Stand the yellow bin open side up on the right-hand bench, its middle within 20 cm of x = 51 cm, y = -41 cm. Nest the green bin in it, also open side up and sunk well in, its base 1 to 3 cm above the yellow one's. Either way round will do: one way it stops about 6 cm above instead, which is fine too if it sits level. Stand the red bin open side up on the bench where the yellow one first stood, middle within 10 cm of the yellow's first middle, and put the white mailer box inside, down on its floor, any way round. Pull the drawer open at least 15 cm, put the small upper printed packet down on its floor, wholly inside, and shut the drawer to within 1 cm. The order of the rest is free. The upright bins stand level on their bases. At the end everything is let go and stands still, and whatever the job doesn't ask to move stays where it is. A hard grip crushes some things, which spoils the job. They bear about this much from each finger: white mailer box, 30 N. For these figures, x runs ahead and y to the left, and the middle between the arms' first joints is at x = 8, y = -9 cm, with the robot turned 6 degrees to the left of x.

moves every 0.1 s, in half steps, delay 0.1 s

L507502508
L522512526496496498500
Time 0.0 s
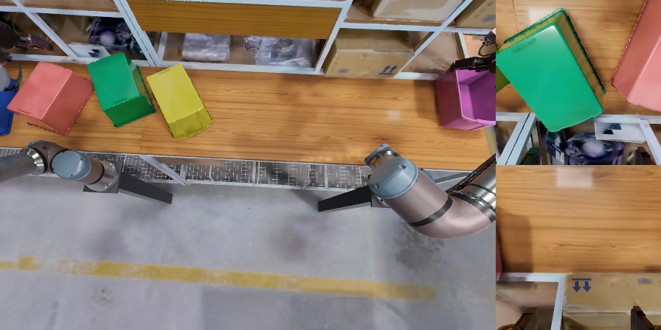C574 R689664386501587549400500504088 L313666407502589546400500504088

L548526554494490496500
L583544586490482495500
L619566617485474493500
L657590638483468491500
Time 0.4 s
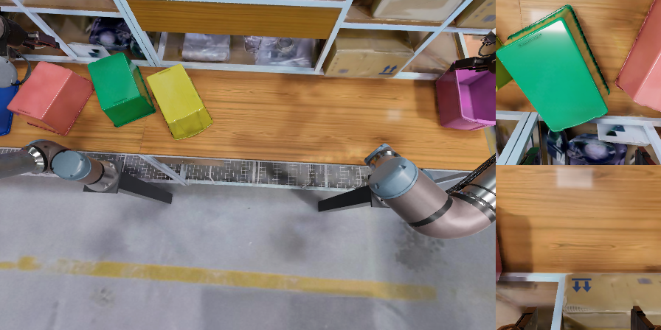C574 R689664386501587549400500504088 L318669412502590544400502501088

L692618650481464493500
L659598618486470495500
L681618615486468497500
L701640607486466499500
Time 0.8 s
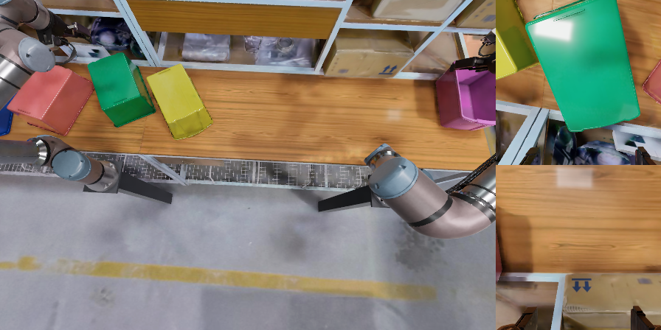C574 R689664386501587549400500504088 L337681429499593538401504487088

L663616582490472499500
L686640576490470501500
L700658565492468503500
L660628548494474502500
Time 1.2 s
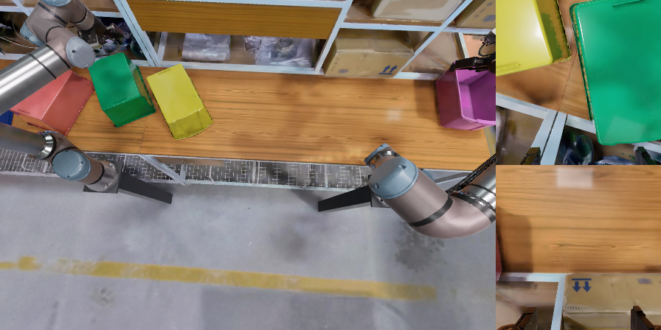C574 R689664386501587549400500504088 L358696440495594532403504474088

L671644539494472502500
L669650529496472504500
L668654519496472504500
L651644511498476504500
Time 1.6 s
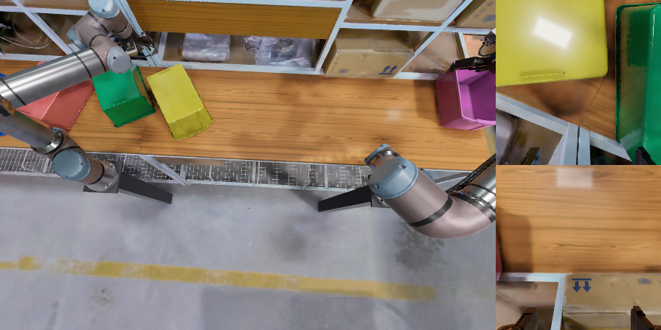C574 R689664386501587549400500504088 L379713445490595529407502463088

L619614505500480504500
L578578502500488502500
L546546500500492502500
L524524500
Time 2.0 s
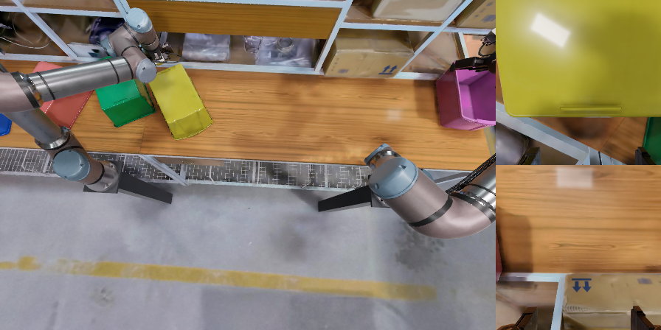C574 R689664386501587549400500504088 L394728446486595527411500455088

L512512501
L506506502
L504502502
hold
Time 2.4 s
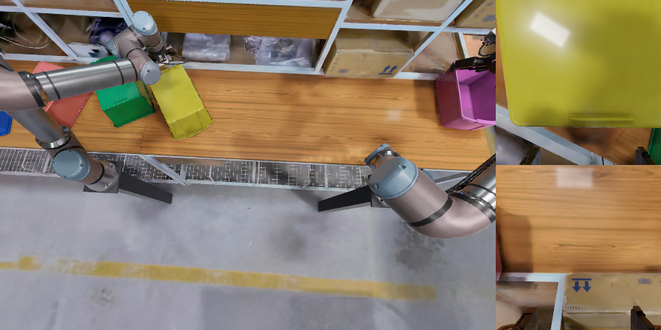C574 R689664386501587549400500504088 L396730446485595527411500454088

hold
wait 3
L496512502
L494522504
L492534507
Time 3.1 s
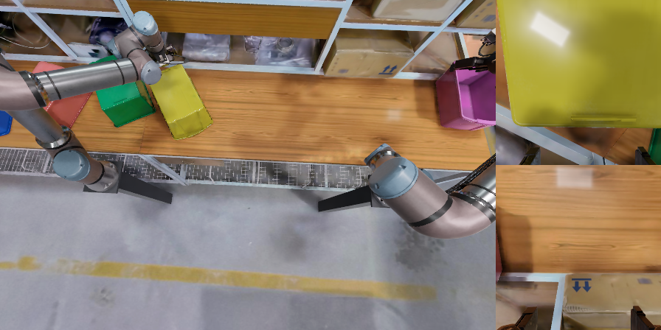C574 R689664386501587549400500504088 L397730446485595527411500454088

L489544509
L489548511
L489550511
L489548511
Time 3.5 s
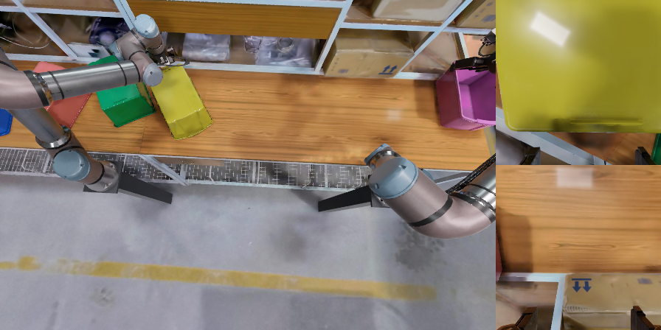C574 R689664386501587549400500504088 L396735447486595527411500454088

L496540498
L505534486
L512528473500502500500
L520524466
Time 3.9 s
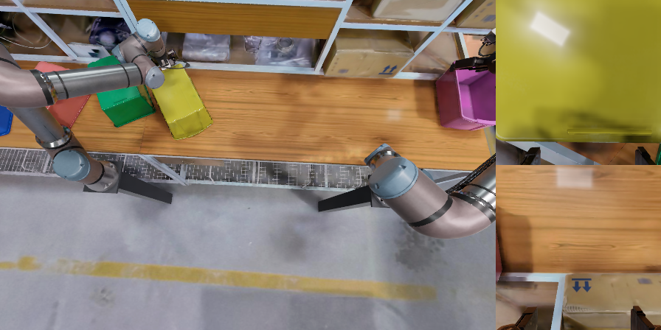C574 R689664386501587549400500504088 L395739448485595527411500454088

L521522462
L518516469
L520508466500504500500
L521504464
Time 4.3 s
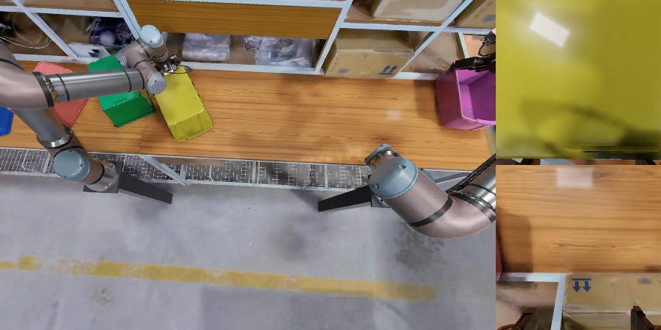C574 R689664386501587549400500504088 L398742444486595527411499455088

L523502462
L525500458500504500500
L525500458
L525500456500504500500
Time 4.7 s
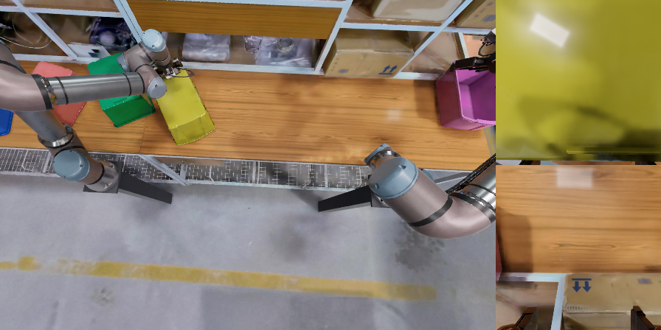C574 R689664386501587549400500504088 L401743440486595528410500456088

L525500458
L525500458500506500500
L525498458
L523498456
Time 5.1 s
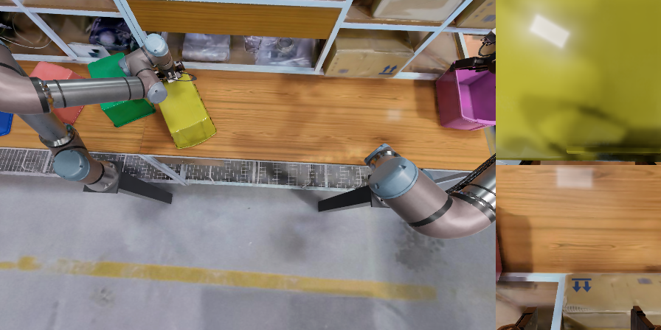C574 R689664386501587549400500504088 L404743435486595528409499457088

L523498456500506500500
L523500456
L525500456
L523500456500504500500
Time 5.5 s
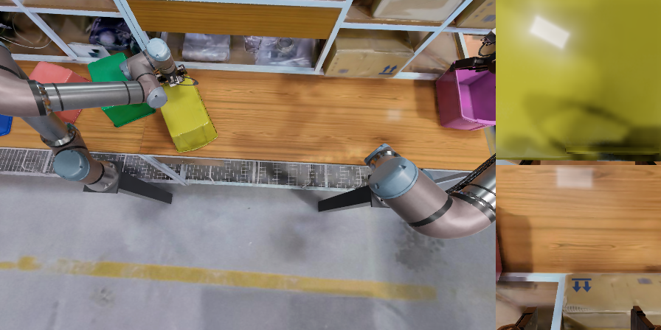C574 R689664386501587549400500504088 L407743430487595528409499459088

L523500456
L523500456500504500500
L523500456500506500500
L523500456
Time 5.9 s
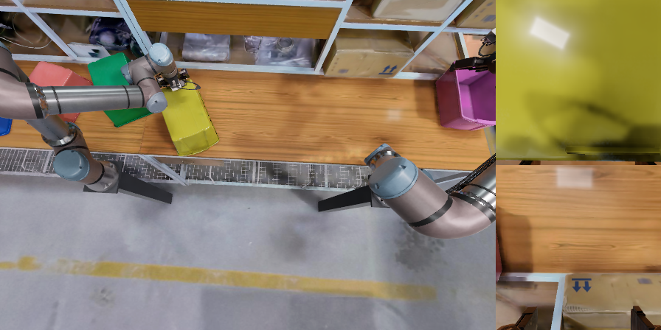C574 R689664386501587549400500504088 L410743425487595529408499461088

L523500456
L523500454500504498500
L523500456500504498500
L523498456
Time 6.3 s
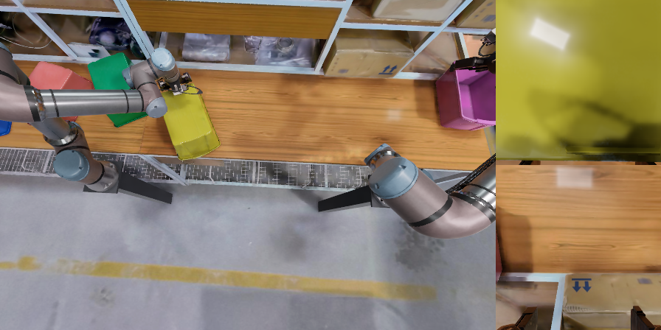C574 R689664386501587549400500504088 L413743420488595529407500463088

L523498456500506500500
L523498456
L523500454
L521500454500506500500
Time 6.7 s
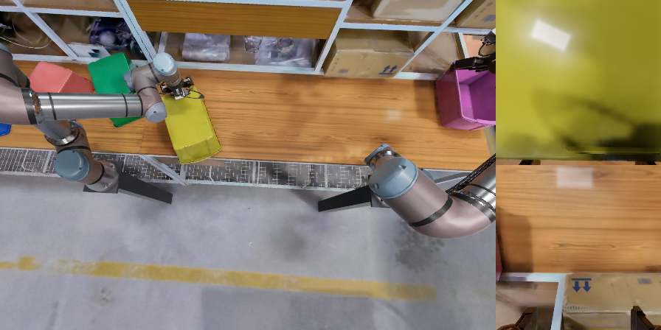C574 R689664386501587549400500504088 L416743415489595529406500465088

L521500454
L521500456
L517500463
L514500467
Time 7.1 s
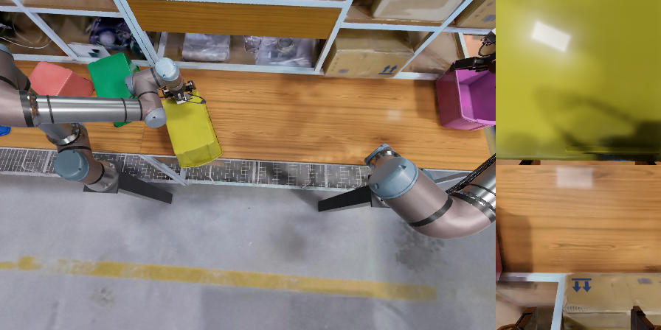C574 R689664386501587549400500504088 L419743409489595529406500466088

L508500477
L503500484
L500488494
L496476502
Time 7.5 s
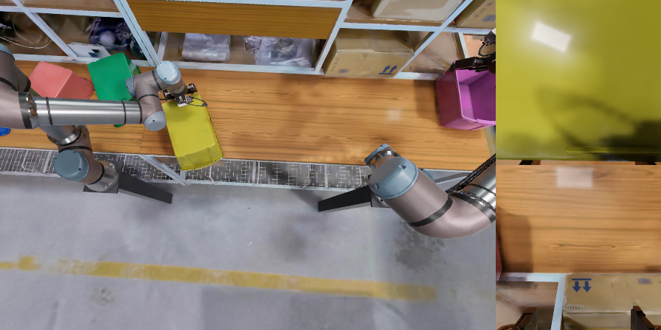C574 R689664386501587549400500504088 L420743406490595530406500467088

L495444508
L495412512
L496386504500502500469
L502370494500502500469
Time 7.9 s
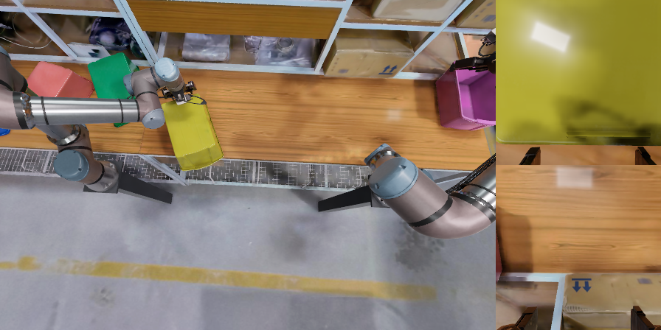C574 R689664386501587549400500504088 L420737407489595529406500467088

L501396490500500500469
L501426490
L501456492500500500482
L500476496
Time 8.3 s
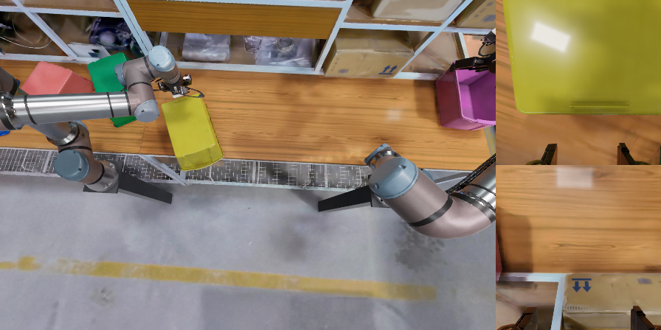C574 R689664386501587549400500504088 L420725406489595529406499467058

L500488498
L500494500
hold
hold
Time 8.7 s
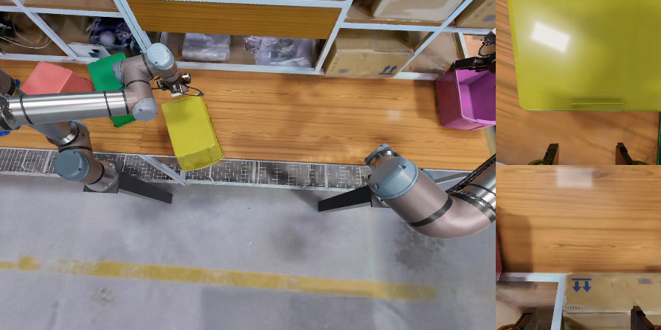C574 R689664386501587549400500504088 L420722406489595529405499467056

hold
hold
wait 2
L498504500
L498504500
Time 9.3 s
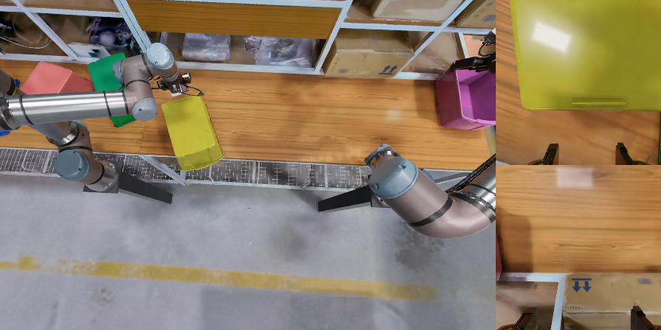C574 R689664386501587549400500504088 L420722406490595530405500467056

hold
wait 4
L510500493498502502500
L536500475498506506500
L576500446499514516500
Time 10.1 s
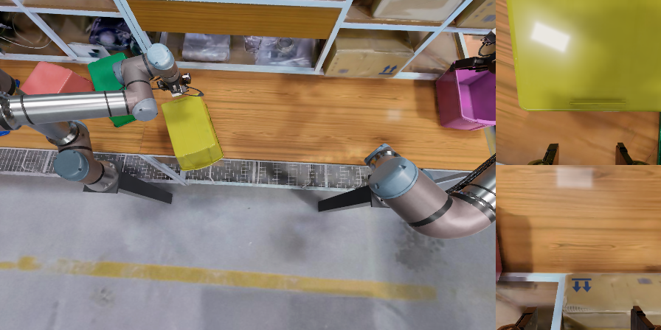C574 R689664386501587549400500504088 L420723406489595529405499467056

L625502406500522526500
L668504363503532538500
L700506314507540546500
L665504343507534538500
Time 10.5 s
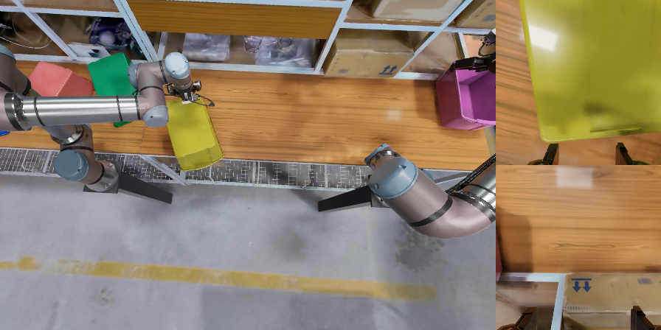C574 R689664386501587549400500504088 L433723396482594530404489475056

L674504306513540543500
L675506266518546547500
L640504305517538537500
L642504262521544541500
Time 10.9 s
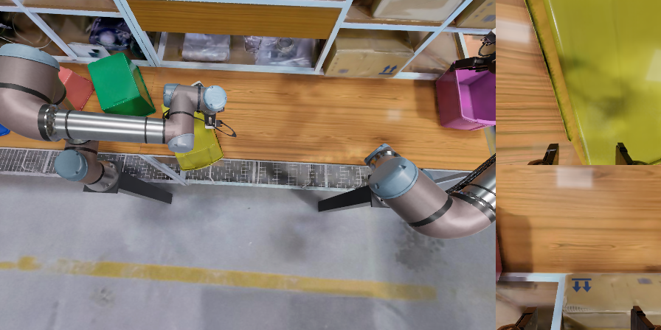C574 R689664386501587549400500504088 L454724374471588538404472490056

L601504320518534529500
L605504277523540532500
L601506240529548536500
L580504283524540528500
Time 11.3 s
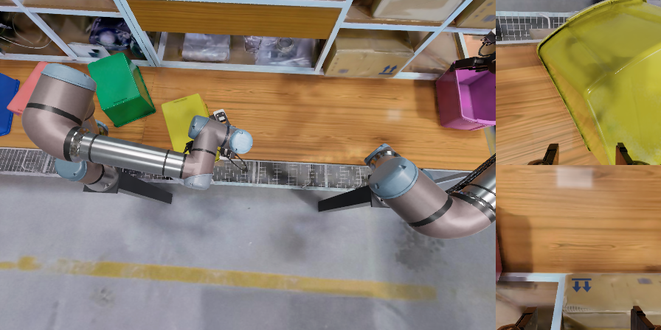C574 R689664386501587549400500504088 L469725349465579550409458503056

L572504256528544530500
L557504249530544528500
L541504300524536520500
L529504301526536520500
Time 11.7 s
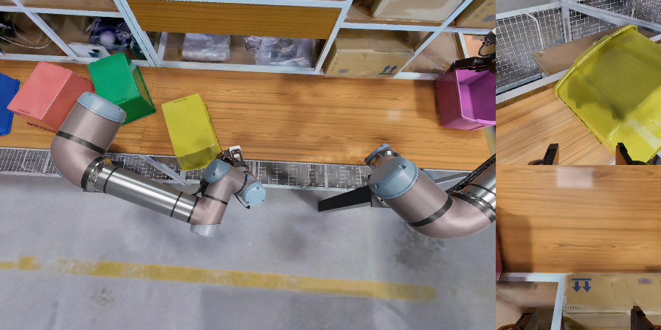C574 R689664386501587549400500504088 L478726320466568565417446513056

L519504326523532516500
L513502357519526513500
L508502397513518507500
L505500437508512503500
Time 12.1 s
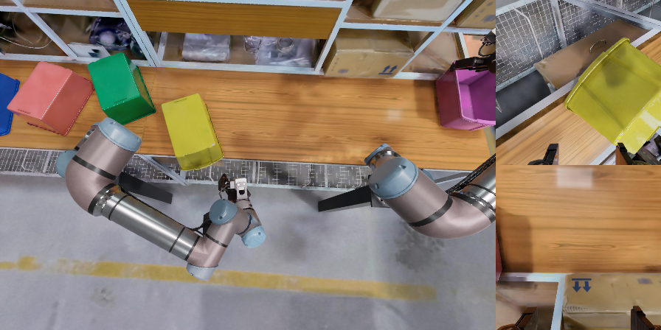C574 R689664386501587549400500504088 L481726299471559575423438518056

L501500466504506502500
L501500482
L501500490
L502500494
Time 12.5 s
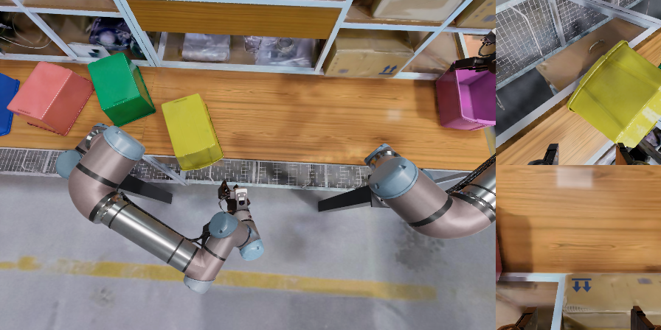C574 R689664386501587549400500504088 L481726294473556578425437519056

L502498496
hold
hold
hold
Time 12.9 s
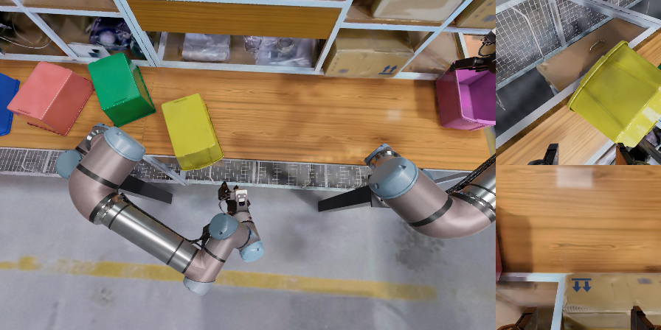C574 R689664386501587549400500504088 L481726293473556578425437519056

L492512507502500506500
L475546520513498519500
L447590540529496540500
L413634565549494562500
L382662587567494585500
L361670603580494602500
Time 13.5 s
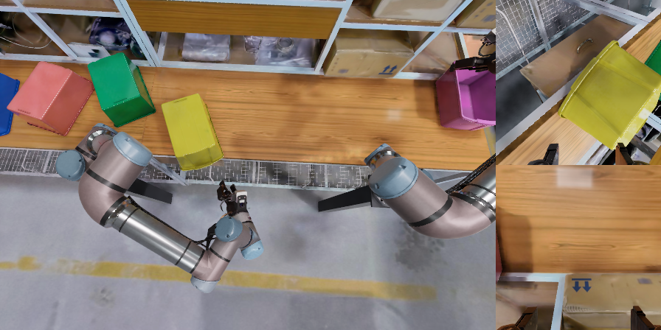C574 R689664386501587549400500504088 L476735297465544583434425512056

L354662609589496616500
L360644605593498621500
L375620594591502619500
L398598578585504612500
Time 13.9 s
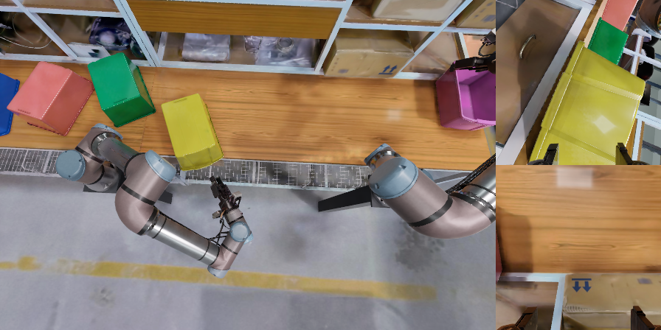C574 R689664386501587549400500504088 L459755309455494589474406480056

L424576560572504597500
L449554542554504574500
L470534526534502550500
L483520515520500529500
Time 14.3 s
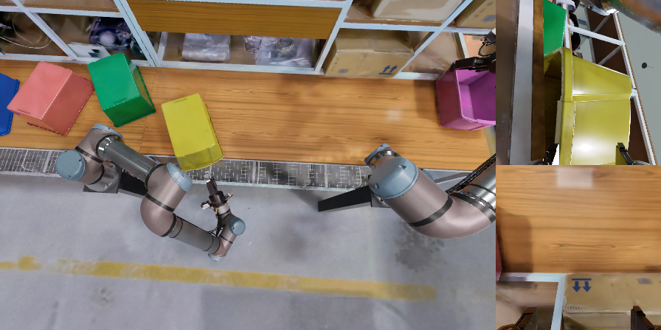C574 R689664386501587549400500504088 L449765317468451581511413451056

L491510509511500515500
L494504506505500508500
L496502504
L496500502
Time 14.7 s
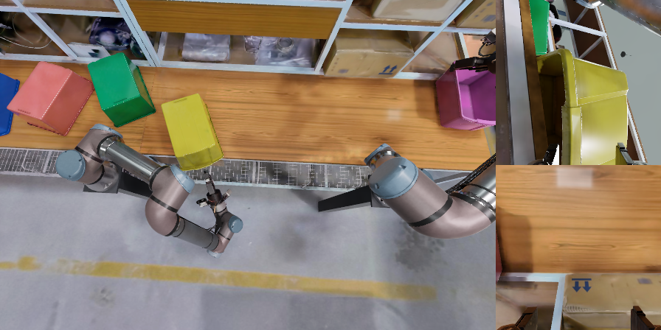C574 R689664386501587549400500504088 L447767318473443578519418446056

hold
hold
hold
hold
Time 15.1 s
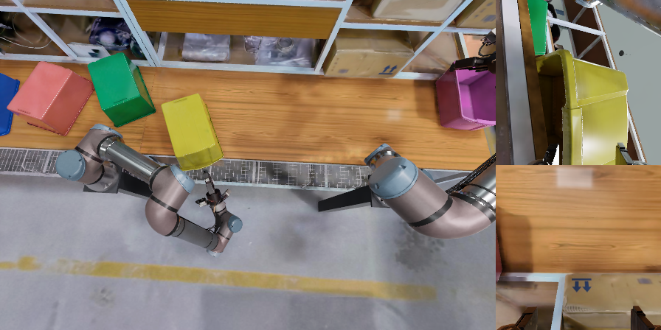C574 R689664386501587549400500504088 L447767318473442577519418446056

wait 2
L495484518
L487470537
L484460549
L480456556
L483464545
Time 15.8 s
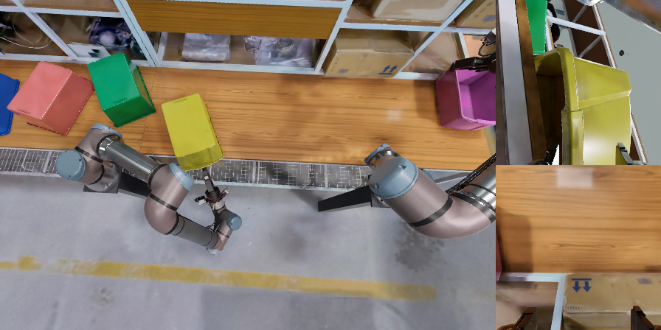C574 R689664386501587549400500504088 L445765322473442577520418446056

L489472535
L492466527
L492458523
L492434525
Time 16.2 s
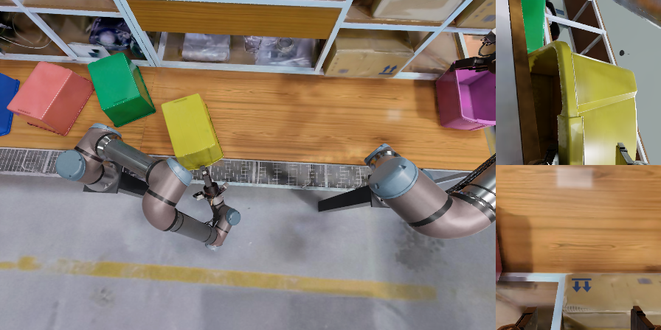C574 R689664386501587549400500504088 L444761326473443577519418446056

L492414527
L490388529
L490368531
L488356533
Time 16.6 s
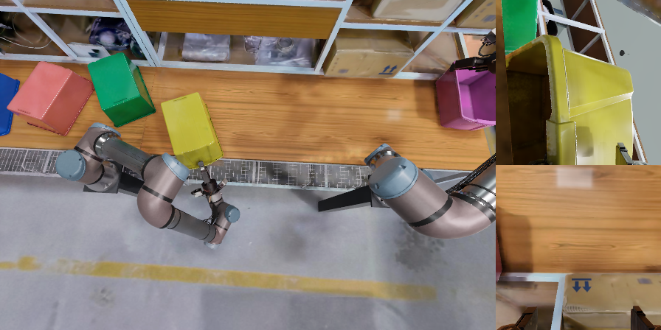C574 R689664386501587549400500504088 L443752329473443577519418446057

L489348535
L490382527500500500460
L493418519500500500460
L495452510500500500460
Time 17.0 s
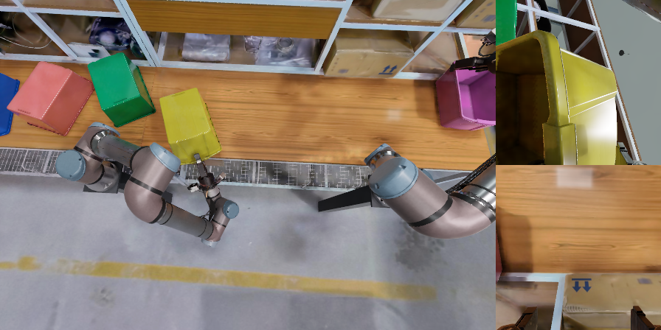C574 R689664386501587549400500504088 L442735333473443577519418446057

L498474506
L498486502502500500460
L500492502502500500472
L500496500500500498476
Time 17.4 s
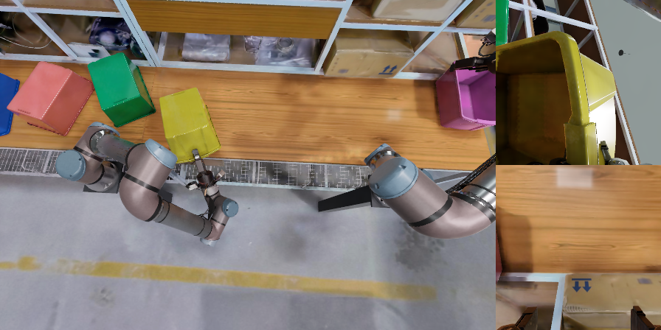C574 R689664386501587549400500504088 L441731334473442577520418446025

L500498500500500498476
L500500500500500498476
hold
hold
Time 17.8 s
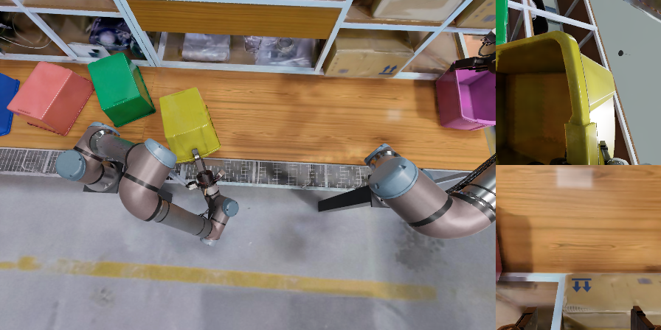C574 R689664386501587549400500504088 L441731334473443577519418446024

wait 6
L495458514
L490412527
L485370543
L480338556
L483368545500500502480
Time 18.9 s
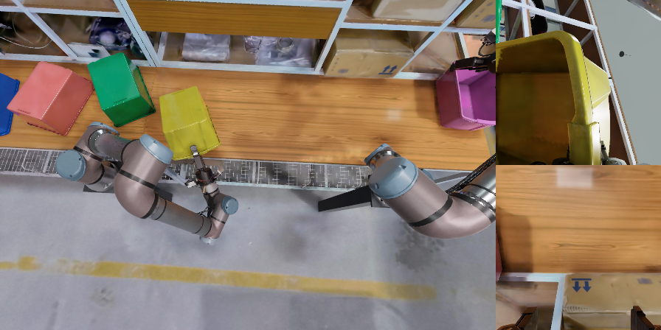C574 R689664386501587549400500504088 L440723337473443577518418446019

L483360543498498502483
L485354541498496500487
L486336533488492497489
L490320527479488494490
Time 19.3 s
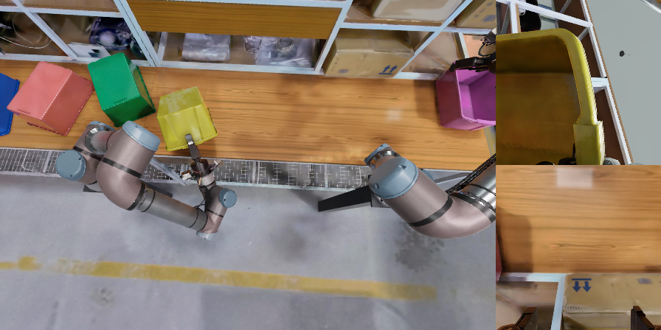C574 R689664386501587549400500504088 L439706342472443578519418447011

L491356519481488493490
L495360514471486490490
L495364514463486485490
L495370512454486481490
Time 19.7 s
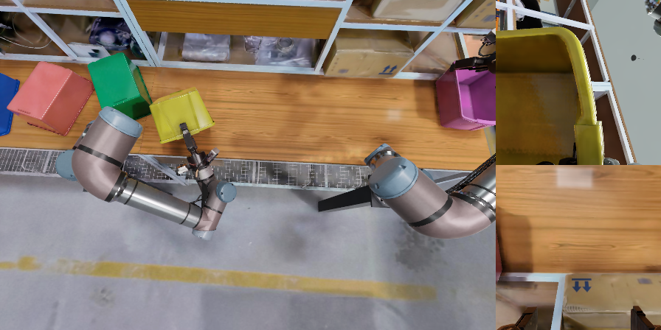C574 R689664386501587549400500504088 L438688345467451581518413455010

L495376512448486478490
L495392512444486474490
L495406510442488472490
L497422510442490472490
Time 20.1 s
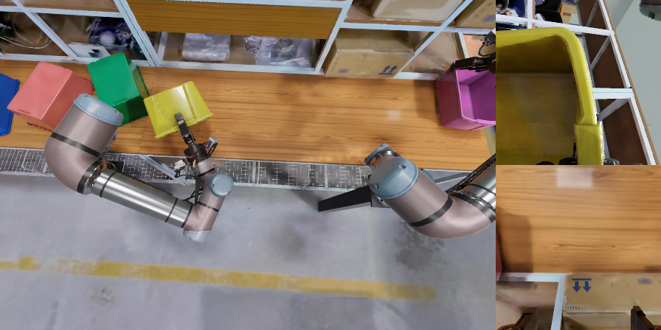C574 R689664386501587549400500504088 L438674346458472586512404475010

L497432510442490470490
L497444510442492470490
L497450508442492470490
L497458508441492468490
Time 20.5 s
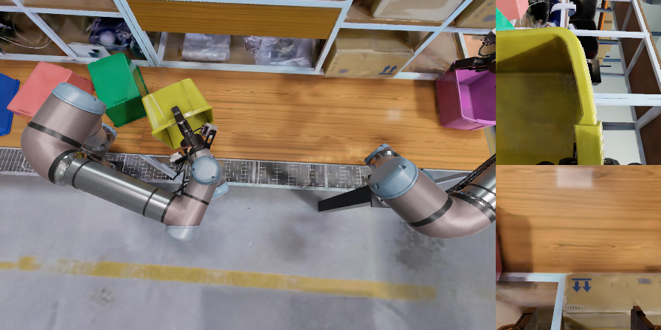C574 R689664386501587549400500504088 L438667347453499588500400499010

L497464508443492468490
L497468508443494468490
L496472506443494466490
L498476506443496466490
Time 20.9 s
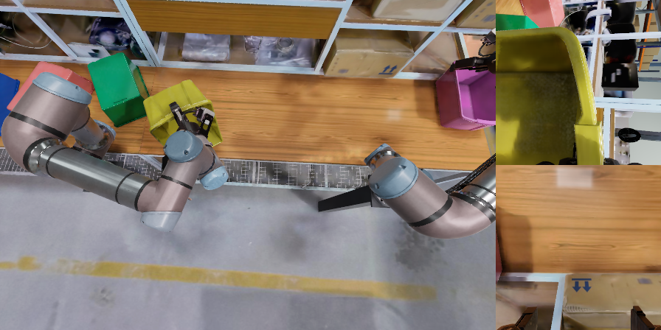C574 R689664386501587549400500504088 L438663348451526583487404523010

L498478504443496466490
L498482504443496466490
L498482504443498466490
L498484504443498466490
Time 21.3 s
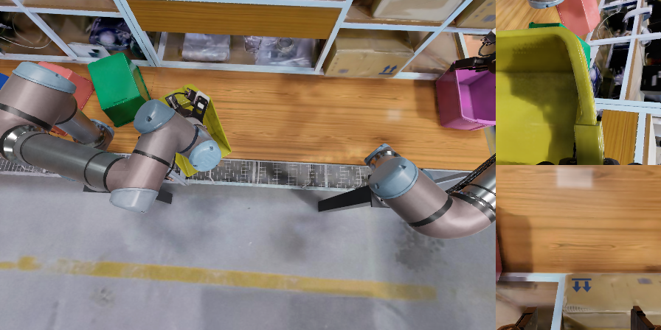C574 R689664386501587549400500504088 L438661349455552573473414544010

L498484504443498464490
L498488504456500473490
L496490502469500482490
L496494502483500491490
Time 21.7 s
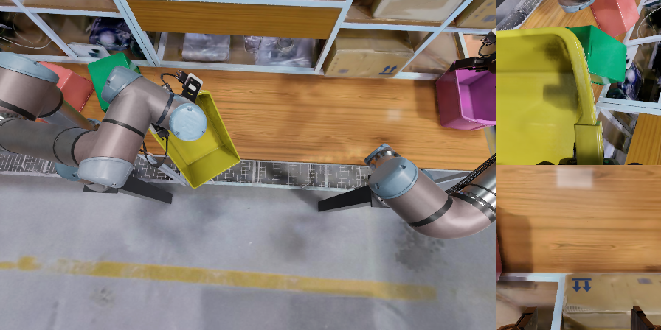C574 R689664386501587549400500504088 L438659349464572559462431561010

L496496500492500497490
L494498500
L494498500
L494498500
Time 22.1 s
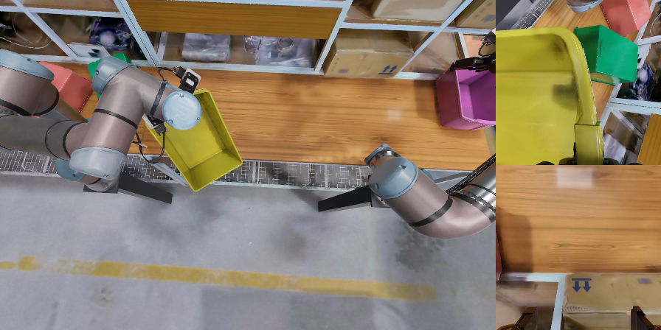C574 R689664386501587549400500504088 L438659349466576555460435565010

L496498500
hold
hold
L504504500500498498490
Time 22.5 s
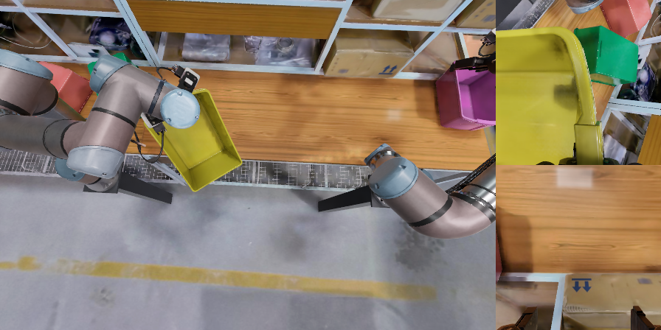C574 R689664386501587549400500504088 L438659349466576555460435565010

L516514499500494494490
L534532499497488488490
L556554500496480480490
L580578500494472472490
L604598502491462465490
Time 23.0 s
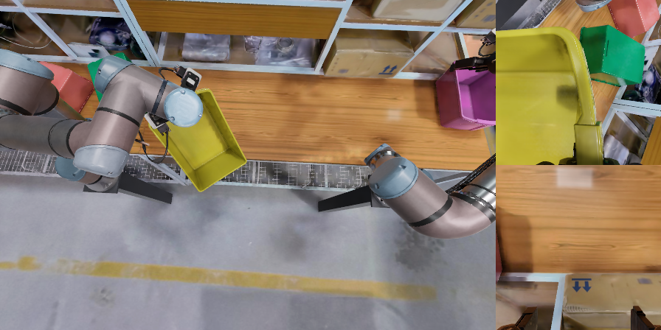C574 R689664386501587549400500504088 L441661349467578552454438564010

L625616505491454457490
L643632511488446451490
L658644518486440447490
L669654527486436443490
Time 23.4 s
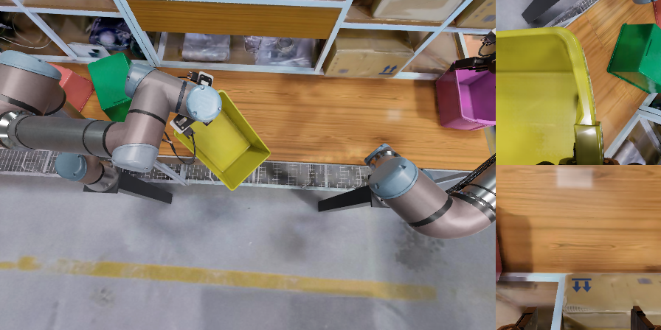C574 R689664386501587549400500504088 L454674350472585544434450556010

L677660539483432441490
L680664548481430439490
L681664560481428439490
L678662571479428439490
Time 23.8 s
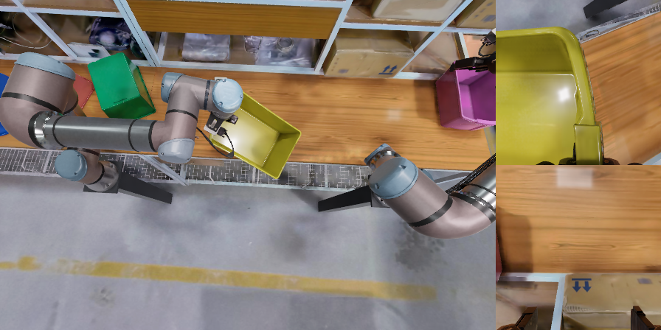C574 R689664386501587549400500504088 L475693354484594531411472537010

L671658579479428439490
L659650586477430440490
L647640589477434442490
L631630592478438446490
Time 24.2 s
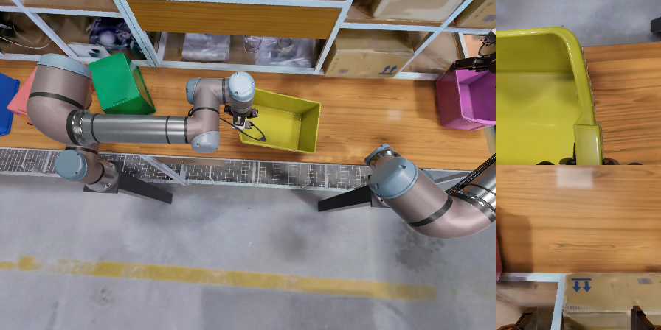C574 R689664386501587549400500504088 L495711363500598520400498509010

L615618592478442450490
L599604589481448455490
L582590582481456459490
L568576571483462465490
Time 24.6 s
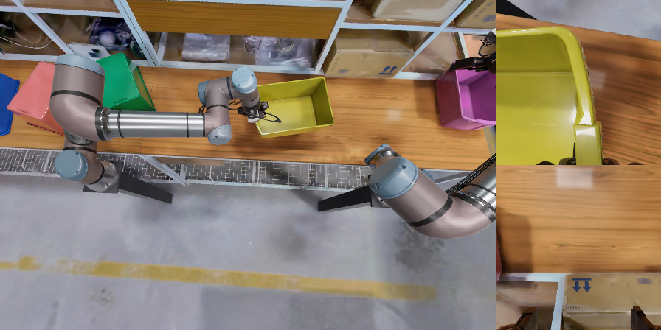C574 R689664386501587549400500504088 L510725373517598514403519484010

L553560558486470473490
L537544543491478481490
L524530526495486488490
L513520515497492492490
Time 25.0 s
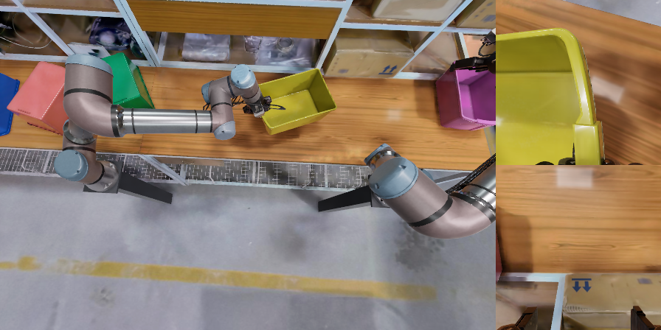C574 R689664386501587549400500504088 L517732381527596511409530470011

L507512508
L504508504
L502506502
L502506502
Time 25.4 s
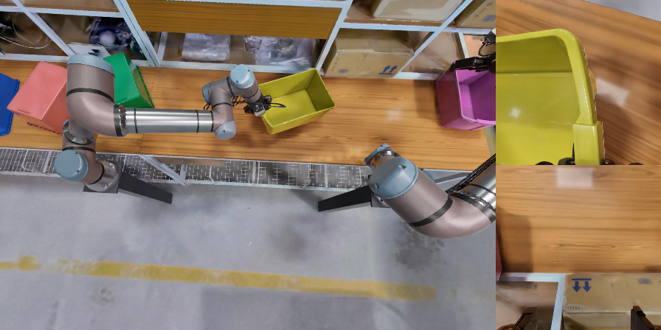C574 R689664386501587549400500504088 L518734382530595511411531468012

L502506502
L502504502
hold
hold
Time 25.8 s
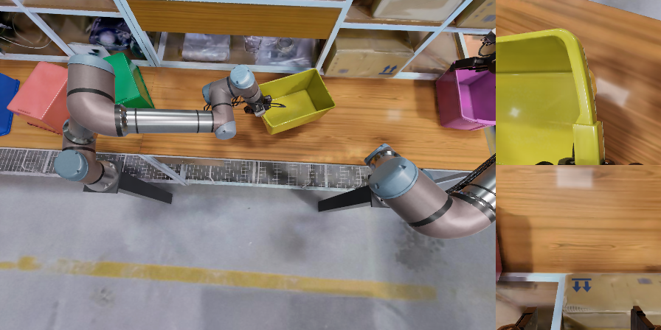C574 R689664386501587549400500504088 L518735382530595511411532467012

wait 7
L500508498
L500516500
L500522500500500498490
L500528500502500496490
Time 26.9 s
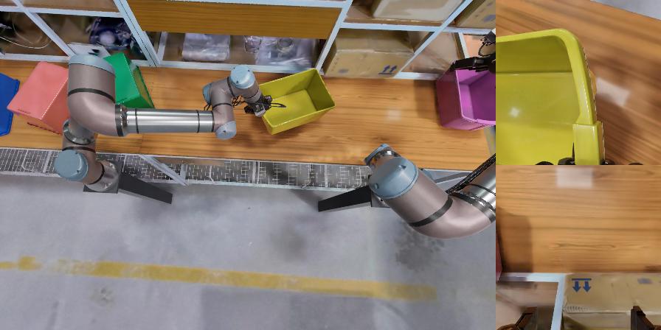C574 R689664386501587549400500504088 L518735382530595511411532467012

L500532498
L500530498
L500528498
L500526498502500498490
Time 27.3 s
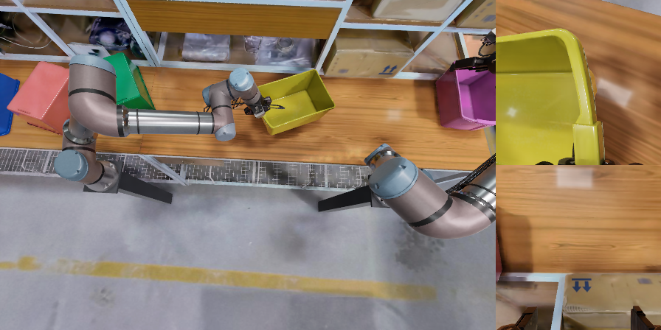C574 R689664386501587549400500504088 L518738382531594511412533467012

L500524498
L498522498
L498520498500502498490
L498520498
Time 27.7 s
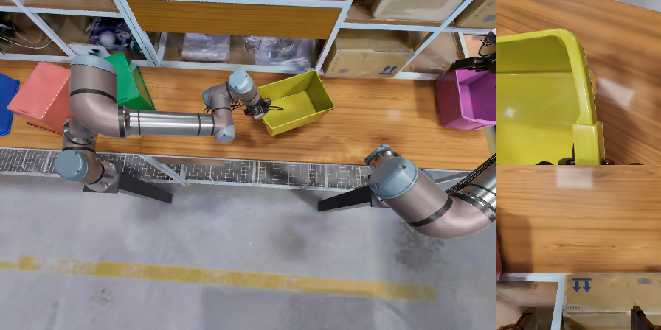C574 R689664386501587549400500504088 L518740382532594512412534468012

L500518498
L500516498
L500516500500500498490
L498514500
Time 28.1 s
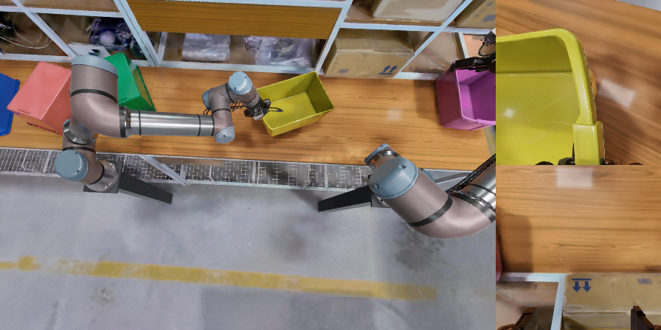C574 R689664386501587549400500504088 L518741382533594512412535468012

L498514500
L498514500
L498514500
L498514500
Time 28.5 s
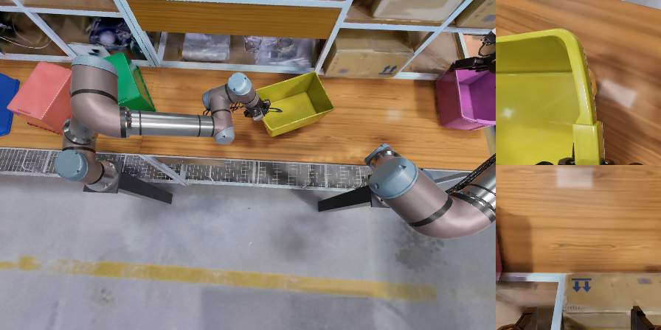C574 R689664386501587549400500504088 L518742382534593512412536468012

L498514500
L498514500
L498514500
L498514500
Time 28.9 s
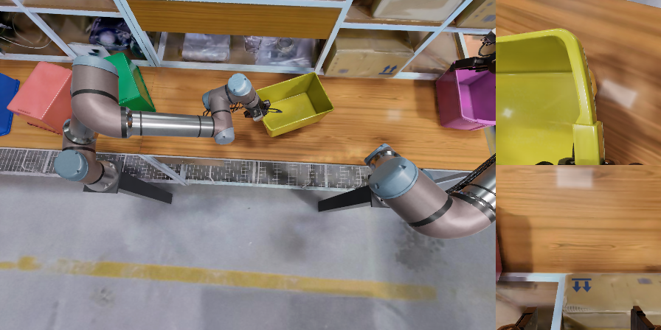C574 R689664386501587549400500504088 L518744382534593512412536468012

L498512500
L498510500
L498508500
L498506500
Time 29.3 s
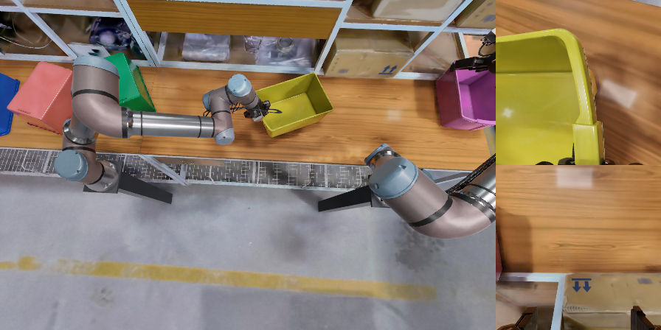C574 R689664386501587549400500504088 L518744382534593512412536468012

L498504500
hold
hold
hold
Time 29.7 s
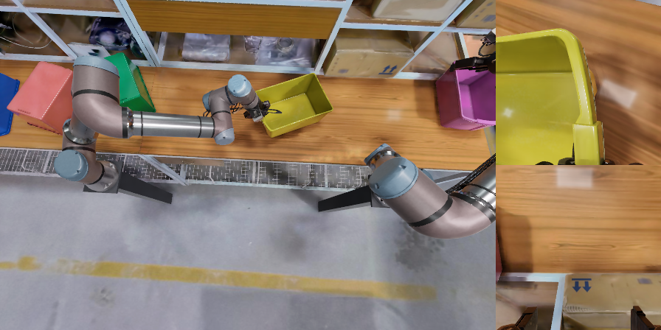C574 R689664386501587549400500504088 L518745382534593512412536468012

L500500500502500500523
L500500500502500498523
L500500500502500500523
L500500500500500500523
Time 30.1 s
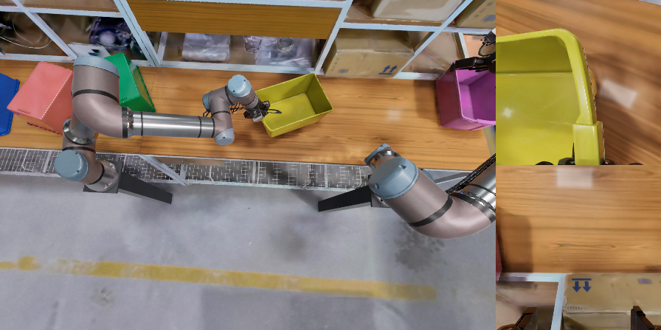C574 R689664386501587549400500504088 L518745382534593512412536468015

L500498498500500500516
hold
hold
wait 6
L498490500
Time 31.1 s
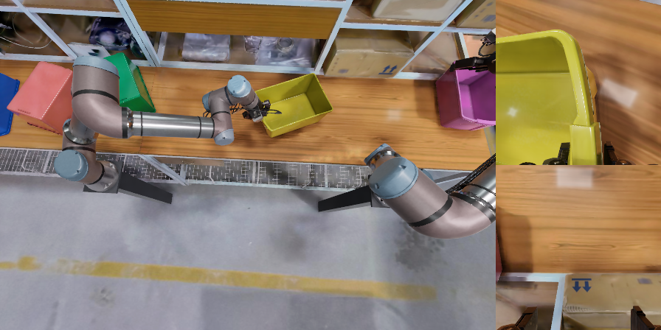C574 R689664386501587549400500504088 L518745382534593512412536468035

L494482498
L486460495
L477440492
L467416488
L461396487
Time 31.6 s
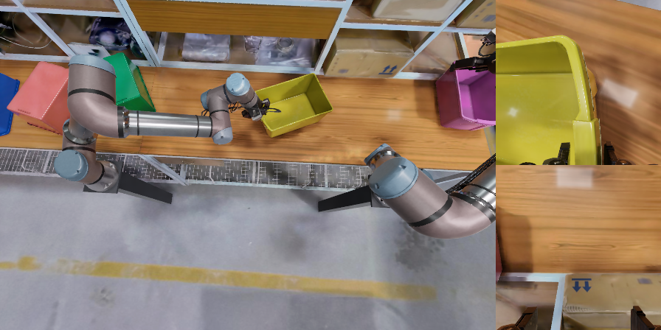C574 R689664386501587549400500504088 L517741382534593512412536468035

L457388485500500500540
L455384485500500500540
L465412489500500500540
L475440492500500500540
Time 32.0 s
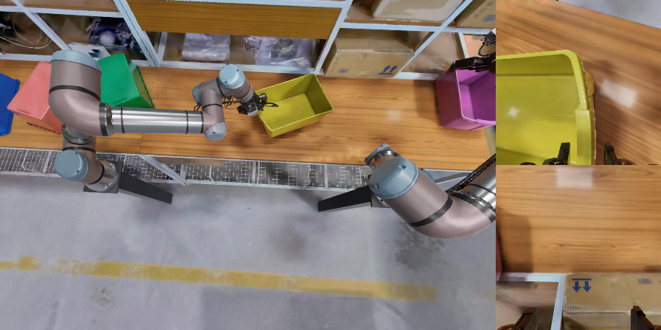C574 R689664386501587549400500504088 L512727380534593512412536468041

L486468495500500500540
L492486499500500500525
L496496500500500500513
L500502500500500500514
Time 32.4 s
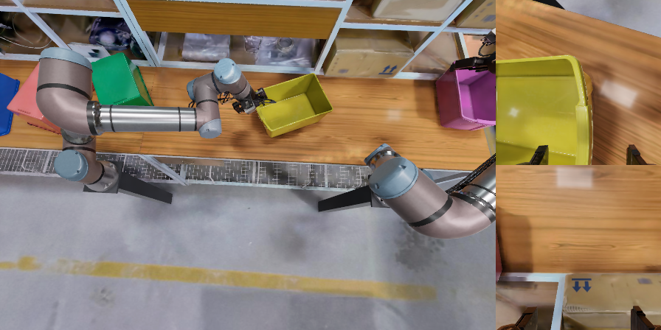C574 R689664386501587549400500504088 L509721379534593512412536468079

L502506502
L502508502
L502508502
L502508502
L502508502
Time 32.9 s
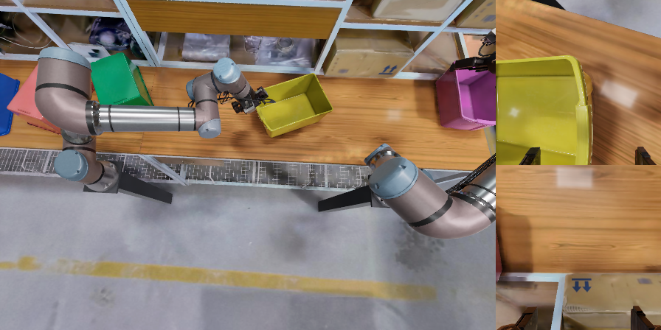C574 R689664386501587549400500504088 L509721379535593512413537468087

L502506500
hold
hold
hold
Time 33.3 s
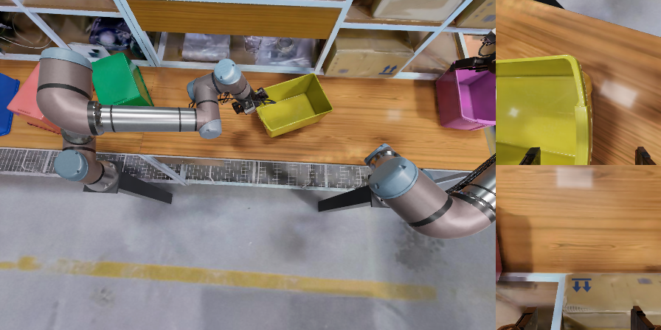C574 R689664386501587549400500504088 L510722379534593512412536468087

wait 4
L476492528502500502500
L411478599510498503500
L310460695520496504500
L319464682518494505500
L352472644514496503500
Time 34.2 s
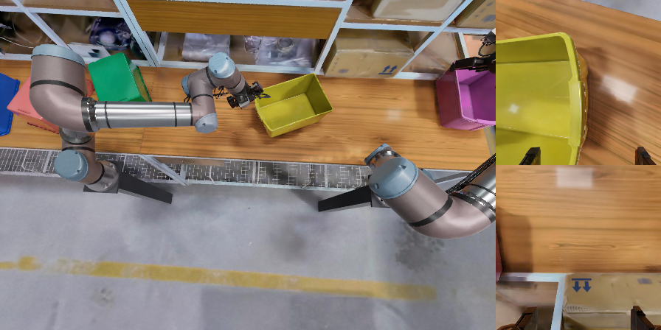C574 R689664386501587549400500504088 L501720389533593515412536469087

L271466686521494508500
L316474642517496507500
L192466702525492514500
L247474656521494510500
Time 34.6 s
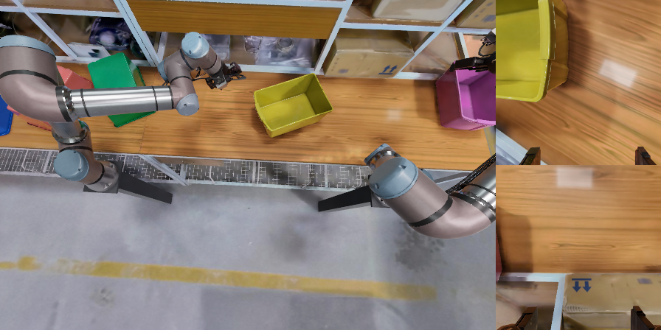C574 R689664386501587549400500504088 L478716410531592523412537470087

L300482616515494509500
L211482630519492515500
L271488598515494513500
L160488614521492518500
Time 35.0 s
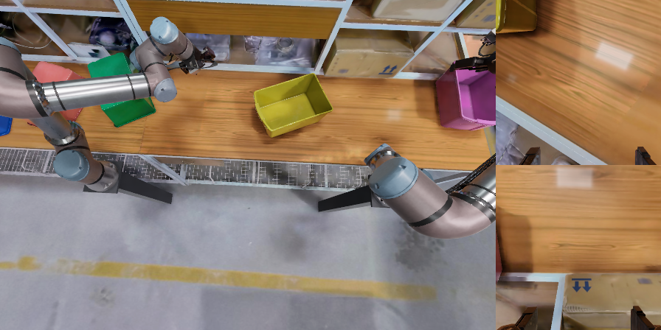C574 R689664386501587549400500504088 L448713428525592531411535470087

L229492581517494515500
L294496556513496511500
L249500545513494517500
L224504533513492519500
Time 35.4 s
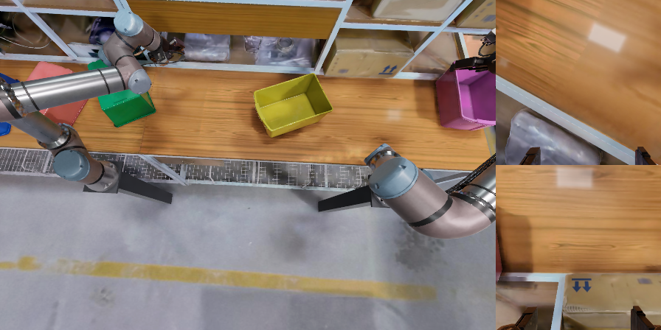C574 R689664386501587549400500504088 L415712439519590538410532470087

L265504526511494517500
L294506514509494515500
L366506506507496510500
L418504500504498506500
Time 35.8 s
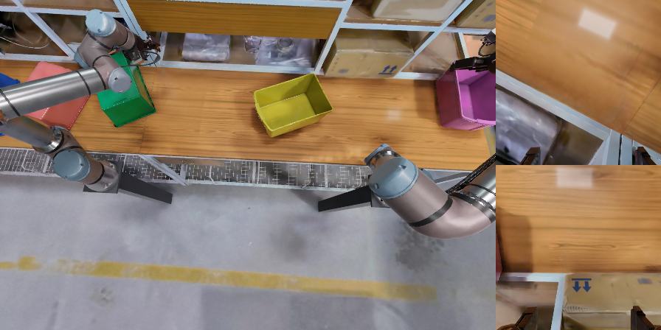C574 R689664386501587549400500504088 L387712442512590543409527469087

L456504499
L478502500
L490502499
L494502498
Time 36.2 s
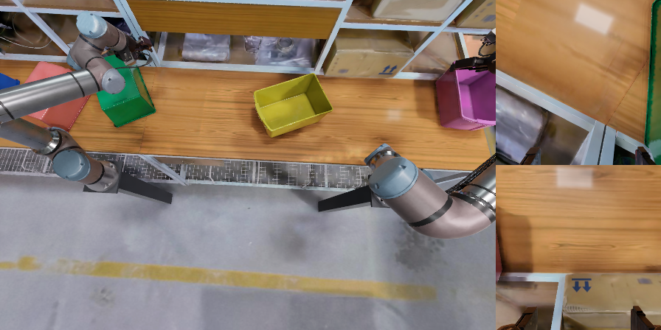C574 R689664386501587549400500504088 L380712442510589544408526469087

L496502498
hold
hold
hold
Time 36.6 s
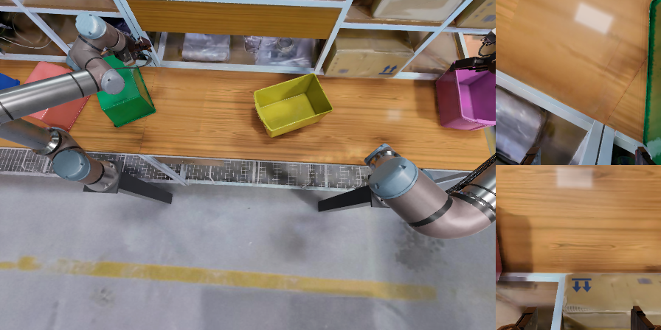C574 R689664386501587549400500504088 L379712442510589545408525469087

L469510520502498506500
L385536565507492517500
L270570608513484533500
L285566599512484531500
L203586603511478543500
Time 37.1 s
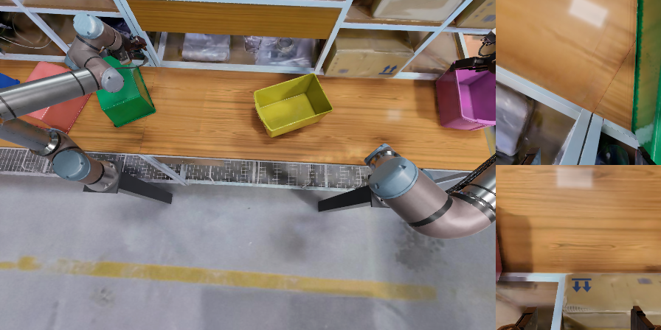C574 R689664386501587549400500504088 L368716449503588547408521467087

L271564570509484533500
L232572559505482540500
L300552537502486530500
L317548524502488526500
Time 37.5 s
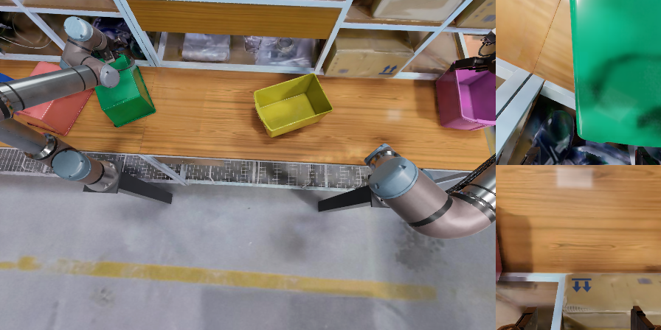C574 R689664386501587549400500504088 L337724459486585551408508461087

L375532514501492518500
L420522506501494512500
L456514503500496506500
L478508502
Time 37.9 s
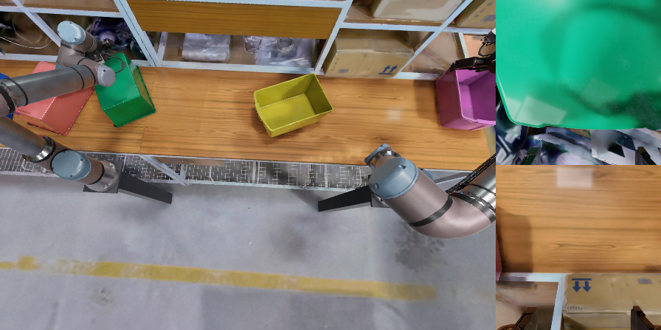C574 R689664386501587549400500504088 L320728461477583551410501457088

L490506501
L496504500
hold
hold
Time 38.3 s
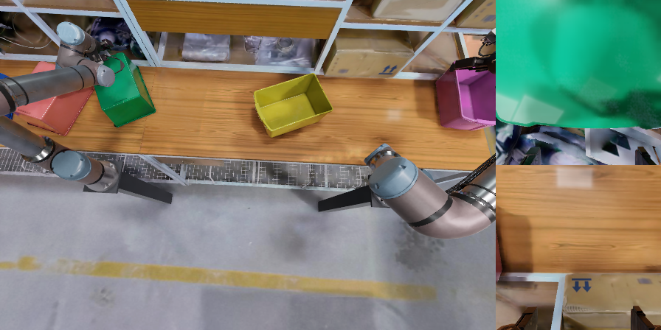C574 R689664386501587549400500504088 L317729461475583551410500456088

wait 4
L498508506
L495518512
L493528519
L490534523
L488536527
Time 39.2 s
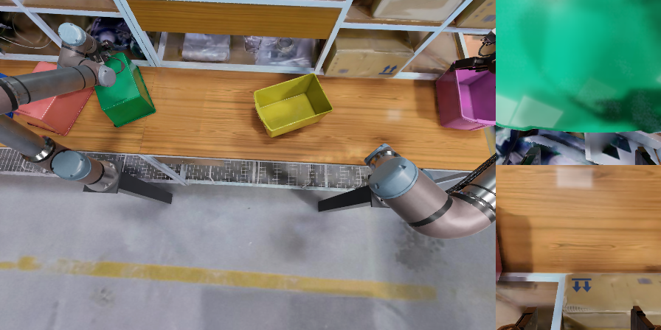C574 R689664386501587549400500504088 L317731462475583550410500456088

L488538527
L488536525
L497530510498502498500
L506526496496504498500
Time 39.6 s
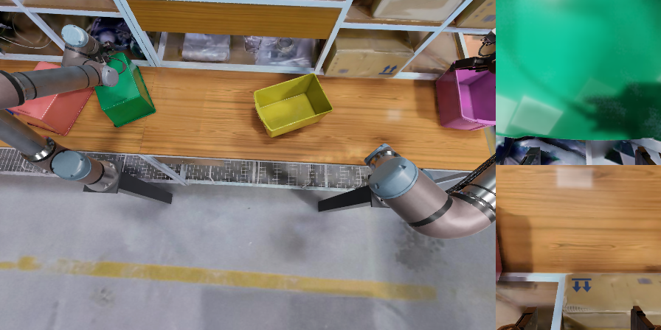C574 R689664386501587549400500504088 L316736465475583550410500456088

L515524483494504496500
L520524472492504497500
L518522471494504496500
L521516466492504497500
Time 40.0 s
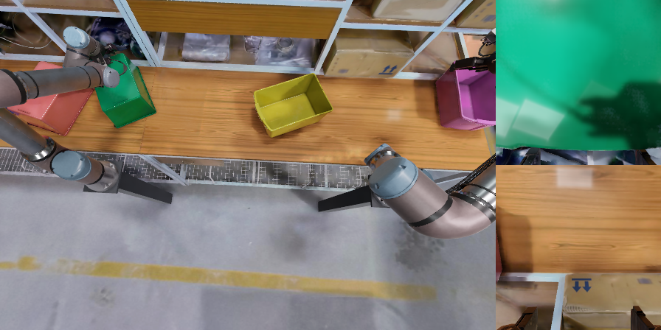C574 R689664386501587549400500504088 L317739464477584549409500457088

L521508464492504497500
L525506462492504497500
L527504460492504497500
L527502458492506495500
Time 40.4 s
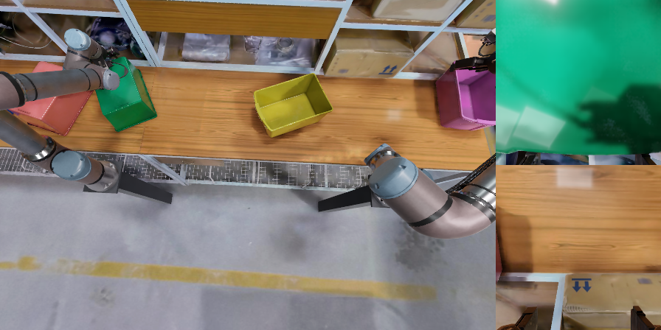C574 R689664386501587549400500504088 L319741460479586546409500459088

L527502456490506495500
L525502460492506495500
L525502458490504497500
L525502458490504497500
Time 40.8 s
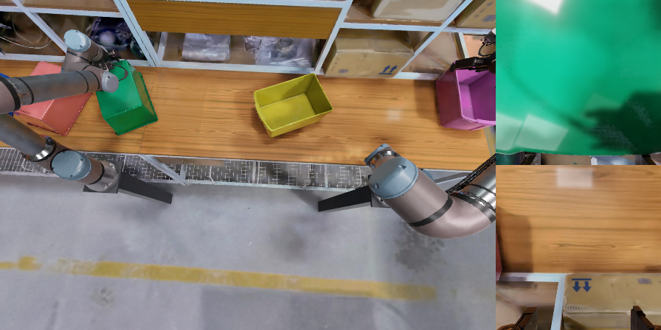C574 R689664386501587549400500504088 L322741455481588543408500461088

L525502458490504497500
L525502456490506497500
L525502456492506495500
L527502456492506495500
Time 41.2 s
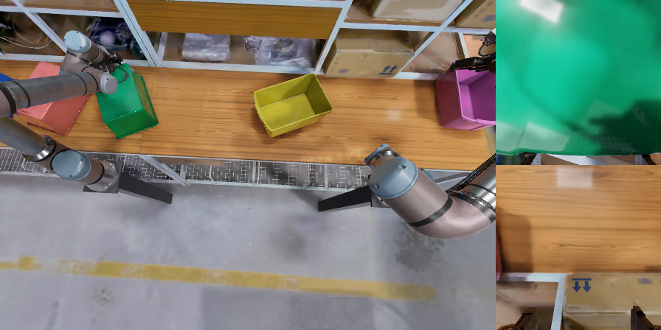C574 R689664386501587549400500504088 L325742450483590540407499463088

L525502458492504495500
L525502458490504497500
L523502458490504497500
L525502456490506497500
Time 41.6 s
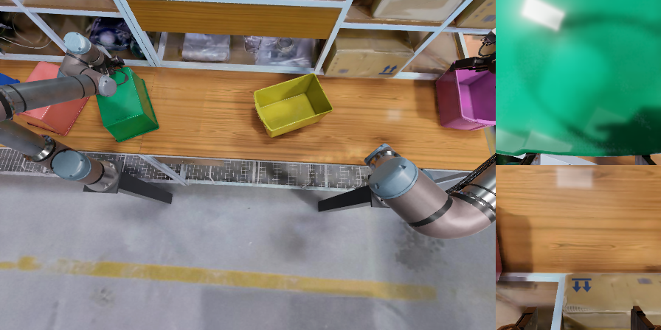C574 R689664386501587549400500504088 L328742445486592536407500464088

L525502456490506497500
L525502454490506495500
L525502454490506495500
L521502460490506495500
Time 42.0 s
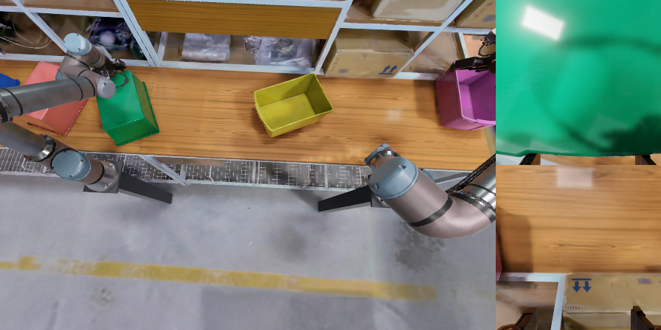C574 R689664386501587549400500504088 L331742440488594533406499467088

L518500467492504497500
L514500471
L508500479
L507498485
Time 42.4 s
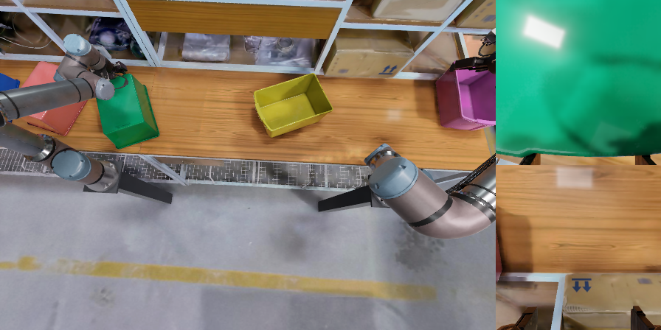C574 R689664386501587549400500504088 L333743436490595529405500468088

L502486496
L500474504
L497442510
L497412514
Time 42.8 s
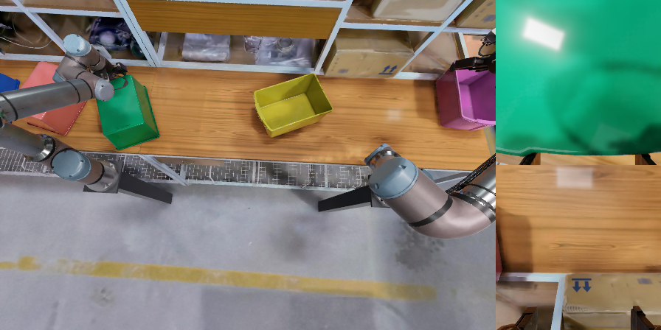C574 R689664386501587549400500504088 L334742434490595529405499468088

L498386504502500500469
L504368494502500500469
L503394490502500500469
L503424492
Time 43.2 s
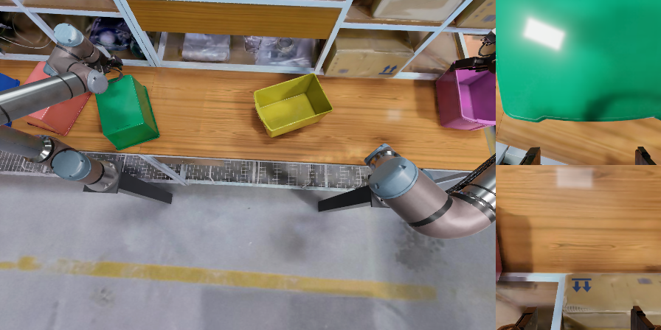C574 R689664386501587549400500504088 L334730435490595529405500468081

L502454494502500500482
L502476498
L502486500
L502492502
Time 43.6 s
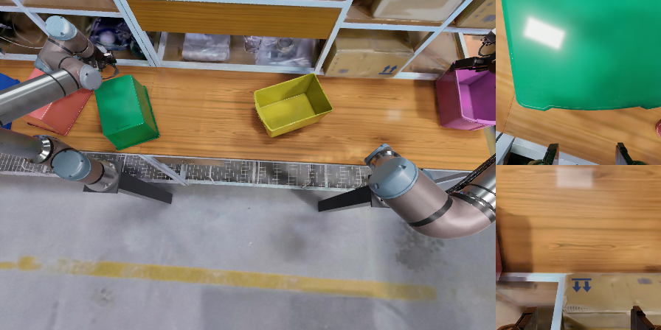C574 R689664386501587549400500504088 L334724434490595529405500468056

L500494502
hold
hold
hold
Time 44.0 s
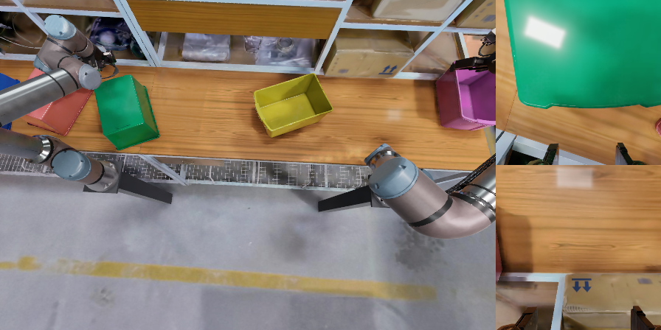C574 R689664386501587549400500504088 L334722434490595530405500468056

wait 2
L500502498498498500500
L498504494498494498500
L493506488496486498500
L489508483496476496500
L484512475496466494500
L479512467494456494500
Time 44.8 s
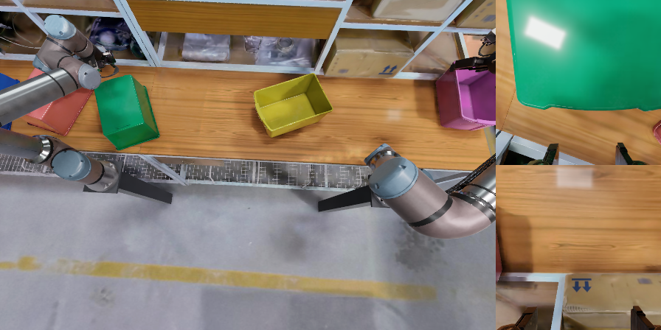C574 R689664386501587549400500504088 L333723433489595528407500464056

L475514460493446492500
L470518450491438493500
L468520444491430493500
L465520440492424495500
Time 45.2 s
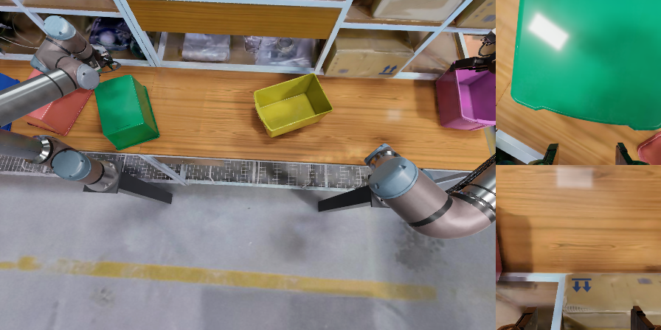C574 R689664386501587549400500504088 L331724429487596523417502445056

L463520435492418497500
L461520433494414496500
L458518429494412498500
L458518427494410500500
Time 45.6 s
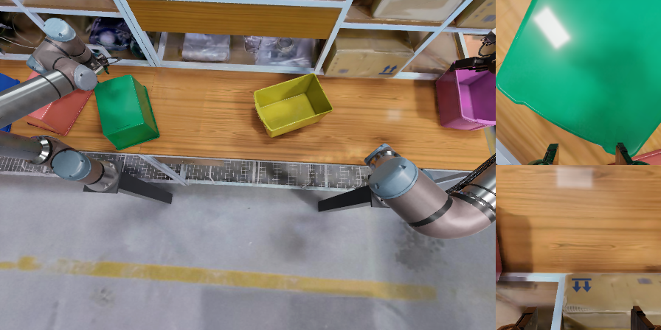C574 R689664386501587549400500504088 L326727422482597515439501421056

L458516425496410502500
L458516425496410504500
L460514427496412506500
L460512429499414508500
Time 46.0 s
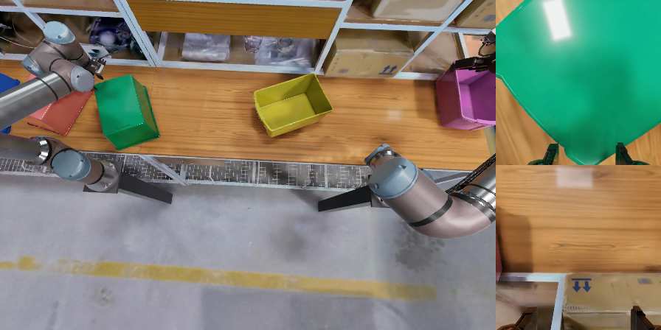C574 R689664386501587549400500504088 L321728413478597506472499404056

L463510433499420510500
L465508436499426510500
L469508440499432512500
L474506448501440510500
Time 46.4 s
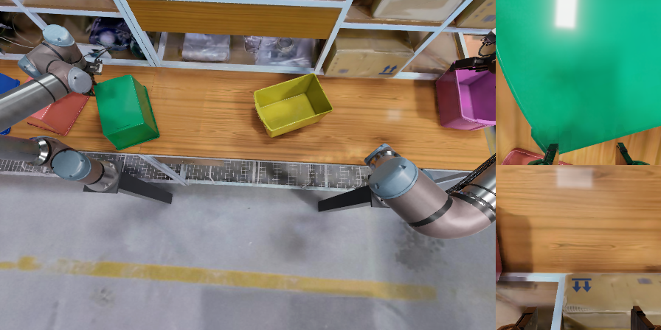C574 R689664386501587549400500504088 L317729406474597497506498400056

L476504454501448510500
L481504463501460508500
L486504473500470506500
L491502481500482504500
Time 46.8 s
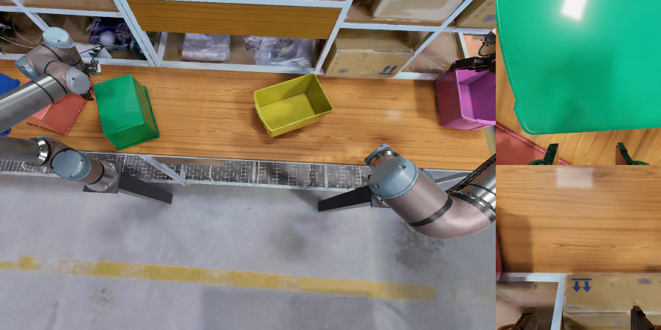C574 R689664386501587549400500504088 L314730400472596491528500404056

L495502488500490502500
L497502492
L498502494
L500502496
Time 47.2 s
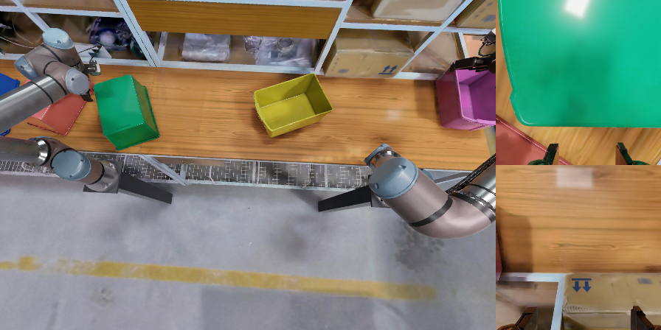C574 R689664386501587549400500504088 L313730399471595490534500406056

hold
hold
hold
hold
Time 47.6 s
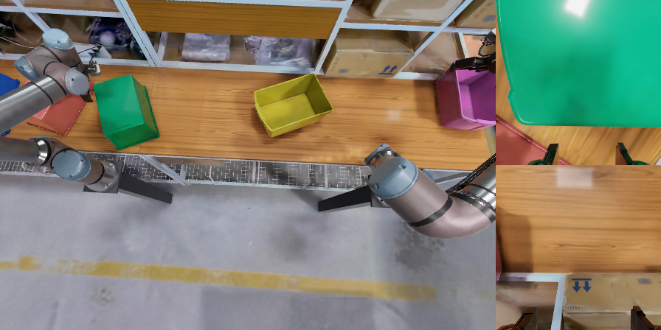C574 R689664386501587549400500504088 L313730398471595490534500406056

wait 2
L498512500500500500531
L494522498500500500531
L492534497500500500531
L490542497500500500531
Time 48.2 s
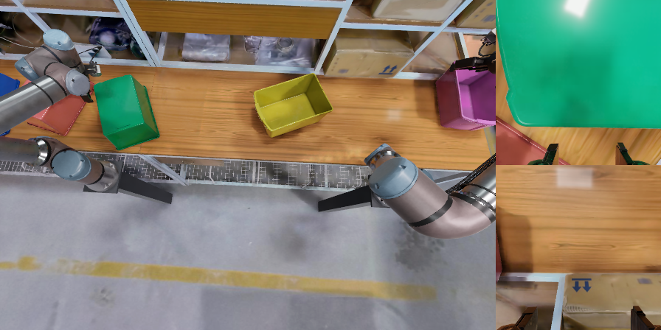C574 R689664386501587549400500504088 L313731398471595490534500406063

L488546497500500500519
L486548497
L486548495
L486544497
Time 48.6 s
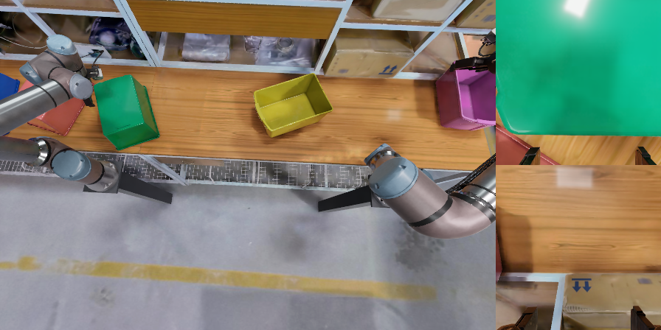C574 R689664386501587549400500504088 L312736398471595490534500406088

L500534502500502500500
L513526511500504500500
L525518516500508500500
L534512521500510500500
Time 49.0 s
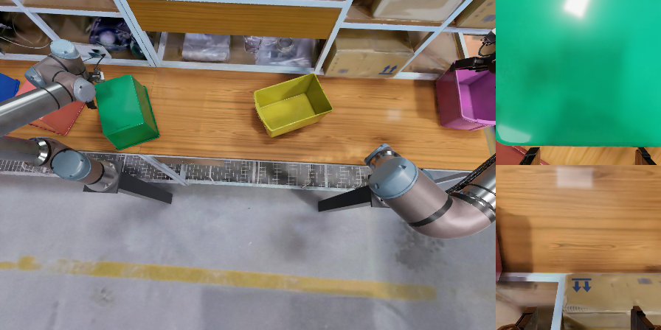C574 R689664386501587549400500504088 L312741398471595490533500406088

L540510523500510502500
L542506527500510500500
L544504529500510500500
L534504523500508500500
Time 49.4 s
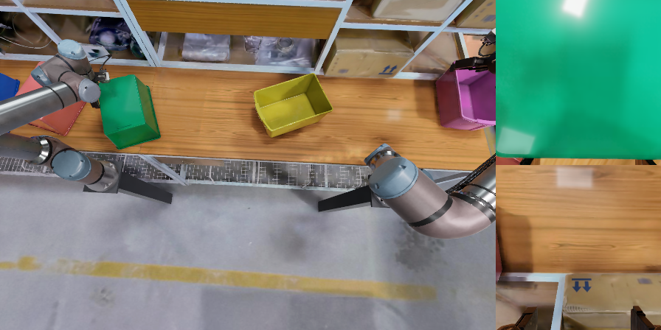C574 R689664386501587549400500504088 L316742400471595491529500404088

L536502523500508500500
L536502521500510500500
L540500523500510500500
L542500525500512500500
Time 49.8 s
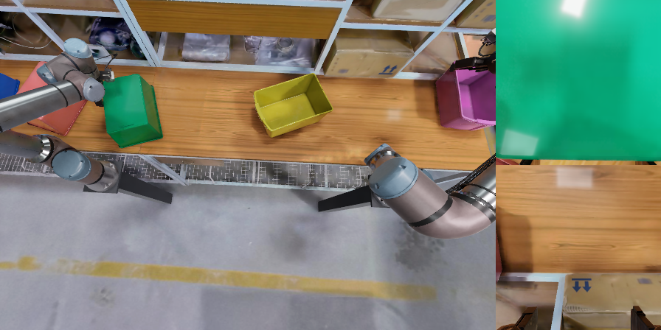C574 R689664386501587549400500504088 L320743403470595492526500403088

L544498527500512500500
L544498527500514500500
L544498527500514500500
L542498525502514500500
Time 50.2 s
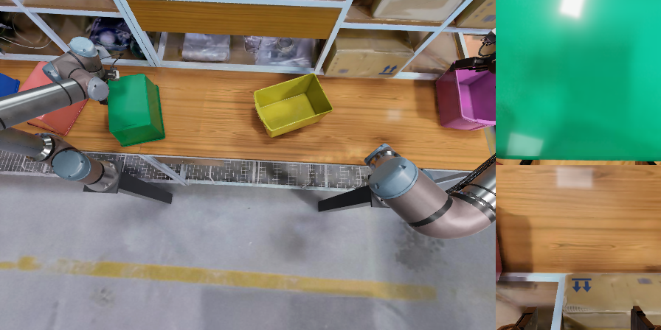C574 R689664386501587549400500504088 L325743405470595493521499402088

L544500525502512500500
L546500523502512500500
L546500523500512500500
L548500522500512500500
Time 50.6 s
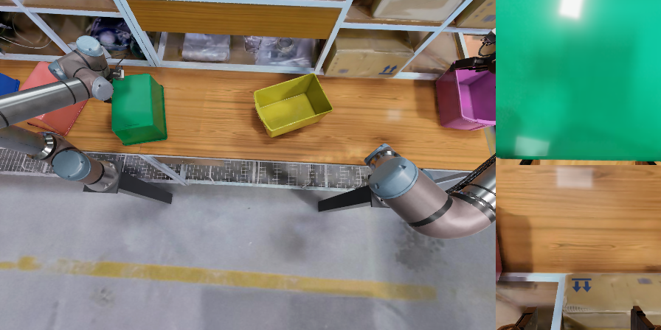C574 R689664386501587549400500504088 L330743408470595495516500401088

L548498522500514500500
L548498522500514500500
L548498522500514500500
L546498521500512500500
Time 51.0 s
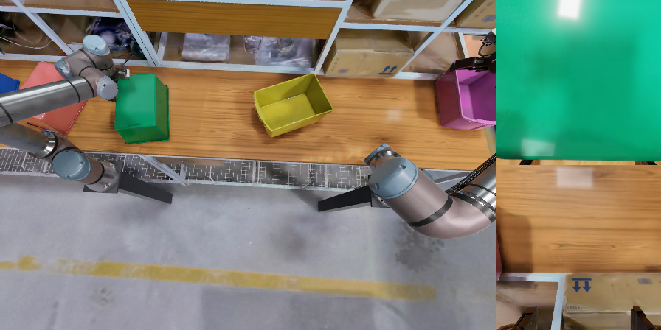C574 R689664386501587549400500504088 L336743410469595496510499401088

L546500519500512500500
L548500518502512500500
L547500516502512500500
L549500516502514500500
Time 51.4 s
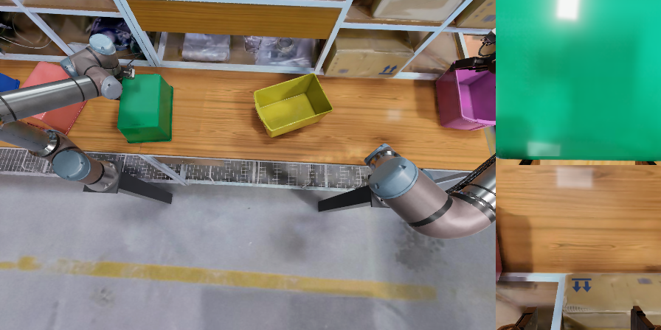C574 R689664386501587549400500504088 L341743412469595498505499400088

L549500516500514500500
L549500516500514500500
L549498516500512500500
L547498516500512500500
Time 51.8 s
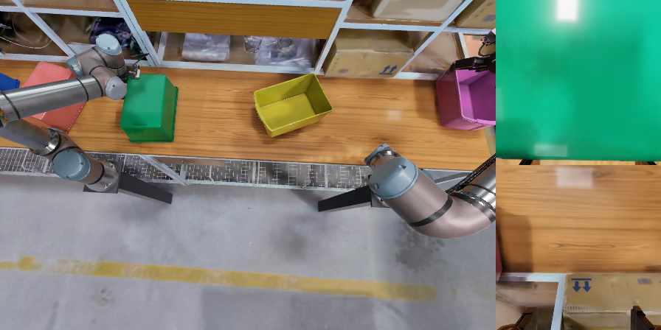C574 R689664386501587549400500504088 L347743414469595500499500400088

L547498514500512500500
L549500514500512500500
L549500512500512500500
L551500512500512500500
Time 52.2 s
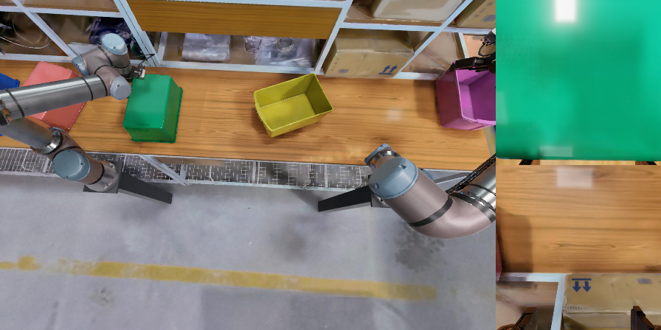C574 R689664386501587549400500504088 L353743415469595501494499400088

L551500510502512500500
L551500510502512500500
L551500510502514500500
L549498510500512500500
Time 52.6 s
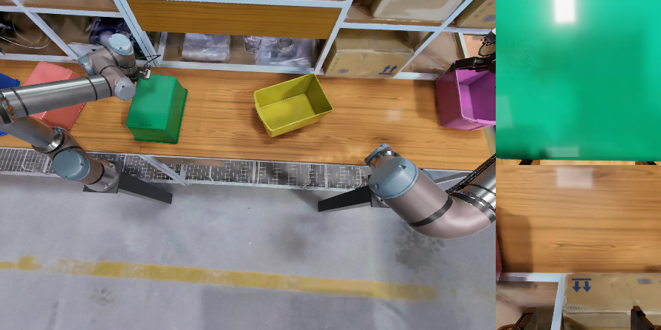C574 R689664386501587549400500504088 L358743416469595503489500401088

L549498510500512500500
L549498508500512500500
L551500506500512500500
L550500504500512500500
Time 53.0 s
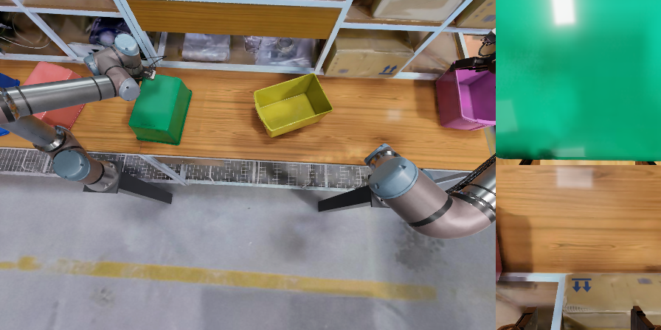C574 R689664386501587549400500504088 L364743417469595505484500401088

L550500504500512500500
L552500504500512500500
L553500506500512500500
L551500506500512500500
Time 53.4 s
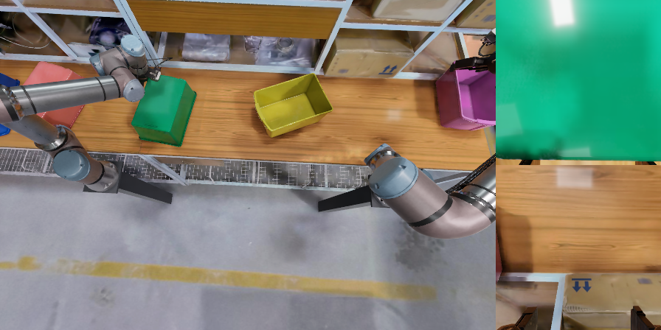C574 R689664386501587549400500504088 L370743417470595506479499402088

L550500504500512500500
L550500502500512500500
L550500500500512500500
L550500500502512500500
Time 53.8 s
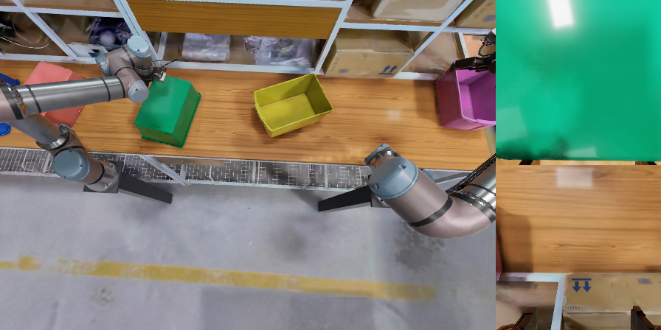C574 R689664386501587549400500504088 L376743418470595507474499403088

L550500500502512500500
L552500500502512500500
L552500500500512500500
L550500498500512500500
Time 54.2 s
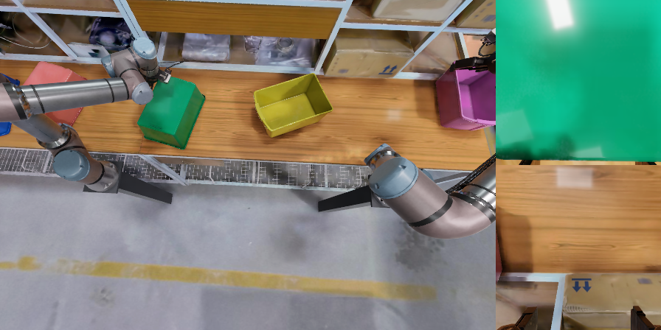C574 R689664386501587549400500504088 L382743417470595509470500405088

L550500498500510500500
L550500496500510500500
L550500494500510500500
L550500494500510500500
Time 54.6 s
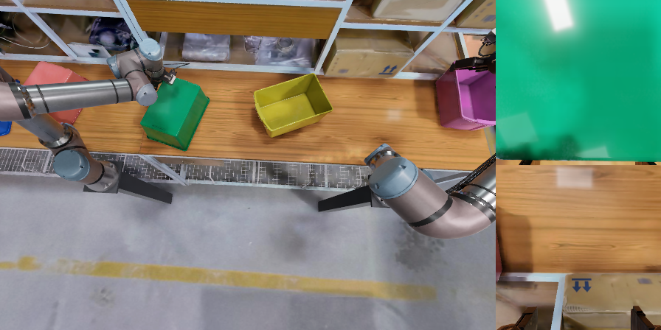C574 R689664386501587549400500504088 L388743417471595510465500406088

L550500494500512500500
L550500494500512500500
L552500494500512500500
L550500494500510500500
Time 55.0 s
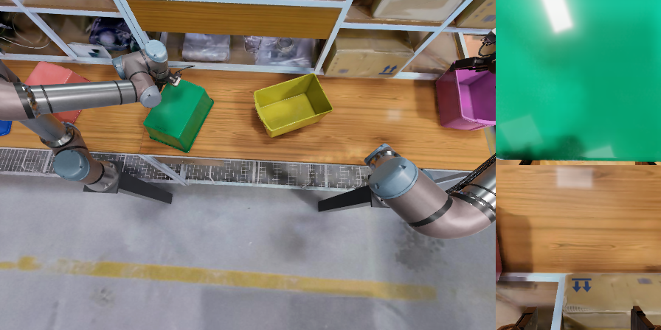C574 R689664386501587549400500504088 L393743416471595512461499408088

L550500492500510500500
L547500490500510500500
L549500490500510500500
L549500488500510500500
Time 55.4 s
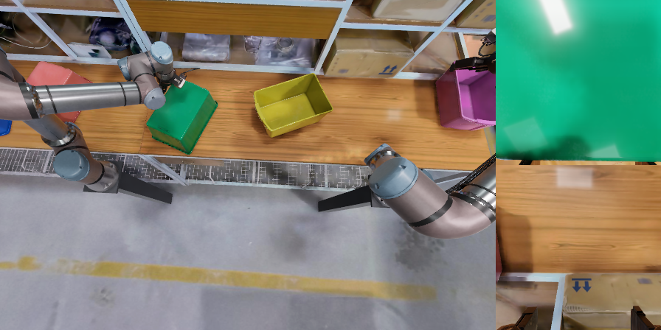C574 R689664386501587549400500504088 L399743415472595513457499410088

L549500488500510500500
L549500488500510500500
L549500488500510500500
L547500488500510500500
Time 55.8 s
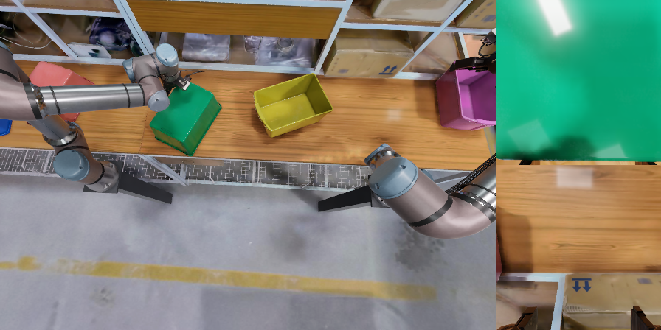C574 R689664386501587549400500504088 L405743413472595514453499412088

L547500488500510500500
L547500486500510500500
L547500486500510500500
L549500484500510500500
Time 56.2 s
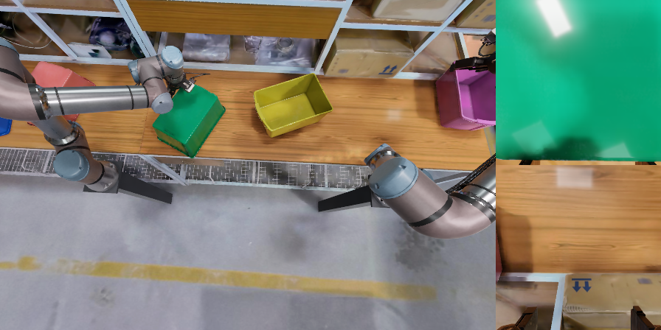C574 R689664386501587549400500504088 L410743412473595515450499414088

L549500484500510500500
L549500484500510500500
L549500484500508500500
L547500484502508500500
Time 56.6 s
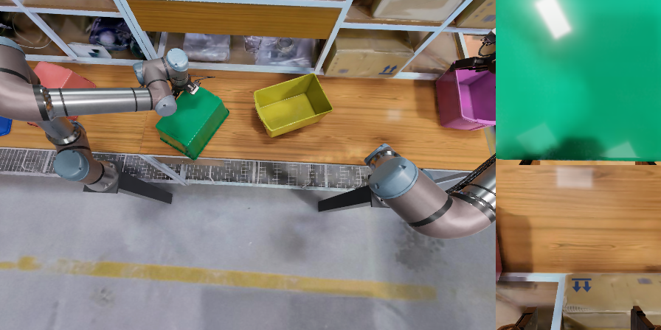C574 R689664386501587549400500504088 L416743410474595516446499416088

L547500482502508500500
L545500483500508500500
L547500480500508500500
L547500480500508500500
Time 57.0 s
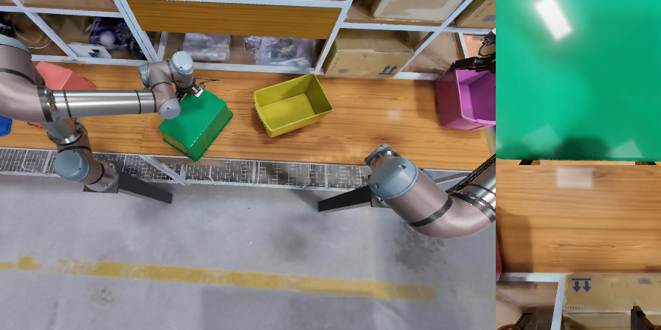C574 R689664386501587549400500504088 L421743407474595517443500418088

L547500480500510500500
L546500478500510500500
L546500478500510500500
L545500481500508500500
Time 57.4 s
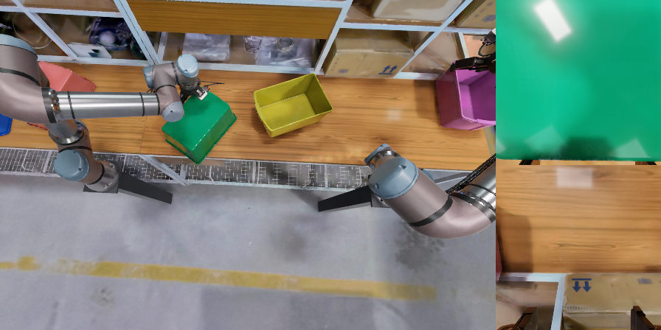C574 R689664386501587549400500504088 L427743405475595518440500420088

L545500481500508500500
L544500479500508500500
L544500479500508500500
L544502477500510500500
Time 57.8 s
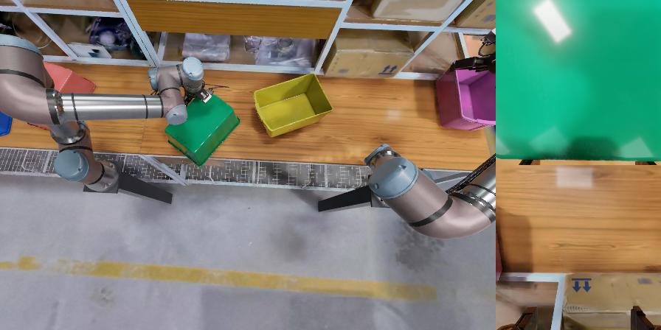C574 R689664386501587549400500504088 L432742402476595519437500422088

L544502477500510500500
L544502477500510500500
L544500477500510500500
L544500477500508500500
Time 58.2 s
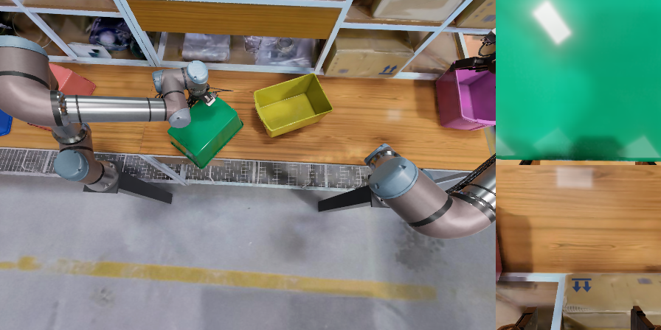C574 R689664386501587549400500504088 L437743399476595520434499425088

L542500477500508500500
L542500475500508500500
L542500475500508500500
L542500473500508500500
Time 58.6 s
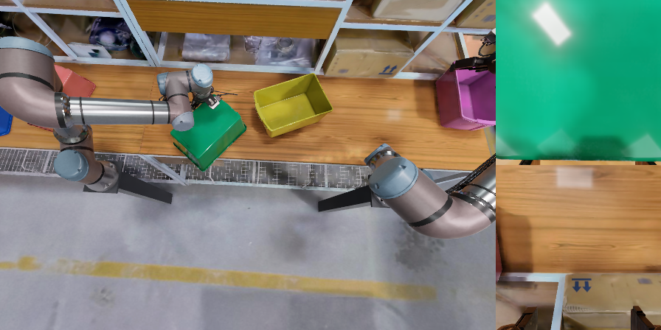C574 R689664386501587549400500504088 L442743396477595521432499427088

L544502473500508500500
L544502473500508500500
L544502473500508500500
L542500473500508500500
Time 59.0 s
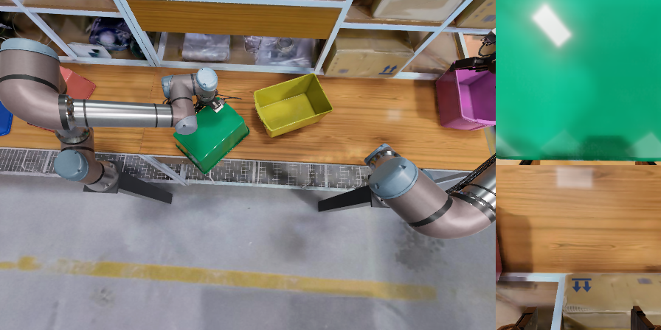C574 R689664386501587549400500504088 L447743393478595521429499429088

L540500473500508500500
L540500473500510500500
L540500471500510500500
L542502471500510500500
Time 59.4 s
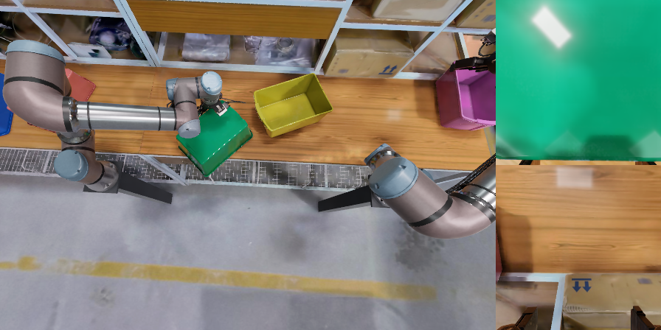C574 R689664386501587549400500504088 L452743390479595522427499432088

L542502471500510500500
L542502471500510500500
L542500471500508500500
L540500471500508500500
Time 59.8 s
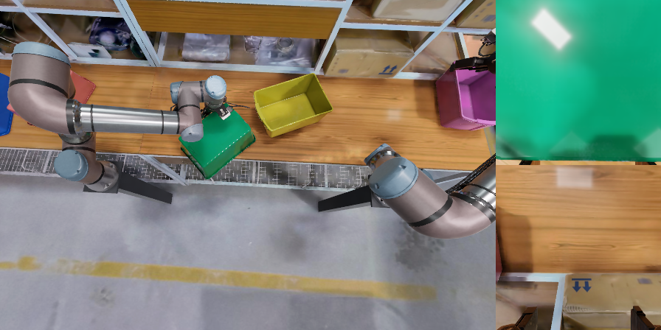C574 R689664386501587549400500504088 L456743386479595523424499435088

L534500475502506500500
L526500478
L519502485
L511502491
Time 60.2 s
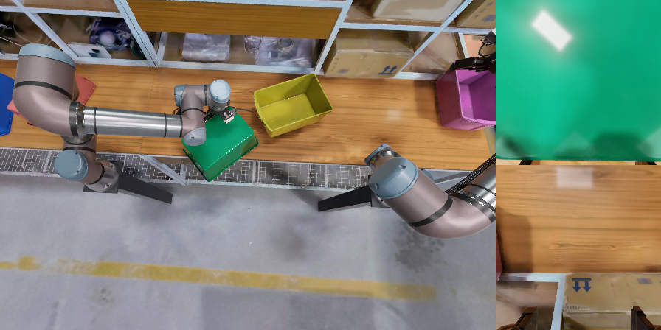C574 R689664386501587549400500504088 L460743383480595524422500437088

L504490500
L500476506
L497444510
L493412513
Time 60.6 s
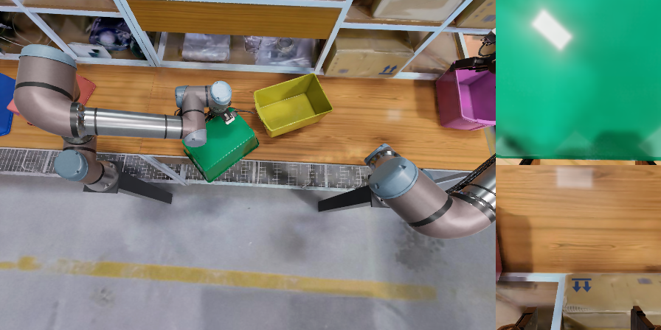C574 R689664386501587549400500504088 L461742382480595524422499437088

L500384506500500498469
L506368498500500498469
L508394495500500498469
L506424496
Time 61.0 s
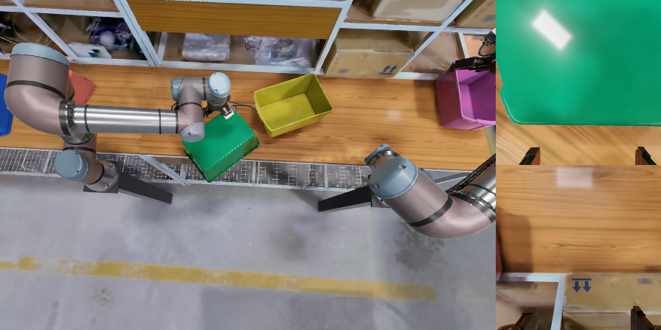C574 R689664386501587549400500504088 L461730383480595524422500437081

L506456496500500500481
L504476498
L502488500
L502492500
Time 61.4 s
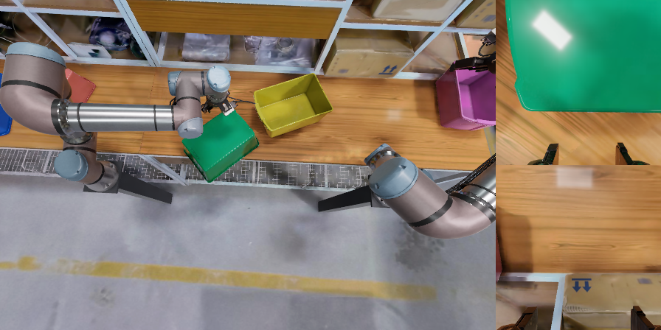C574 R689664386501587549400500504088 L461723382480595524422500438056

L502496500
hold
hold
hold
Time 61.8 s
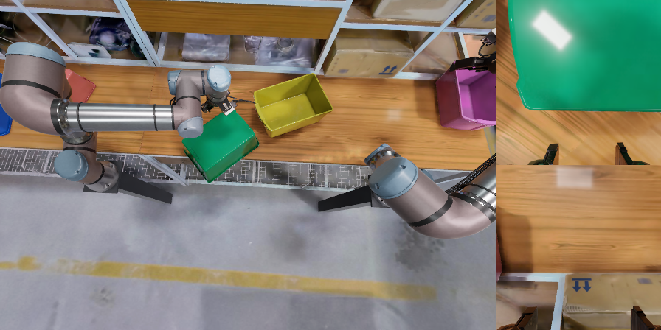C574 R689664386501587549400500504088 L462723382480595524422500437056

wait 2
L500502480500502502500
L498504422499506510500
L488506342502510524500
L468506260505518538500
L470504290505516534500
L445496247511520541500
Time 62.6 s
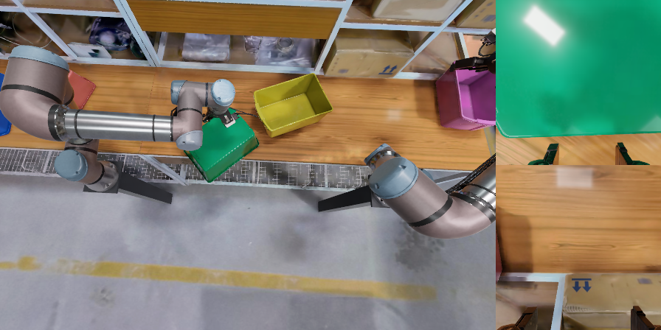C574 R689664386501587549400500504088 L461723366474593525420494441056

L417484226520524547500
L425486279517520537500
L402474267525524540500
L389466282529524538500
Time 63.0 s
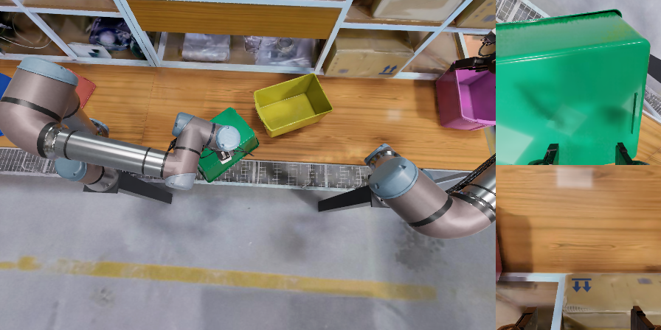C574 R689664386501587549400500504088 L454722336461586533417483447056

L384460298531524536500
L397464339528520528500
L426472391521516518500
L453482437513510511500
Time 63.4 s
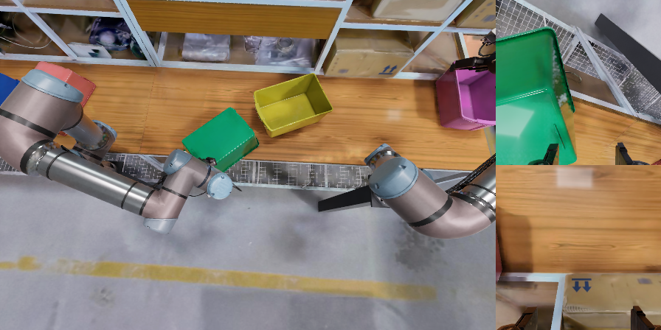C574 R689664386501587549400500504088 L442718312454575547415477453056

L473490468507506508500
L487496487
L492498495
L496500498
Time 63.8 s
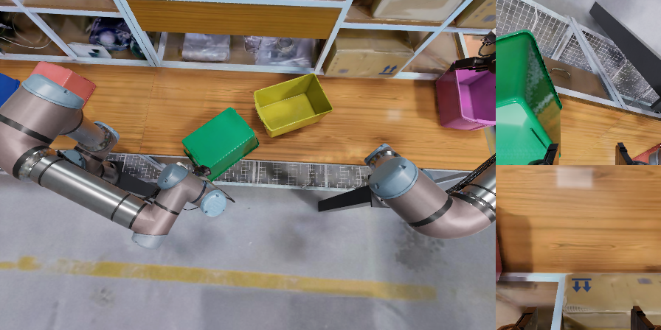C574 R689664386501587549400500504088 L437716306453572551414476455056

hold
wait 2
L496514498506502504500
L483546491521510516500
L463590483545524535500
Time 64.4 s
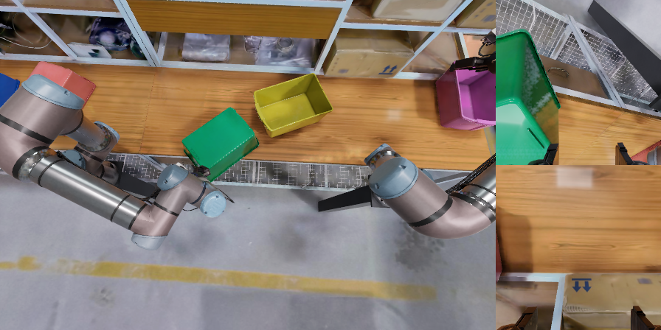C574 R689664386501587549400500504088 L437716306452571552414475455056

L440630476572542555500
L424658472600562571500
L417664468623582581500
L423656464637602588500
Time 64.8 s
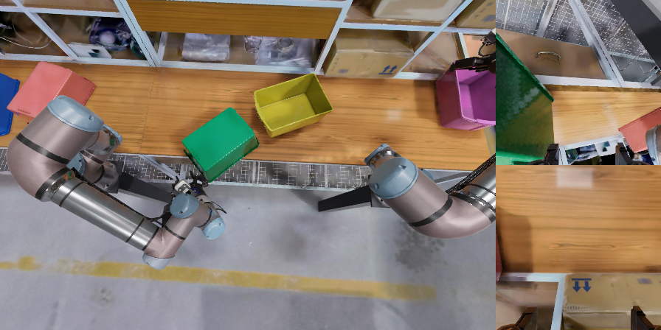C574 R689664386501587549400500504088 L430730303450544574414469460056

L438638455645616589500
L458620443643624587500
L475604432635624584500
L488592425620614577500
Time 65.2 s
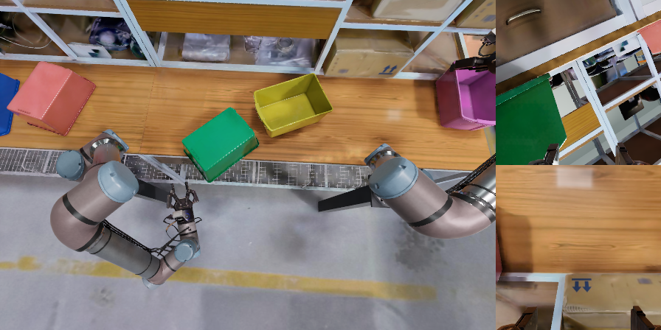C574 R689664386501587549400500504088 L422748298486478597414454477056

L494578426601598566500
L499560440576572550500
L499542460549548532500
L500526476527528518500
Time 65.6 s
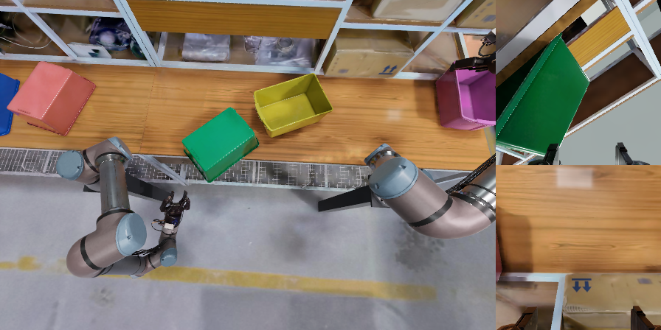C574 R689664386501587549400500504088 L421758290535442574422438488056

L499514488515514509500
L500506496506506504500
hold
hold
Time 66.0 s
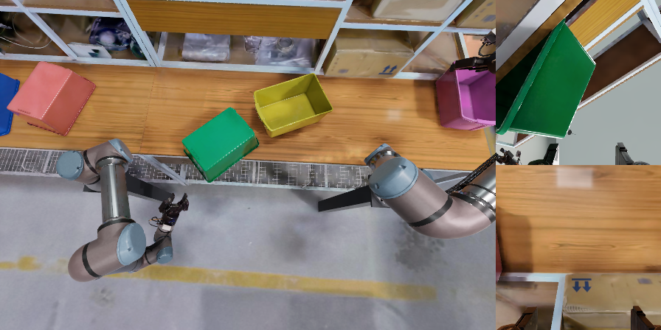C574 R689664386501587549400500504088 L421760288544438565425435489056

L519504539513500511500
L554520626539496539500
L575544717557488570500
L567544699551488564500
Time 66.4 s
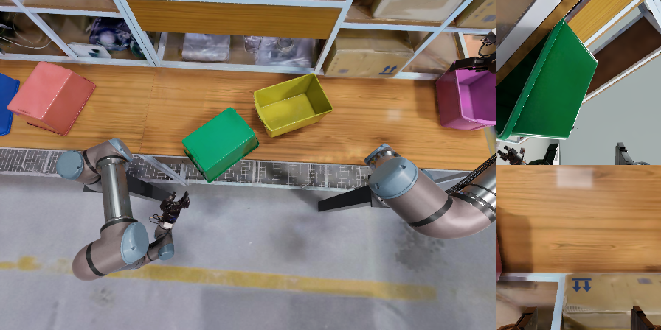C574 R689664386501587549400500504088 L423760293548437561429432485056

L551552699543484567500
L529540640528486548500
L515528591516490531500
L506516552507494517500
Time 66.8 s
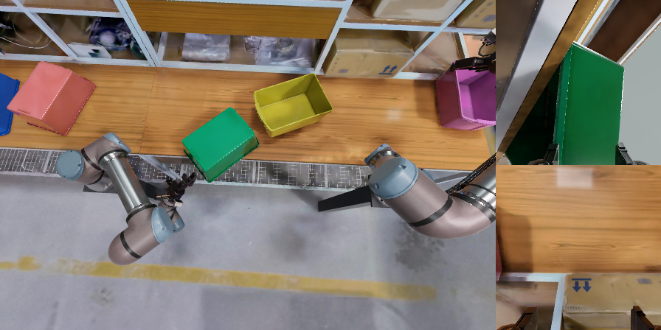C574 R689664386501587549400500504088 L430766315562440551450420467056

L502508526503496508500
L501502514
L501500508
L500500504
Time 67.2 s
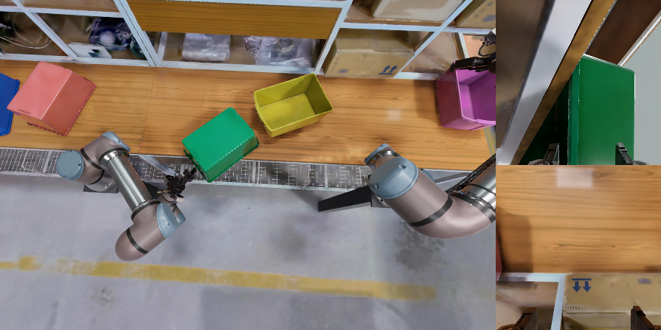C574 R689664386501587549400500504088 L431767320564442551455418464056

hold
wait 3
L515484511
L532470524
L543460533
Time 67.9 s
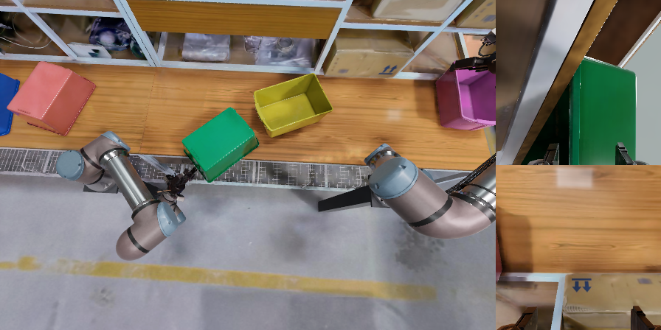C574 R689664386501587549400500504088 L431767321564443551455418464056

L547456537
L540464531
L530474522
L523468518
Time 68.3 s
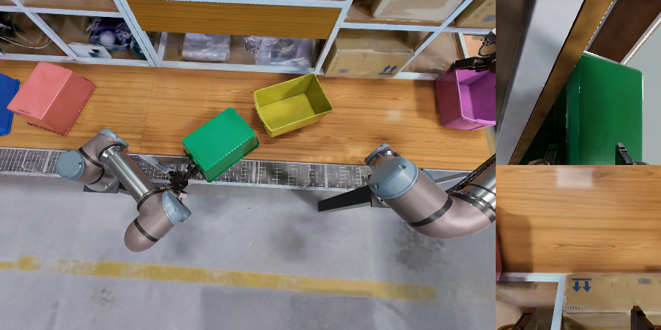C574 R689664386501587549400500504088 L436762325564442551455418464056

L521458514
L521434516
L523414516
L526390520
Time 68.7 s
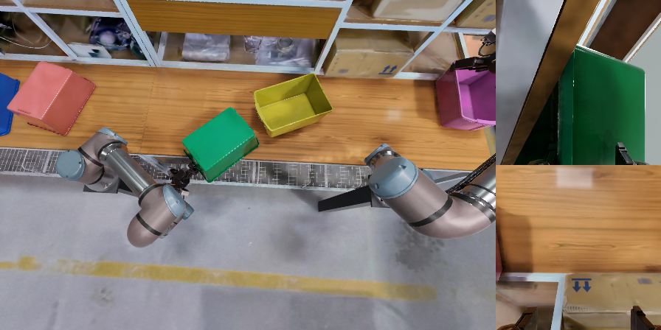C574 R689664386501587549400500504088 L439758327564442552455418464056

L526370520
L528356522
L528348524
L521382518502502502460
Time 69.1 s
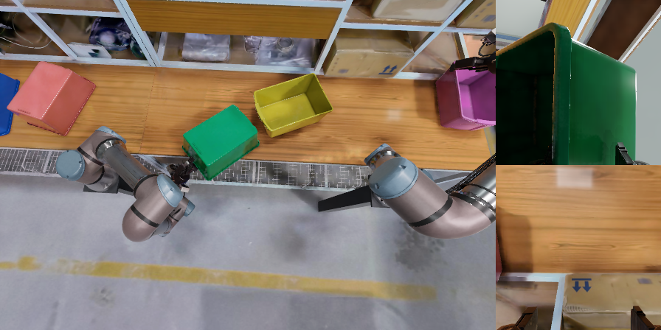C574 R689664386501587549400500504088 L442743329564442552455418464056

L515418513500502502460
L509454507500500500460
L504476504
L502488502500500500460
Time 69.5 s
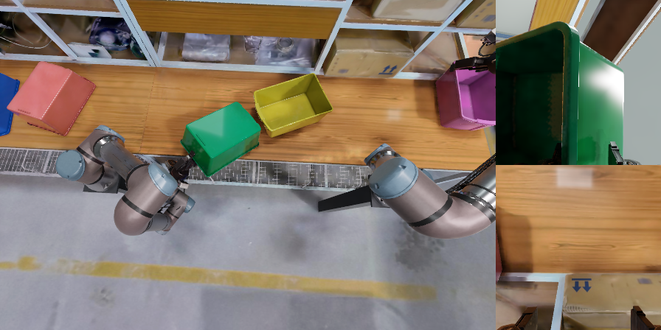C574 R689664386501587549400500504088 L444732331564443551455418464037

L500496502500500500469
L500498502500500500469
L500500500500500500470
hold
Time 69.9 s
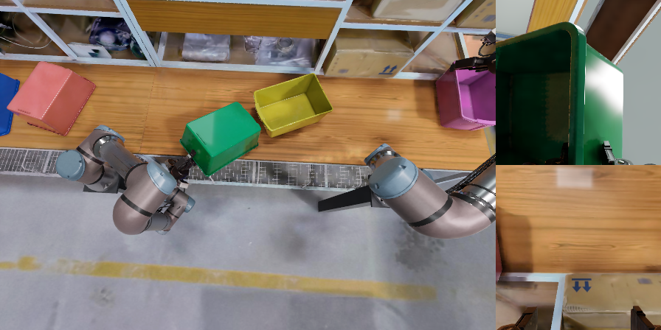C574 R689664386501587549400500504088 L444731331564442551455418464031

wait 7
L511458509
L523414518
L536372529
L543344537500500500471
L543334539500494502474
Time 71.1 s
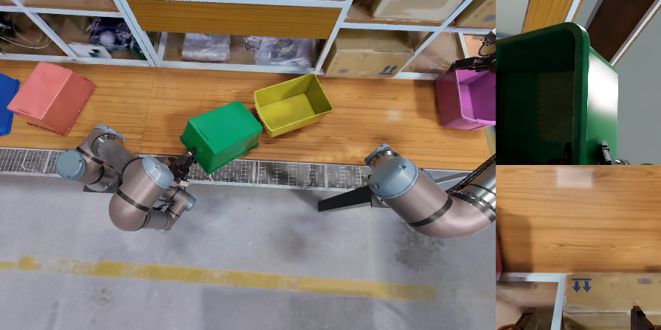C574 R689664386501587549400500504088 L447723333564443551455418464024

L539332541500488502478
L525340538496474504482
L511350537493462509486
L501366536489452511492
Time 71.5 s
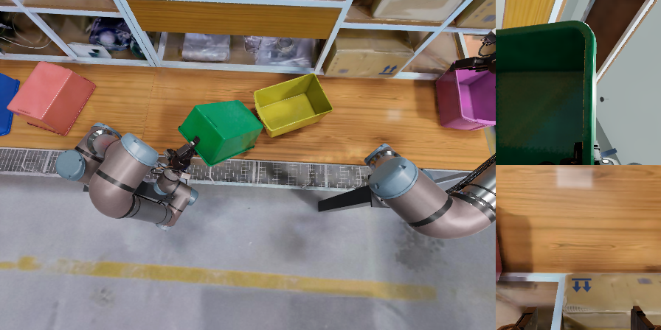C574 R689664386501587549400500504088 L452704337562443555458418463008

L494376533485446513493
L492386529479446516493
L490394529475444518493
L490404527469446518493
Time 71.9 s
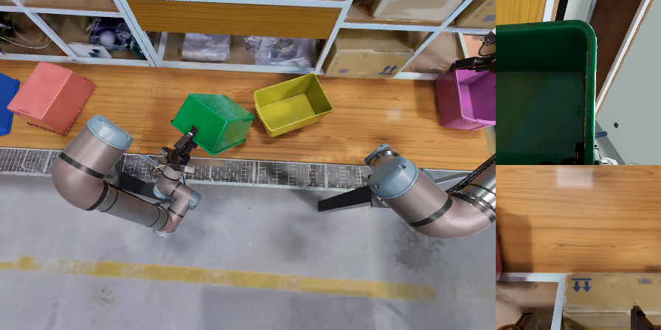C574 R689664386501587549400500504088 L451689341551450570471413459008

L490410527467448519493
L490418525463450517493
L490424525461452515493
L490432525459454513493
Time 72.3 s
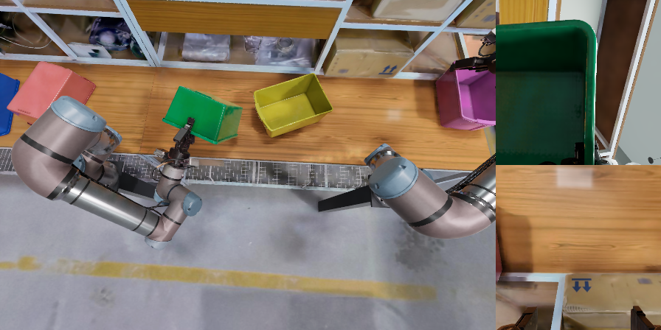C574 R689664386501587549400500504088 L450678345536463586486407466008

L490436525455456513493
L490442527453456512493
L490446527451458510493
L488452527448460508493
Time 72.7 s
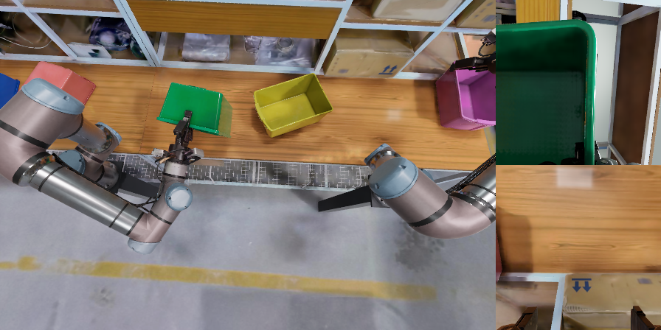C574 R689664386501587549400500504088 L449671347520481596496402481008

L488456525448460504493
L488462525446462502493
L488466525444464500493
L488470525444466498493
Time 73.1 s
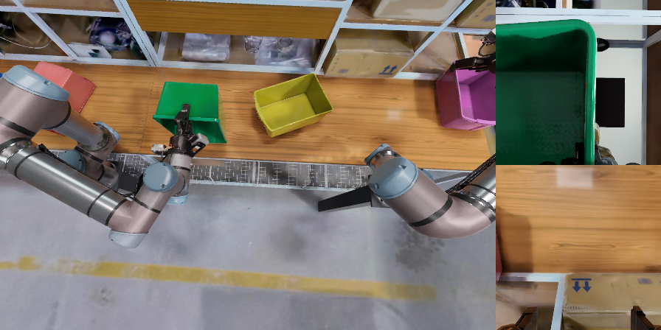C574 R689664386501587549400500504088 L448666350504502600500400502008

L488472523442468496493
L488474523441470494493
L490478523441472494493
L490480521439474493493
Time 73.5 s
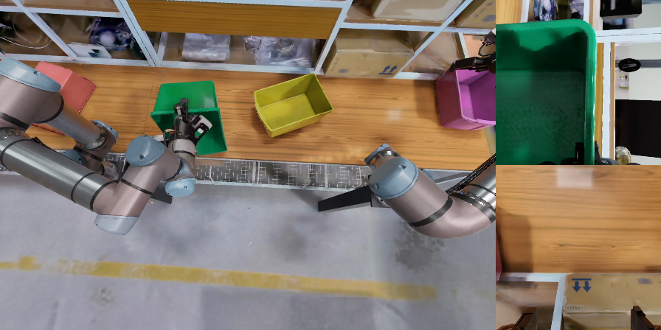C574 R689664386501587549400500504088 L447663353490525596497403525008

L490482521439476491493
L490484521439478489493
L492484521439480487493
L493488517447484486493
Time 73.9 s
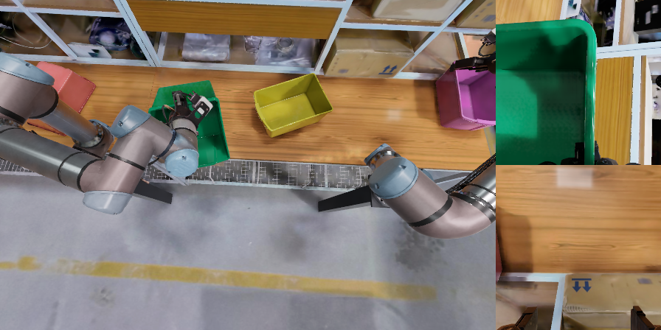C574 R689664386501587549400500504088 L446661356482549585491413548008

L493490513457488487493
L495492510465492491493
L495492508471494492493
L495494508475494492493
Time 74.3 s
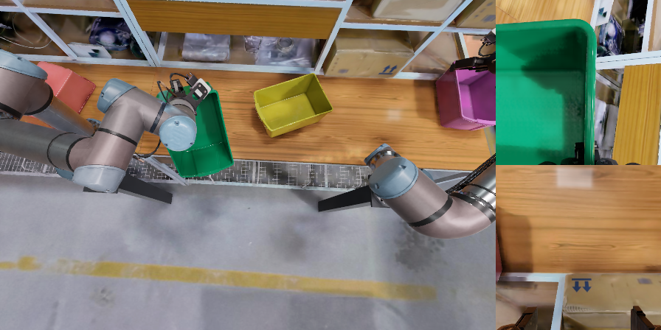C574 R689664386501587549400500504088 L445660357480565573484424563008

L494494506479496494493
L494494506479496494493
L494494506479496494493
L494494506479496494493
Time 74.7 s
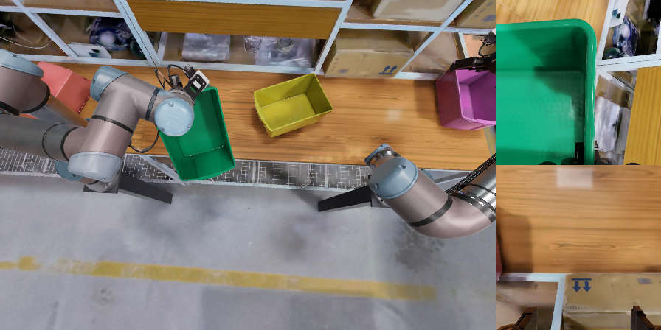C574 R689664386501587549400500504088 L445660358481572567481431569008

L494494506477496494493
L494494506477496494493
L496494506479498494493
L496496506483498493493
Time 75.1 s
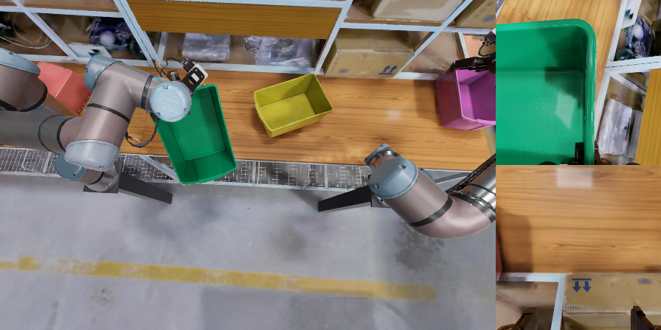C574 R689664386501587549400500504088 L445659359482578560478437575008

L496496504490498495493
L496496502494498496493
L496496502
L496498502
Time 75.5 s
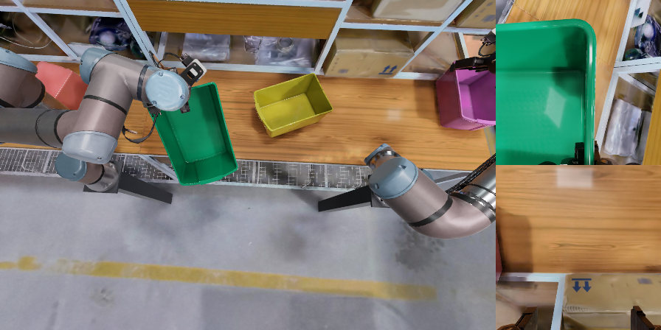C574 R689664386501587549400500504088 L445659359483581556477442578008

L498498502
L498498500
hold
hold
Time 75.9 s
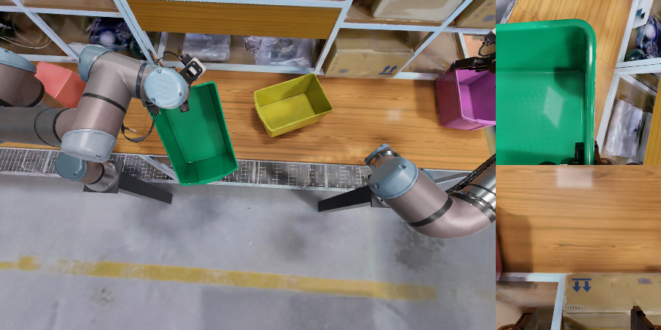C574 R689664386501587549400500504088 L444659359483582555476442578008

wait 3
L506504500500498498493
L522512498497490492493
L546524498495476482493
L576542500490460471493
L607560504485442459493
L635576510480426447493
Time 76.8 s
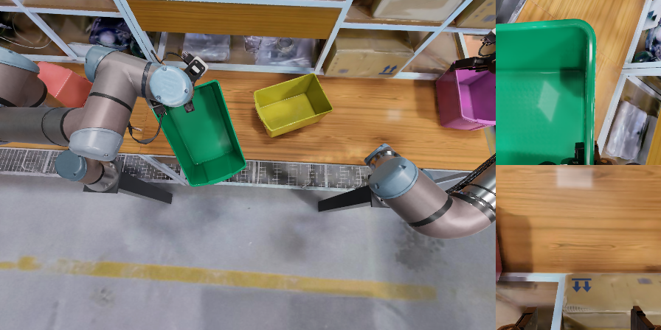C574 R689664386501587549400500504088 L449661359484584552466446577008

L662590516477412440493
L685600526473400434493
L700608539471392432493
L710614550467386430493
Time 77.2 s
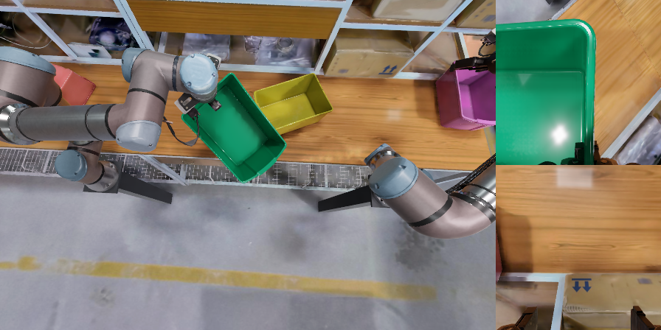C574 R689664386501587549400500504088 L467671360489591539430465563008

L713616564465384432493
L708616574463386435493
L699610585463390439493
L681604588464398445493
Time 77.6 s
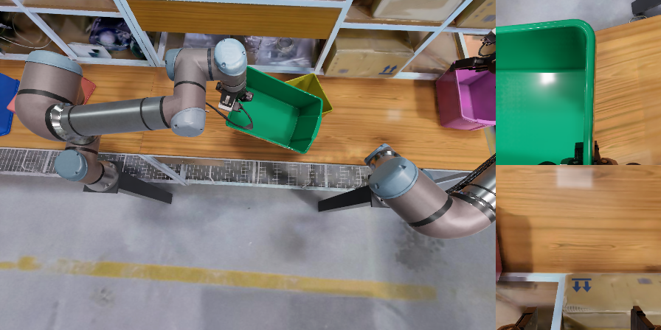C574 R689664386501587549400500504088 L492684367502597524403496524008

L661594590464408451493
L637582584467420456493
L610568572471436466493
L578550556478454474493
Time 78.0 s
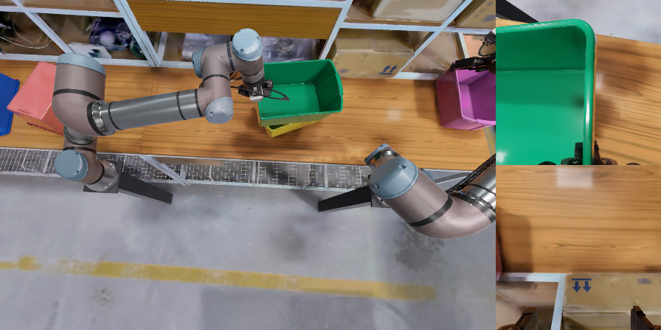C574 R689664386501587549400500504088 L512695377516598513403518484008

L551534538487470483493
L530520524493482490493
L515512513496490496493
L509508507
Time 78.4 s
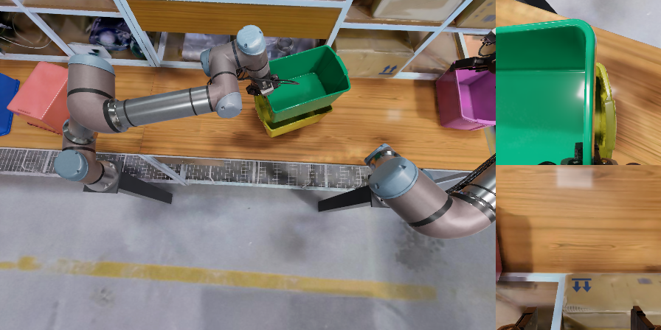C574 R689664386501587549400500504088 L519700382522597509408524468008

L504506504
L502506504
L500504502
hold
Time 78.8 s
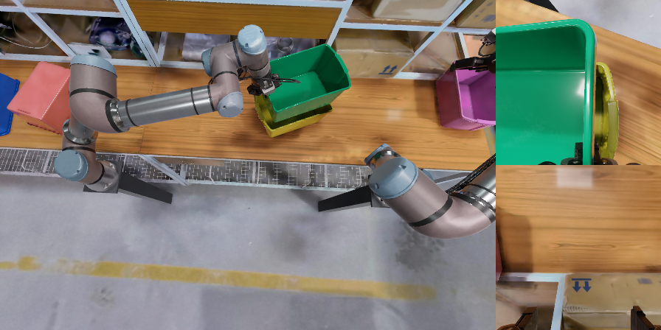C574 R689664386501587549400500504088 L520700382523597508409524466008

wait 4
L500512500
L500524500
L500536500
L500542500500502498493
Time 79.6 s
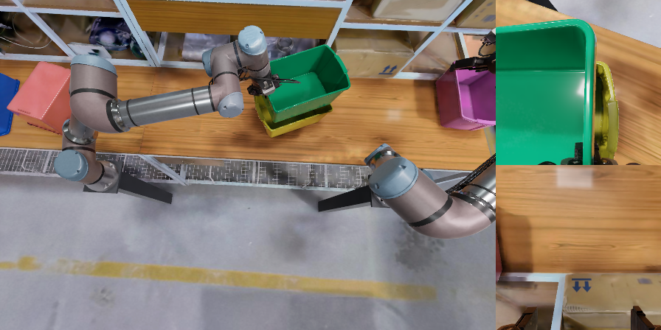C574 R689664386501587549400500504088 L520702383522597508409524466008

L500546500
L500546500
L500534500
L500532500
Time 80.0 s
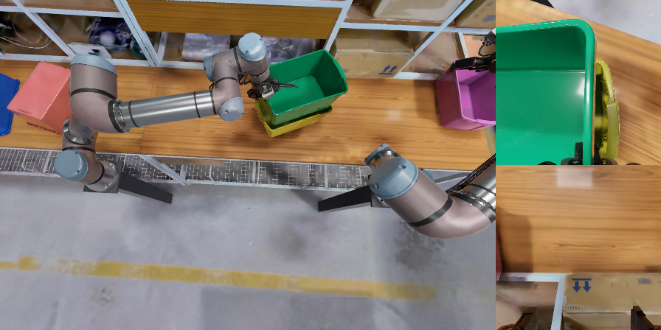C574 R689664386501587549400500504088 L520708383523597508409524467008

L500534500
L500538500
L500542500
L500544500
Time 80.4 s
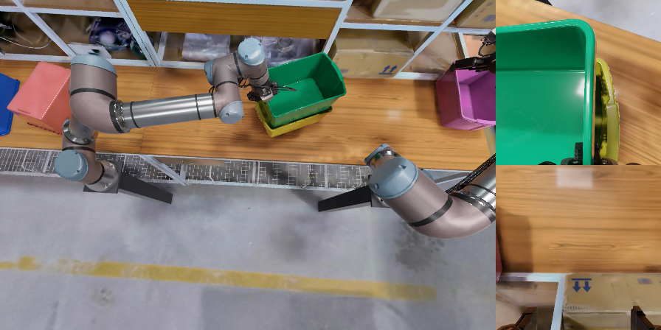C574 R689664386501587549400500504088 L520712383523597508409524467008

L500544500
L500540500
L500540500
L500536500
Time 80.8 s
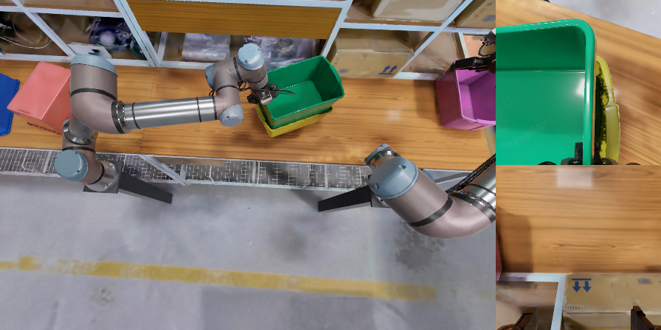C574 R689664386501587549400500504088 L520717383523597508409525467008

L500534500
L500532500
L500530500
L500526500
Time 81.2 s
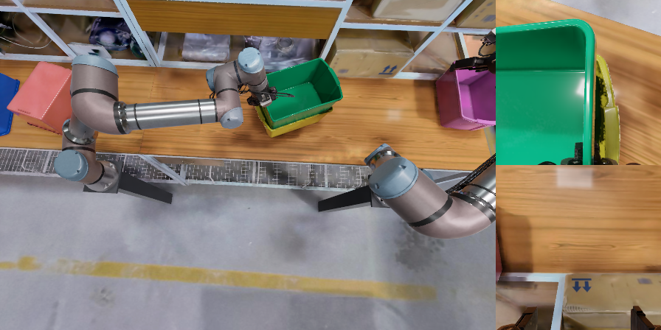C574 R689664386501587549400500504088 L520721383523597508409525467008

L500524500
L500522500
L500520500
L500518500
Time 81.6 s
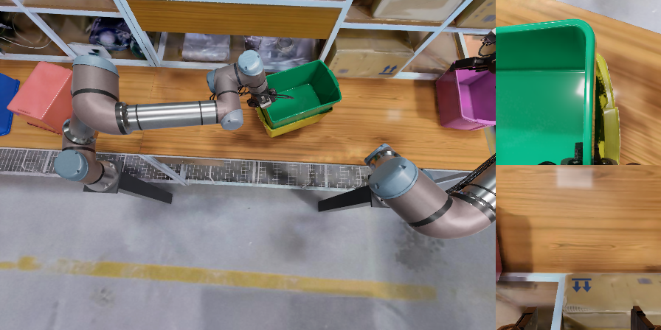C574 R689664386501587549400500504088 L520723383523597508409525467008

L500518500
L500516500
L500514500
L500514500
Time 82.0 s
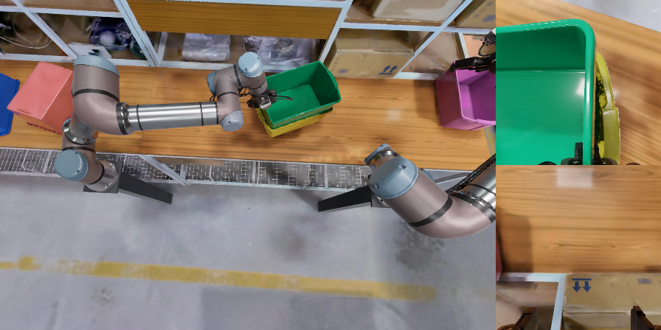C574 R689664386501587549400500504088 L520725383523597508409525467008

L498512500
L498512500
L498512500
L500510500
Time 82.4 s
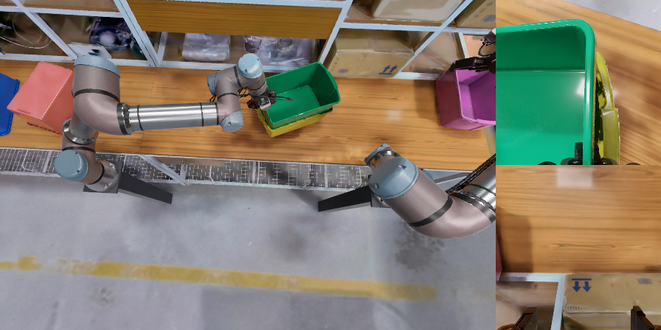C574 R689664386501587549400500504088 L520727383523597508409525467008

L500510500
L500510500
L500510500
L500510500
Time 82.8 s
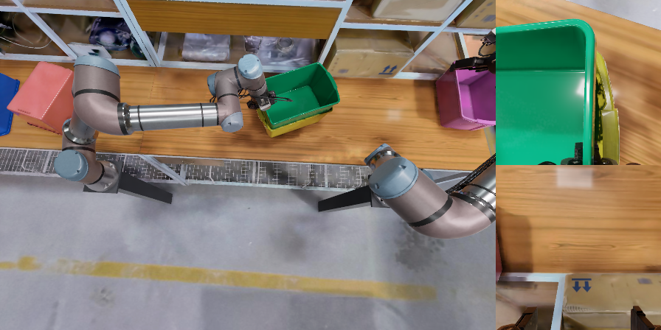C574 R689664386501587549400500504088 L520727383523597508409525467008

L500510500
L500510500
L500508500
L500506500
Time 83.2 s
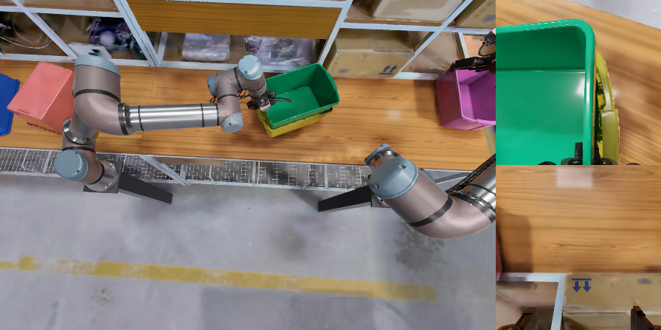C574 R689664386501587549400500504088 L520728383523597508409525467008

L500504500
L500504500
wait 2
L500502500500500500527
L500500500500500500527
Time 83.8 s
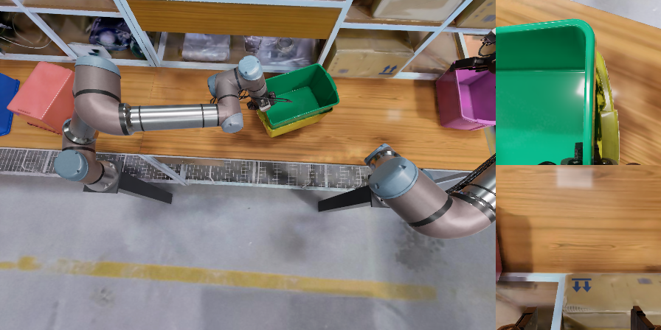C574 R689664386501587549400500504088 L520729383523597508409525467008

L500500500500500500527
L500500500500500500527
L498500500500500500517
hold
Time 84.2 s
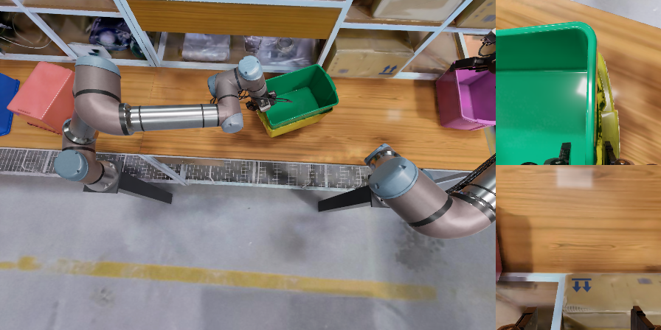C574 R689664386501587549400500504088 L520729383523597508409525467034

hold
hold
hold
hold
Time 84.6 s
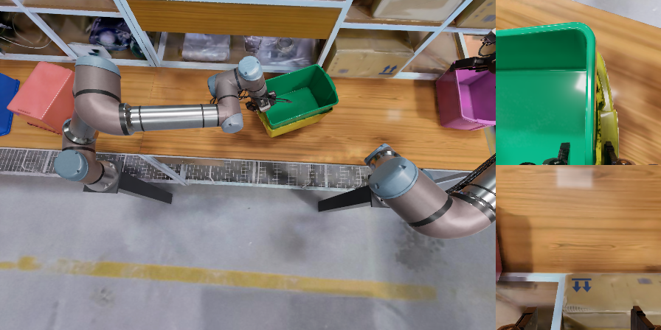C574 R689664386501587549400500504088 L520729383523597508409525467035

L502496500
L502496500
L502496500
L498486498
L496478498
L490454495
L485436493
L479410492
L475390490
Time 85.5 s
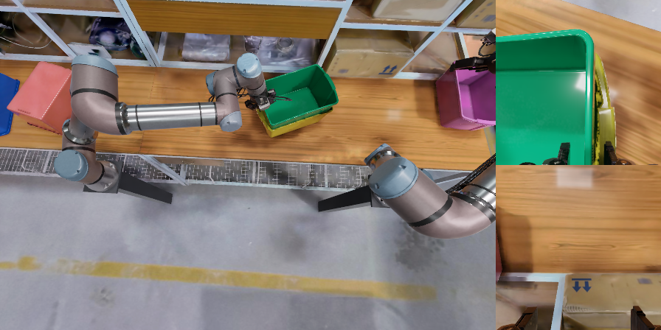C574 R689664386501587549400500504088 L518725383523597508409525467035

L473380488500500500540
L471376486500500500540
L477406490500500500540
L483436491500500500540
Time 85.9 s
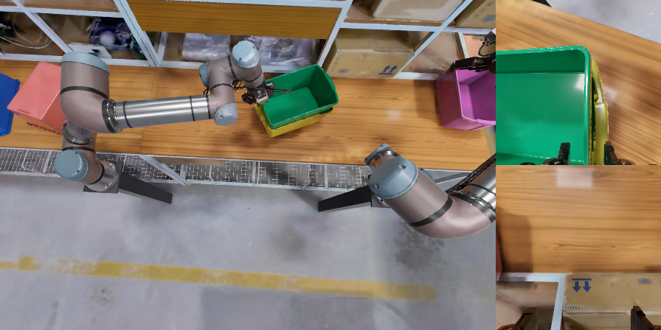C574 R689664386501587549400500504088 L515711381524597508409525467041

L492464495500500500540
L496482496500500500525
L500492496500500500513
L500496498500500500513
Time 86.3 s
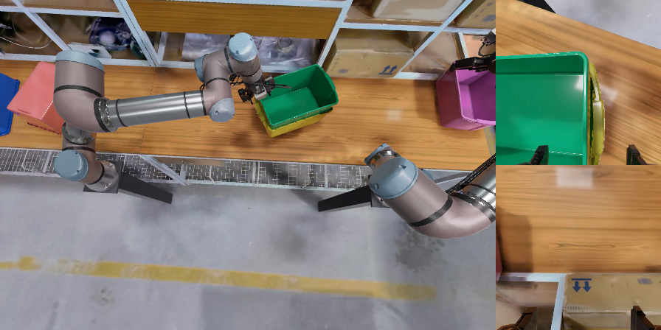C574 R689664386501587549400500504088 L514705381524597508409525467079

hold
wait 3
L483502519500498502500
L434502575500494506500
L353502652499486512500
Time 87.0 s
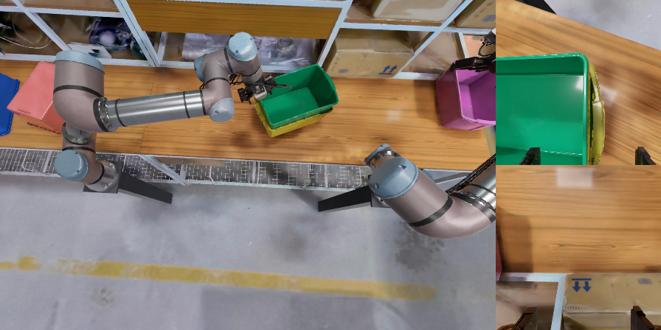C574 R689664386501587549400500504088 L513705381524597508409525467088

L359504645499486510500
L277506700497480514500
L319504654497484512500
L228508697493478517500
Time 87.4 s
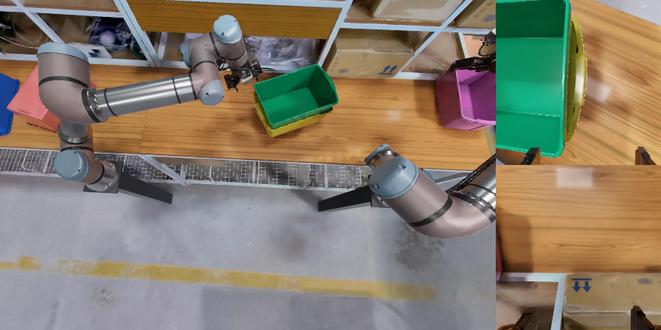C574 R689664386501587549400500504088 L496704399519598509410521462088

L281508651495482512500
L330508611495486510500
L245512634491480513500
L295510600493484511500
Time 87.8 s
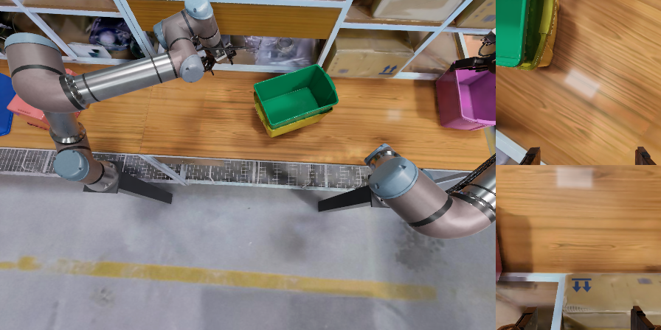C574 R689664386501587549400500504088 L470705418513599508412515454088

L177516627489476515500
L238514594491480511500
L296512566493484509500
L224520561489478511500
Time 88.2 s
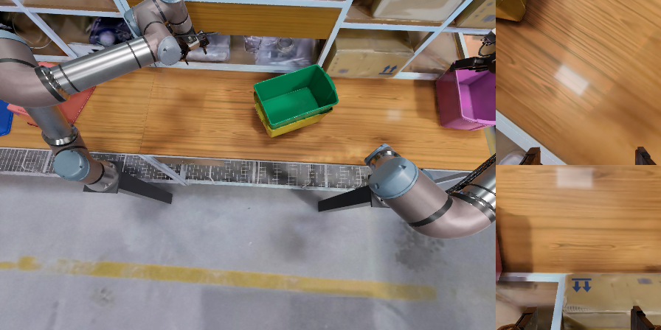C574 R689664386501587549400500504088 L439706432507600506416509447088

L283518543491484509500
L188526536485476511500
L253522521486482507500
L197528501485476507500
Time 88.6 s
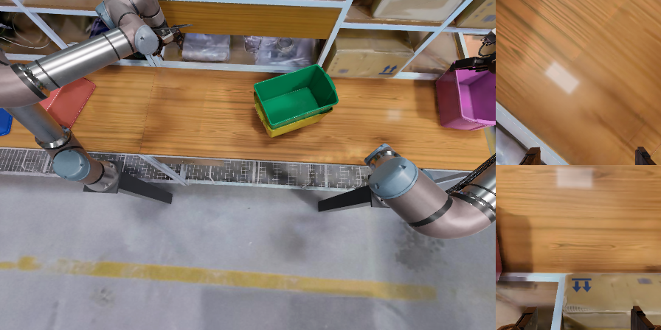C574 R689664386501587549400500504088 L410708438503600502420504440088

L271522491488482505500
L243528473486478505500
L256530458486480505500
L290528456486482503500
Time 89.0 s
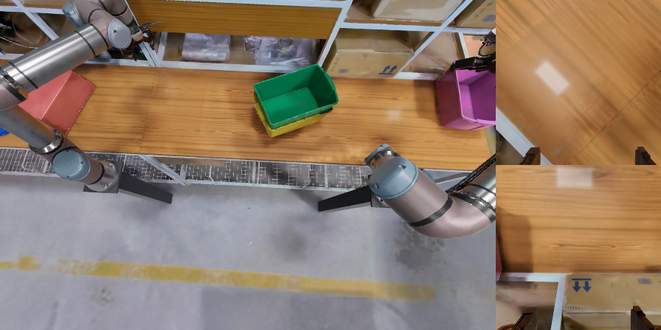C574 R689664386501587549400500504088 L379710438501600497425498433088

L349522463490486503500
L406514475492492501500
L451510486496496500500
L475506492
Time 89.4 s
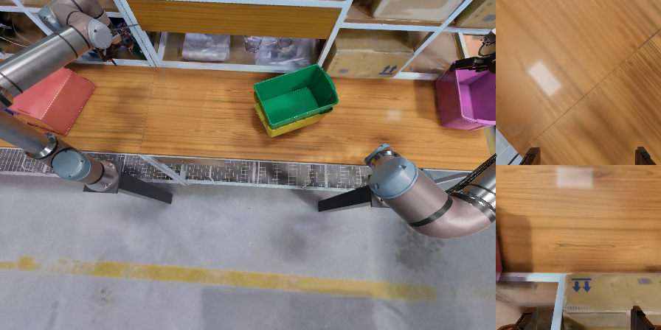C574 R689664386501587549400500504088 L359713434500600492430495429088

L488504495
L494504496
L496504498
hold
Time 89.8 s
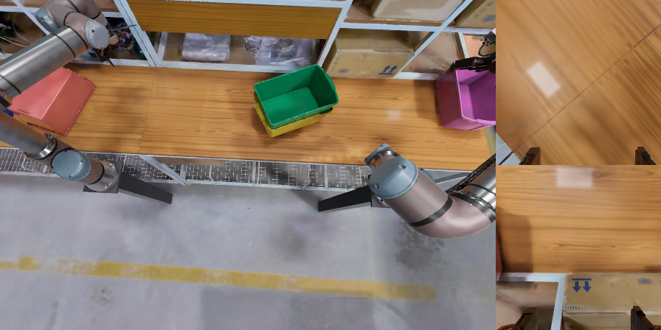C574 R689664386501587549400500504088 L357713433500600492430494429088

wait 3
L487502509502498500500
L442510528506494502500
L372524556510488503500
L284538581519480507500
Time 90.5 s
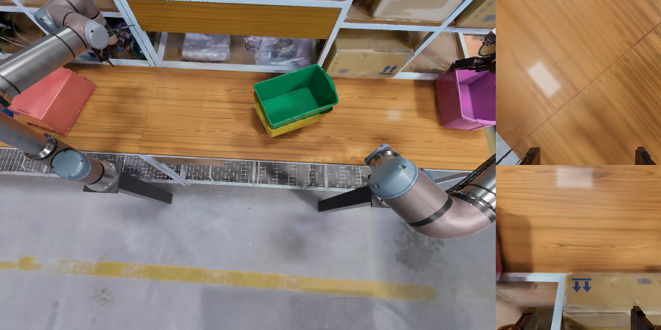C574 R689664386501587549400500504088 L354714434500600493431495428088

L307536569515482507500
L239544570519476511500
L297532548515482509500
L224540539519474513500
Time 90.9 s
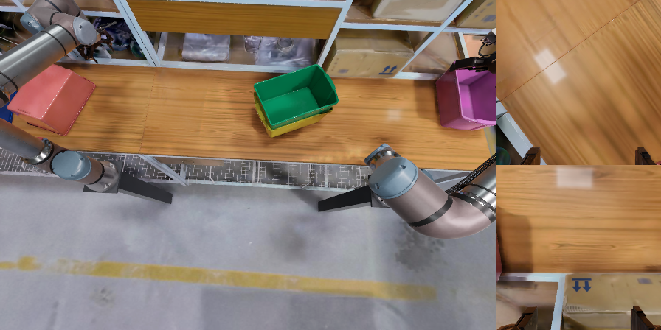C574 R689664386501587549400500504088 L330718443498600500437498423088

L283532525513480511500
L206540506517474517500
L269530498513480513500
L201538471513472519500
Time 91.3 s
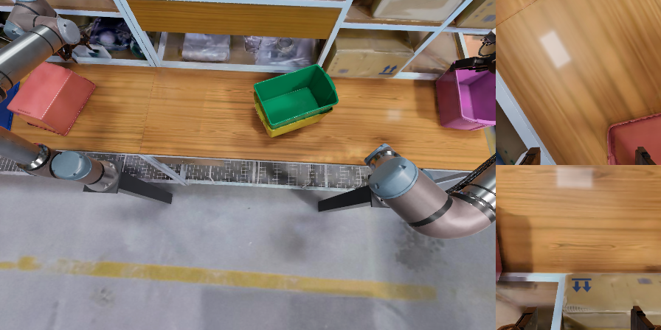C574 R689664386501587549400500504088 L300722447493600506444501417088

L269528469509478515500
L212534436510472521500
L281526444507480515500
L241528411508476519500
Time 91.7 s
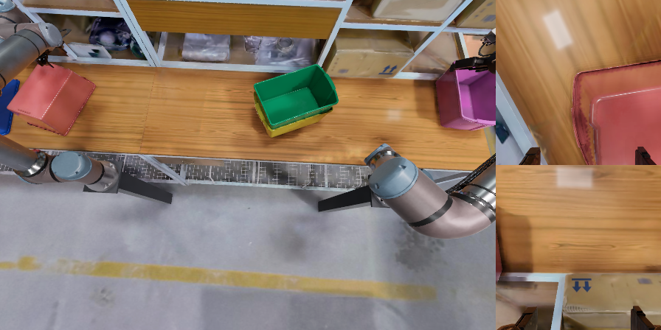C574 R689664386501587549400500504088 L269726444485598510453502412088

L306520427505482516500
L284522402505478518500
L295520393503478518500
L324518401501480516500
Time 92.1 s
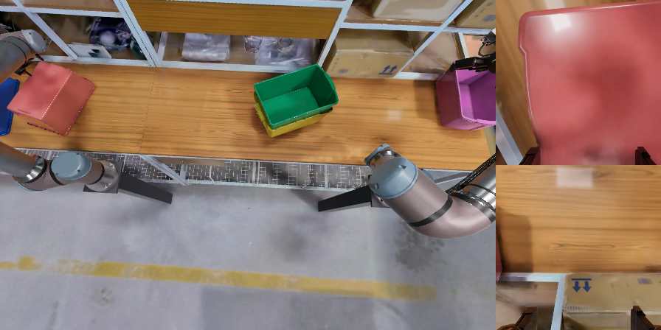C574 R689664386501587549400500504088 L242728434477597511461501408088

L374514425501486512500
L422508452501492508500
L458506473
L479504488
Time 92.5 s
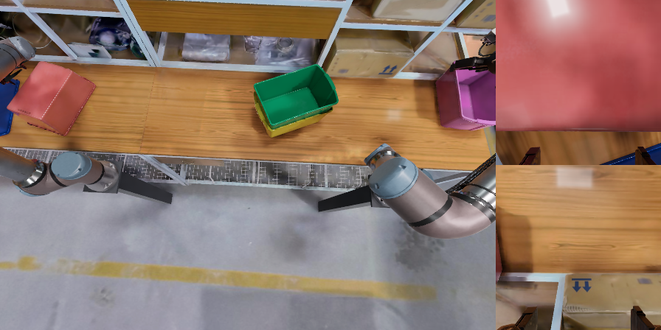C574 R689664386501587549400500504088 L225730425471595510467500406088

L490502495
L496502498
hold
hold
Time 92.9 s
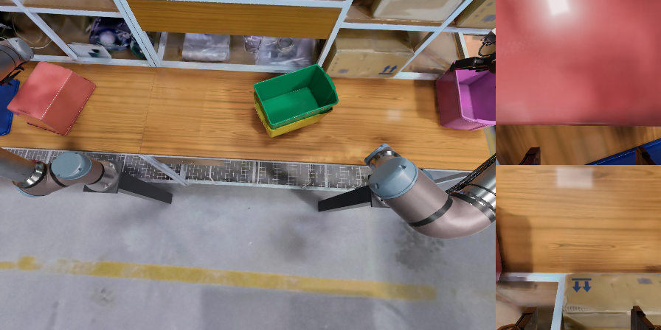C574 R689664386501587549400500504088 L223730424471595510467500406088

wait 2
L498512500
L496524502
L492534503
L490542503
L490544503
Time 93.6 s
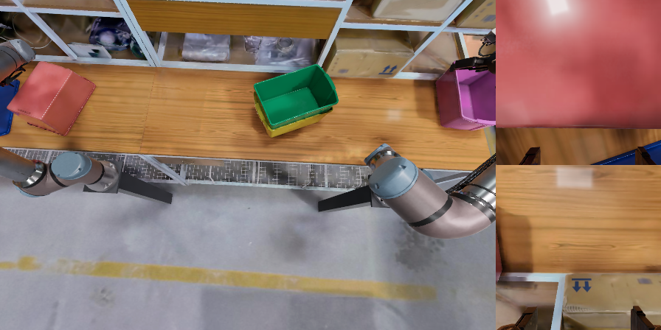C574 R689664386501587549400500504088 L223733424470595510467500406088

L490546503
L490548503
L490544501
L504534496
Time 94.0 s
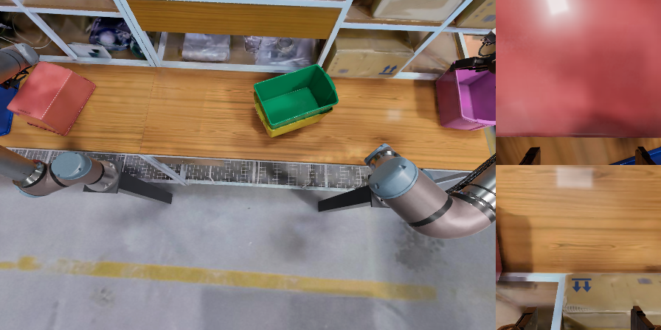C574 R689664386501587549400500504088 L221738424470595510467500406088

L517524493500498498500
L529516488
L539510487
L543504485500498500500
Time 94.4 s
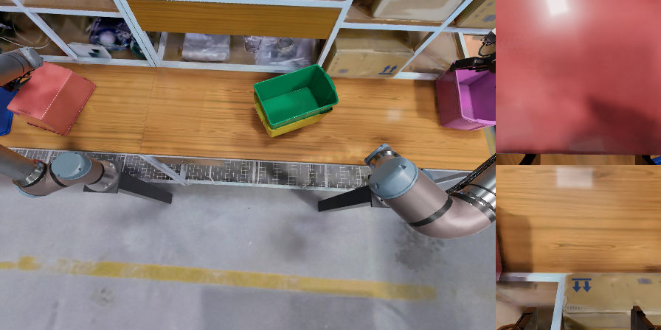C574 R689664386501587549400500504088 L222742423471595510468500405088

L547502484
L547502484
L541502487500498500500
L541500487
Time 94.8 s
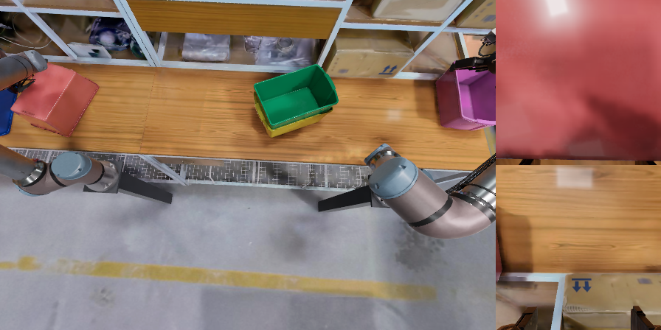C574 R689664386501587549400500504088 L228743421471595509468499405088

L541498487502496500500
L543498485
L547498482
L547498482
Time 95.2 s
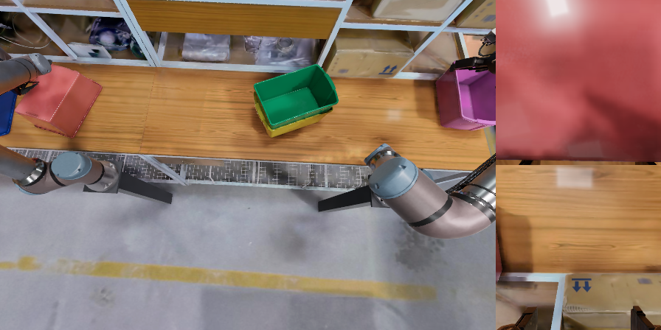C574 R689664386501587549400500504088 L233743419471595509470500405088

L547496484
L547496484500498500500
L547496484
L549498484
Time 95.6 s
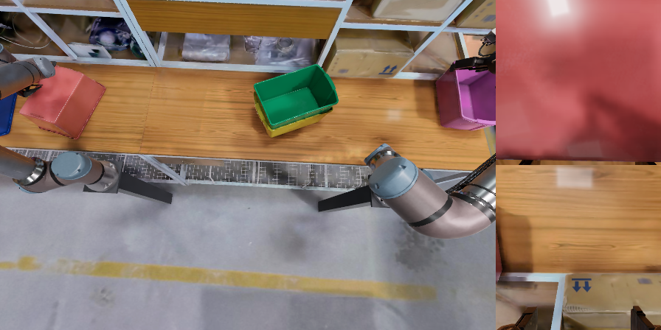C574 R689664386501587549400500504088 L238743417471595509470500405088

L549498484500496500500
L549498484
L549498484
L549498484
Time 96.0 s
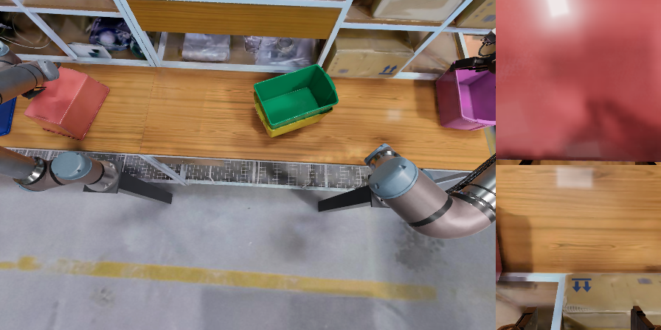C574 R689664386501587549400500504088 L244743415471595508472500404088

L549498484
L549498484
L549498484500498500500
L549498484
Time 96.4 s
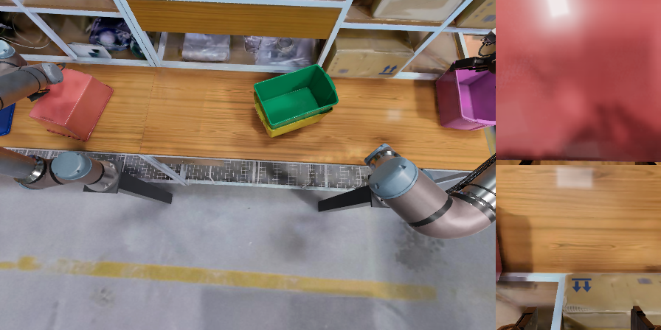C574 R689664386501587549400500504088 L249743414470595508472500404088

L549498484
L549498484
L549498484500498500500
L549496484
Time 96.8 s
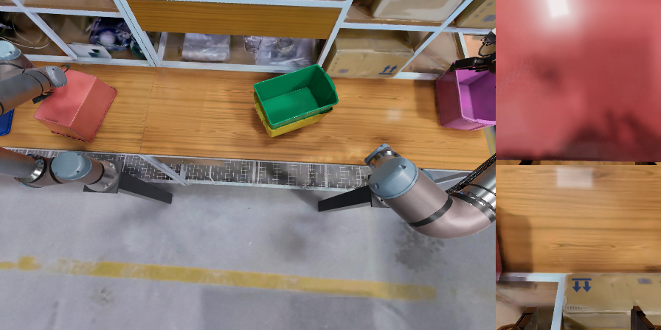C574 R689664386501587549400500504088 L255743412470595508473499404088

L549496484
L549498486502498500500
L547498486
L547498486
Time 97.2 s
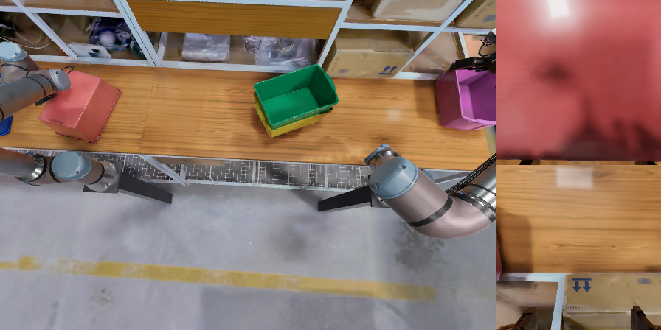C574 R689664386501587549400500504088 L261743410470595508474499404088

L549498486500498500500
L549498486
L549498486
L549498486
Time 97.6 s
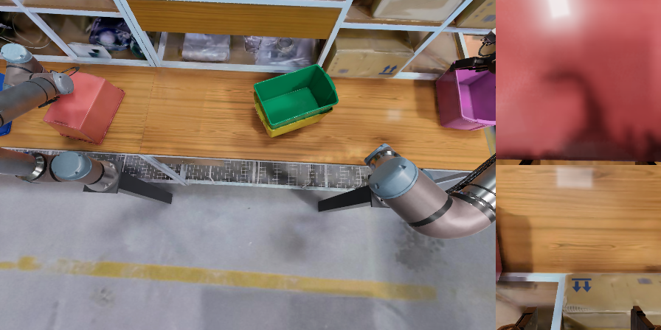C574 R689664386501587549400500504088 L266743408470595508474500403088

L549498486500498500500
L549498486
L549498486
L549498486
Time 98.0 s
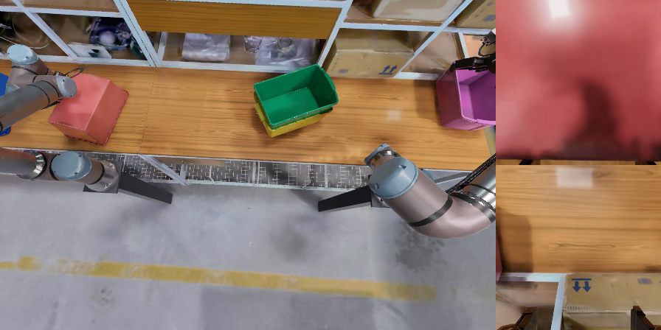C574 R689664386501587549400500504088 L272743407470595507475499403088

L549498486
L549498486
L549500486502498500500
L549500486
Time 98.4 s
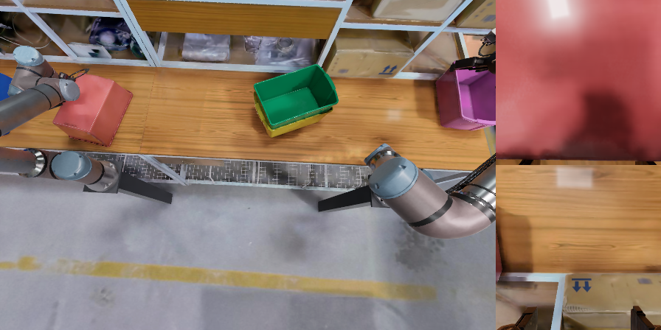C574 R689664386501587549400500504088 L278743405470595507475499403088

L549500486
L549498486
L549498486
L549498488
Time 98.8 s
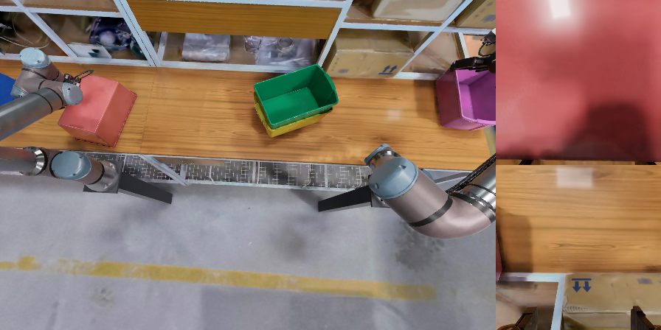C574 R689664386501587549400500504088 L284743403470595507476500403088

L549498488
L549498488
L549498488
L549500488
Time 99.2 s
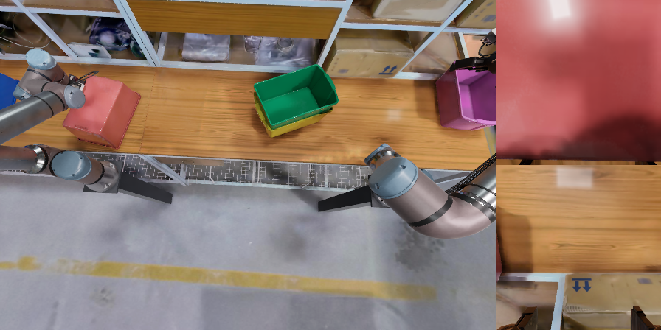C574 R689664386501587549400500504088 L289743402470595507476500403088

L549500488
L549500486
L549500486
L551498486
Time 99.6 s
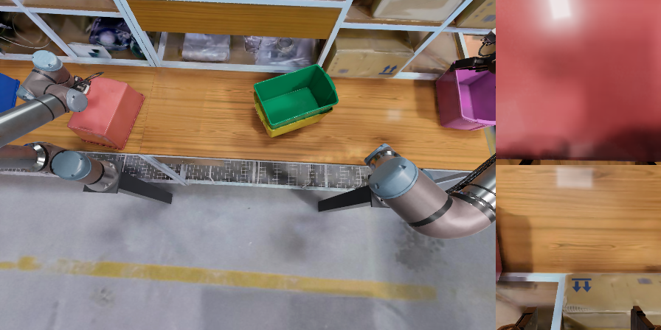C574 R689664386501587549400500504088 L295743401470595507476500403088

L551498488
L551498488
L549498488
L549500488
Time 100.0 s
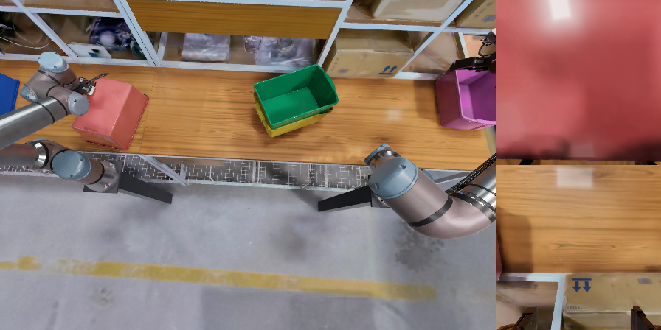C574 R689664386501587549400500504088 L301743399470595507476500403088

L549500488
L549500488
L549500488
L551498488
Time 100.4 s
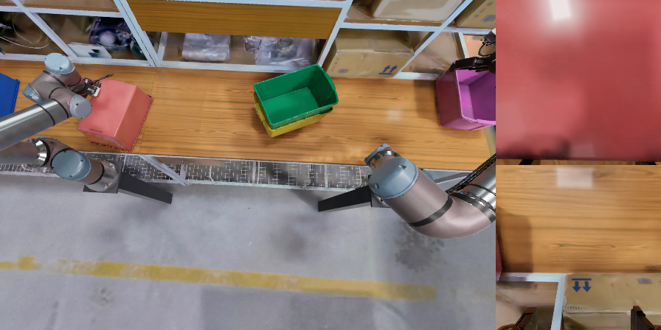C574 R689664386501587549400500504088 L307743398470595508476500403088

L551498488
L551498488
L551500488
L549500488
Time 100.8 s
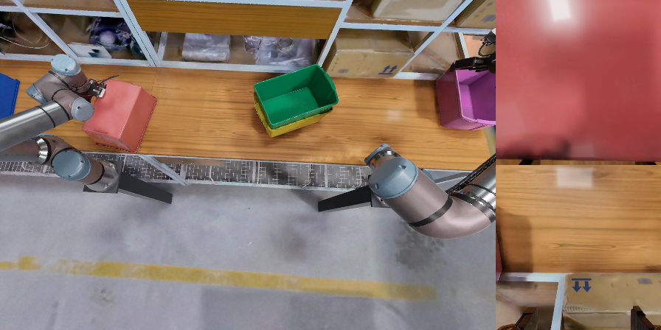C574 R689664386501587549400500504088 L313743396470595507476500403088

L549498488
L549498488500502500500
L551498488
L551498490
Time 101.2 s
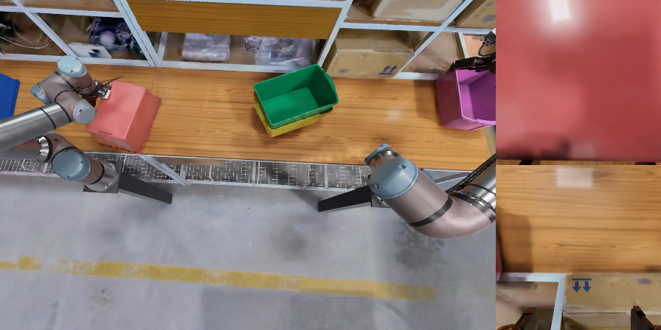C574 R689664386501587549400500504088 L318743395470595507476500403088

L551498490
L551496490500502498500
L551498490
L551498490
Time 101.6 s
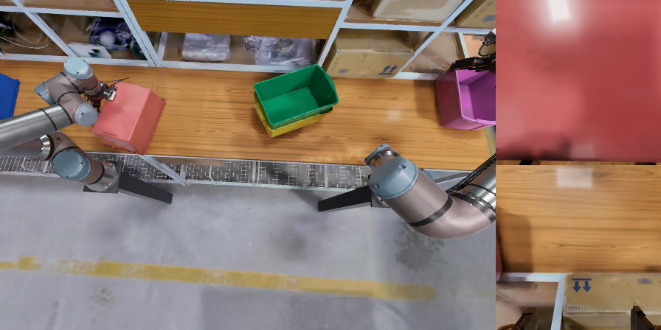C574 R689664386501587549400500504088 L324743394469595508475500403088

L551498490
L551498490500502500500
L551498490
L551498490500504500500
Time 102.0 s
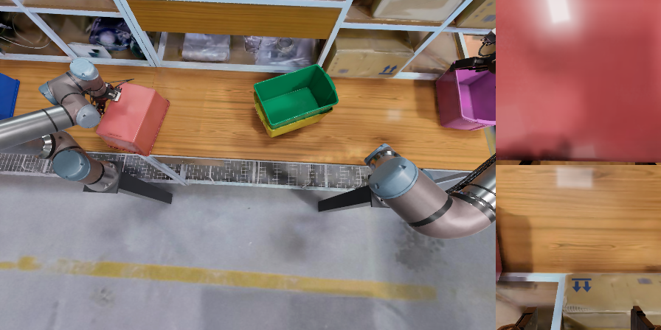C574 R689664386501587549400500504088 L330743392470595508475500403088

L551498490
L551498488
L553498488
L553496488
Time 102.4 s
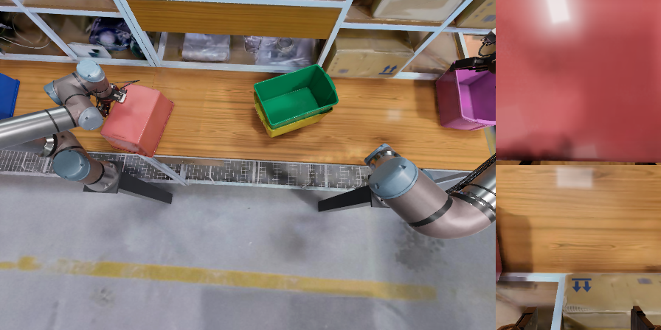C574 R689664386501587549400500504088 L336743391470595508473500404088

L553496488500502498500
L551496488
L551498488
L551498488500504500500
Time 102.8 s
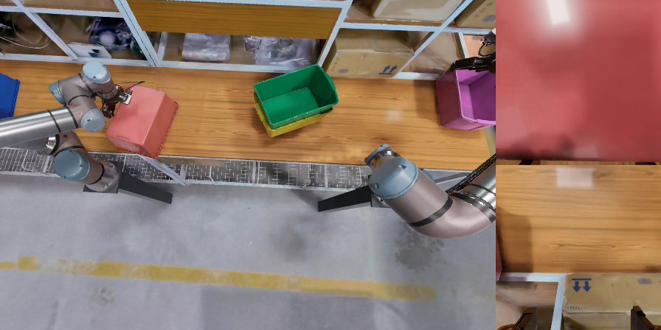C574 R689664386501587549400500504088 L342743390470595508473500404088

L551498488
L551498488
L551498488
L551498488
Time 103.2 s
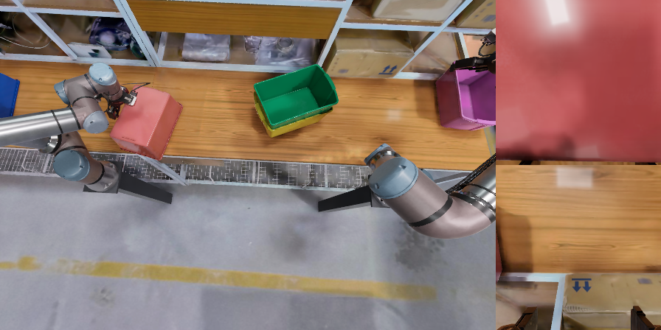C574 R689664386501587549400500504088 L347743388470595509472500404088

L551498488500502498500
L551498488
L551498488
L551498488
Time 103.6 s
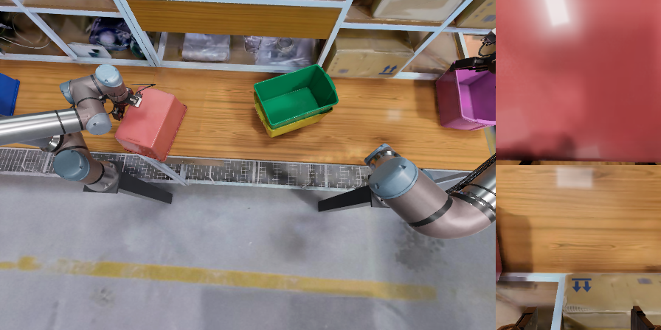C574 R689664386501587549400500504088 L353743387470595509471500404088

L551498486500502500500
L551498486
L551498486
L551498486500504500500
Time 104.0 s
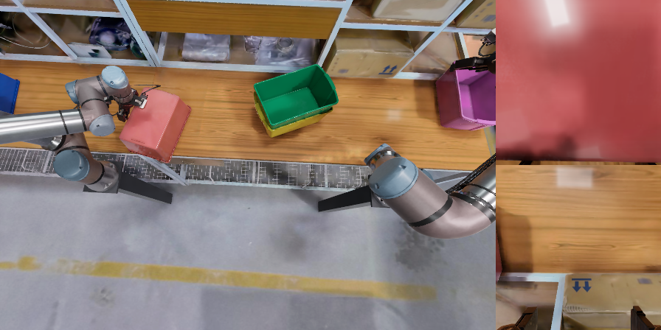C574 R689664386501587549400500504088 L359743385470595509470500405088

L551498486
L551498486
L551498486
L551498486
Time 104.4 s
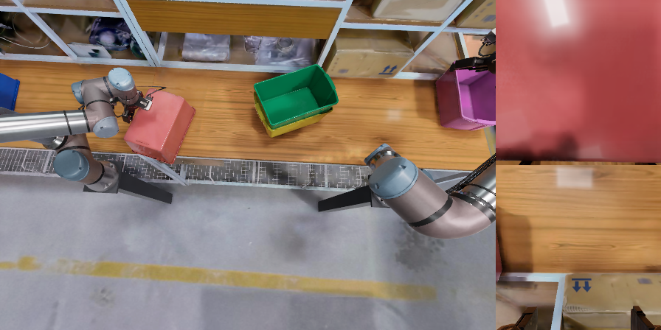C574 R689664386501587549400500504088 L365743384470595509469500405088

L551498486
L551498484
L551498484
L551498484500502498500
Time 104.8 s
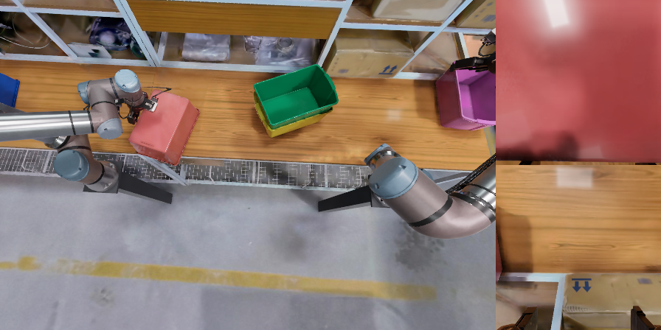C574 R689664386501587549400500504088 L370743382470595509469500405088

L551496484
L551496484
L551496484
L551498484
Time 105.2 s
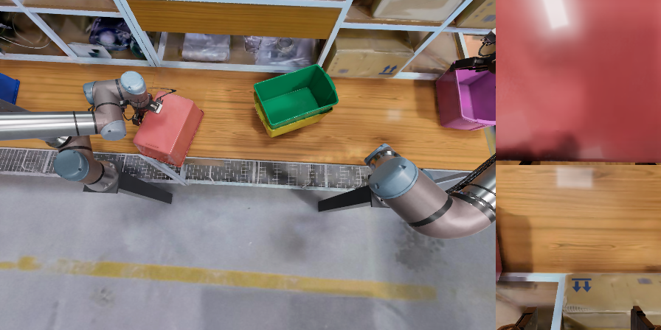C574 R689664386501587549400500504088 L376743380470595510468500405088

L551498484
L551498484500502500500
L551498484
L551498484
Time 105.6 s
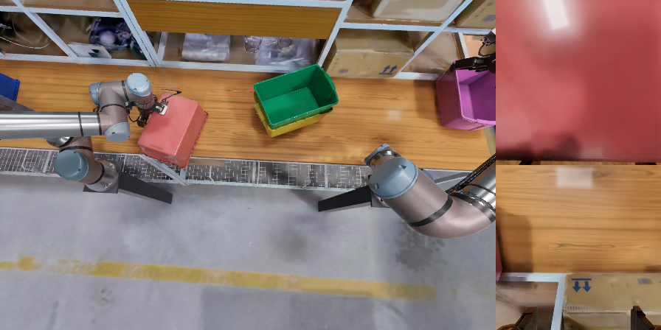C574 R689664386501587549400500504088 L382743379470595510468500405088

L551498484
L551498484
L551498484
L545498487
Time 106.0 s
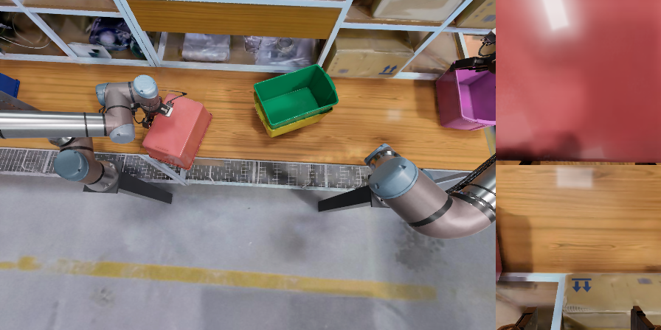C574 R689664386501587549400500504088 L387743377470595510467500406088

L537498487
L527498490
L517498493
L508486497
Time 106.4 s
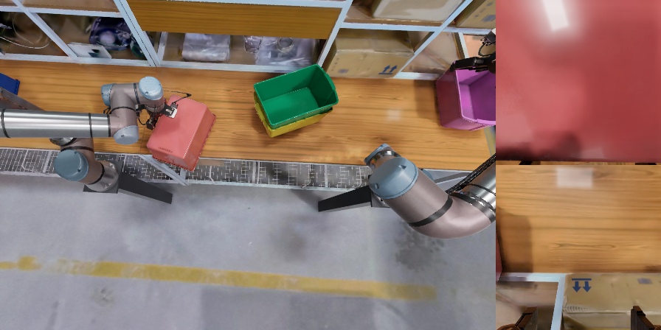C574 R689664386501587549400500504088 L392743376470595510467500406088

L500474500
L494442502
L488412505
L496386502500502498469
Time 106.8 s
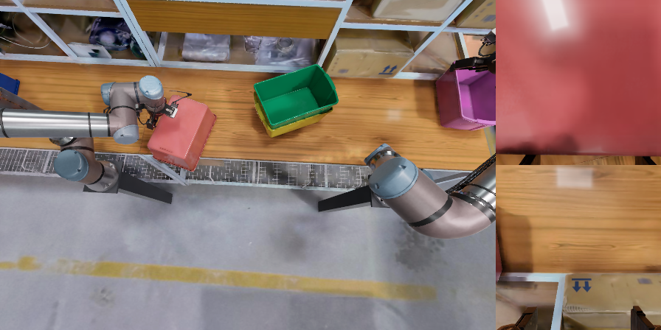C574 R689664386501587549400500504088 L392740375470595510467500406088

L506368500500502498469
L508394497500502498469
L508424497
L506456498500500500481
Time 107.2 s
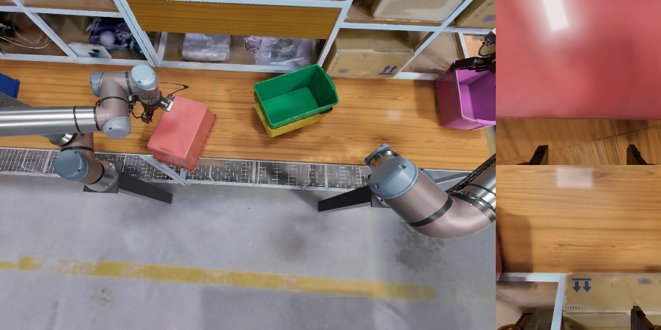C574 R689664386501587549400500504088 L392727375470595510467500406067

L502476498
L502488500
L500494500
hold
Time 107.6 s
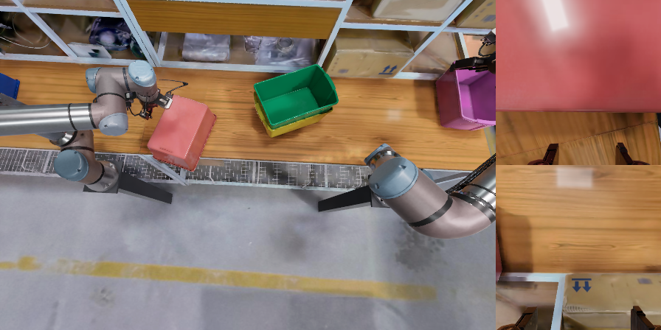C574 R689664386501587549400500504088 L393723375470595510467500406056

hold
hold
hold
hold
hold
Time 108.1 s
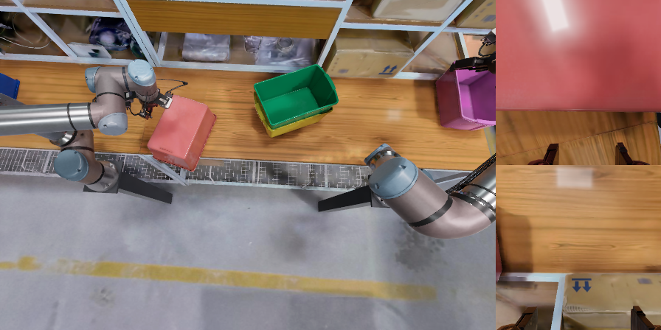C574 R689664386501587549400500504088 L393722375471595510467500406056

hold
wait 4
L512498493500506502500
L542496471497516508500
L585492435493534517500
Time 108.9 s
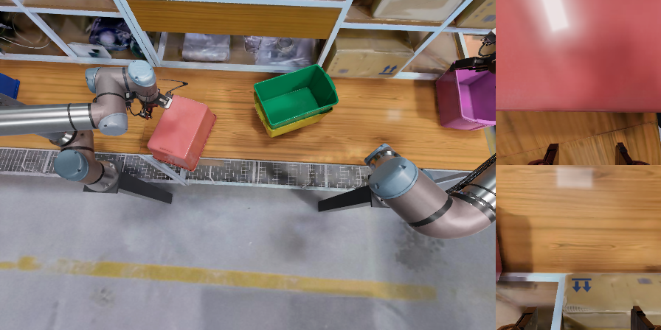C574 R689664386501587549400500504088 L393723375470595510466499406056

L634490389492554529500
L672490338489572539500
L644492359492562533500
L657496320493572541500
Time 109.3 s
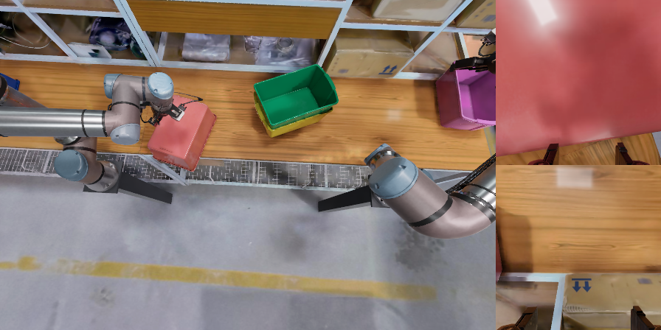C574 R689664386501587549400500504088 L407722364463592513449492414056

L656500282495580544500
L624502316497564536500
L622506280497572542500
L606512261499574544500
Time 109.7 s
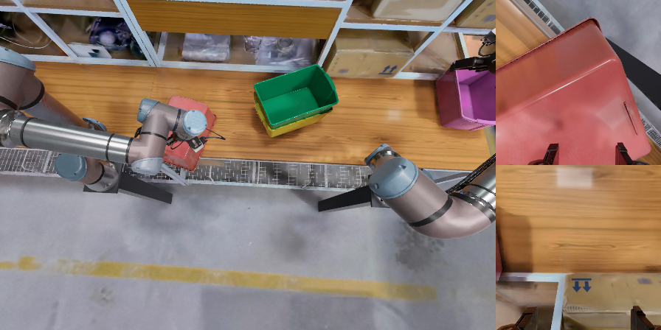C574 R689664386501587549400500504088 L424722342453585524429480433056

L579510305501558534500
L567514296503558534500
L550514312504552530500
L536512343504544526500
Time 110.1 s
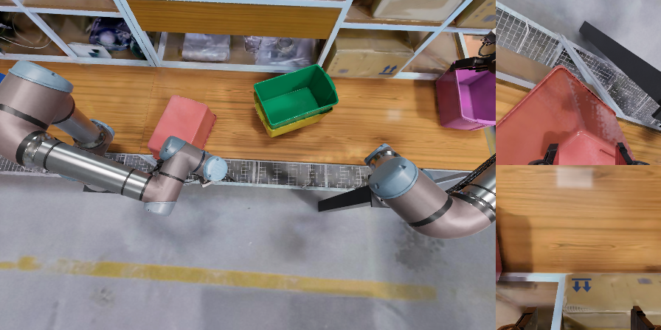C574 R689664386501587549400500504088 L435723317448577537418467453056

L523508386503530518500
L513504429501520512500
L507502461500510506500
L504500480
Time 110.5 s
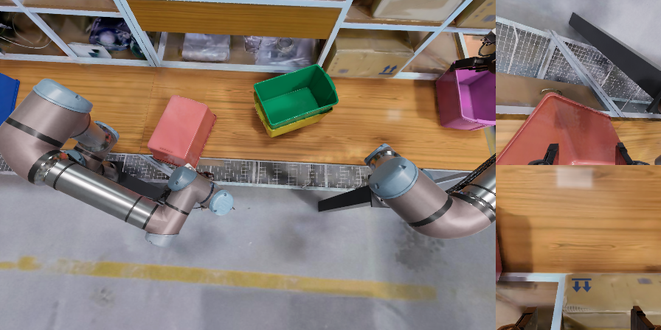C574 R689664386501587549400500504088 L439725302448572545415461465056

L503500490
L502500494
L502500496
hold
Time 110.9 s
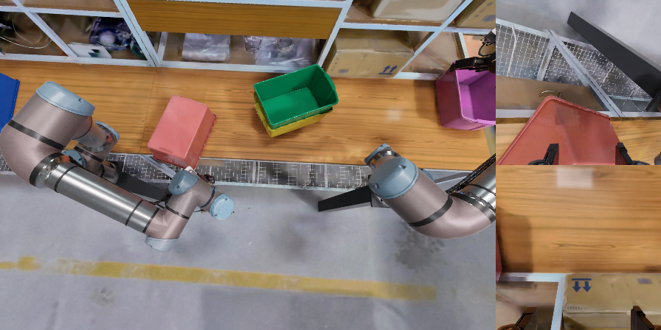C574 R689664386501587549400500504088 L439725300448572546415460466056

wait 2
L494514500504504506500
L474556500515516519500
L444614502531532542500
L407670511549554568500
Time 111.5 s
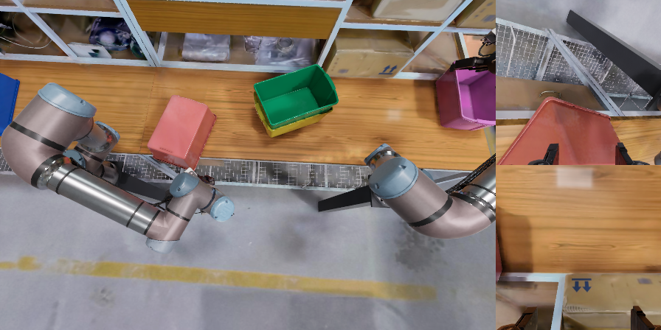C574 R689664386501587549400500504088 L438727300447569549415458468056

L374706528569574593500
L392666528558564580500
L377662547571576593500
L373644568580584606500
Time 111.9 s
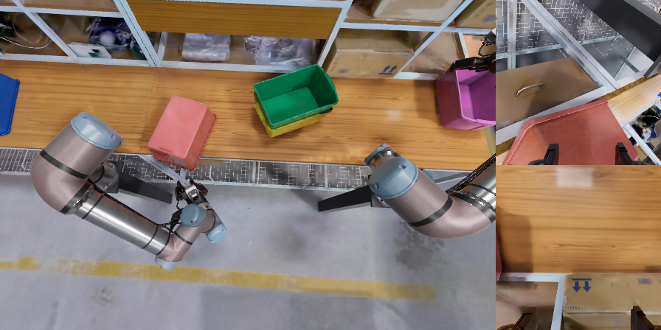C574 R689664386501587549400500504088 L426748301446538575424439476056

L372626584595594621500
L383598597604598632500
L407564595608596632500
L436530585603584620500
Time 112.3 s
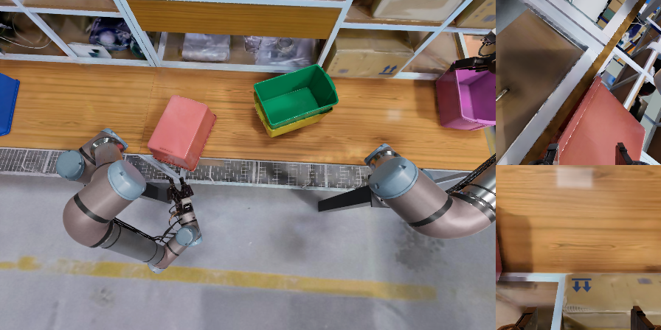C574 R689664386501587549400500504088 L411765310473485595450418473056

L463508567590570601500
L482496548570550577500
L494492531546532551500
L499494516528518530500
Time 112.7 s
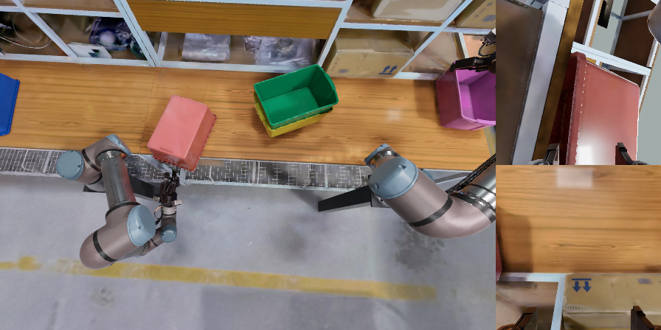C574 R689664386501587549400500504088 L405768319517448584476416452056

L501496510515510515500
L500496506507504508500
L500498504
hold
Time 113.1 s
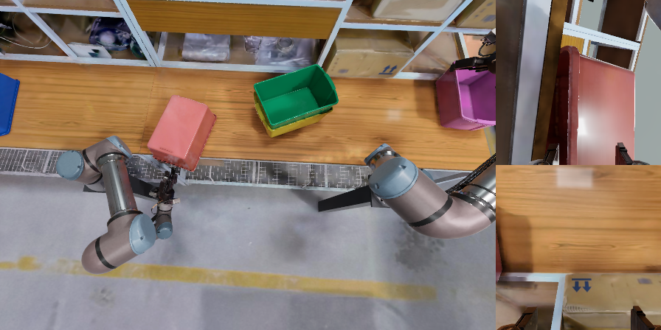C574 R689664386501587549400500504088 L405767320527443578481418446056

hold
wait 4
L505486518
L513470537
L518462551
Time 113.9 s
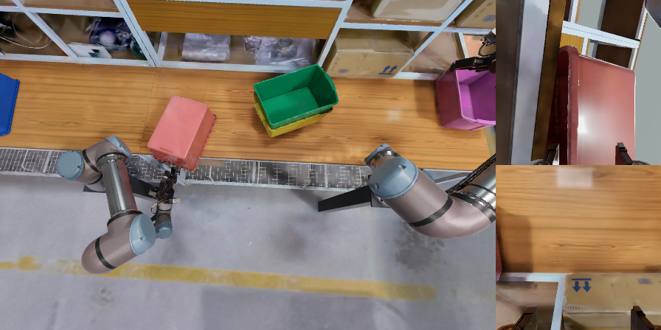C574 R689664386501587549400500504088 L405767321527443577481418446056

L520456557
L518464547
L513472535
L510466527
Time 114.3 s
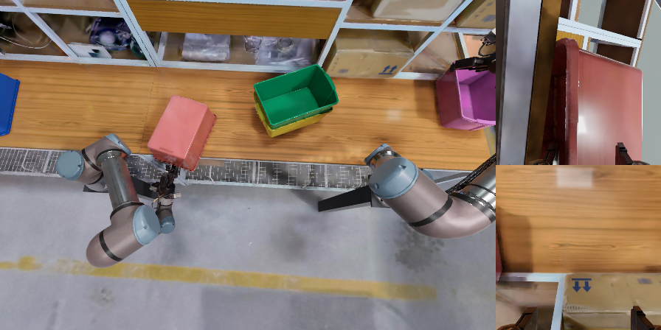C574 R689664386501587549400500504088 L407762327527443577481418446056

L508458523
L510434523
L510414525
L510390529
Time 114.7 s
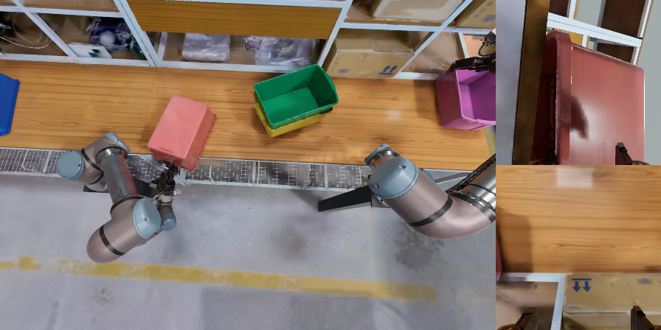C574 R689664386501587549400500504088 L408757330527443577481418446056

L510370531
L513358533
L513350535
L508382527500500500460
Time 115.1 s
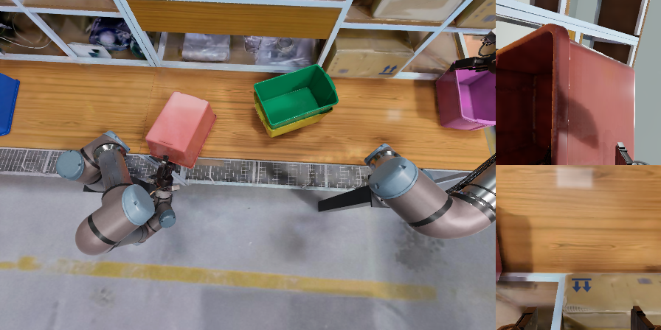C574 R689664386501587549400500504088 L409743334527443577481418446056

L506418520500500500460
L503452512500500500460
L500476506
L500488502500500500460
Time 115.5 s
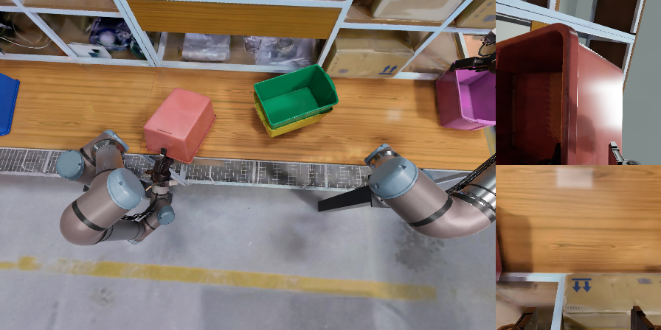C574 R689664386501587549400500504088 L410732336527443577481418446036

L500494502500500500471
L500498500500500498471
L502500500500500500472
hold
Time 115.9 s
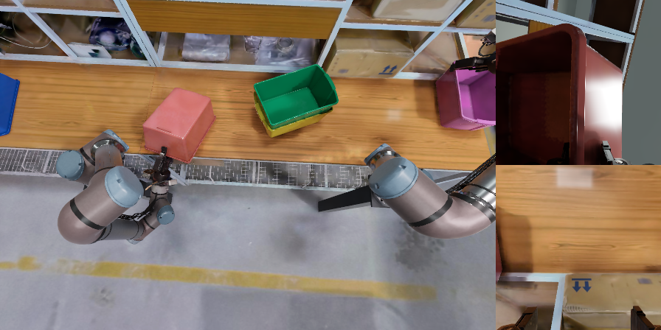C574 R689664386501587549400500504088 L410730337527443577481418446029

hold
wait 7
L503456516
L508410529
L515366545
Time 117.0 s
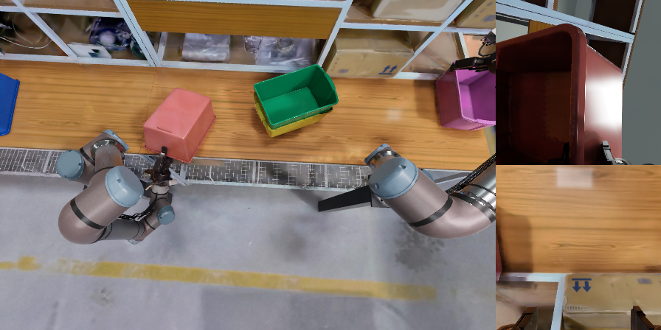C574 R689664386501587549400500504088 L411730337527443577481418446028

L518336557500500498473
L514366547500500498476
L514360547498494500480
L513352545496488500484
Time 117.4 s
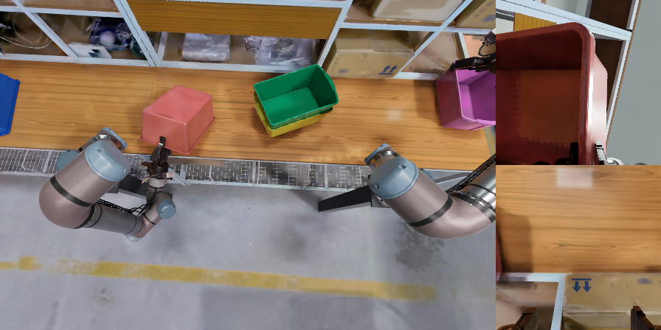C574 R689664386501587549400500504088 L413713342527443577481418446015

L515340543488476503487
L517328539478466506490
L510364529480472506493
L510372527472468506493
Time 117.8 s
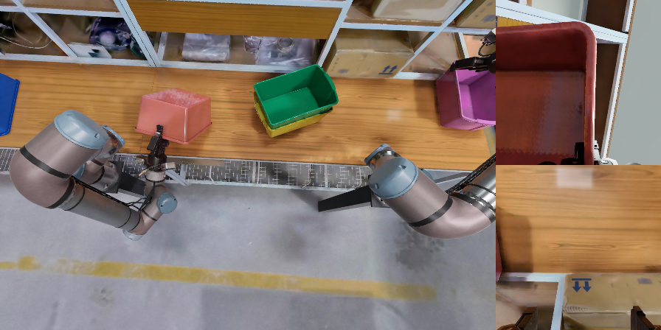C574 R689664386501587549400500504088 L415696347521447582486415448008

L508380525466468507493
L510386525458466505493
L512390525450464506493
L512402525446466504493
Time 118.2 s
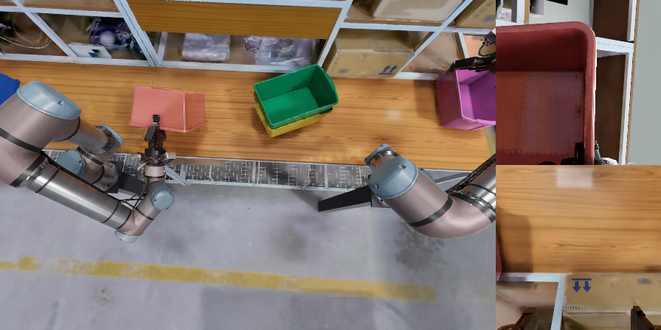C574 R689664386501587549400500504088 L417682350511459590495409459008

L512412525442466502493
L510424523440470501493
L510432521440472499493
L510442521438474497493
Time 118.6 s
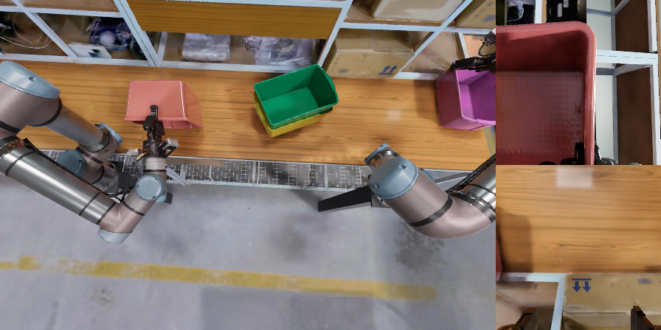C574 R689664386501587549400500504088 L419671353497481598501402481008

L509450519437476495493
L509456519437476493493
L511462517435478491493
L511468517435480489493
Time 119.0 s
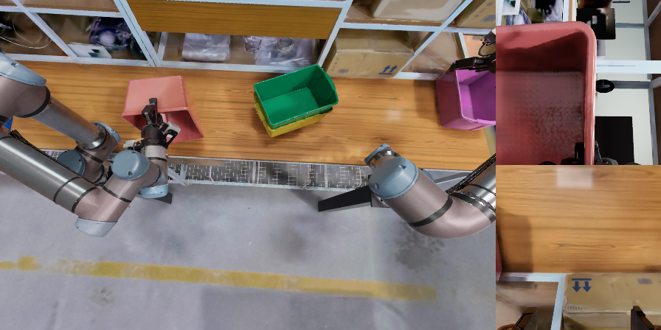C574 R689664386501587549400500504088 L420665355487507599499400507008

L511472515435482487493
L511476515435484485493
L511478515435486485493
L511480513435488485493
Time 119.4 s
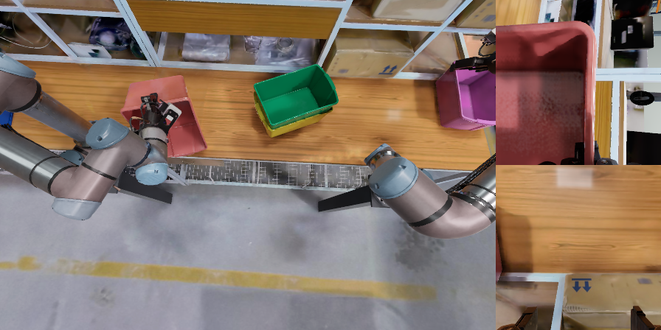C574 R689664386501587549400500504088 L422662357480534592493406533008

L511482513435488483493
L511484511435490483493
L511486511434492481493
L513488511434494481493
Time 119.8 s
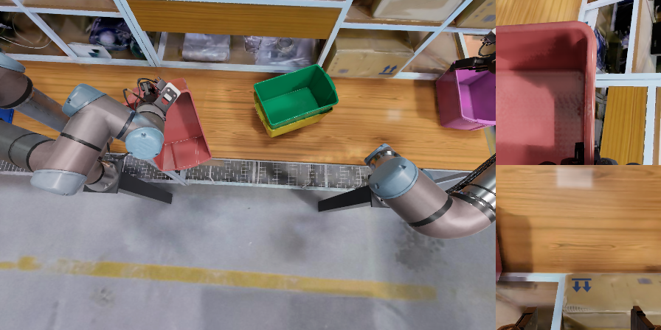C574 R689664386501587549400500504088 L423660359478559578485419557008

L513488511434494481493
L511490507451496484493
L506492504467498488493
L502494502481500493493
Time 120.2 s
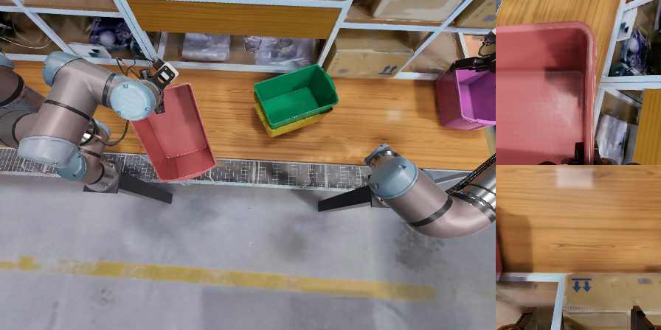C574 R689664386501587549400500504088 L425659360481578560478437575008

L500496500490500497493
hold
hold
hold
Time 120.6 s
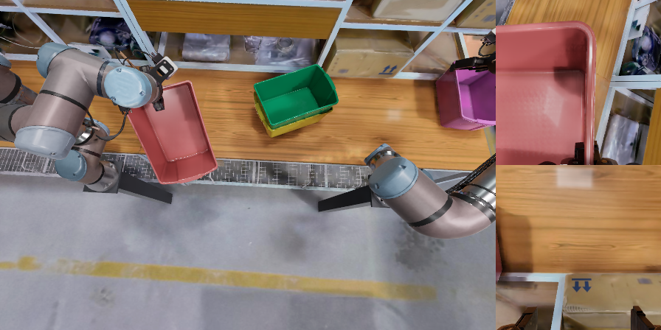C574 R689664386501587549400500504088 L425659360483582555477442578008

hold
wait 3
L500508506498498500493
L500530520492496505493
L499564542481490509493
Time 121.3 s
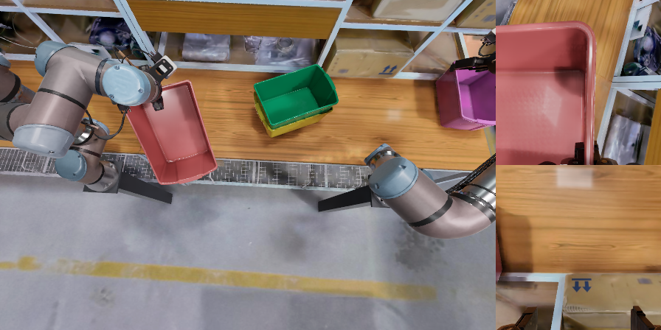C574 R689664386501587549400500504088 L425659360483582554476443579008

L497606572467484513493
L492648603453480514493
L484682636441476511493
L474710664432476505493
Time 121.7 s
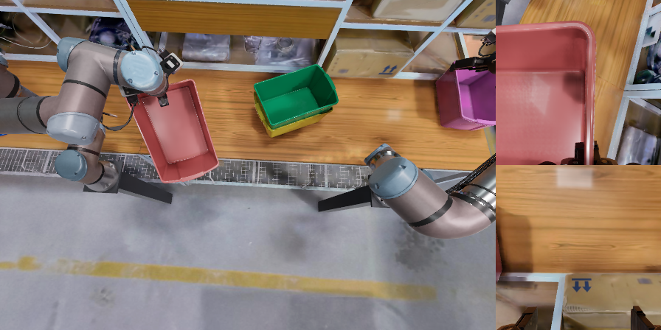C574 R689664386501587549400500504088 L425669368477587543474452583008

L476670634444480500493
L464680653441482492493
L445688669440482480493
L452650638453486484493
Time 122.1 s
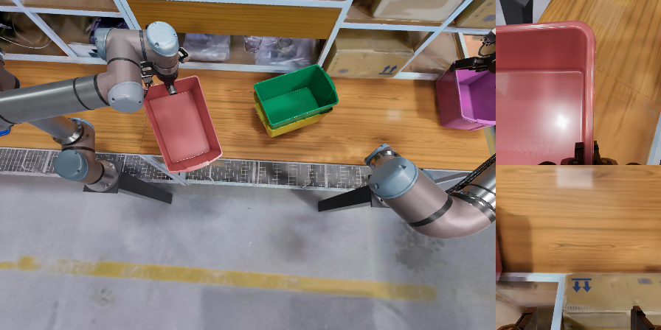C574 R689664386501587549400500504088 L422691386473595517466474590008

L434662655452486474493
L414666667453486465493
L428632634464490471493
L411636643465490463493
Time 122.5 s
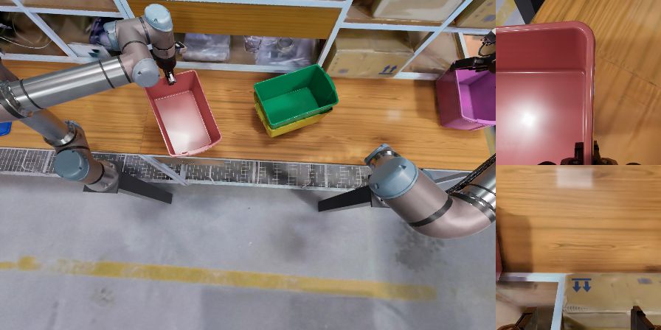C574 R689664386501587549400500504088 L414710404482598496459497591008

L398632640471490458493
L390626637475490456493
L393612620481492459492
L413586593487494467492
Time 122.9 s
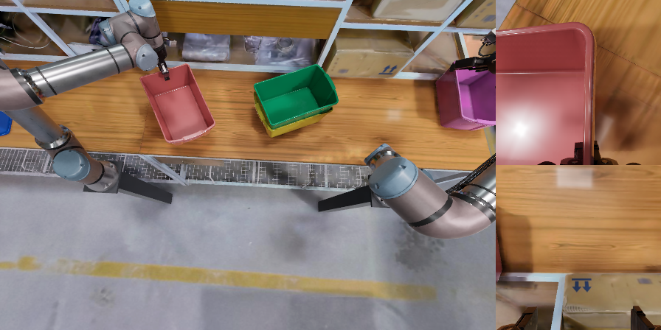C574 R689664386501587549400500504088 L403726421499598482456516588008

L438558559492496479492
L462536533495498486492
L479522516498498494492
L490514507
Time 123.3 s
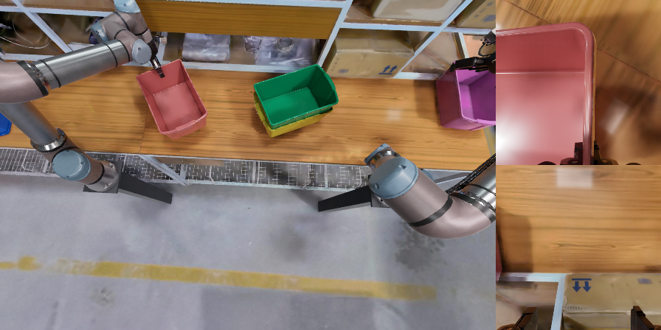C574 R689664386501587549400500504088 L395733430510597479456524587008

L494510502
L498508500
L498506500
L500504500
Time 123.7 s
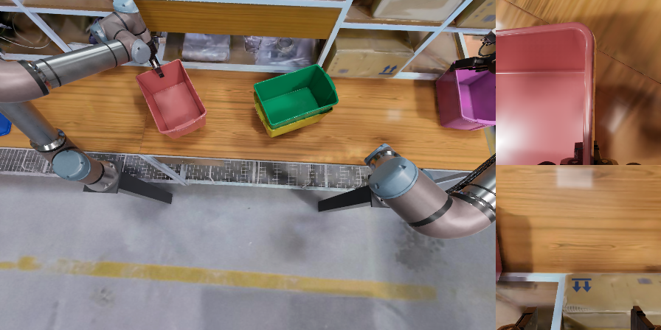C574 R689664386501587549400500504088 L394734431511597478456524586008

hold
hold
hold
hold
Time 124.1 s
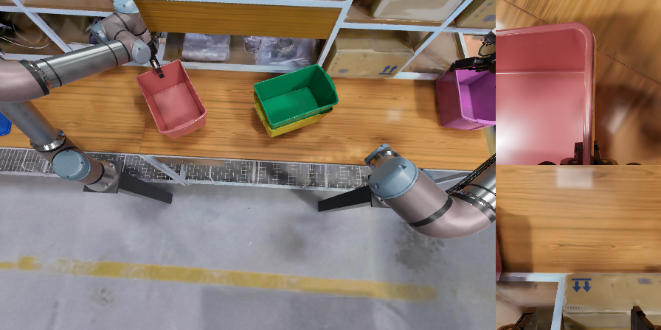C574 R689664386501587549400500504088 L394735431511597478456525586008

hold
L500508500
L500514500
L500522500
L500526498
L500528498
L500526498
L500524498
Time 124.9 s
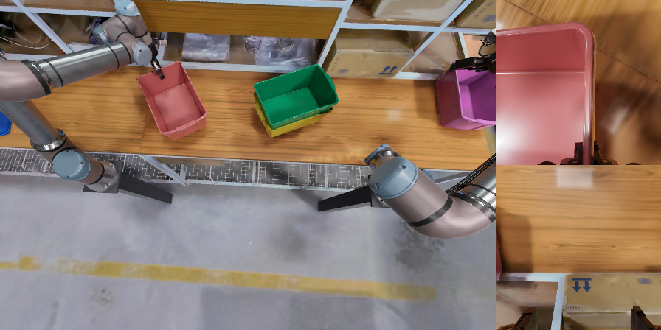C574 R689664386501587549400500504088 L394738431511597478456525586008

L500522500
L500520500
L500520500
L500518500
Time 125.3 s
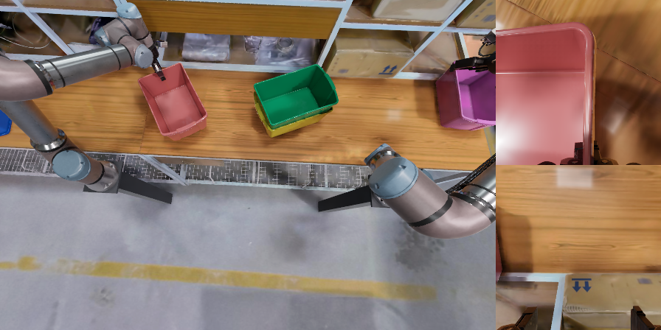C574 R689664386501587549400500504088 L394740431511597478456525586008

L500516500
L500514500502500500492
L500512500
L500512500
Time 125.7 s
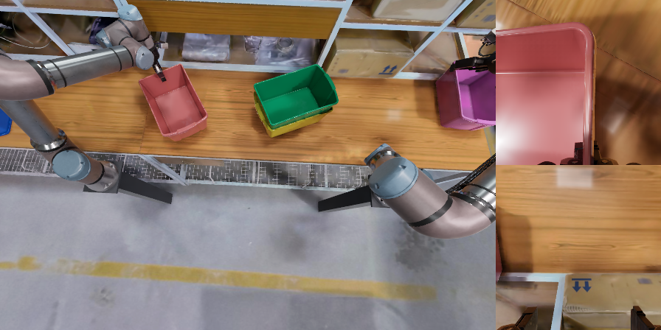C574 R689664386501587549400500504088 L394742431511597478456524586008

L500510498
L500510498
L500510498
L500510500
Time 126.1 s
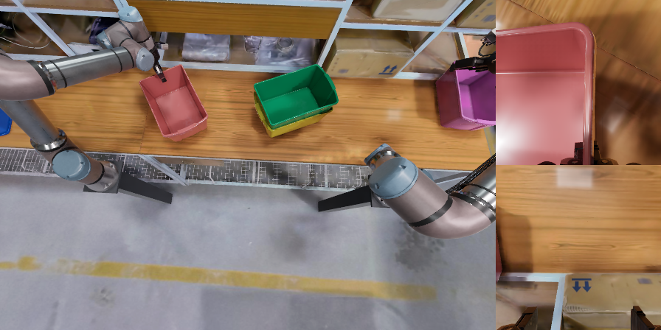C574 R689664386501587549400500504088 L394743431511597479456524587008

L500510500
L500510500
L500510500
L500510500
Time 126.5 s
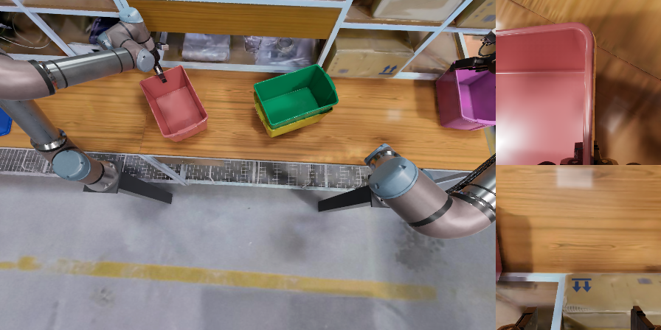C574 R689664386501587549400500504088 L394744431511597479456524587008

L500510500
L500508500
L500506500
hold
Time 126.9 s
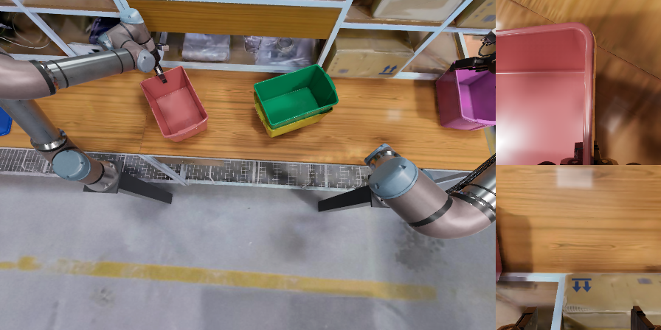C574 R689664386501587549400500504088 L394745431511597479456524587008

hold
hold
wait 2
L500500500500500500526
L500500500500500500526
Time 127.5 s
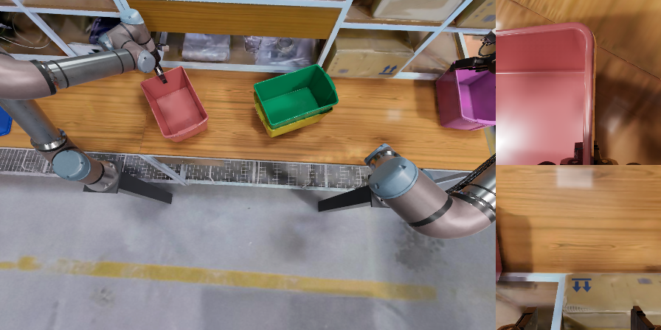C574 R689664386501587549400500504088 L394746431511597479456524587008

L500500500500500500526
L500500500500500500526
L500500500500500500517
hold
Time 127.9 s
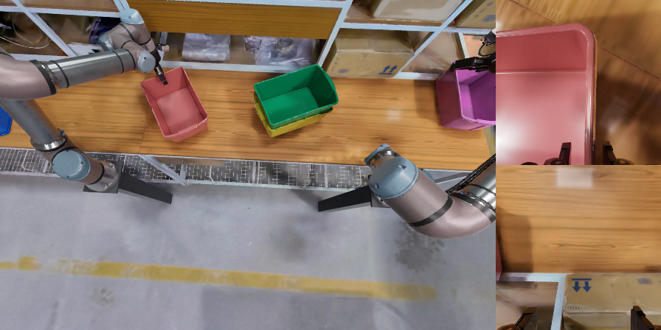C574 R689664386501587549400500504088 L394746431511597479456524587033

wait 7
L498490502
L498480504
L495456508
L493432515
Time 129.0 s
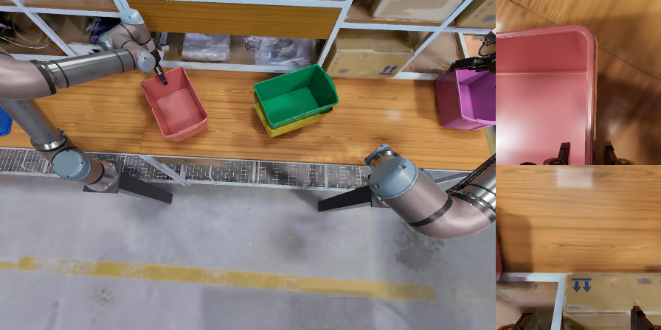C574 R689664386501587549400500504088 L394745431511597478456524587034

L490404521
L488384527
L486374529502500500540
L484370529502500500540
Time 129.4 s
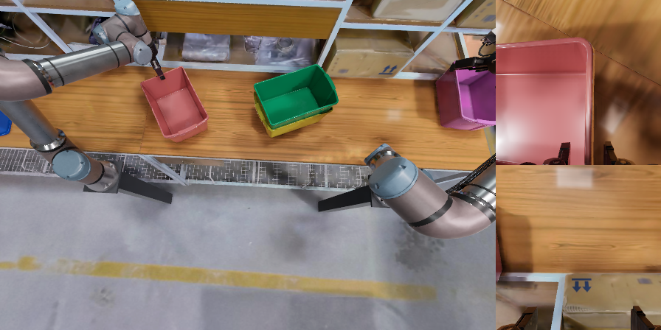C574 R689664386501587549400500504088 L393736433511597478456524587034

L488398523502500500540
L491428515502500500540
L495458508500500500540
L496476506500500500525
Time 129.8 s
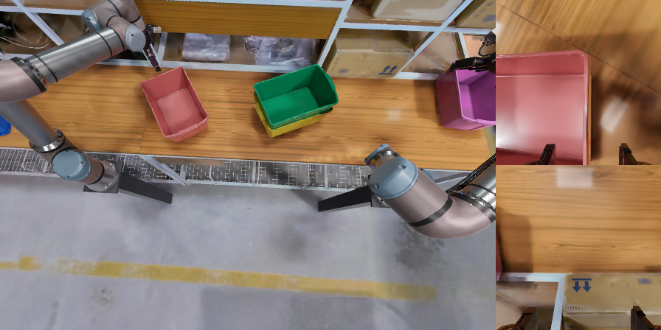C574 R689664386501587549400500504088 L392724435511597479456524587068

L498486504500500500514
L498490504500500500514
L498494502
hold
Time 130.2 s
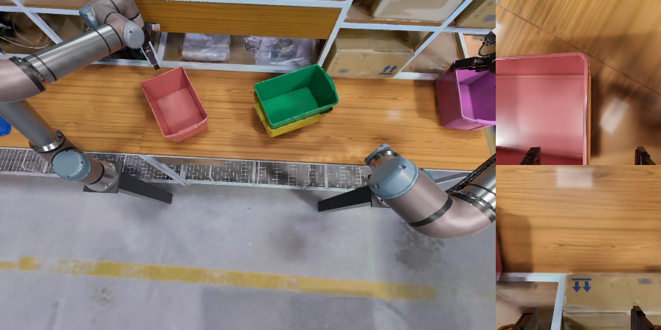C574 R689664386501587549400500504088 L391722436510597479456524587087

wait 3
L488504497500494500500
L453512488496476502500
L406522473490450505500
L354536451483422509500
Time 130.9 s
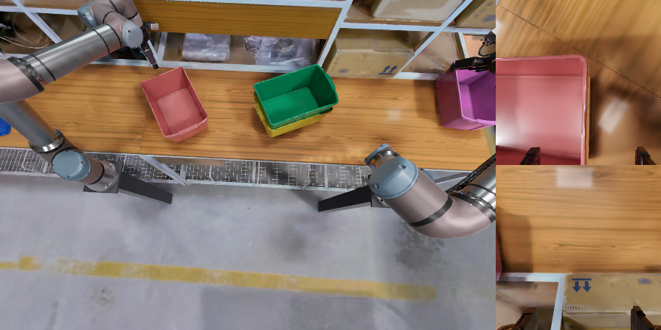C574 R689664386501587549400500504088 L389721436511597479453524585087

L312546426477396512500
L286556402471380516500
L280562382469372516500
L332550402475400512500
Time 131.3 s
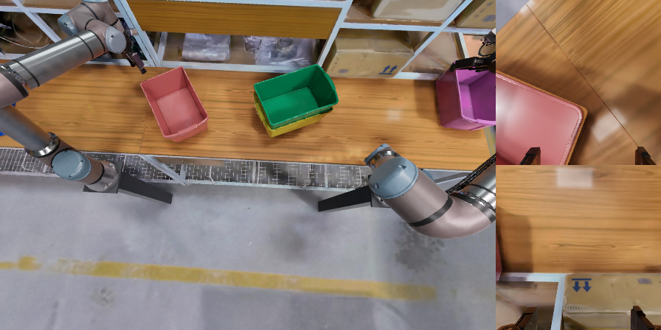C574 R689664386501587549400500504088 L369726428515596476424527559087

L350550399475406512500
L374544405477418510500
L402538419481432509500
L431528441486452507500
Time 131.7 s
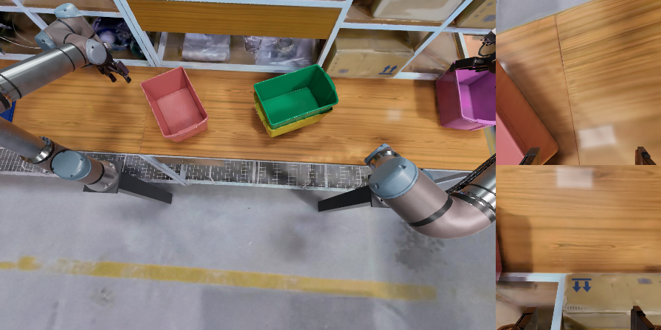C574 R689664386501587549400500504088 L349732417521594473406527520087

L459518463492470505500
L478510480496484502500
L491506489498492500500
L496504494
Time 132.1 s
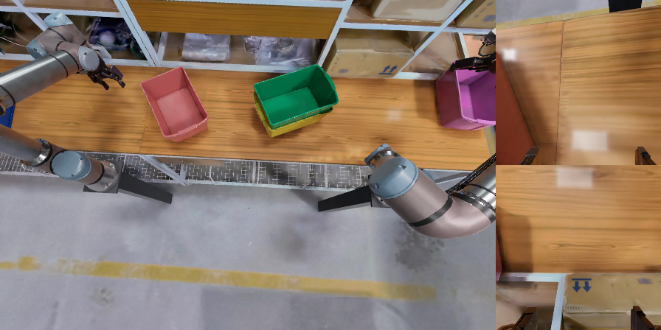C574 R689664386501587549400500504088 L343734411523593473403525504087

L500504496
hold
hold
hold
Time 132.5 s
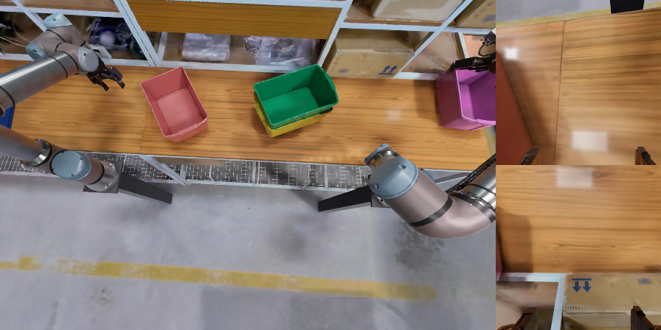C574 R689664386501587549400500504088 L342735411524593473403525502087

hold
L498500506500498500500
L492504523502490504500
L484508549504478506500
L470514581509462509500
L455518614513446513500
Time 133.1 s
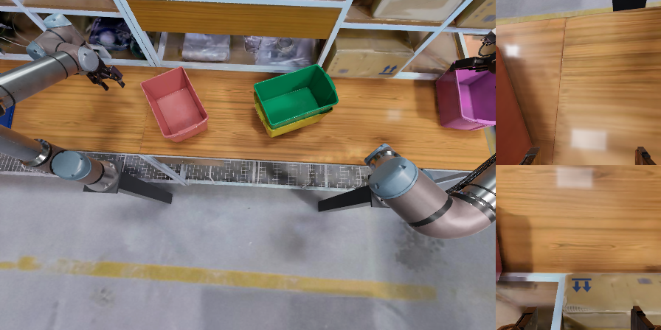C574 R689664386501587549400500504088 L342735413524594474403524499087

L437522643517430515500
L418526667521416516500
L400528684525404514500
L381528696527396514500
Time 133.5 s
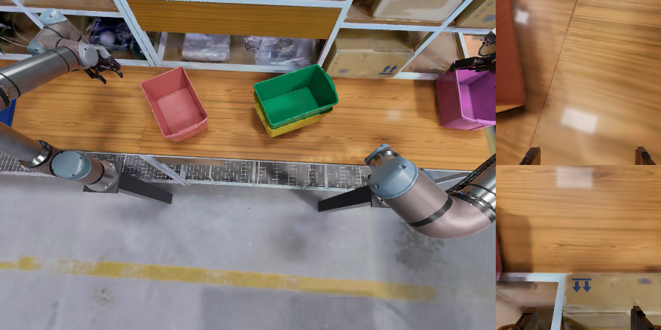C574 R689664386501587549400500504088 L335738428524596487405520474087

L363528701529388510500
L347526700529384508500
L334522693530380504500
L325520682532382500500
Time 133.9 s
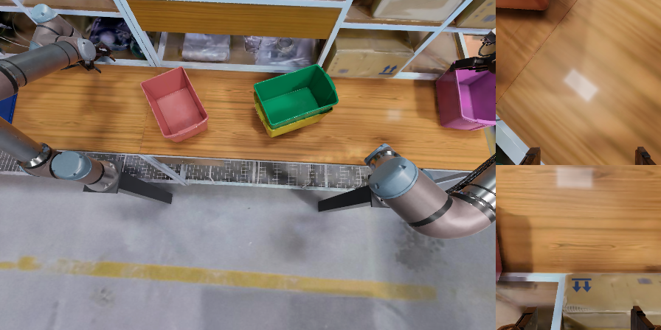C574 R689664386501587549400500504088 L320741452520598508425521437087

L322518666532386498500
L325514646532394494500
L335512625529404492500
L351510602525416492500
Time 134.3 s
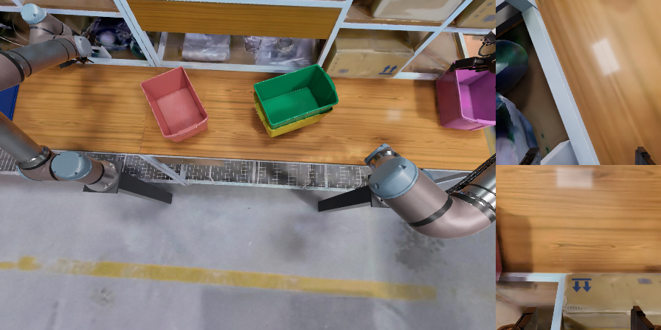C574 R689664386501587549400500504088 L299744472511595529462531413087

L376506580521432492500
L406504555516450495500
L438502535512468497500
L463502521506482498500
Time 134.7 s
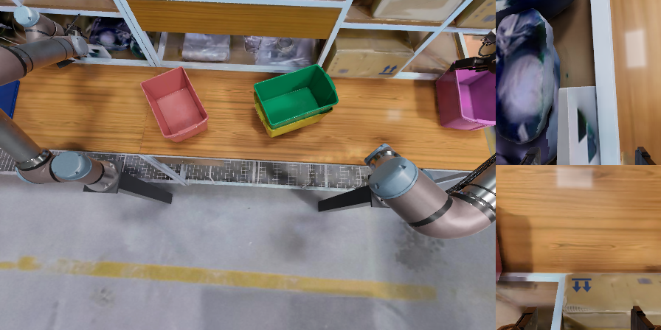C574 R689664386501587549400500504088 L284744482504592540490540409087

L481502511504492500500
L490502507
L494500504
L496500504
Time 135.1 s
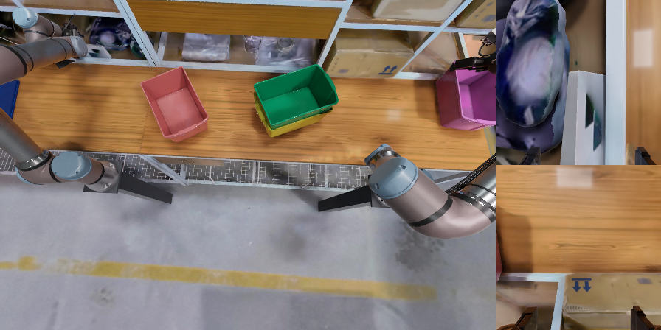C574 R689664386501587549400500504088 L281745484502591542495542409087

hold
hold
hold
hold
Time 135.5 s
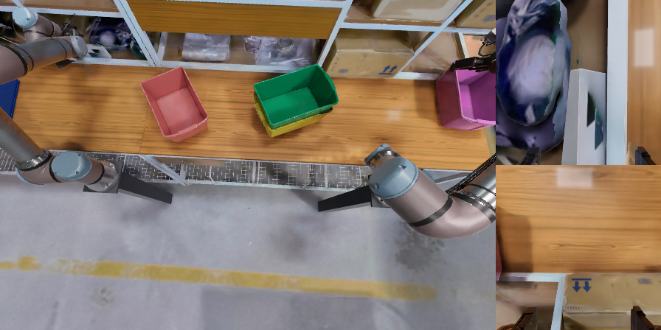C574 R689664386501587549400500504088 L281745484502591542495542409087

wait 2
L506510504500500500483
L511520509500500500483
L515530515500500500483
L520534521
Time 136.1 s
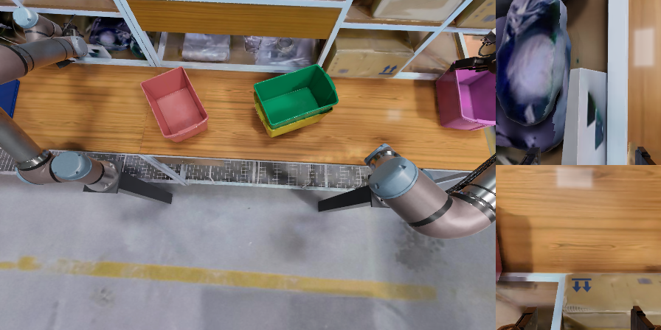C574 R689664386501587549400500504088 L281746485502591542495542409082

L515530519500500500495
L511532519
L509536519
L506538520
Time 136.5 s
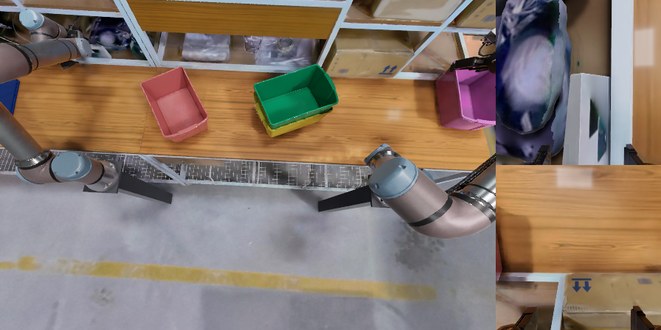C574 R689664386501587549400500504088 L282750487502591542495542409070

L506538520
L503536518
L503530514
L503524512
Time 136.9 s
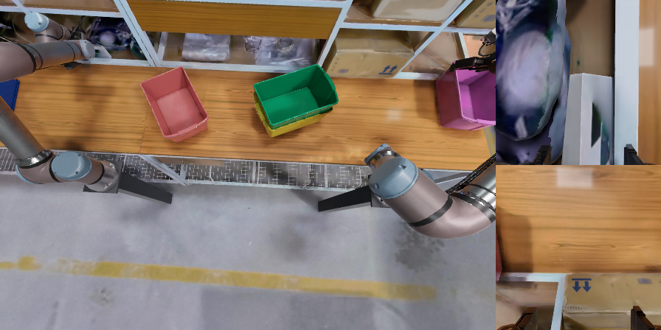C574 R689664386501587549400500504088 L283754489502591542495542409070

L503516508500500500461
L502510506500500500461
L502504504500500500461
hold
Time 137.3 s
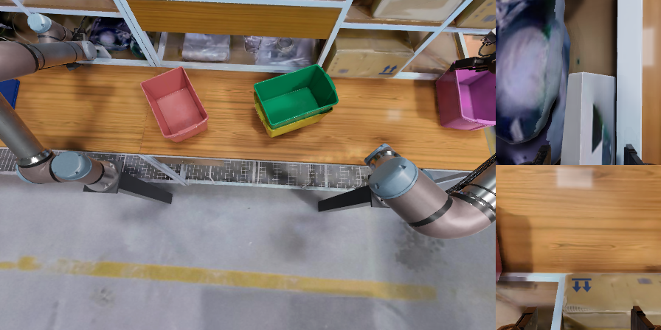C574 R689664386501587549400500504088 L283756490502591542495542409064

L502500502500500498474
L502500500500500498490
hold
hold
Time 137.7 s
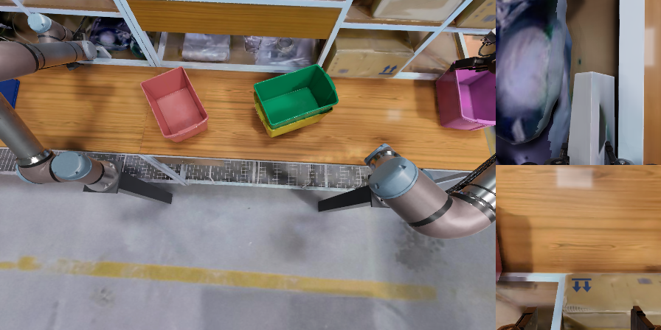C574 R689664386501587549400500504088 L283756491502591542495542409032

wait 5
L508502497
L514500497
L518500497
L524498496
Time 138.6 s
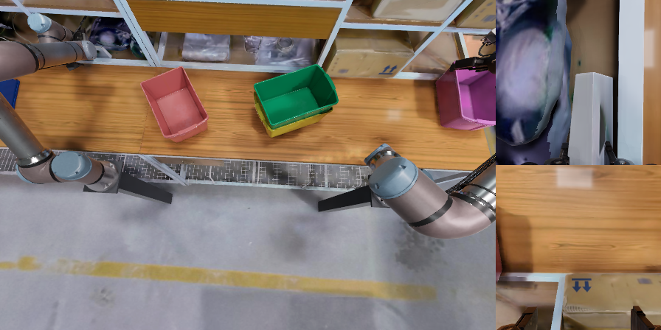C574 R689664386501587549400500504088 L283757490503591542495542409033

L524494498
L522492498
L520490498
L516490497
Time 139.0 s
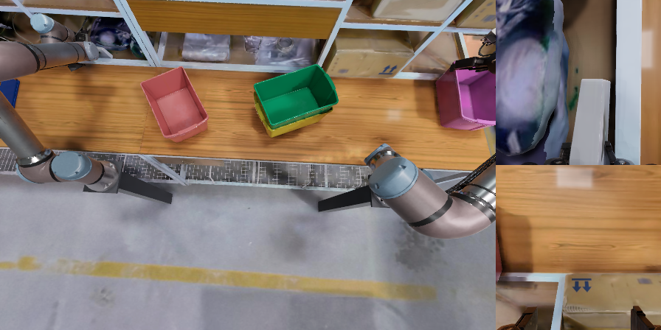C574 R689664386501587549400500504088 L286757490503591541495541409033

L512488495
L510488493
L508488493
L508490493
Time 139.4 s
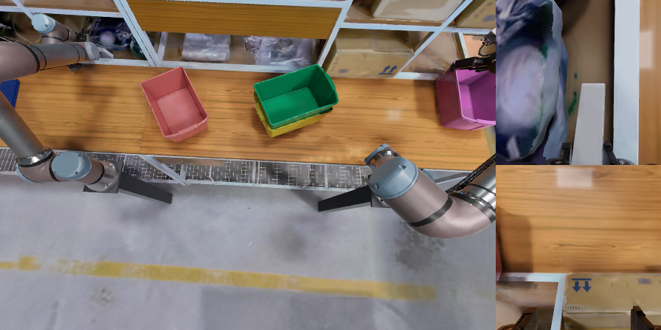C574 R689664386501587549400500504088 L288757489503591541495541409033

L506490494
L504490494
L504490494
L502490494
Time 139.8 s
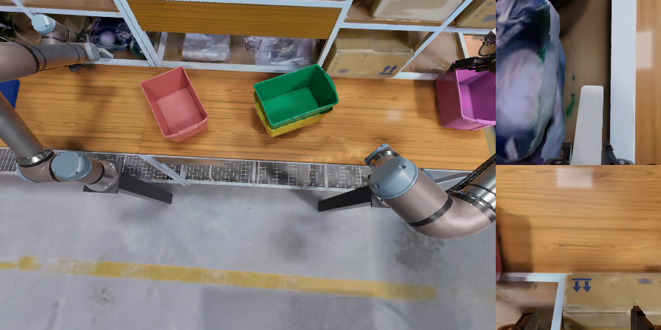C574 R689664386501587549400500504088 L288756488503591541495541409033

L502490494
L502490494
L502490494
L502490494
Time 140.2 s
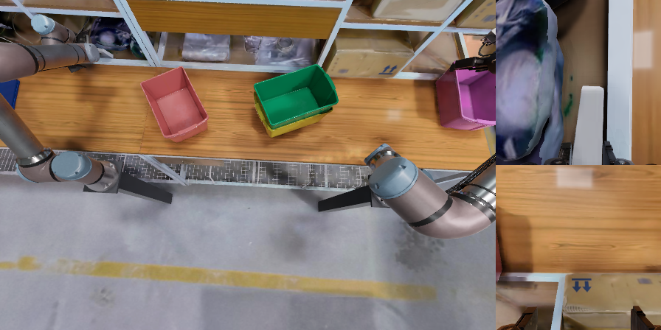C574 R689664386501587549400500504088 L288756487503591541495541409033

L502490494
L502490494
L502492496
L502492498502500502495
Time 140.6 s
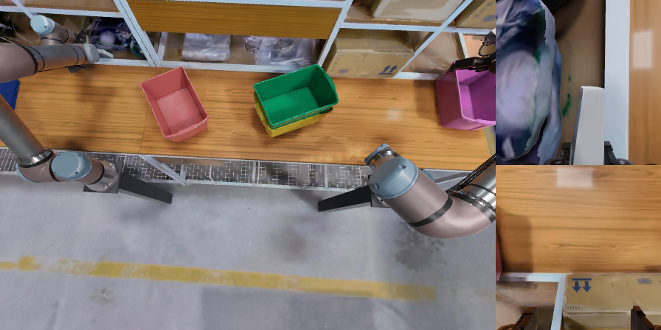C574 R689664386501587549400500504088 L288756486503591541495541409033

L502492500502500502495
L502492500502500502495
L502492502
L502494502
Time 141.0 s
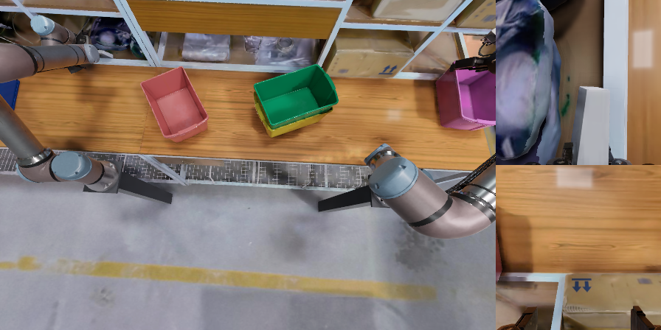C574 R689664386501587549400500504088 L288755485502591541495541409028

L500494502
hold
hold
hold
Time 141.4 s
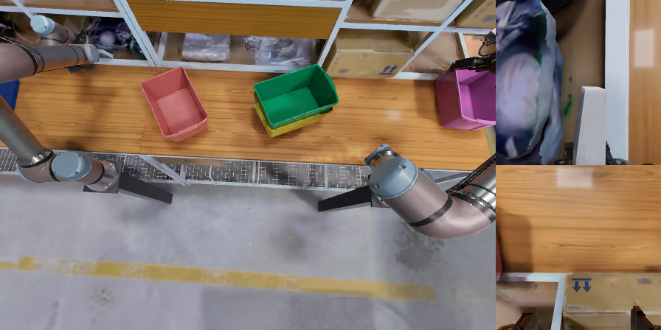C574 R689664386501587549400500504088 L289754486502591542495542409028

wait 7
L500502500500500500493
L500502500500500500493
L500502500500500500493
hold
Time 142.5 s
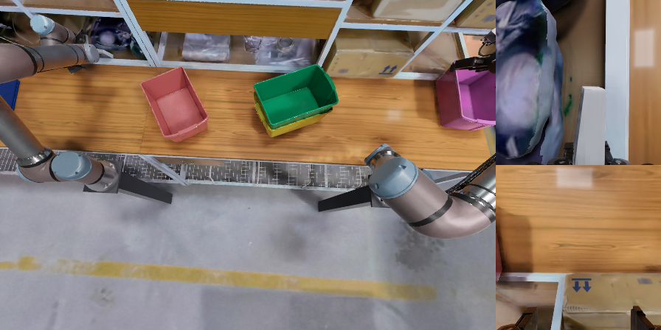C574 R689664386501587549400500504088 L289754486502591542495542409025

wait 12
L502492496
L501484492
L505464484
L506446475
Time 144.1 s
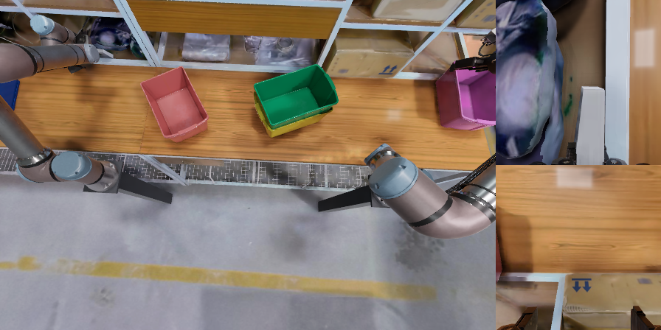C574 R689664386501587549400500504088 L289754486502591542495542409021

L507424457
L510410443
L514398417
L518390396
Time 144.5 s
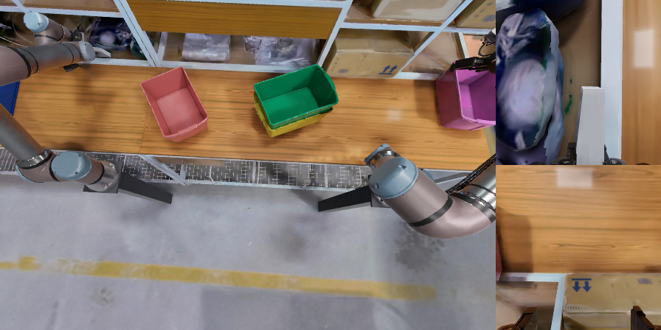C574 R689664386501587549400500504088 L289746481502591542495542409021

L527388378
L536386363
L530414391
L522442422
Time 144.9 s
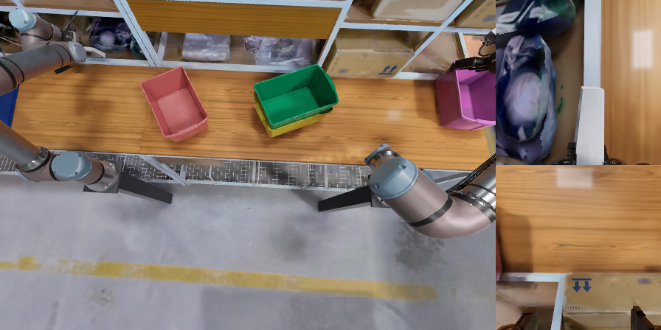C574 R689664386501587549400500504088 L292733468502591542495542409021

L515468455
L508484475
L505490488
L504494494
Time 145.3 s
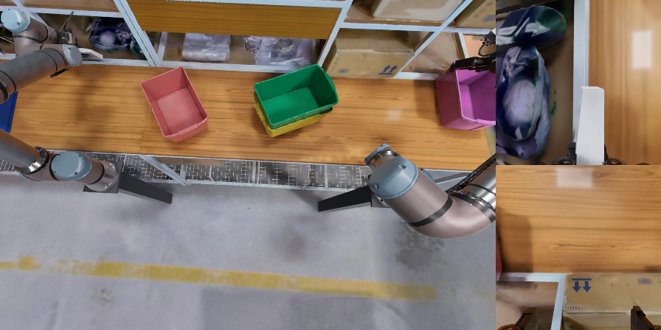C574 R689664386501587549400500504088 L294728461502591542495542409021

L502496496
hold
hold
hold
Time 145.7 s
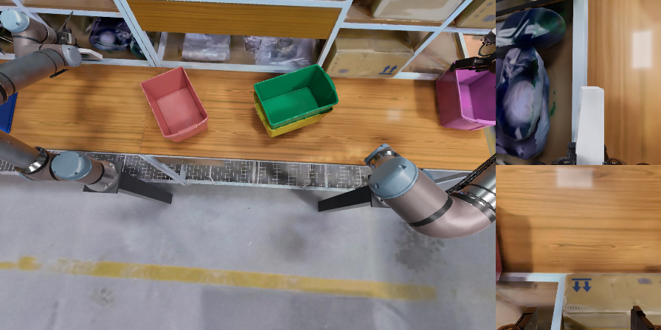C574 R689664386501587549400500504088 L294727460502591542495542409021

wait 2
L520494500500504500500
L576474494498514500500
L653444480496530500500
L735410452494548500500
L707420456494542500500
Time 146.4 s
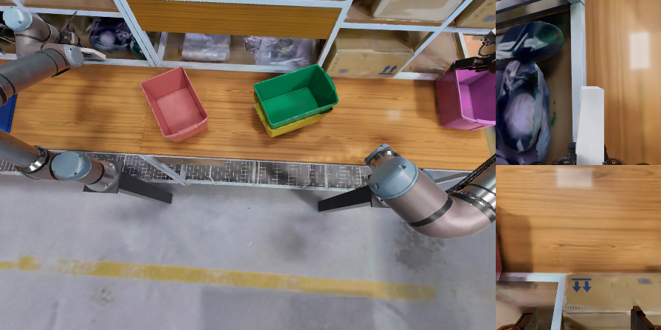C574 R689664386501587549400500504088 L302725459504591541490541409021

L749400423492552503500
L686426436494540500500
L719410399494550502500
L732400366494556502500
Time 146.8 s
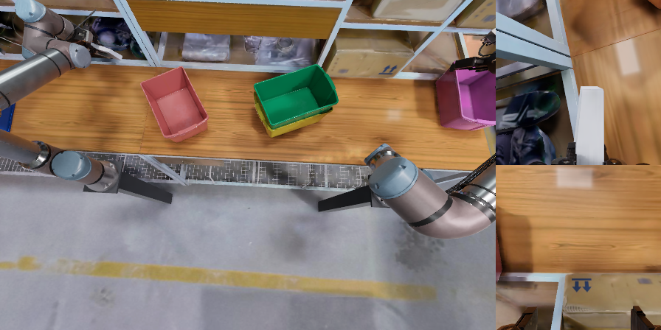C574 R689664386501587549400500504088 L330715452511592537472538412021

L690418385494548502500
L686416363494550502500
L660424365494546504500
L629436380496540502500
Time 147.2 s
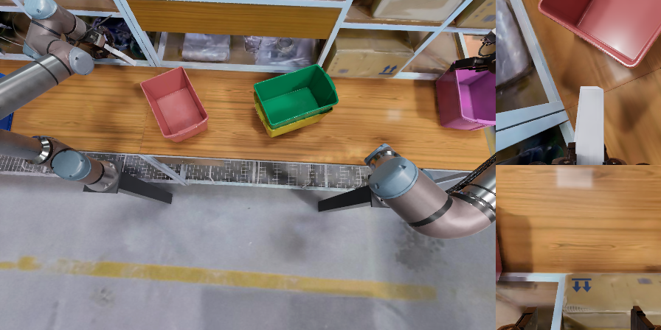C574 R689664386501587549400500504088 L354704438518593531454536419021

L590454413498528502500
L552472446498518502500
L528484470500510500500
L513492487
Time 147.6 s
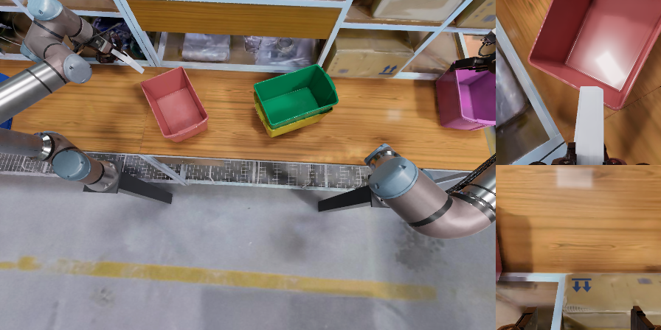C574 R689664386501587549400500504088 L367698426520594527443534425021

L506494494
L504496498
hold
hold
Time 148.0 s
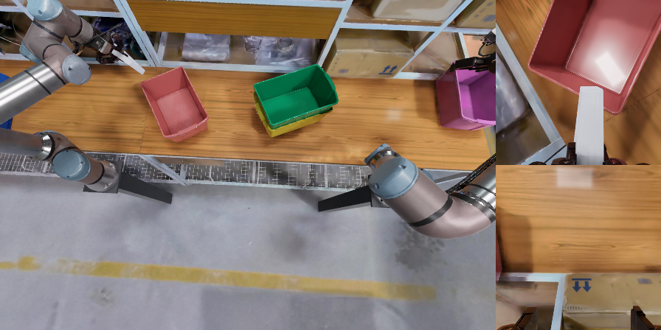C574 R689664386501587549400500504088 L368698425521594527442534426021

hold
L521508492496504504500
L578526466487518511500
L651548426476538522500
L715572379466556533500
L686562392472548530500
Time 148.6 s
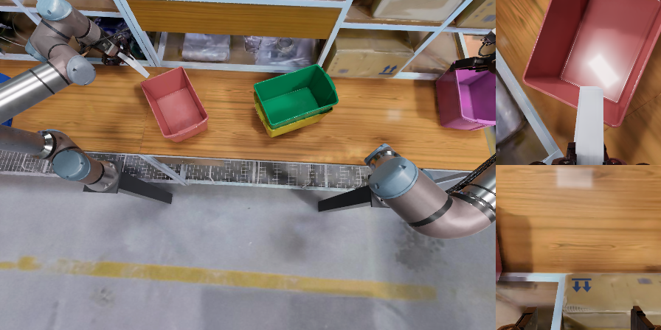C574 R689664386501587549400500504088 L376700421519596521435529429021

L702568360471556536500
L687566347475554536500
L658556360479548534500
L612542393486536525500
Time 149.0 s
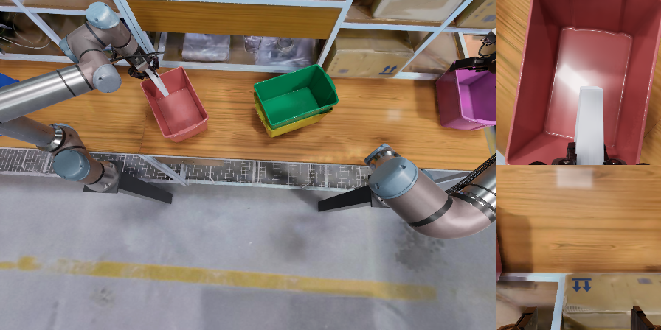C574 R689664386501587549400500504088 L401708405509599506418510444021

L567526433491522517500
L535514463495512508500
L517508483498504504500
L508504493
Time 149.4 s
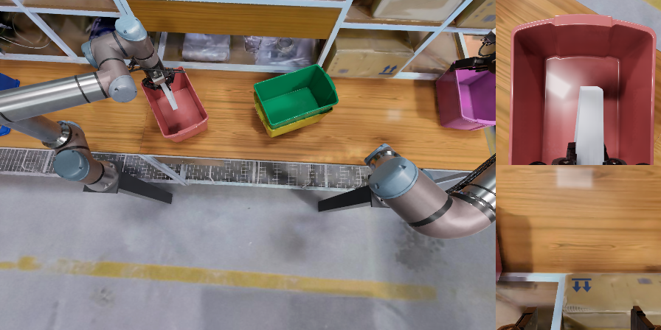C574 R689664386501587549400500504088 L411712395501600500411501454021

L504504498
hold
hold
hold
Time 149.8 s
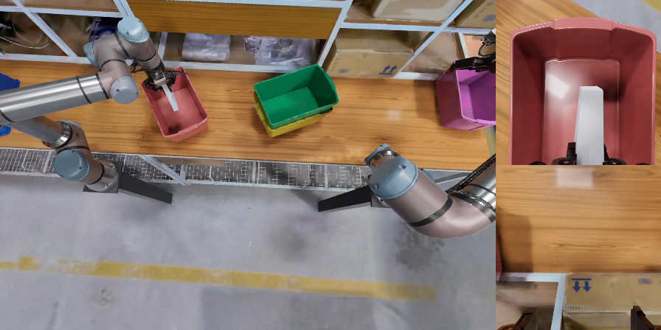C574 R689664386501587549400500504088 L412712394500600500411500454021

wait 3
L498510500
L498522500
L498534500
L498544500
L498550500
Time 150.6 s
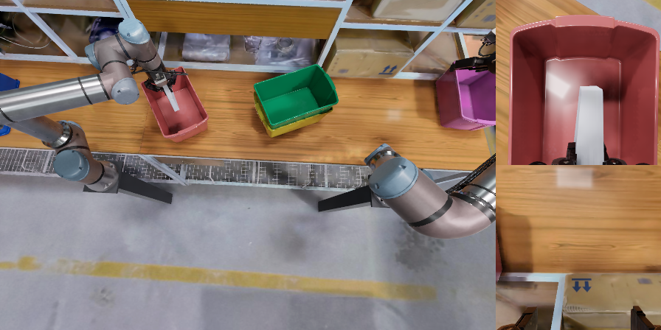C574 R689664386501587549400500504088 L412714395500600500411500454021

L498552498
L498548498
L498548498
L498548498
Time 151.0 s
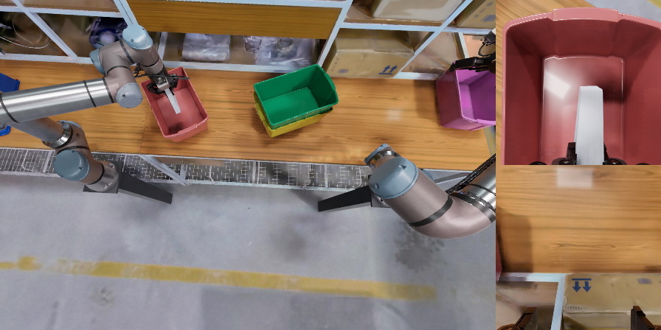C574 R689664386501587549400500504088 L412720395500600500411500454021

L498550498
L498552498
L498552498
L498552498
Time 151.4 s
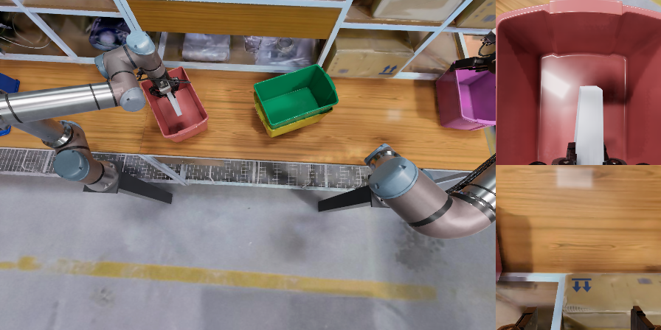C574 R689664386501587549400500504088 L412725395500600500411500454021

L498548498
L500548498
L500550498
L500550498
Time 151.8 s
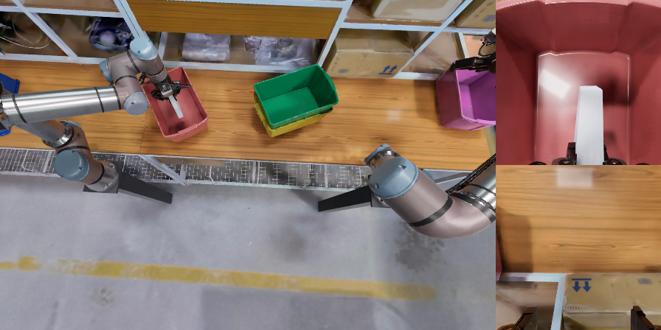C574 R689664386501587549400500504088 L412731395500600500411500454021

L498552498
L498552498
L498550498
L498548498
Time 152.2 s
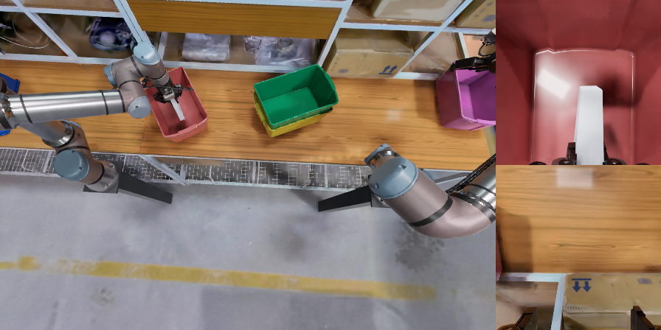C574 R689664386501587549400500504088 L412737395500600500411500454021

L498546498
L498542498
L498538498
L498536498
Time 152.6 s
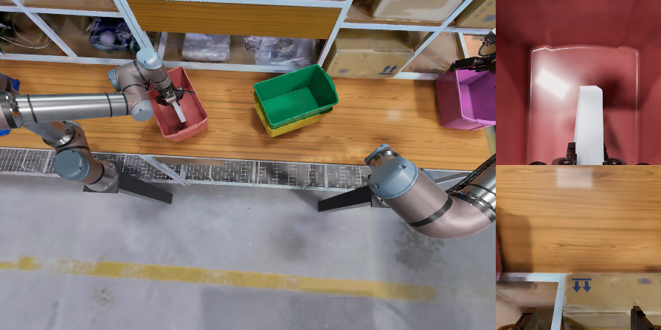C574 R689664386501587549400500504088 L412742395500600500411500454021

L498532498
L498530498
L498526498
L498524498
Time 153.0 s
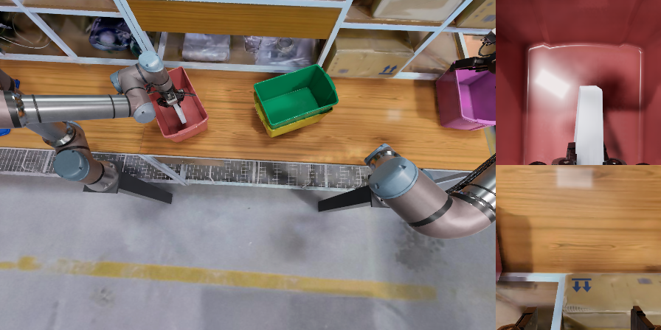C574 R689664386501587549400500504088 L412746395500600500411500454021

L498522498
L498520498
L498518498
L498516498
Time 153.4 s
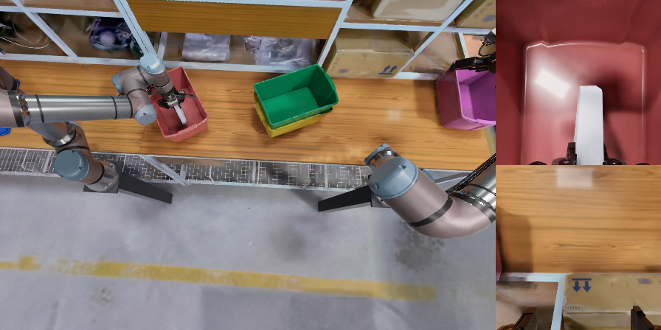C574 R689664386501587549400500504088 L412748395500600500411500454021

L498514498
L498514498
L498512498
L500512498
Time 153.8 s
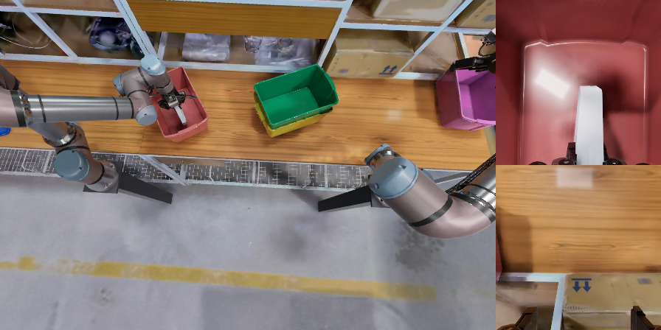C574 R689664386501587549400500504088 L412750395500600500411500454021

L500512498
L498510498
L498510498
L498510498
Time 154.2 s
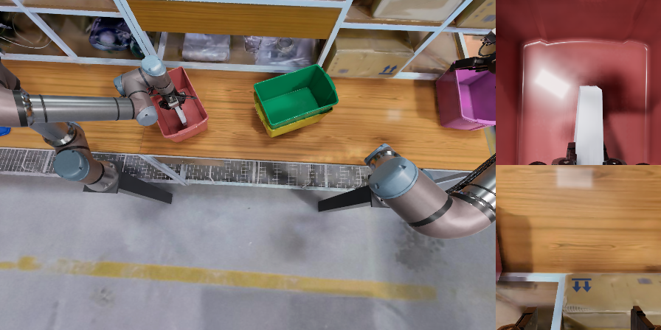C574 R689664386501587549400500504088 L412751395500600500411500454021

L498508498
L498510498
L498510498
L498510498
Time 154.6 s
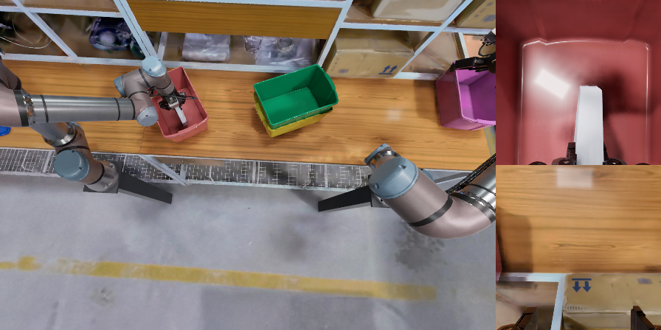C574 R689664386501587549400500504088 L412752395500600500411500454021

L498510498
L498508498
L498506498
L498504498
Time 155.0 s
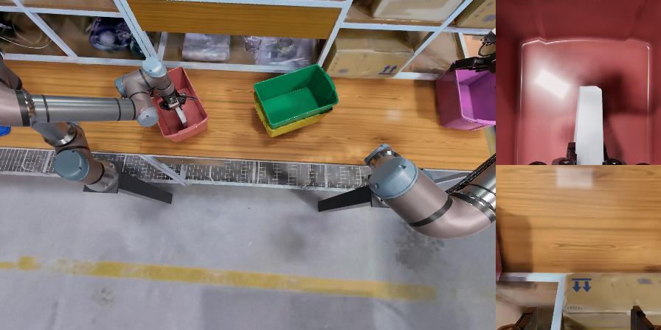C574 R689664386501587549400500504088 L412753395500600500411501454021

L498504498
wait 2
L500502498498502502525
L500502498498502502525
L500502498498502502525
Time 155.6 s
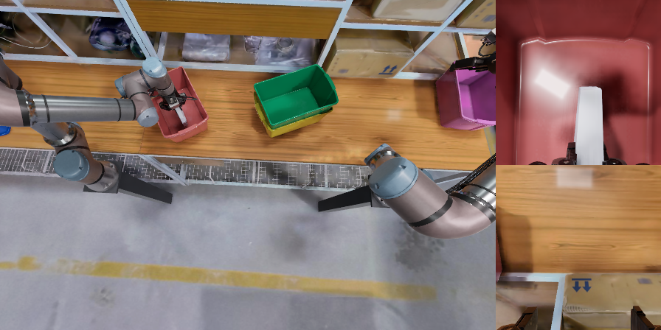C574 R689664386501587549400500504088 L412753395500600500411500454021

L500500498500500500525
L502498500500500500512
hold
hold
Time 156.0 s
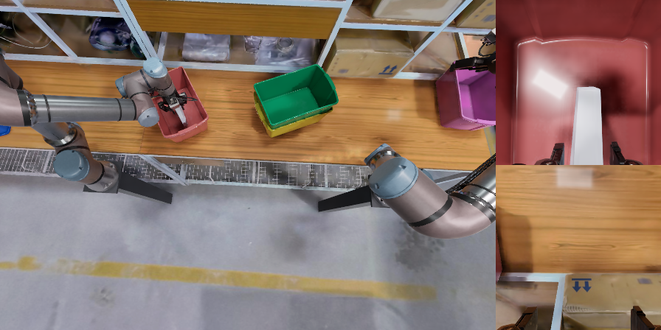C574 R689664386501587549400500504088 L412754394499600500411499454046

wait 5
L500484500
L500468500
L500434502
L500406502
L500372502
L498348500
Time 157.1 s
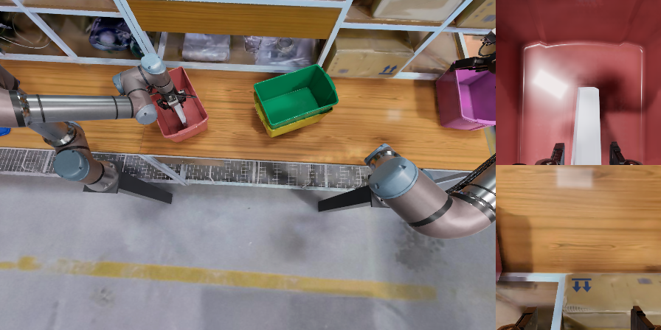C574 R689664386501587549400500504088 L412747394499600500411499454046

L498336500500500500489
L498332500500500500489
L498370500500500500489
L498412500
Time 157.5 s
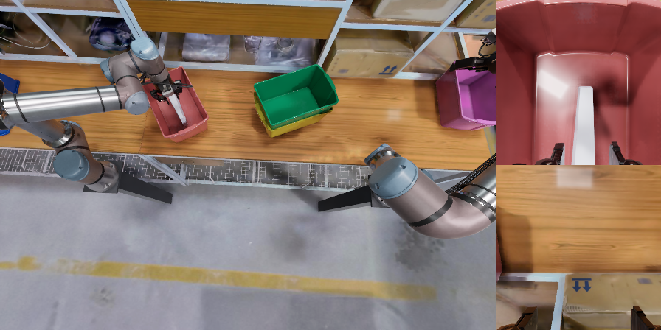C574 R689664386501587549400500504088 L412728394499600500411499454041

L498450500
L498476500
L498488500
L498494500
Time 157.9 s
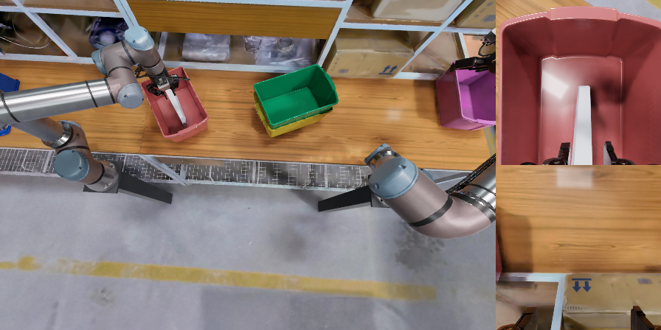C574 R689664386501587549400500504088 L412720394499600500411499454034

hold
hold
hold
hold
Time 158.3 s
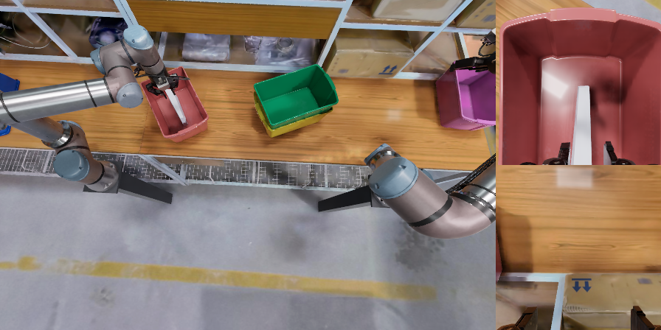C574 R689664386501587549400500504088 L412719394499600500411499454034

hold
L513504489500504502500
L543510455499516510500
L585516403500534522500
L622522342499552536500
L648524288502568548500
L619520318503556540500
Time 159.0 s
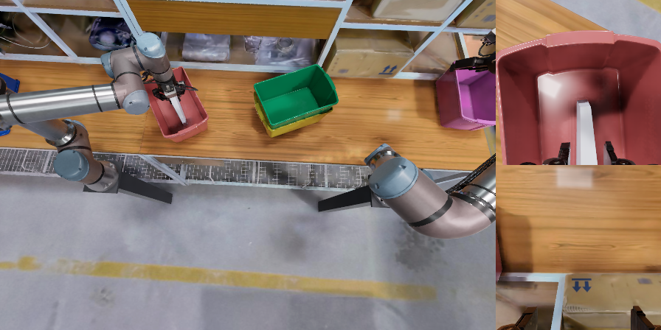C574 R689664386501587549400500504088 L420721385492600500407492465034

L617518295507562544500
L602516286511564543500
L590512285513562541500
L570510316513554533500
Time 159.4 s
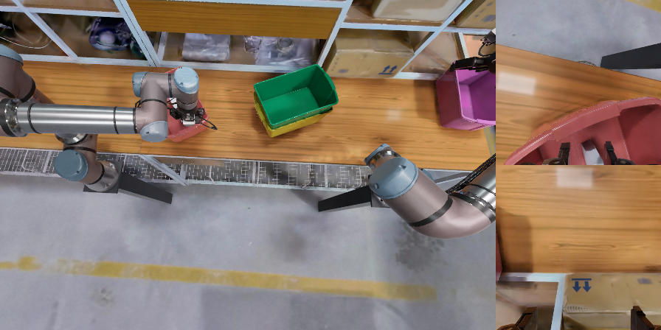C574 R689664386501587549400500504088 L435723360475597506404475490034

L544506370510538523500
L526504420505522514500
L513502457503512508500
L506502479502506504500
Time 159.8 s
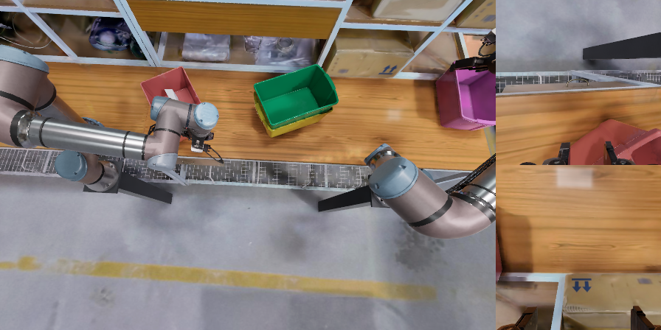C574 R689664386501587549400500504088 L442724343466593516407465506034

L503502490
L502502494
hold
hold
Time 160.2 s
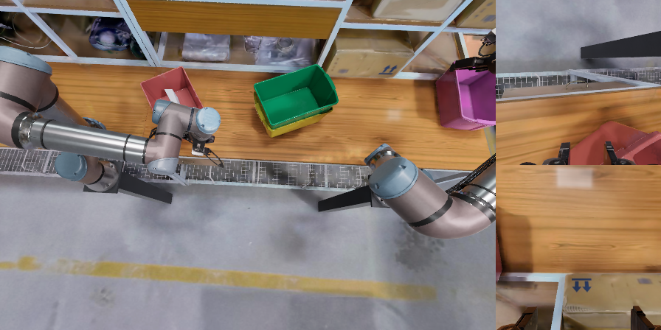C574 R689664386501587549400500504088 L442724341465592517407464507034

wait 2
L498516496502504504500
L494562480509514517500
L485626459523532534500
L467696438536552555500
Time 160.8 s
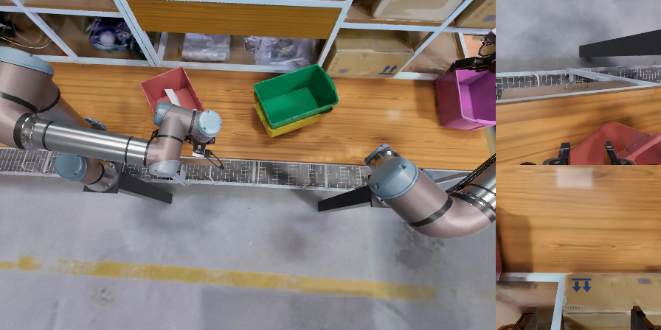C574 R689664386501587549400500504088 L442726340464591519408461509034

L446750422554576572500
L449706438545566561500
L431722439555582568500
L416722446566596575500
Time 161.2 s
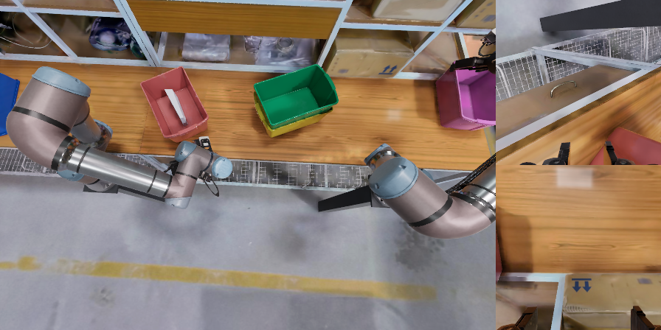C574 R689664386501587549400500504088 L438752332451575545424438521034

L402728455576612582500
L419676468563592565500
L420658482565600567500
L429634491565600565500
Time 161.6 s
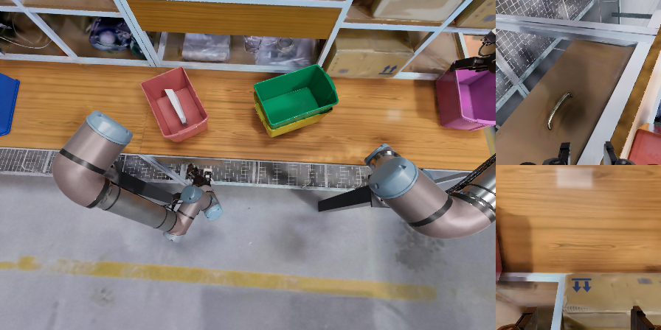C574 R689664386501587549400500504088 L428777325458543580457413524034

L438616499565602563500
L450596502561594558500
L464568505548574545500
L478542504532550530500
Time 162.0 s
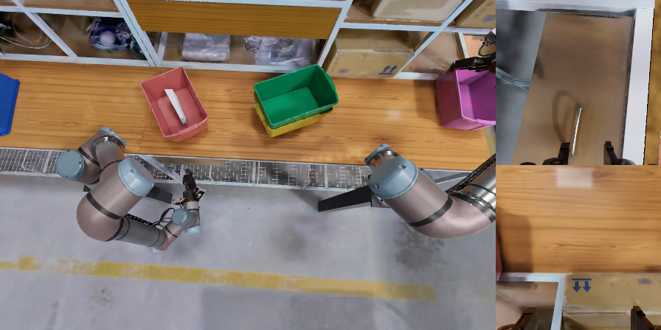C574 R689664386501587549400500504088 L420792325489512599489401510034

L486522505519530519500
L492510503511516509500
L496504502506506506500
hold
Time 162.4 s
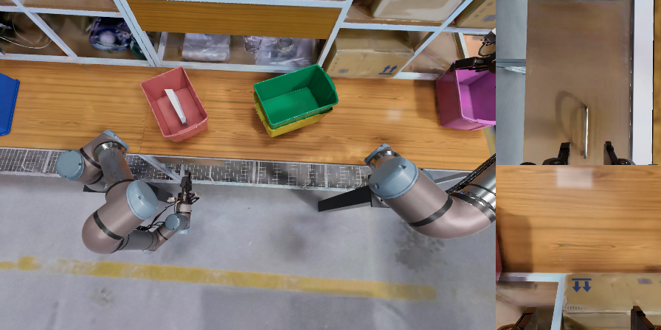C574 R689664386501587549400500504088 L419796325505501600499400501034

hold
hold
hold
hold
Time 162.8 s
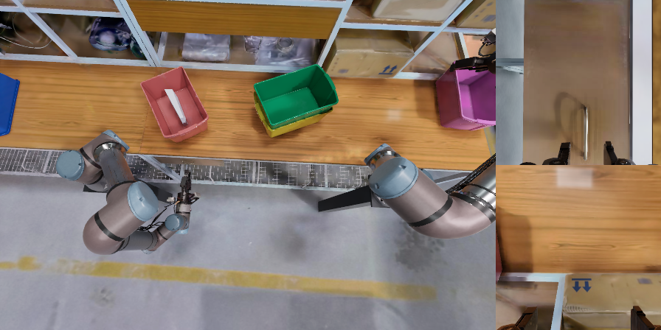C574 R689664386501587549400500504088 L418796325505499600500400499034

L501500510498500500490
L502500520498500500490
L502500528498500500490
L500498532
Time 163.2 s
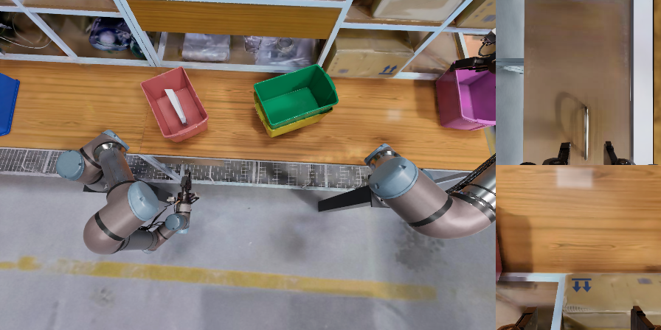C574 R689664386501587549400500504088 L418796326505500600501400499031

L502498532
L502498530
L502498528
L502498524
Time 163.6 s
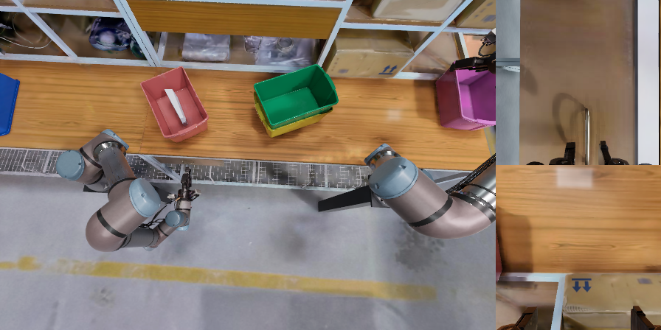C574 R689664386501587549400500504088 L419796330505500600501400500025

L502498522
L502498520
L501498518
L501498516
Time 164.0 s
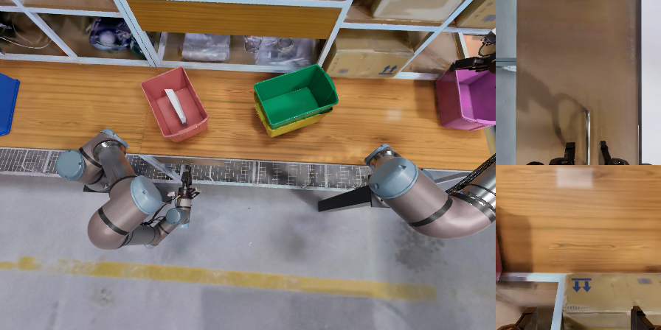C574 R689664386501587549400500504088 L419796332505500600501400500025

L501498514
L501498514
L501498512
L501498512
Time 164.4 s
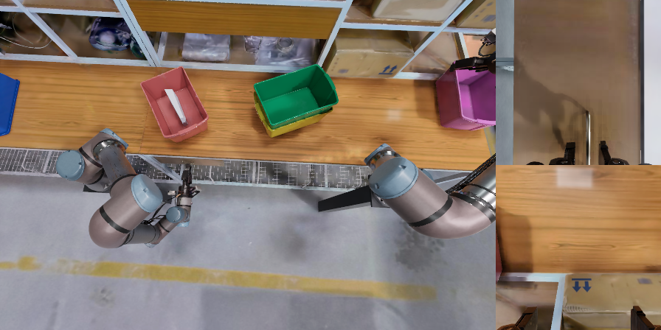C574 R689664386501587549400500504088 L419796334505500600501400500025

L501498510
L501498510
L501498510
L501498510
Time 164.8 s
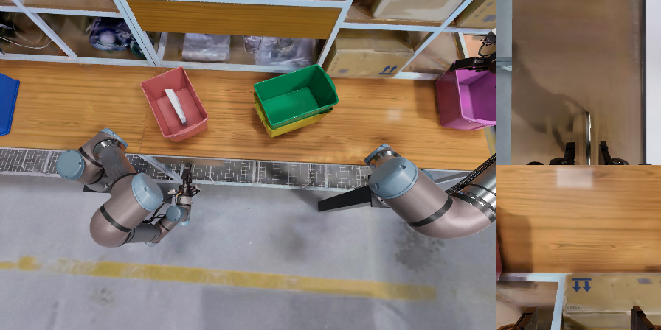C574 R689664386501587549400500504088 L419796335505500600501400500025

L501498510
L501498508
L500498506
L500498506
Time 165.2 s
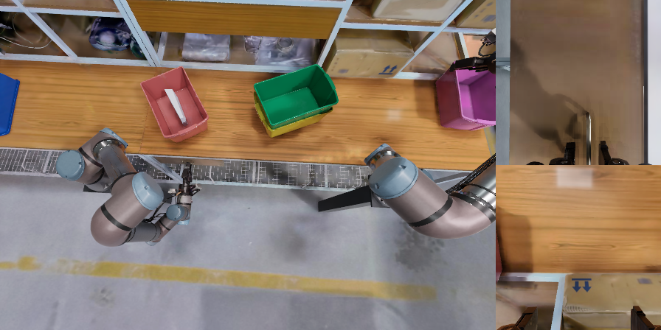C574 R689664386501587549400500504088 L419796336505500600501400500025

L501498508
L501498508
L500498506
L500498504
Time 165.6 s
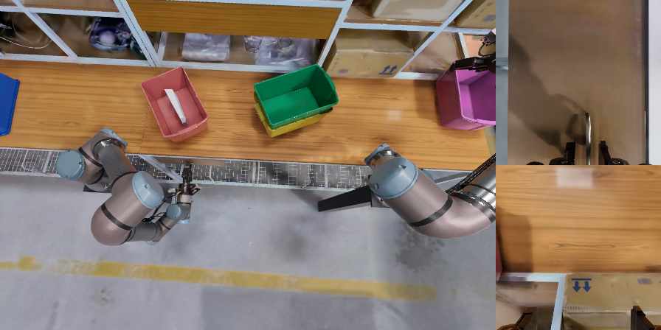C574 R689664386501587549400500504088 L419796337505500600501400500025

L500500502500500498483
L500500500500500498483
L500500500500500498483
hold
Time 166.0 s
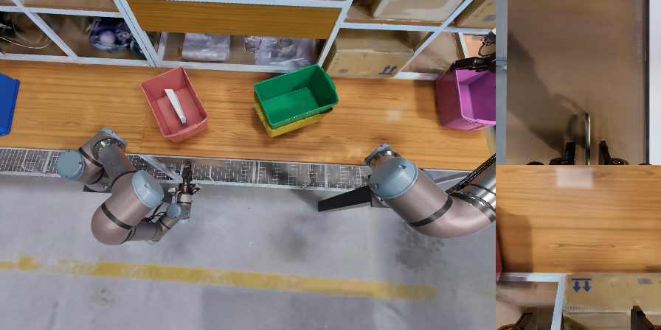C574 R689664386501587549400500504088 L419796338505500600500400500019

L500500500500500500495
hold
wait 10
L500500500500500500493
L500500500500500500493
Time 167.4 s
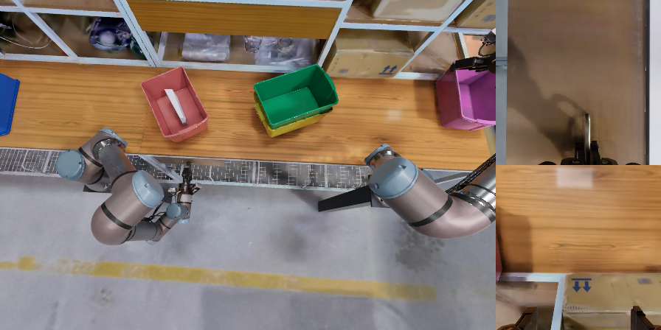C574 R689664386501587549400500504088 L419796338505500600500400500008

L500500500500500500493
hold
L500500500500500500495
L500500500500500500495
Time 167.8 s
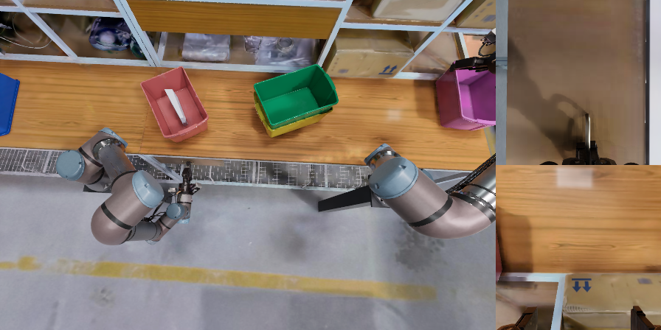C574 R689664386501587549400500504088 L419796338505500600500400500005

L500500500500500500495
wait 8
L499500488
L500500476
L499500464
L498500454
L498500450
L498500450
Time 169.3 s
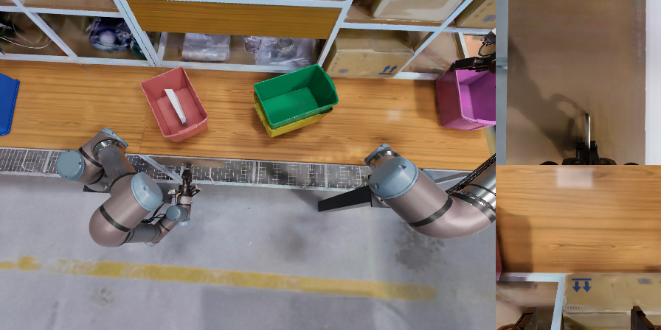C574 R689664386501587549400500504088 L419796334505500600500400500005

L498500448
L499500456
L499500456
L499500456
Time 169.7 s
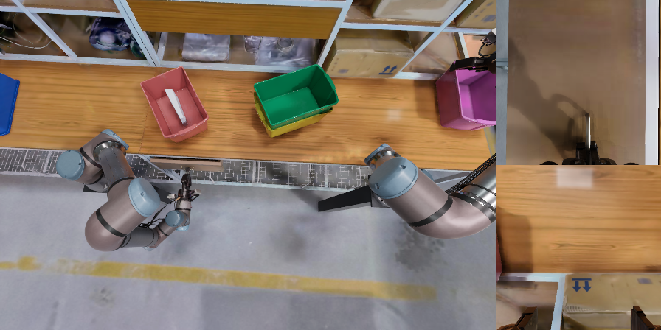C574 R689664386501587549400500504088 L418796329505500600500400500005

L498500454
L498500450
L498500450
L498500448
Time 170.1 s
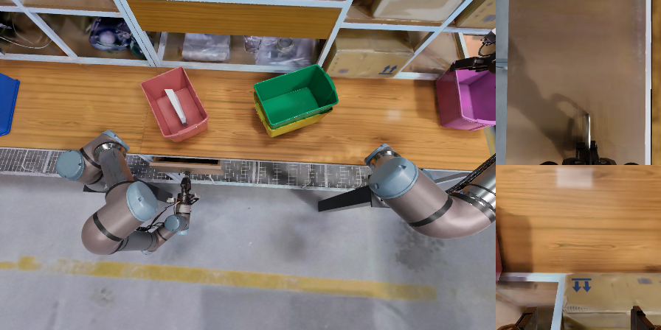C574 R689664386501587549400500504088 L418796323505500600500400500005

L498500448
L499500456
L499500456
L499500456
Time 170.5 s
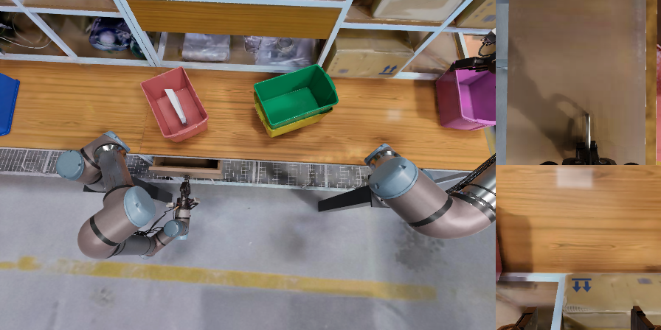C574 R689664386501587549400500504088 L418796317505500600500400500005

L498500452
L498500450
L498500450
L498500448
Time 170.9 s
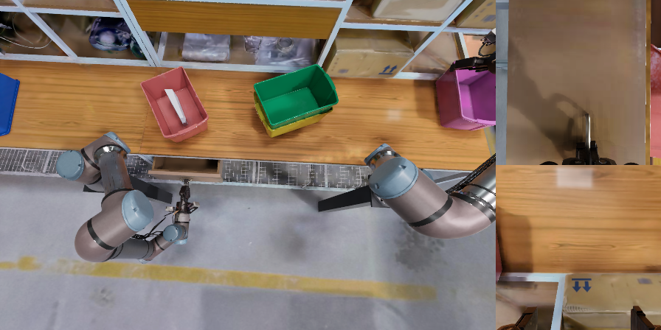C574 R689664386501587549400500504088 L418796312505500600500400500005

L498500448
L499500456
L499500456
L499500456
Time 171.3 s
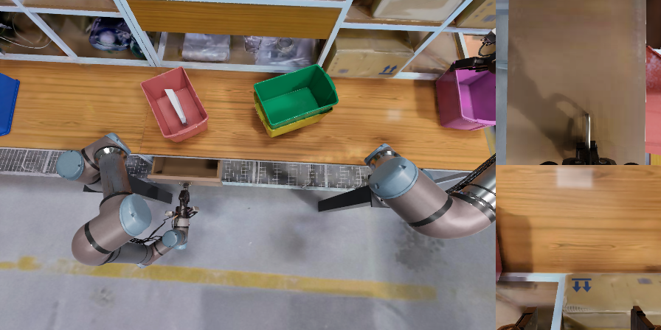C574 R689664386501587549400500504088 L417796306505500600500400500005

L498500454
L498500450
L498500450
L498500448
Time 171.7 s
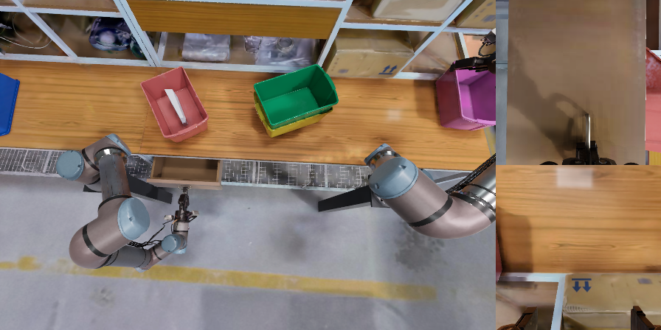C574 R689664386501587549400500504088 L417796301505500600500400500005

L498500448
L499500456
L499500456
L499500456
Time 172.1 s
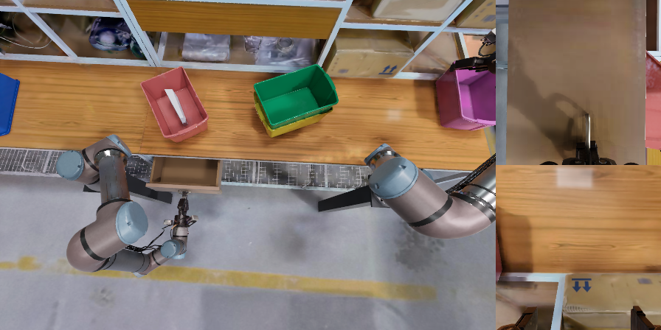C574 R689664386501587549400500504088 L417796295505500600500400500005

L498500454
L498500452
L498500450
L498500448
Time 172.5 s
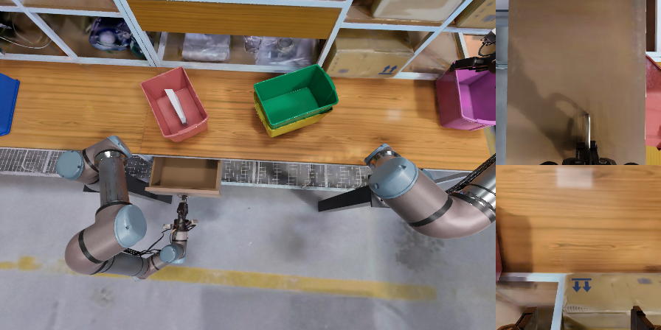C574 R689664386501587549400500504088 L416796290505500600500400500005

L498500448
L499500456
L499500458
L499500462
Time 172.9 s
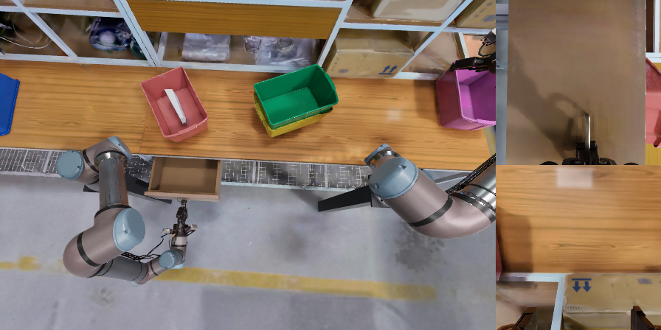C574 R689664386501587549400500504088 L416796284505500600500400500005

L499500462
L499500464
L499500466
L500500470
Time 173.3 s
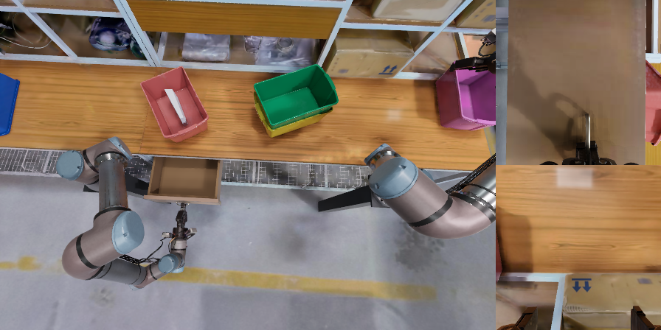C574 R689664386501587549400500504088 L416796280505500600500400500005

L500500472
L500500476
L500500478
L500502480
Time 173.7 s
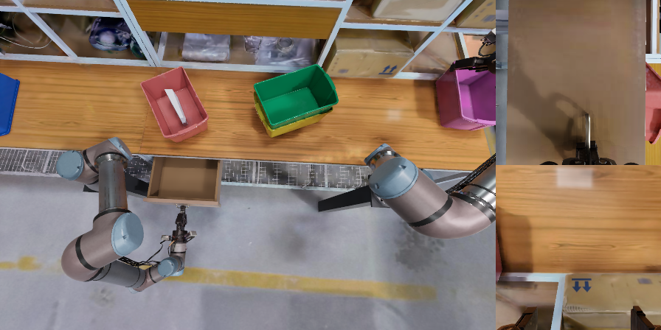C574 R689664386501587549400500504088 L416796277505500600500400500005

L501502482
L501502482
L501502484
L501502486
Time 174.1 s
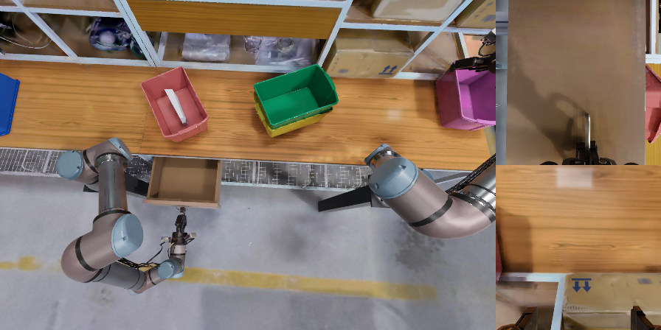C574 R689664386501587549400500504088 L416796275505500600500400500005

L501502486
L501502488
L501502488
L501502490
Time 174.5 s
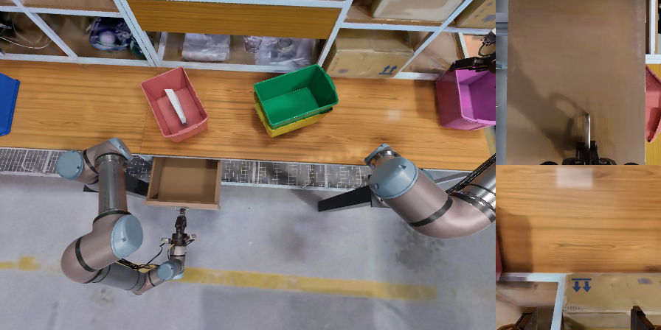C574 R689664386501587549400500504088 L415796273505500600500400500005

L501502490
L501502490
L501502490
L501502490
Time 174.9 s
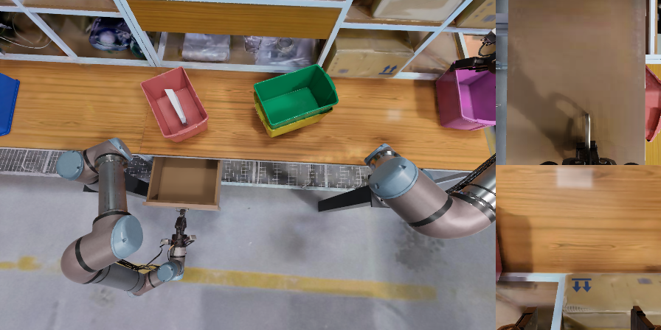C574 R689664386501587549400500504088 L415796272505500600500400500005

L501502490
L501502490
L501502490
L501502492
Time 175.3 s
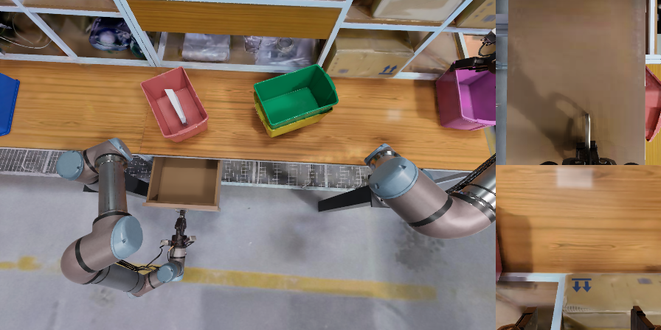C574 R689664386501587549400500504088 L415796271505500600500400500005

L502502494
L502502496
hold
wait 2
L502502498500502500539
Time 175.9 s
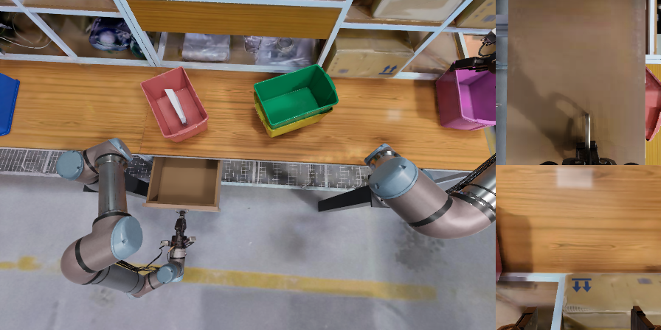C574 R689664386501587549400500504088 L415796271505500600500400500005

L502502498500502500539
L502502498500502500539
L502502498500502500539
L498502498500500500527
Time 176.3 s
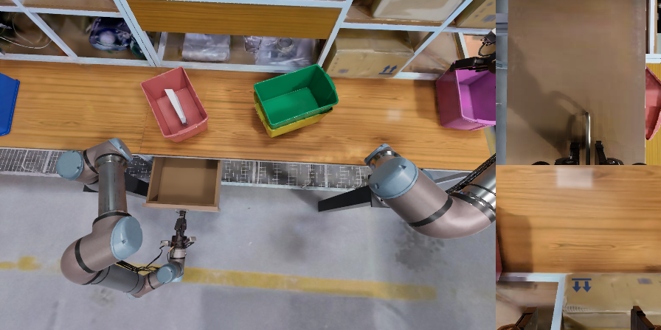C574 R689664386501587549400500504088 L416796270505500600500400500024

L498500498500500500512
hold
hold
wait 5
L501496490500500500514
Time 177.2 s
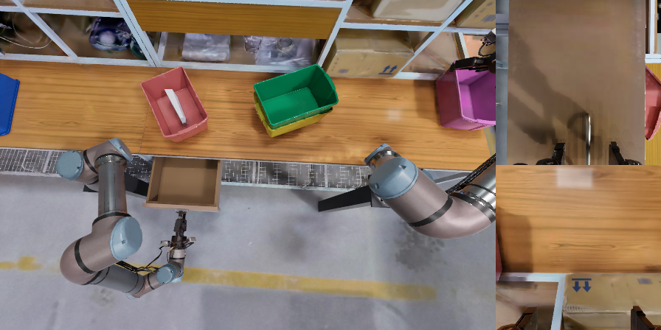C574 R689664386501587549400500504088 L415796270505500600500400500044

L500494478500500500514
L500490470500500500514
L499486464500500500514
L497484462
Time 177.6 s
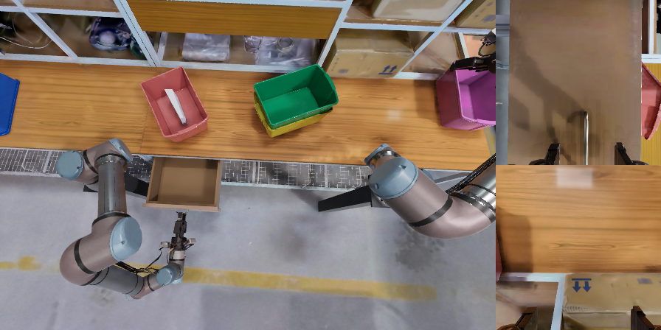C574 R689664386501587549400500504088 L415795268505500600500400500056

L497482464
L497482466
L498482468
L500486474
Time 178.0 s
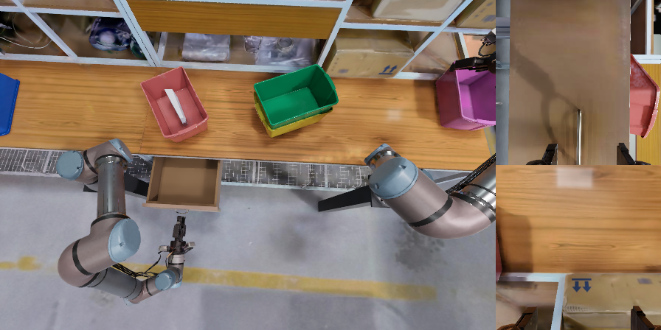C574 R689664386501587549400500504088 L415794264505500600500400500058

L500460470
L499434464
L500438470
L500450478
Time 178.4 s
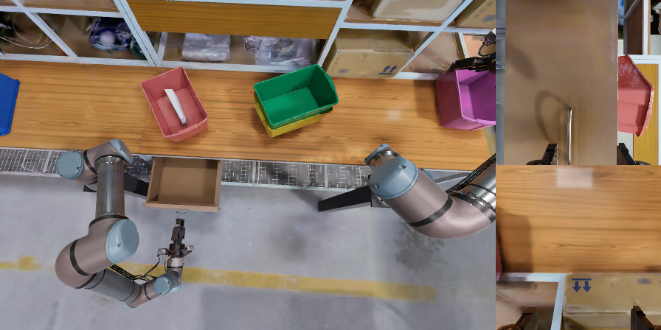C574 R689664386501587549400500504088 L415790261505500600500400500058

L501468486
L501482492
L500492496
hold
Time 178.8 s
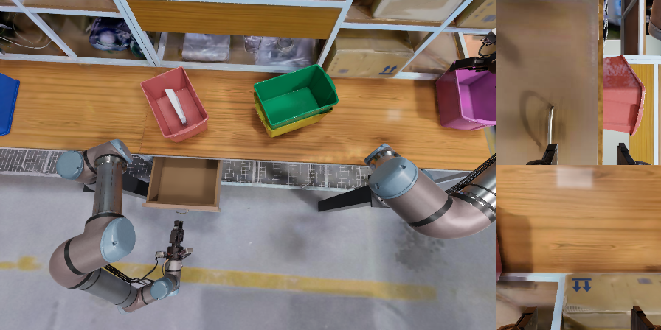C574 R689664386501587549400500504088 L415785258505500600500400500058

hold
L500506502
L500506502
L500506502
L500504502
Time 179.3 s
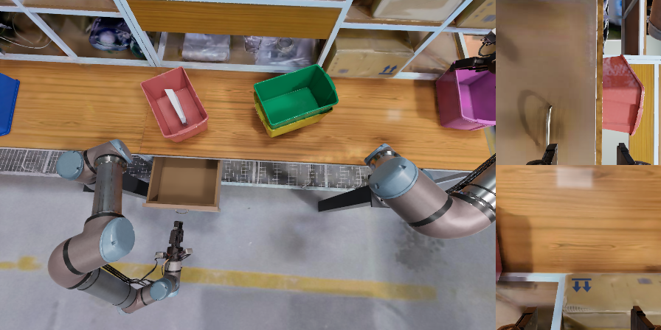C574 R689664386501587549400500504088 L415784258505500600500400500058

L500504502
L500504502
hold
hold
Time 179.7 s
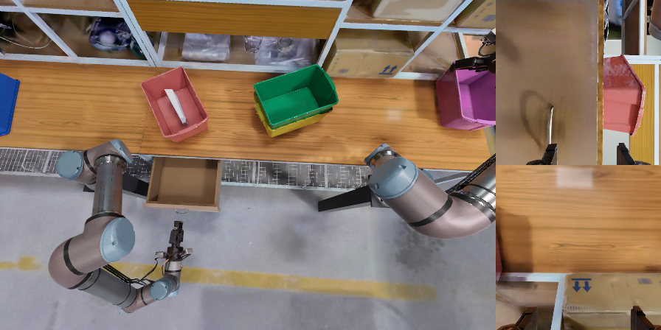C574 R689664386501587549400500504088 L415785258505500600500400500058

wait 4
L502494504496496498500
L511484511485486493500
L524466524469472484500
L541444537448454474500
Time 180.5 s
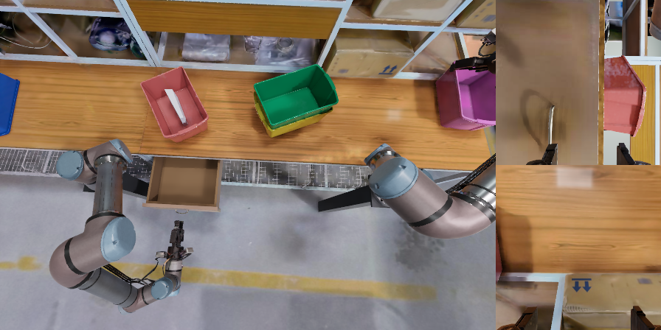C574 R689664386501587549400500504088 L415785259503502600499400502058

L560422552429436463500
L579396564412422453500
L596372575399410443500
L613346588391404434500
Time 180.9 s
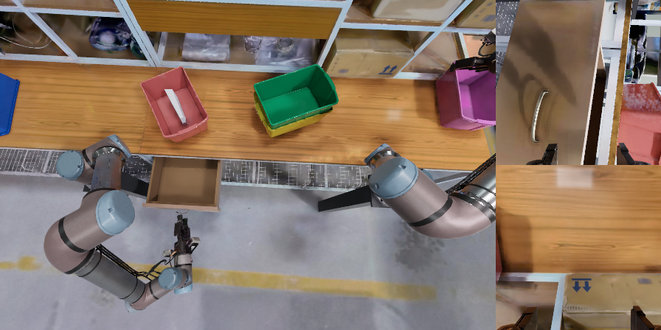C574 R689664386501587549400500504088 L422777264482529594483405526058

L624320599388402426500
L596352579415424440500
L597336589417426436500
L592322597421432434500
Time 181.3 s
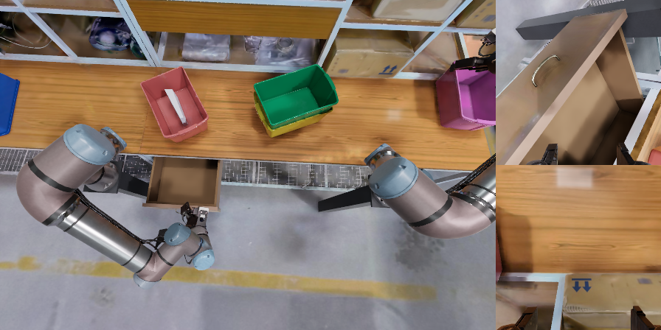C574 R689664386501587549400500504088 L435758275465571561445432548058

L591304609420432430500
L581298614426438429500
L564314607439448436500
L545352587454460449500
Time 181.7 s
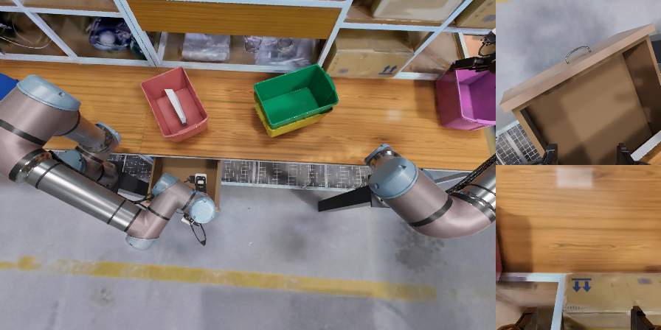C574 R689664386501587549400500504088 L446737286476594525417467545058

L525400558471474466500
L513440535482486479500
L505470518491492489500
L501486508496496494500
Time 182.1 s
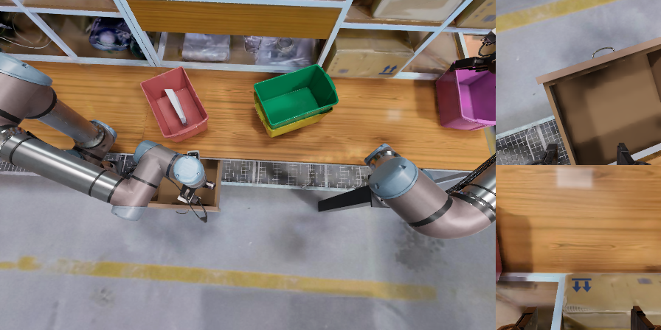C574 R689664386501587549400500504088 L450723295490599509408488537058

L500494504
hold
hold
hold
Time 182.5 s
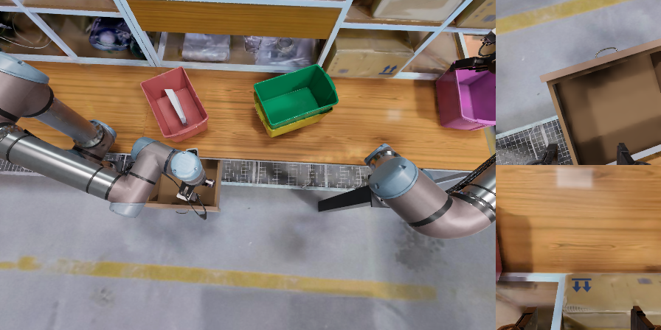C574 R689664386501587549400500504088 L451721296492599507407490536058

L501500510500498500500
L503502544500490494500
L505504594497478488500
L502504656496462478500
L493506721496448468500
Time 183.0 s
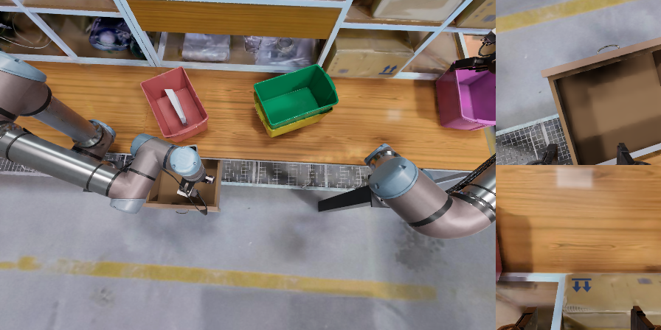C574 R689664386501587549400500504088 L451721300494600506406492532058

L471504781497432458500
L470504733499444466500
L442502763501434460500
L449500694502452472500
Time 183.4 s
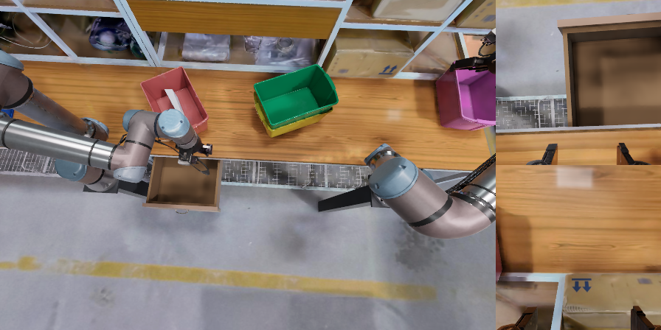C574 R689664386501587549400500504088 L449722329507600505401507509058

L416498735503440464500
L372496770507428457500
L387496723507440465500
L342494749511428459500
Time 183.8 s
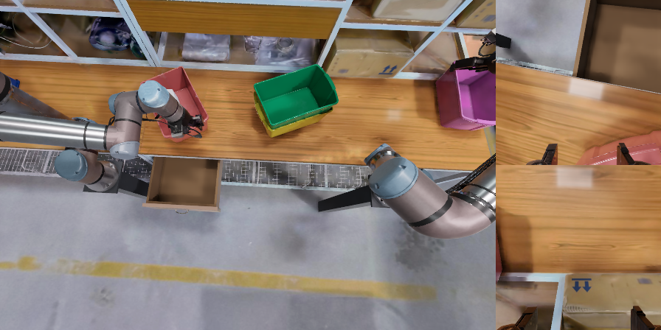C574 R689664386501587549400500504088 L440722357521597509404522485058

L375496680508446469500
L331492699513436465500
L287490707517426461500
L320492666516440467500
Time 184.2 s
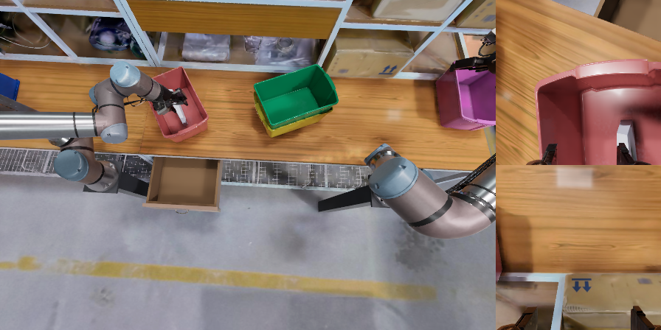C574 R689664386501587549400500504088 L423721383531593520415537462058

L284490665519432464500
L264488646521432464500
L310490609516446473500
L299488596518444473500
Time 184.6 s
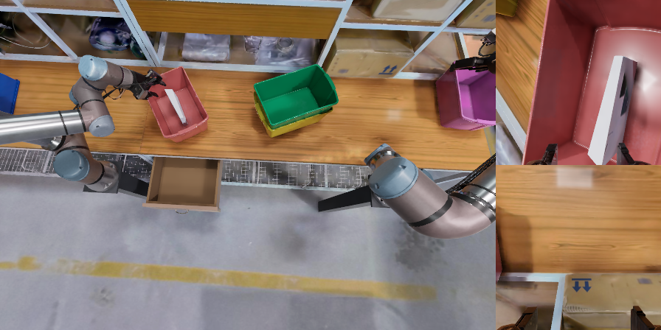C574 R689664386501587549400500504088 L398720403537585536436552444058

L305490575518448477500
L318490560518452479500
L353492543515462483500
L400496528511474489500
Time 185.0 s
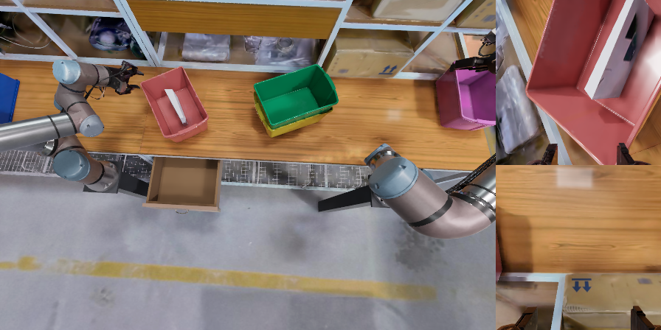C574 R689664386501587549400500504088 L375718414537578550455562436058

L439498515506484494500
L469500508504492498500
L484500505
L494500502
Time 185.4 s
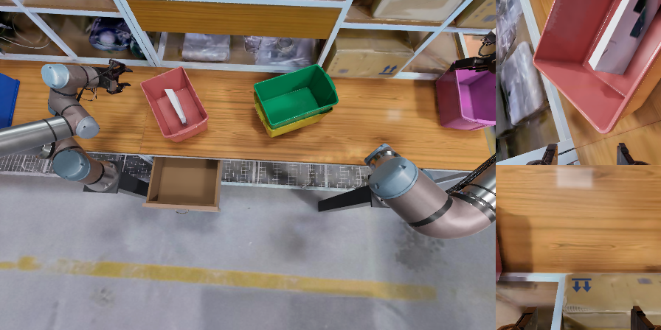C574 R689664386501587549400500504088 L365718416535575556463566435058

hold
hold
L501500508
L500496530502496498500
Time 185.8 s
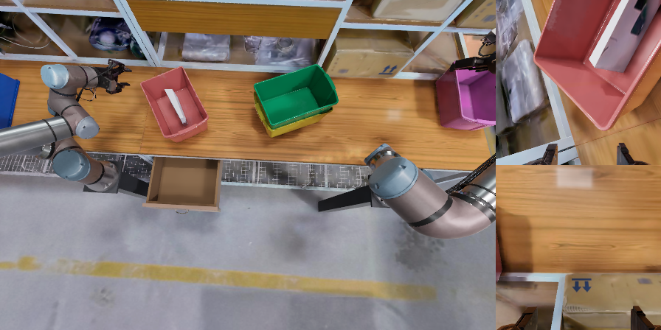C574 R689664386501587549400500504088 L365718416535575557464566435058

L499492564504492496500
L494488607508486493500
L485490652511480491500
L467500693515476491500
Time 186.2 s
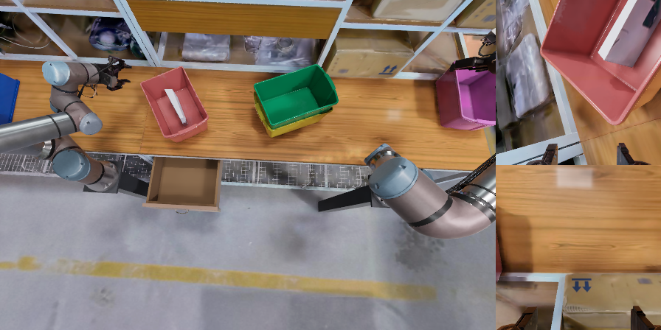C574 R689664386501587549400500504088 L364717423534573559466568435058

L443516727519472491500
L413538751521468490500
L423538698517476493500
L395560703518474495500
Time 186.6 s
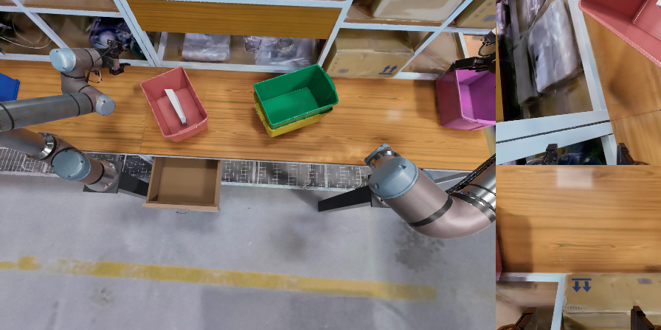C574 R689664386501587549400500504088 L359718448529568568477574436058

L369582701520474494500
L390570657516478497500
L362590661518476497500
L341606651518476499500
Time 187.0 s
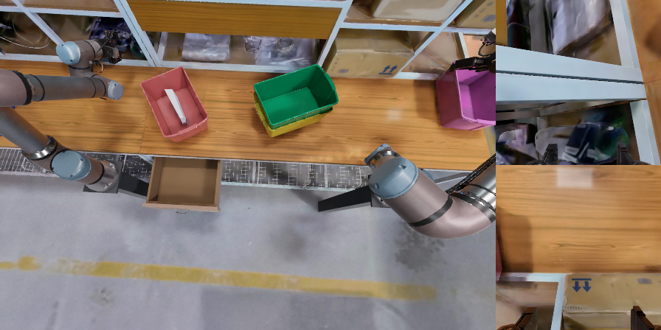C574 R689664386501587549400500504088 L345726471523562575485579440058

L322620642520474498500
L356598607516480501500
L358598587514482501500
L377588566512486501500
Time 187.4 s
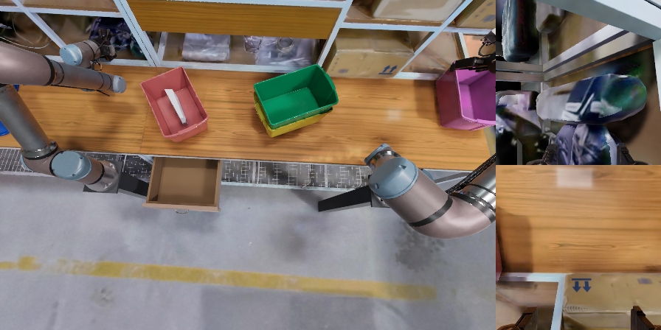C574 R689664386501587549400500504088 L327738487515556582491583445058

L399572548510488501500
L430552533506492500500
L457532519504496500500
L479518512
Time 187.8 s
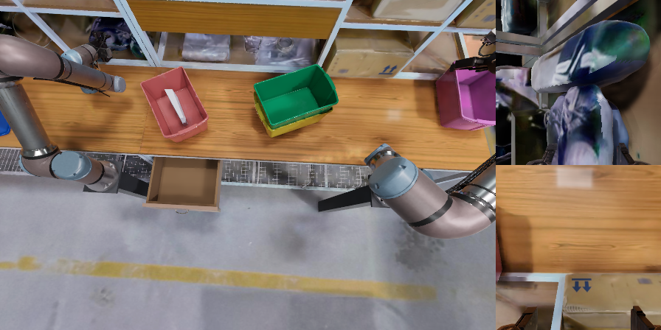C574 R689664386501587549400500504088 L314747494511552585493585448058

L490510507
L498506504
L500504502
hold
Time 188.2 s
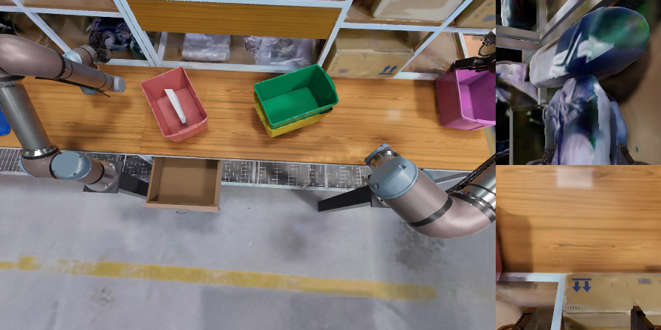C574 R689664386501587549400500504088 L312748495510552585494586449058

hold
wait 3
L503506508500500500510
L503512514500500500510
L504516520500500500510
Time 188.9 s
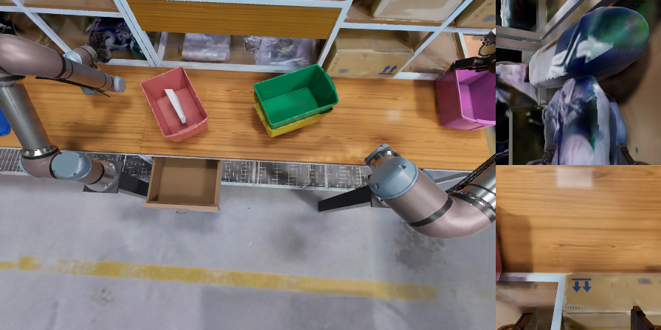C574 R689664386501587549400500504088 L312749495511552585494586449058

L504520522500500500510
L504520524
L504520522
L503514516
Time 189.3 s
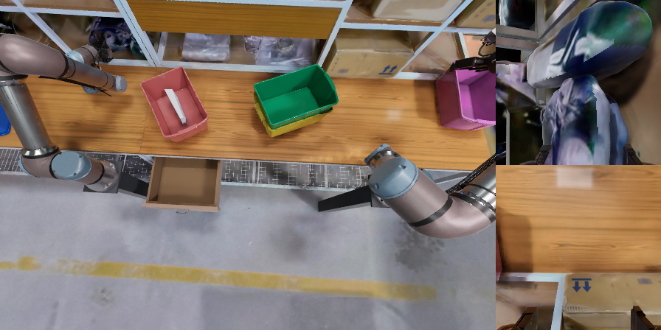C574 R689664386501587549400500504088 L312751498511552585494586449068

L503512516
L503510516
L503510516
L503510518
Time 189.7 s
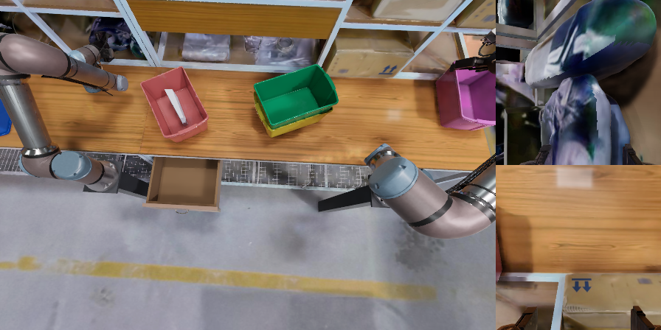C574 R689664386501587549400500504088 L313752500511552585494586449068

L503508516
L503508516
L503506514
L503506512
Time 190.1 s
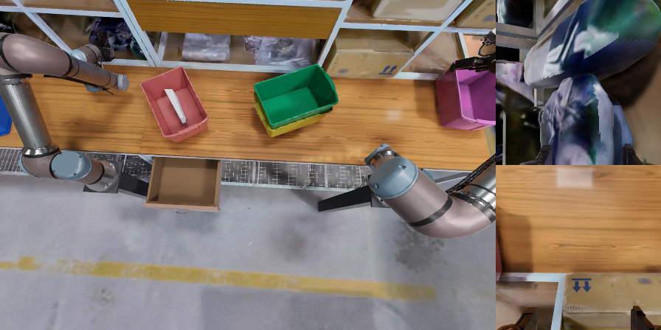C574 R689664386501587549400500504088 L313753502511552585494586449068

L503506510
L503506510
L503506510
L503504508
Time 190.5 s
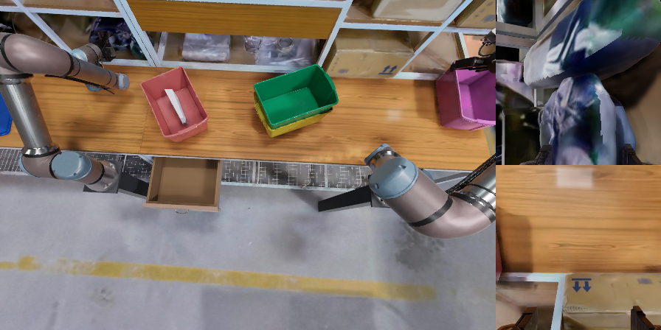C574 R689664386501587549400500504088 L313754503511552585494586449068

L503504508
L503504508
L503504508
L503504508
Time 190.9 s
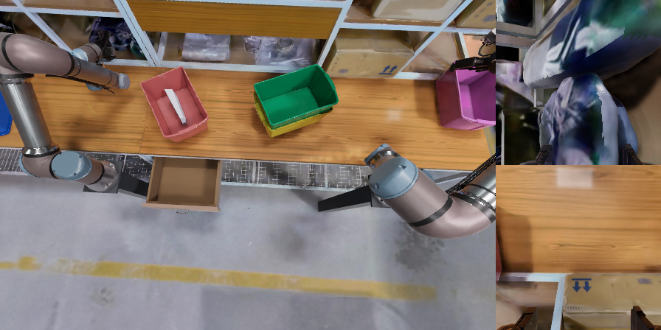C574 R689664386501587549400500504088 L313754504511552585494586449068

L502504506
L502504506
L502504506
L503504508
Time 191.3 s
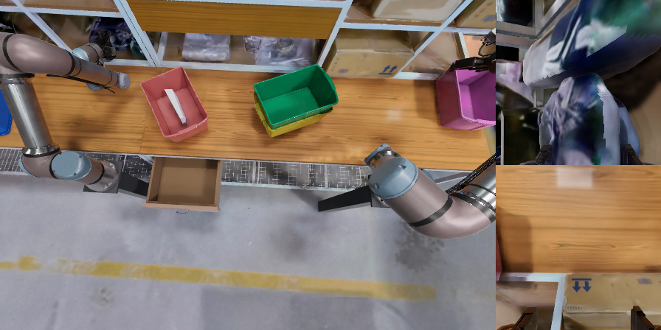C574 R689664386501587549400500504088 L313754505511552585494586449068

L502504506
L500502504
L500502502
hold
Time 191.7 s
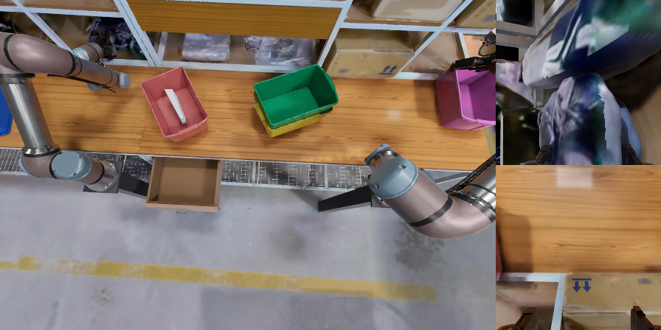C574 R689664386501587549400500504088 L313755505511552585494586449068

hold
L500502500500500500484
L500502500500500500484
L500500500500500500484
hold
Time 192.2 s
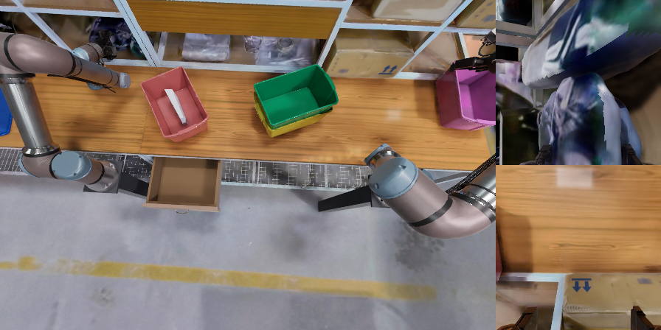C574 R689664386501587549400500504088 L313755506511552585494586449062

hold
hold
hold
hold
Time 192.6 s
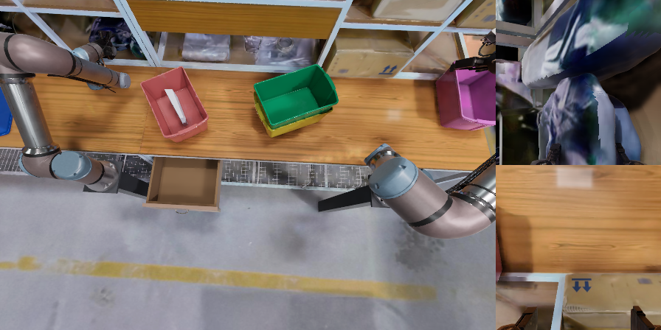C574 R689664386501587549400500504088 L313755506511552585494586449052

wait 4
L500496500500500500460
L500494500500500500460
L500486500500500500460
L500480500
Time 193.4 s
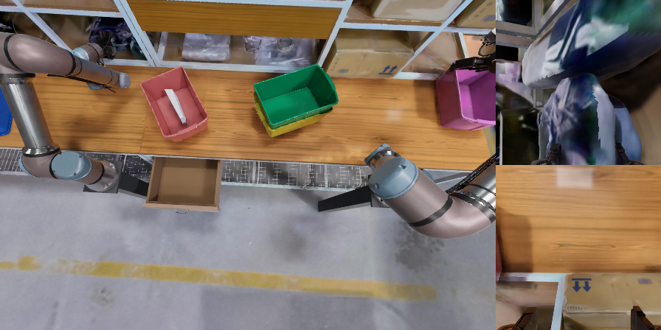C574 R689664386501587549400500504088 L313755506511552585494586449046

L500472500500500500461
L500464498500500500470
L499454492500500500470
L499446488500500500471
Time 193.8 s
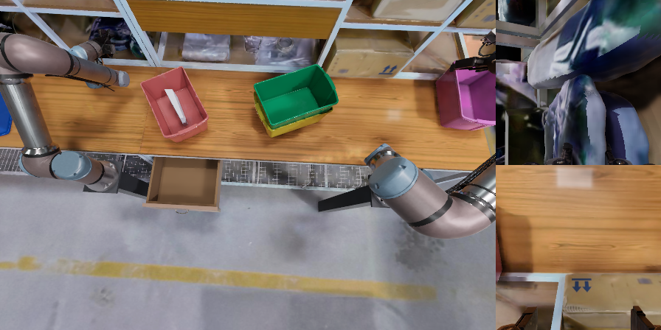C574 R689664386501587549400500504088 L313751506511552585494586449030

L500438472
L499432458
L497424432
L497418410
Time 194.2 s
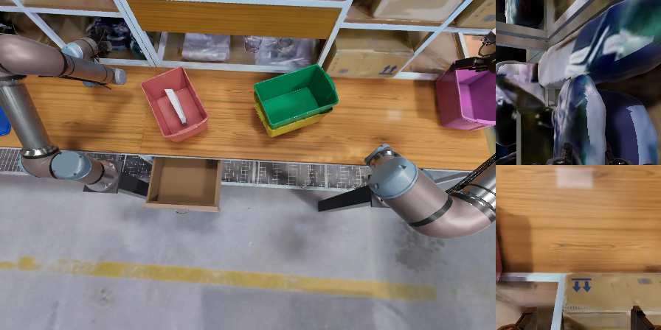C574 R689664386501587549400500504088 L313744503511551585494586449030

L499408388496500500490
L502402373492502503490
L510398363486506503490
L515396356480508504490
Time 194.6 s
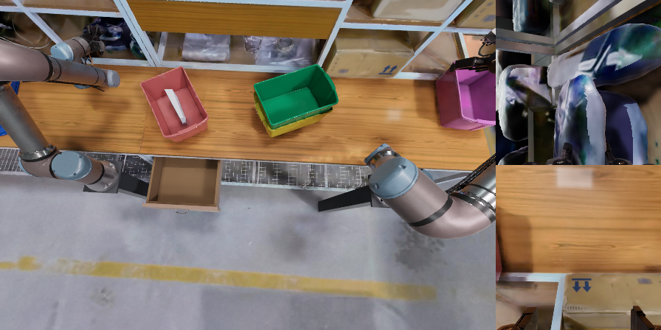C574 R689664386501587549400500504088 L313733491511553584493585448029

L525394352474512504490
L521420384478510504490
L527422382474512504490
L535420379472512506490
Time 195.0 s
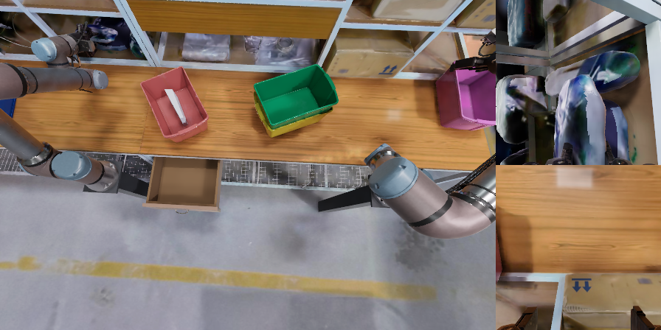C574 R689664386501587549400500504088 L315721475513560579490580441029

L544412368470514506490
L536430393476510504490
L526452424482508503490
L515474455490504503490
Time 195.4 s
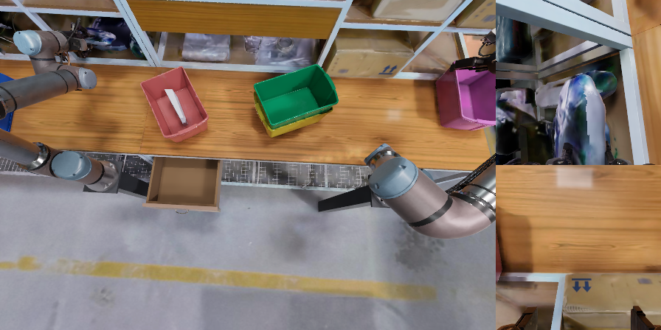C574 R689664386501587549400500504088 L320711461515568571485573433029

L508488475494502500490
L503496488
L502500494
hold
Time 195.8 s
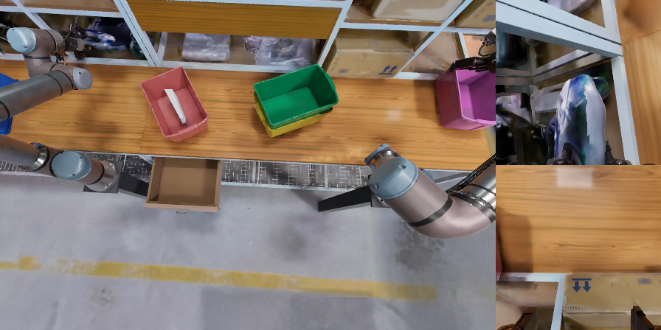C574 R689664386501587549400500504088 L321708457516571569484571431029

hold
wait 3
L512498501500502498490
L550492494499504492490
L609480480497510482490
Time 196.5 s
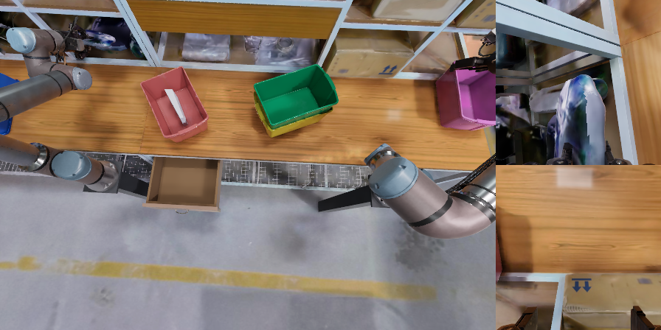C574 R689664386501587549400500504088 L322708457516571569484571431029

L677466458494516472490
L743452429489524461490
L708460436491520467490
L745452403485526459490
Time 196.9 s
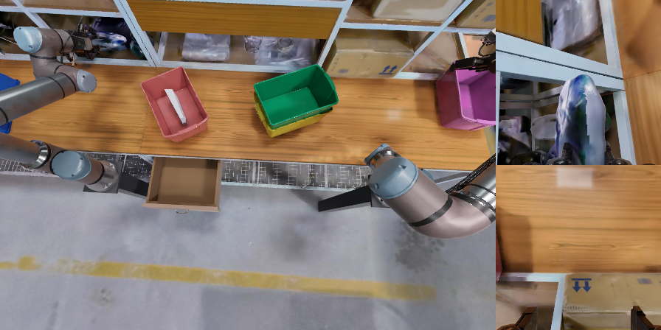C574 R689664386501587549400500504088 L340705453527570566487571430029

L776444363478530454490
L726452381481526461490
L754444334471532458490
L685458370478524470490
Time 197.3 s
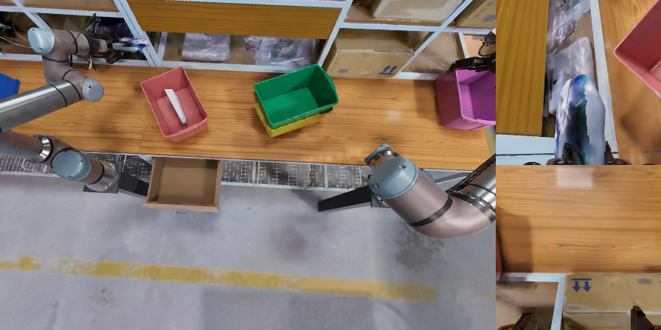C574 R689664386501587549400500504088 L370699440546568557491567427029

L713448321467530464490
L658460358474524474490
L686452303464530469490
L636462343472524476490
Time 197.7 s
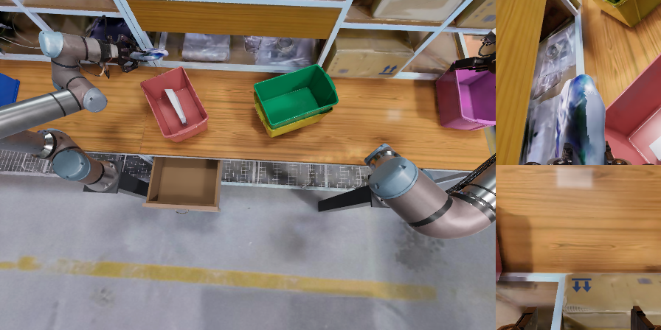C574 R689664386501587549400500504088 L394694422562566543492560420029

L656454288462530473490
L614464335468524480490
L626456284458530479490
L621450246450536480490
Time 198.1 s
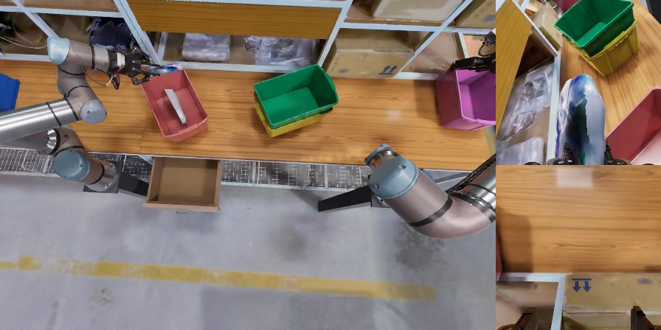C574 R689664386501587549400500504088 L412689400573564526488549414029

L594460286459530485490
L584456263455532487490
L564458262453532492490
L550460264453532494490
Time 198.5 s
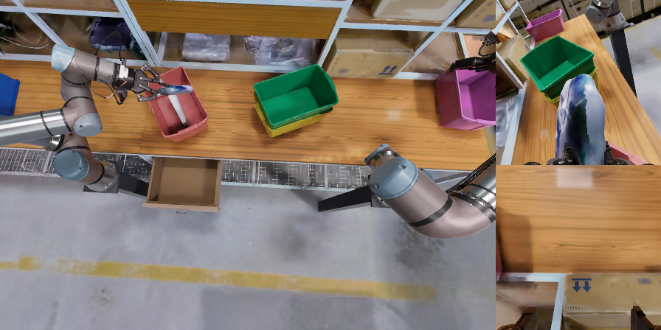C574 R689664386501587549400500504088 L425683372579561505479534408029

L534464287458530497490
L520472336468524498490
L508482391478516500490
L503488436488510501490
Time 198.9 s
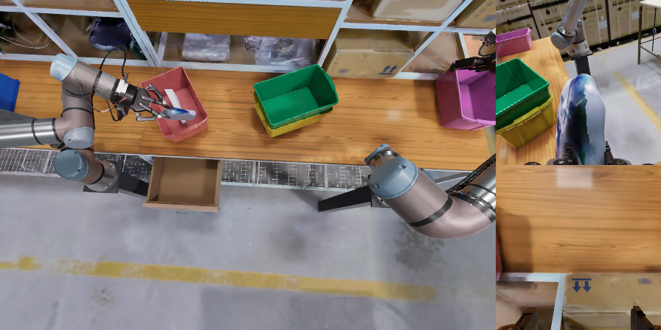C574 R689664386501587549400500504088 L430679347580558484468518407028

L500494468494504500490
L499496484
L500498494
hold
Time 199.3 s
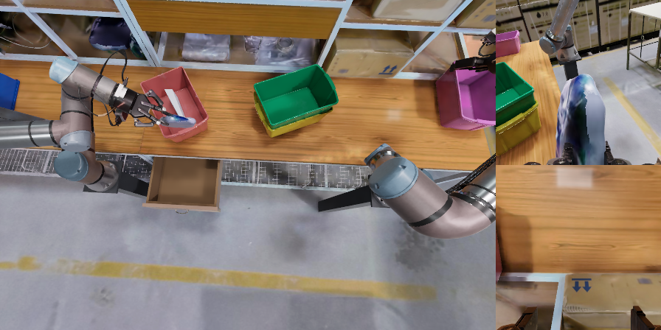C574 R689664386501587549400500504088 L431678341579558480466514407028

hold
L502508498498500502490
L512530493497496510490
L523564484492494523490
L536606473487488539490
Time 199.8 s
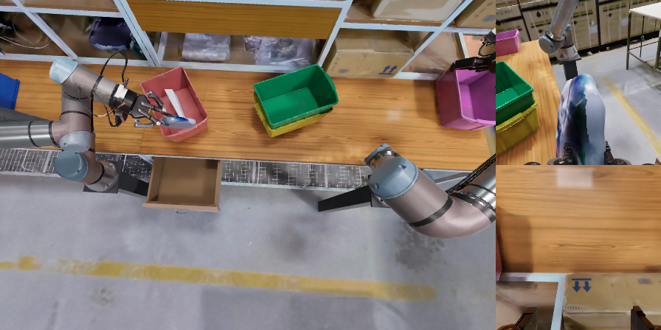C574 R689664386501587549400500504088 L431679341579558480466513407028

L543650461486482553490
L546690446487476567490
L541722433492470579490
L528748422501464588490
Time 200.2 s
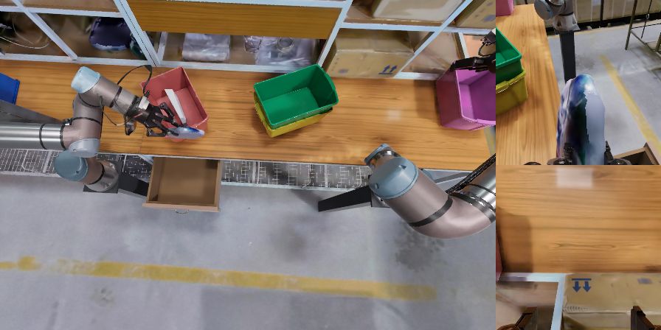C574 R689664386501587549400500504088 L436696336566572481471501404028

L517696437503472570490
L501704434513470571490
L483708433528468572490
L467724430542466575490
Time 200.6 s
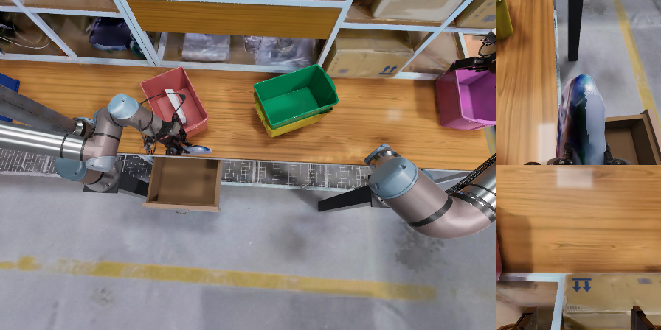C574 R689664386501587549400500504088 L438722328541590488484494401028

L451728434558464574490
L437716441573468567490
L432692451584472556490
L435662463591480541490
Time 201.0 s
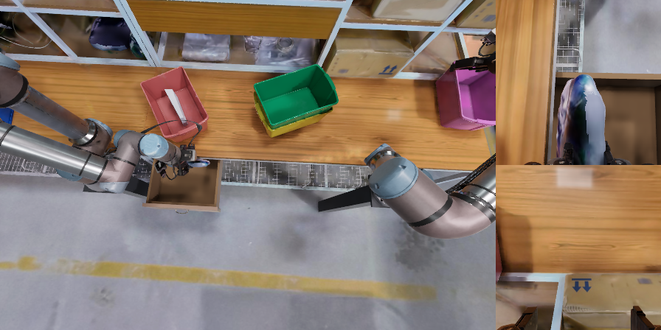C574 R689664386501587549400500504088 L433750320511599512498512401028

L442632470594490527490
L454604477593498515490
L466580479589506503490
L478558480580512496490
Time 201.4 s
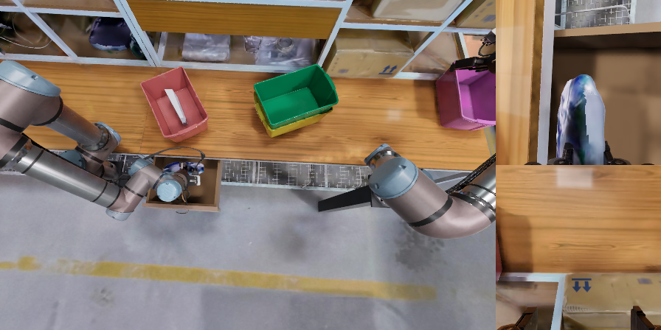C574 R689664386501587549400500504088 L425767316495587548500549413028

L489542481567516491490
L495528482553516490490
L499518486537514491490
L501510490524510494490
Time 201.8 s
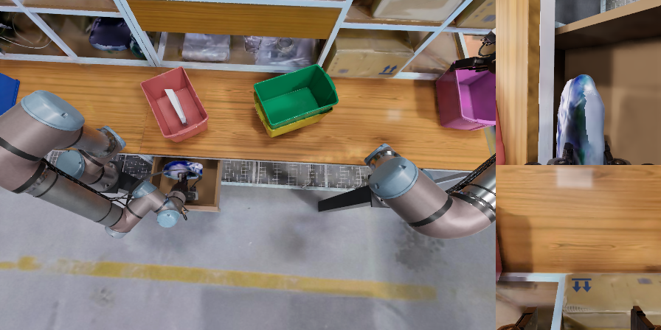C574 R689664386501587549400500504088 L423773313500569572497572431028

L502506494514506497490
L502504498508502497490
hold
hold
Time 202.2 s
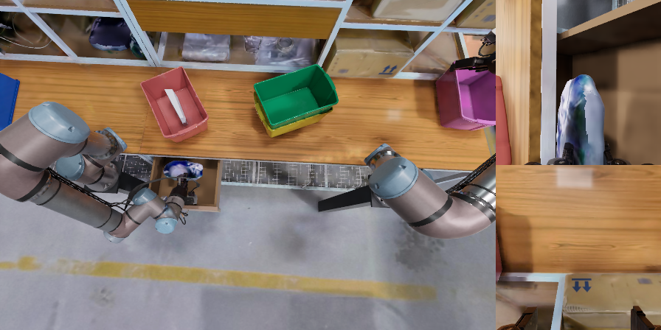C574 R689664386501587549400500504088 L423774313504563577497577437028

hold
L501510508
L501518516
L502524524
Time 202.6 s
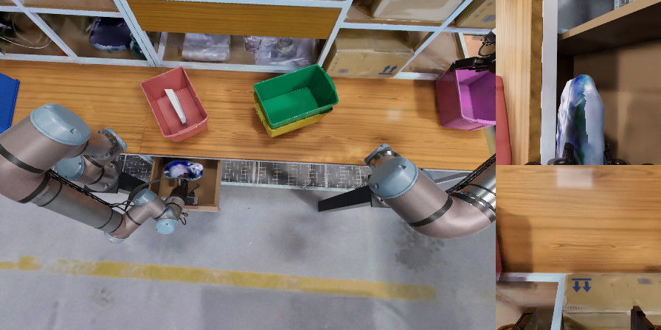C574 R689664386501587549400500504088 L423774313504563578497578437028

L500530532
L499532536
L499534538
L499534538
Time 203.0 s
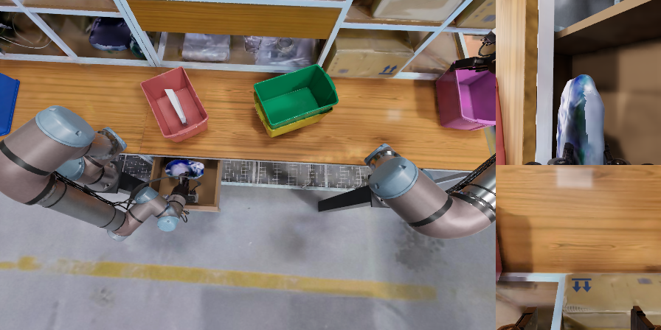C574 R689664386501587549400500504088 L424778316504563578497578437028

L499534538
L499534538
L501534538
L501534538
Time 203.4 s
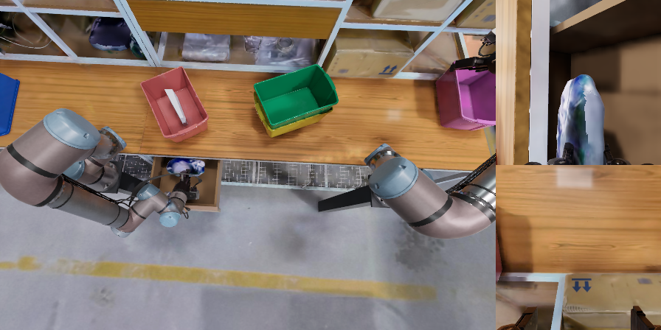C574 R689664386501587549400500504088 L424782320504563578497578437028

L501534540
L499534540
L499534538
L499536538
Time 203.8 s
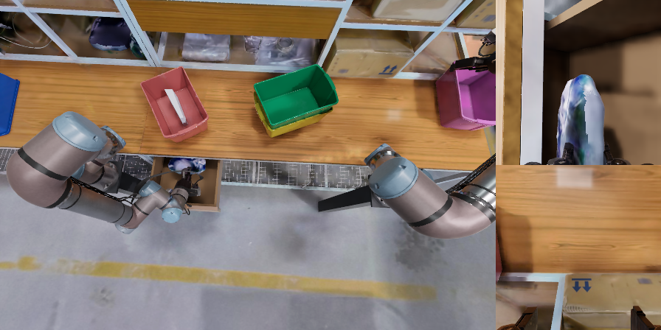C574 R689664386501587549400500504088 L424786324504563578497578437027

L499536536
L499536534
L498534532
L498532530
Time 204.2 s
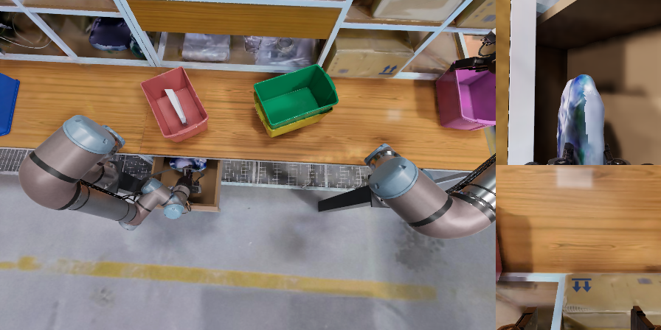C574 R689664386501587549400500504088 L424790328504563578497578437027

L500530528
L500528526
L500526524
L500522520
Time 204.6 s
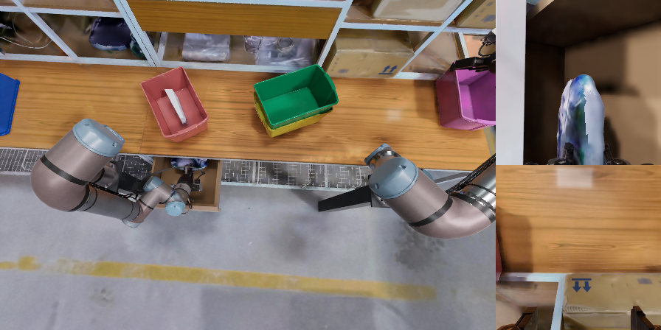C574 R689664386501587549400500504088 L424794331504563578497578437027

L497518516
L497514512
L497512508
L498508506498500502531
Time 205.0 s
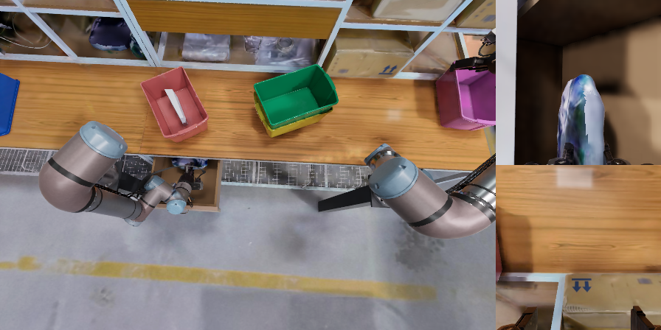C574 R689664386501587549400500504088 L425796333504563578497578437027

L498504504498500502531
L498502504498500502531
L498500502500500502531
L498500502500500500525
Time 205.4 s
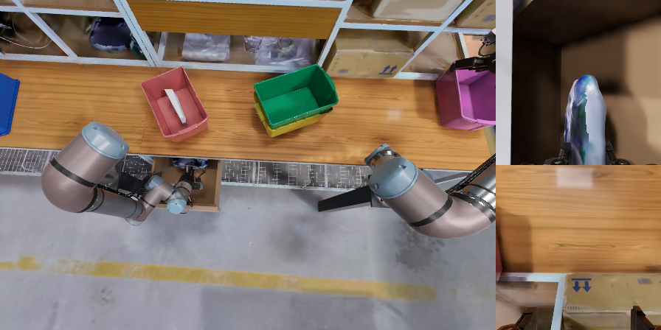C574 R689664386501587549400500504088 L424797333504563578497578437041

L498500502500500500509
hold
hold
hold
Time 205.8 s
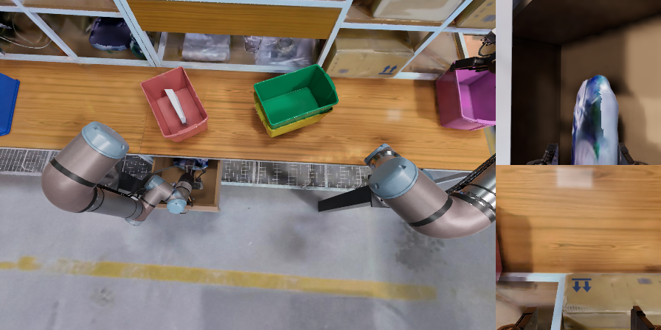C574 R689664386501587549400500504088 L424797334504563578497578437058

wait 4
L502504498
L502508498
L500512498
L500514498
L502514498
L502514498
L502514498
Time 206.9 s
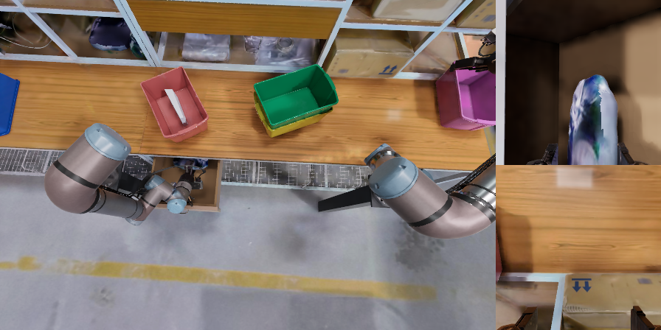C574 R689664386501587549400500504088 L424799334504563578497578437058

L502512498
L502512498
L502510498
L502510498
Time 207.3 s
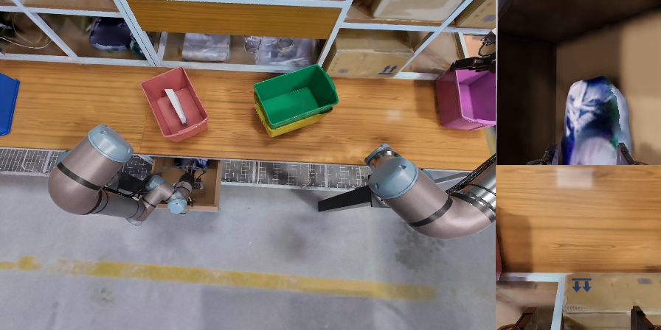C574 R689664386501587549400500504088 L424800334504563578497578437058

L502510498
L502508498
L502508498
L502508498
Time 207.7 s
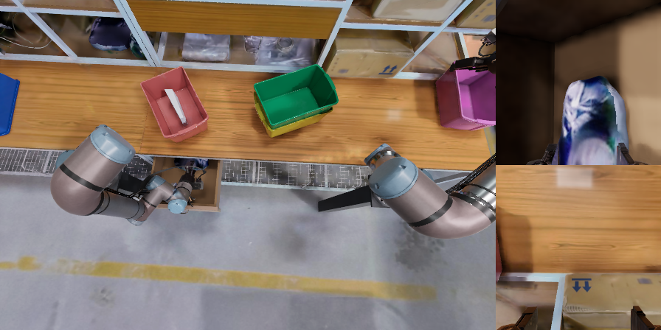C574 R689664386501587549400500504088 L424801334504563578497578437058

L502510498
L502510498
L502510498
L502508498
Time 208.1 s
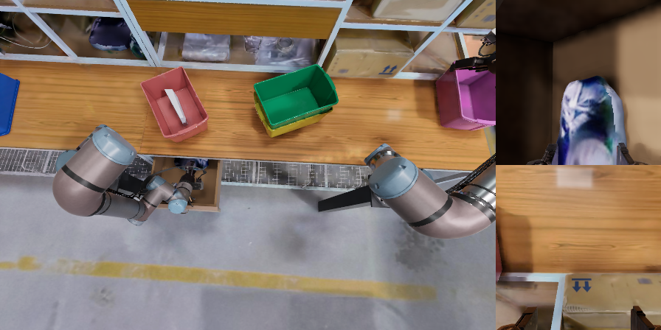C574 R689664386501587549400500504088 L424802334504563578497578437058

L502506498
hold
hold
hold
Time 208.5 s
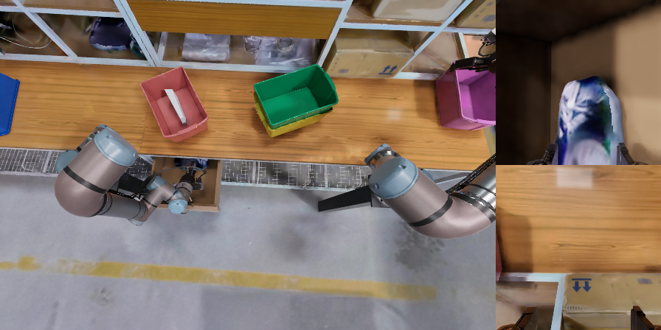C574 R689664386501587549400500504088 L424803334504563578497578437058

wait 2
L499490488
L498482478
L497468462
L498456448
L497438440
L497424434
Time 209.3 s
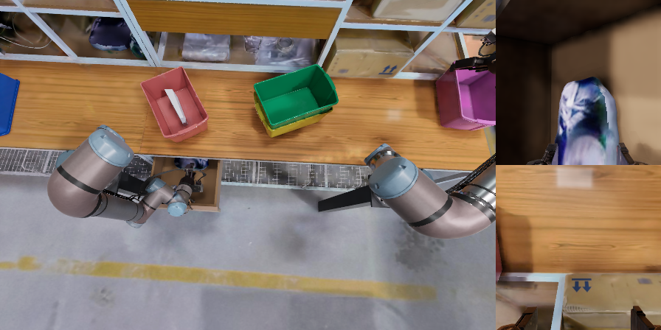C574 R689664386501587549400500504088 L424800330504563578496578437058

L497396432
L497374430
L495354430500500500472
L495342430500500500472
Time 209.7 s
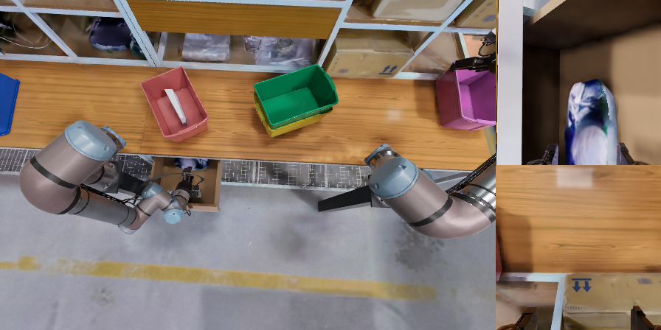C574 R689664386501587549400500504088 L424789322504563578496578437058

L494338426500500500460
L494340424500500500460
L494378442500500500464
L495416460498500500478
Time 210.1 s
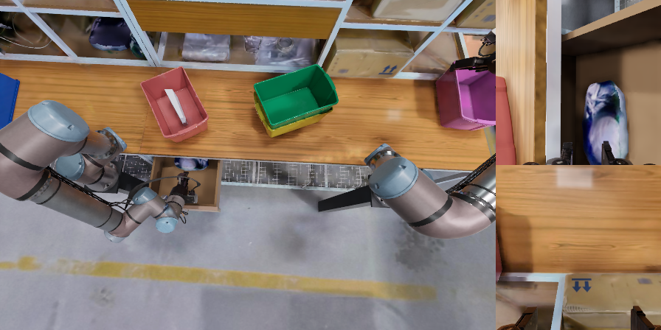C574 R689664386501587549400500504088 L423771313504563578496578437026

L496452478498500500488
L497474488498500500491
L500488494
L500492498
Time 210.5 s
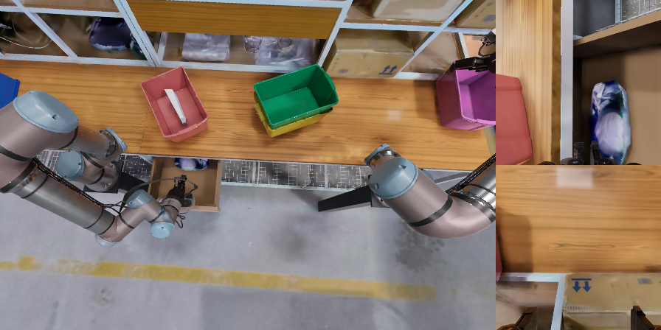C574 R689664386501587549400500504088 L423763309504563578496578437008

hold
hold
hold
hold
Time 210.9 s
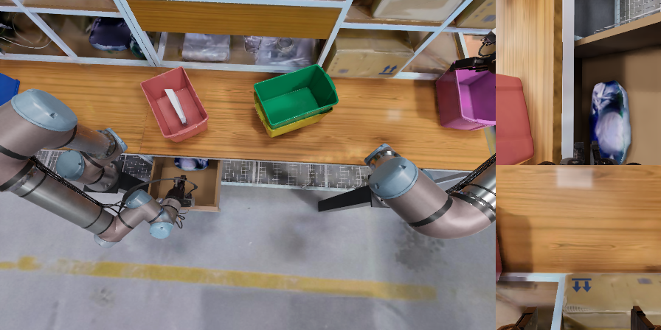C574 R689664386501587549400500504088 L423762309504563577496577437008

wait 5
L503504492504500500500
L515506463508498501500
L530512423516498501500
L547522376524498502500
L556534335532498502500
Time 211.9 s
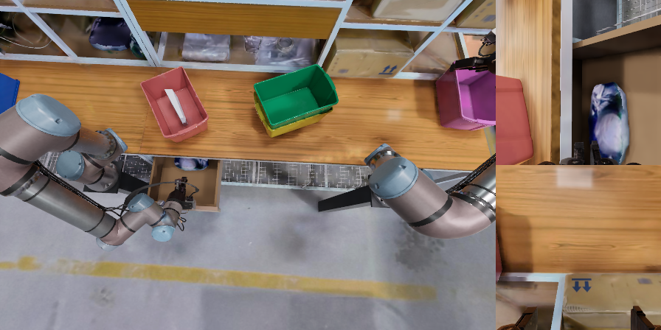C574 R689664386501587549400500504088 L425763305504561579496579439008

L556546309538500499500
L549558298542500497500
L537562303542502495500
L525562326540502495500
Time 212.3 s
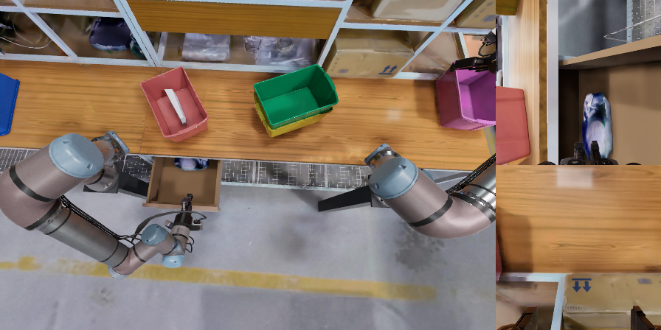C574 R689664386501587549400500504088 L431768284503549587496587451008

L514550365532502496500
L507536411522502496500
L502522448512502497500
L500512472506502500500
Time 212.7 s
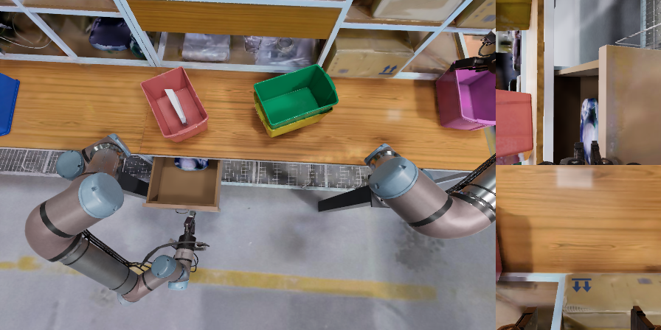C574 R689664386501587549400500504088 L434774267504536593498593464009

L501504484
L499502492
L500500494
hold
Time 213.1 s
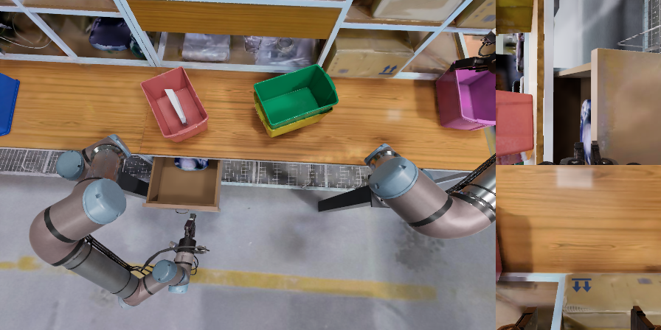C574 R689664386501587549400500504088 L434775265505534594498594466009

hold
hold
hold
L500512502500500498492
L500524504500500498492
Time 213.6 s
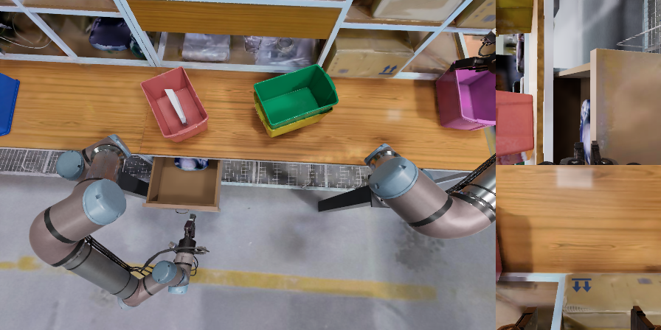C574 R689664386501587549400500504088 L434775264505534594497594466009

L500536504500500498492
L500542506
L500546506
L500548506
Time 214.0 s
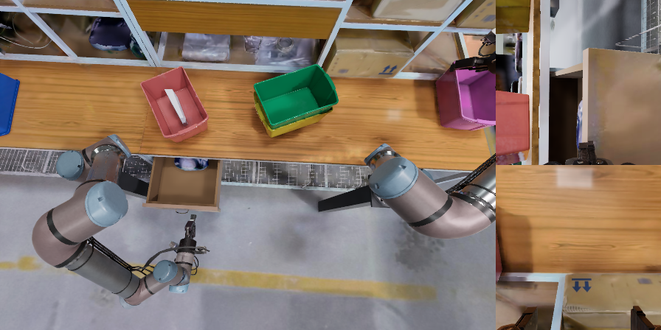C574 R689664386501587549400500504088 L434778264505534594498594466000

L500550506
L500540506
L501536514
L502532524
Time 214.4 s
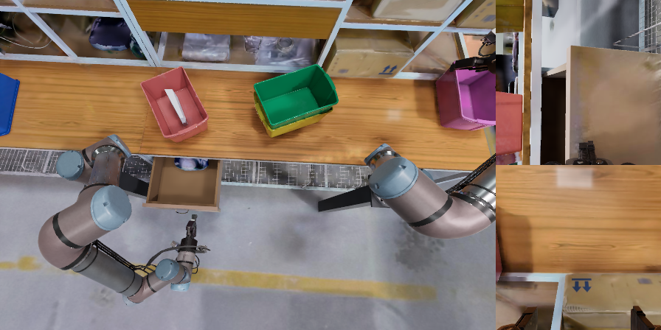C574 R689664386501587549400500504088 L434784265506534594498594466000

L503530534
L503528540
L503528544
L503524540
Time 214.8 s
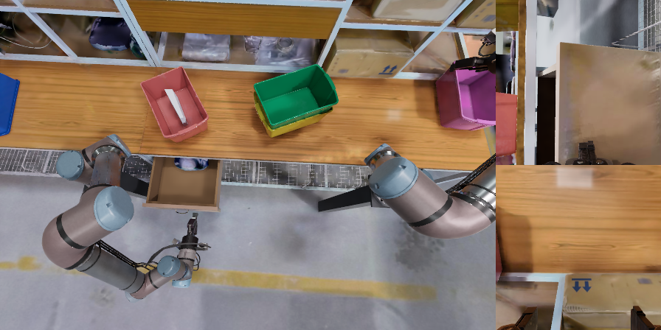C574 R689664386501587549400500504088 L434788268506534594498594466000

L503518542
L501512544
L502508548
L502504552
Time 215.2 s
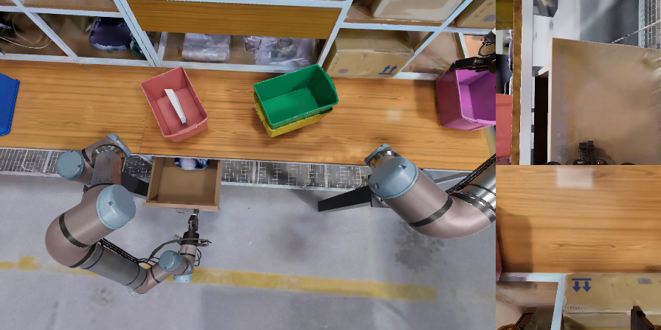C574 R689664386501587549400500504088 L434790272506534594498594466000

L504500552
L504498552
L504498554
L503498544
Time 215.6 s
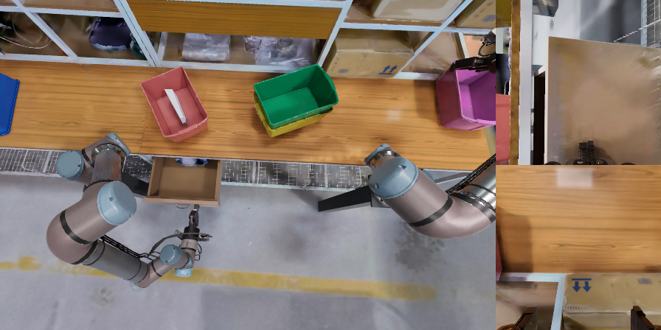C574 R689664386501587549400500504088 L435791278506534594498594466000

L503498544
L503498544
L504498548
L504498550
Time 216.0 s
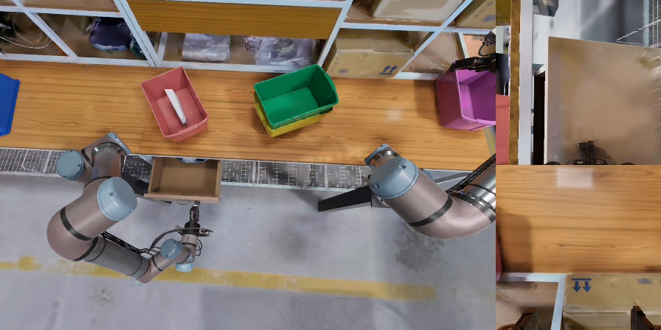C574 R689664386501587549400500504088 L435791283506534594498594466000

L504498552
L504498552
L504498552
L503498544
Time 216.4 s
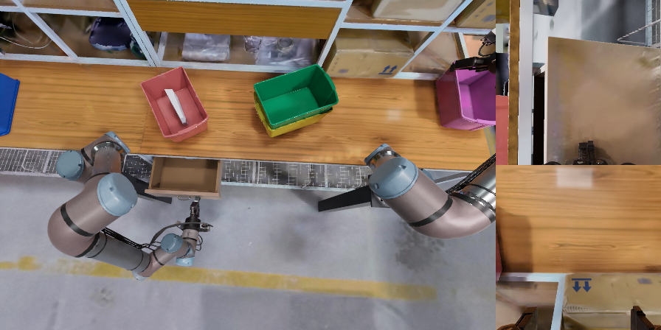C574 R689664386501587549400500504088 L435791289506534594498594466000

L503498544
L503498544
L504498548
L504496550
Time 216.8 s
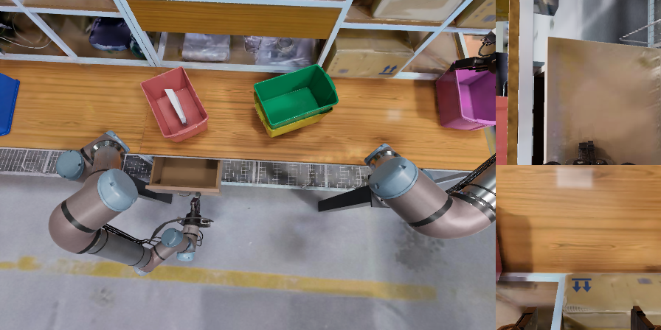C574 R689664386501587549400500504088 L436791294506534594498594466000

L504496552
L504496552
L502498554
L501498544
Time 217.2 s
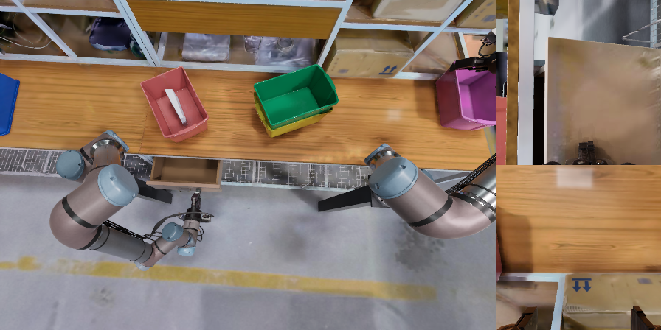C574 R689664386501587549400500504088 L436791300506534594498594466000

L501498544
L503498544
L504498548
L504498550
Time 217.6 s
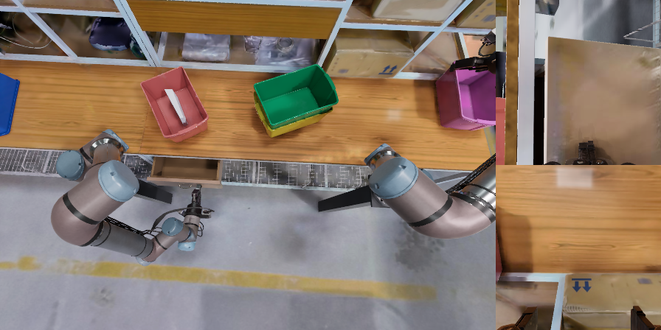C574 R689664386501587549400500504088 L436791305506534594498594466000

L504496552
L504496552
L502496552
L501498544
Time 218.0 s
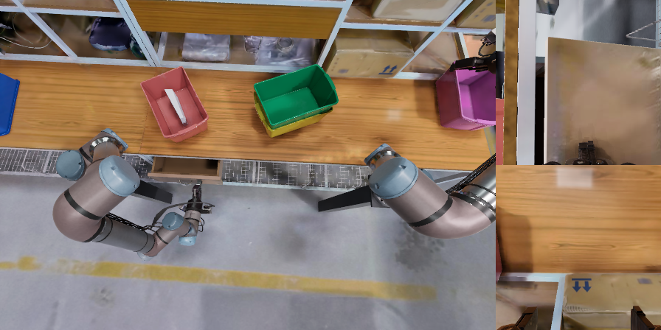C574 R689664386501587549400500504088 L437791311506534594498594466000

L501498544
L501498544
L504498548
L504498550
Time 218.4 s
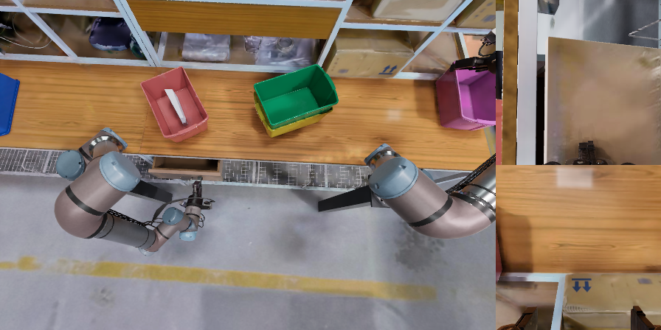C574 R689664386501587549400500504088 L437791316506534594498594466000

L504498552
L502496552
L502496552
L501496544
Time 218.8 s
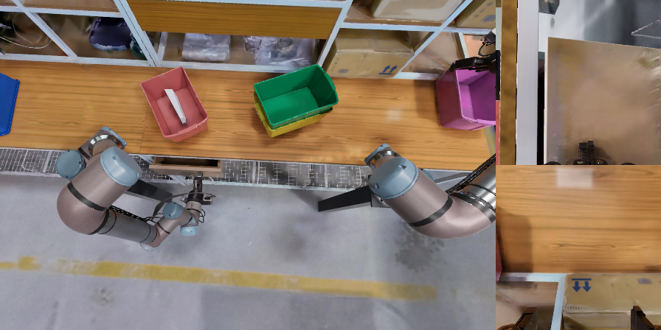C574 R689664386501587549400500504088 L437791321506534594498594466000

L501498542
L503498540
L503498538
L503498536
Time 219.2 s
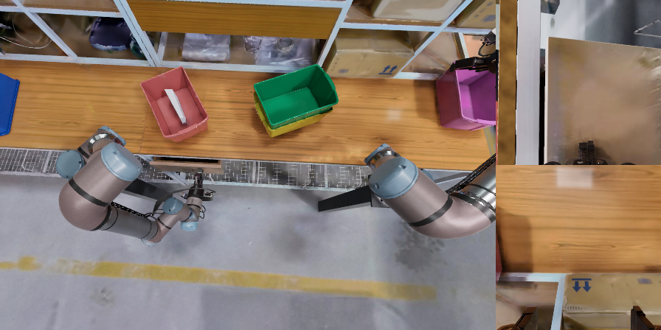C574 R689664386501587549400500504088 L437791326506534594498594466000

L503498534
L502498530
L500496528
L500496526
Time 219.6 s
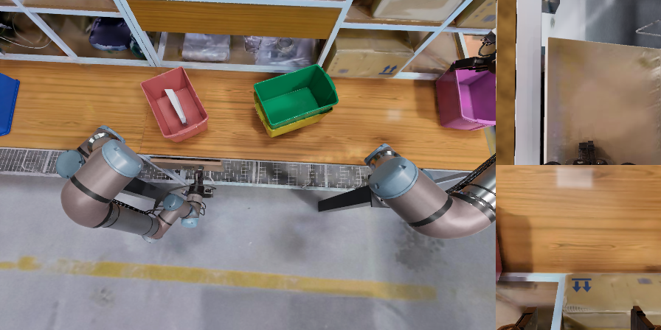C574 R689664386501587549400500504088 L438791330506534594498594466000

L500496524
L500498522
L502498520
L501498518
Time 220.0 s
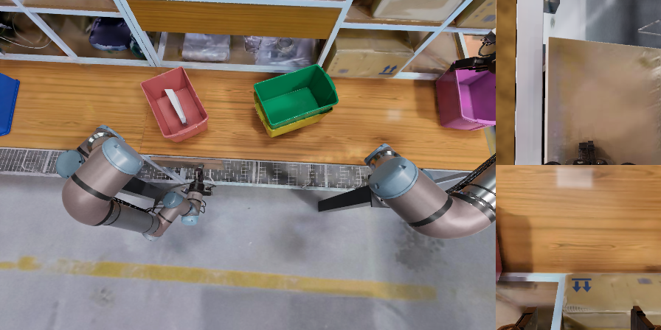C574 R689664386501587549400500504088 L438791332506534594498594466000

L501498518
L501498516
L501498514
L501498514
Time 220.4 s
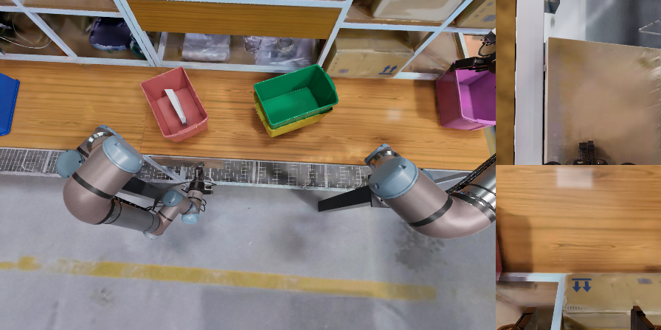C574 R689664386501587549400500504088 L438791334506534594498594466000

L501498512
L499498512
L499498512
L499498512
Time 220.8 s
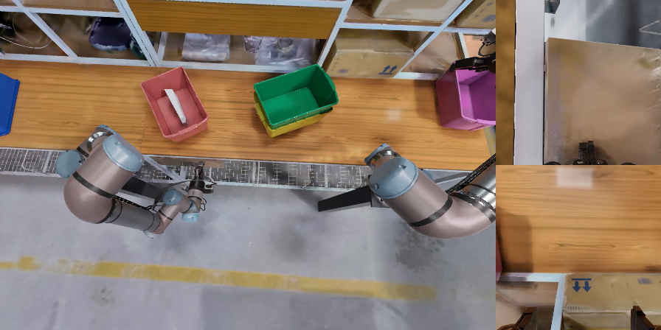C574 R689664386501587549400500504088 L438791335506534594498594466000

L499496512
L501496512
L501496510
L501496510
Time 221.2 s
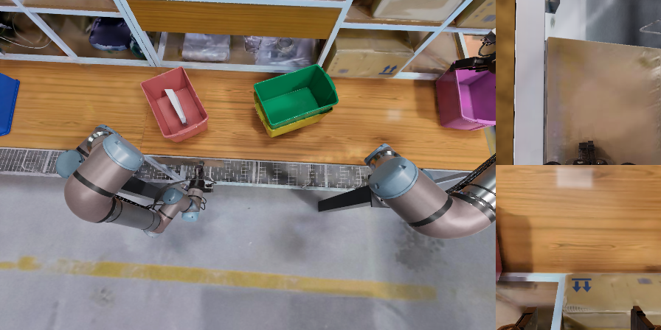C574 R689664386501587549400500504088 L438791336506534594498594466000

L501498510
L501498510
L501498508
L500498506
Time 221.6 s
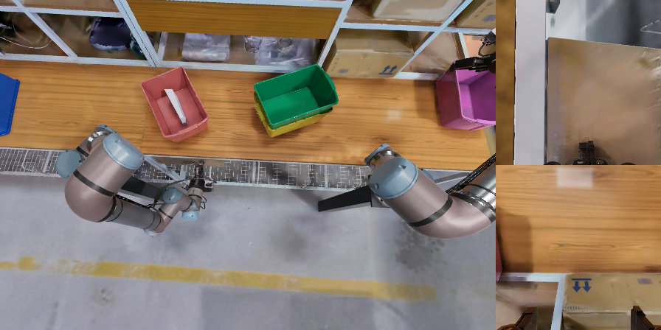C574 R689664386501587549400500504088 L438791337506534594498594466000

L500498504
L500498504
L498498504
hold
hold
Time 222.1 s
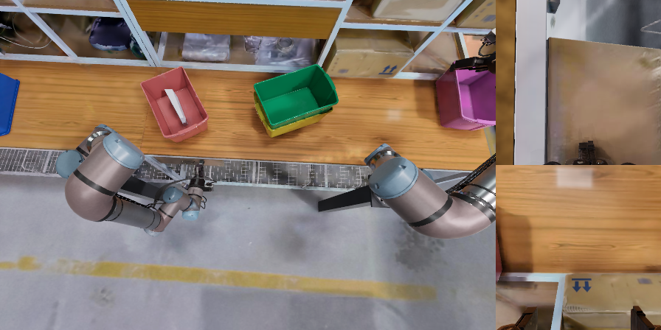C574 R689664386501587549400500504088 L438791338506534594498594466000

L499492490
L498484480
L497470458
L497460438
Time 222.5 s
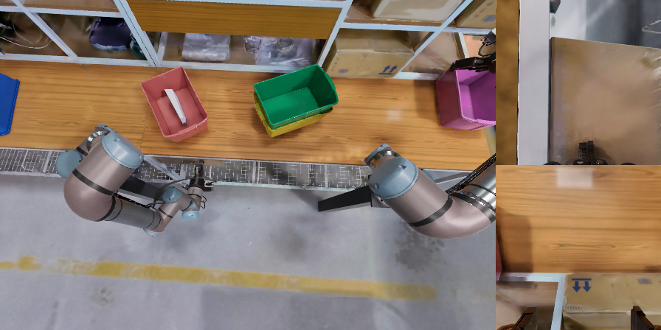C574 R689664386501587549400500504088 L438790337505534594498594466000

L498442416
L496428400
L498440418
L497456440
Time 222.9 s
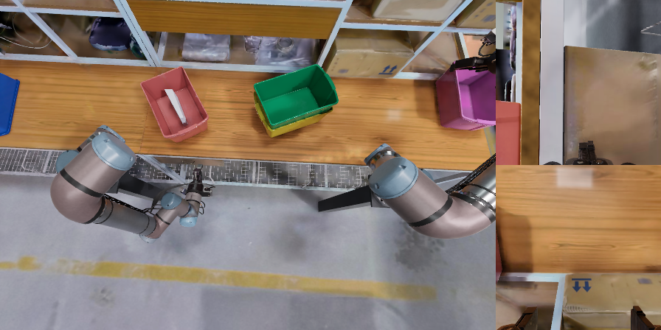C574 R689664386501587549400500504088 L437784329505534594498594466000

L499474464
L498486480
L501494488
L501496492
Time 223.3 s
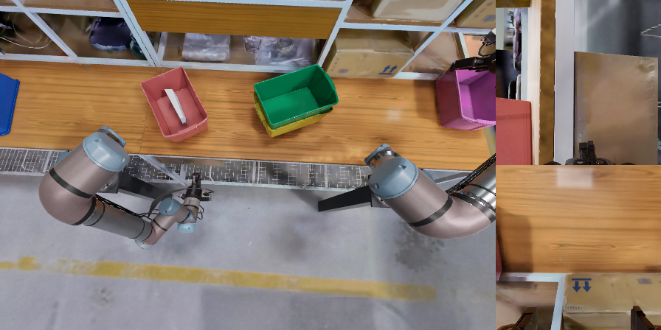C574 R689664386501587549400500504088 L437779324505534594498594466000

L502498494
hold
hold
hold
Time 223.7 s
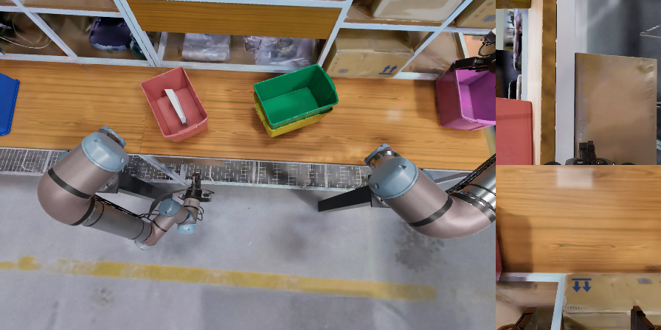C574 R689664386501587549400500504088 L437779323505534594498594466000

hold
hold
L500502502500500502540
L500502502500500502540
L498502502500500502540
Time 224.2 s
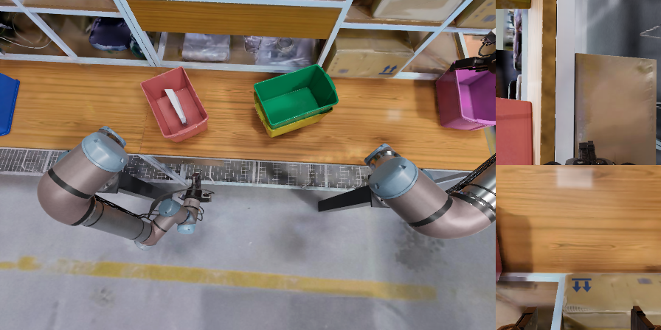C574 R689664386501587549400500504088 L437779323506534594498594466000

L498502502500498500540
L498502502500498500540
L498502502500498500540
L500500500500500500540
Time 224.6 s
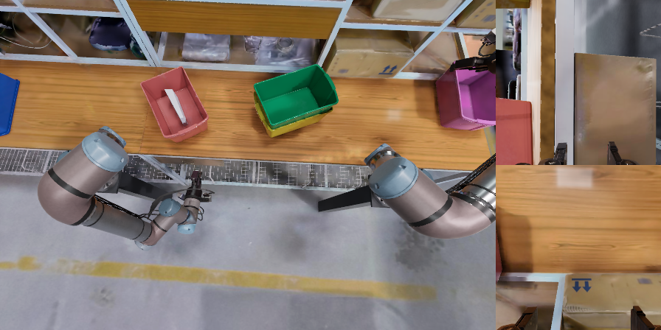C574 R689664386501587549400500504088 L437779323505534594498594466041

L500500500500500500540
L500500500500500500537
L500500500500500500523
L500500500500500500510
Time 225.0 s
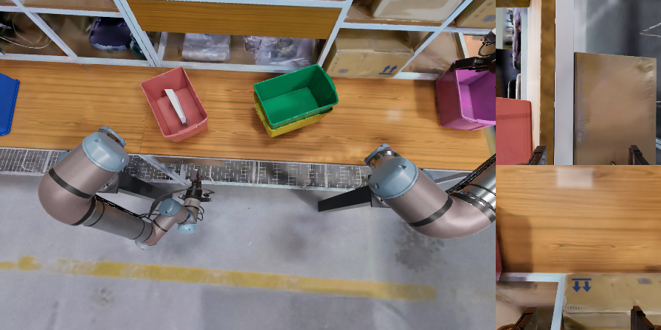C574 R689664386501587549400500504088 L437779323505534594498594466079

L500500500500500500507
hold
hold
hold
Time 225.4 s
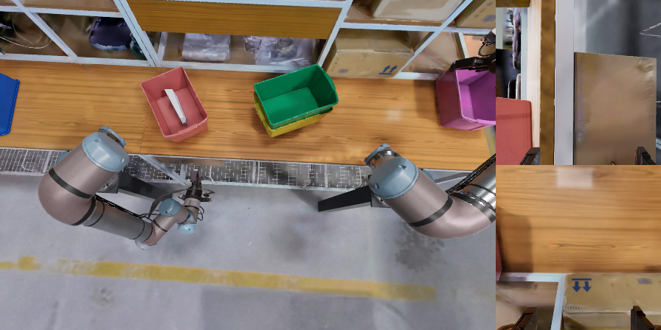C574 R689664386501587549400500504088 L437779323505534594498594466088

hold
hold
hold
hold
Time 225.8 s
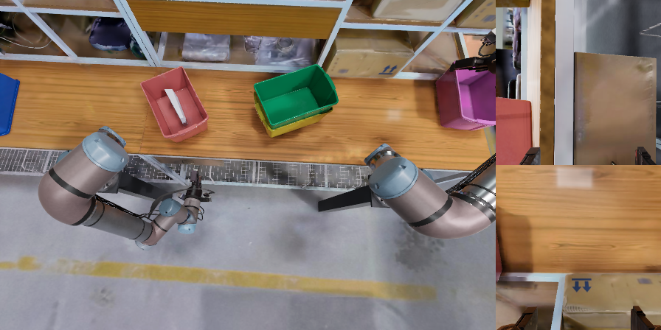C574 R689664386501587549400500504088 L437779323505534594498594466088

hold
hold
hold
hold
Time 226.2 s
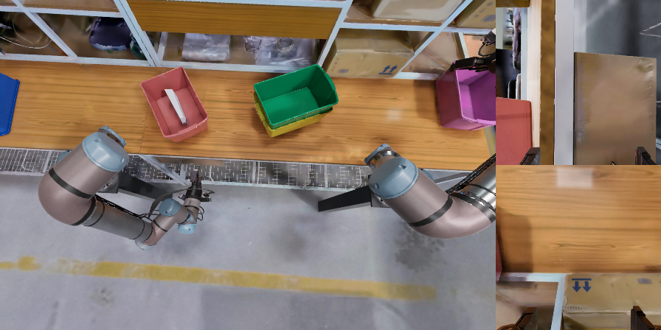C574 R689664386501587549400500504088 L437779323505534594498594466088

hold
hold
hold
hold
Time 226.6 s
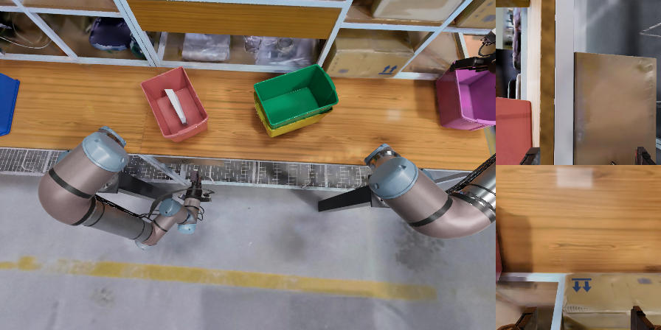C574 R689664386501587549400500504088 L437779323505534594498594466088

done
